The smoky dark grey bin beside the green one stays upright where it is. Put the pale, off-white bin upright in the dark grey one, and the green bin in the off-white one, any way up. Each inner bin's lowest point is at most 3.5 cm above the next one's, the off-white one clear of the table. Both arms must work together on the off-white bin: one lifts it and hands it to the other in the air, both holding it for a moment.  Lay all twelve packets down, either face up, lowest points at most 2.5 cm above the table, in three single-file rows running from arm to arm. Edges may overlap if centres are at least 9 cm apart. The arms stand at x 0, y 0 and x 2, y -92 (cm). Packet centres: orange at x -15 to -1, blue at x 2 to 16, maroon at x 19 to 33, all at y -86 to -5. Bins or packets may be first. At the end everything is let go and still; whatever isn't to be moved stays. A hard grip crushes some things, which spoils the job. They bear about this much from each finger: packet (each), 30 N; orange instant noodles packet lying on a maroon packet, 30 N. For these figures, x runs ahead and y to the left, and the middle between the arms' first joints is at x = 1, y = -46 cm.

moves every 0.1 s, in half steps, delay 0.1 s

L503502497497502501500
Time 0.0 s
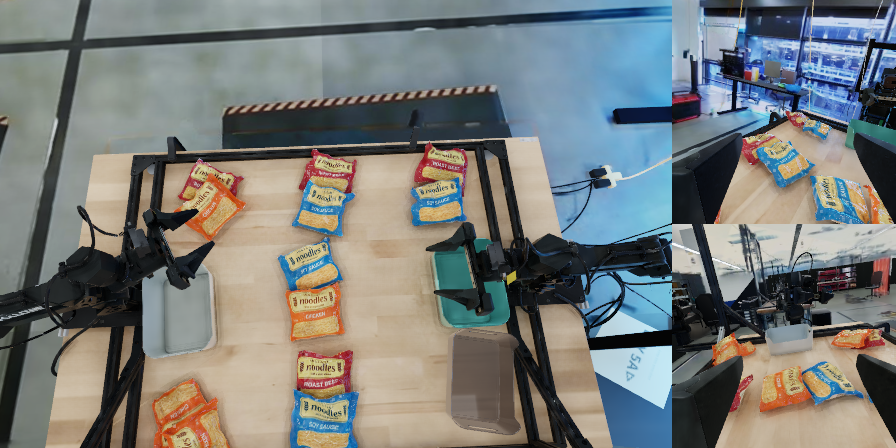C571 R543685288400497492492513599080 L433683309584496554553484416080

L510506485491508505500
L519516469485516511500
L526528452477522519500
L528536436472528527500
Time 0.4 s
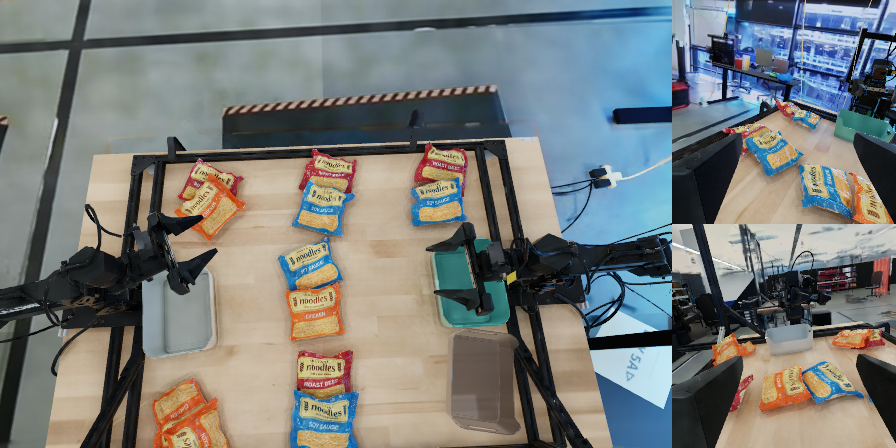C571 R543685288400497492492513599080 L436685304588504547547481414080

L525540422467532534500
L519546411466534542500
L509550398470534548500
L494550392474532554500
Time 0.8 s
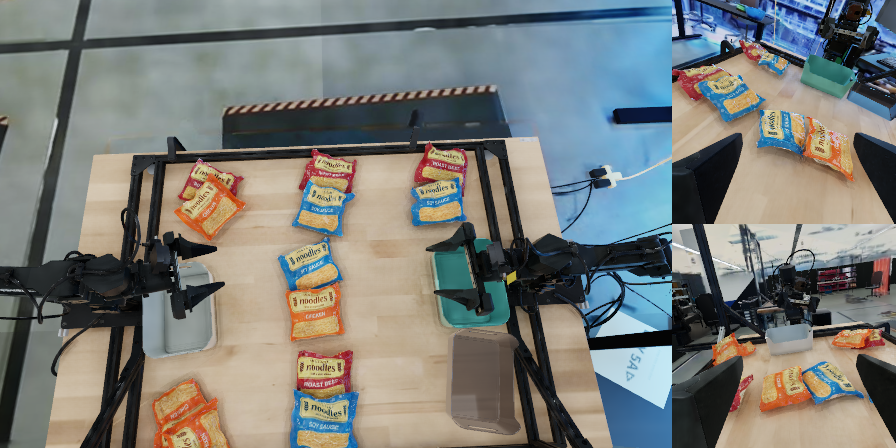C571 R543685288400497492492513599080 L441694288591535523534471410080

L478548394479530558500
L463544399485526559500
L451542402494524558500
L441534411505522558500
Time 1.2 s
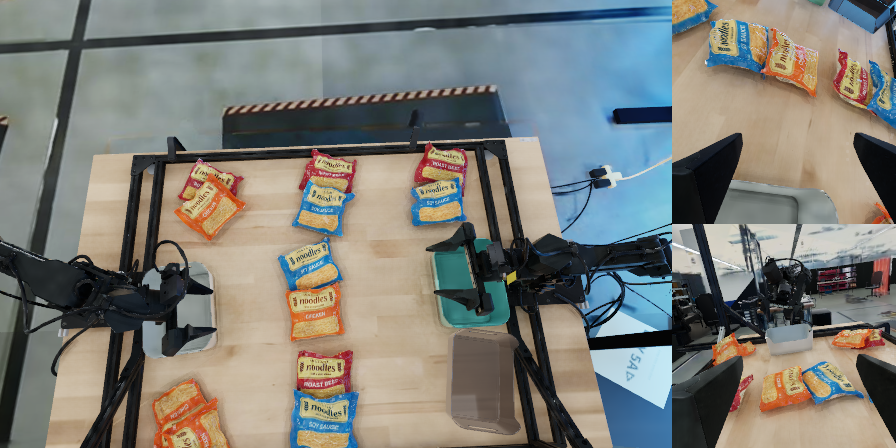C571 R543685288400497492492513599080 L435703267571570499527471408080

L435526426513518553500
L432518440518516546500
L434514454523514539500
L441506463524512531500
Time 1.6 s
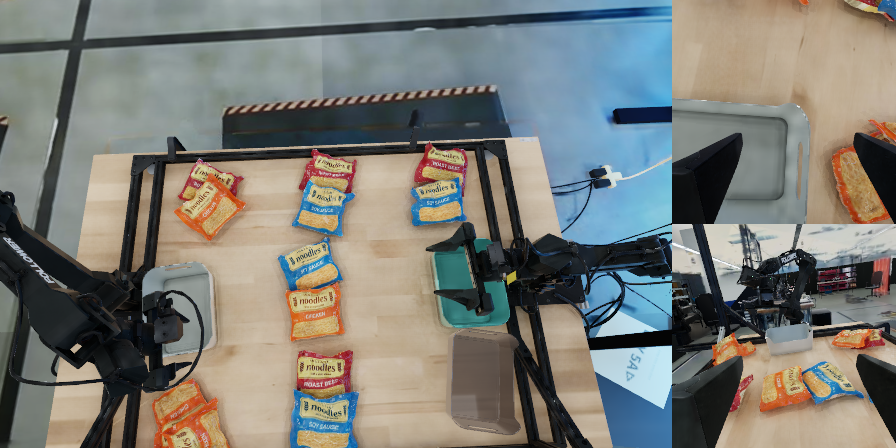C571 R543685288400497492492513599080 L423709253541591500522490403080

L449502471523510524500
L458500481521506517500
L470498488517504511500
L483498493510502506500
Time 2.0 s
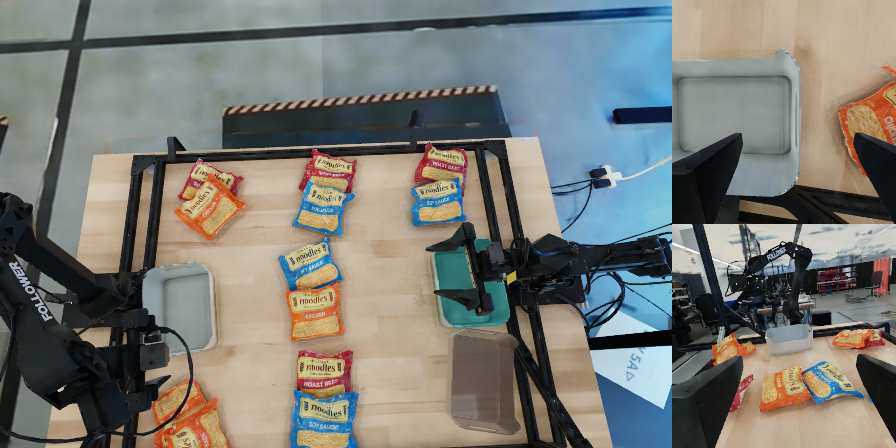C571 R543685288400497492492513599080 L413709248527595513517508402080

L494498498
hold
hold
hold
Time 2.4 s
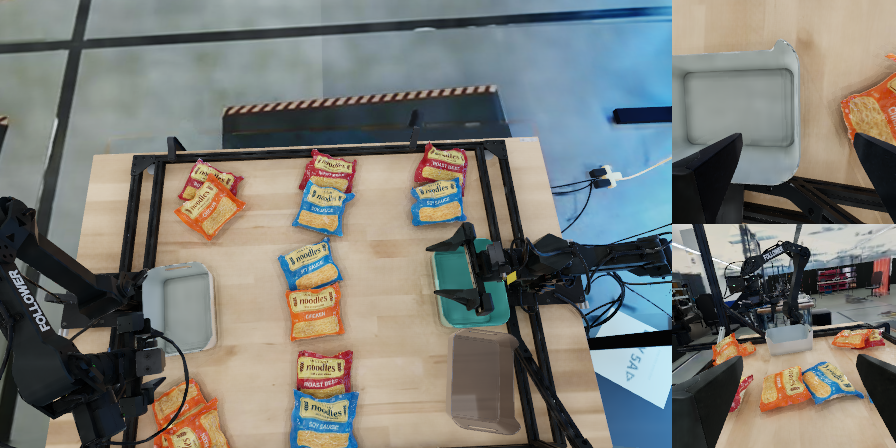C571 R543684288400497492492513599080 L412709248525596516516512402080

hold
R498494499496500488465 L502510501500500500460
R494488500492500477465 L506520502500500500460
R490482498489500469476 L507528503500500500467
R487484499488502465495 L507526503500500500486
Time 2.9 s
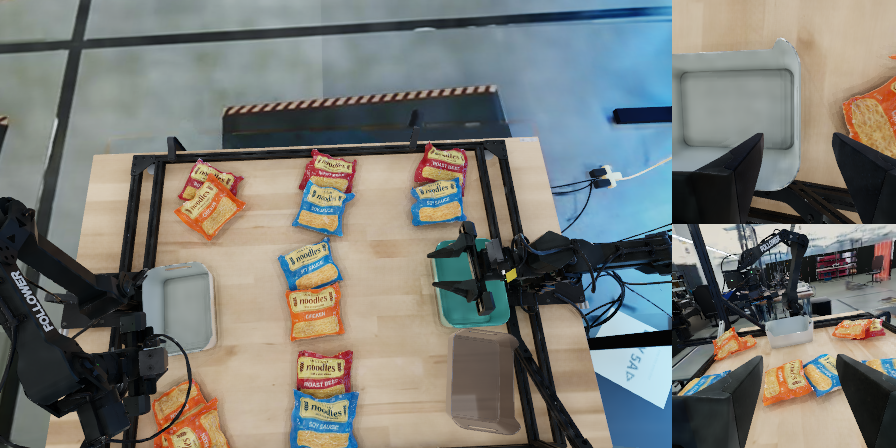C571 R542683288401507492493517598048 L412711248525596515516512402044

R486484498489502463500 L507526505500500500495
R486486498489504463500 L507526503
R484488498489506463500 L507526503
R482488497489506463500 L507528503
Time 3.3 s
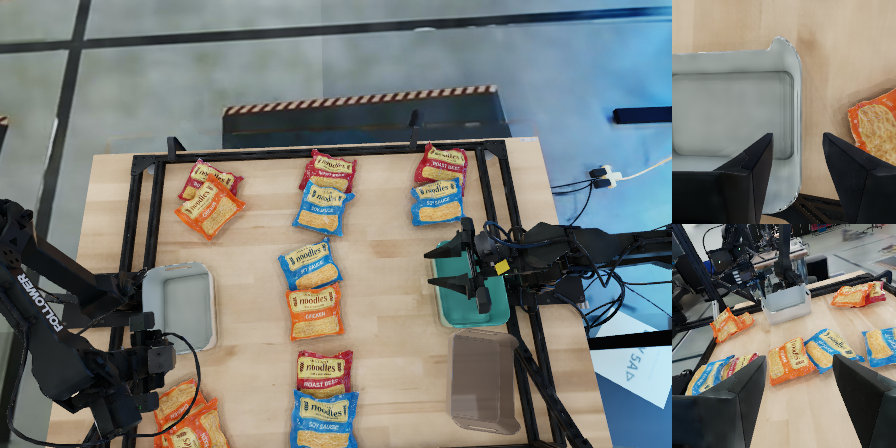C571 R539680287405531492500526597046 L414716248526595515516511402035

R479492498489506463500 L507528505
R477492497491508464500 L507526503
R476496497491508464500 L507526503500498500482
R476496497491508464500 L507526503502498501482
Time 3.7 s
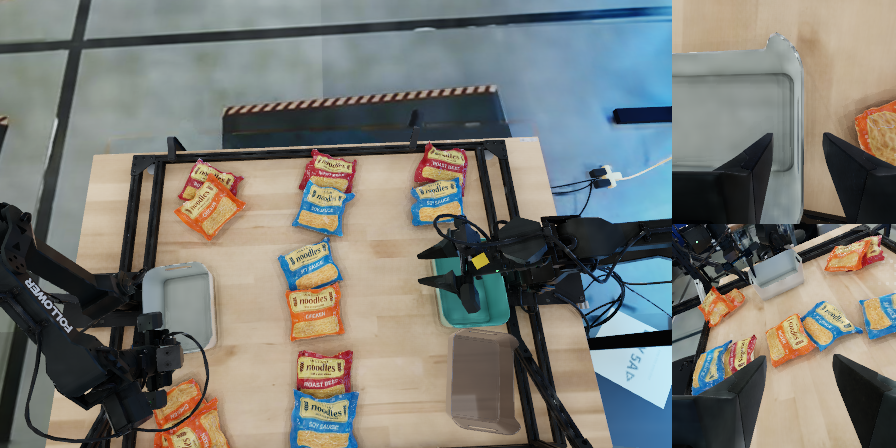C571 R535678287416553493512531594046 L415721249526595515516511402031

R475500498491510464500 L504516502500500500473
R476502497491512464500 L501506503500500500482
R476504497493512465500 L499492502500500500493
R476506497493512465500 L500482500
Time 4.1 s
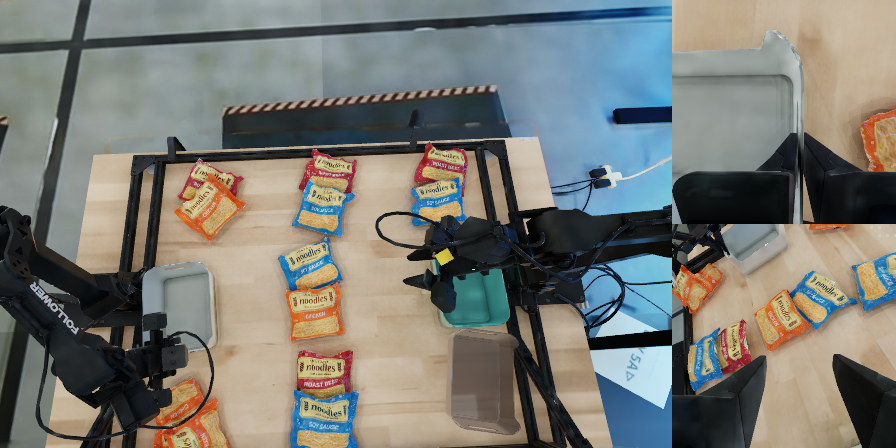C571 R530679286432573495527532591046 L416724249525595515517511402002

R477510497494510467500 L500476500
R478510500495510470500 L499478502
R485506500498508480500 L499484502
R488506497497508481500 L500486500
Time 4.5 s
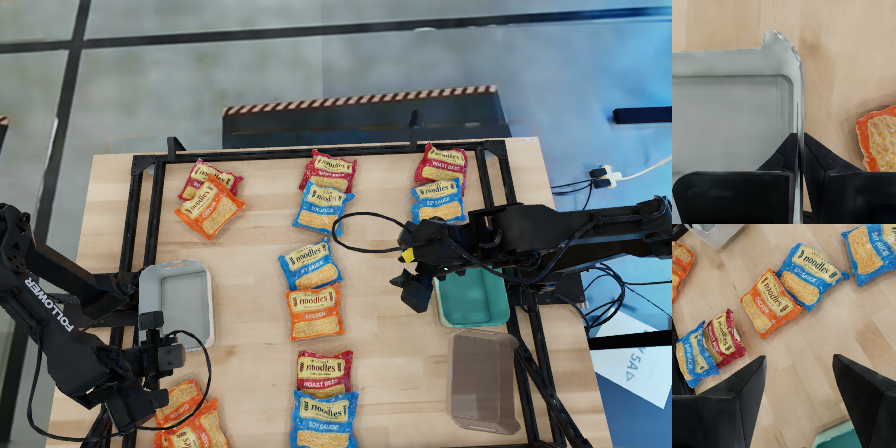C571 R526680286449586496540528587046 L416720249525595516517511402002

R488510497498508480500 L500486500
R487510499498508480500 L500484500
R492506499498504488500 L500490500
R492504499499504491500 L500490500
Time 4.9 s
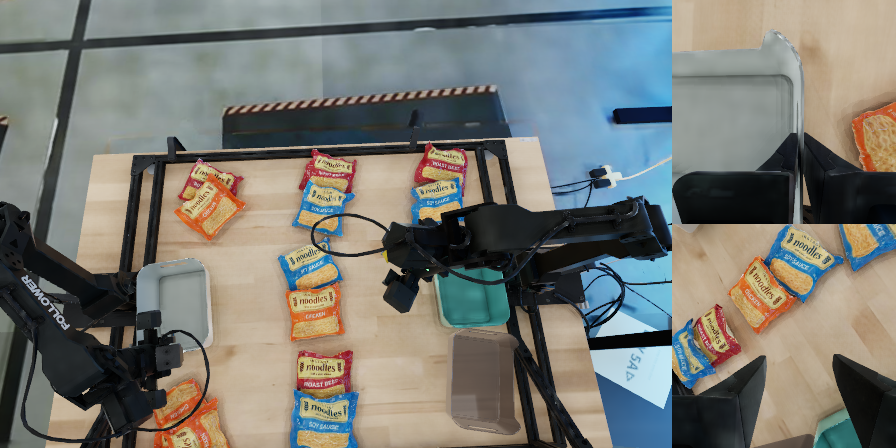C571 R523682286460592497548523585046 L416717249525595516517511402002

R492508499499506487500 L498490499
R492508499499506487500 L500486500
R494508500498506488500 L500488500
R496506500499504491500 L500490500
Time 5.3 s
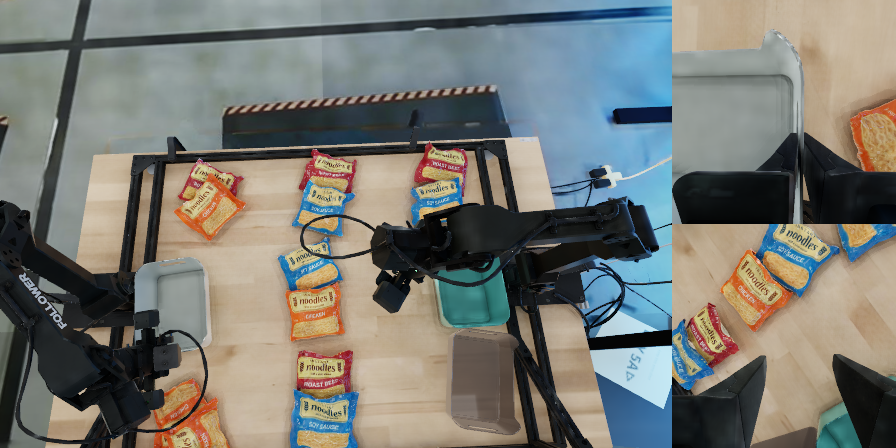C571 R522683285468595498553520583046 L416715249525595516517512402002

R496506498499504491500 L500490500
R496506498499504491500 L500490500
R496506498499504491500 L500490500
R496504500499502493500 L500490500
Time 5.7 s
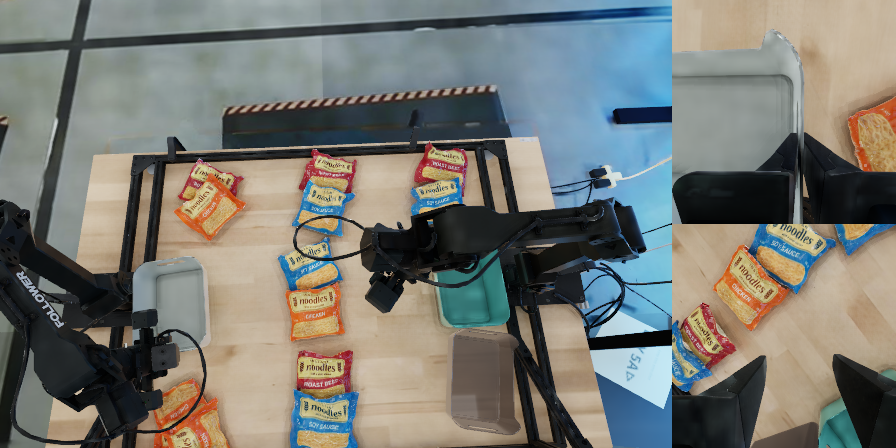C571 R521684285473596498556517581046 L416713249525595516517511402002

R496504498500502494500 L500490500
R498506499500502494500 L498490499
R497506501500502494500 L500488500
R497504501500504494500 L500490500
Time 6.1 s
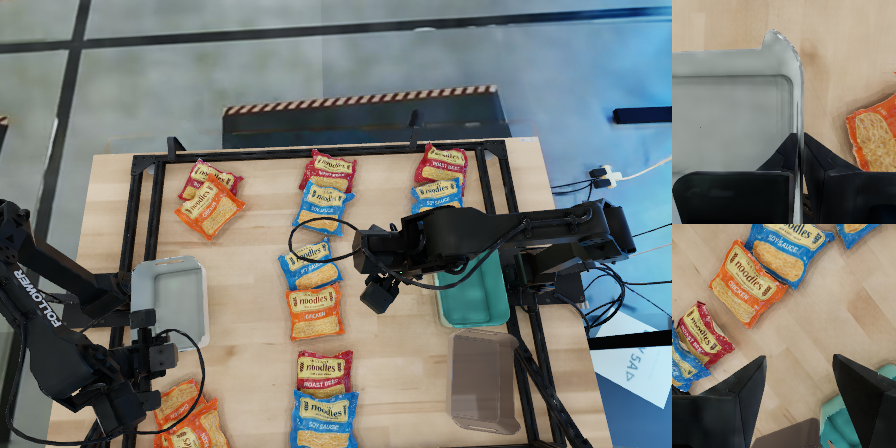C571 R520685285477597498558515580046 L416711249525595516517512402002

R496504498500504494500 L500490500
L499494502
hold
hold
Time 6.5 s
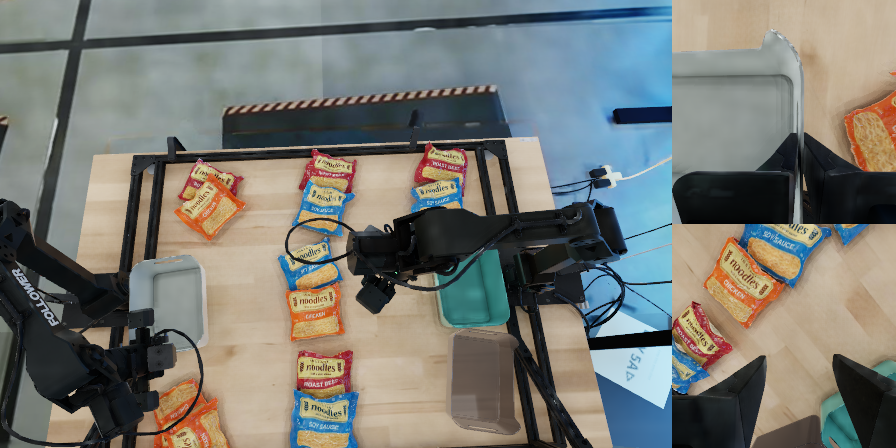C571 R519686285480598499560513579046 L416709249525595516517511402002

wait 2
L503500499
L509494493500504500499
L519490484501508503499
L531484478500514504499
L544480472500518504499
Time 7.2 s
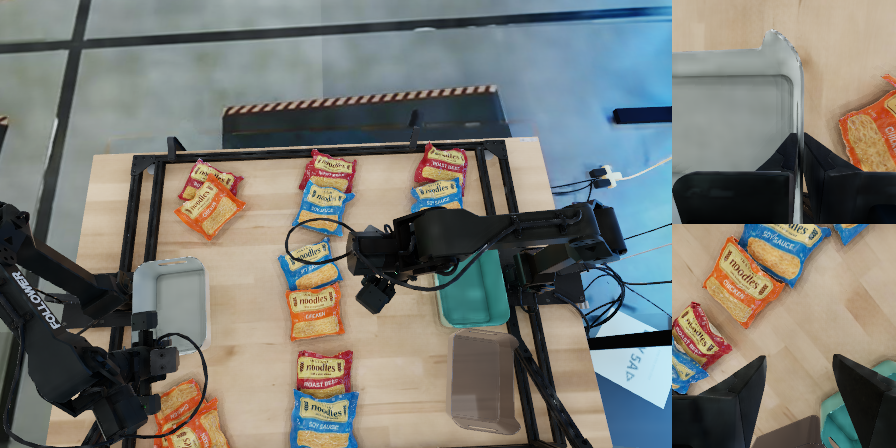C571 R519686285481598499560513579046 L419708248525596515513512402002

L555478471498520504499
L565476468498522506499
L576476468498526506499
L586478470498528504499
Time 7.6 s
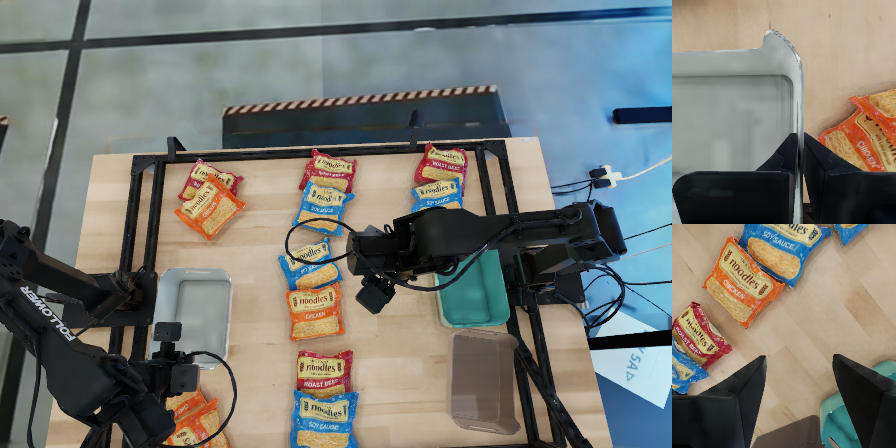C571 R519686285481598499560513579046 L430704242523597510499511401002

L593480477499530502499
L600482482498530499499
L605484491499530497499
L607486496499532497499
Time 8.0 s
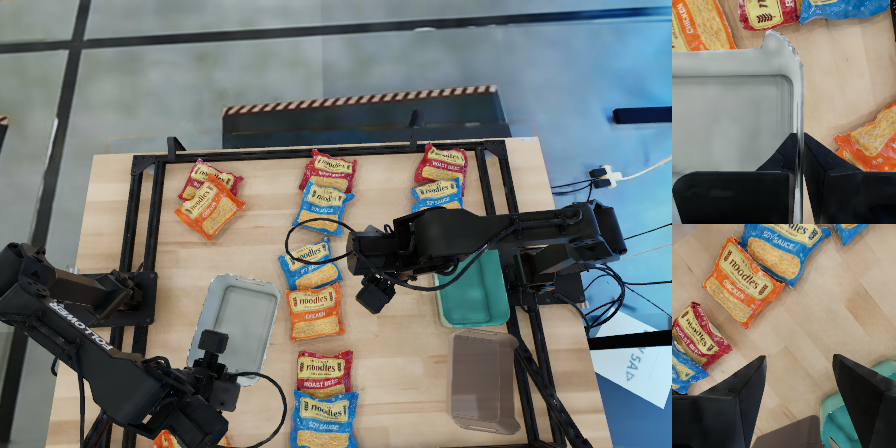C571 R519686285481598499560513579046 L449700237522597504478509403002

L608490505500532496499
L605494512500530496499
L600498519500528494499
L593498525501526492499
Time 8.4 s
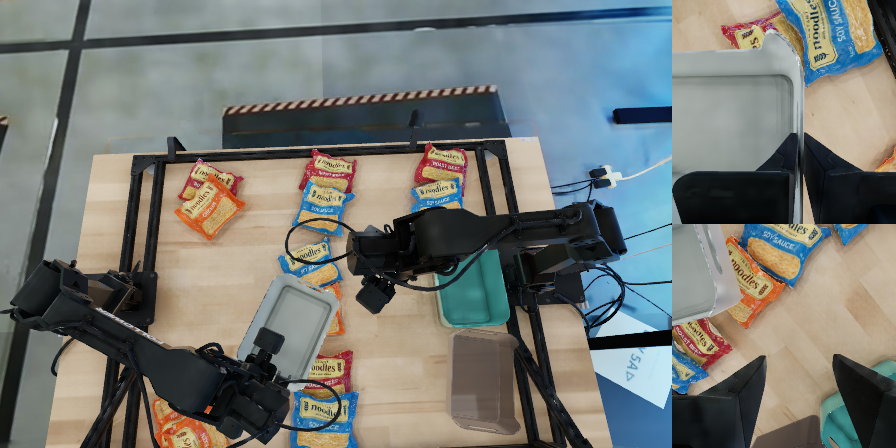C571 R519686285481598499560513579046 L470699238525597498459509409002

L582500527503524493499
L569502526502520494499
L557502523502516494499
L541502517502512496499
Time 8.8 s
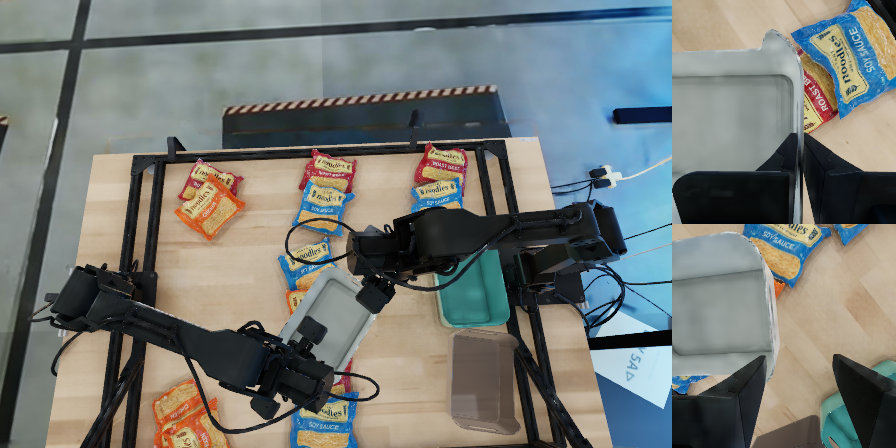C571 R519686285481598499560513579046 L486700244528596495446512417002

L524502510501508498499
L511500505
hold
hold
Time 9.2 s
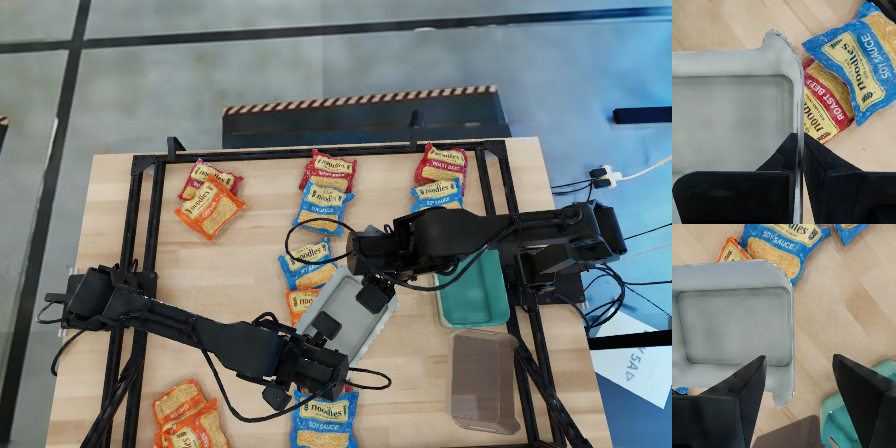C571 R519686285481598499560513579046 L490700246529596494442512420002

hold
hold
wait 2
R496520500500500500489
R492538499498498499489
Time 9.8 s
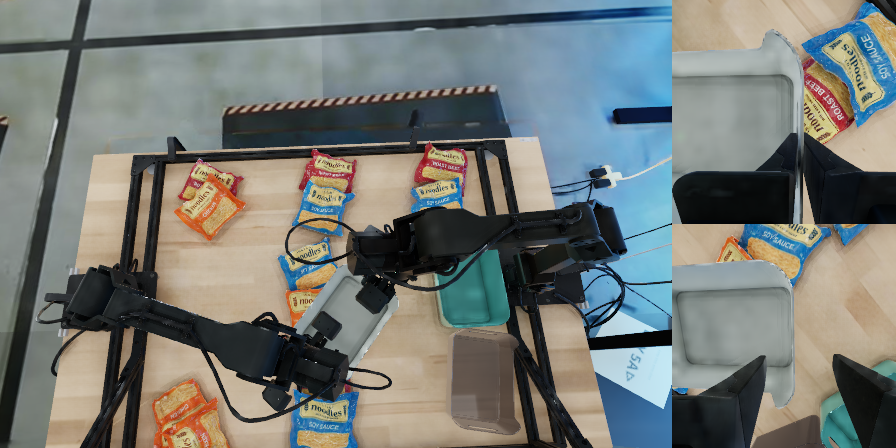C571 R519686285481598499560513579044 L490700246529596494442512420002

R494530500498498499492
R494526498
R494528498
R494530498
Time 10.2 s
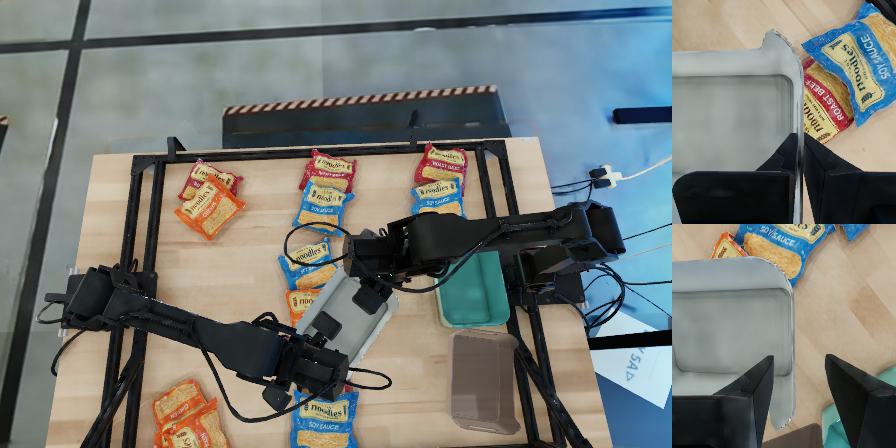C571 R518692285481598499560513579035 L490700245529596494442512420002

R496520498
R496516498501500498482
R496514500500500500482
R496514498500500500488
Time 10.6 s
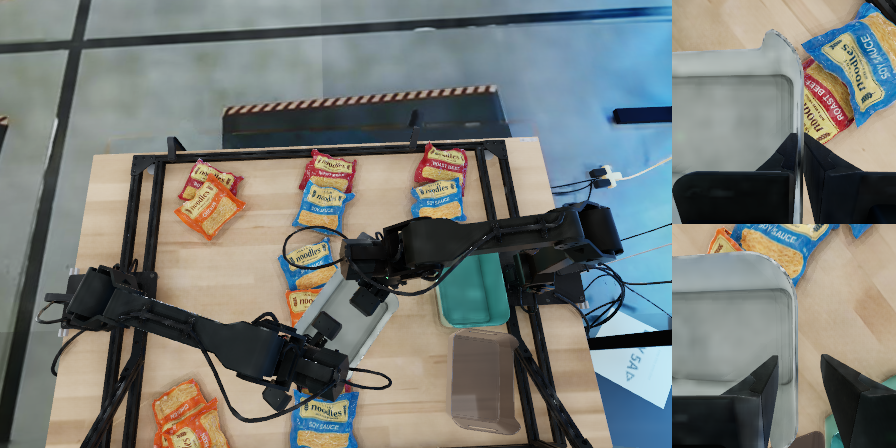C571 R517696285481598498559513579023 L490700245529596494442512420002

R498514499
R498508499
R498510499
R496512498
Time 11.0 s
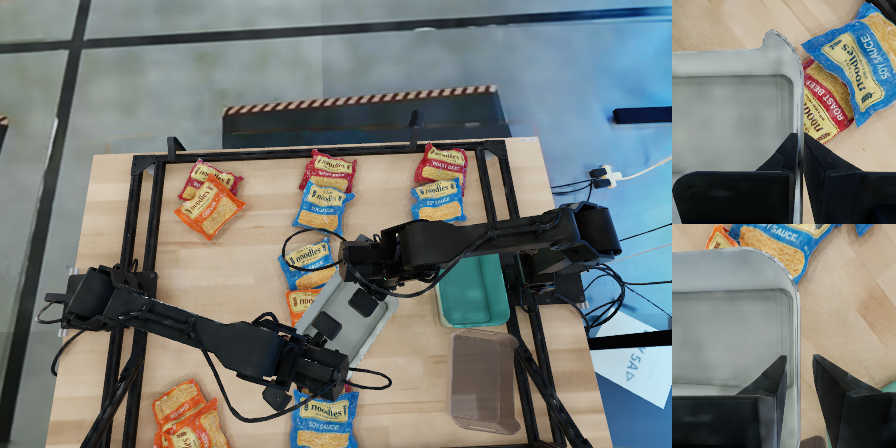C571 R517699285481598498559513579017 L490700245529596494442512420002

R498510499
R498504499498498499484
R500502500498498499484
R500500500500500500493
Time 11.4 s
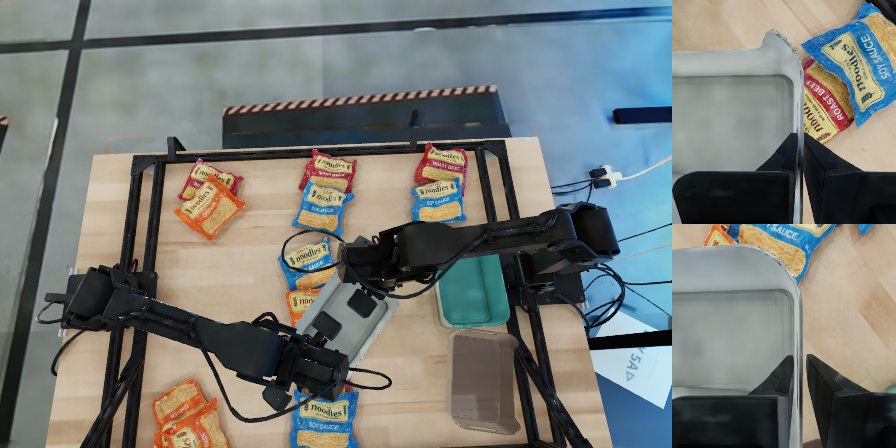C571 R516700285481598498559513580005 L490700246529596494442512419002

hold
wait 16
L498500499500500500514
L498498499500500500513
L497488503500500500540
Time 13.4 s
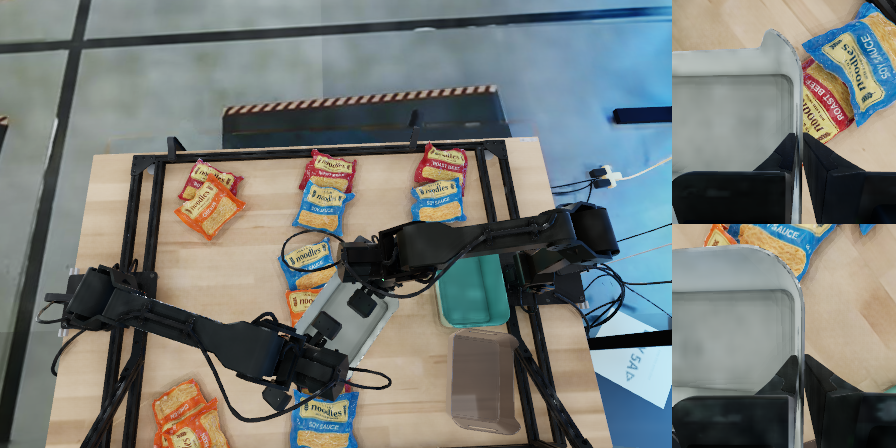C571 R516700285482598498559513580002 L490700245529596494442512420008

L494480504501500498540
L493476501501500498528
L493476501500500500509
L493476501
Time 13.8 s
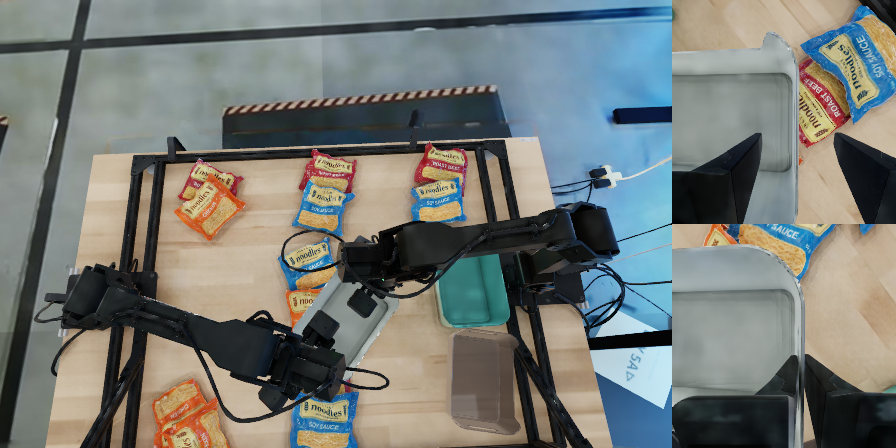C571 R516700285482598498559513580002 L489697246529596494442512420051

L492476503
L492476503
L492478503
L493476501
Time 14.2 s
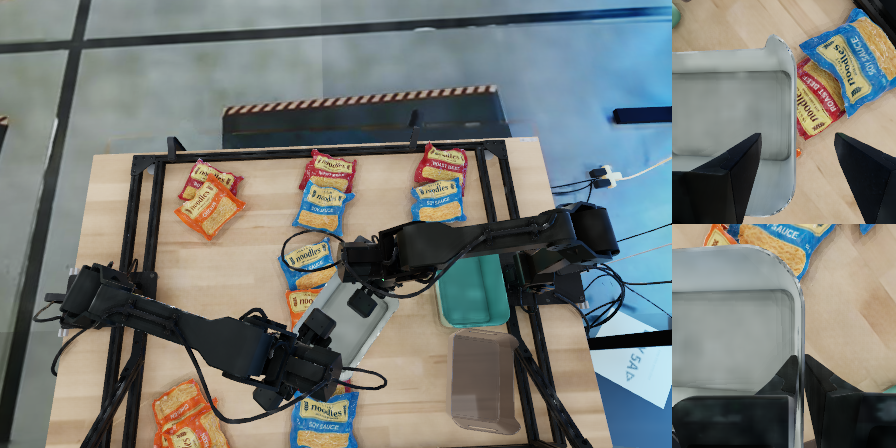C571 R516700285482598498559513580002 L487692246529596494442512420052

L491476501
L496484500
L499494502
hold
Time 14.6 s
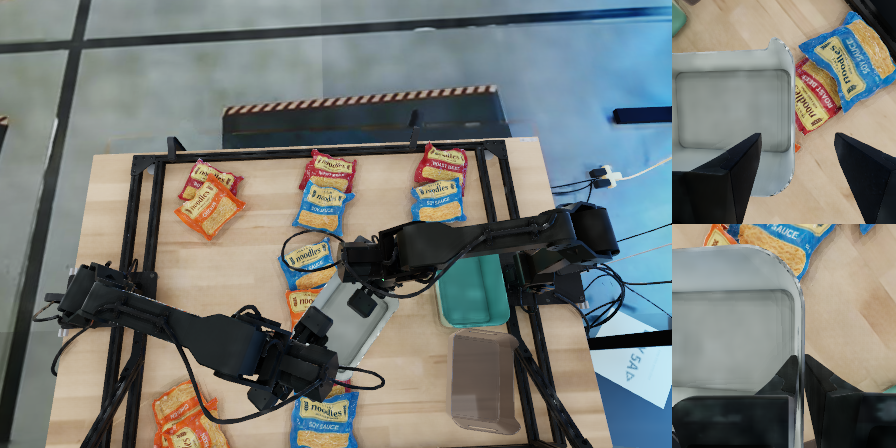C571 R516700285482598498559513580002 L486688246529596494442512420052

hold
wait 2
R508498490
R528490468500492500499
R561486441500484500499
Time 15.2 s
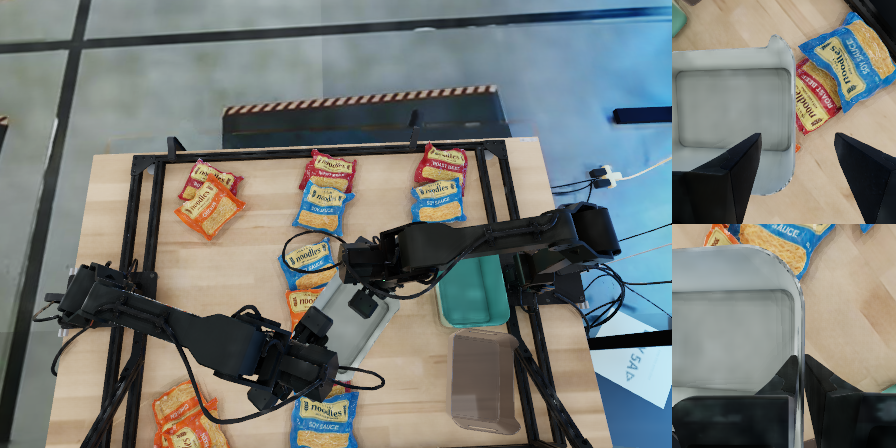C571 R518700283481598498558513580002 L486688246529595494442512420052

R593480419500478500499
R619482414500474500499
R637486422501470498499
R650494438501468498499
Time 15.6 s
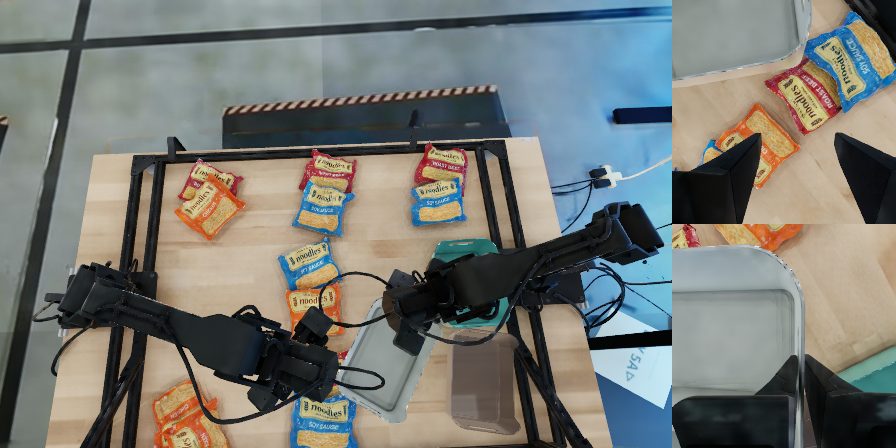C571 R537696267482598495544513589002 L486688246529596494442512420052

R651504458498468499499
R640512479500468500499
R620518497500472500499
R598518508500476500499
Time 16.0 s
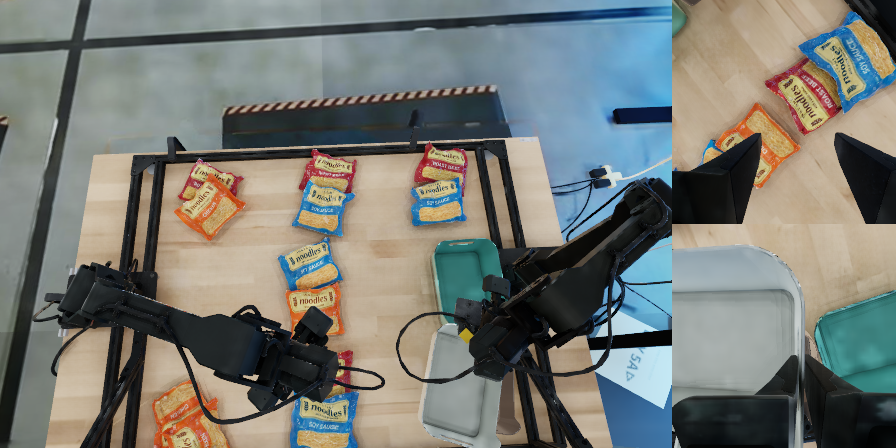C571 R566696260484598491524513596002 L486688246529596494442512420052

R571518511500482500499
R540512508500490500499
R516506504
hold
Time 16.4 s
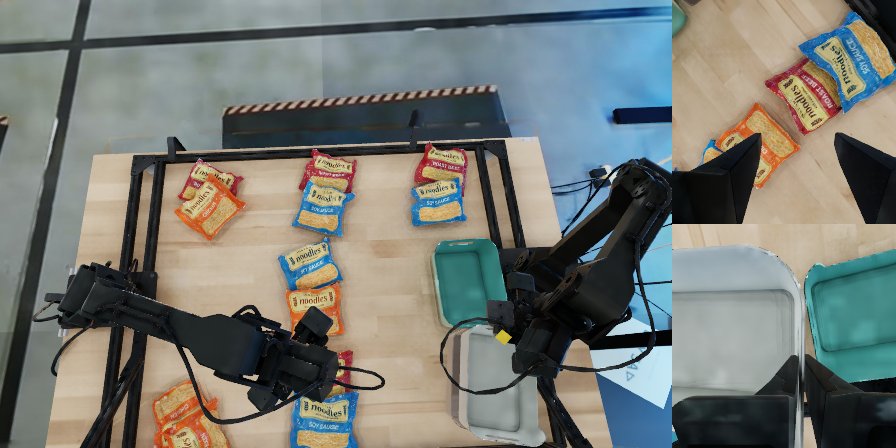C571 R578699261485598489513513598002 L486688246529596494442512420052

hold
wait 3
R500518500
R500534500
R500542500
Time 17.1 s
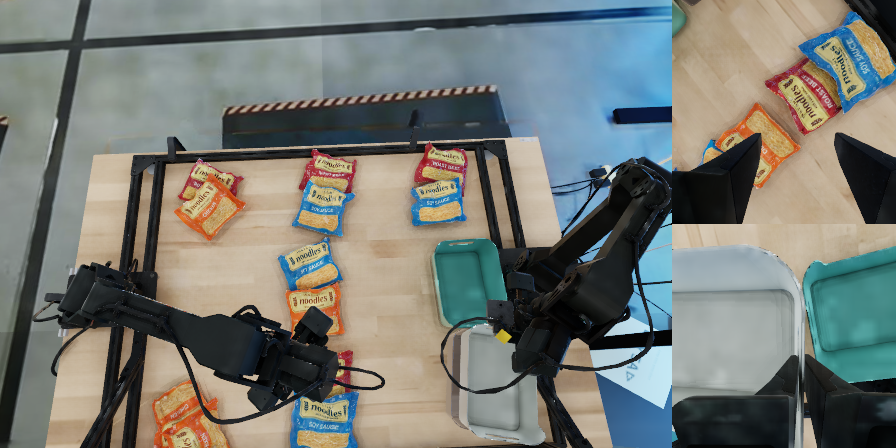C571 R579701262485598489513513598002 L486688246529596494442512420052

R501542498
R501542498
R500540500
R500540500
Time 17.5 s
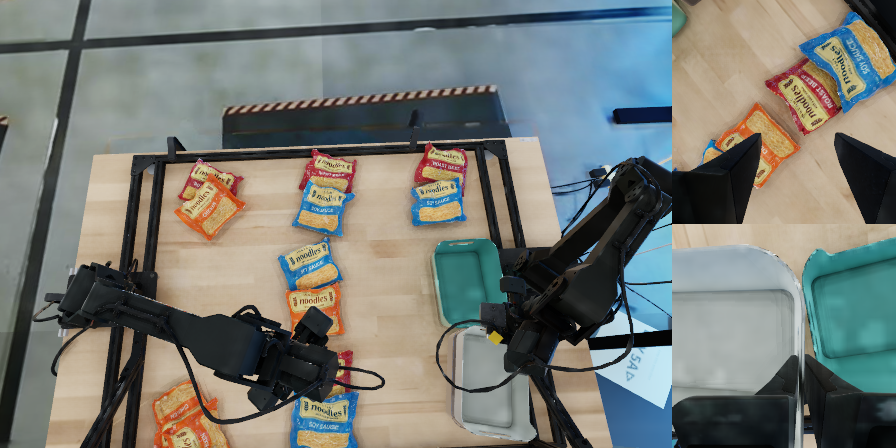C571 R579709262485598489513513598002 L486688246529596494442512420052

R500542500
R498526499
R498510499
R500500500500500500514
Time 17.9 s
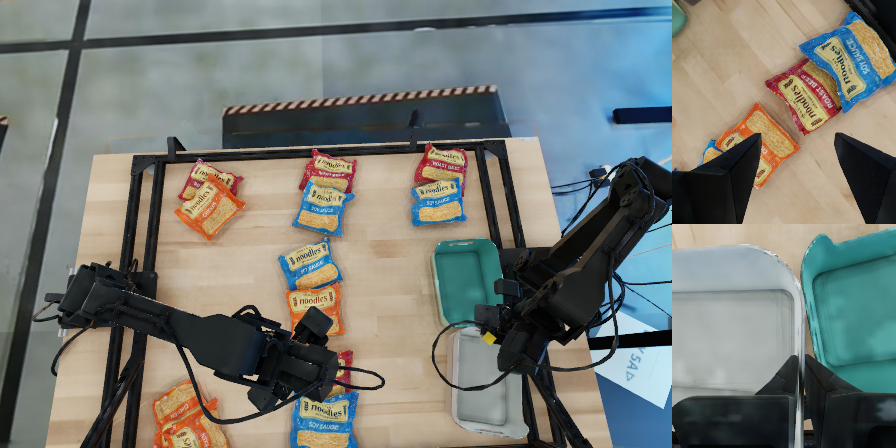C571 R578716262484598489513513598002 L486688246529596494442512420052

R502498501500500500513
R506472502500500500536
R509446506500500500527
R504432512500498500517
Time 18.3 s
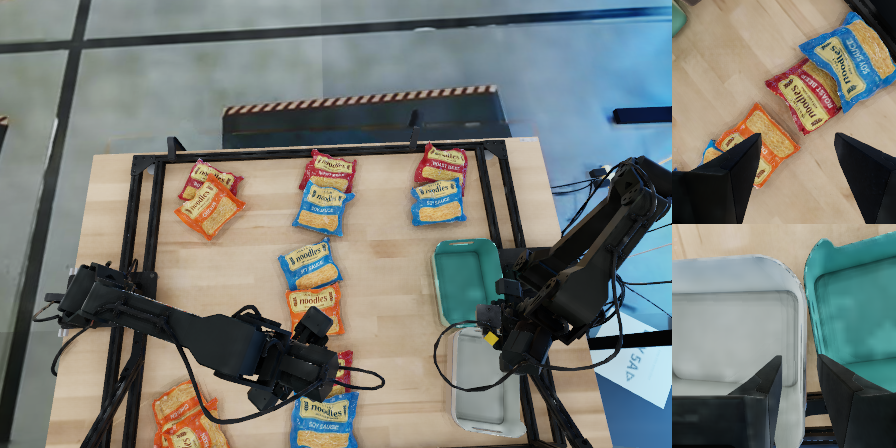C571 R579712261484598488513514598030 L486688246529596494442512420052

R501430520
R476456527501496498500
R458482535502494496500
R450500542502492496500
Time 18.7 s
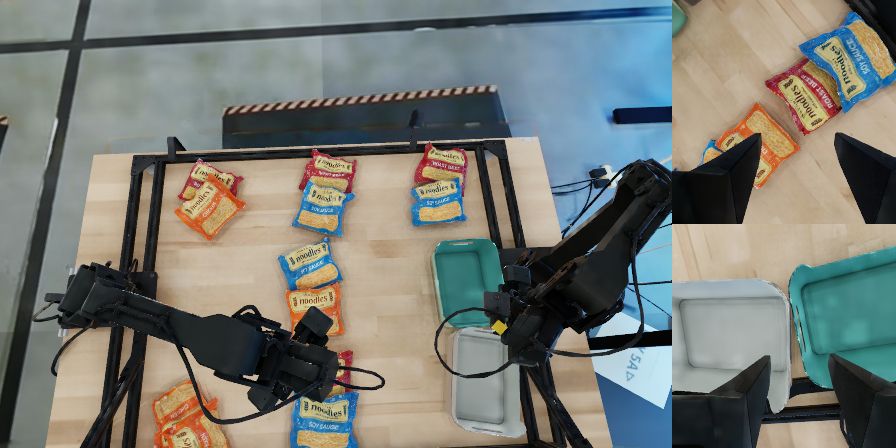C571 R577701266485598489512513598040 L486688246529596494442512420052

R454502544502492496500
R460506551500492496500
R464506552500492496500
R470508557502494496500
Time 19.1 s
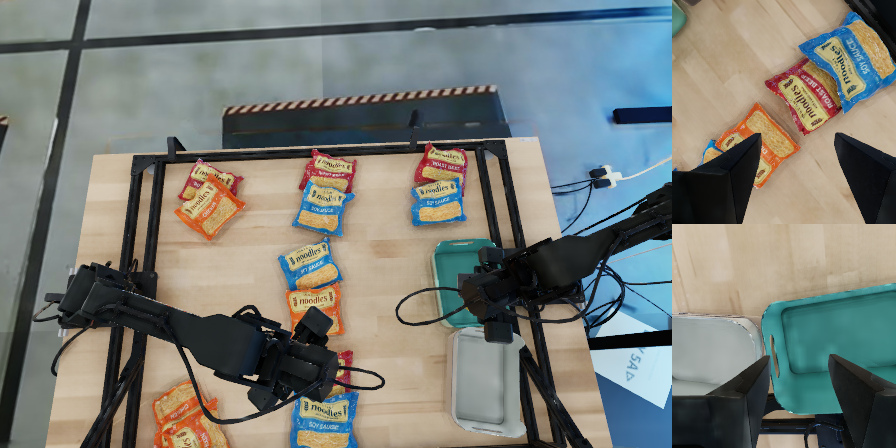C571 R568702276489599488507512599040 L486688246529596494442512420052

R476508559502492496500
R483510562502492496500
R490510563500492496500
R498512564500494496500
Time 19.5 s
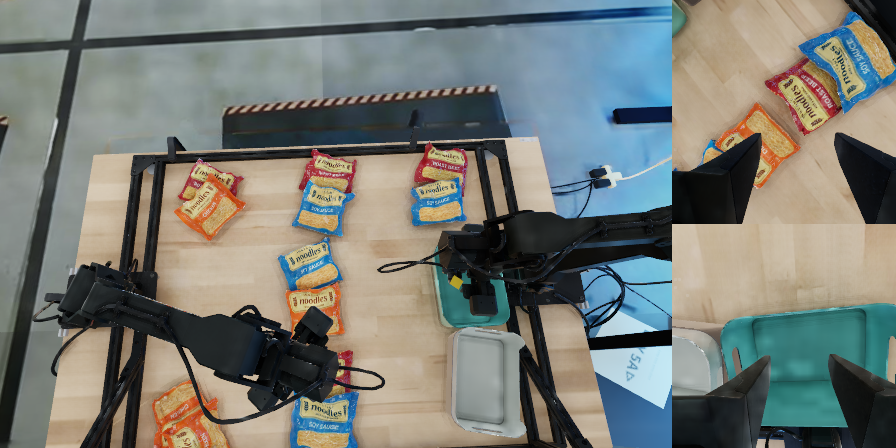C571 R563704288492599489503512599040 L486688246529596494442512420052

R502512564500494496500
R511516563502492494500
R516516561502494494500
R511510537
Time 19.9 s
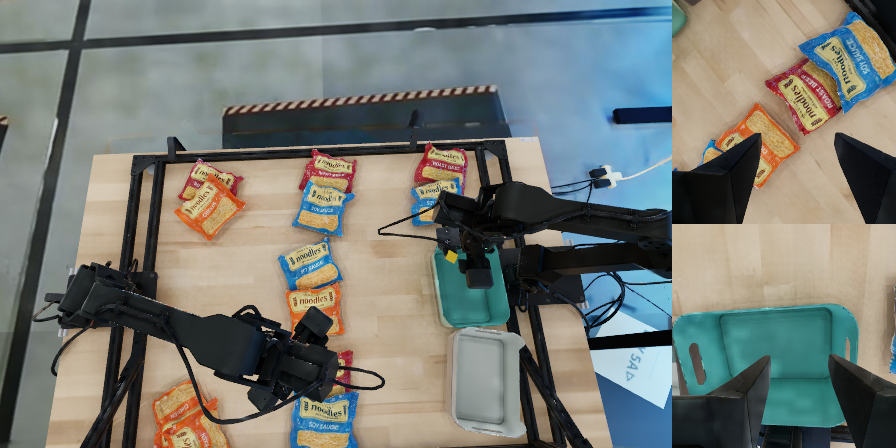C571 R564706300495599488499512599040 L486688246529596494442512420052

R511508531499496497500
R515510532500496496500
R516512535
R509508521501496498500
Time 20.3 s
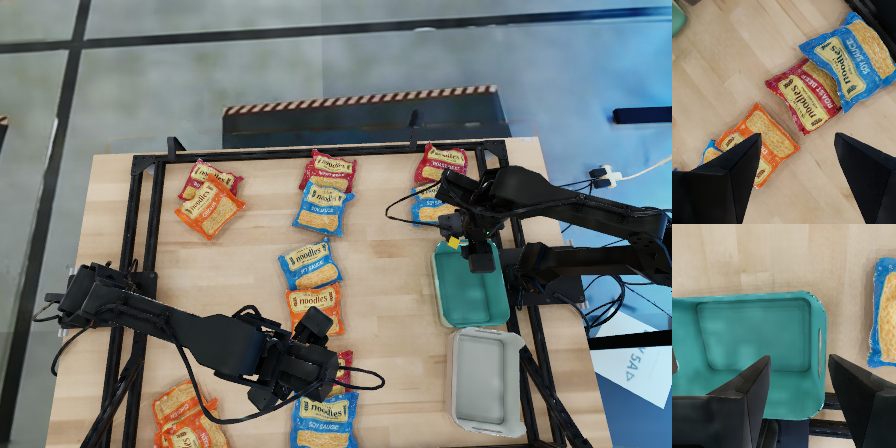C571 R567708307497599488497512599040 L486688246529596494442512420052

R508506516
R508506516501496498500
R511506515
R508506512
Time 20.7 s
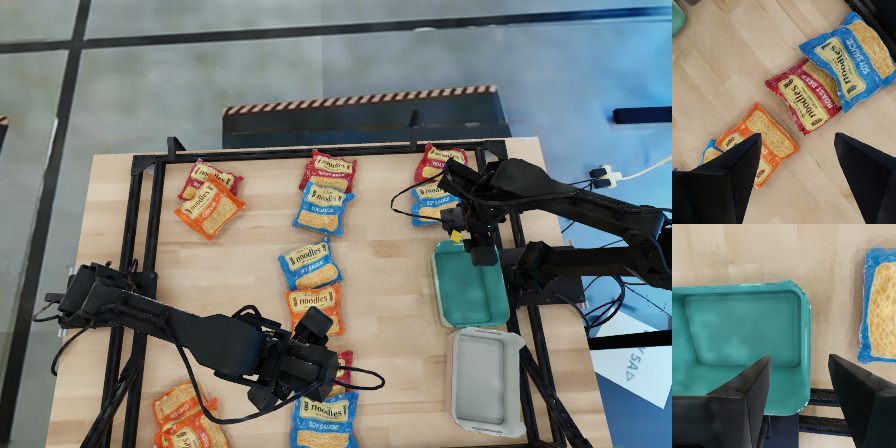C571 R569709311498599489495511599040 L486688246529596494442512420052

R505504509
R505504509
R505504509499498497500
R505504509
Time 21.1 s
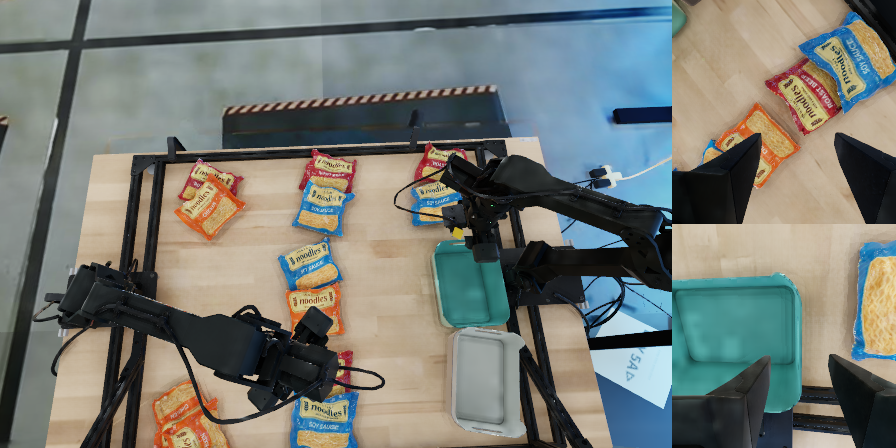C571 R570710313499599489495511599040 L486688246529596494442512420052

R503502510
R502500505
hold
hold
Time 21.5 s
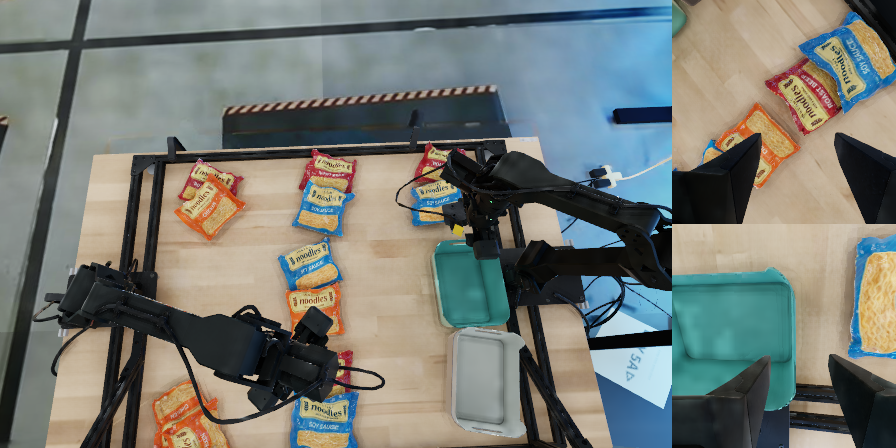C571 R571710314500599488495512599040 L486688246529596494442512420052

hold
R501518498500498500494
R502538496500498500494
R503548493
R505548493
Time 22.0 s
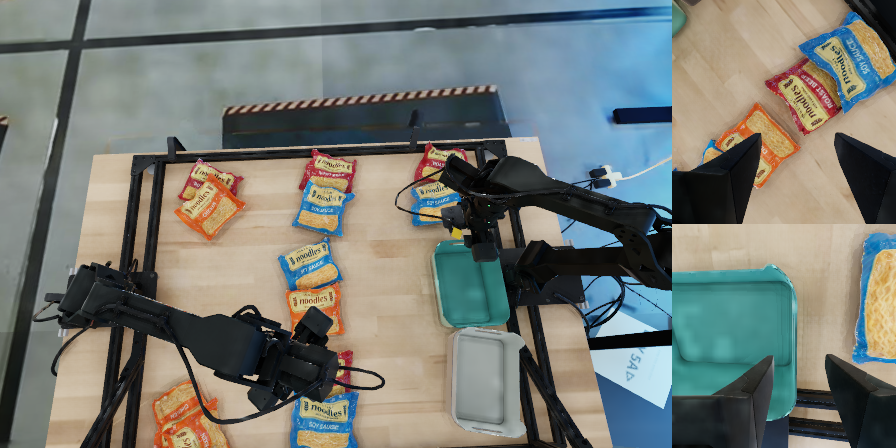C571 R571715314500599488493512599035 L486688246529596494442512420052

R505546493500500500482
R505544493501500498482
R502526494501500498472
R501508498500500500482
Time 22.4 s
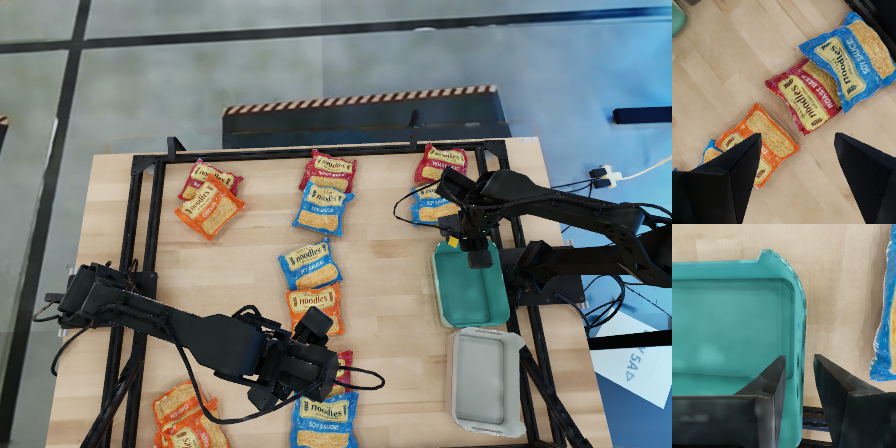C571 R572723312500599489493511599013 L486688246529596494442512420052

R500500500500500500493
hold
hold
hold
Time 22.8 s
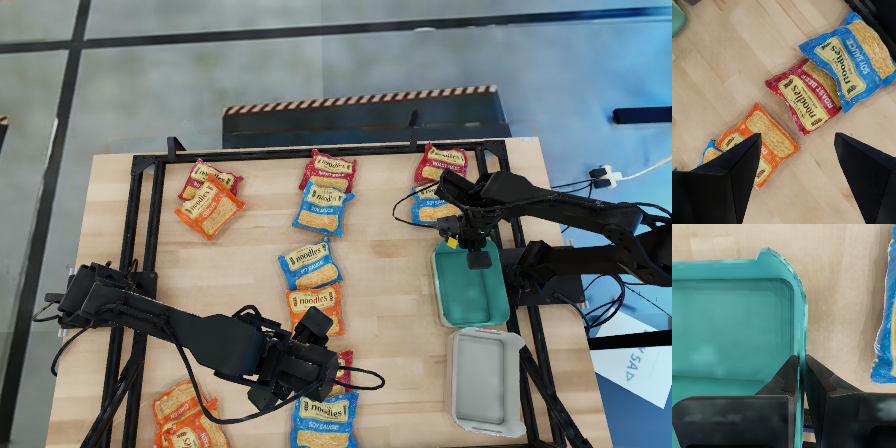C571 R572724312500599489493511599002 L486688246529596494442512420052

R491476505
R482452512
R472430515
R471422514
R470418516
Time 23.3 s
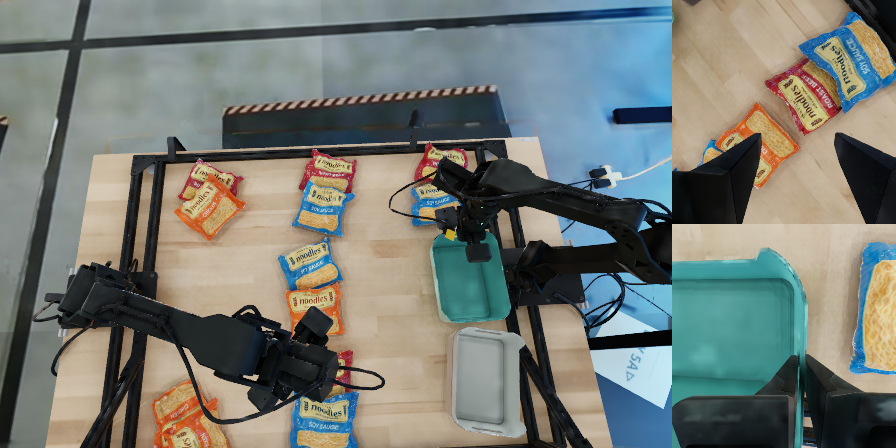C571 R568714315500599489493511599002 L486688246529596494442512420052

R470418516
R470418516
R470420516
R481452510
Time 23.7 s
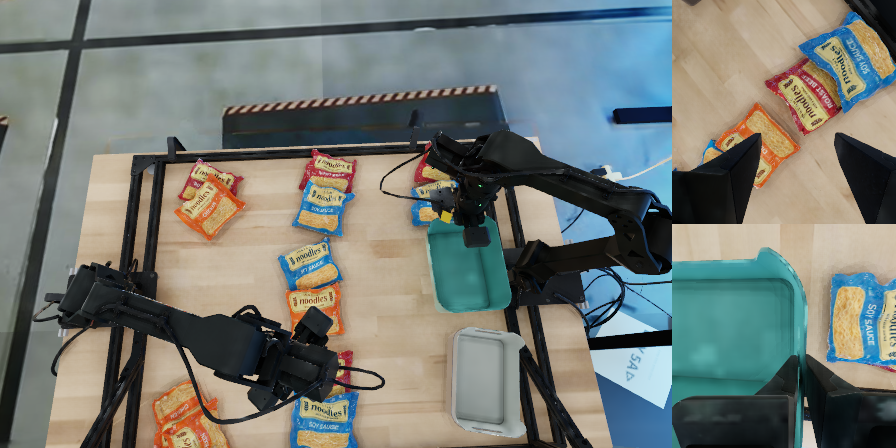C571 R562697318501599489493511599002 L486688246529596494442512420052

R495484502
hold
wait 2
R493502475497504501498
R488502450
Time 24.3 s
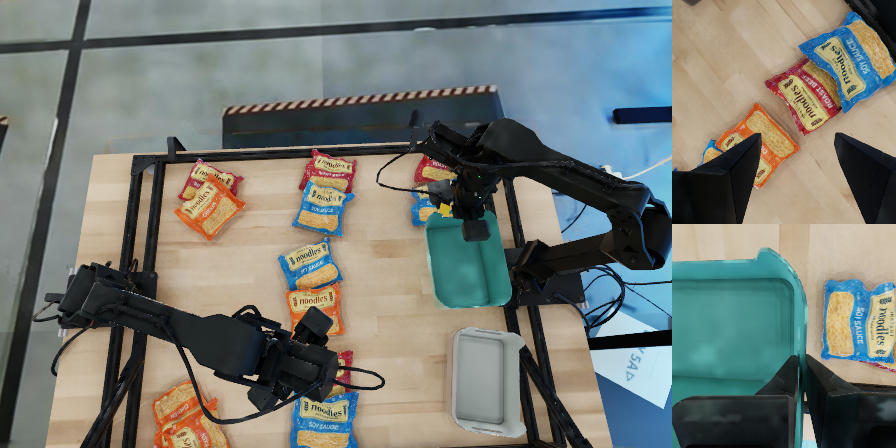C571 R560693318501599489493511599002 L486688246529596494442512420052

R487500436500506500499
R490500435
R494500435499506502498
R498500435499506502498
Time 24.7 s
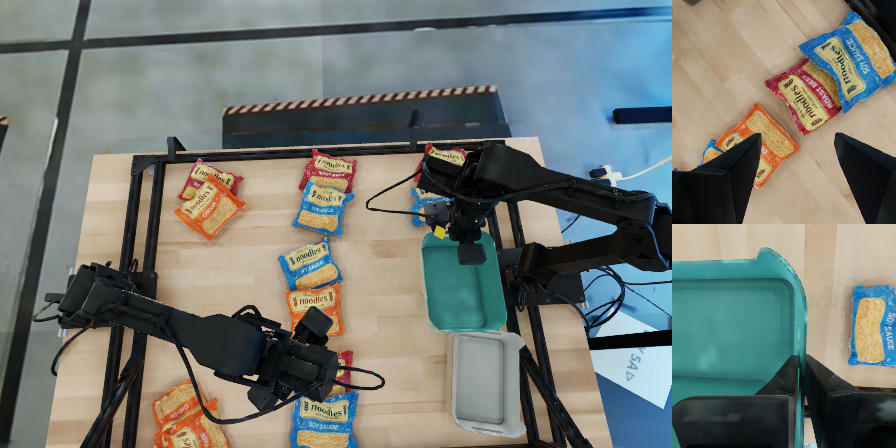C571 R558694306501599489497511599002 L486688246529596494442512420052

R503498434500506500499
R506500433498506499498
R510500437499506502498
R514500439499506502498
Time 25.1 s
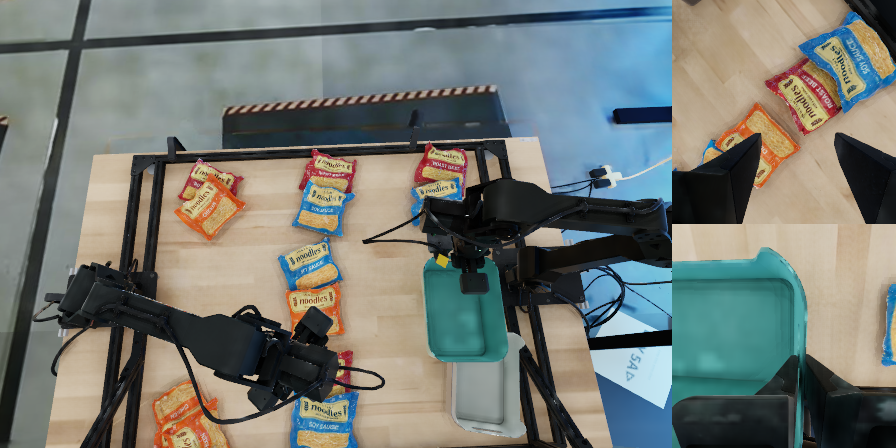C571 R558694293500599489500511599002 L486688246529596494442512420052

R519498437498506499498
R524500441498508499498
R528500442500506500498
R532498442500506500498
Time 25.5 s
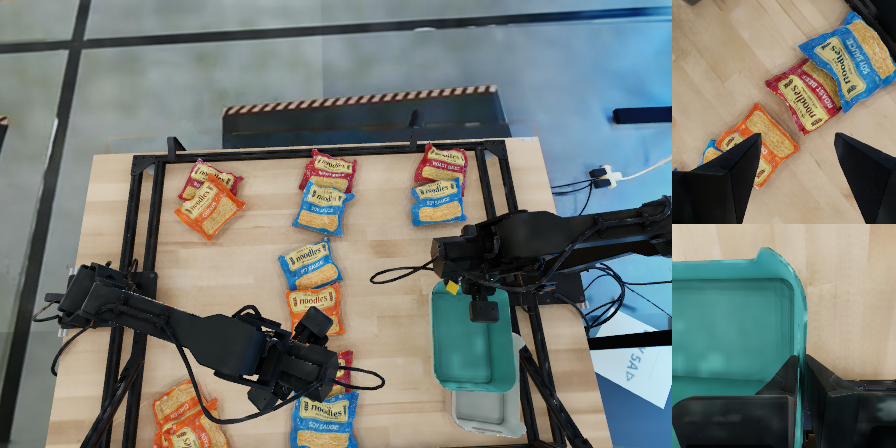C571 R562693281499599488504512599002 L486688246529596494442512420052

R537498446500506500499
R540498449497506501498
R525500471
R522498477500504500499
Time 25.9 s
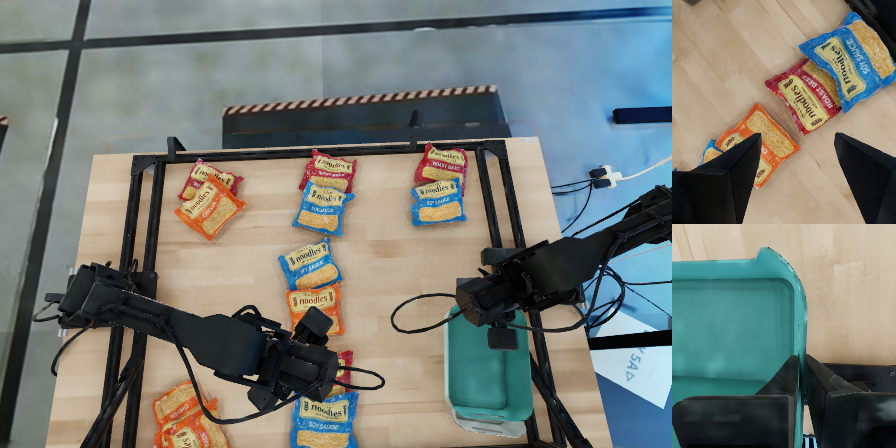C571 R569693271499599488508512599002 L486688246529596494442512420052

R527498476500504500498
R530498473
R519500484
R513500488500502500499
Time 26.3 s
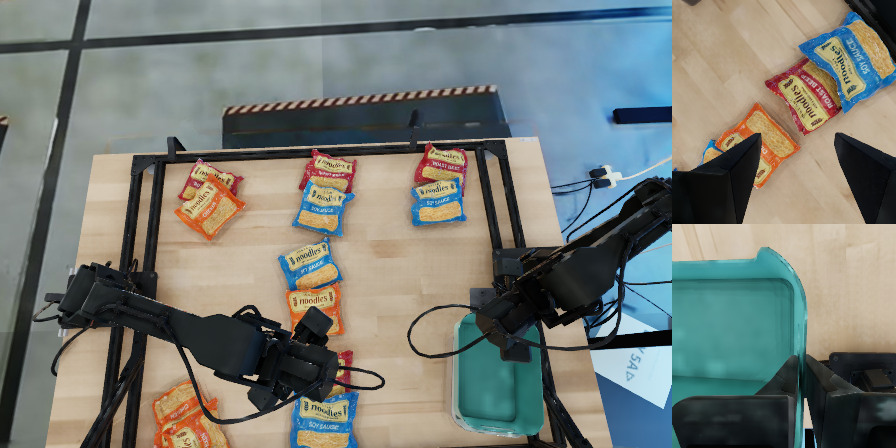C571 R574693266499599488510512599002 L486688246529596494442512420052

R513500490
R513498488500504500498
R512498492
R509498493
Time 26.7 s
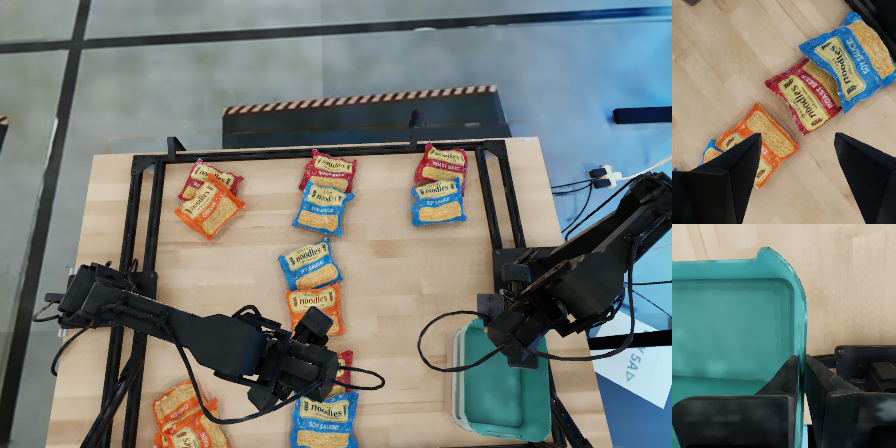C571 R577693264499599488512512599002 L486688246529596494442512420052

R509498495
R509500495
R507500494
R507498494
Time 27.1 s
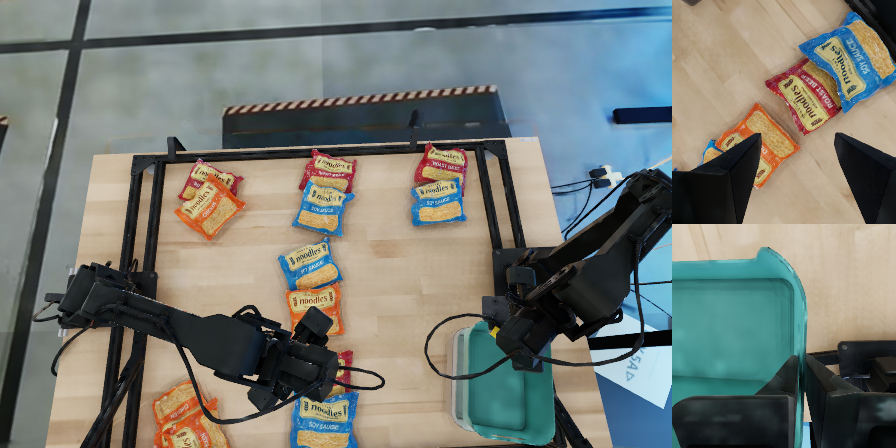C571 R579693263499599488512512599002 L486688246529596494442512420052

R504498495
hold
hold
hold
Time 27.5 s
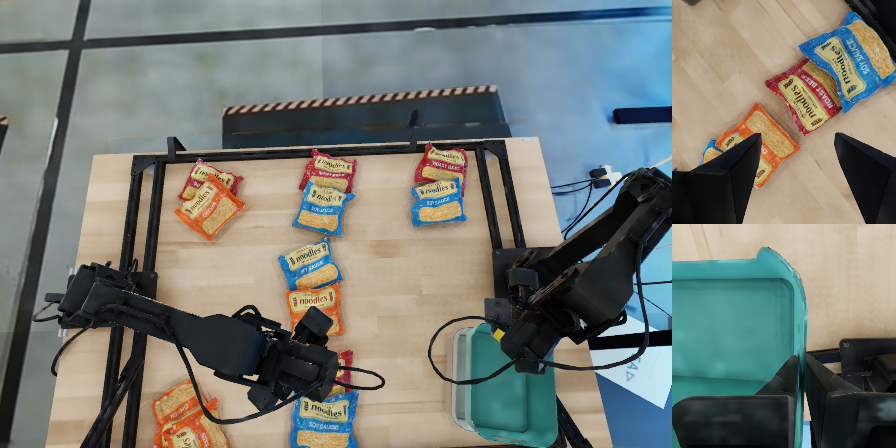C571 R580693262499599488512512599002 L486688246529596494442512420052

R498516499
R498532499497502501498
R500542500
R500542500
R500542500
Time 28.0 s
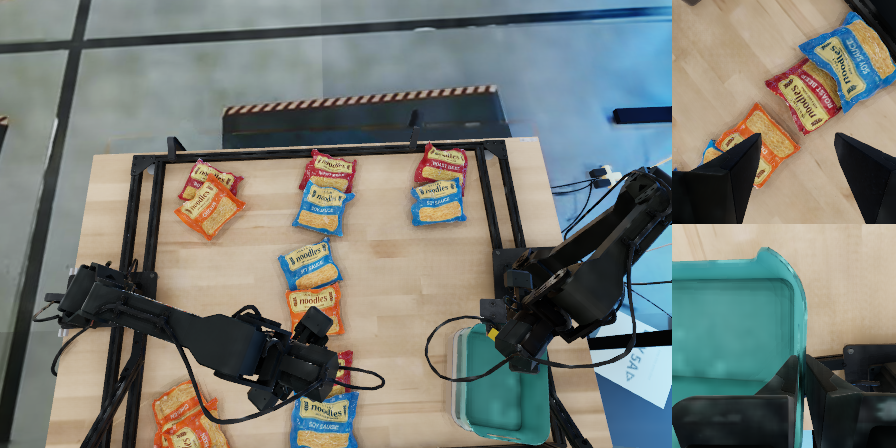C571 R579699262498599488513512598002 L486688246529596494442512420052

R498542499
R499540497
R499540497
R500524500
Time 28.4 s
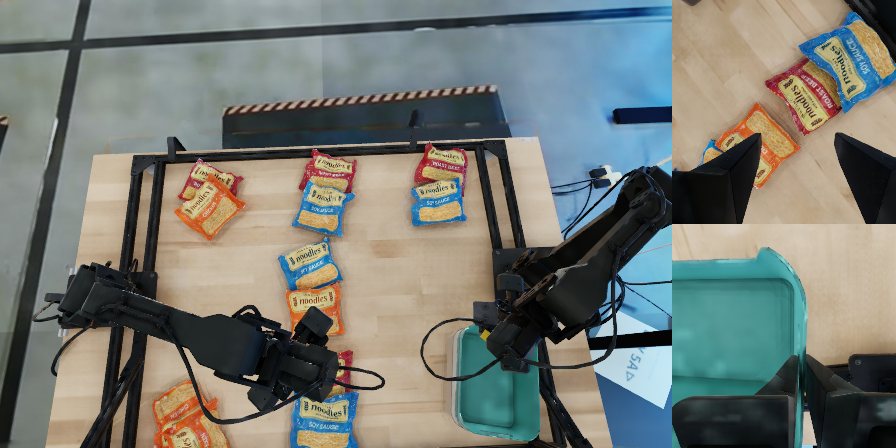C571 R579707262498599488513513598002 L486688246529596494442512420052

R502512501
R500500500500500500514
R500498500500500500513
R498472504500500500540
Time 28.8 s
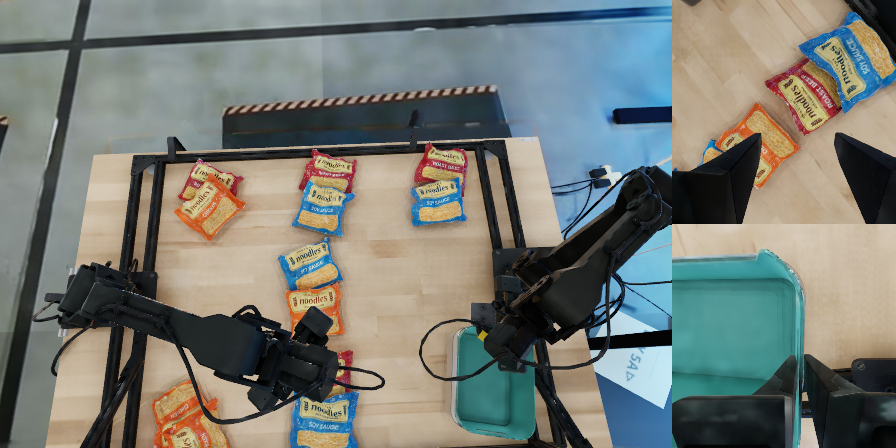C571 R579709262498599487513513598009 L486688246529596494442512420052

R503448510500500500539
R503428510500500500527
R503424510500500500509
R500452504
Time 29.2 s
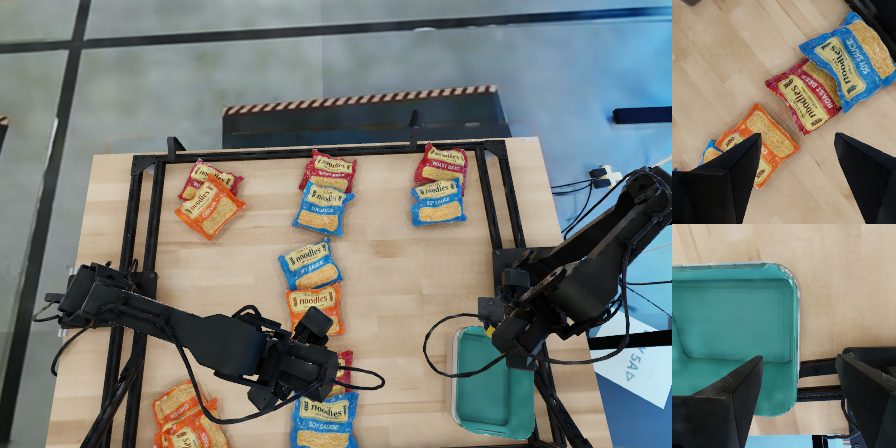C571 R579699263497599487513513598051 L486688246529596494442512420052

R501484503
hold
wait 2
L510506491499496497500
L537520467494488493500
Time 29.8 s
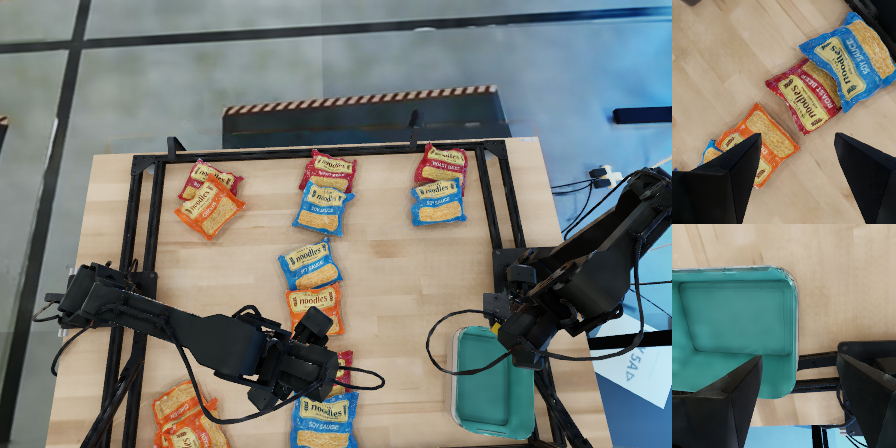C571 R579694264497599487514513598052 L486688246529595494442513420052

L568542435487480488500
L590562407481472484500
L593574387475468481500
L587578382473468482500
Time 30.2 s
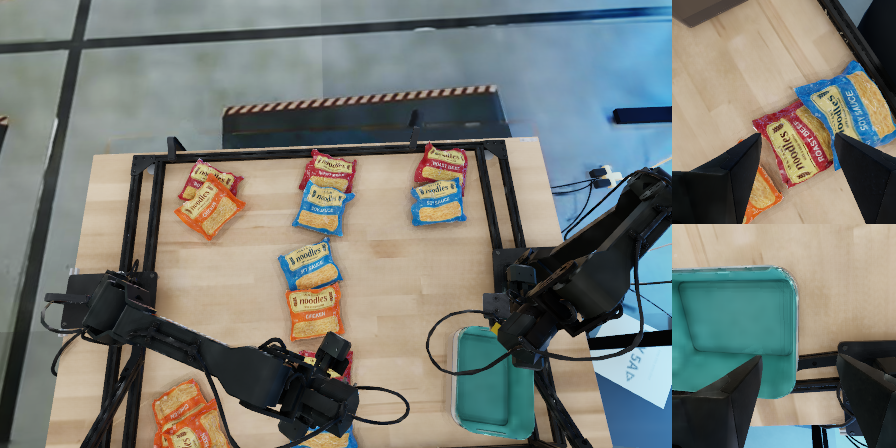C571 R579694264497599487514513598052 L500698232538592491456509411052

L571576389472470484500
L551562406475476488500
L529540440483484493500
L512516477494494498500
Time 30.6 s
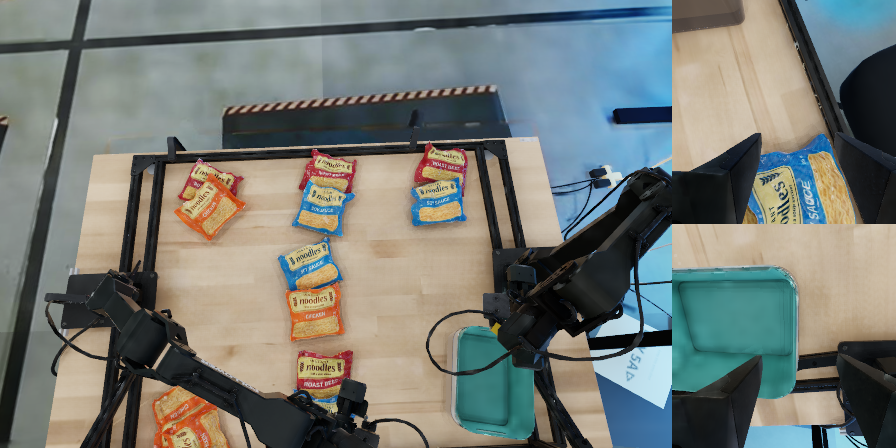C571 R579694264497599487514513598052 L512713212549586485474497403052

L504502495
hold
hold
hold
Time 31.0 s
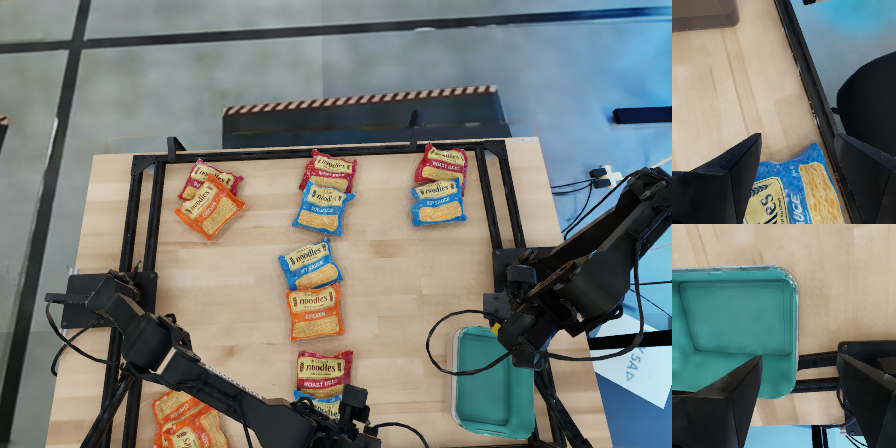C571 R579694264497599487513513598052 L513714211550585484476497403052

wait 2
L500510500499500502500
L499522502500500504500
L499530502502500505500
L498530499501500507500
L498528499501500507500
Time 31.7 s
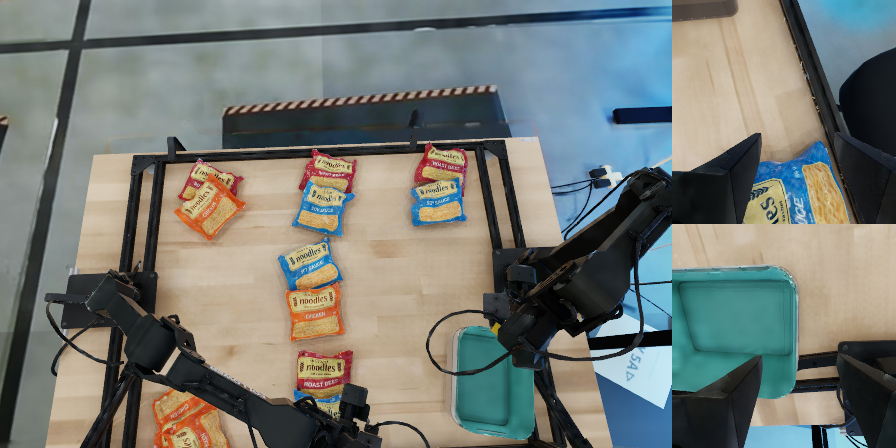C571 R579694264497599487513513598052 L513718211548586485476497403052

L498528499502500505500
L500528500502500505500
L498530499501498507500
L500526500502498505500
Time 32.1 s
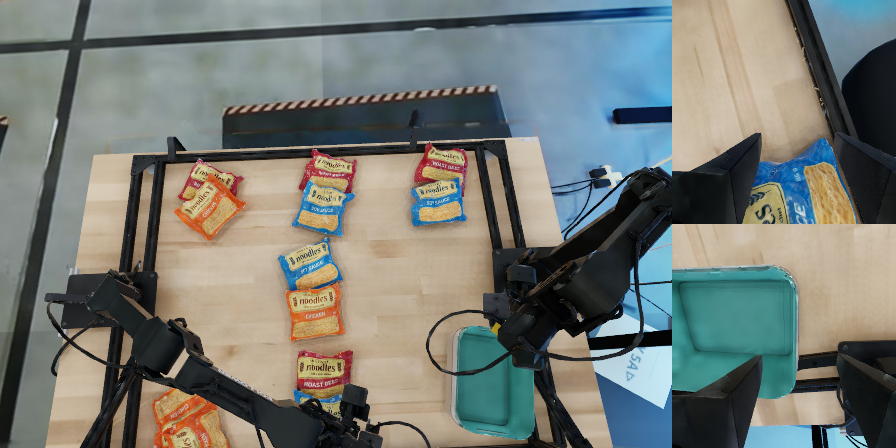C571 R579694264497599487513513598052 L513724211545588486476497403052

L498526499502500505500
L499526502
L499528502
L488520502500500504500
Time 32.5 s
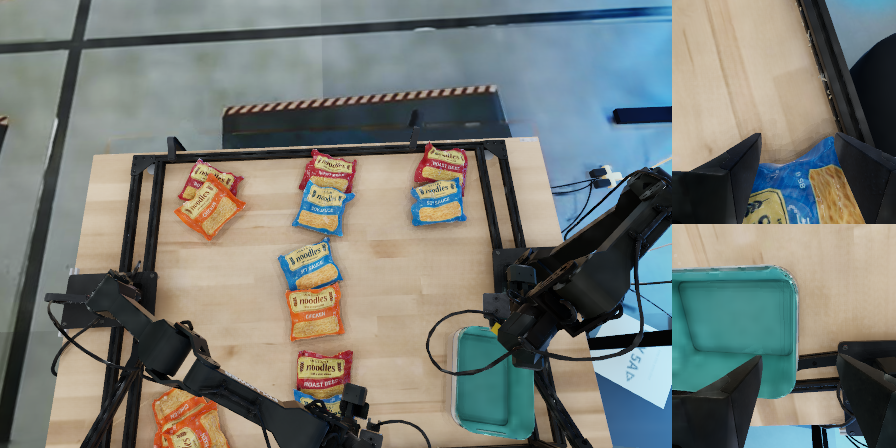C571 R579694264497599487513513598052 L513729211542590488477497403052

L478514506503500510500
L472512506504500512500
L472510506504500512500
L472510506504500512500
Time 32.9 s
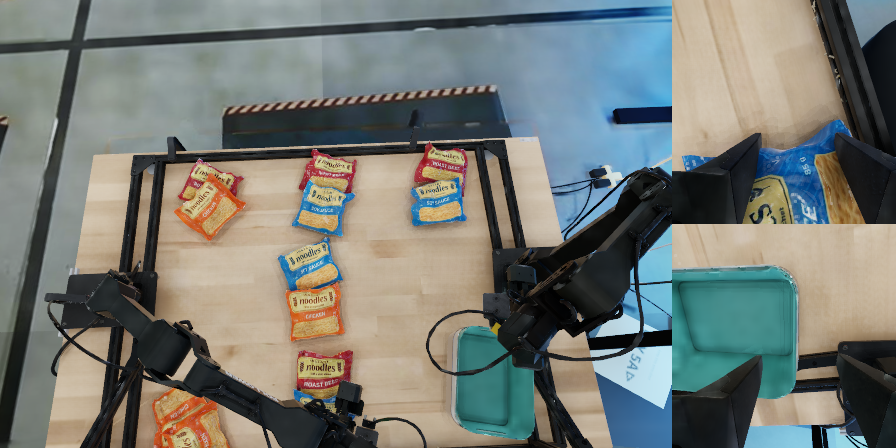C571 R579694264497599487513513598052 L509732212537592489477498403052

L472508506502500512500
L471510503504502512500
L471510503504504510500
L471506501504512510500
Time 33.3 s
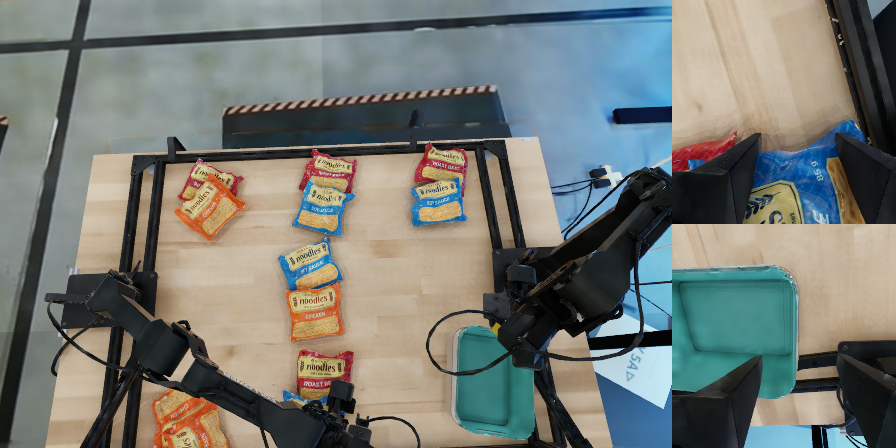C571 R579694264497599487513513598052 L503734213529595491477498403052

L470508501506518511500
L470506499506520511500
L470504501506518511500
L470502501505518509500
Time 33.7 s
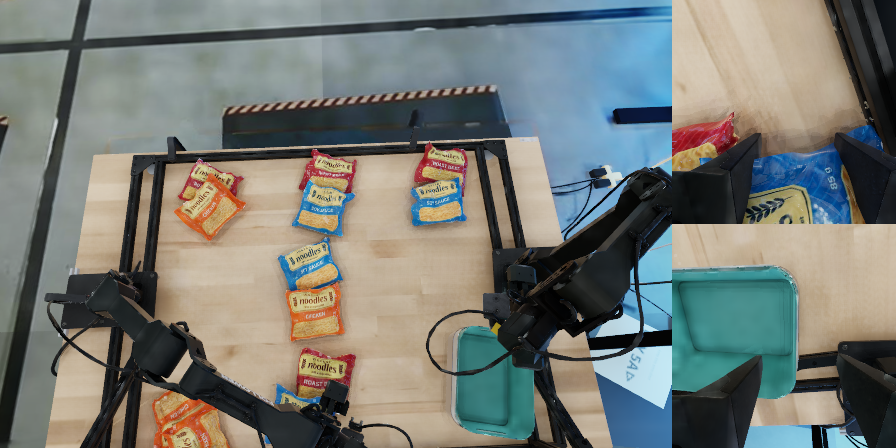C571 R579694264497599487513513598052 L497735213521597492466500406052

L471500503507520509500
L469502502506520511500
L470502505506520511500
L469504507507520509500
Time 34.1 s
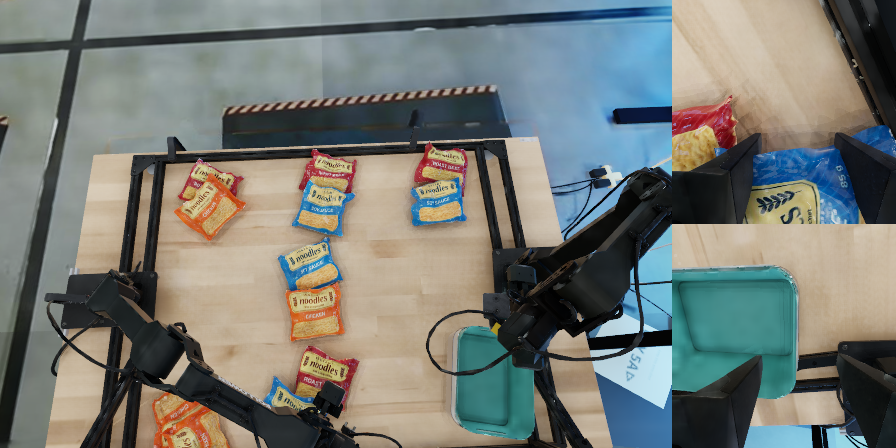C571 R579694264497599487513513598052 L491735214513599494454500411052

L469502507507520509500
L471502508507520509500
L471502508507520509500
L471500508508520507500
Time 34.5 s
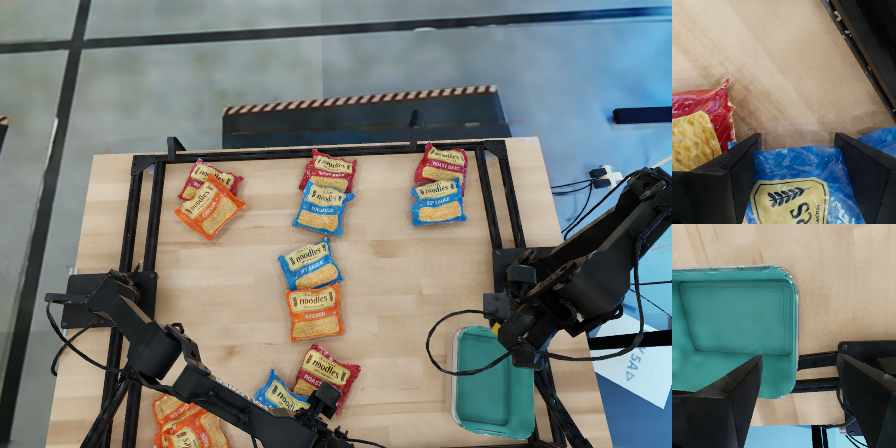C571 R579694264497599487513513598052 L486735215506600497442501418052

L472500510506520507500
L471500512505520504500
L471500512503520503500
L475500514502520501500
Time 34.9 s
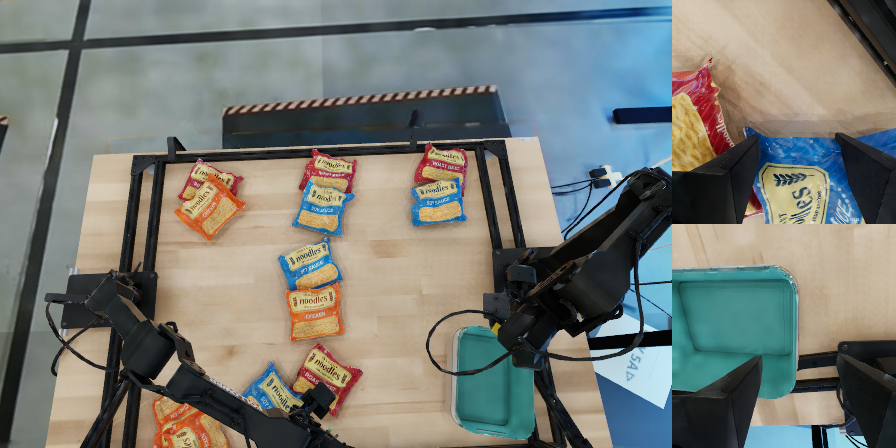C571 R579694264497599487513513598052 L480735217501600499431500427052

L475500514502520501500
L474502515502520501500
L476500516502520501500
L477500519500514500500
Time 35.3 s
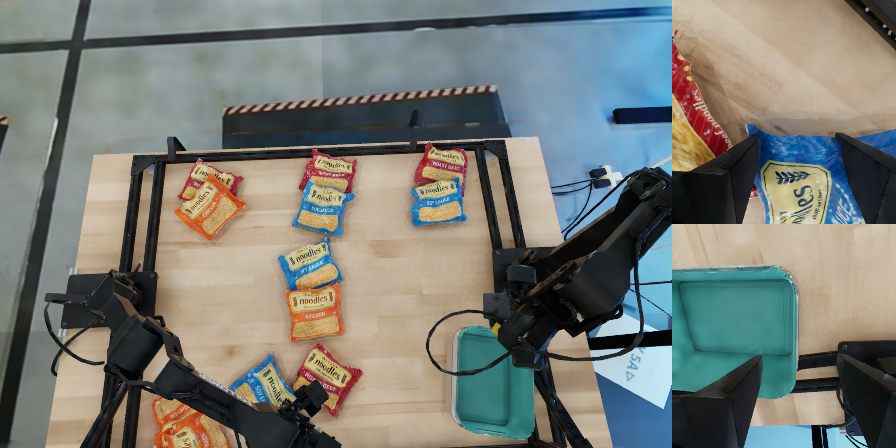C571 R579694264497599487513513598052 L475735220500600500422500437052

L480500522500506500500
L482502523
L484500524
L484498524
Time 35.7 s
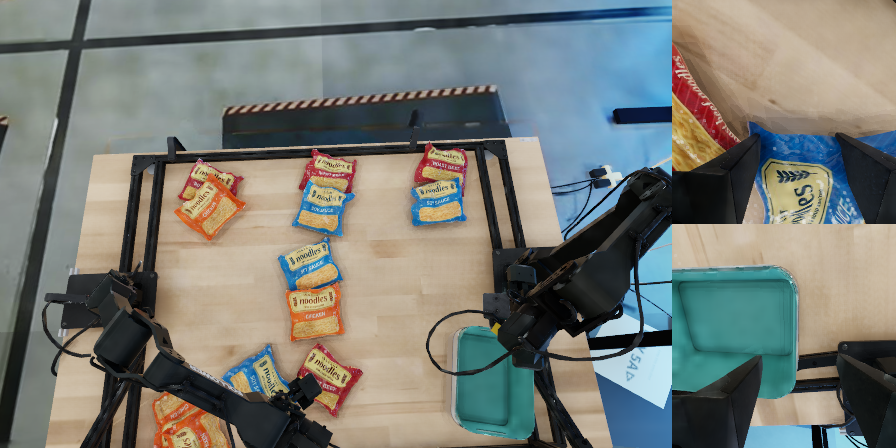C571 R579694264497599487513513598052 L471735224500600500419500441052

L481502525
L482502523
L482502523
L482500523
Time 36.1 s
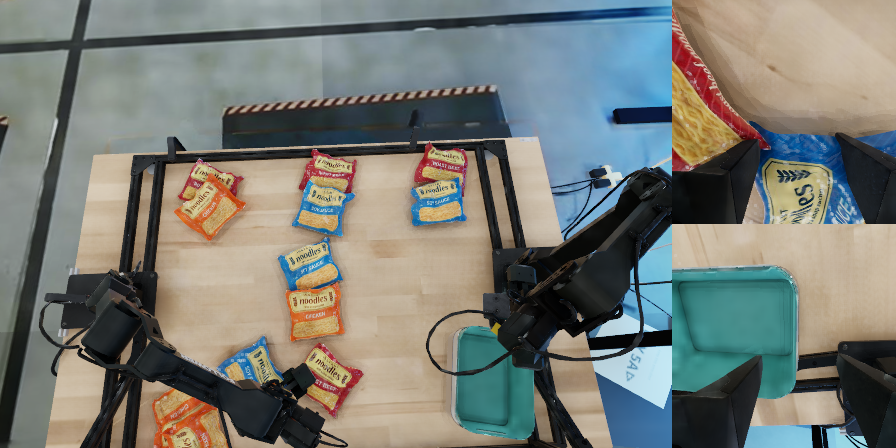C571 R579694264497599487513513598052 L468735228500600500419500441052

L483500526
L481500525
L482500523
L482500523
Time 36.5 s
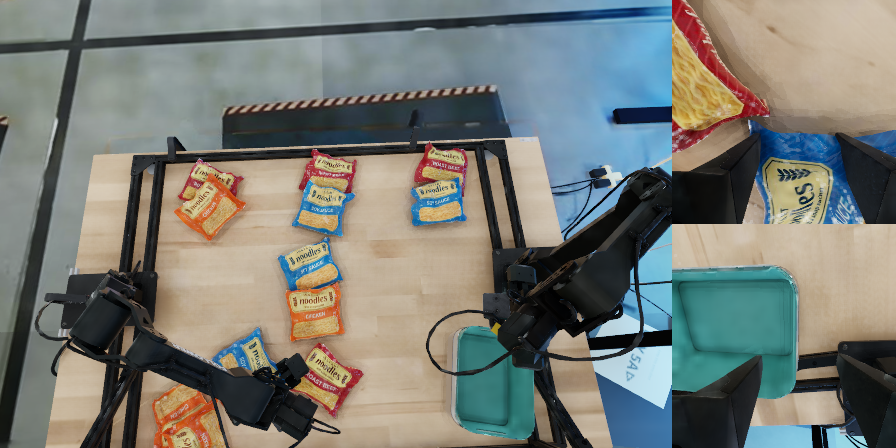C571 R579694264497599487513513598052 L464735233500600500419500441052

L481502525
L483500526
L485500522
L482500523
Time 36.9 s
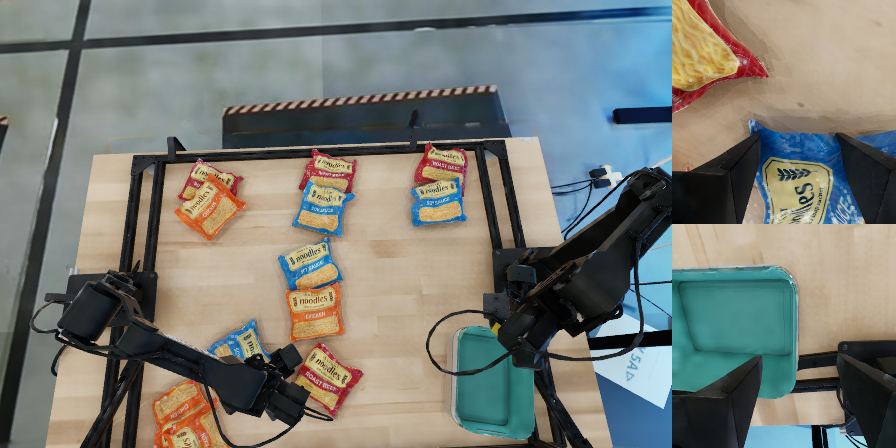C571 R579694264497599487513513598052 L461735238500600500419500441052

L482500523
L481502527
L484500524
L484502524
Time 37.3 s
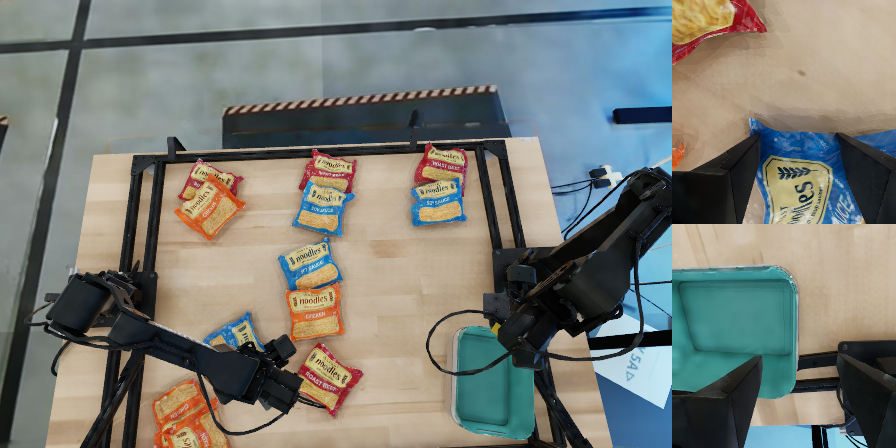C571 R579694264497599487513513598052 L457735243500600500419500441052

L482502523
L482500523
L481500525
L482500523
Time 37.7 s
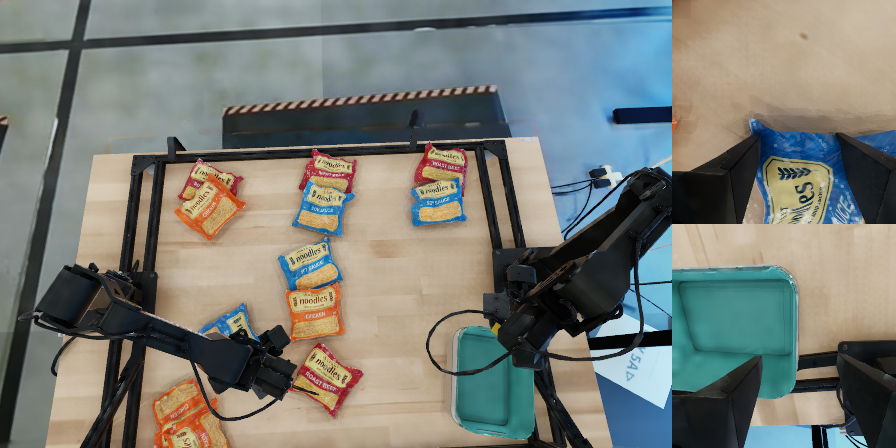C571 R579694264497599487513513598052 L454735247500600500419500441052

L482500523
L484502524
L482500523
L481500525502500501500
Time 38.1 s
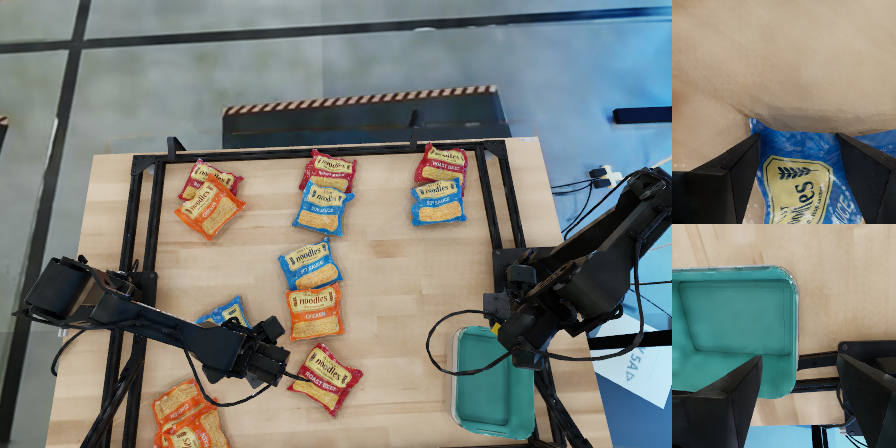C571 R579694264497599487513513598052 L451735252500600500419500441052

L482500523
L484502524
L481502525
L483500526
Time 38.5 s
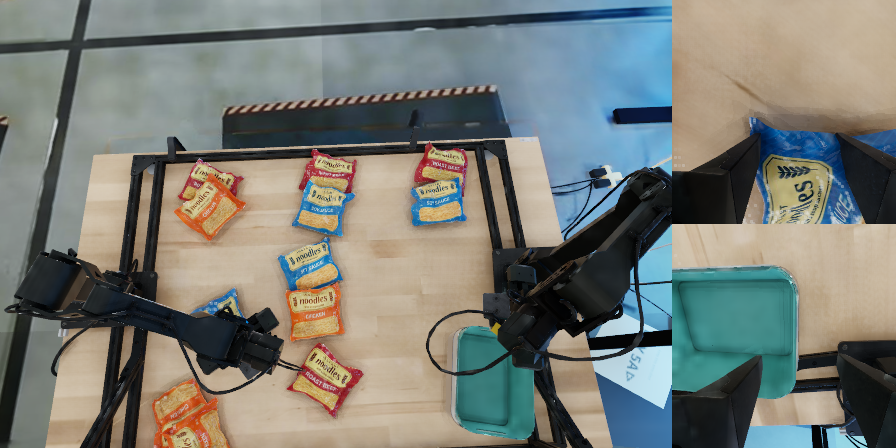C571 R579694264497599487513513598052 L447735256500600500419500441052

L482500523
L483500521
L482500523
L483502526
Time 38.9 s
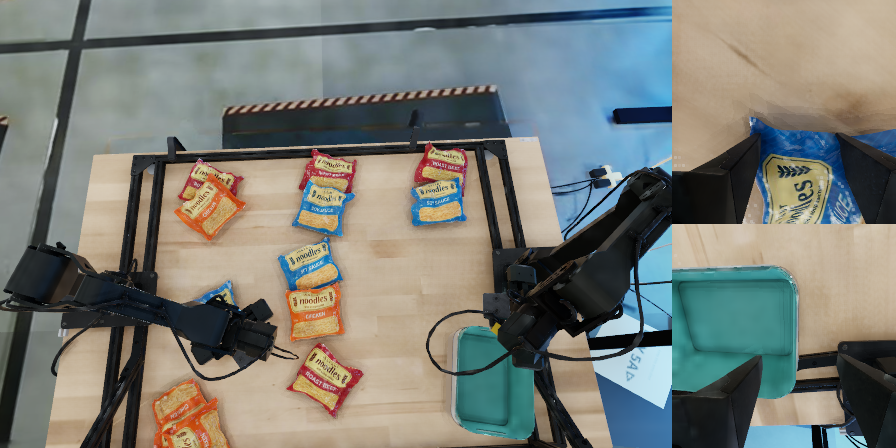C571 R579694264497599487513513598052 L444735261500600500419500441052

L483502526
L482500523
L482500523
L481500525
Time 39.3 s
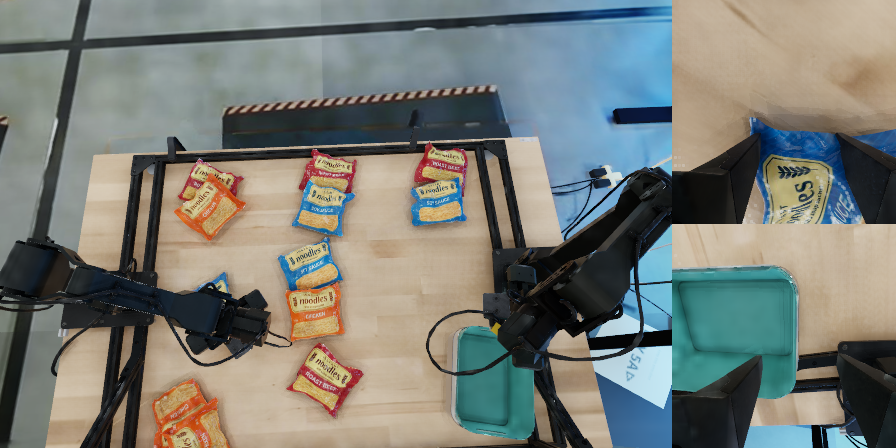C571 R579694264497599487513513598052 L440735266500600500419500441052

L481500525
L482500523
L482502523501500498500
L484500524
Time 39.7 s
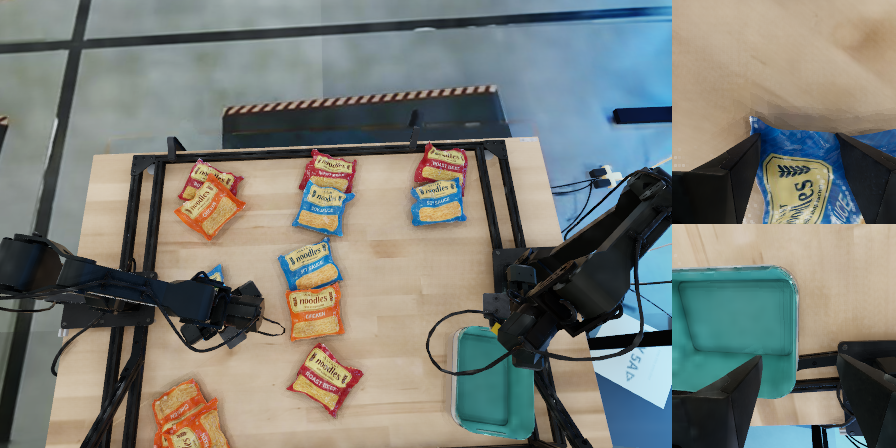C571 R579694264497599487513513598052 L437735270500600500419500441052

L481502525
L484500524
L482500523
L481500525
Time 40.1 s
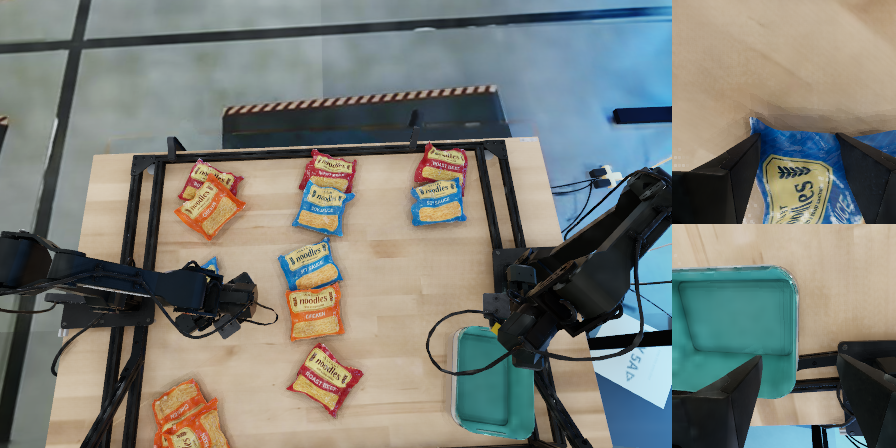C571 R579694264497599487513513598052 L434735275501600500419501441052

L481502525
L482500523502502501500
L480500522
L481502525
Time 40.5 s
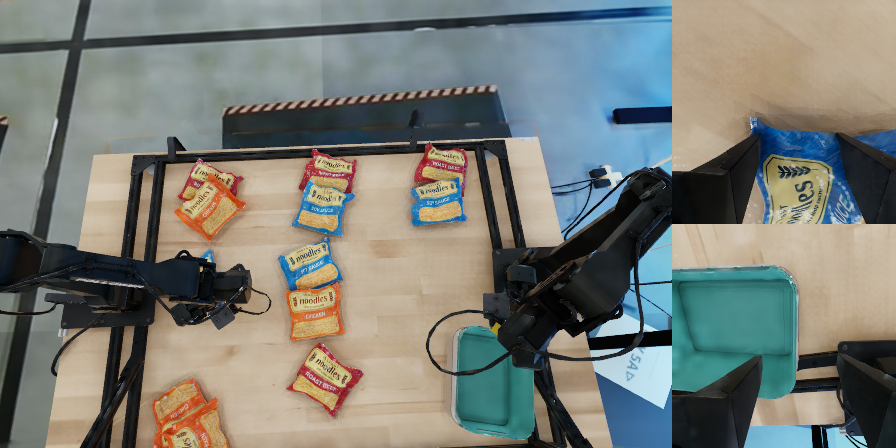C571 R579694264497599487513513598052 L431735279501600500419501441052

L481502525
L484500524
L482500523
L481500525
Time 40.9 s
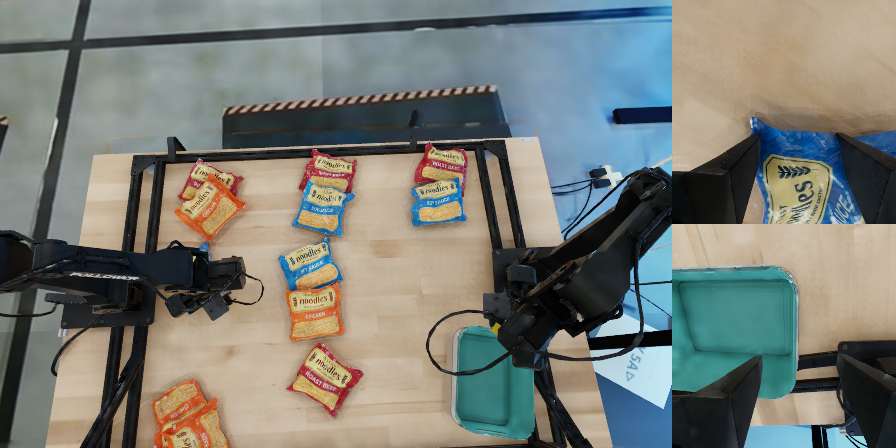C571 R579694264497599487513513598052 L427735284501600500419501441052

L482500523
L490490513
L495480502
L502472496
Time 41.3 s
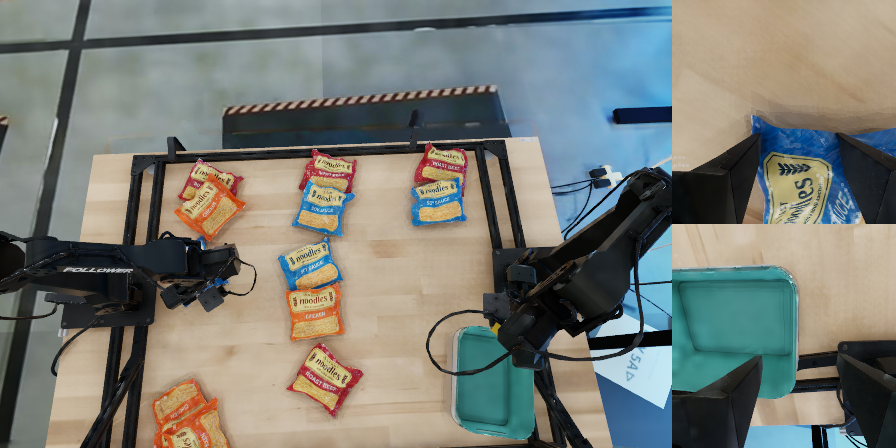C571 R579694264497599487513513598052 L425734288501600500419501442052

L502470496
L502468496
L502474496
L502476496
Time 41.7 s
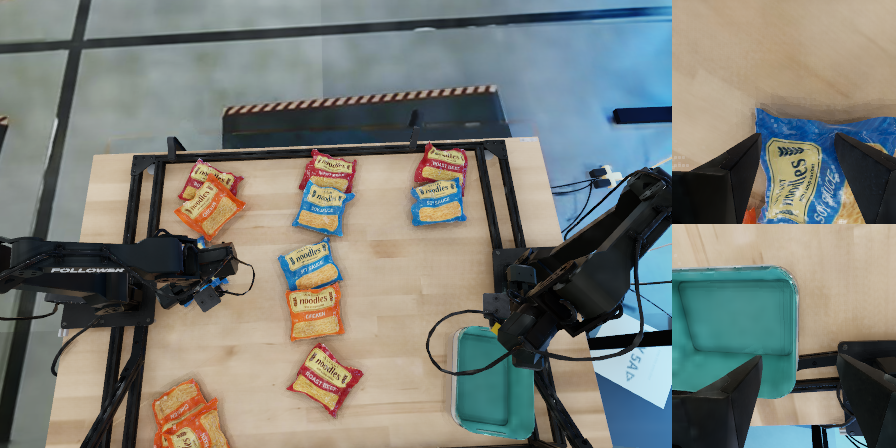C571 R579694264497599487513513598052 L425728287501600500419501442052

L502474496
L502472496
L502472496
L502472496
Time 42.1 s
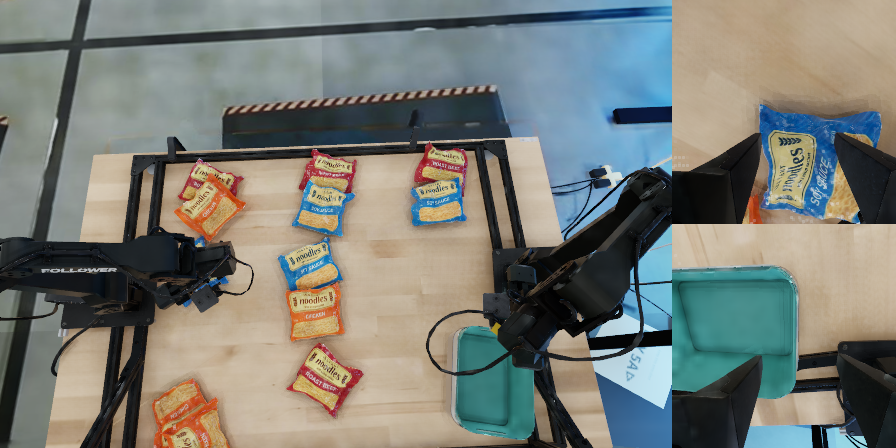C571 R579694264497599487513513598052 L425723286501600500419501442052

L502472496
L501484498
L500494500
hold
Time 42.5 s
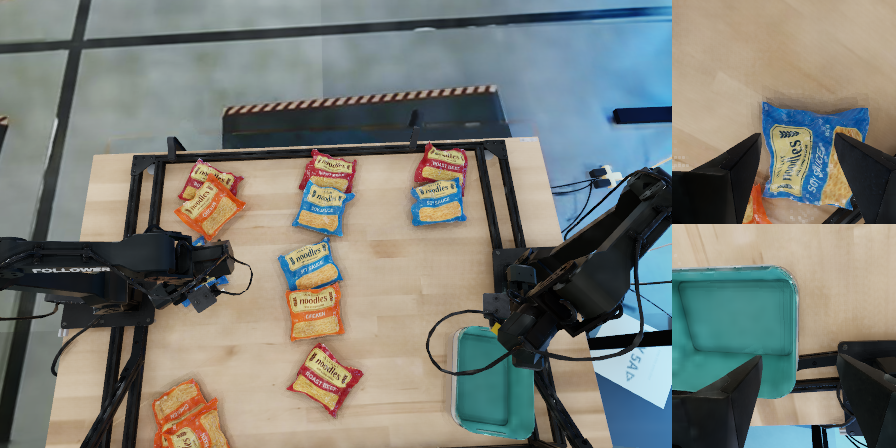C571 R579694264497599487513513598052 L425719286501600500419501442052

hold
L501468520502488494500
L493410555505466483500
L483394562506462479500
L484440534503478488500
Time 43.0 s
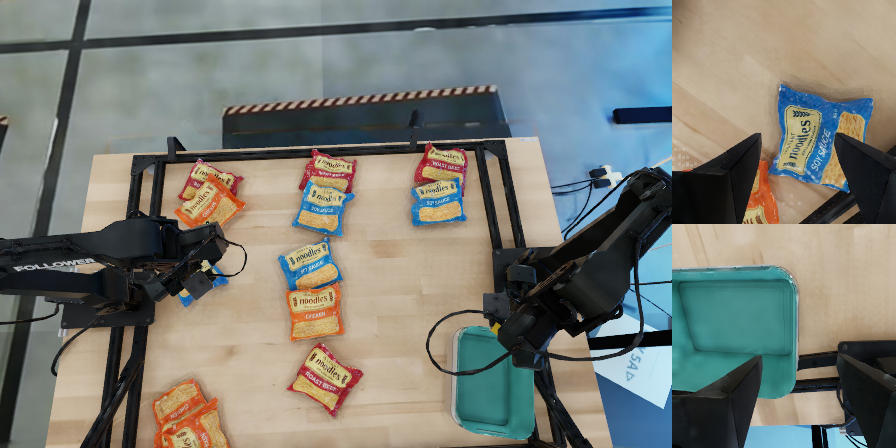C571 R579694264497599487513513598052 L425708292508600503428508431052

L494484509
hold
hold
hold
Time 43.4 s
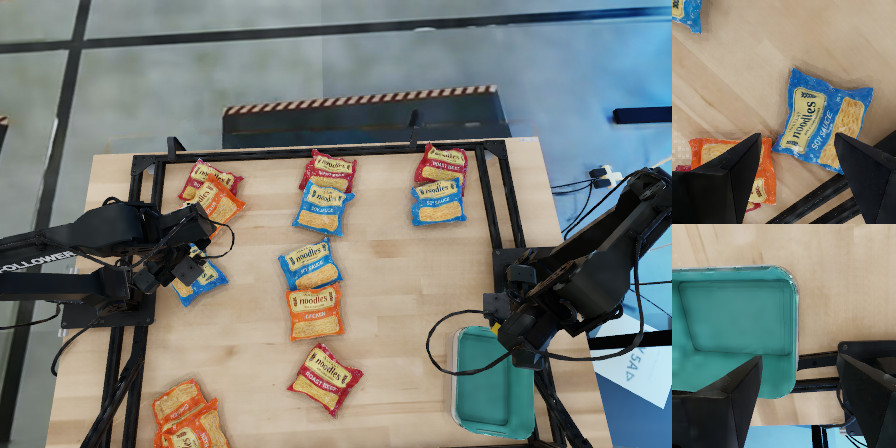C571 R579694264497599487513513598052 L423704295511599504432510427052

hold
R496500500
R487500501502502501500
R474502505
R458502509503506503500
R445504514503506503500
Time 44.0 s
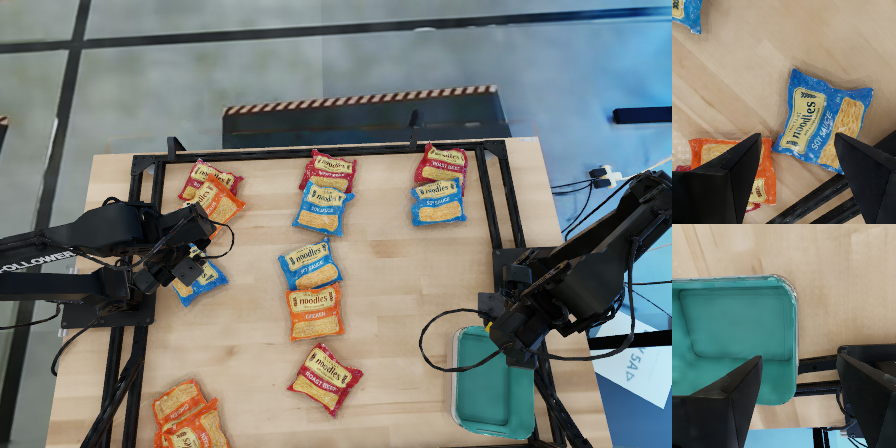C571 R576695264497599488515512598052 L423704295511599504432510427052

R435504523504508502500
R426506535504510502500
R417510546506510502500
R413514560506512502500
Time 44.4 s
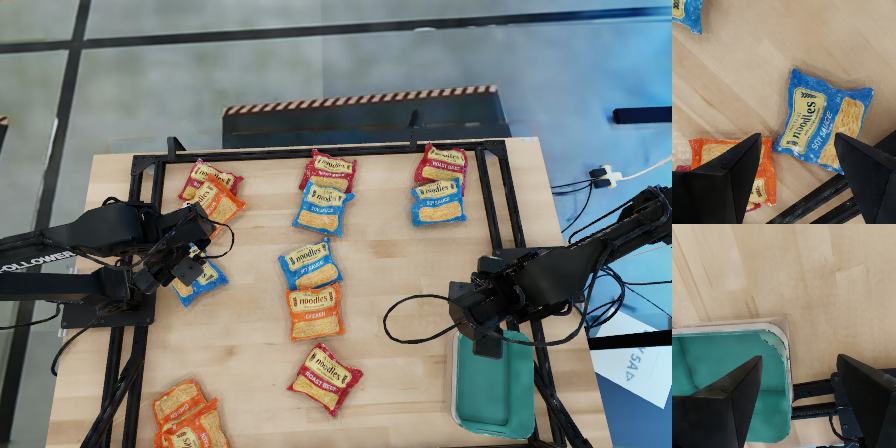C571 R563696270496599491521510597052 L423704295511599504432510427052

R413518577506512500500
R417520594506512500500
R424524607506512500500
R434528620507512499500
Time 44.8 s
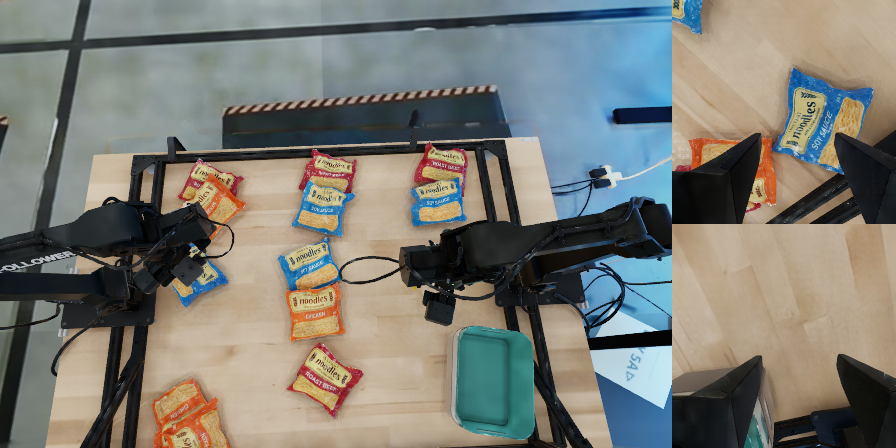C571 R546700286495600495529507596052 L423704295511599504432510427052

R447532632505514498500
R461534638505514498500
R478534640503512497500
R494536638503510497500
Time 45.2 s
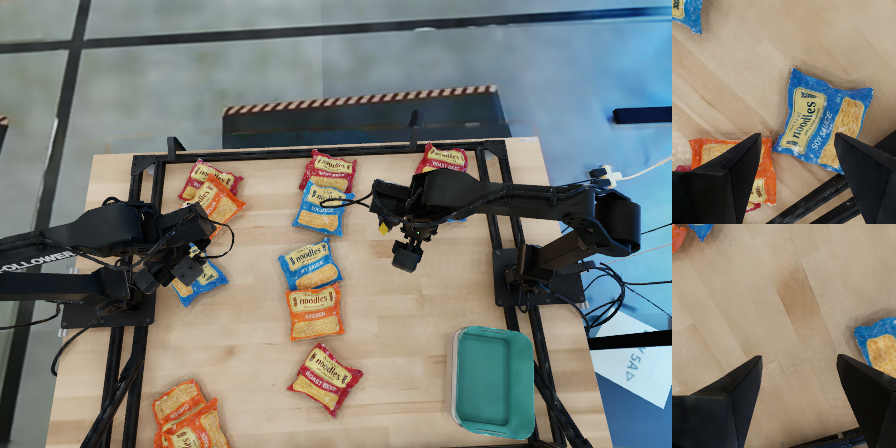C571 R536706312496600498538503592052 L423704295511599504432510427052

R506536634503510497500
R517536623503510497500
R525532609502508496500
R531530594502508496500
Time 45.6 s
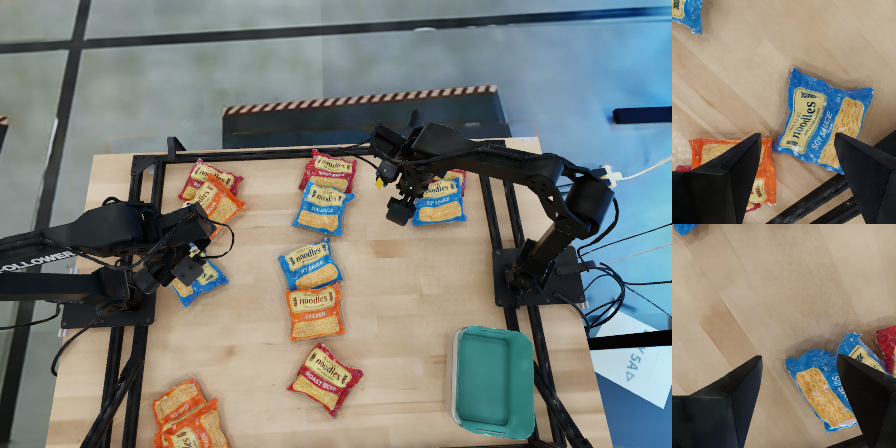C571 R538714337498600500544501590052 L423704295511599504432510427052

R527524576501506498500
R521518554
R513510531500502500500
R506504513
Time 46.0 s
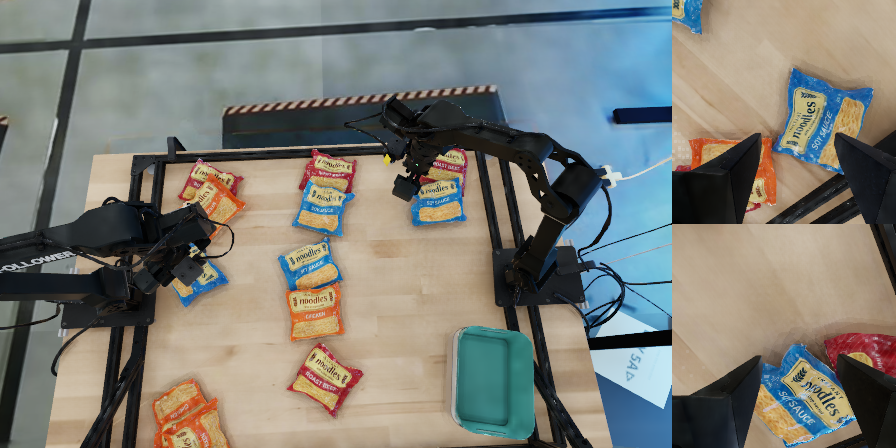C571 R543718351499600500547500588052 L423704295511599504432510427052

R503502503
hold
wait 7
R500526500
R500552500
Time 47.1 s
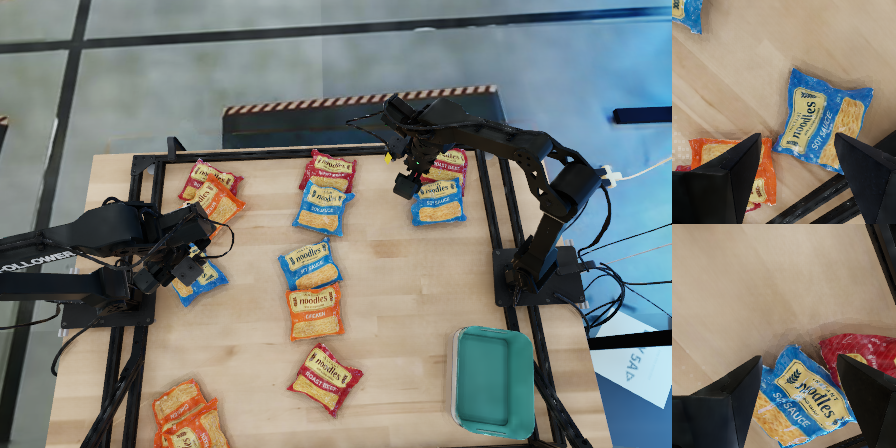C571 R544719352499600500547500588052 L423704295511599504432510427052

R502560501
R503556499
R501550498
R500546500
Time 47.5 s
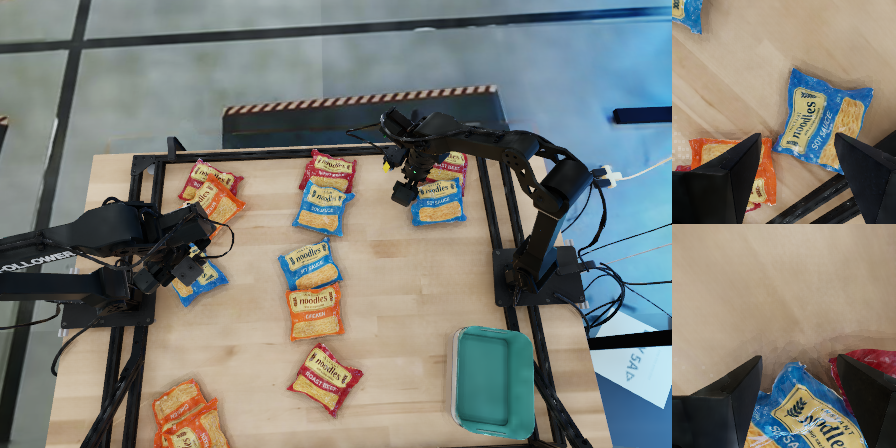C571 R544730352499600500548500588052 L423704295511599504432510427052

R518526492
R535508482
R546502478
R546502478
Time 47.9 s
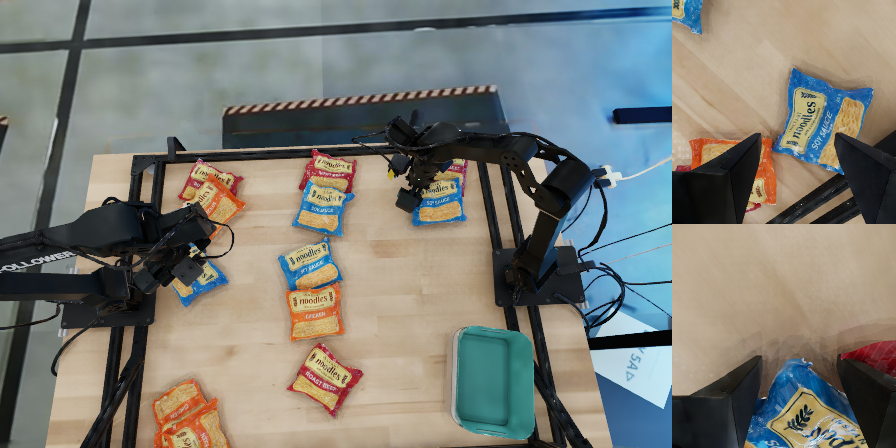C571 R548735349500600500548500588052 L423704295511599504432510427052

R538500487500516500500
R531500498498532499500
R529500503500540500500
R528500501500538500500
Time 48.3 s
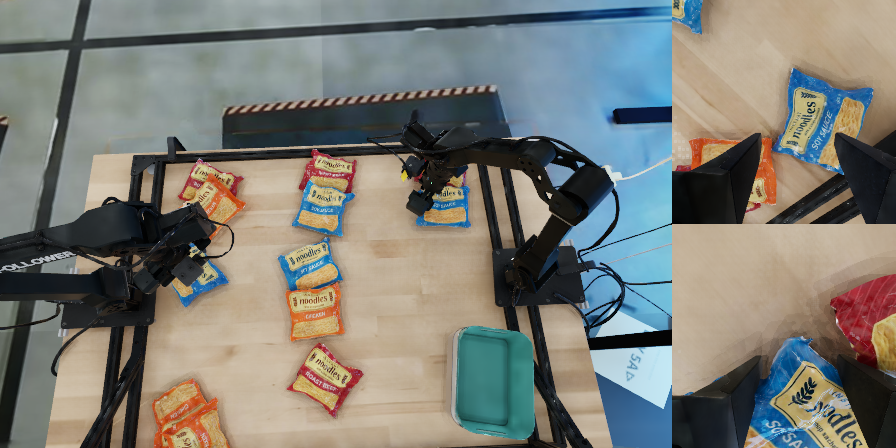C571 R556735347500600500560500580052 L423704295511599504432510427052

R529502497500536500500
R528500496500538500500
R528500494500540500500
R526500493498538499500
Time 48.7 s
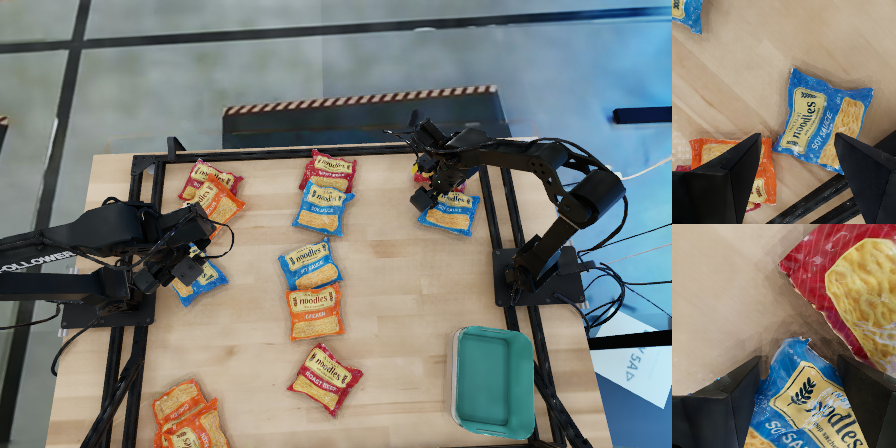C571 R561735347499600500578500562052 L423704295511599504432510427052

R528502490498538499500
R526502489500538500500
R525500486500538500500
R524500488500538500500
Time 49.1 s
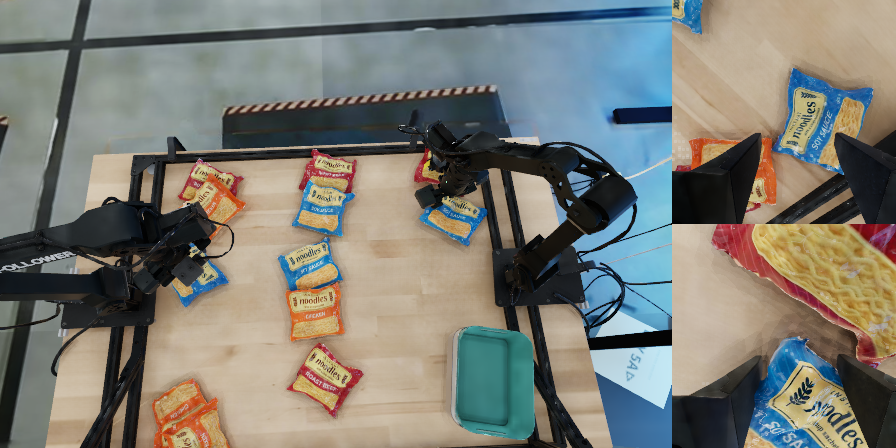C571 R567735345500600500592500539052 L423704295511599504432510427052

R522500472500528500500
R519500458500518500500
R516502444500508500500
R516502440
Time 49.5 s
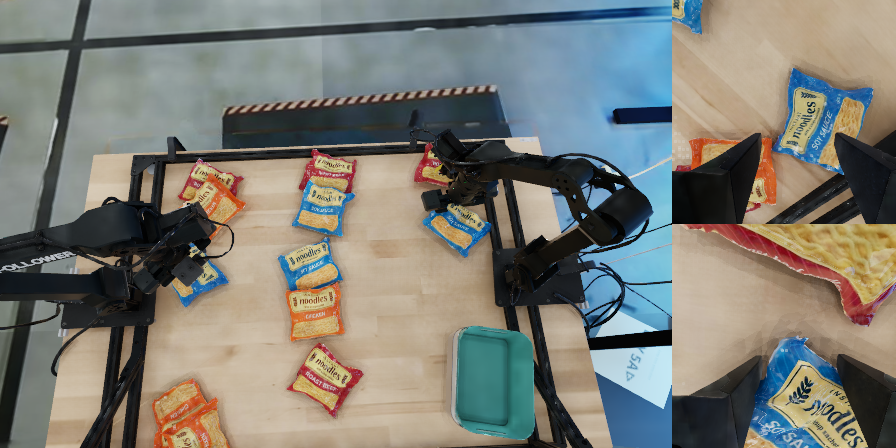C571 R571735338500600500598500522052 L423704295511599504432510427052

R515502446
R512500455
R506472479
R502444496
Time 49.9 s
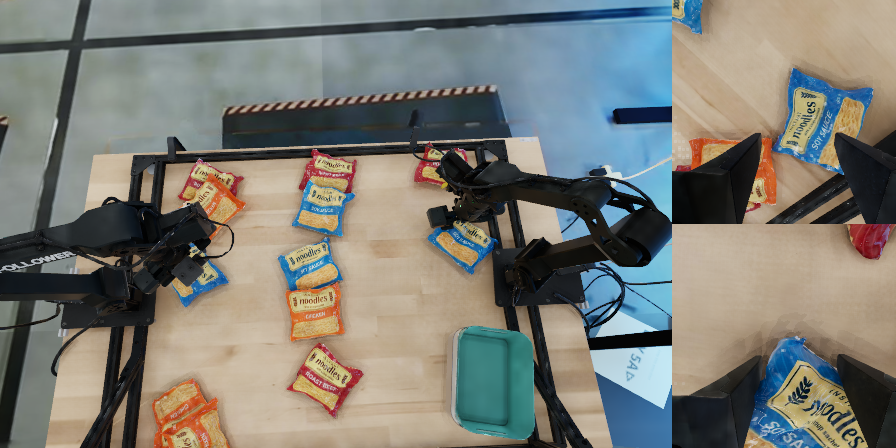C571 R573734329500600501598500521052 L423704295511599504432510427052

R498420510
R498412510
R497444507
R499482502
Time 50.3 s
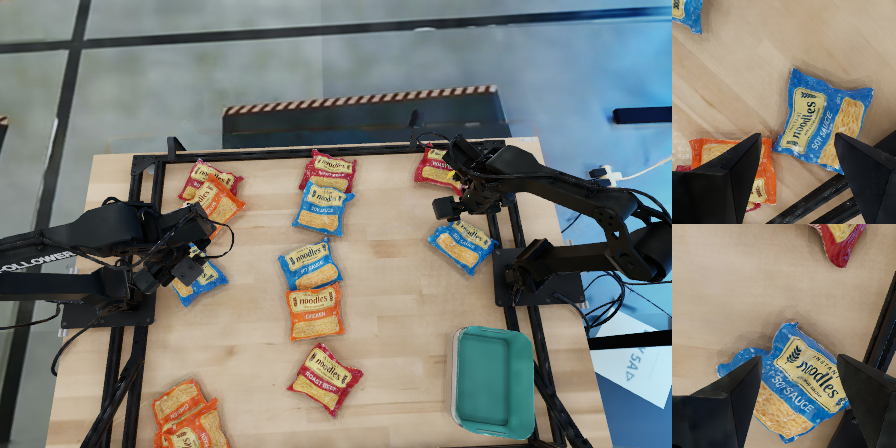C571 R573720329500600500598500521052 L423704295511599504432510427052

hold
hold
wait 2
R493496501500496500500
R474490505500484500500
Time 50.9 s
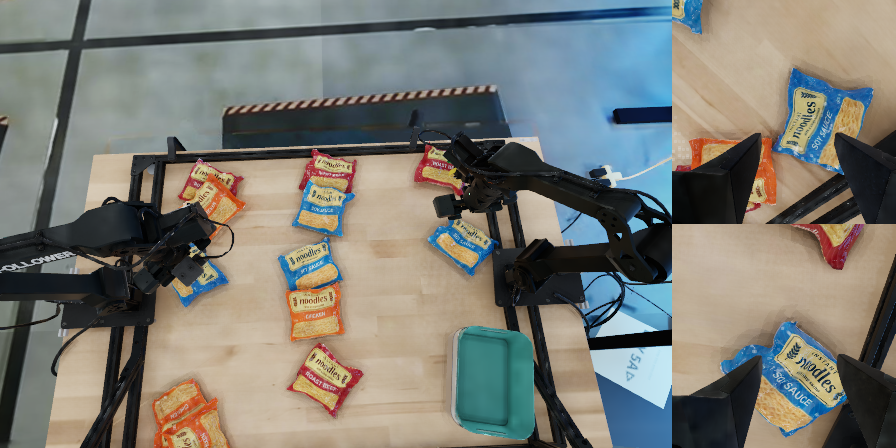C571 R573719330500600501598500521052 L423704295511599504432510427052

R447482509500470500500
R419478508500458500500
R394478500500448500500
R373480487500438500500
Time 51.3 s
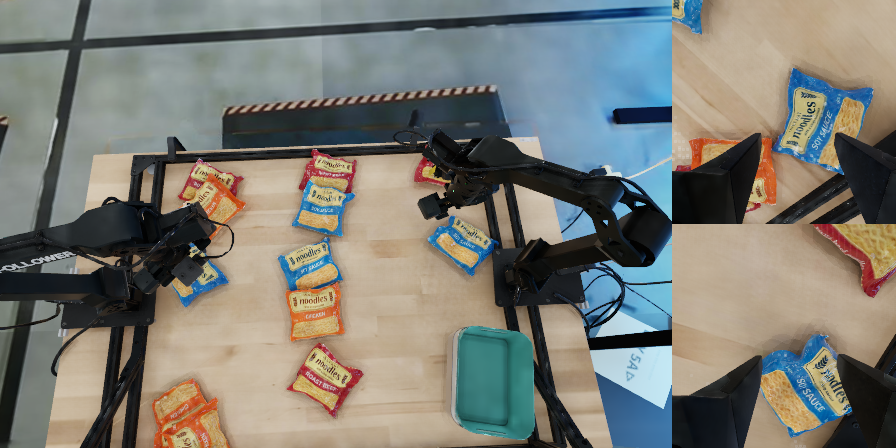C571 R561715331500600500590500543052 L423704295511599504432510427052

R359484471500432500500
R353492453500428500500
R353500432500428500500
R362508416502430501500
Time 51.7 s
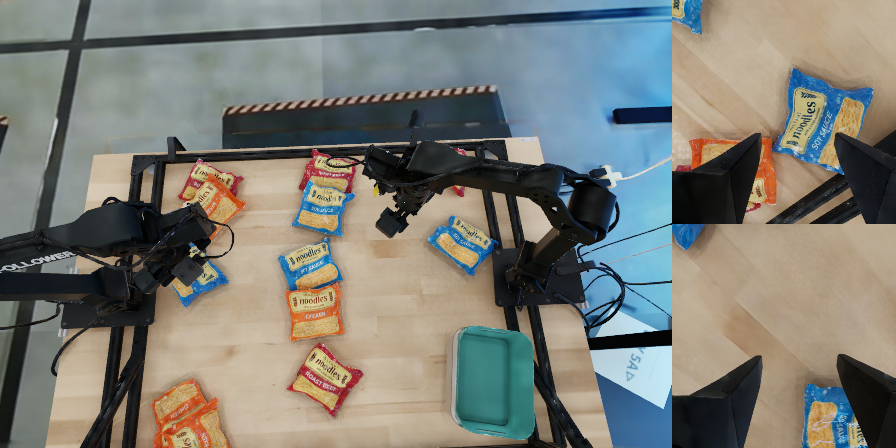C571 R533714324500600500560500580052 L423704295511599504432510427052

R378514403500434500500
R395518401500440500500
R420518409500452500500
R443516427500464500500
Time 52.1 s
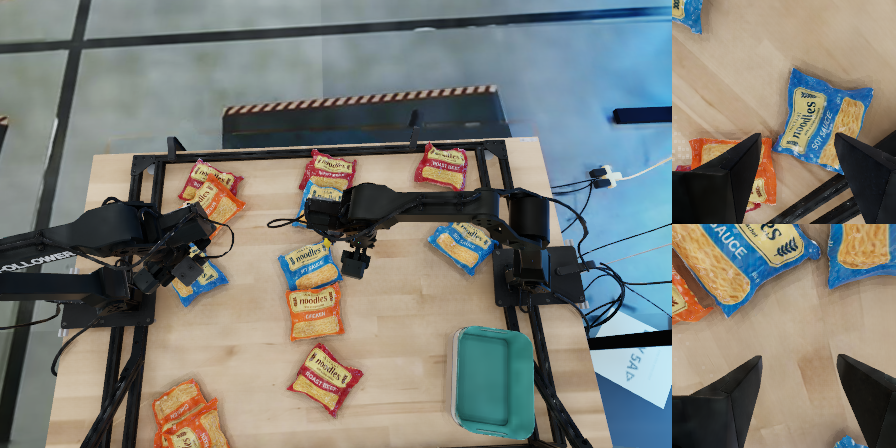C571 R509717305500600500520500598052 L423704295511599504432510427052

R466510456499478502500
R487504484500490500500
hold
hold
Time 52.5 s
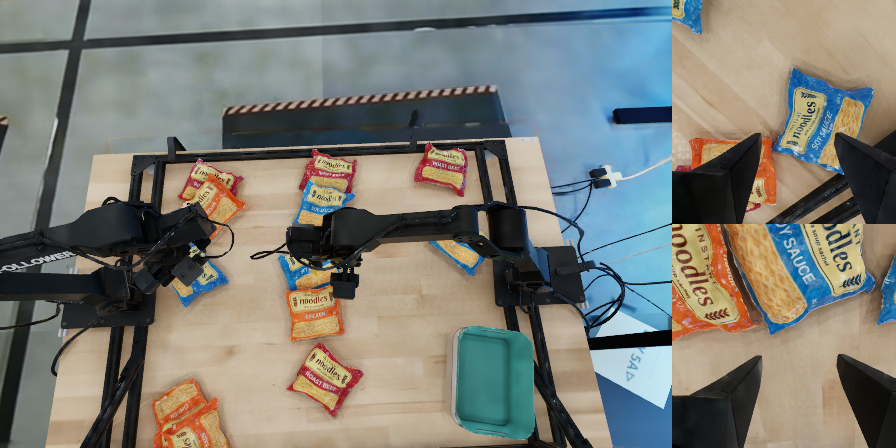C571 R503719298500600500507500600052 L423704295511599504432510427052

hold
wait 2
R498524499
R498552499
R497562501
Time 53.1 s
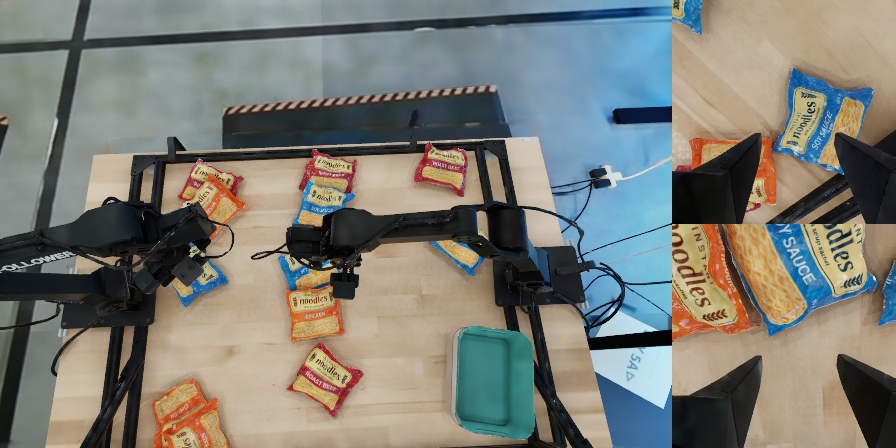C571 R503722298500600500507500600052 L423704295511599504432510427052

R496556498
R496550498
R498546499
R482526501
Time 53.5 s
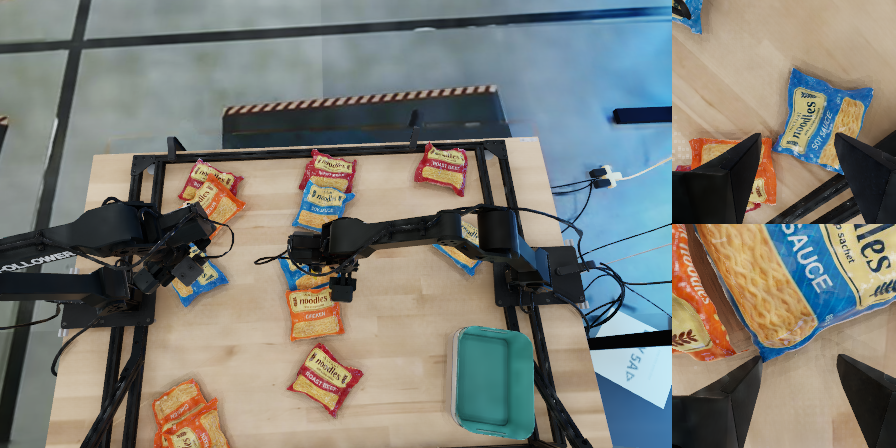C571 R502733298501600500507500600052 L423704295511599504432510427052

R465510501
R452498502
R451498504
R443498503500500504500
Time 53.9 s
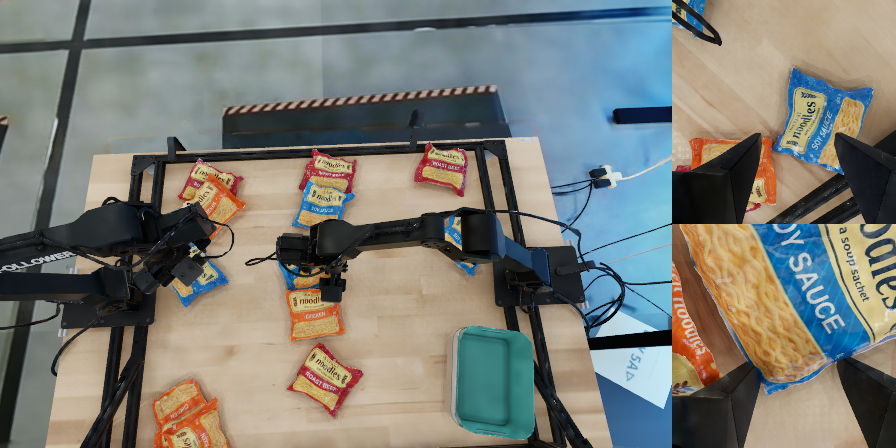C571 R495735298501600500507500600052 L423704295511599504432510427052

R438500503
R436498504500500511500
R434496503501500520500
R436498502501500524500
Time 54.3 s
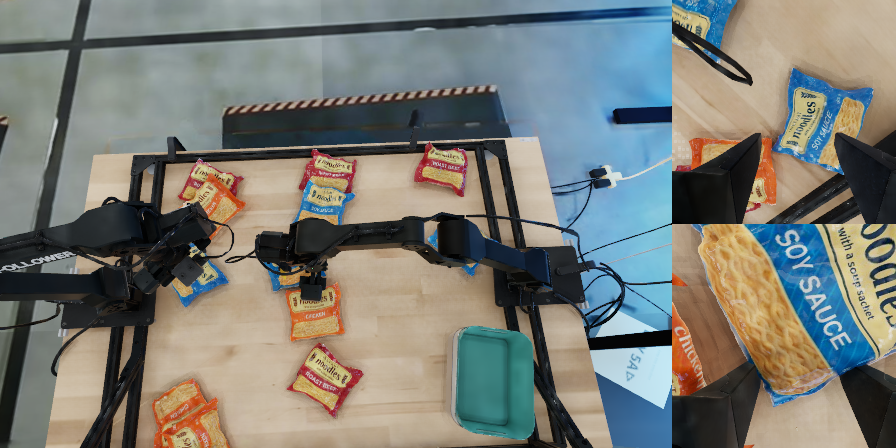C571 R484735299496600500507500600052 L423704295511599504432510427052

R434496503502500527500
R445498503501500524500
R454498503501500520500
R480472501501500513500
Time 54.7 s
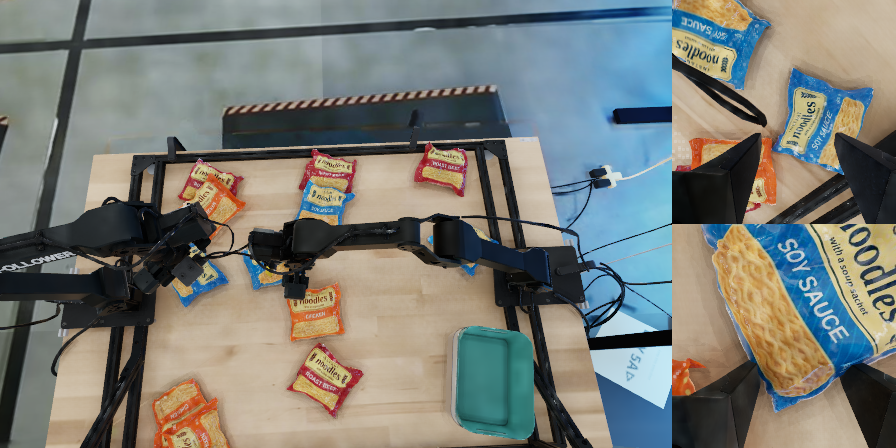C571 R471735300479598501507500600052 L423704295511599504432510427052

R499442502500500511500
R511420500501500509500
R512412498501500509500
R509448499
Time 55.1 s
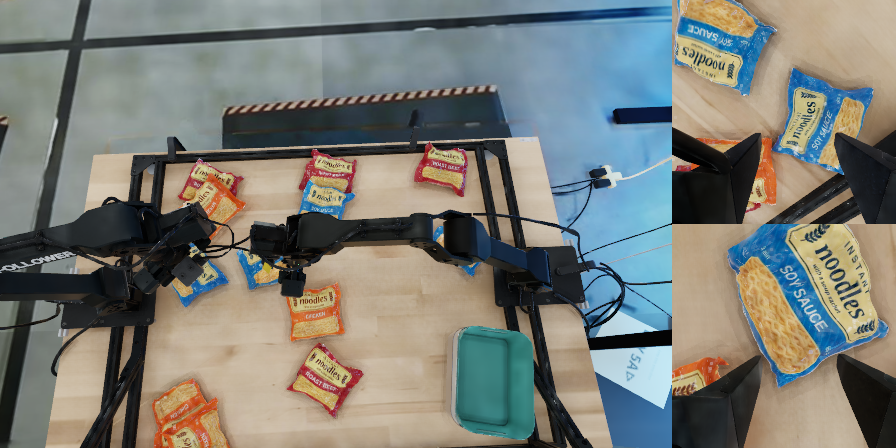C571 R471724300471596502507500600052 L423704295511599504432510427052

R502480501
hold
hold
hold
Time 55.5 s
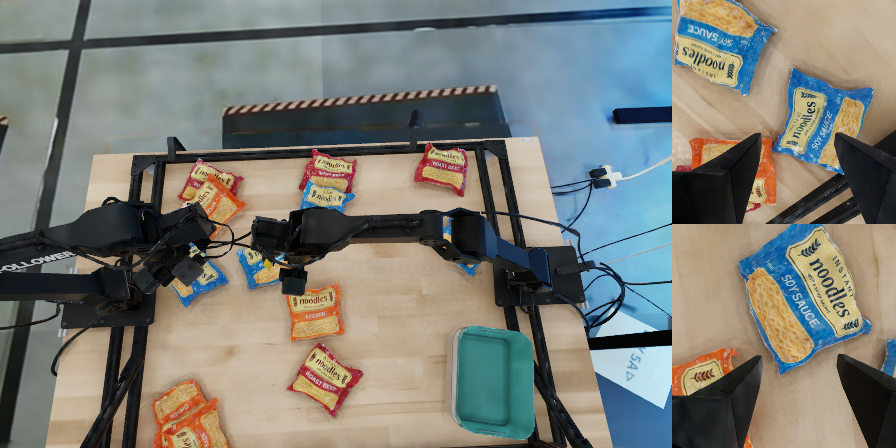C571 R471719300470595502507501600052 L423704295511599504432510427052

R497500481499496502500
R484502427500482506500
R476502357500466511500
R479498297500452517500
R492498264496444520500
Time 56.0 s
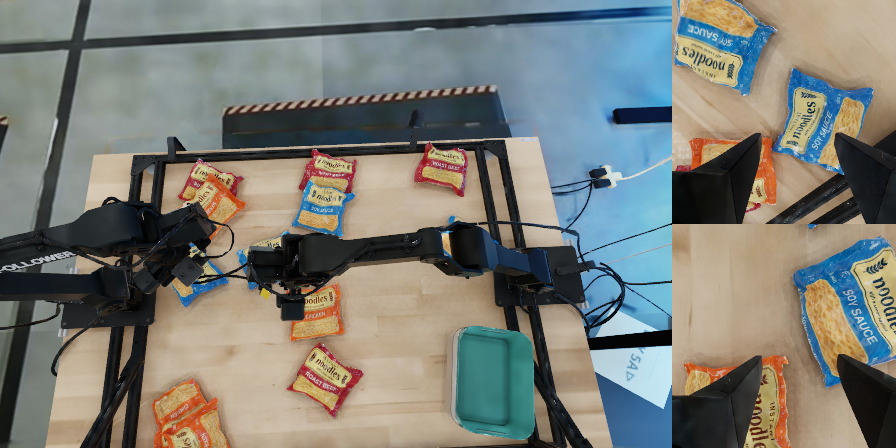C571 R468719281465594497491500600052 L423704295511599504432510427052

R513498255496444520500
R532496273494448519500
R540496316496458516500
R530498389496474509500
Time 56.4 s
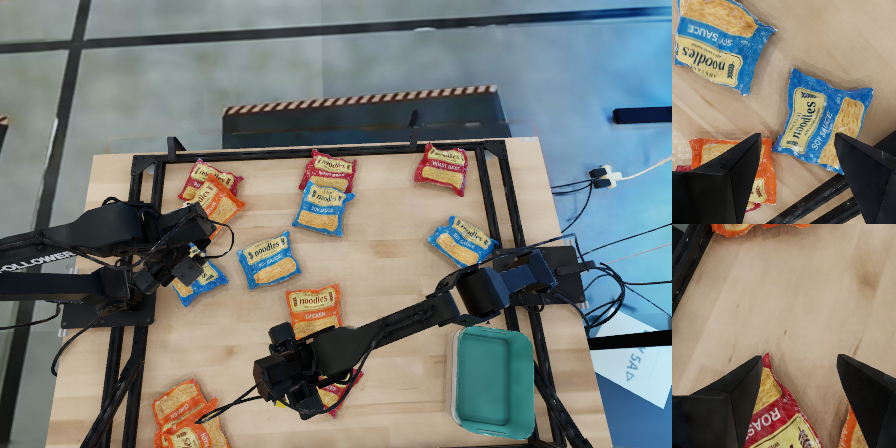C571 R471719234457588479455500589052 L423704295511599504432510427052

R513498458498490504500
R501500492
hold
hold
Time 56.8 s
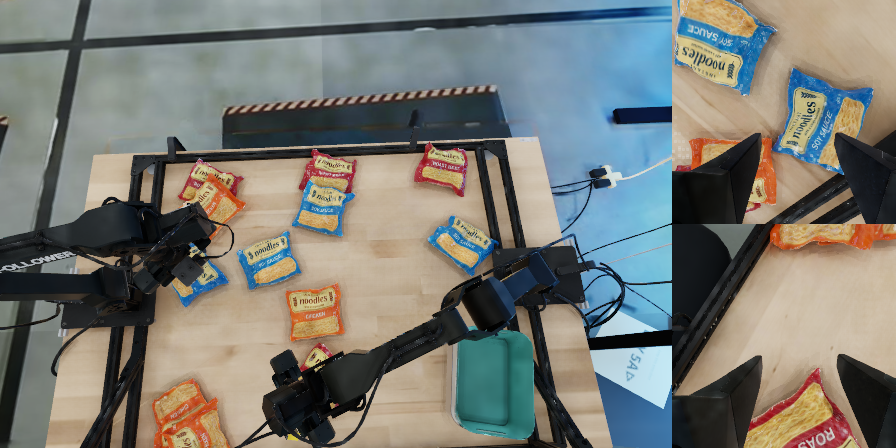C571 R473718224456586474448499586052 L423704295511599504432510427052

hold
hold
R502526501502500494500
R501554503506500491500
R503564503506500490500
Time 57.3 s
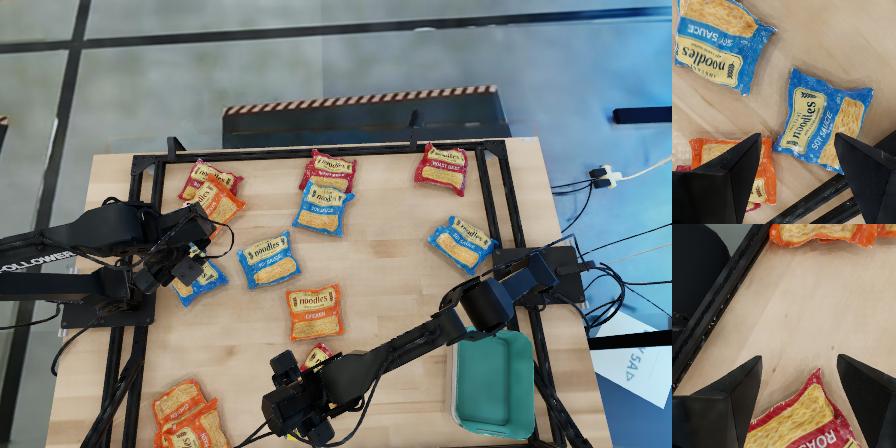C571 R474721225458587475448499586052 L423704295511599504432510427052

R503558503506500490500
R500548500505500493500
R500544500504500495500
R516526513506500490500
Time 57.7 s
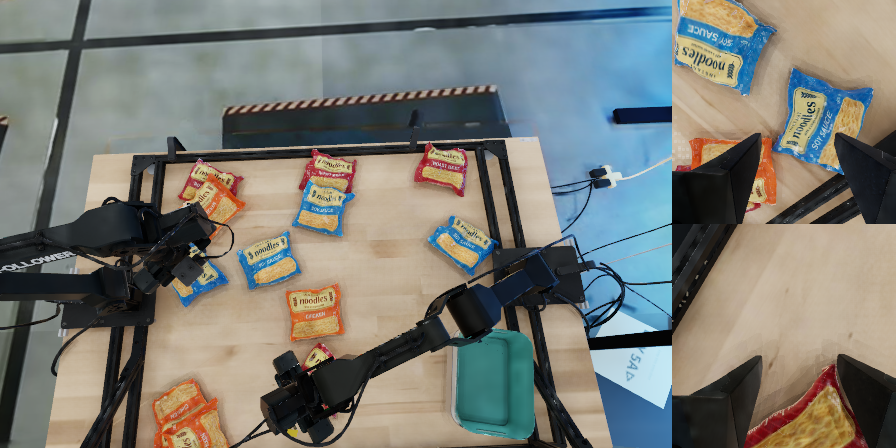C571 R474733225464591479448500586052 L423704295511599504432510427052

R533508520509500484500
R544502529512500481500
R546500530513498479500
R553504530515488478500
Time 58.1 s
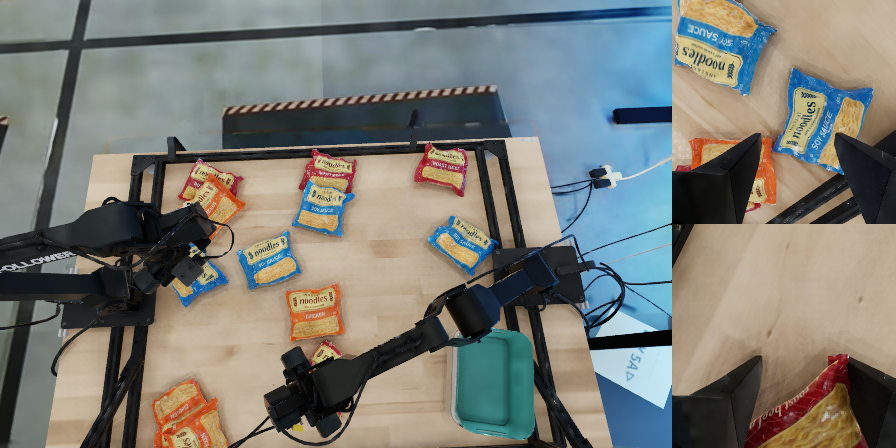C571 R481735229474595485448500585052 L423704295511599504432510427052

R557502530517478479500
R559502530517472479500
R558502532517472479500
R559502537516472481500
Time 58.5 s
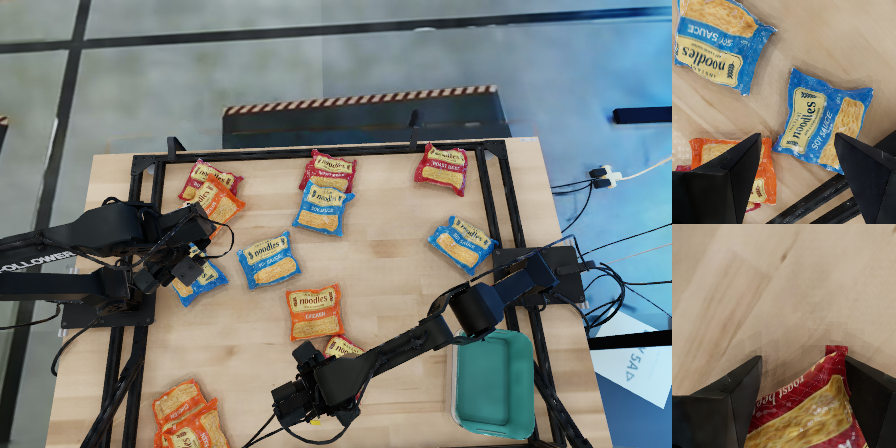C571 R492735235490599493436499577052 L423704295511599504432510427052

R557504540515472484500
R554504543510472491500
R551502544503470497500
R549500550500472500500
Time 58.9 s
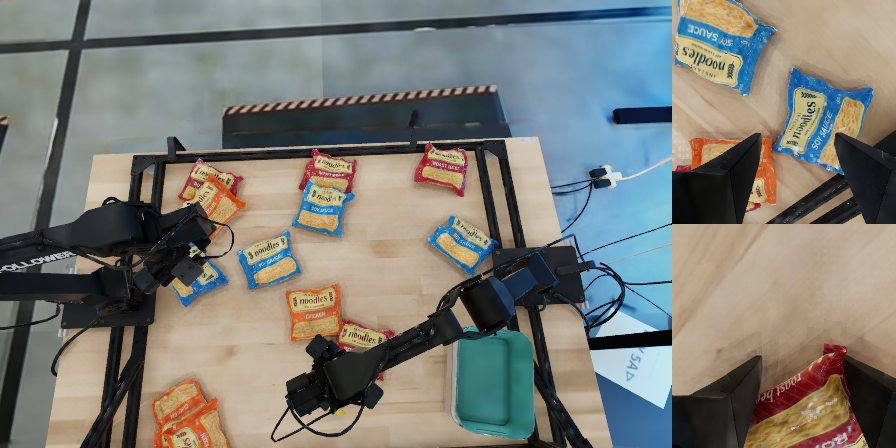C571 R504736242500600500422500562052 L423704295511599504432510427052

R547500549500472500500
R544500552502472501500
R543502554502470501500
R538500556500470500500
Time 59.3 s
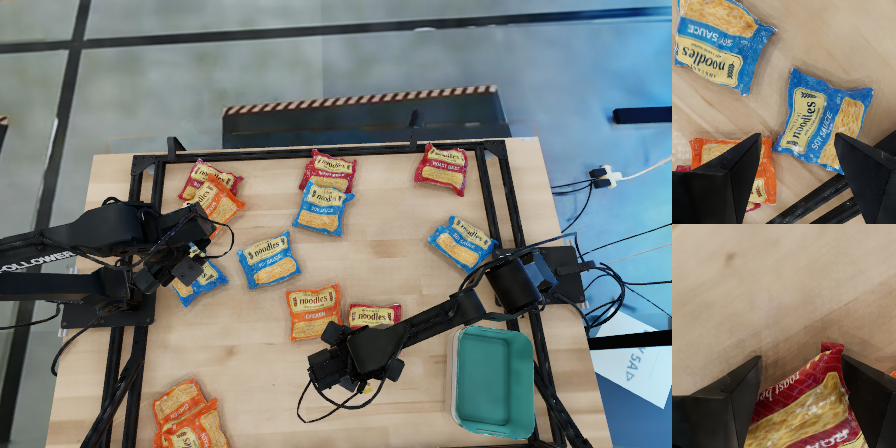C571 R513735252500600500411500545052 L423704295511599504432510427052

R535500557500470500500
R532500558500474500500
R529502561502474501500
R521500565502486501500
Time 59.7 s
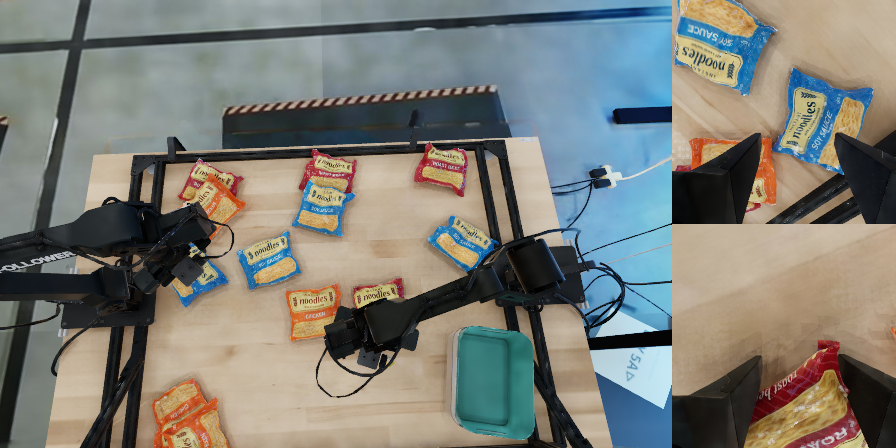C571 R520735264500600500404500527052 L423704295511599504432510427052

R516500567
R516500567
R516500567
R514500566
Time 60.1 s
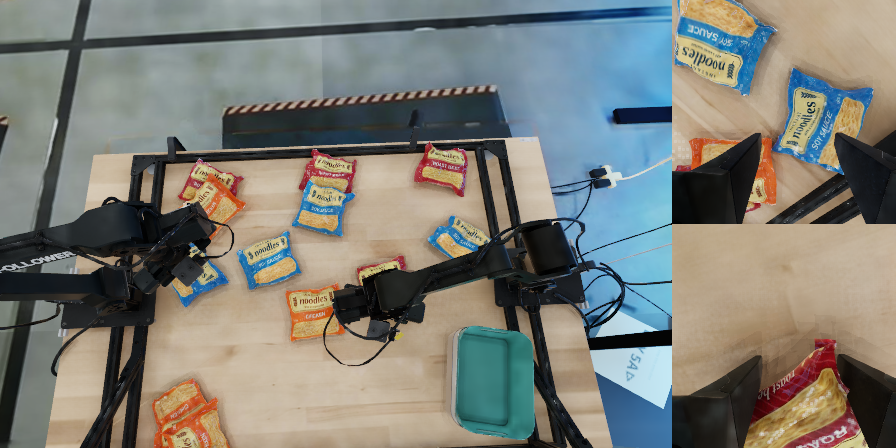C571 R523735277500600500403500523052 L423704295511599504432510427052

R514500566
R513500568
R514500566
R514500566
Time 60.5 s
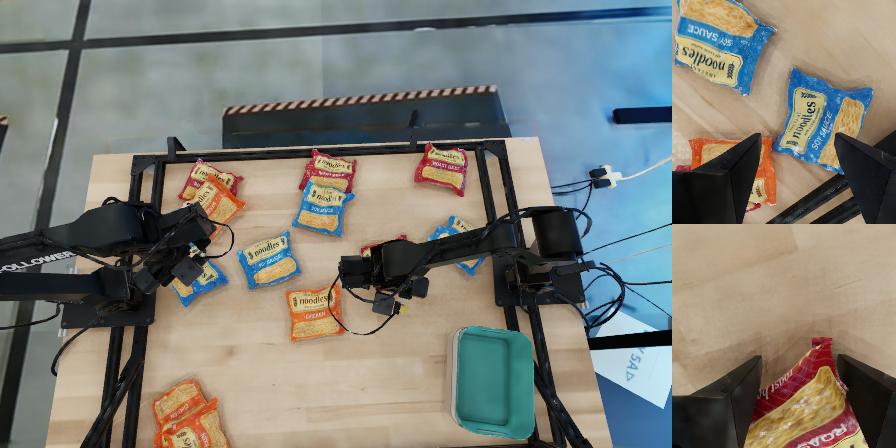C571 R526735290500600500403500523052 L423704295511599504432510427052

R515500569
R515500569
R514500566
R514500566
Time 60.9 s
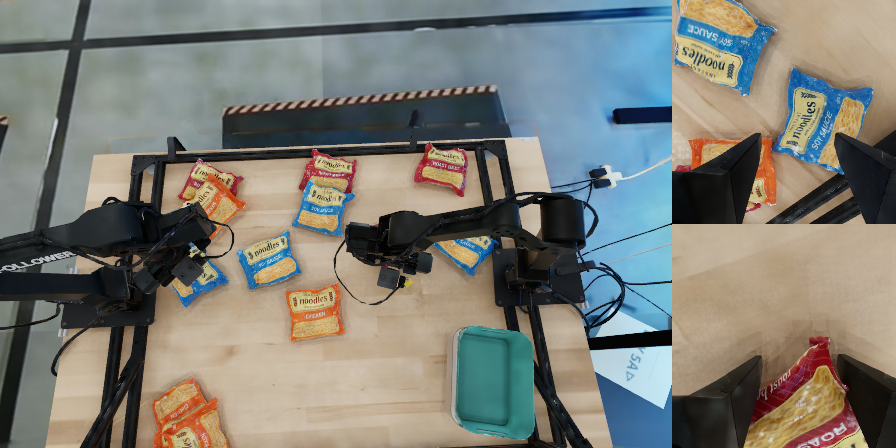C571 R529735304500600500403500523052 L423704295511599504432510427052

R514498566
R514498566
R514500566502498501500
R516500567
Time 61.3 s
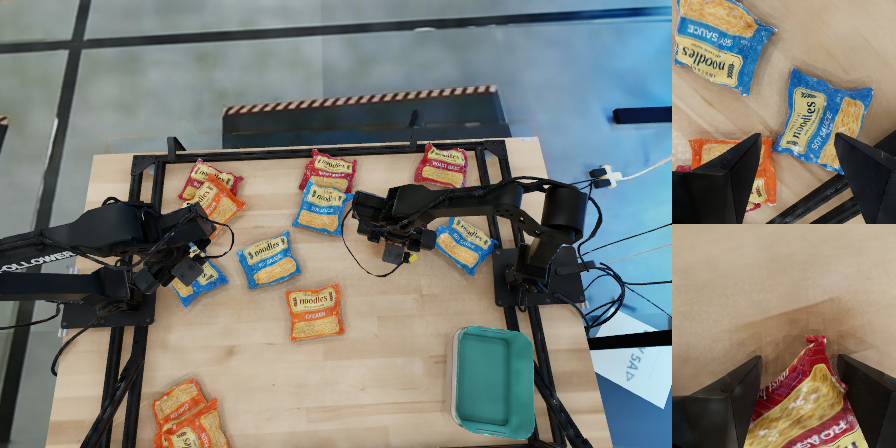C571 R532735317500600500403500523052 L423704295511599504432510427052

R514500566
R512500565
R513500564
R512498557
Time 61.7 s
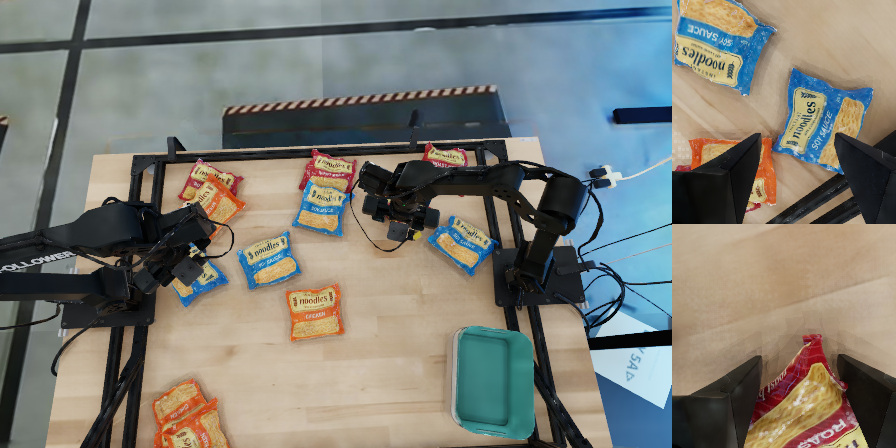C571 R535735330499600500403500523052 L423704295511599504432510427052

R510498549
R505470526
R501444503
R497420490
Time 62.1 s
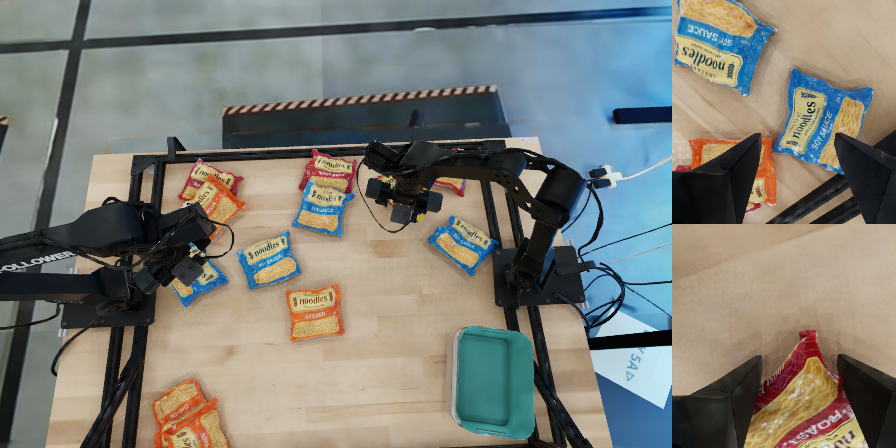C571 R537732338499600500403499522052 L423704295511599504432510427052

R500412489
R499444493
R499482497
hold
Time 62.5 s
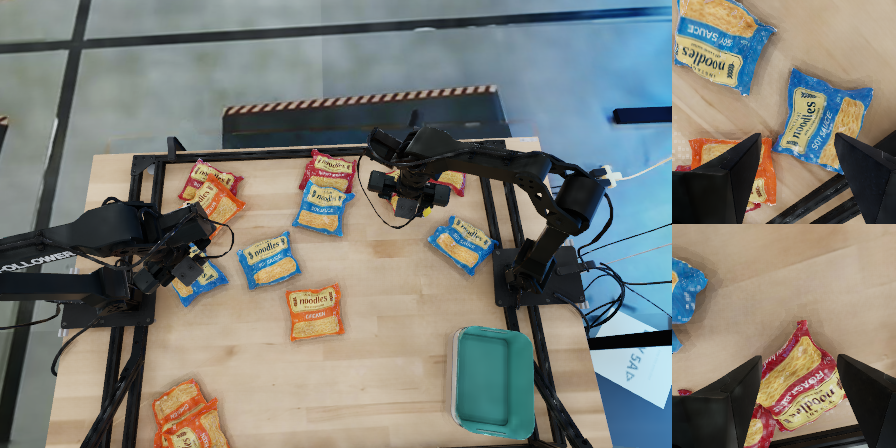C571 R537719336500600500403500522052 L423704295511599504432510427052

hold
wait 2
R498500499502502501500
R492498503502506501500
R483498506501512503500
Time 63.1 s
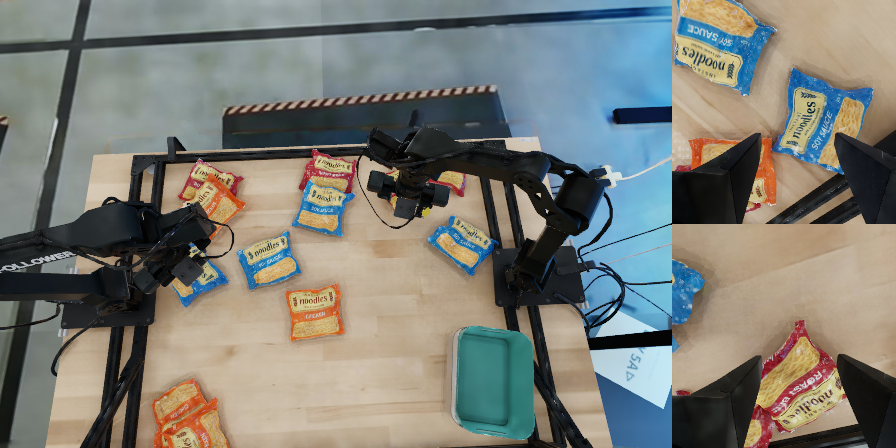C571 R536719336499600500403499523052 L423704295511599504432510427052

R471496508502518505500
R462496508503524508500
R454494512502530512500
R447494513501534513500
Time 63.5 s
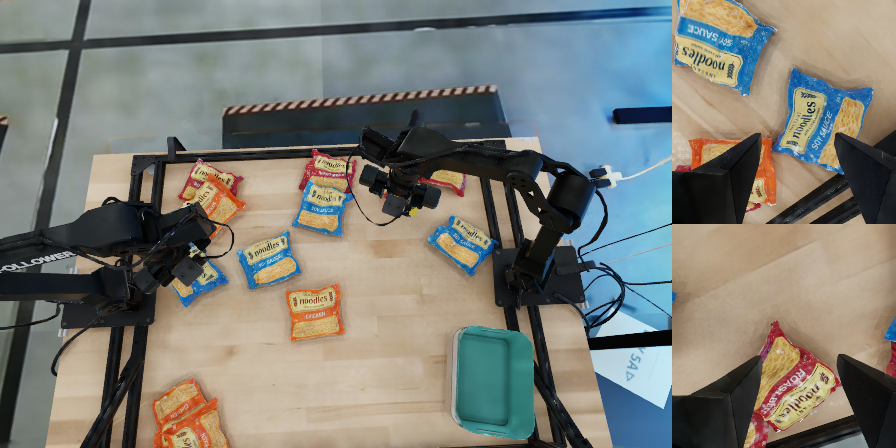C571 R530718338496600502407495536052 L423704295511599504432510427052

R440492515503538514500
R433492512500540515500
R429490510500542517500
R426490511497546518500
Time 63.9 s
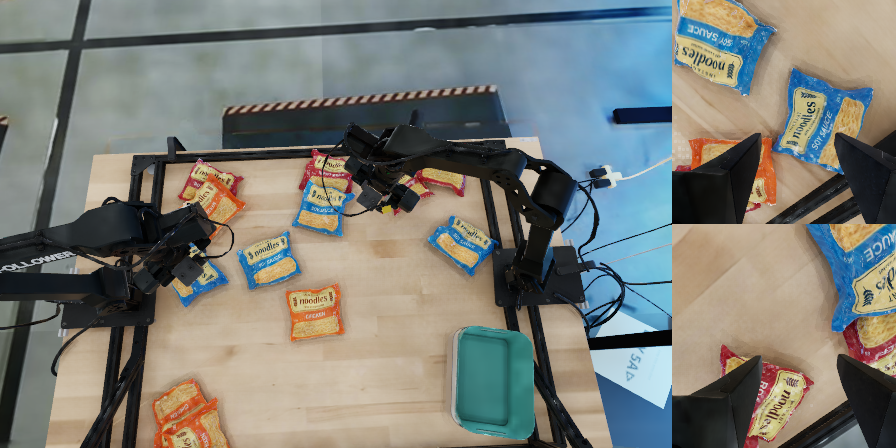C571 R518717341488599506421487559052 L423704295511599504432510427052

R425490510496548520500
R423492508494548519500
R423492508492548520500
R423490503491548522500
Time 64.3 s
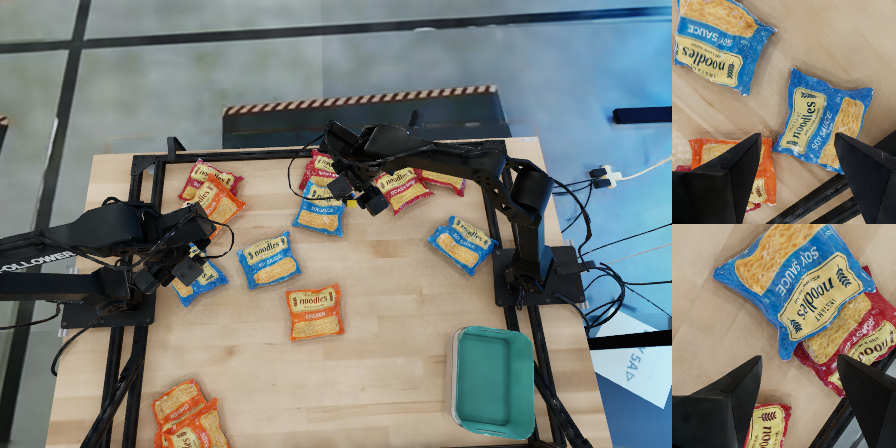C571 R503716343477597509447480582052 L423704295511599504432510427052

R424490501488546523500
R425490500487546523500
R428490497485544520500
R433490494485540520500
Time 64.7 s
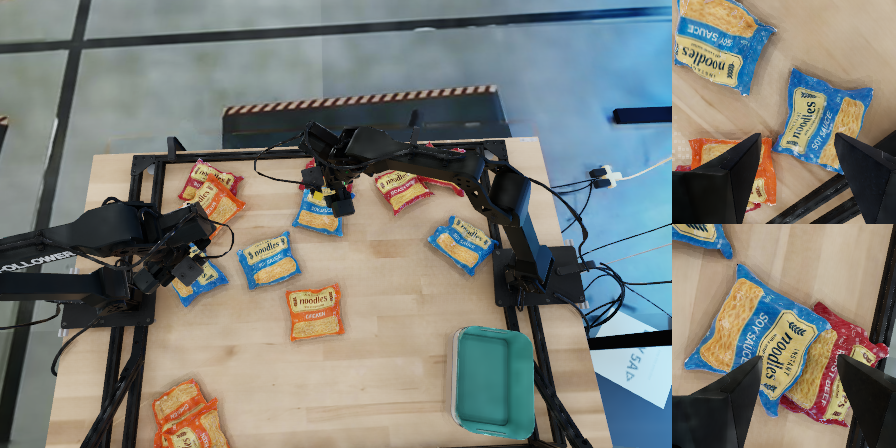C571 R488714343467594511479481596052 L423704295511599504432510427052

R436492493485538520500
R442492494485534520500
R448492494486532518500
R455492493487526516500
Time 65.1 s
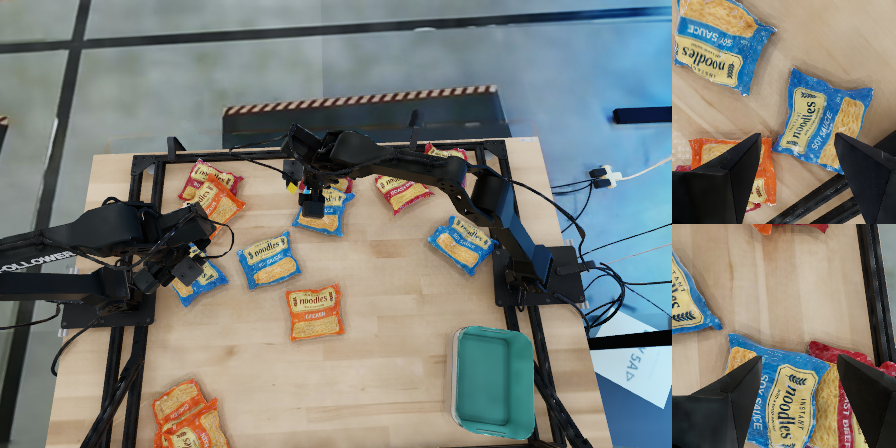C571 R476713343458590513506489599052 L423704295511599504432510427052

R462494493488524514500
R470494494489518511500
R476494495493512508500
R486496497496506505500
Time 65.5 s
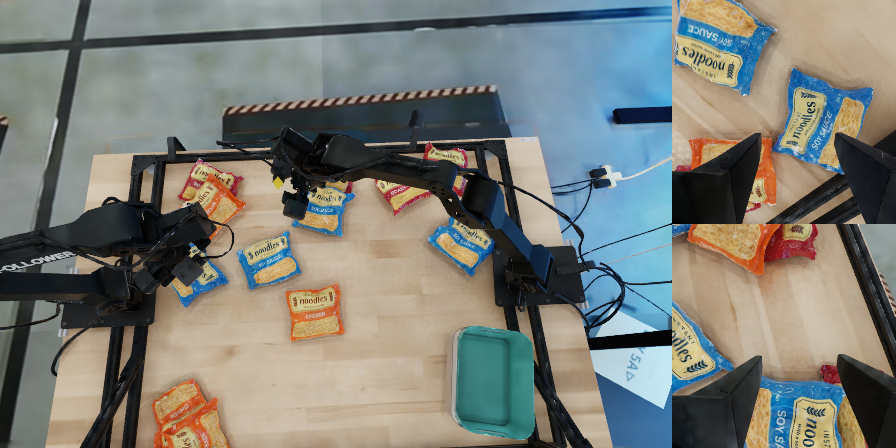C571 R469712342452587513522497597052 L423704295511599504432510427052

R496500498
hold
hold
hold
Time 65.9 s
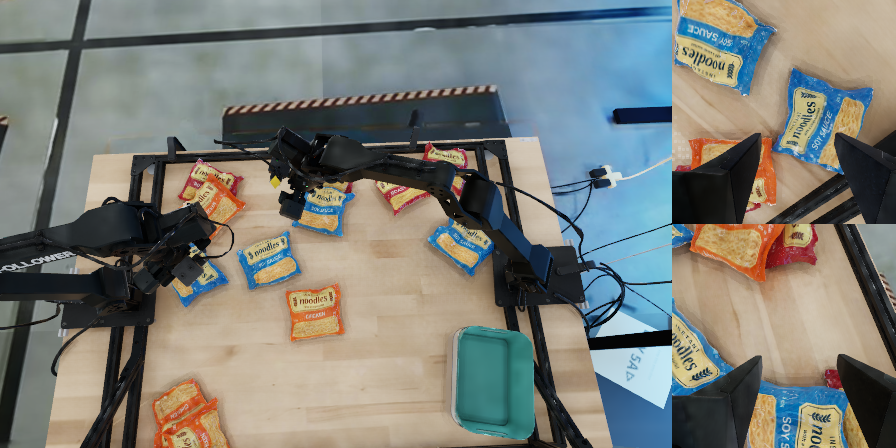C571 R468712341452586513524498597052 L423704295511599504432510427052

hold
R501528498498500495500
R500556500497500490500
R503568499496500488500
R503564499496500488500
R500554500498500488500
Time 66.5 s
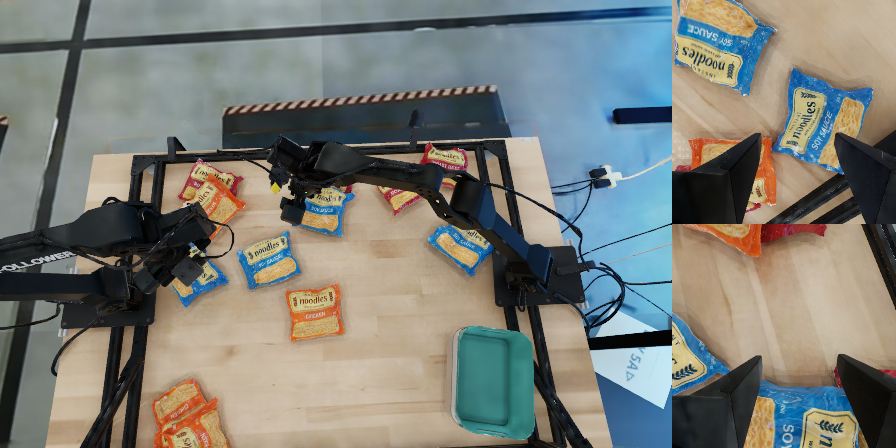C571 R468722341457590511524499597052 L423704295511599504432510427052

R500554500499500487500
R501550498497500490500
R502546501498500495500
R521528496497500490500
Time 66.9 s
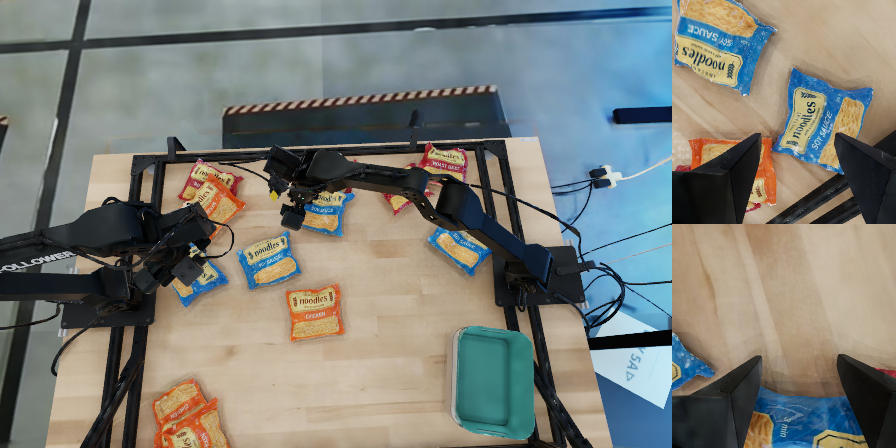C571 R469733341464593510523499597052 L423704295511599504432510427052

R540510492496500483500
R549500490494500478500
R552502489495500476500
R558502491493508475500
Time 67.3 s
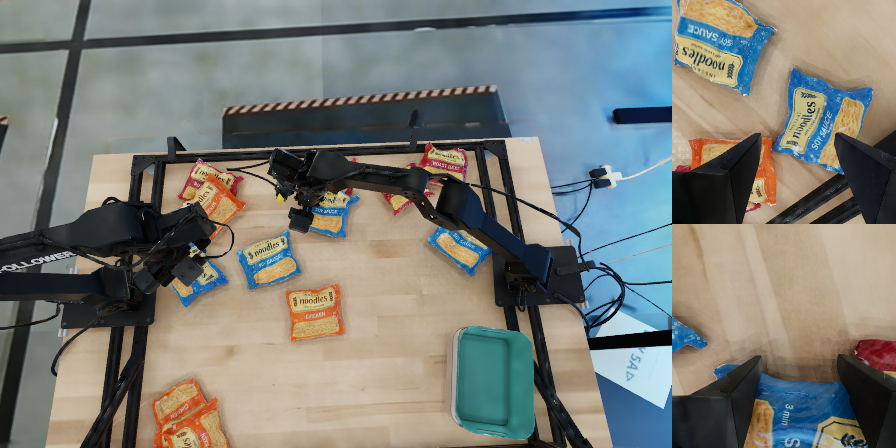C571 R476735339475597506523500597052 L423704295511599504432510427052

R566504492493514474500
R567502488492518473500
R568504487492518473500
R566502486494518483500
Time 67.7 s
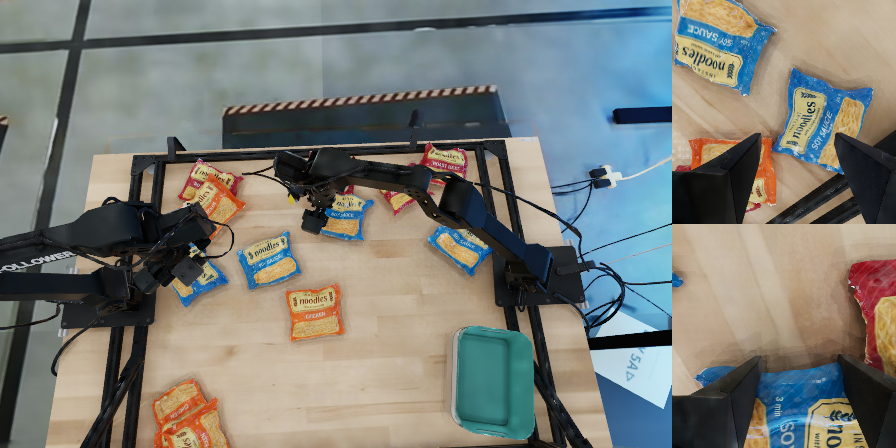C571 R489735337493600502532500595052 L423704295511599504432510427052

R567502484496518490500
R566502481498518495500
R564500481499518497500
R563502478500518500500
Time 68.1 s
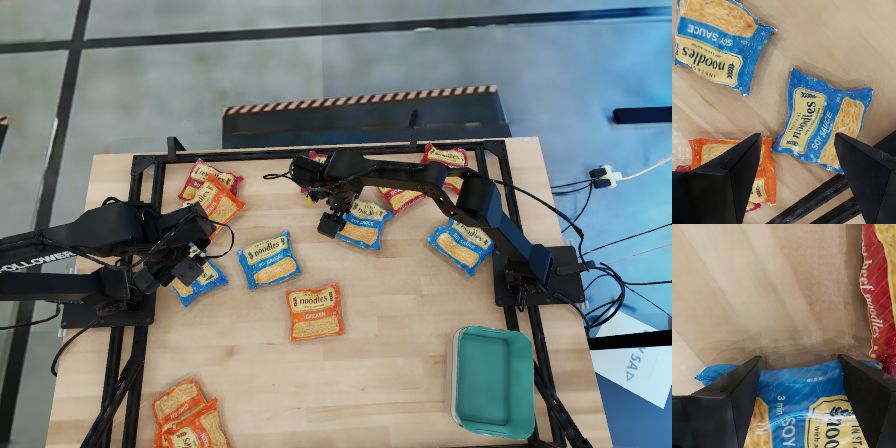C571 R502735334500600500544500590052 L423704295511599504432510427052

R562502475500518500500
R562502475500518500500
R559500472500518500500
R560502470500518500500
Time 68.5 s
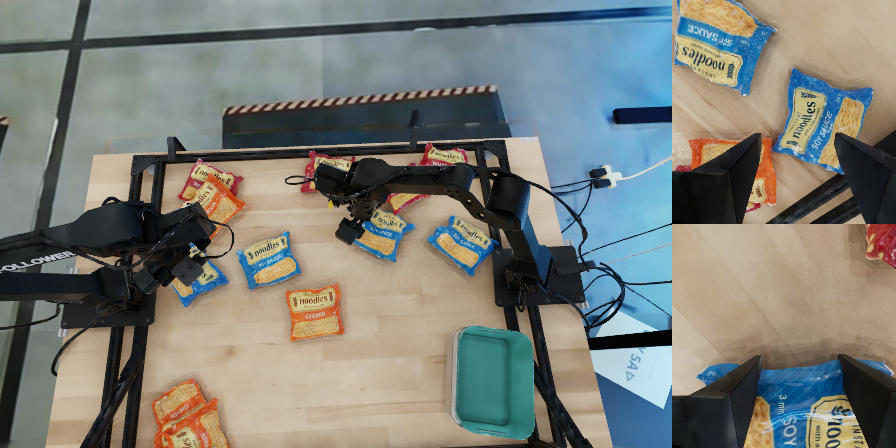C571 R515735329500600500555500584052 L423704295511599504432510427052

R558502468500518500500
R557500465500518500500
R555500466500518500500
R545500469500512500500
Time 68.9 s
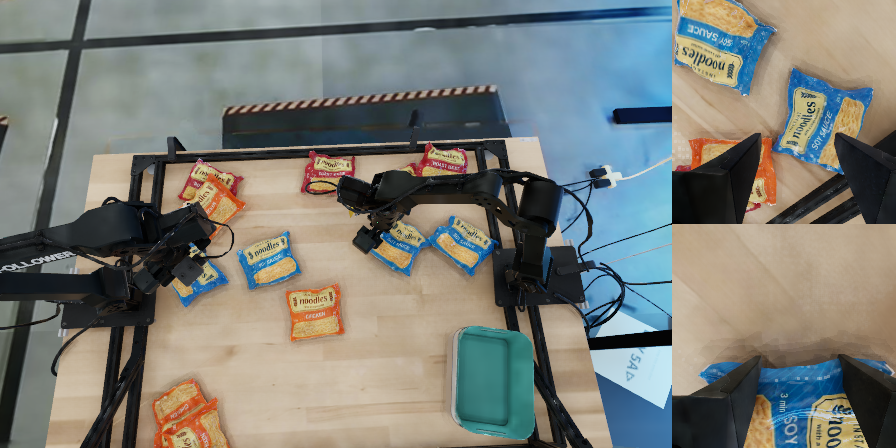C571 R526735322500600500565500576052 L423704295511599504432510427052

R540502471500506500500
R517472485
R503444499
R493418508
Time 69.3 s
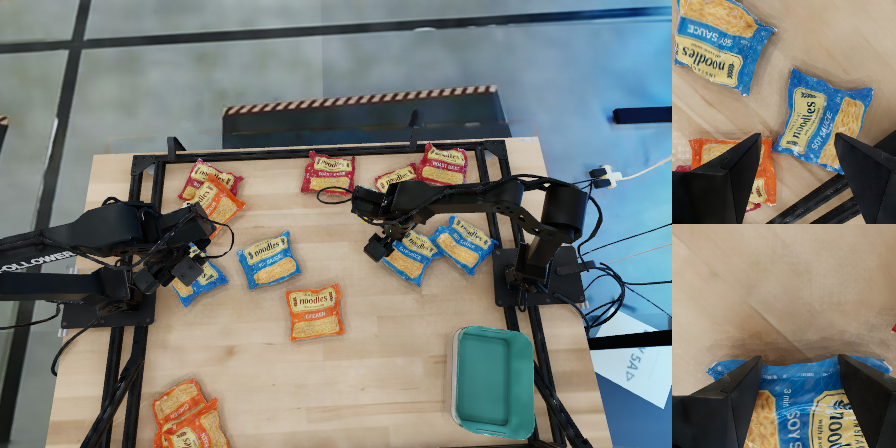C571 R532732318499600500568500573052 L423704295511599504432510427052

R494410509
R494444504
R497482501
hold
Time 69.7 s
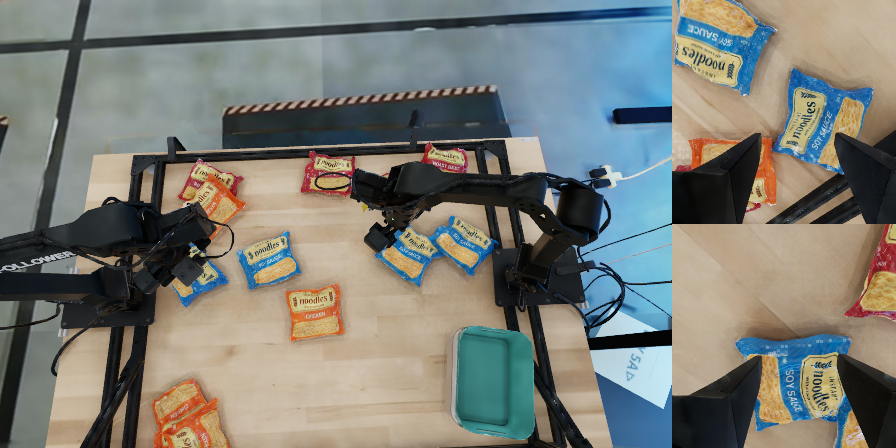C571 R531718319500600500568500573052 L423704295511599504432510427052

hold
hold
R501500509
R498496538500502500500
R494490578500504500500
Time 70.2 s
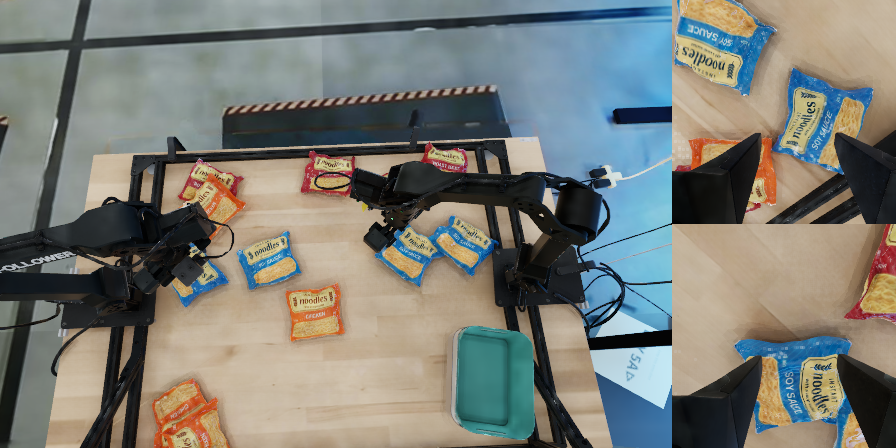C571 R531719320500600500568500573052 L423704295511599504432510427052

R500486612500506500500
R513484639502508501500
R532486655503508499500
R550488665501508498500
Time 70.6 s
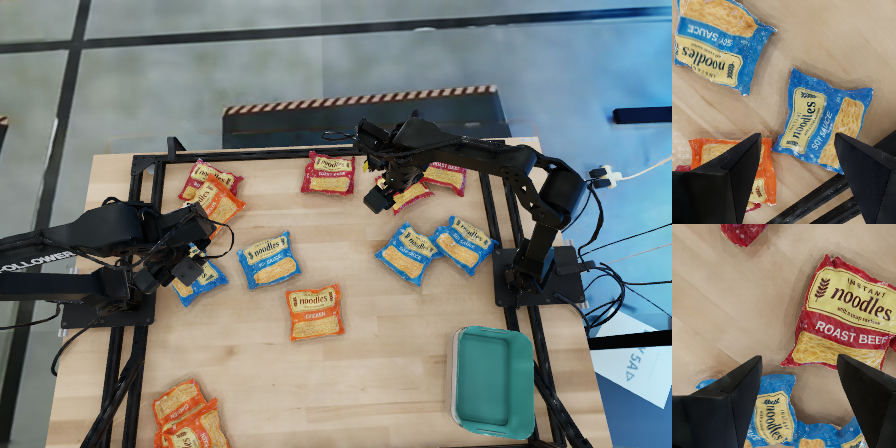C571 R532716344500600500572500570052 L423704295511599504432510427052

R567490659500508500500
R578492644500506500500
R579494618500506500500
R568498588
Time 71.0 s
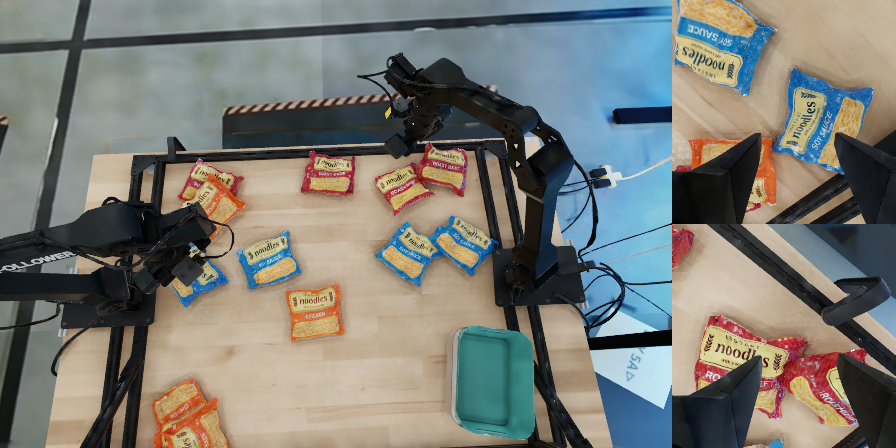C571 R546715374500600500575500566052 L423704295511599504432510427052

R544498552
R518500520
R501498503
hold
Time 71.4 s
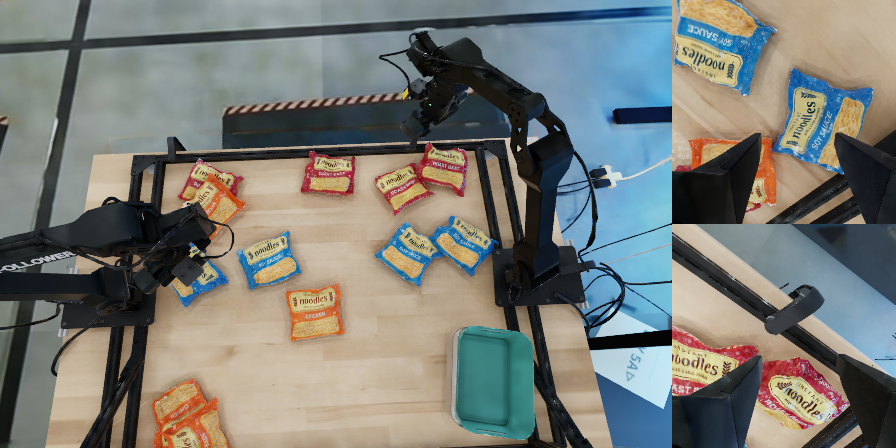C571 R554715383500600500576500565052 L423704295511599504432510427052

hold
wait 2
R500524500
R501552498
R503562497
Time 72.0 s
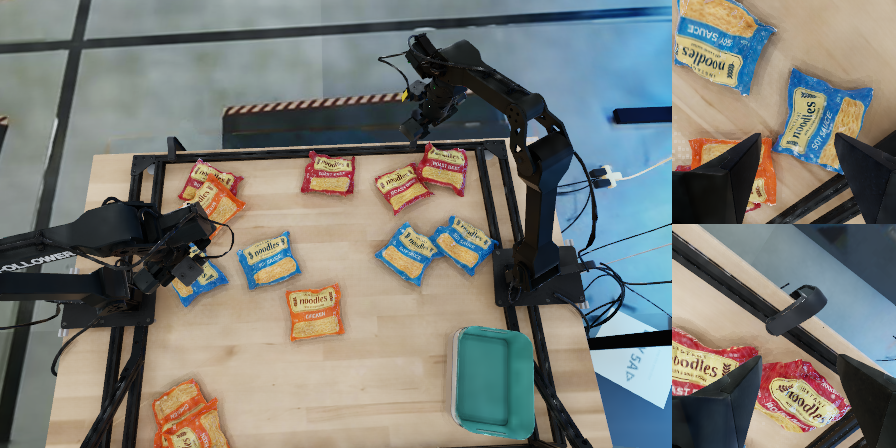C571 R554718383500600500576500565052 L423704295511599504432510427052

R503558499
R503550499
R503546499
R513526484
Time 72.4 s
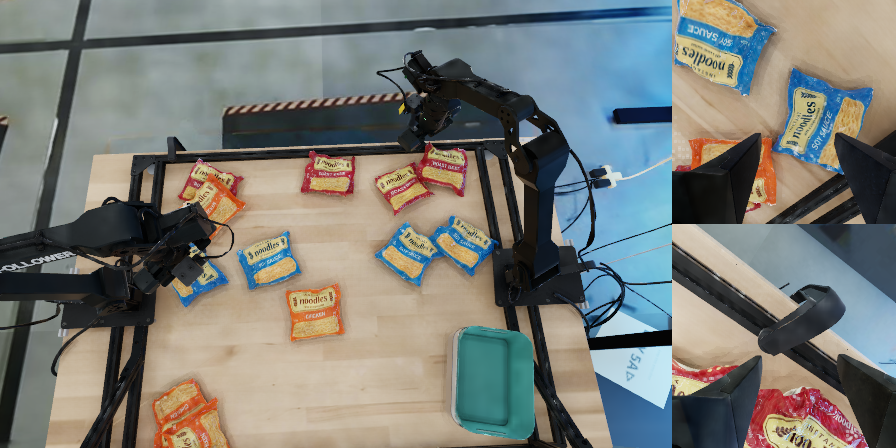C571 R554729383500600500576500565052 L423704295511599504432510427052

R527510472
R535504460
R536500459
R538512459
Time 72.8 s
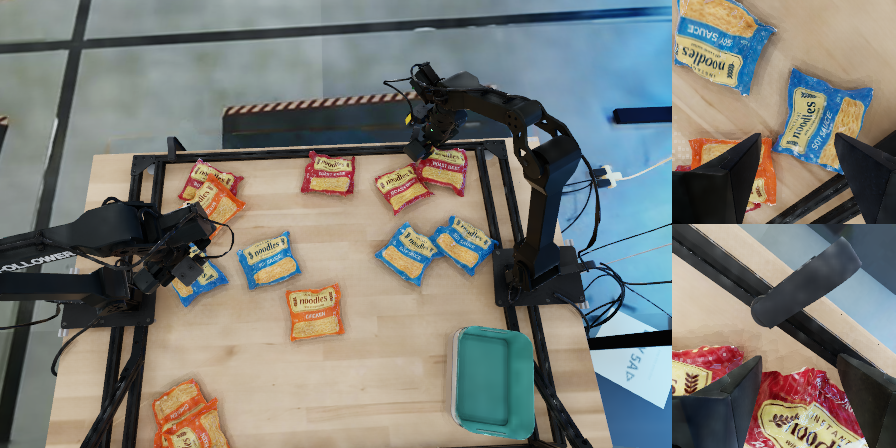C571 R559731377500600500576500565052 L423704295511599504432510427052

R536524459
R539524457
R540516454
R536506459
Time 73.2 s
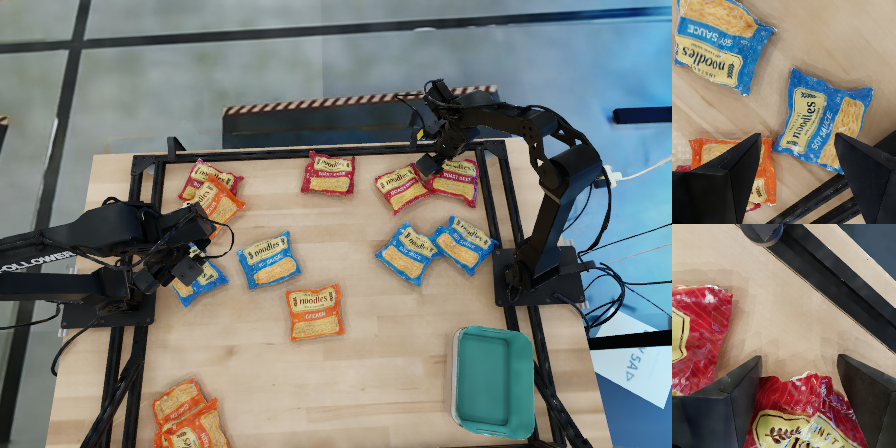C571 R566735368500600500576500565052 L423704295511599504432510427052

R532502463
R518472483
R503444499
R494418509
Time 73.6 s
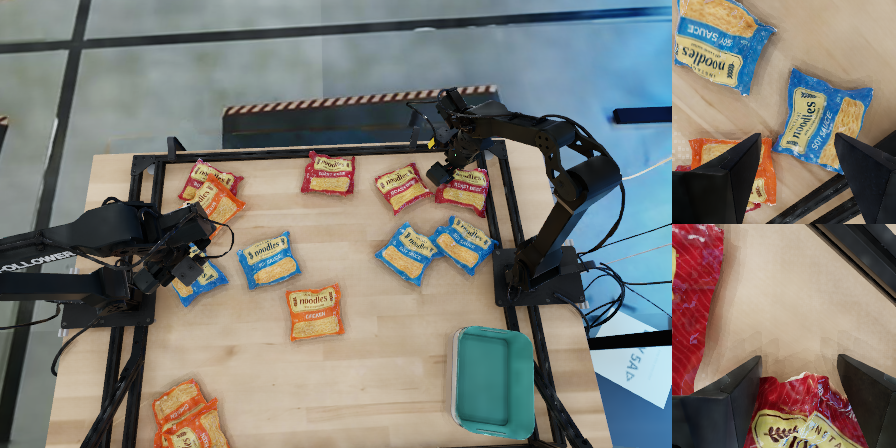C571 R571732363500600500576500565052 L423704295511599504432510427052

R493412506
R496446505
R499482502
hold
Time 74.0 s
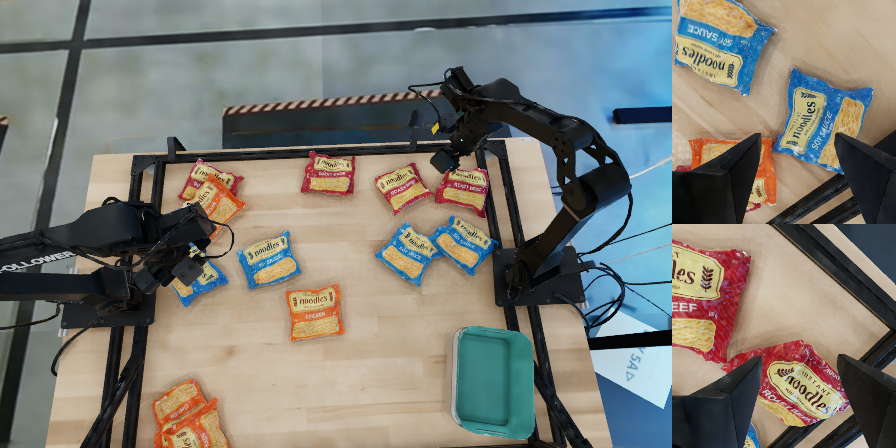C571 R570719364500600500576500565052 L423704295511599504432510427052

hold
hold
R499494491
R491478468504492502500
R485460440506484502500
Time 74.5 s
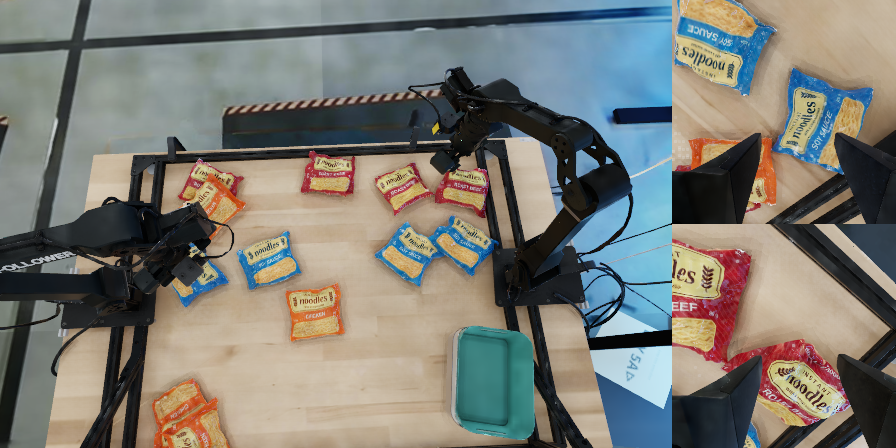C571 R570718363500600501575500566052 L423704295511599504432510427052

R486448412507476503500
R493446394507472505500
R501454386509470506500
R511464394508470507500
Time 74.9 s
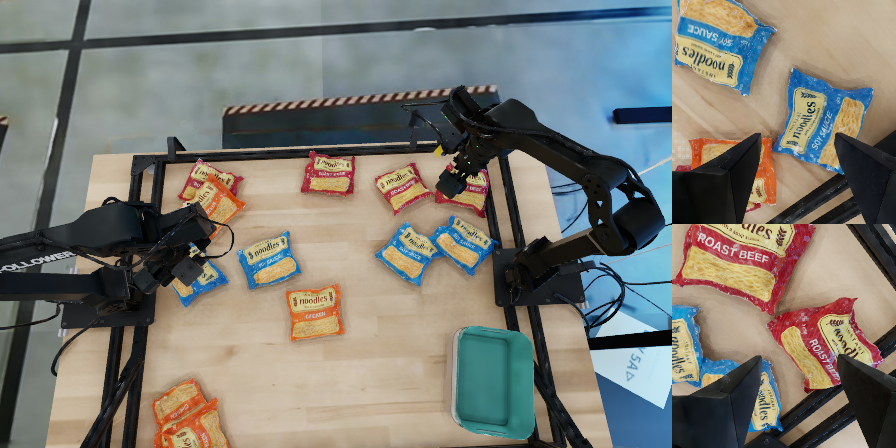C571 R567708345496600505564499577052 L423704295511599504432510427052

R518476408507474505500
R518486430505480504500
R512492455503486503500
R505496483
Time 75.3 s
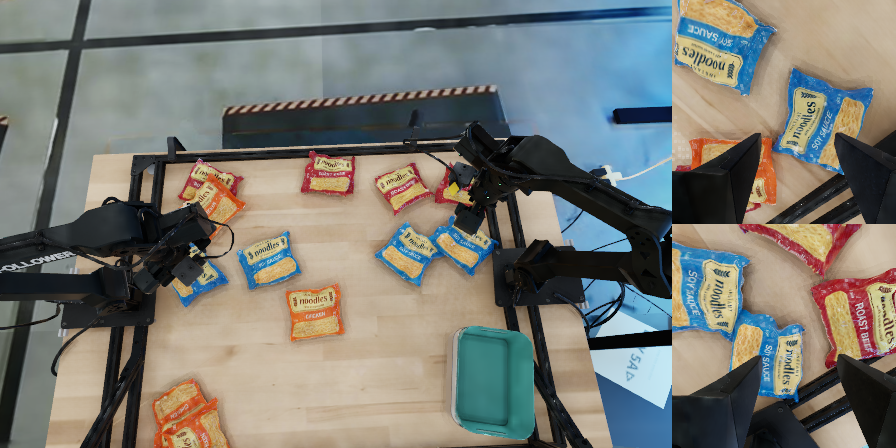C571 R570703328491599508550497587052 L423704295511599504432510427052

hold
hold
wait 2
L500504506499494502500
L495510522499480502500
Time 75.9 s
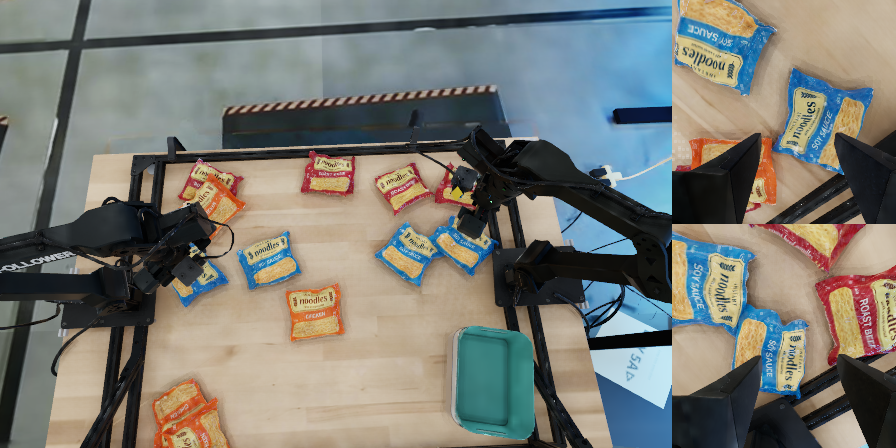C571 R570703327491599508549497587052 L423704295511599504432510427052

L488518545497460503500
L478524565497442503500
L467532577494430504500
L454536583494422504500
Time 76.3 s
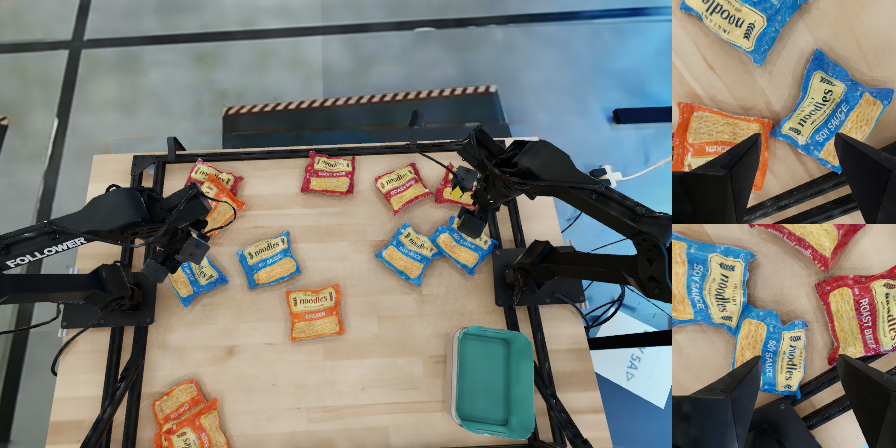C571 R570703327491599509549497587052 L420707305507600505457507410052

L441538582494418504500
L433536574494418504500
L431534563494424504500
L435530549495434502500
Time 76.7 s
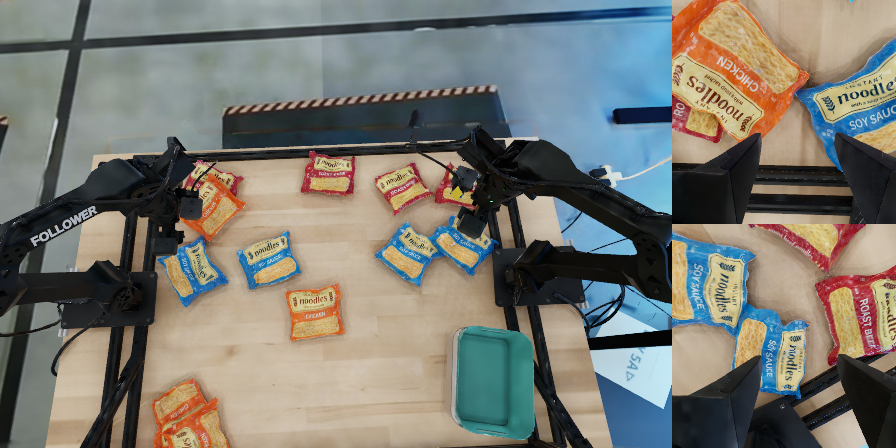C571 R570703327491599508549497587052 L409715320502600503512503401052

L448524533496450500500
L466514519497470501500
L486506507497488501500
hold
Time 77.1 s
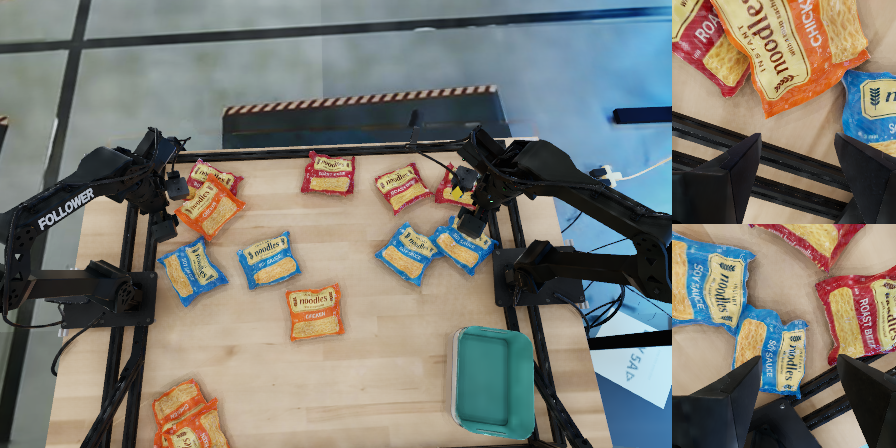C571 R570703327491599508549497587052 L400719326500600501541501409052

hold
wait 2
L502510501
L501520503
L500528500
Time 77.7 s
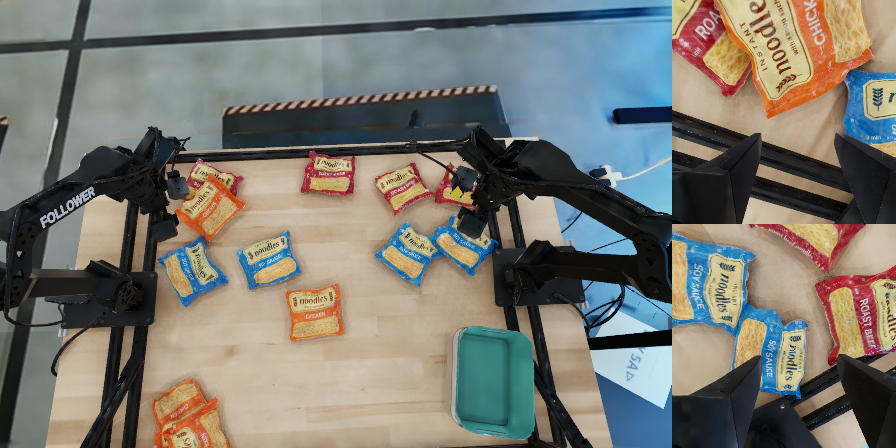C571 R570703327491599508549497587052 L400720326500600501541501409052

L500528500
L502528501
L502528501
L503530499
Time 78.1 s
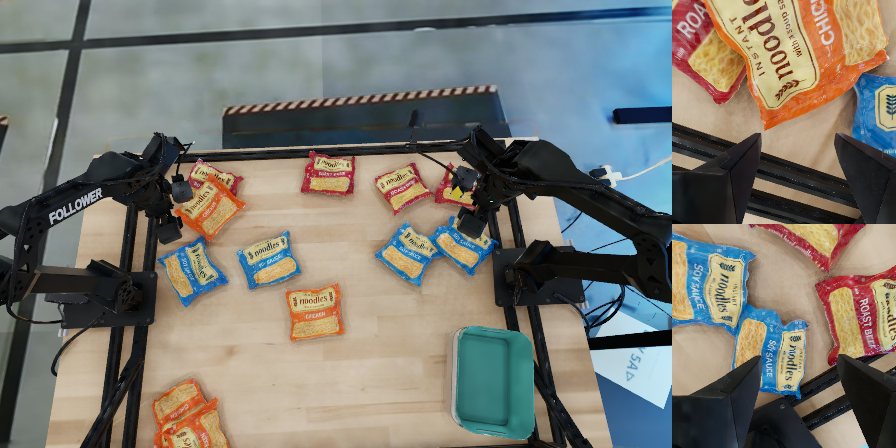C571 R570703327491599508549497587052 L400725326500600501541501409052

L501528498
L502528501
L502528501
L502528501
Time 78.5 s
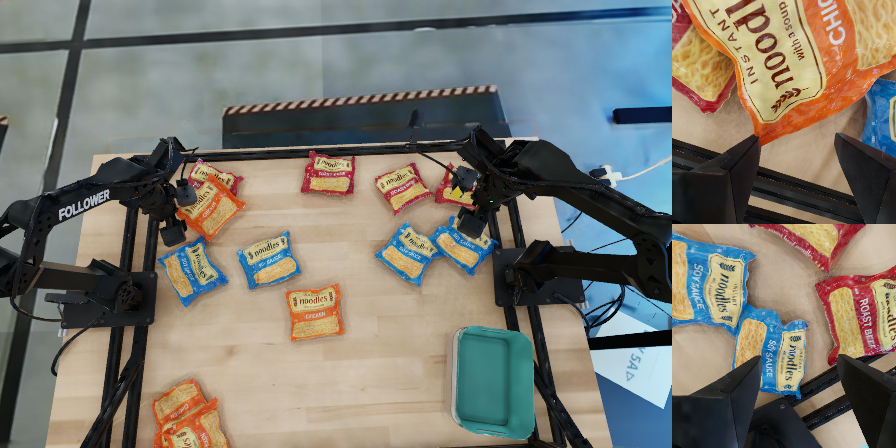C571 R570703327491599508549497587052 L400731327500600501541501409052

L500528500
L511516505
L520506508
L527498513
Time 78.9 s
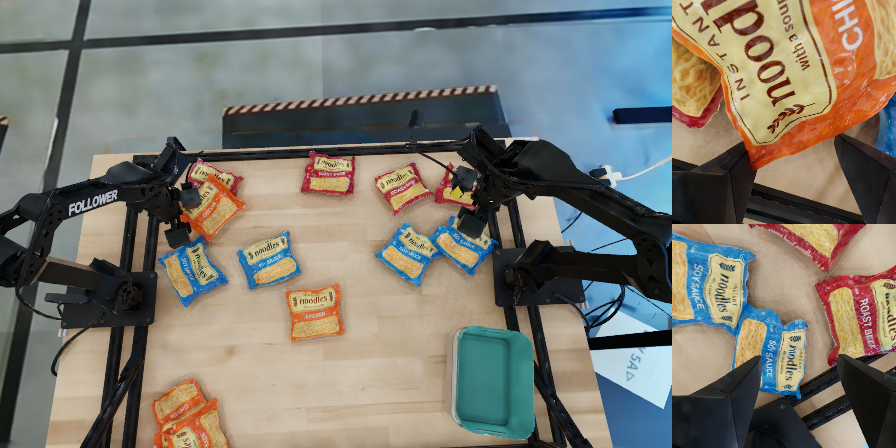C571 R570703327491599508549497587052 L402735327500600501541501409052

L525500512
L526500511
L527500507
L528500505
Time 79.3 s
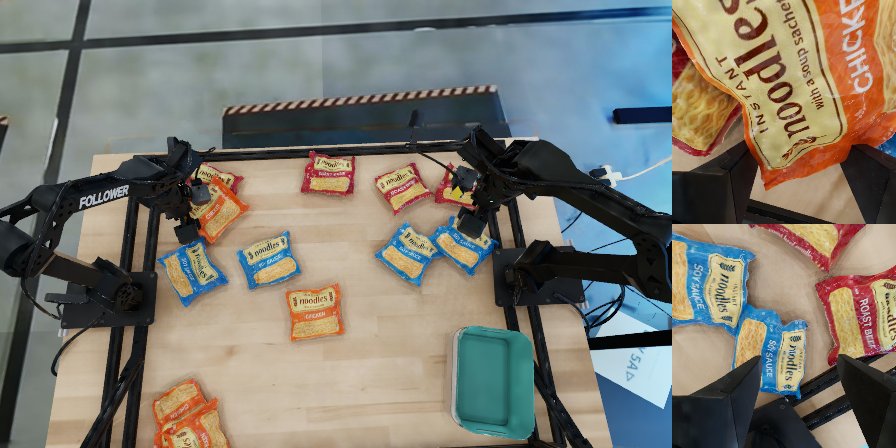C571 R570703327491599508549497587052 L407735329500600501541501409052

L529500503
L530500501
L528500501
L528500501
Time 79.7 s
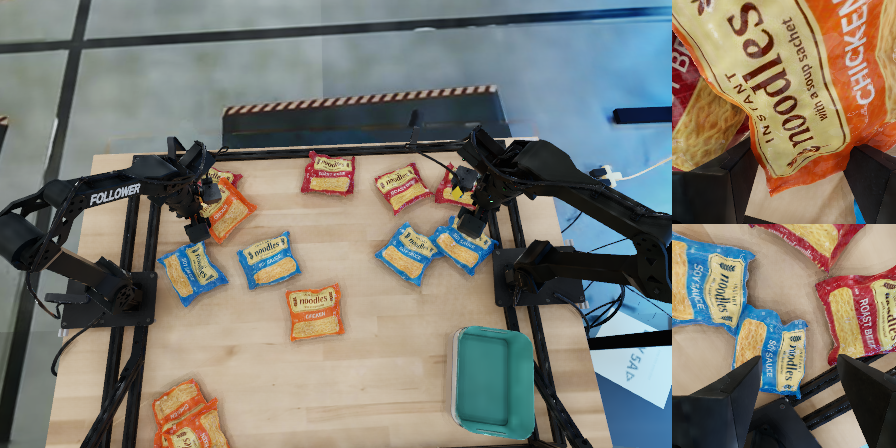C571 R570703327491599508549497587052 L413735330500600501541501409052

L528500501
L530498501501500498500
L528500501
L529500503501506498500
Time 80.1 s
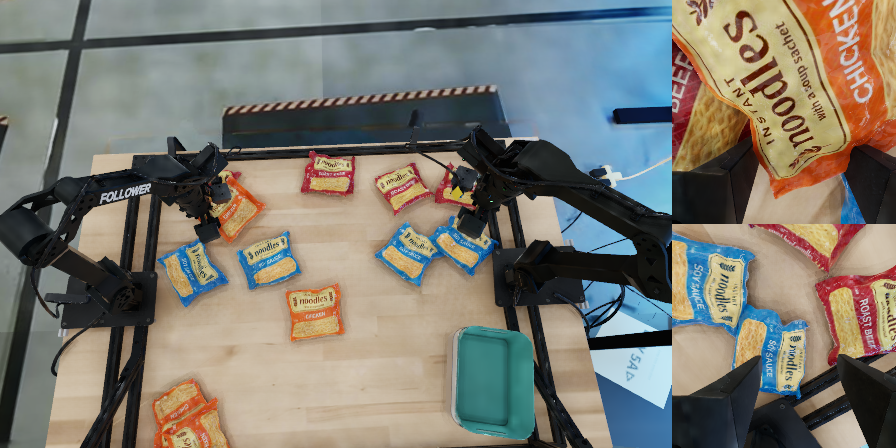C571 R570703327491599508549497587052 L418735330500600501541501409052

L530500506500510500500
L530498506500512500500
L526498504500510500500
L527500502500510500500
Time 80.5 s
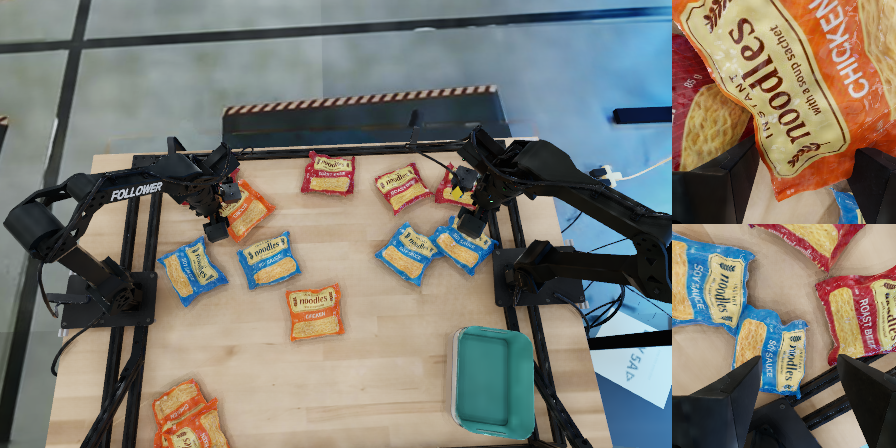C571 R570703327491599508549497587052 L424735331500600501536501407052

L527500502500512500500
L529500503500512500500
L529500503500512500500
L530500501500512500500
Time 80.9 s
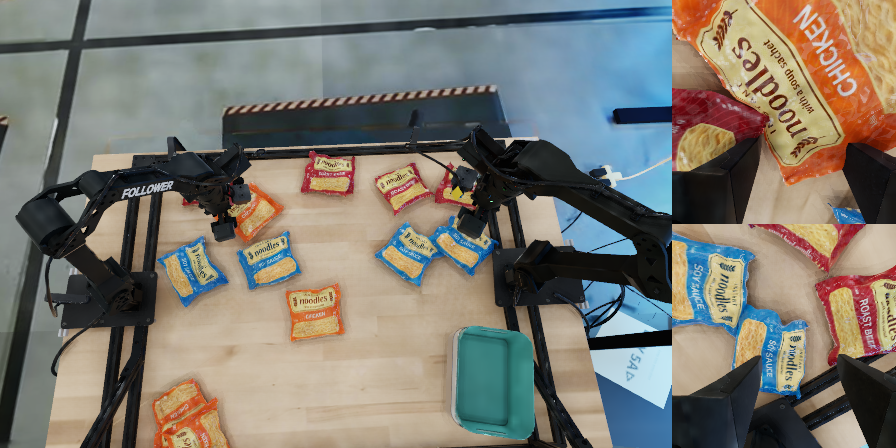C571 R570703327491599508549497587052 L429735332500600501529501404052

L530500501500512500500
L528500501500514500500
L528500501500514500500
L528500501500516500500
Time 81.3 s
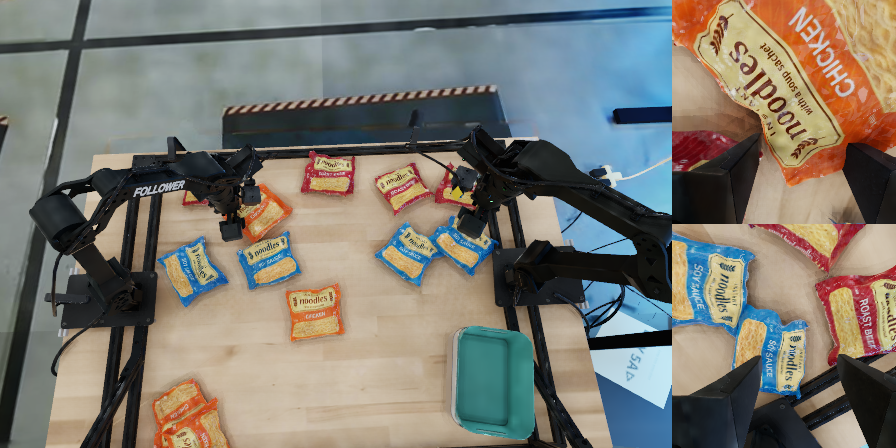C571 R570703327491599508549497587052 L435735332500600501520501402052

L530500501500518500500
L530500501500520500500
L527500502502520501500
L526500500499520502500
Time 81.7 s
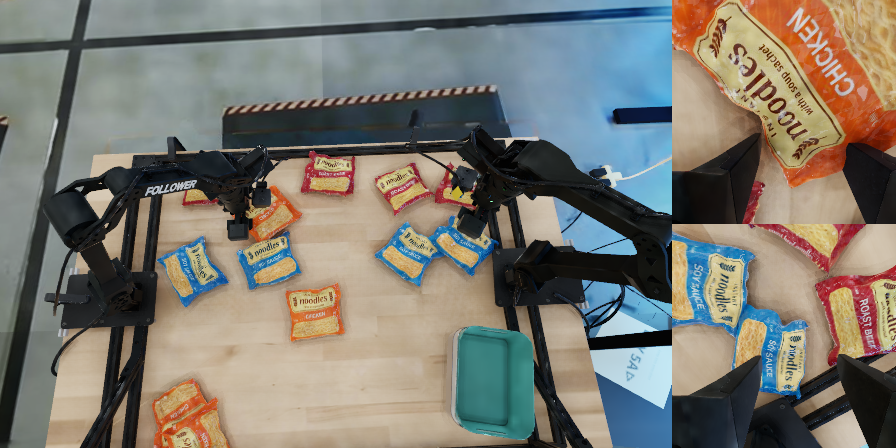C571 R570703327491599508549497587052 L441735332501600501508501400052

L526500500499520502500
L530498499500520500500
L530500499500520500500
L529500499500520500500
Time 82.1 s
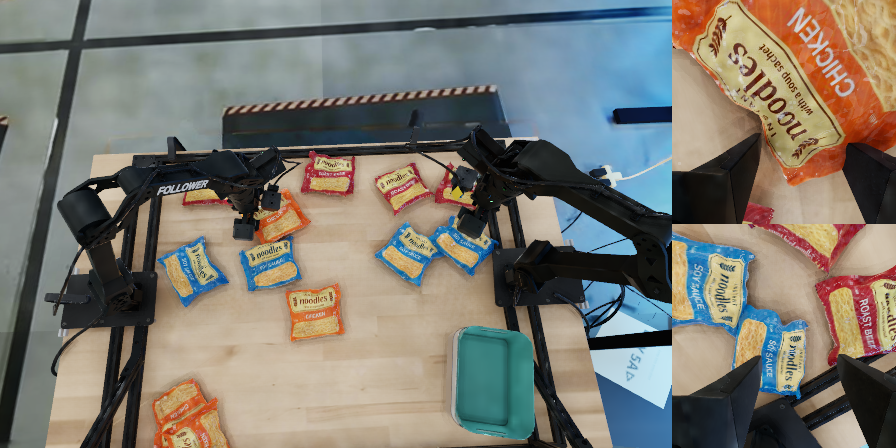C571 R570703327491599509549497587052 L446735332500600500494500400052

L528500496500520500500
L530500495502520501500
L528500496502518501500
L527500498500520500500
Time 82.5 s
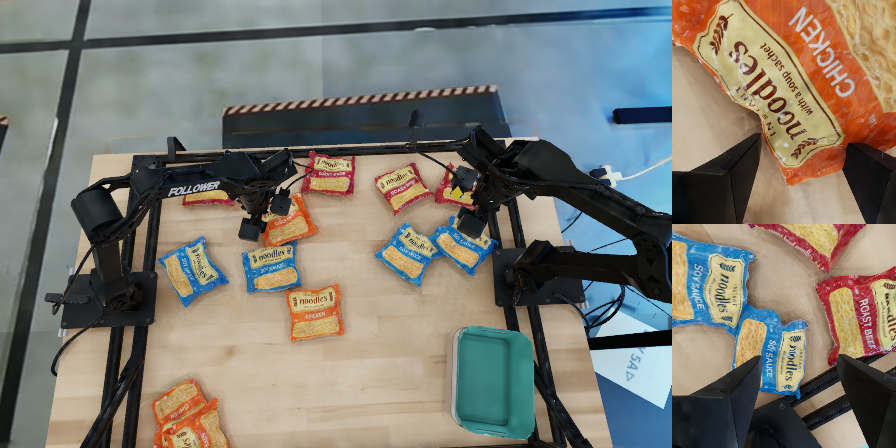C571 R570703327491599509549497587052 L452735332500600501480501402052

L528500496500520500500
L530500495500520500500
L528500494500518500500
L526500493500520500500
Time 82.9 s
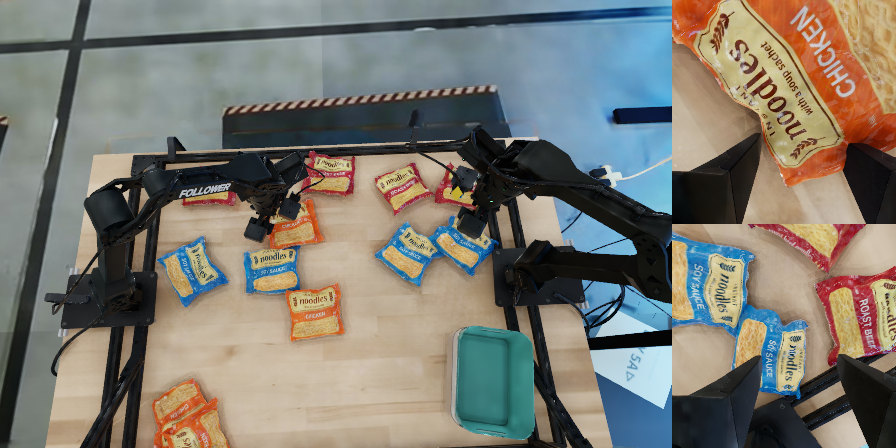C571 R570703327491599509549497587052 L458735331500600501467501406052

L529500492500520500500
L529500492500520500500
L526500493502518501500
L526500493502518501500
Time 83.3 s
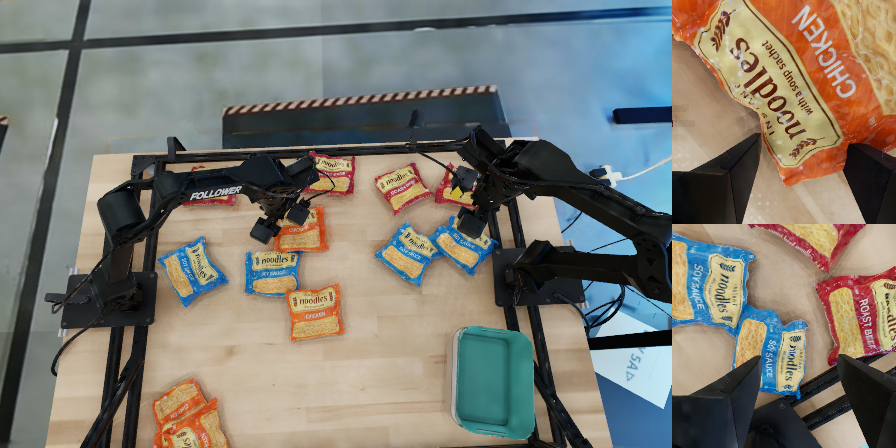C571 R570703327491599509549497587052 L464735330500600500455501411052

L528500490500520500500
L528498490500520500500
L525500491500518500500
L525500491500516500500
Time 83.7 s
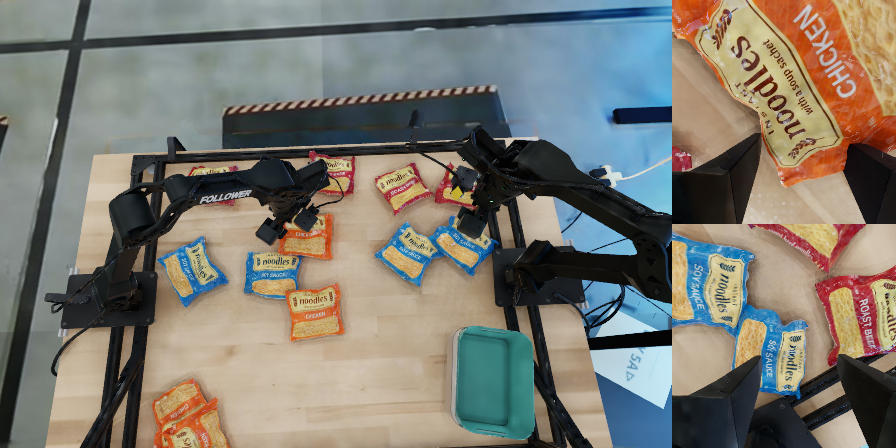C571 R570703327491599509549497587052 L469735328501600501443501418052

L524500488499516502500
L525500486500514500500
L526500485500512500500
L524500484500512500500
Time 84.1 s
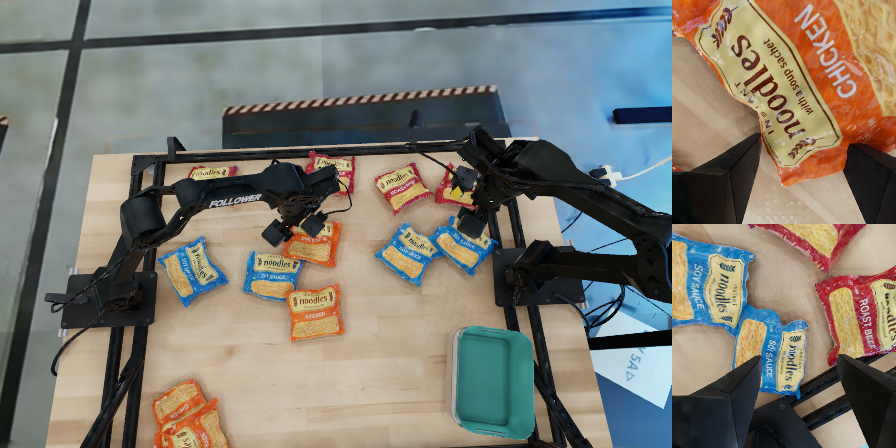C571 R570703327491599509549497587052 L474735326500600500435500424052

L524500484500512500500
L525502482500512500500
L524500484500510500500
L522500483500508500500
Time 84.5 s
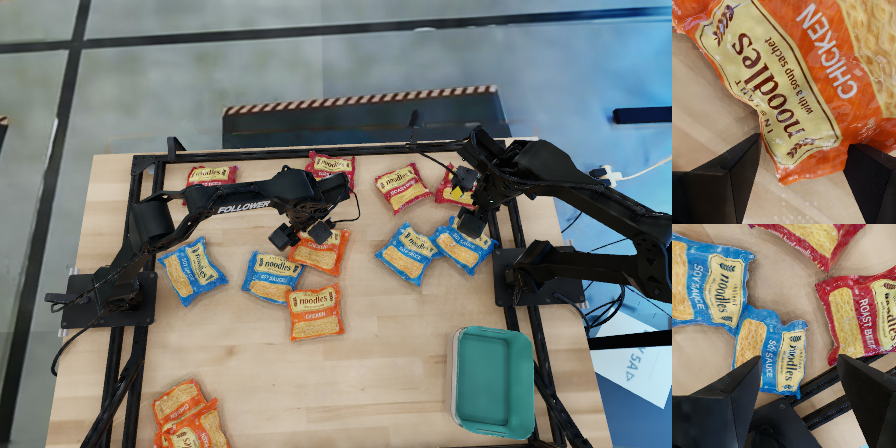C571 R570703327491599509549497587052 L479735323501600500429501429052

L523500481500508500500
L519500480
L520500478
L520500478
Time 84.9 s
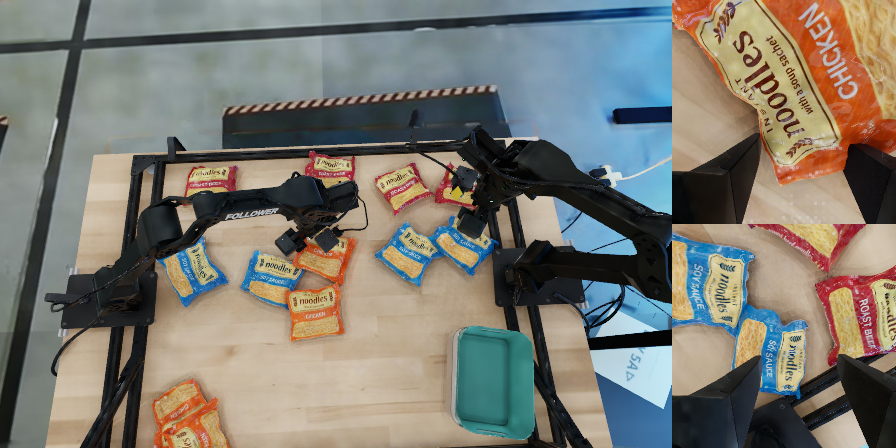C571 R570703327491599509549497587052 L483735319500600500426500432052

L520500478
L519500480
L519500480
L519500480
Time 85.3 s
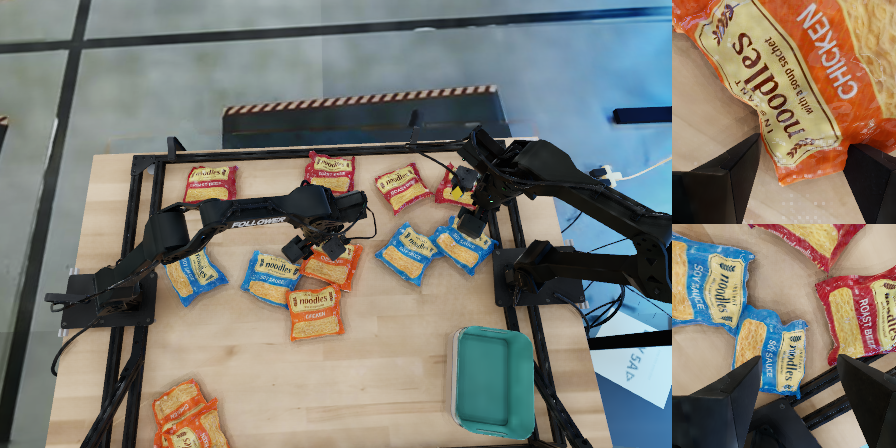C571 R570703327491599509549497587052 L487735315500600500426500433052

L519500480
L519500480499500497500
L519500480
L520500478
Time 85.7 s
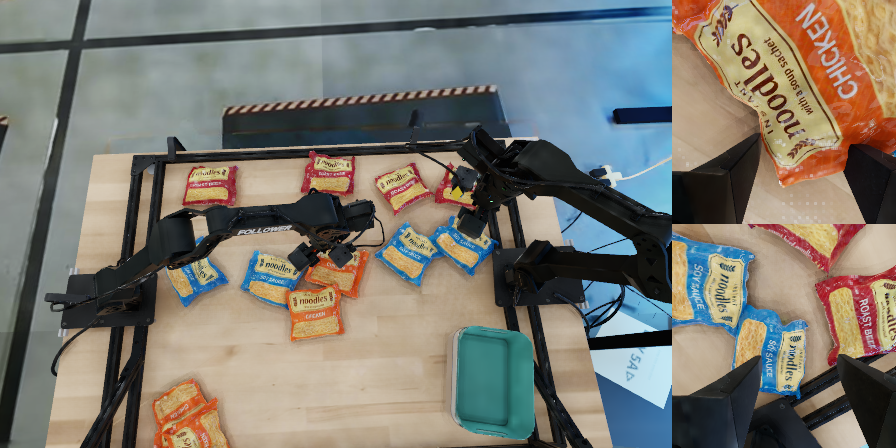C571 R570703327491599509549497587052 L491735311501600500426501433052

L519500480
L519500480499500497500
L519500480
L520500478499498497500
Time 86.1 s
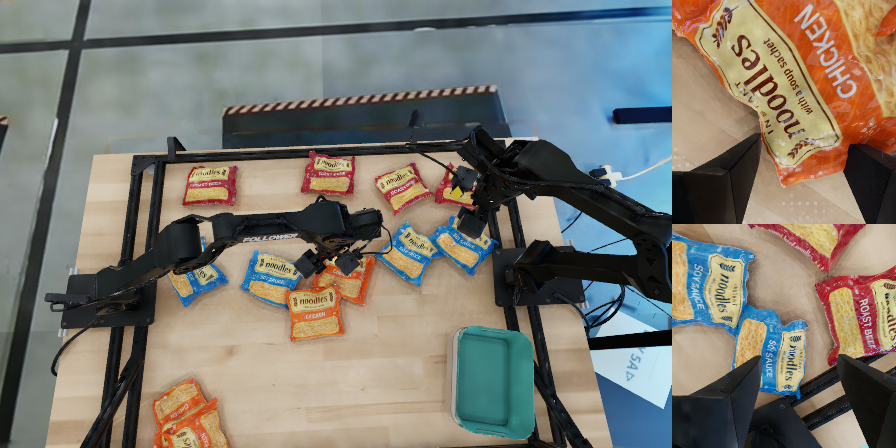C571 R570703327491599509549497587052 L495735307502600500426501433052

L520500478498498495500
L521500476
L519500480498500495500
L518498482496500494500
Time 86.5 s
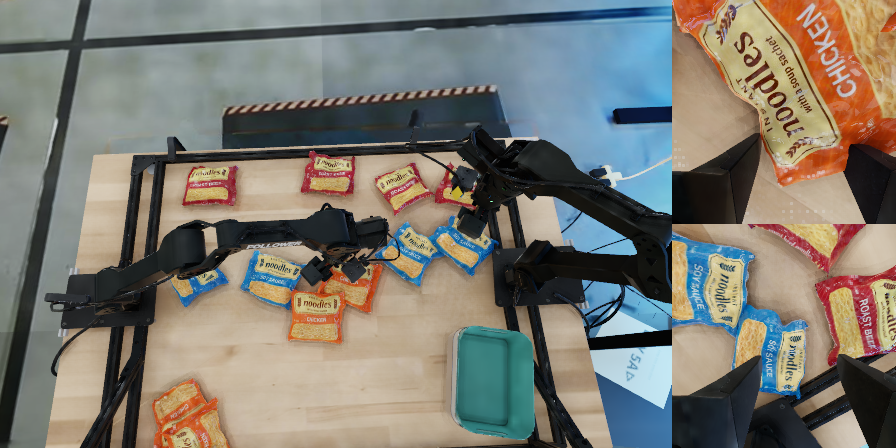C571 R570703327491599509549497587052 L499735302505600499427503432052

L520500478496500494500
L521498476497500492500
L520498478497500492500
L519500480496500494500
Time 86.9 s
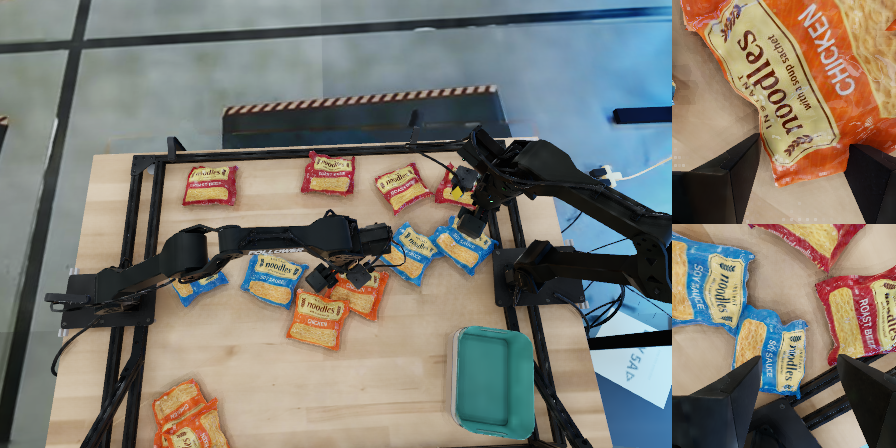C571 R570703327491599509549497587052 L503735298509600497427505432052

L521496480497500492500
L520498478497500492500
L520500478496500494500
L520498478496500494500
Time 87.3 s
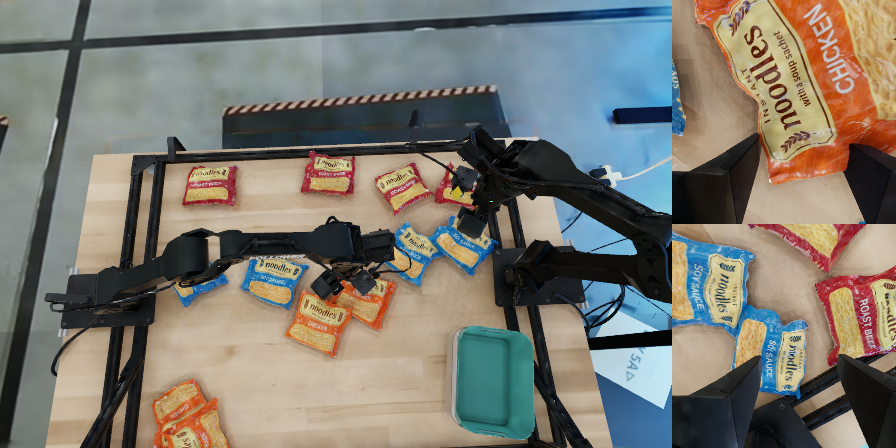C571 R570703327491599509549497587052 L507735294514599495427507432052

L522498479495500491500
L521498476495500491500
L518500477497500492500
L519498480497498492500
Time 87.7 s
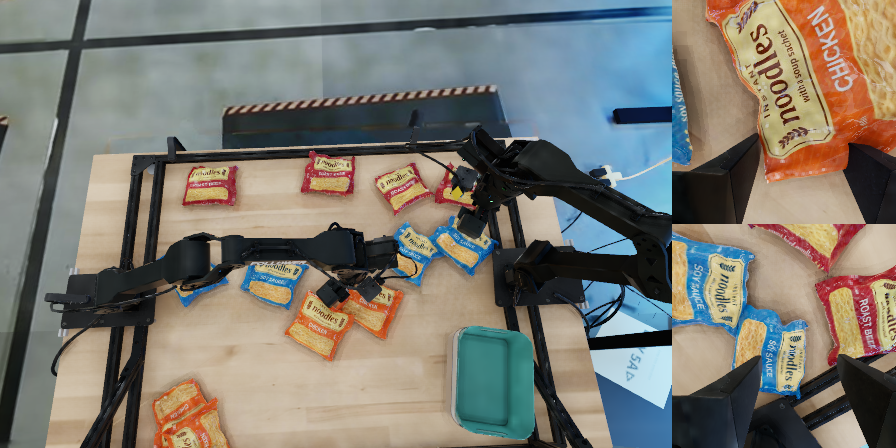C571 R570703327491599509549497587052 L511734290519598492428508431052

L520498478495500491500
L521498476494500493500
L519500480494500493500
L519500480494498493500
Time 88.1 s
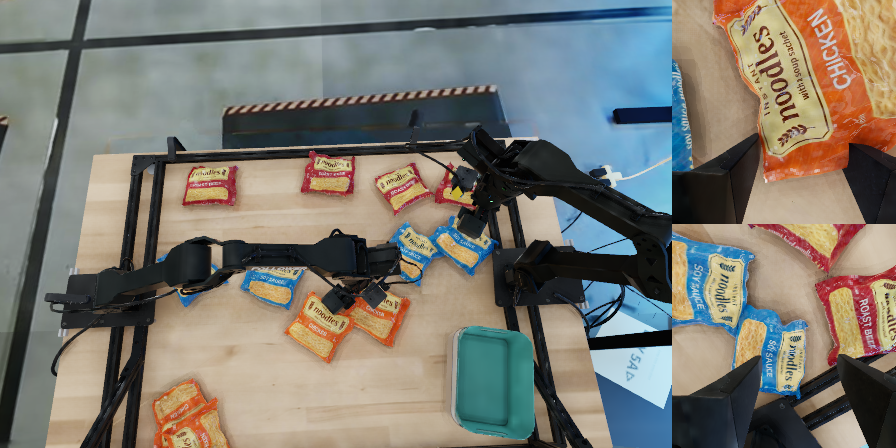C571 R570703327491599509549497587052 L515734285524596489429510431052

L520498478495498491500
L520498478495500491500
L520498478495500491500
L509486489496500494500
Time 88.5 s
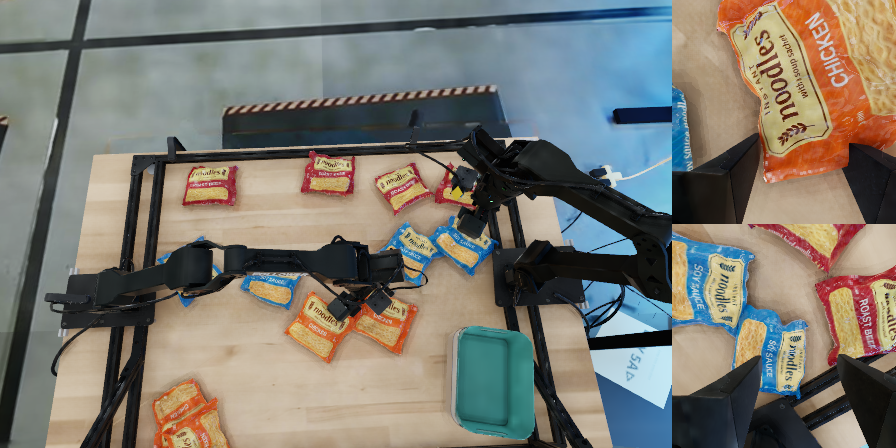C571 R570703327491599509549497587052 L519734281530594486430512430052

L502476496
L498470504499500497500
L497468503498500495500
L497470503
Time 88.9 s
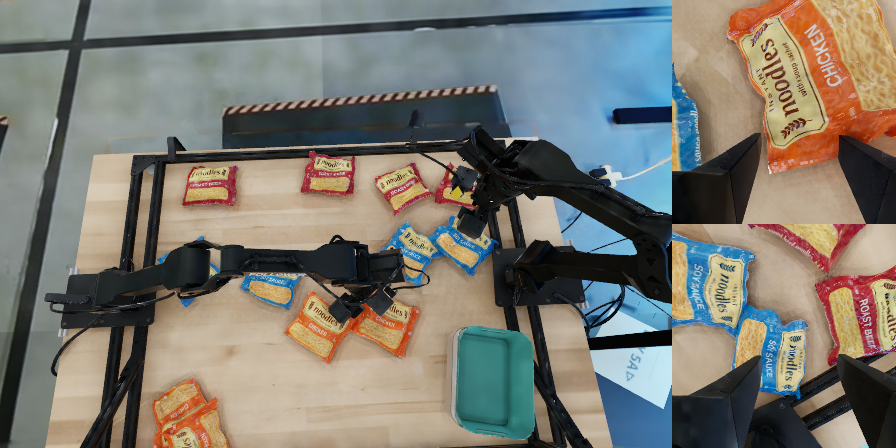C571 R570703327491599509549497587052 L519730280532593484430512429052

L497476503
L499478502499500497500
L498472504
L497472503497498497500
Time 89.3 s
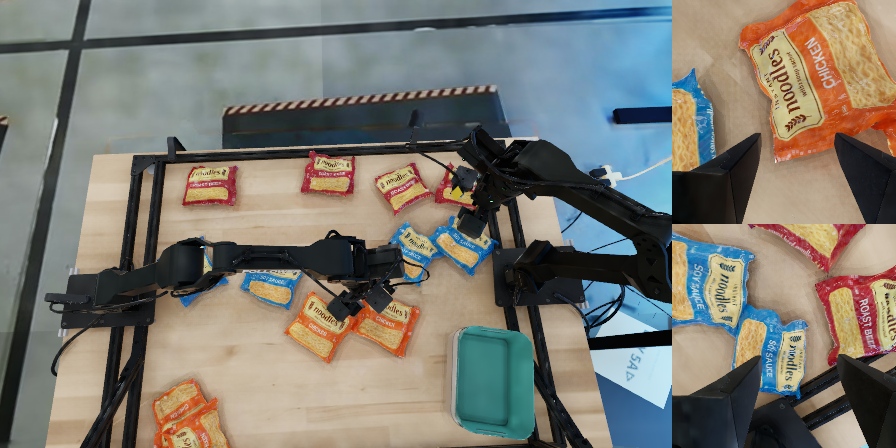C571 R570703327491599509549497587052 L519724281534592483431513429052

L497472501498498495500
L497472501
L497474501499500497500
L499482502
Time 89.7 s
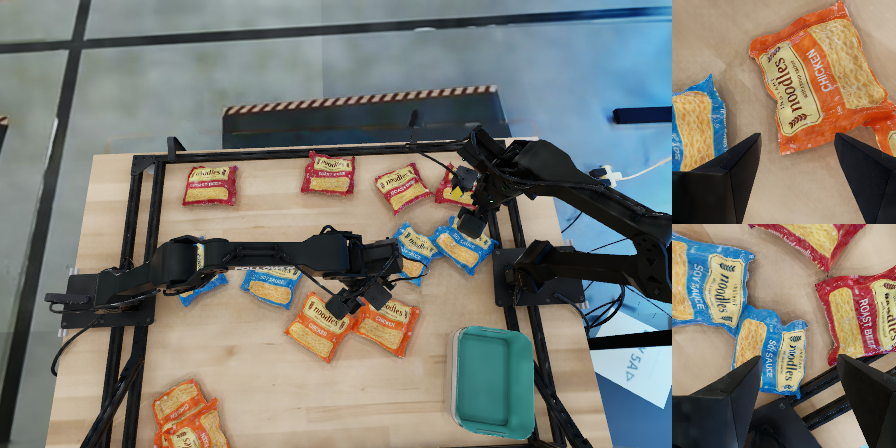C571 R570703327491599509549497587052 L519719281537591483432514428052

L499494502
hold
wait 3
L488502497501500503500
L461506491504498512500
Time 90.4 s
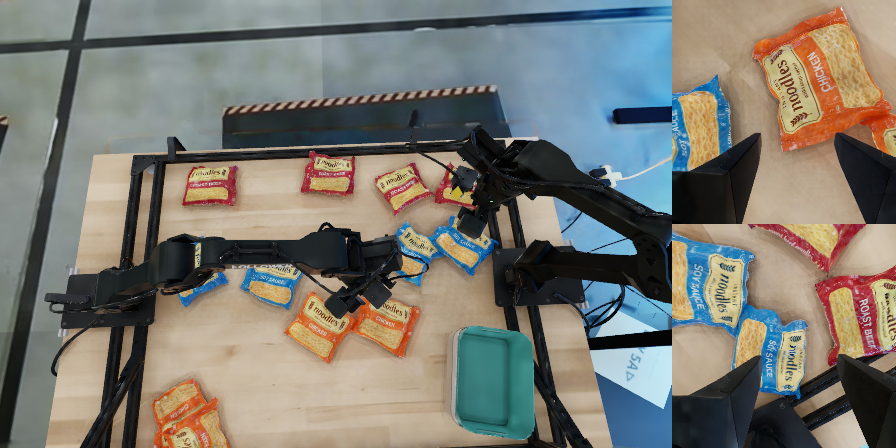C571 R570703327491599509549497587052 L518717281537591482432514428052

L424510484508498523500
L391512482511498531500
L366512484515498536500
L356510487517498537500
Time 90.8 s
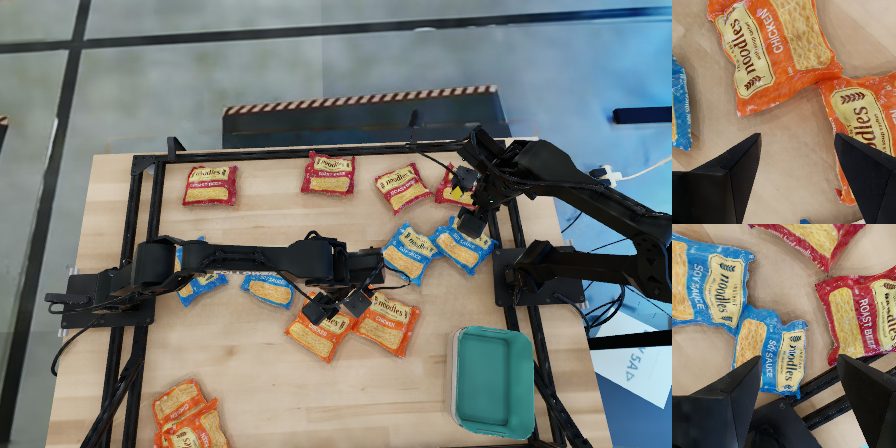C571 R570703327491599509549497587052 L502718278522597488431507428052

L365508493517498533500
L389504496515500526500
L429502499510500517500
L470500501504500506500
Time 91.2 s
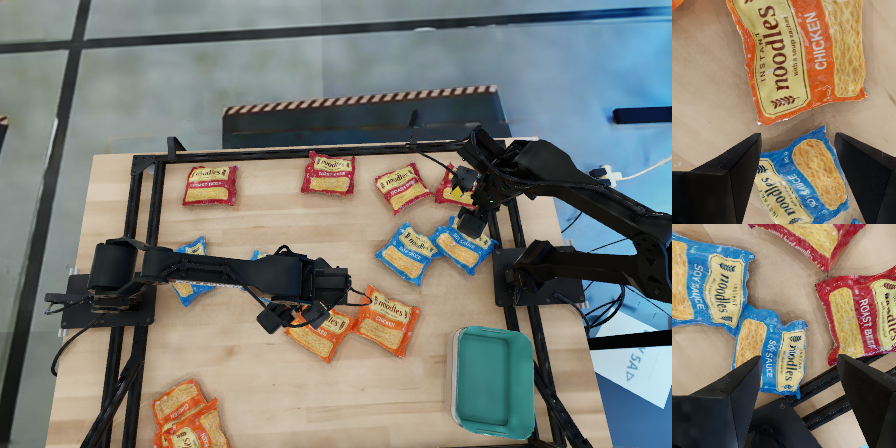C571 R570703327491599509549497587052 L477719277502600499430501429052

L493500501
hold
hold
hold
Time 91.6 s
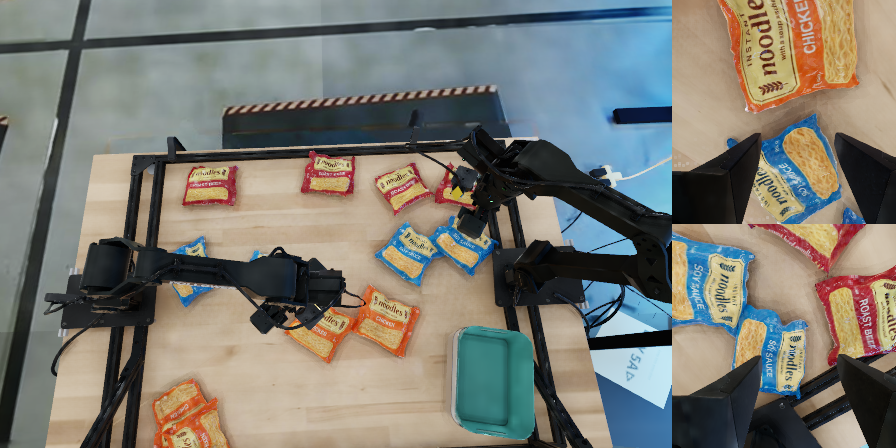C571 R570703327491599509549497587052 L475719277501600500430501429052

hold
L501512498
L503522499
L504528500
L503528499
L504526500
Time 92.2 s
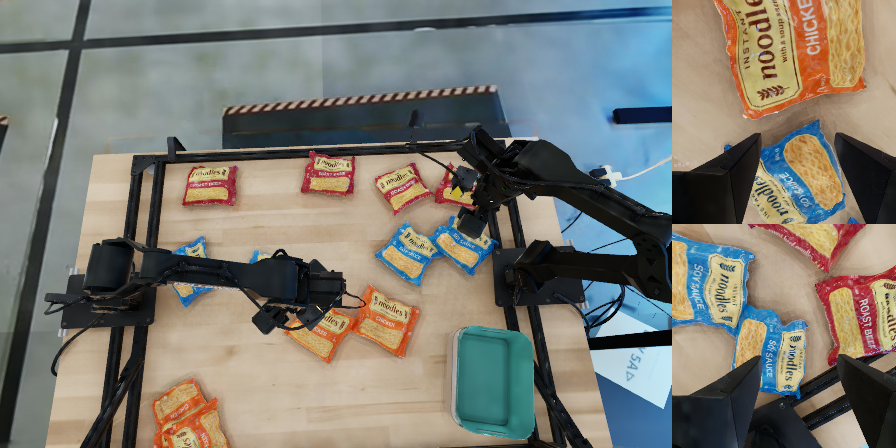C571 R570703327491599509549497587052 L475723277501600500430501429052

L502528501
L504528500
L504528500
L504528500
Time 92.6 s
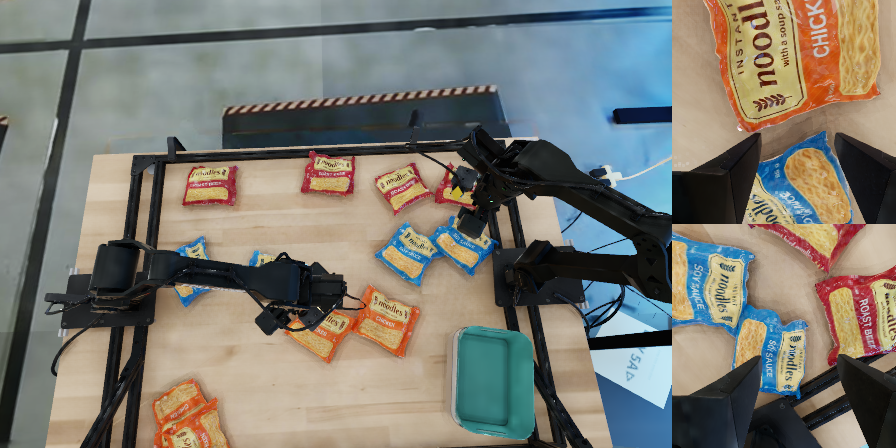C571 R570703327491599509549497587052 L476728277501600500430501429052

L503528499
L501530498
L503528499
L495516507
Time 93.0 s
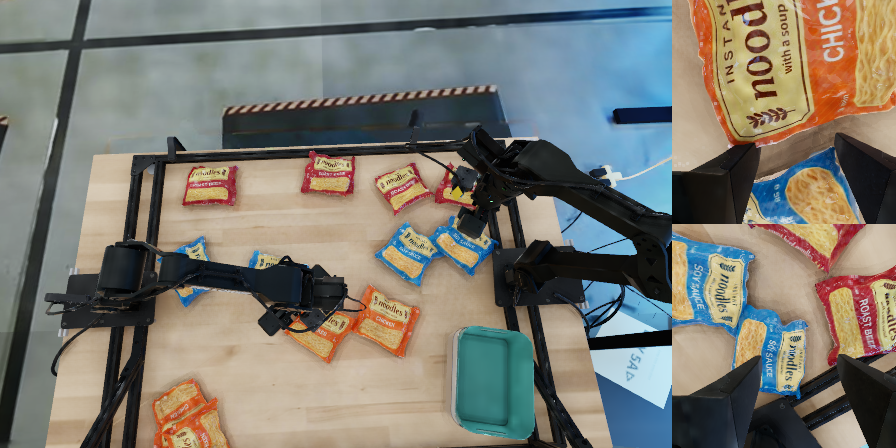C571 R570703327491599509549497587052 L476733277501600500430501429052

L487506516
L481502520
L482500518
L482500518
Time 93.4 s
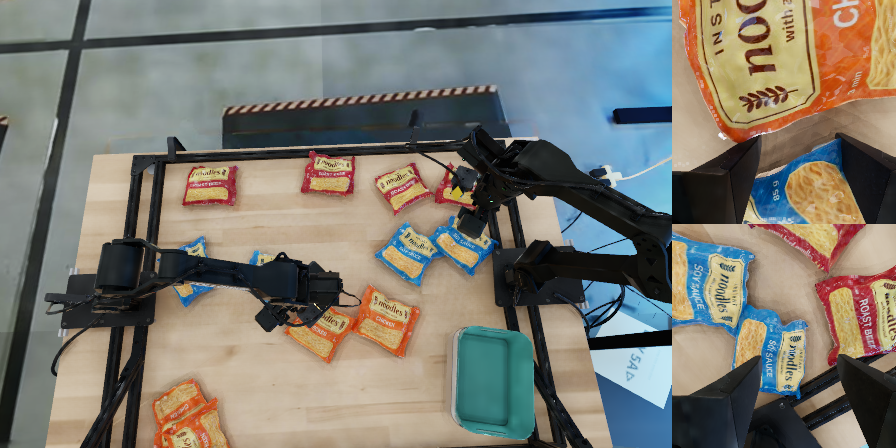C571 R570703327491599509549497587052 L474735279501600500430501428052

L482500518
L481500520502498501500
L481502520
L483500521500494500500
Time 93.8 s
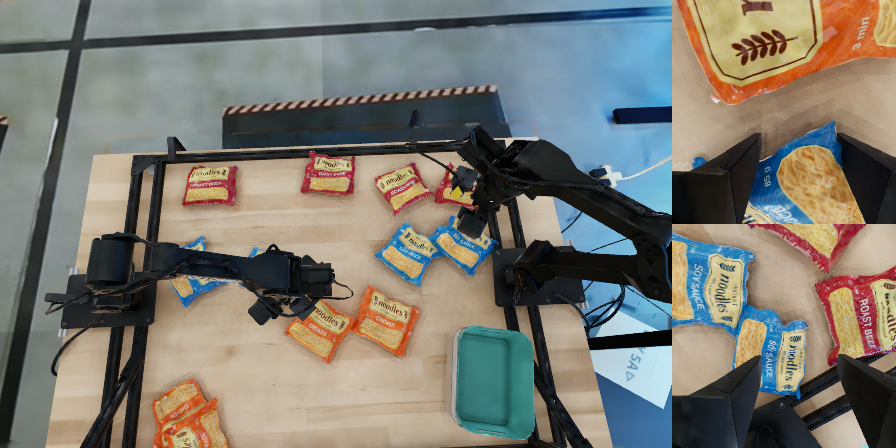C571 R570703327491599509549497587052 L470735283500600500431500428052

L485500522500490500500
L485500522500488500500
L484500524500488500500
L481502520500492500500
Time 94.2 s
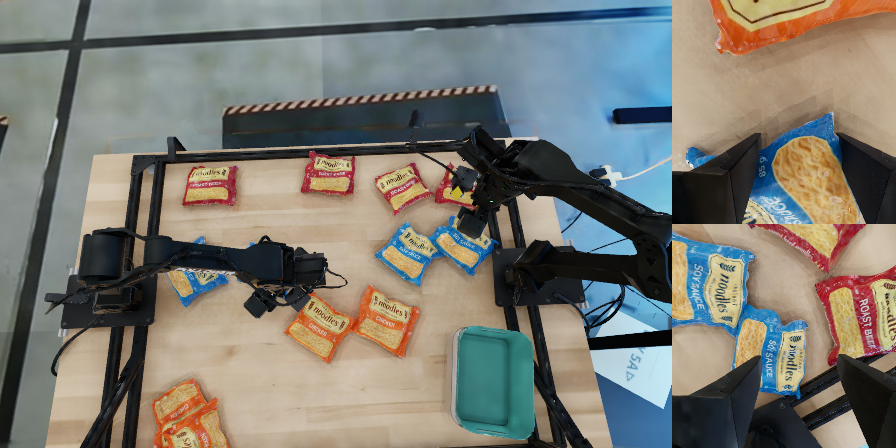C571 R570703327491599509549497587052 L467735287500600500435500424052

L480502518
L480500518
L479500520
L489490511
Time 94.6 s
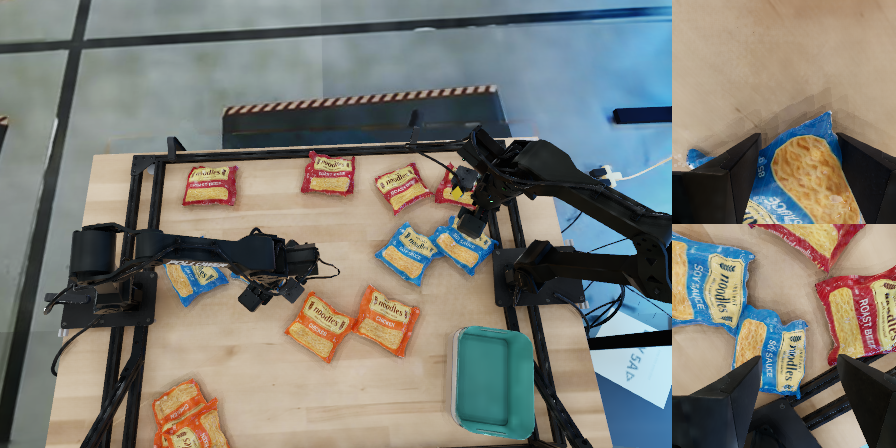C571 R570703327491599509549497587052 L463735291501600500437501422052

L497478501
L503472499
L503472499
L504472500
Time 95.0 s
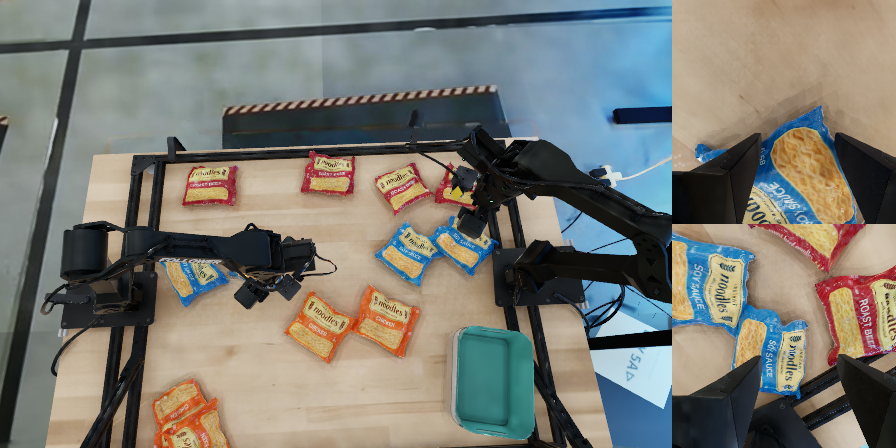C571 R570703327491599509549497587052 L462731291500600500437500422052

L503472497
L503472497
L503472499
L503472499
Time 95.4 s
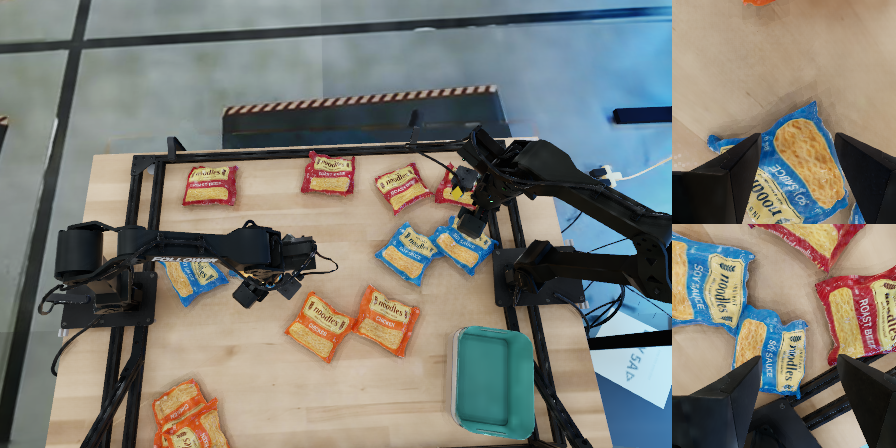C571 R570703327491599509549497587052 L462726291500600500437500422052

L503472497
L503472497
L503472497
L503482499
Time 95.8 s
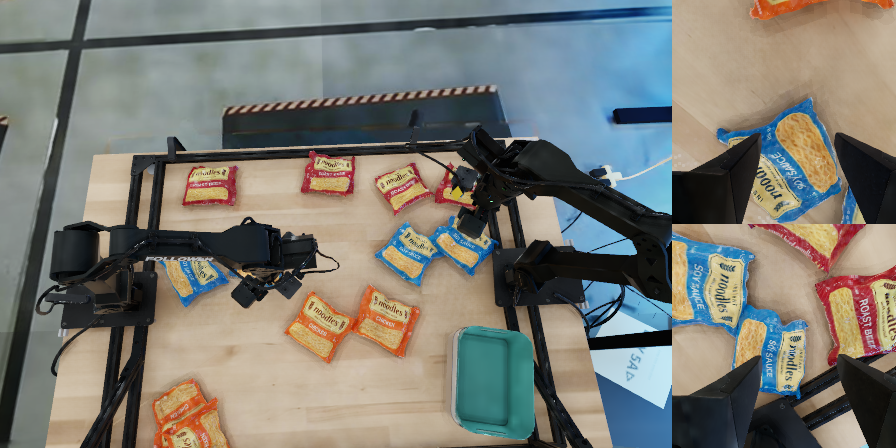C571 R570703327491599509549497587052 L463720291501600500437500422052

L500494500
hold
hold
L503500493500502500500
L508498471498512499500
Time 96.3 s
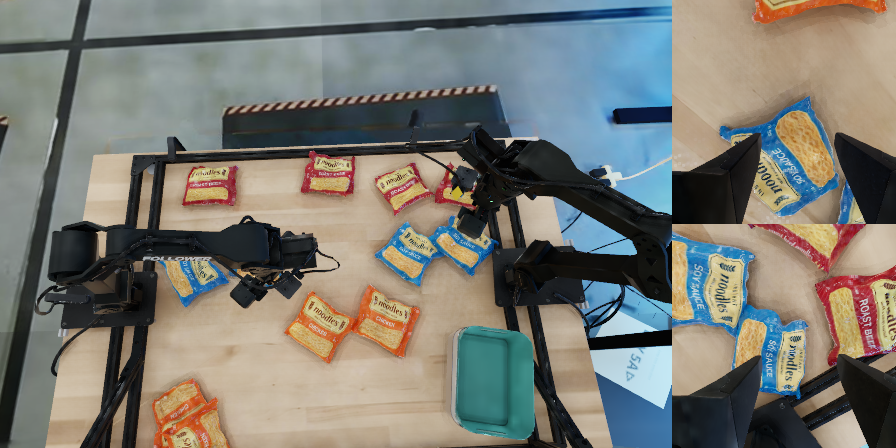C571 R570703327491599509549497587052 L463719290501600500437501422052

L511494440497526501500
L512490408496540500500
L508488380496552500500
L498488357494560500500
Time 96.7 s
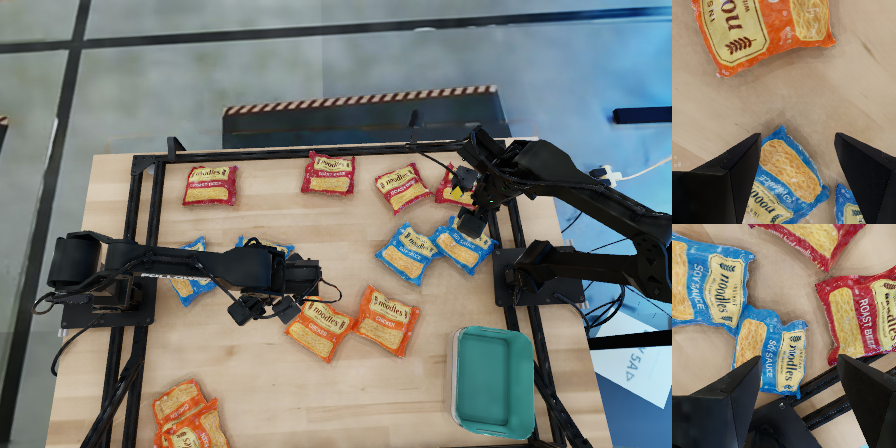C571 R570703327491599509549497587052 L465717277500600498423499437052

L485484341494568500500
L467484331493572501500
L448482326493576501500
L428482326491578501500
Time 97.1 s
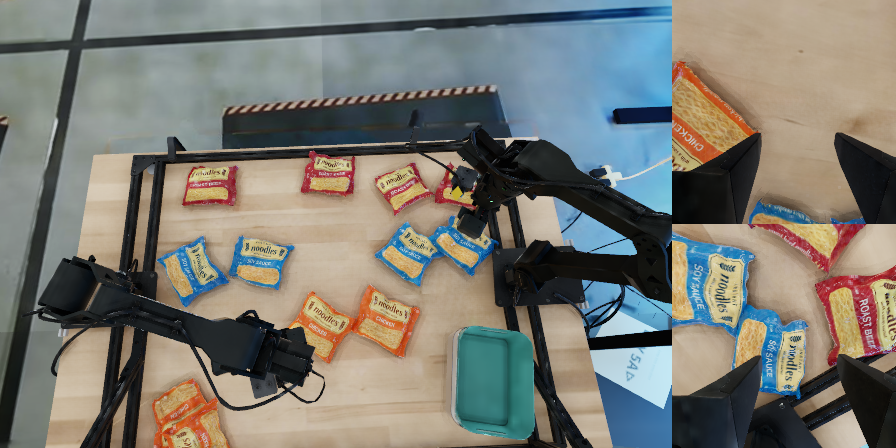C571 R570703327491599509549497587052 L461714245498600493402496479052

L411482337491576501500
L397482348492574503500
L390482367494570504500
L388482388495564502500
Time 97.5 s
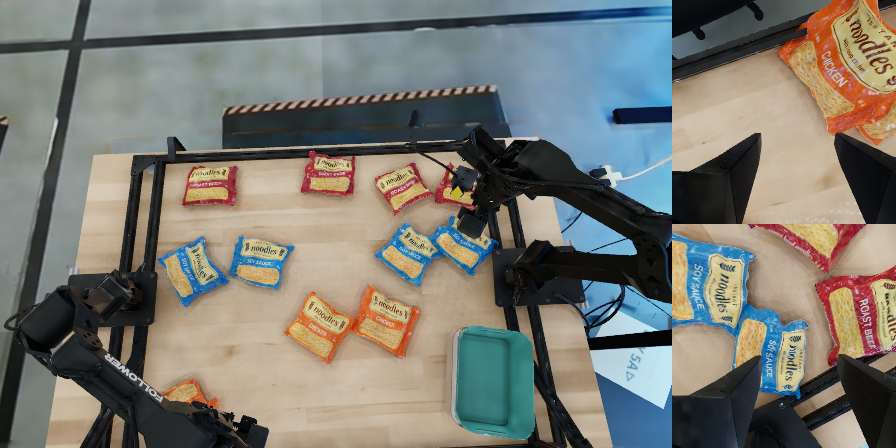C571 R570703327491599509549497587052 L443711213492599490405495532052

L393486411495556502500
L409488433495546502500
L431492452497534503500
L459494473497520501500
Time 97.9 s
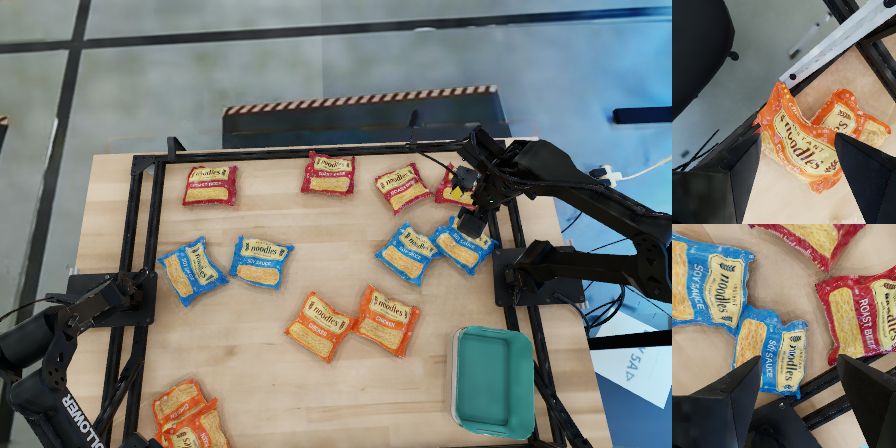C571 R570703327491599509549497587052 L423708196486599491423495564052

L485498490498508499500
hold
hold
hold
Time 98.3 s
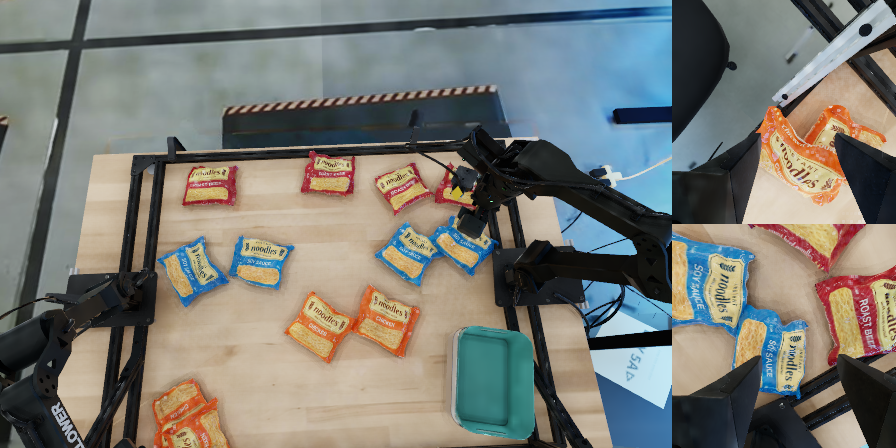C571 R570703327491599509549497587052 L419708194485598491427495568052

hold
L500512500
L502524501
L500530500
L502528501
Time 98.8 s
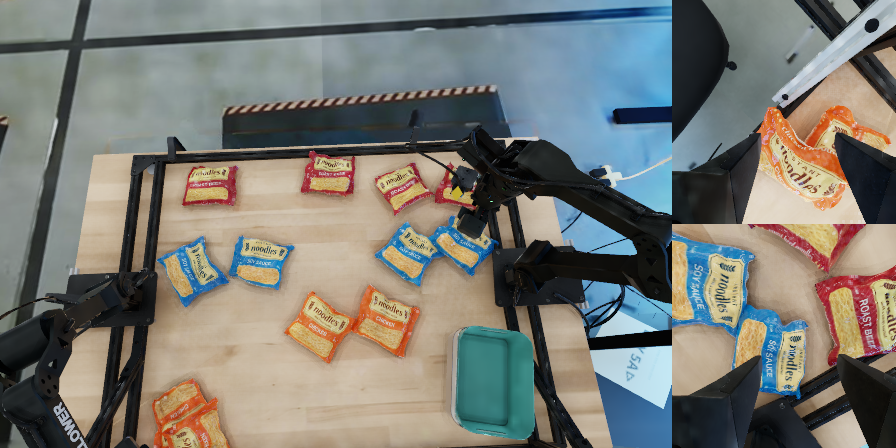C571 R570703327491599509549497587052 L419710194485598491427496568052

L500528500
L500528500
L502528501
L501528498
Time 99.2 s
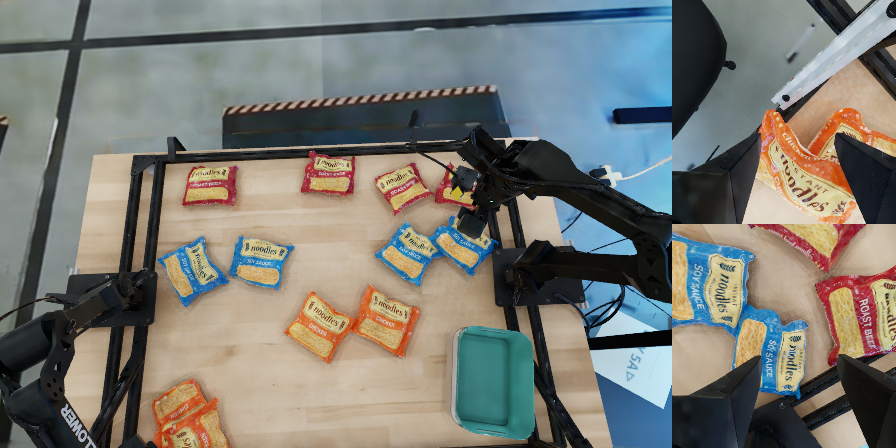C571 R570703327491599509549497587052 L419716194485598491427496568052

L500530500
L502530501
L500530500502500501500
L502528501
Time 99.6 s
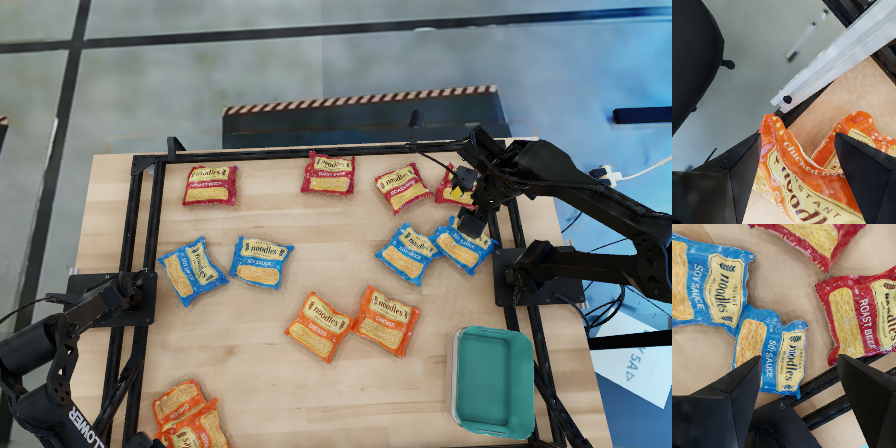C571 R570703327491599509549497587052 L420722194485598491427495568052

L502528501
L500528500
L500530500
L502530501
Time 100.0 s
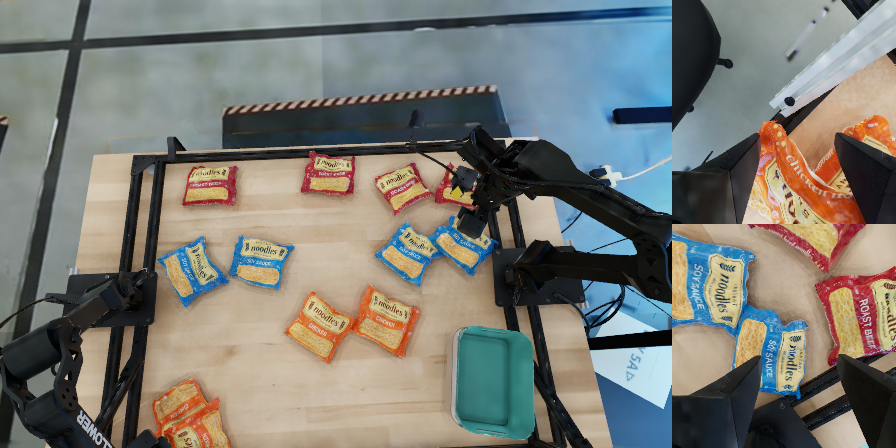C571 R570703327491599509549497587052 L420727194485598491427495568052

L507518509503498497500
L515506517503498493500
L520502521506500491500
L520502521504500491500
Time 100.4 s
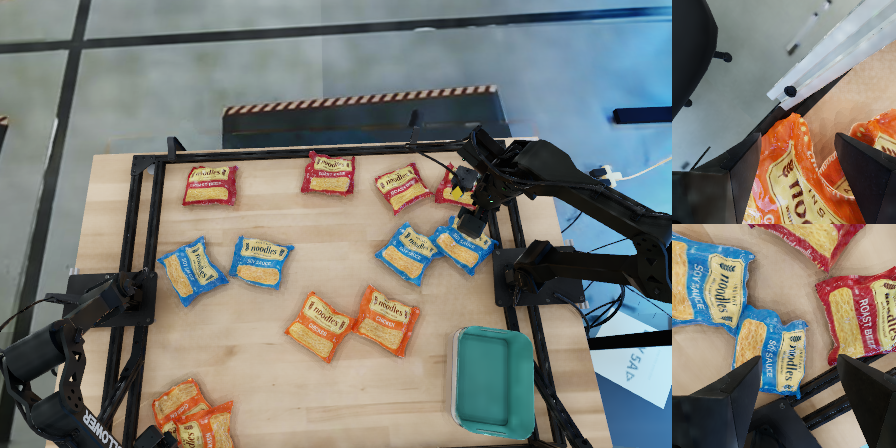C571 R570703327491599509549497587052 L422730196488599493426496568052

L520502521504500491500
L520502521505500493500
L523500518506494491500
L522500515506490491500
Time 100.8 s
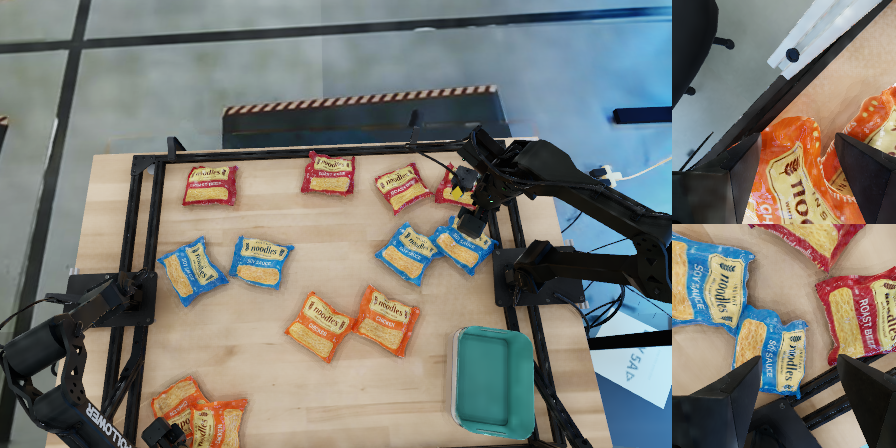C571 R570703327491599509549497587052 L426731200493600496426498568052

L524502514506478491500
L525502512506472491500
L523508512502470494500
L521512511501474498500
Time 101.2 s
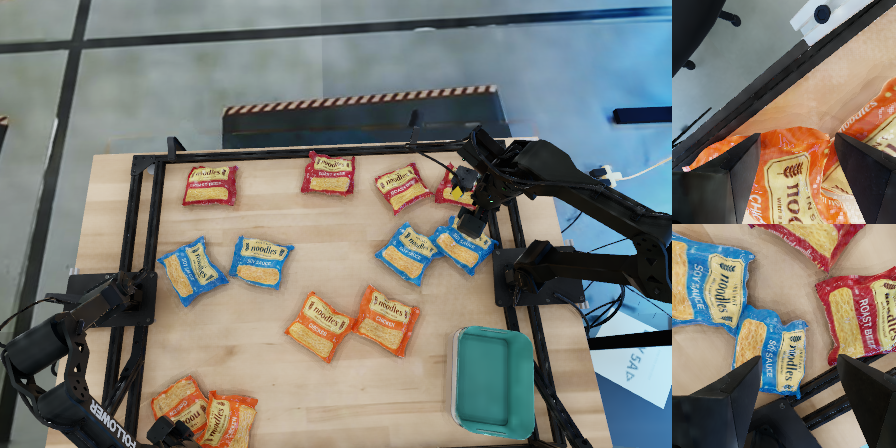C571 R570703327491599509549497587052 L430731203500600499417500556052

L520516510500476500500
L518520509500476500500
L518516514499474502500
L519510516499472502500
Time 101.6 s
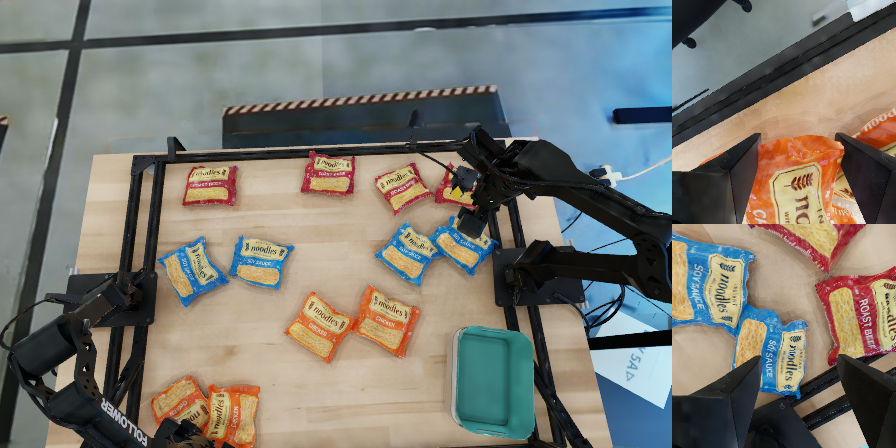C571 R570703327491599509549497587052 L434734205501600500409501541052

L521504517500468500500
L520502519500468500500
L520502521500468500500
L520500521499468502500
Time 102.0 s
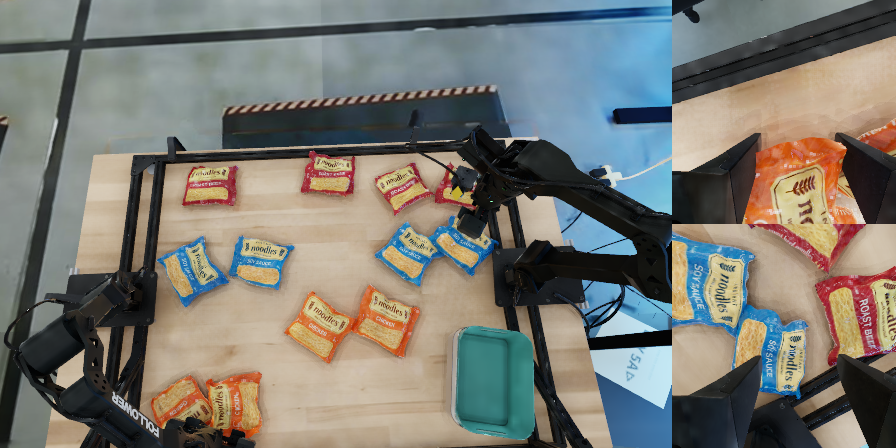C571 R570703327491599509549497587052 L438735209500600500402500521052

L512500524499478502500
L507500525500488500500
L504502528
L501500529
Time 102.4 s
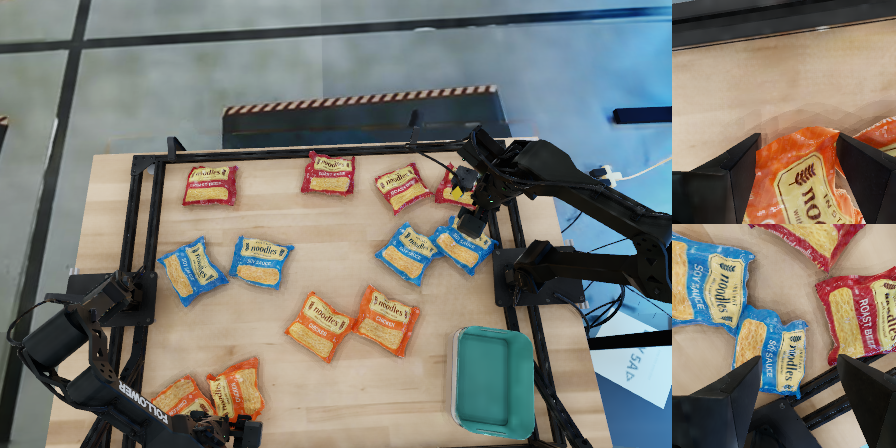C571 R570703327491599509549497587052 L441735214500600500400500507052

L501500529
L502500527
L502502527
L502500527
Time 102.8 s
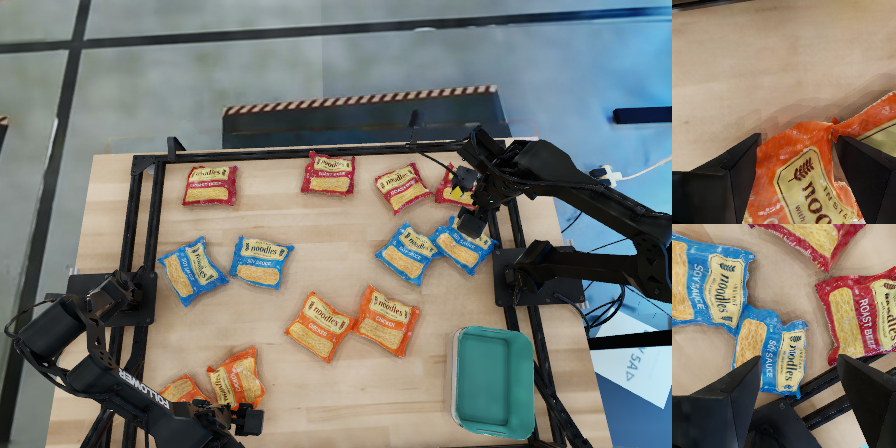C571 R570703327491599509549497587052 L441735219500600500400500507052

L501500529
L501500529
L501500529
L501500529
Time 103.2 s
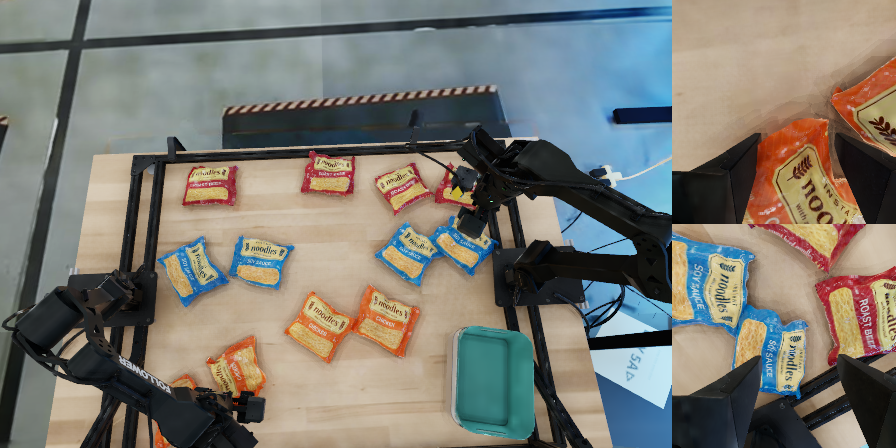C571 R570703327491599509549497587052 L441735225500600500400500507052

L502502527
L502500527
L502500527
L502500527
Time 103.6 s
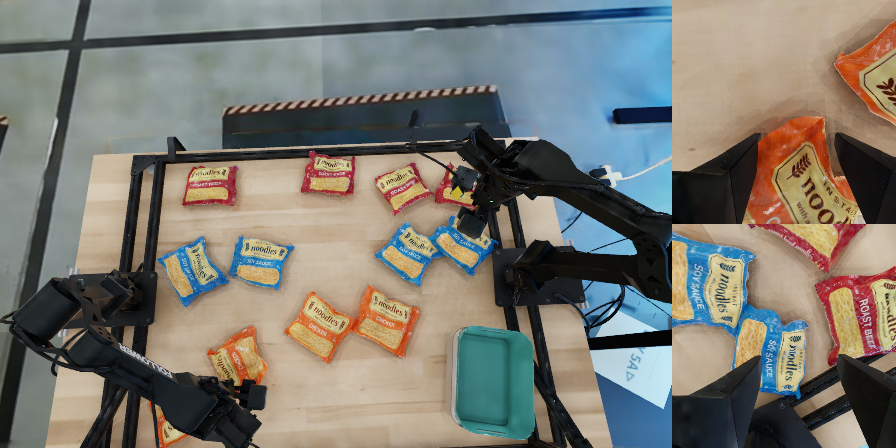C571 R570703327491599509549497587052 L442735230500600500400500507052

L502500527
L501500529
L499502528
L501502529502500501500
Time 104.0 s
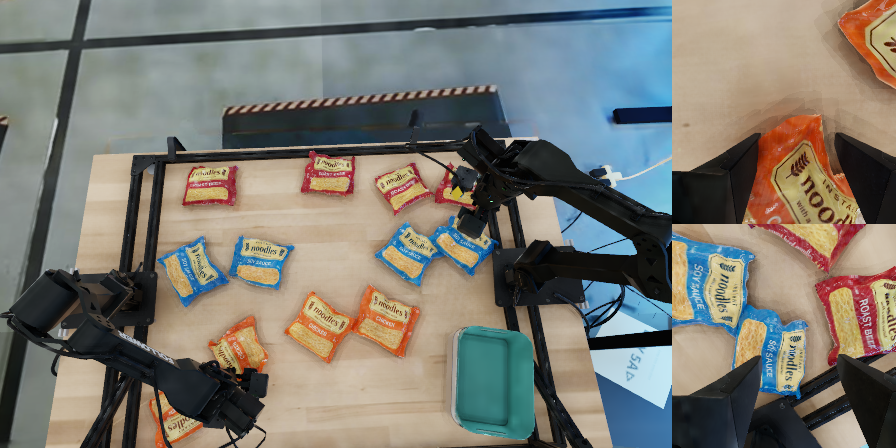C571 R570703327491599509549497587052 L442735236500600499400500507052

L502500527
L502500527
L502500527
L501500529
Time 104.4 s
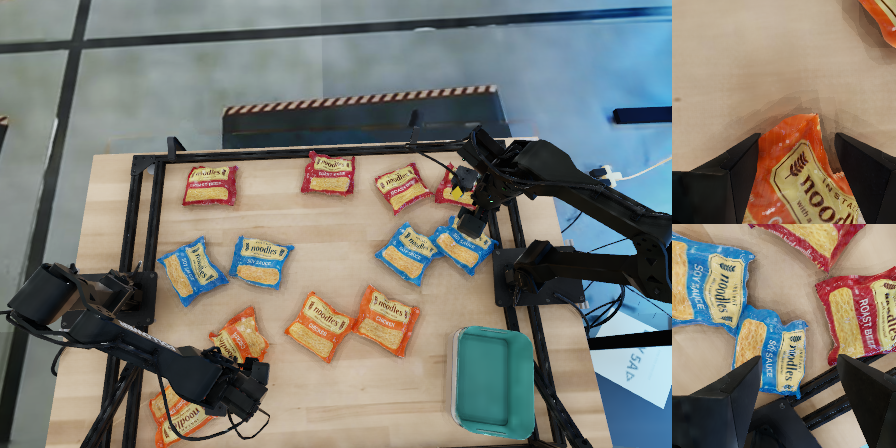C571 R570703327491599509549497587052 L442735241500600500400500507052

L500490517
L498478504
L499472497
L502472496
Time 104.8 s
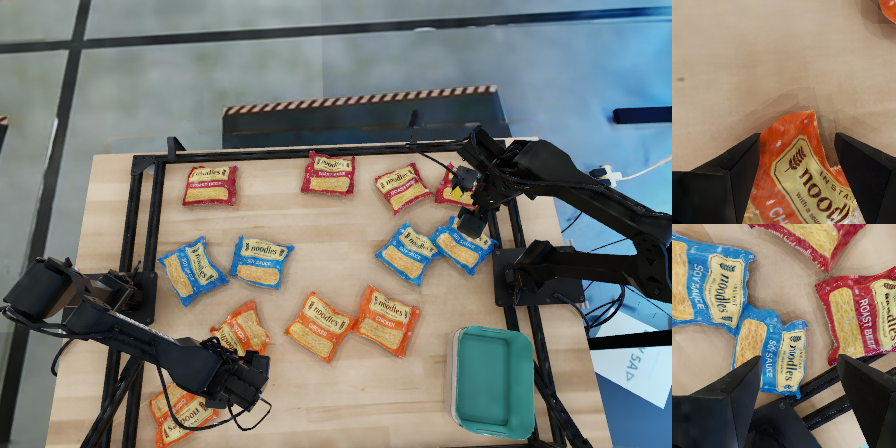C571 R570703327491599509549497587052 L442732244500600500400500507052

L500474496
L500472496
L499472497
L499472497
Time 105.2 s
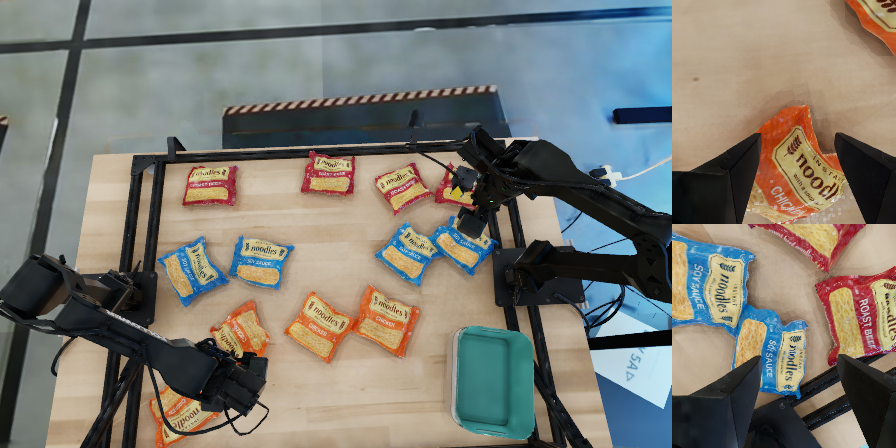C571 R570703327491599509549497587052 L442727243500600500400500507052

L500472496
L502472496
L500472496
L500472496
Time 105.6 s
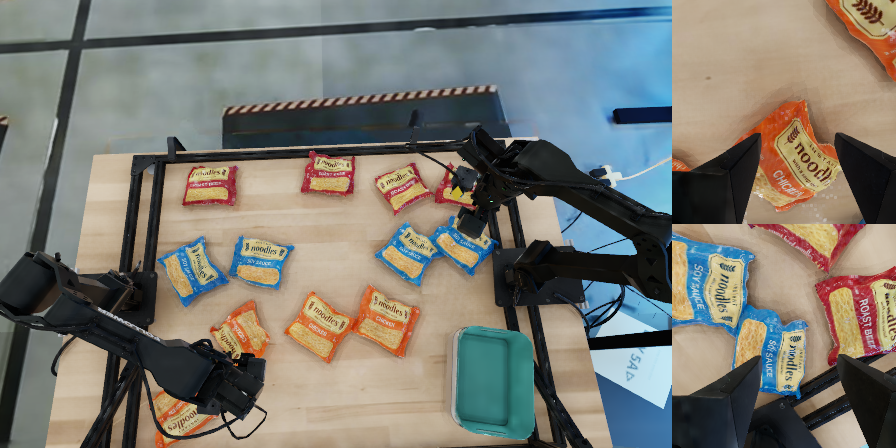C571 R570703327491599509549497587052 L442722242500600500400500507052

L501482498
L501494498
hold
hold
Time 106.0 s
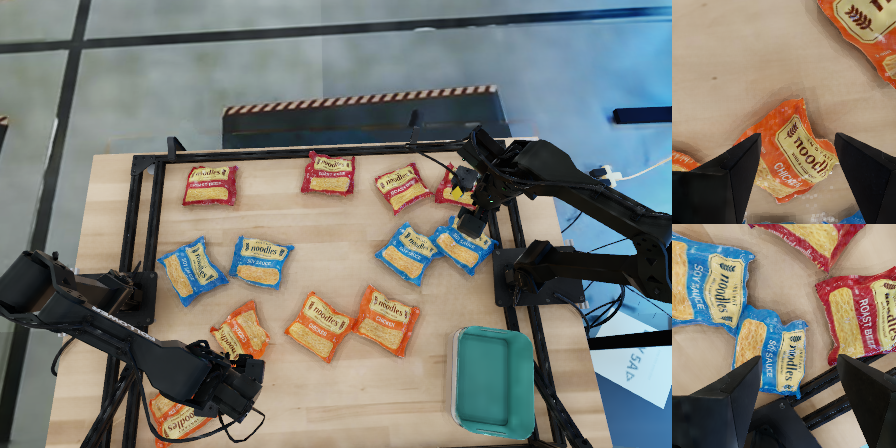C571 R570703327491599509549497587052 L442719242500600500400500507052

L499498493498498499500
L496496472497494501500
L488494445495492502500
L478492420493488506500
L468490403492484510500
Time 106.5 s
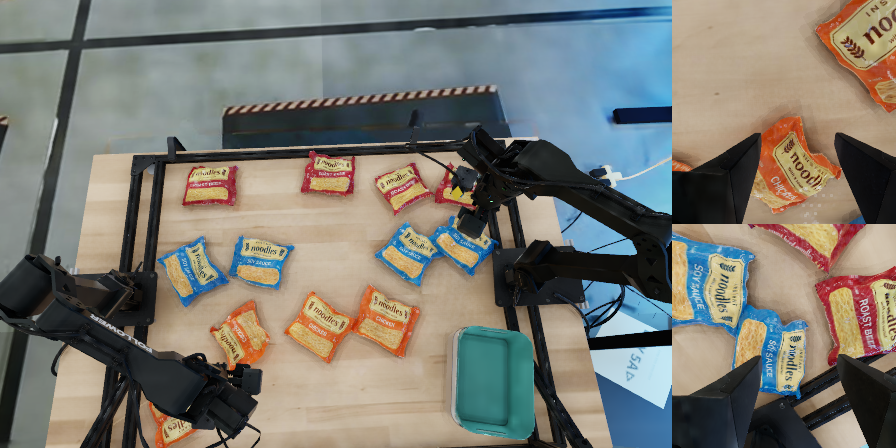C571 R570703327491599509549497587052 L441718235499600498400499503052

L457490392491482511500
L445490391493482512500
L439490395495482513500
L434492406497484512500
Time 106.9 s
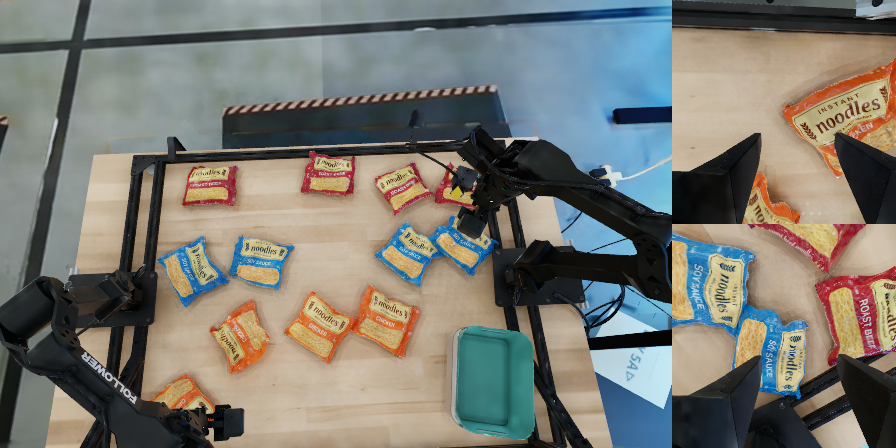C571 R570703327491599509549497587052 L432716214493600493401492491052

L439494421499484513500
L451494441499488508500
L467498465500494506500
L486498486
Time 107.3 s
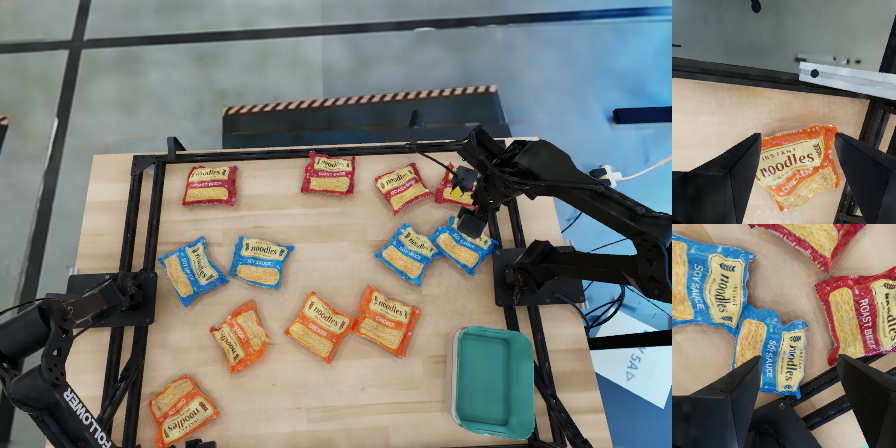C571 R570703327491599509549497587052 L421715200487599492403486481052

L498500495
hold
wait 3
L500512500
L500522500
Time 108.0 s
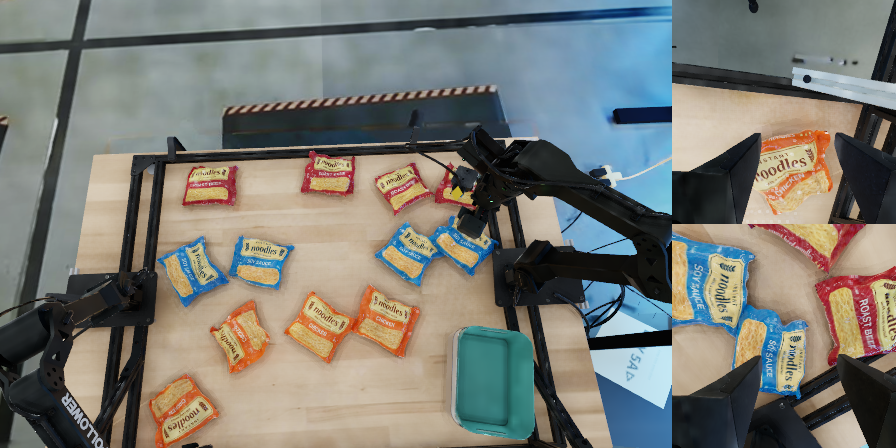C571 R570703327491599509549497587052 L421715199486599492403485481052

L499528502
L499530502
L499530502
L499528502
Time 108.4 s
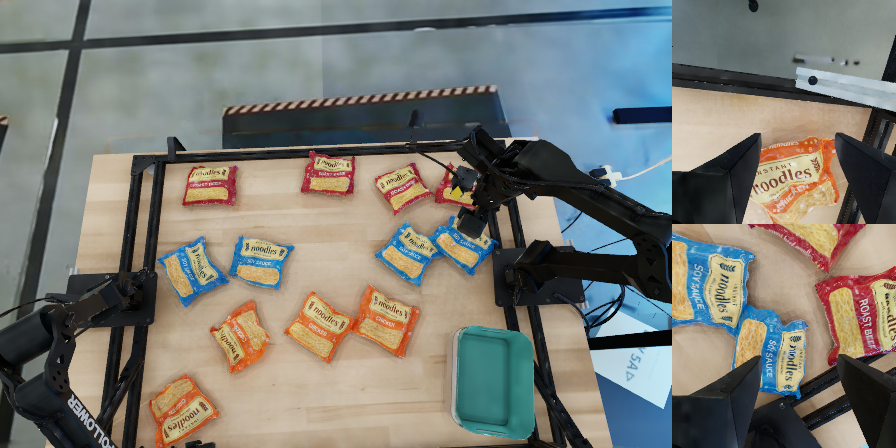C571 R570703327491599509549497587052 L420721199486599492403485480052

L499528502
L500528500
L500528500
L499528502
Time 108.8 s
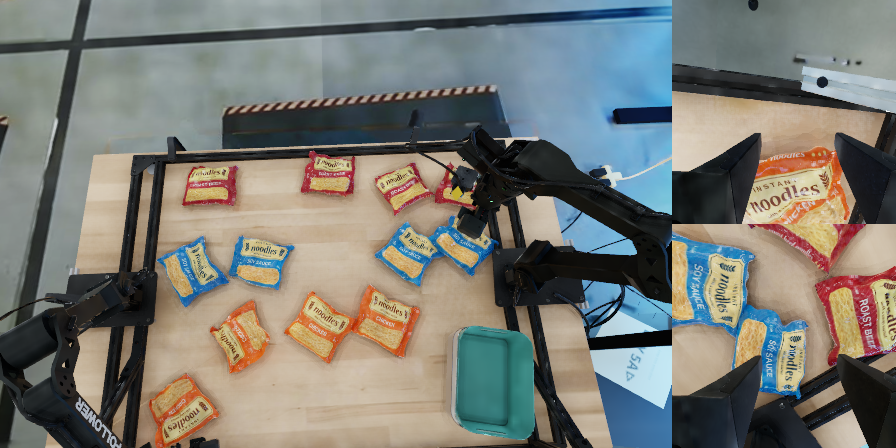C571 R570703327491599509549497587052 L420726199486599492403485480052

L501530503
L499528502
L497524512
L496518520
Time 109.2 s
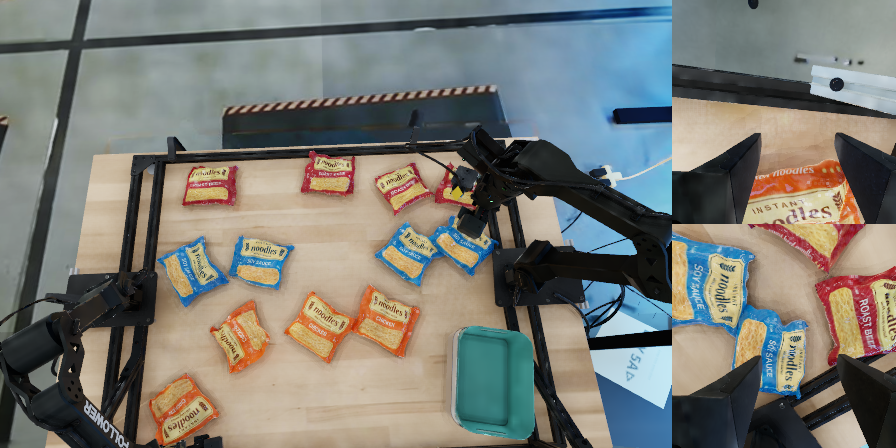C571 R570703327491599509549497587052 L420732200486599492403485480052

L495512517
L495506517501500503500
L495500522
L494500526501500503500
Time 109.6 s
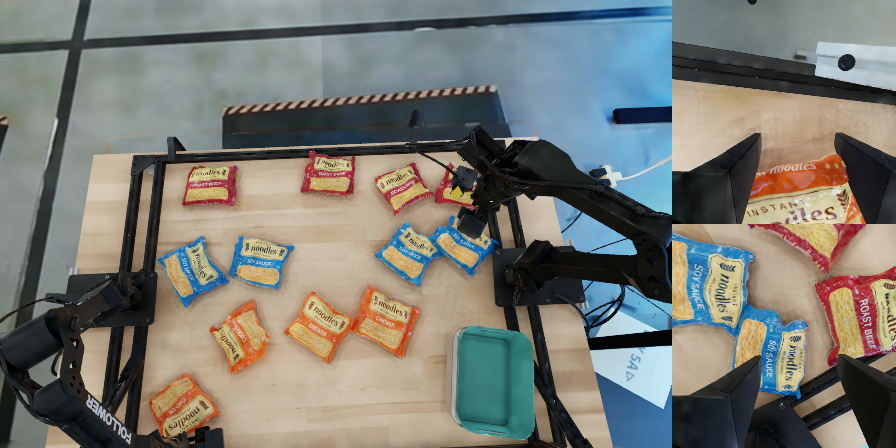C571 R570703327491599509549497587052 L419734203485599492403484480052

L496500526504500502500
L493500527
L492500529506500502500
L492502529506500502500
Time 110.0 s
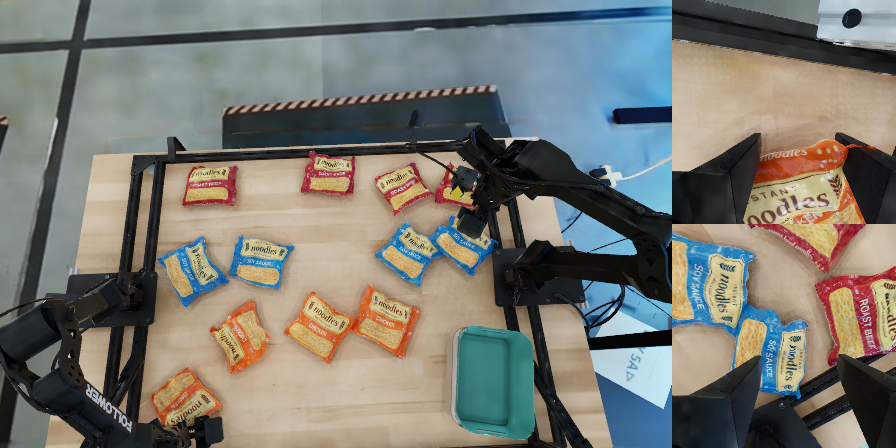C571 R570703327491599509549497587052 L418734209484599494404483480052

L495500528506500502500
L492500529506500502500
L495500528506500502500
L495500528
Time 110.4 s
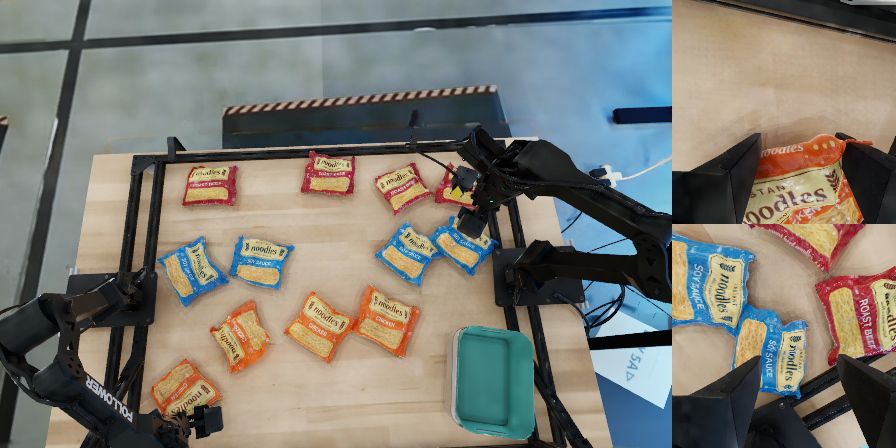C571 R570703327491599509549497587052 L417734214482598497404482479052

L493500527
L492500529
L493500527501500503500
L495500528
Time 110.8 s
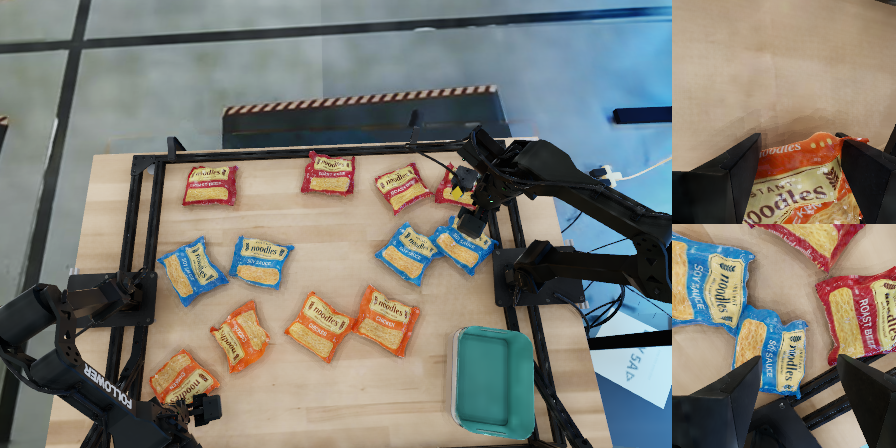C571 R570703327491599509549497587052 L416734220482598498404482479052

L495500528
L494500530
L493500527
L493500527
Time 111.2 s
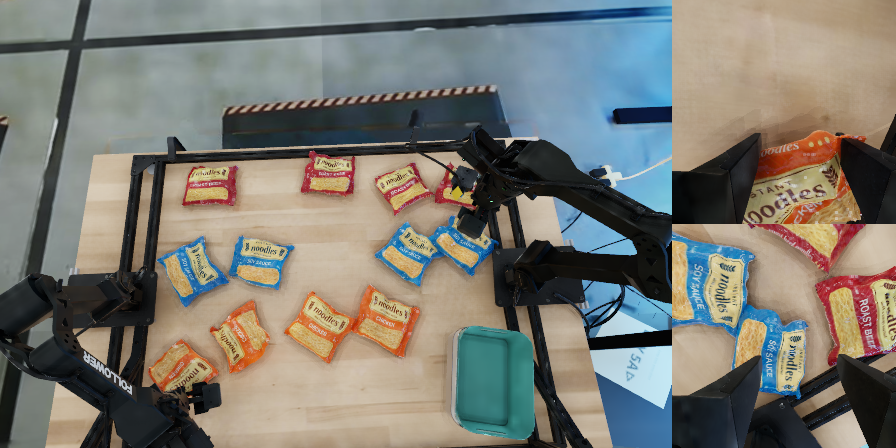C571 R570703327491599509549497587052 L415733225481598499404481479052

L493500527
L493502527
L495502528
L495500528
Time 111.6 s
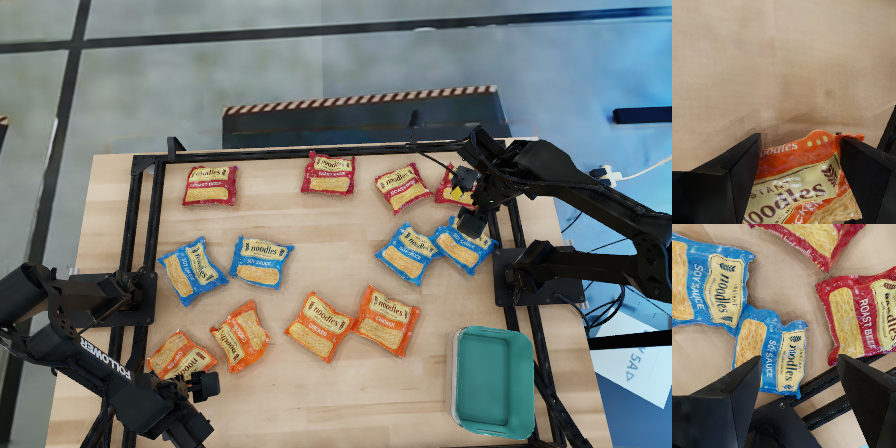C571 R570703327491599509549497587052 L413734230480598498404481479052

L495500528
L493500527
L493500527
L493500527
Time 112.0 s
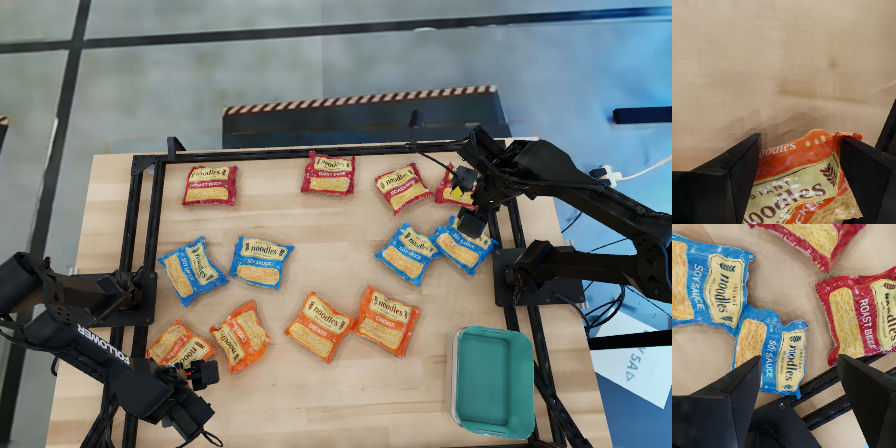C571 R570703327491599509549497587052 L412733236480598498404481479052

L495502528
L494502530
L494500530
L498488516
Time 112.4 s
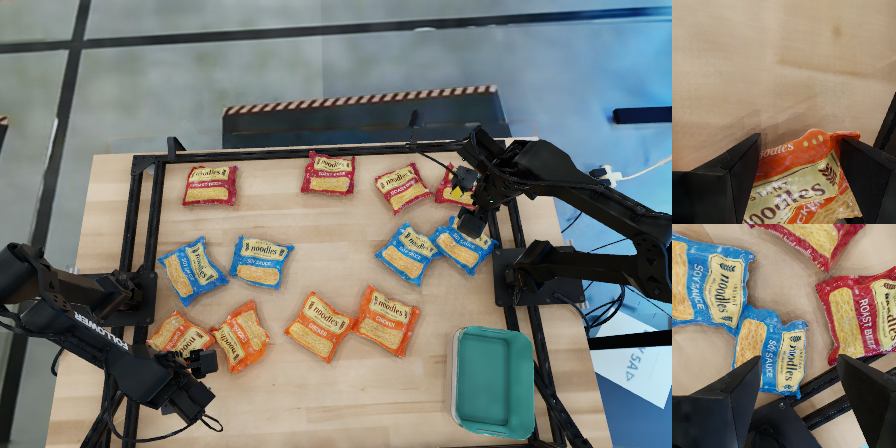C571 R570703327491599509549497587052 L411734241481598498404481479052

L498478504
L499472497
L502472496
L502472496
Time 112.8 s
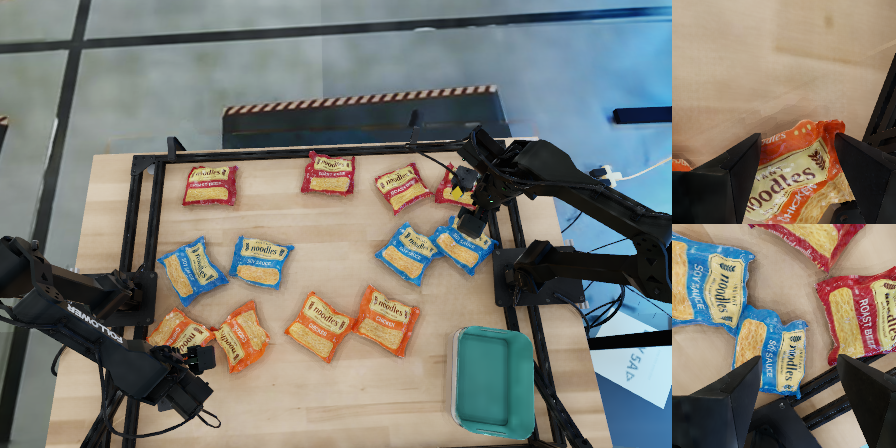C571 R570703327491599509549497587052 L411730242480598498404480479052

L499472497
L499472497
L499472497
L502472496
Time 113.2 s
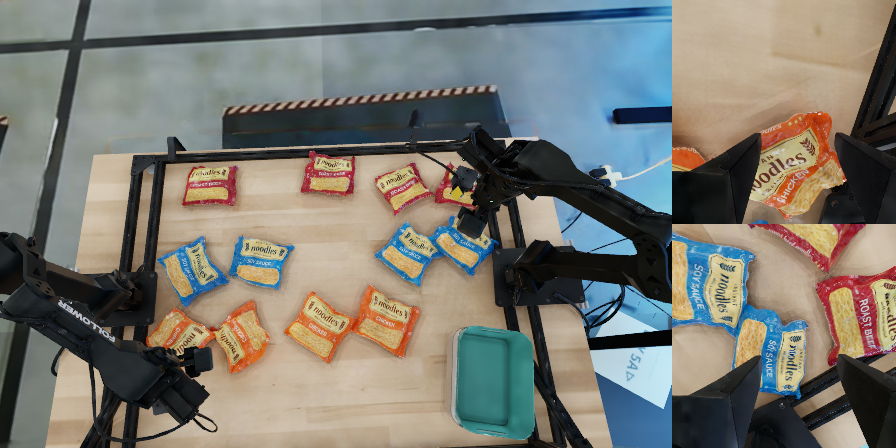C571 R570703327491599509549497587052 L411724241481598498404481479052

L502472496
L502472496
L499472497
L499484497
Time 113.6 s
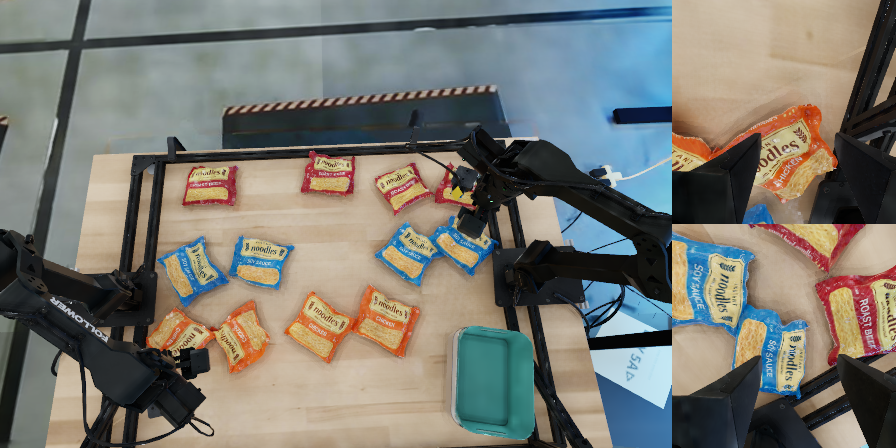C571 R570703327491599508549497587052 L411719241481598498404481479052

L500494500
hold
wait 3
L509492510500494496500
L536472538498480484500
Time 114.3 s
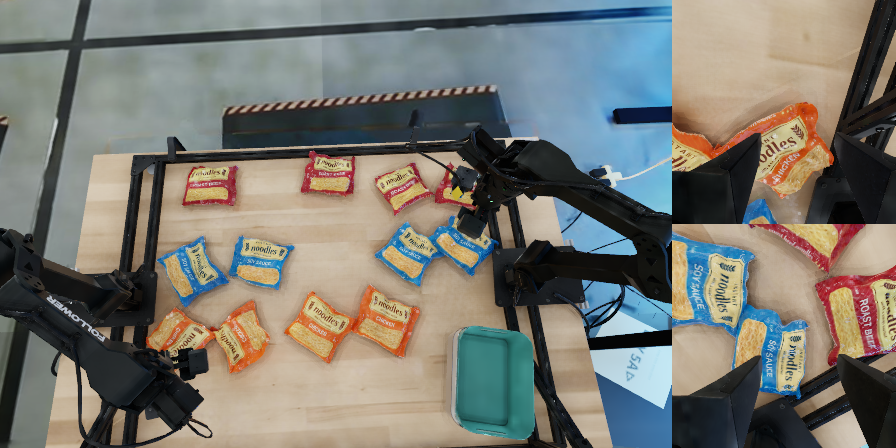C571 R570703327491599508549497587052 L412717241481598498404481479052

L558450575498462469500
L561436600499450461500
L546440600502452464500
L524460574503466476500
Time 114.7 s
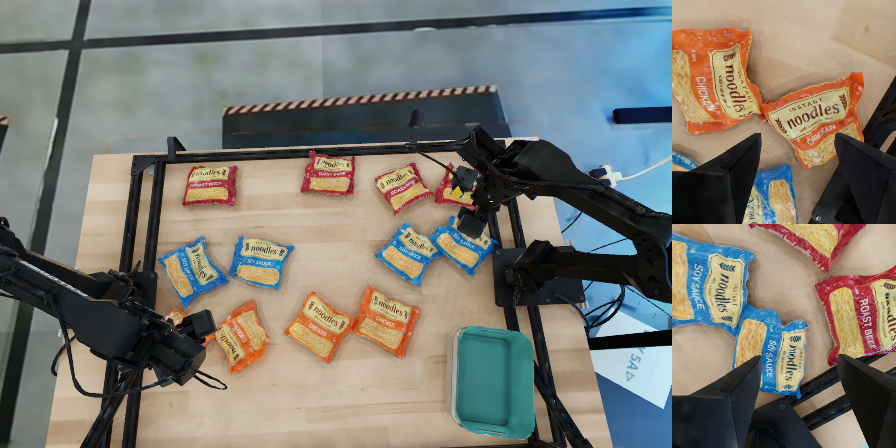C571 R570703327491599508549497587052 L422707256503600495411500454052

L507484531502486490500
L501496507
hold
hold
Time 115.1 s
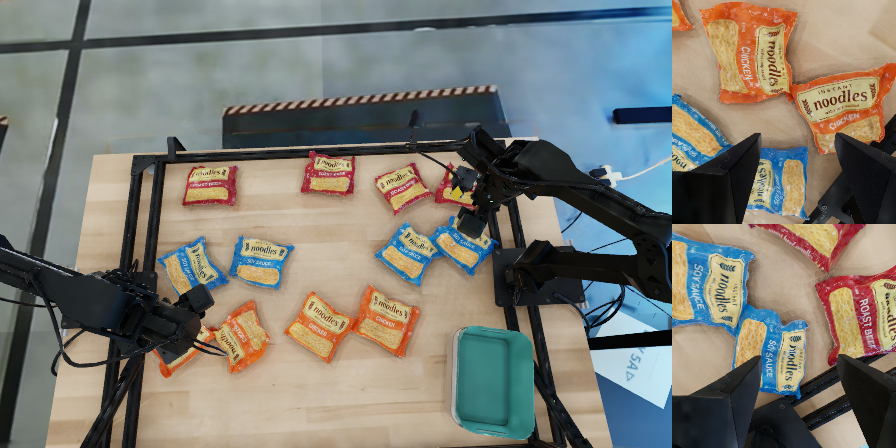C571 R570703327491599508549497587052 L424704262511599496417507445052

hold
hold
hold
hold
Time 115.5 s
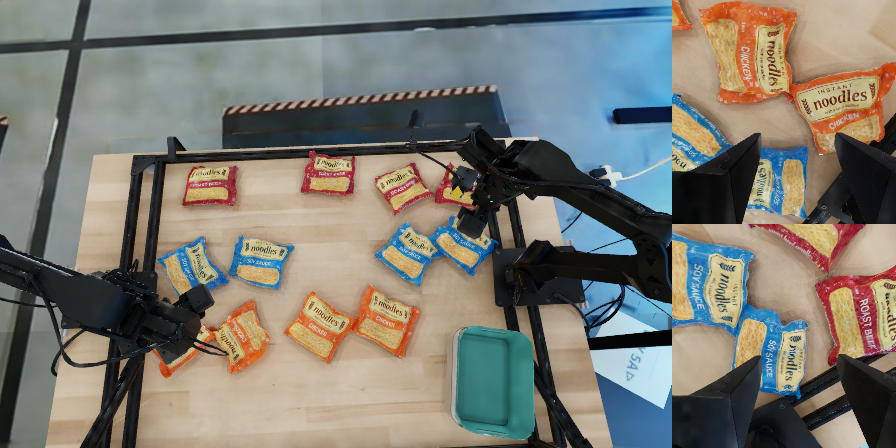C571 R570703327491599508549497587052 L424704262511599496417507445052

hold
hold
hold
hold
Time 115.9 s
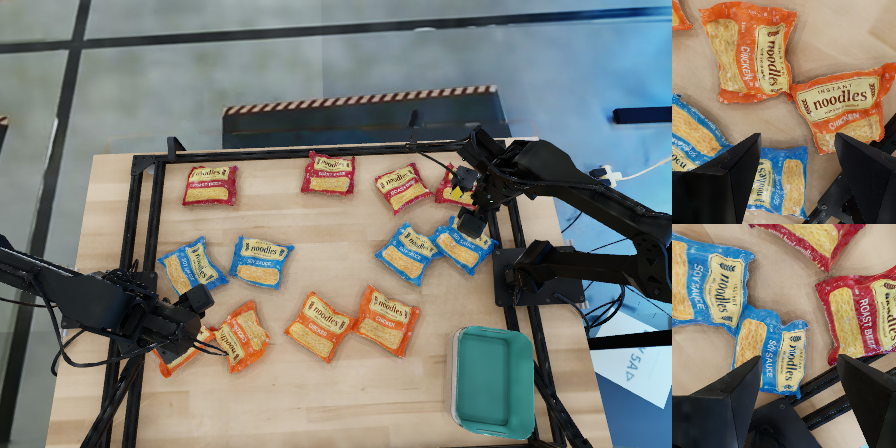C571 R570703327491599508549497587052 L424704262511599496417507445052

hold
hold
hold
hold
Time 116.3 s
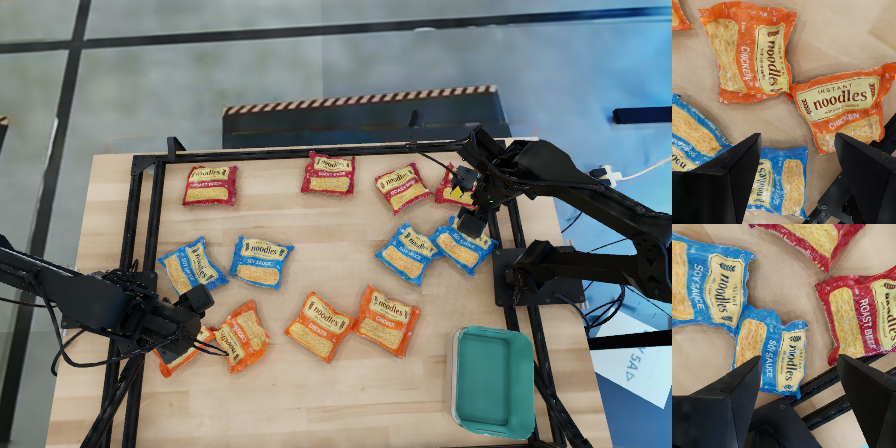C571 R570703327491599508549497587052 L424704262511599496417507445052

done
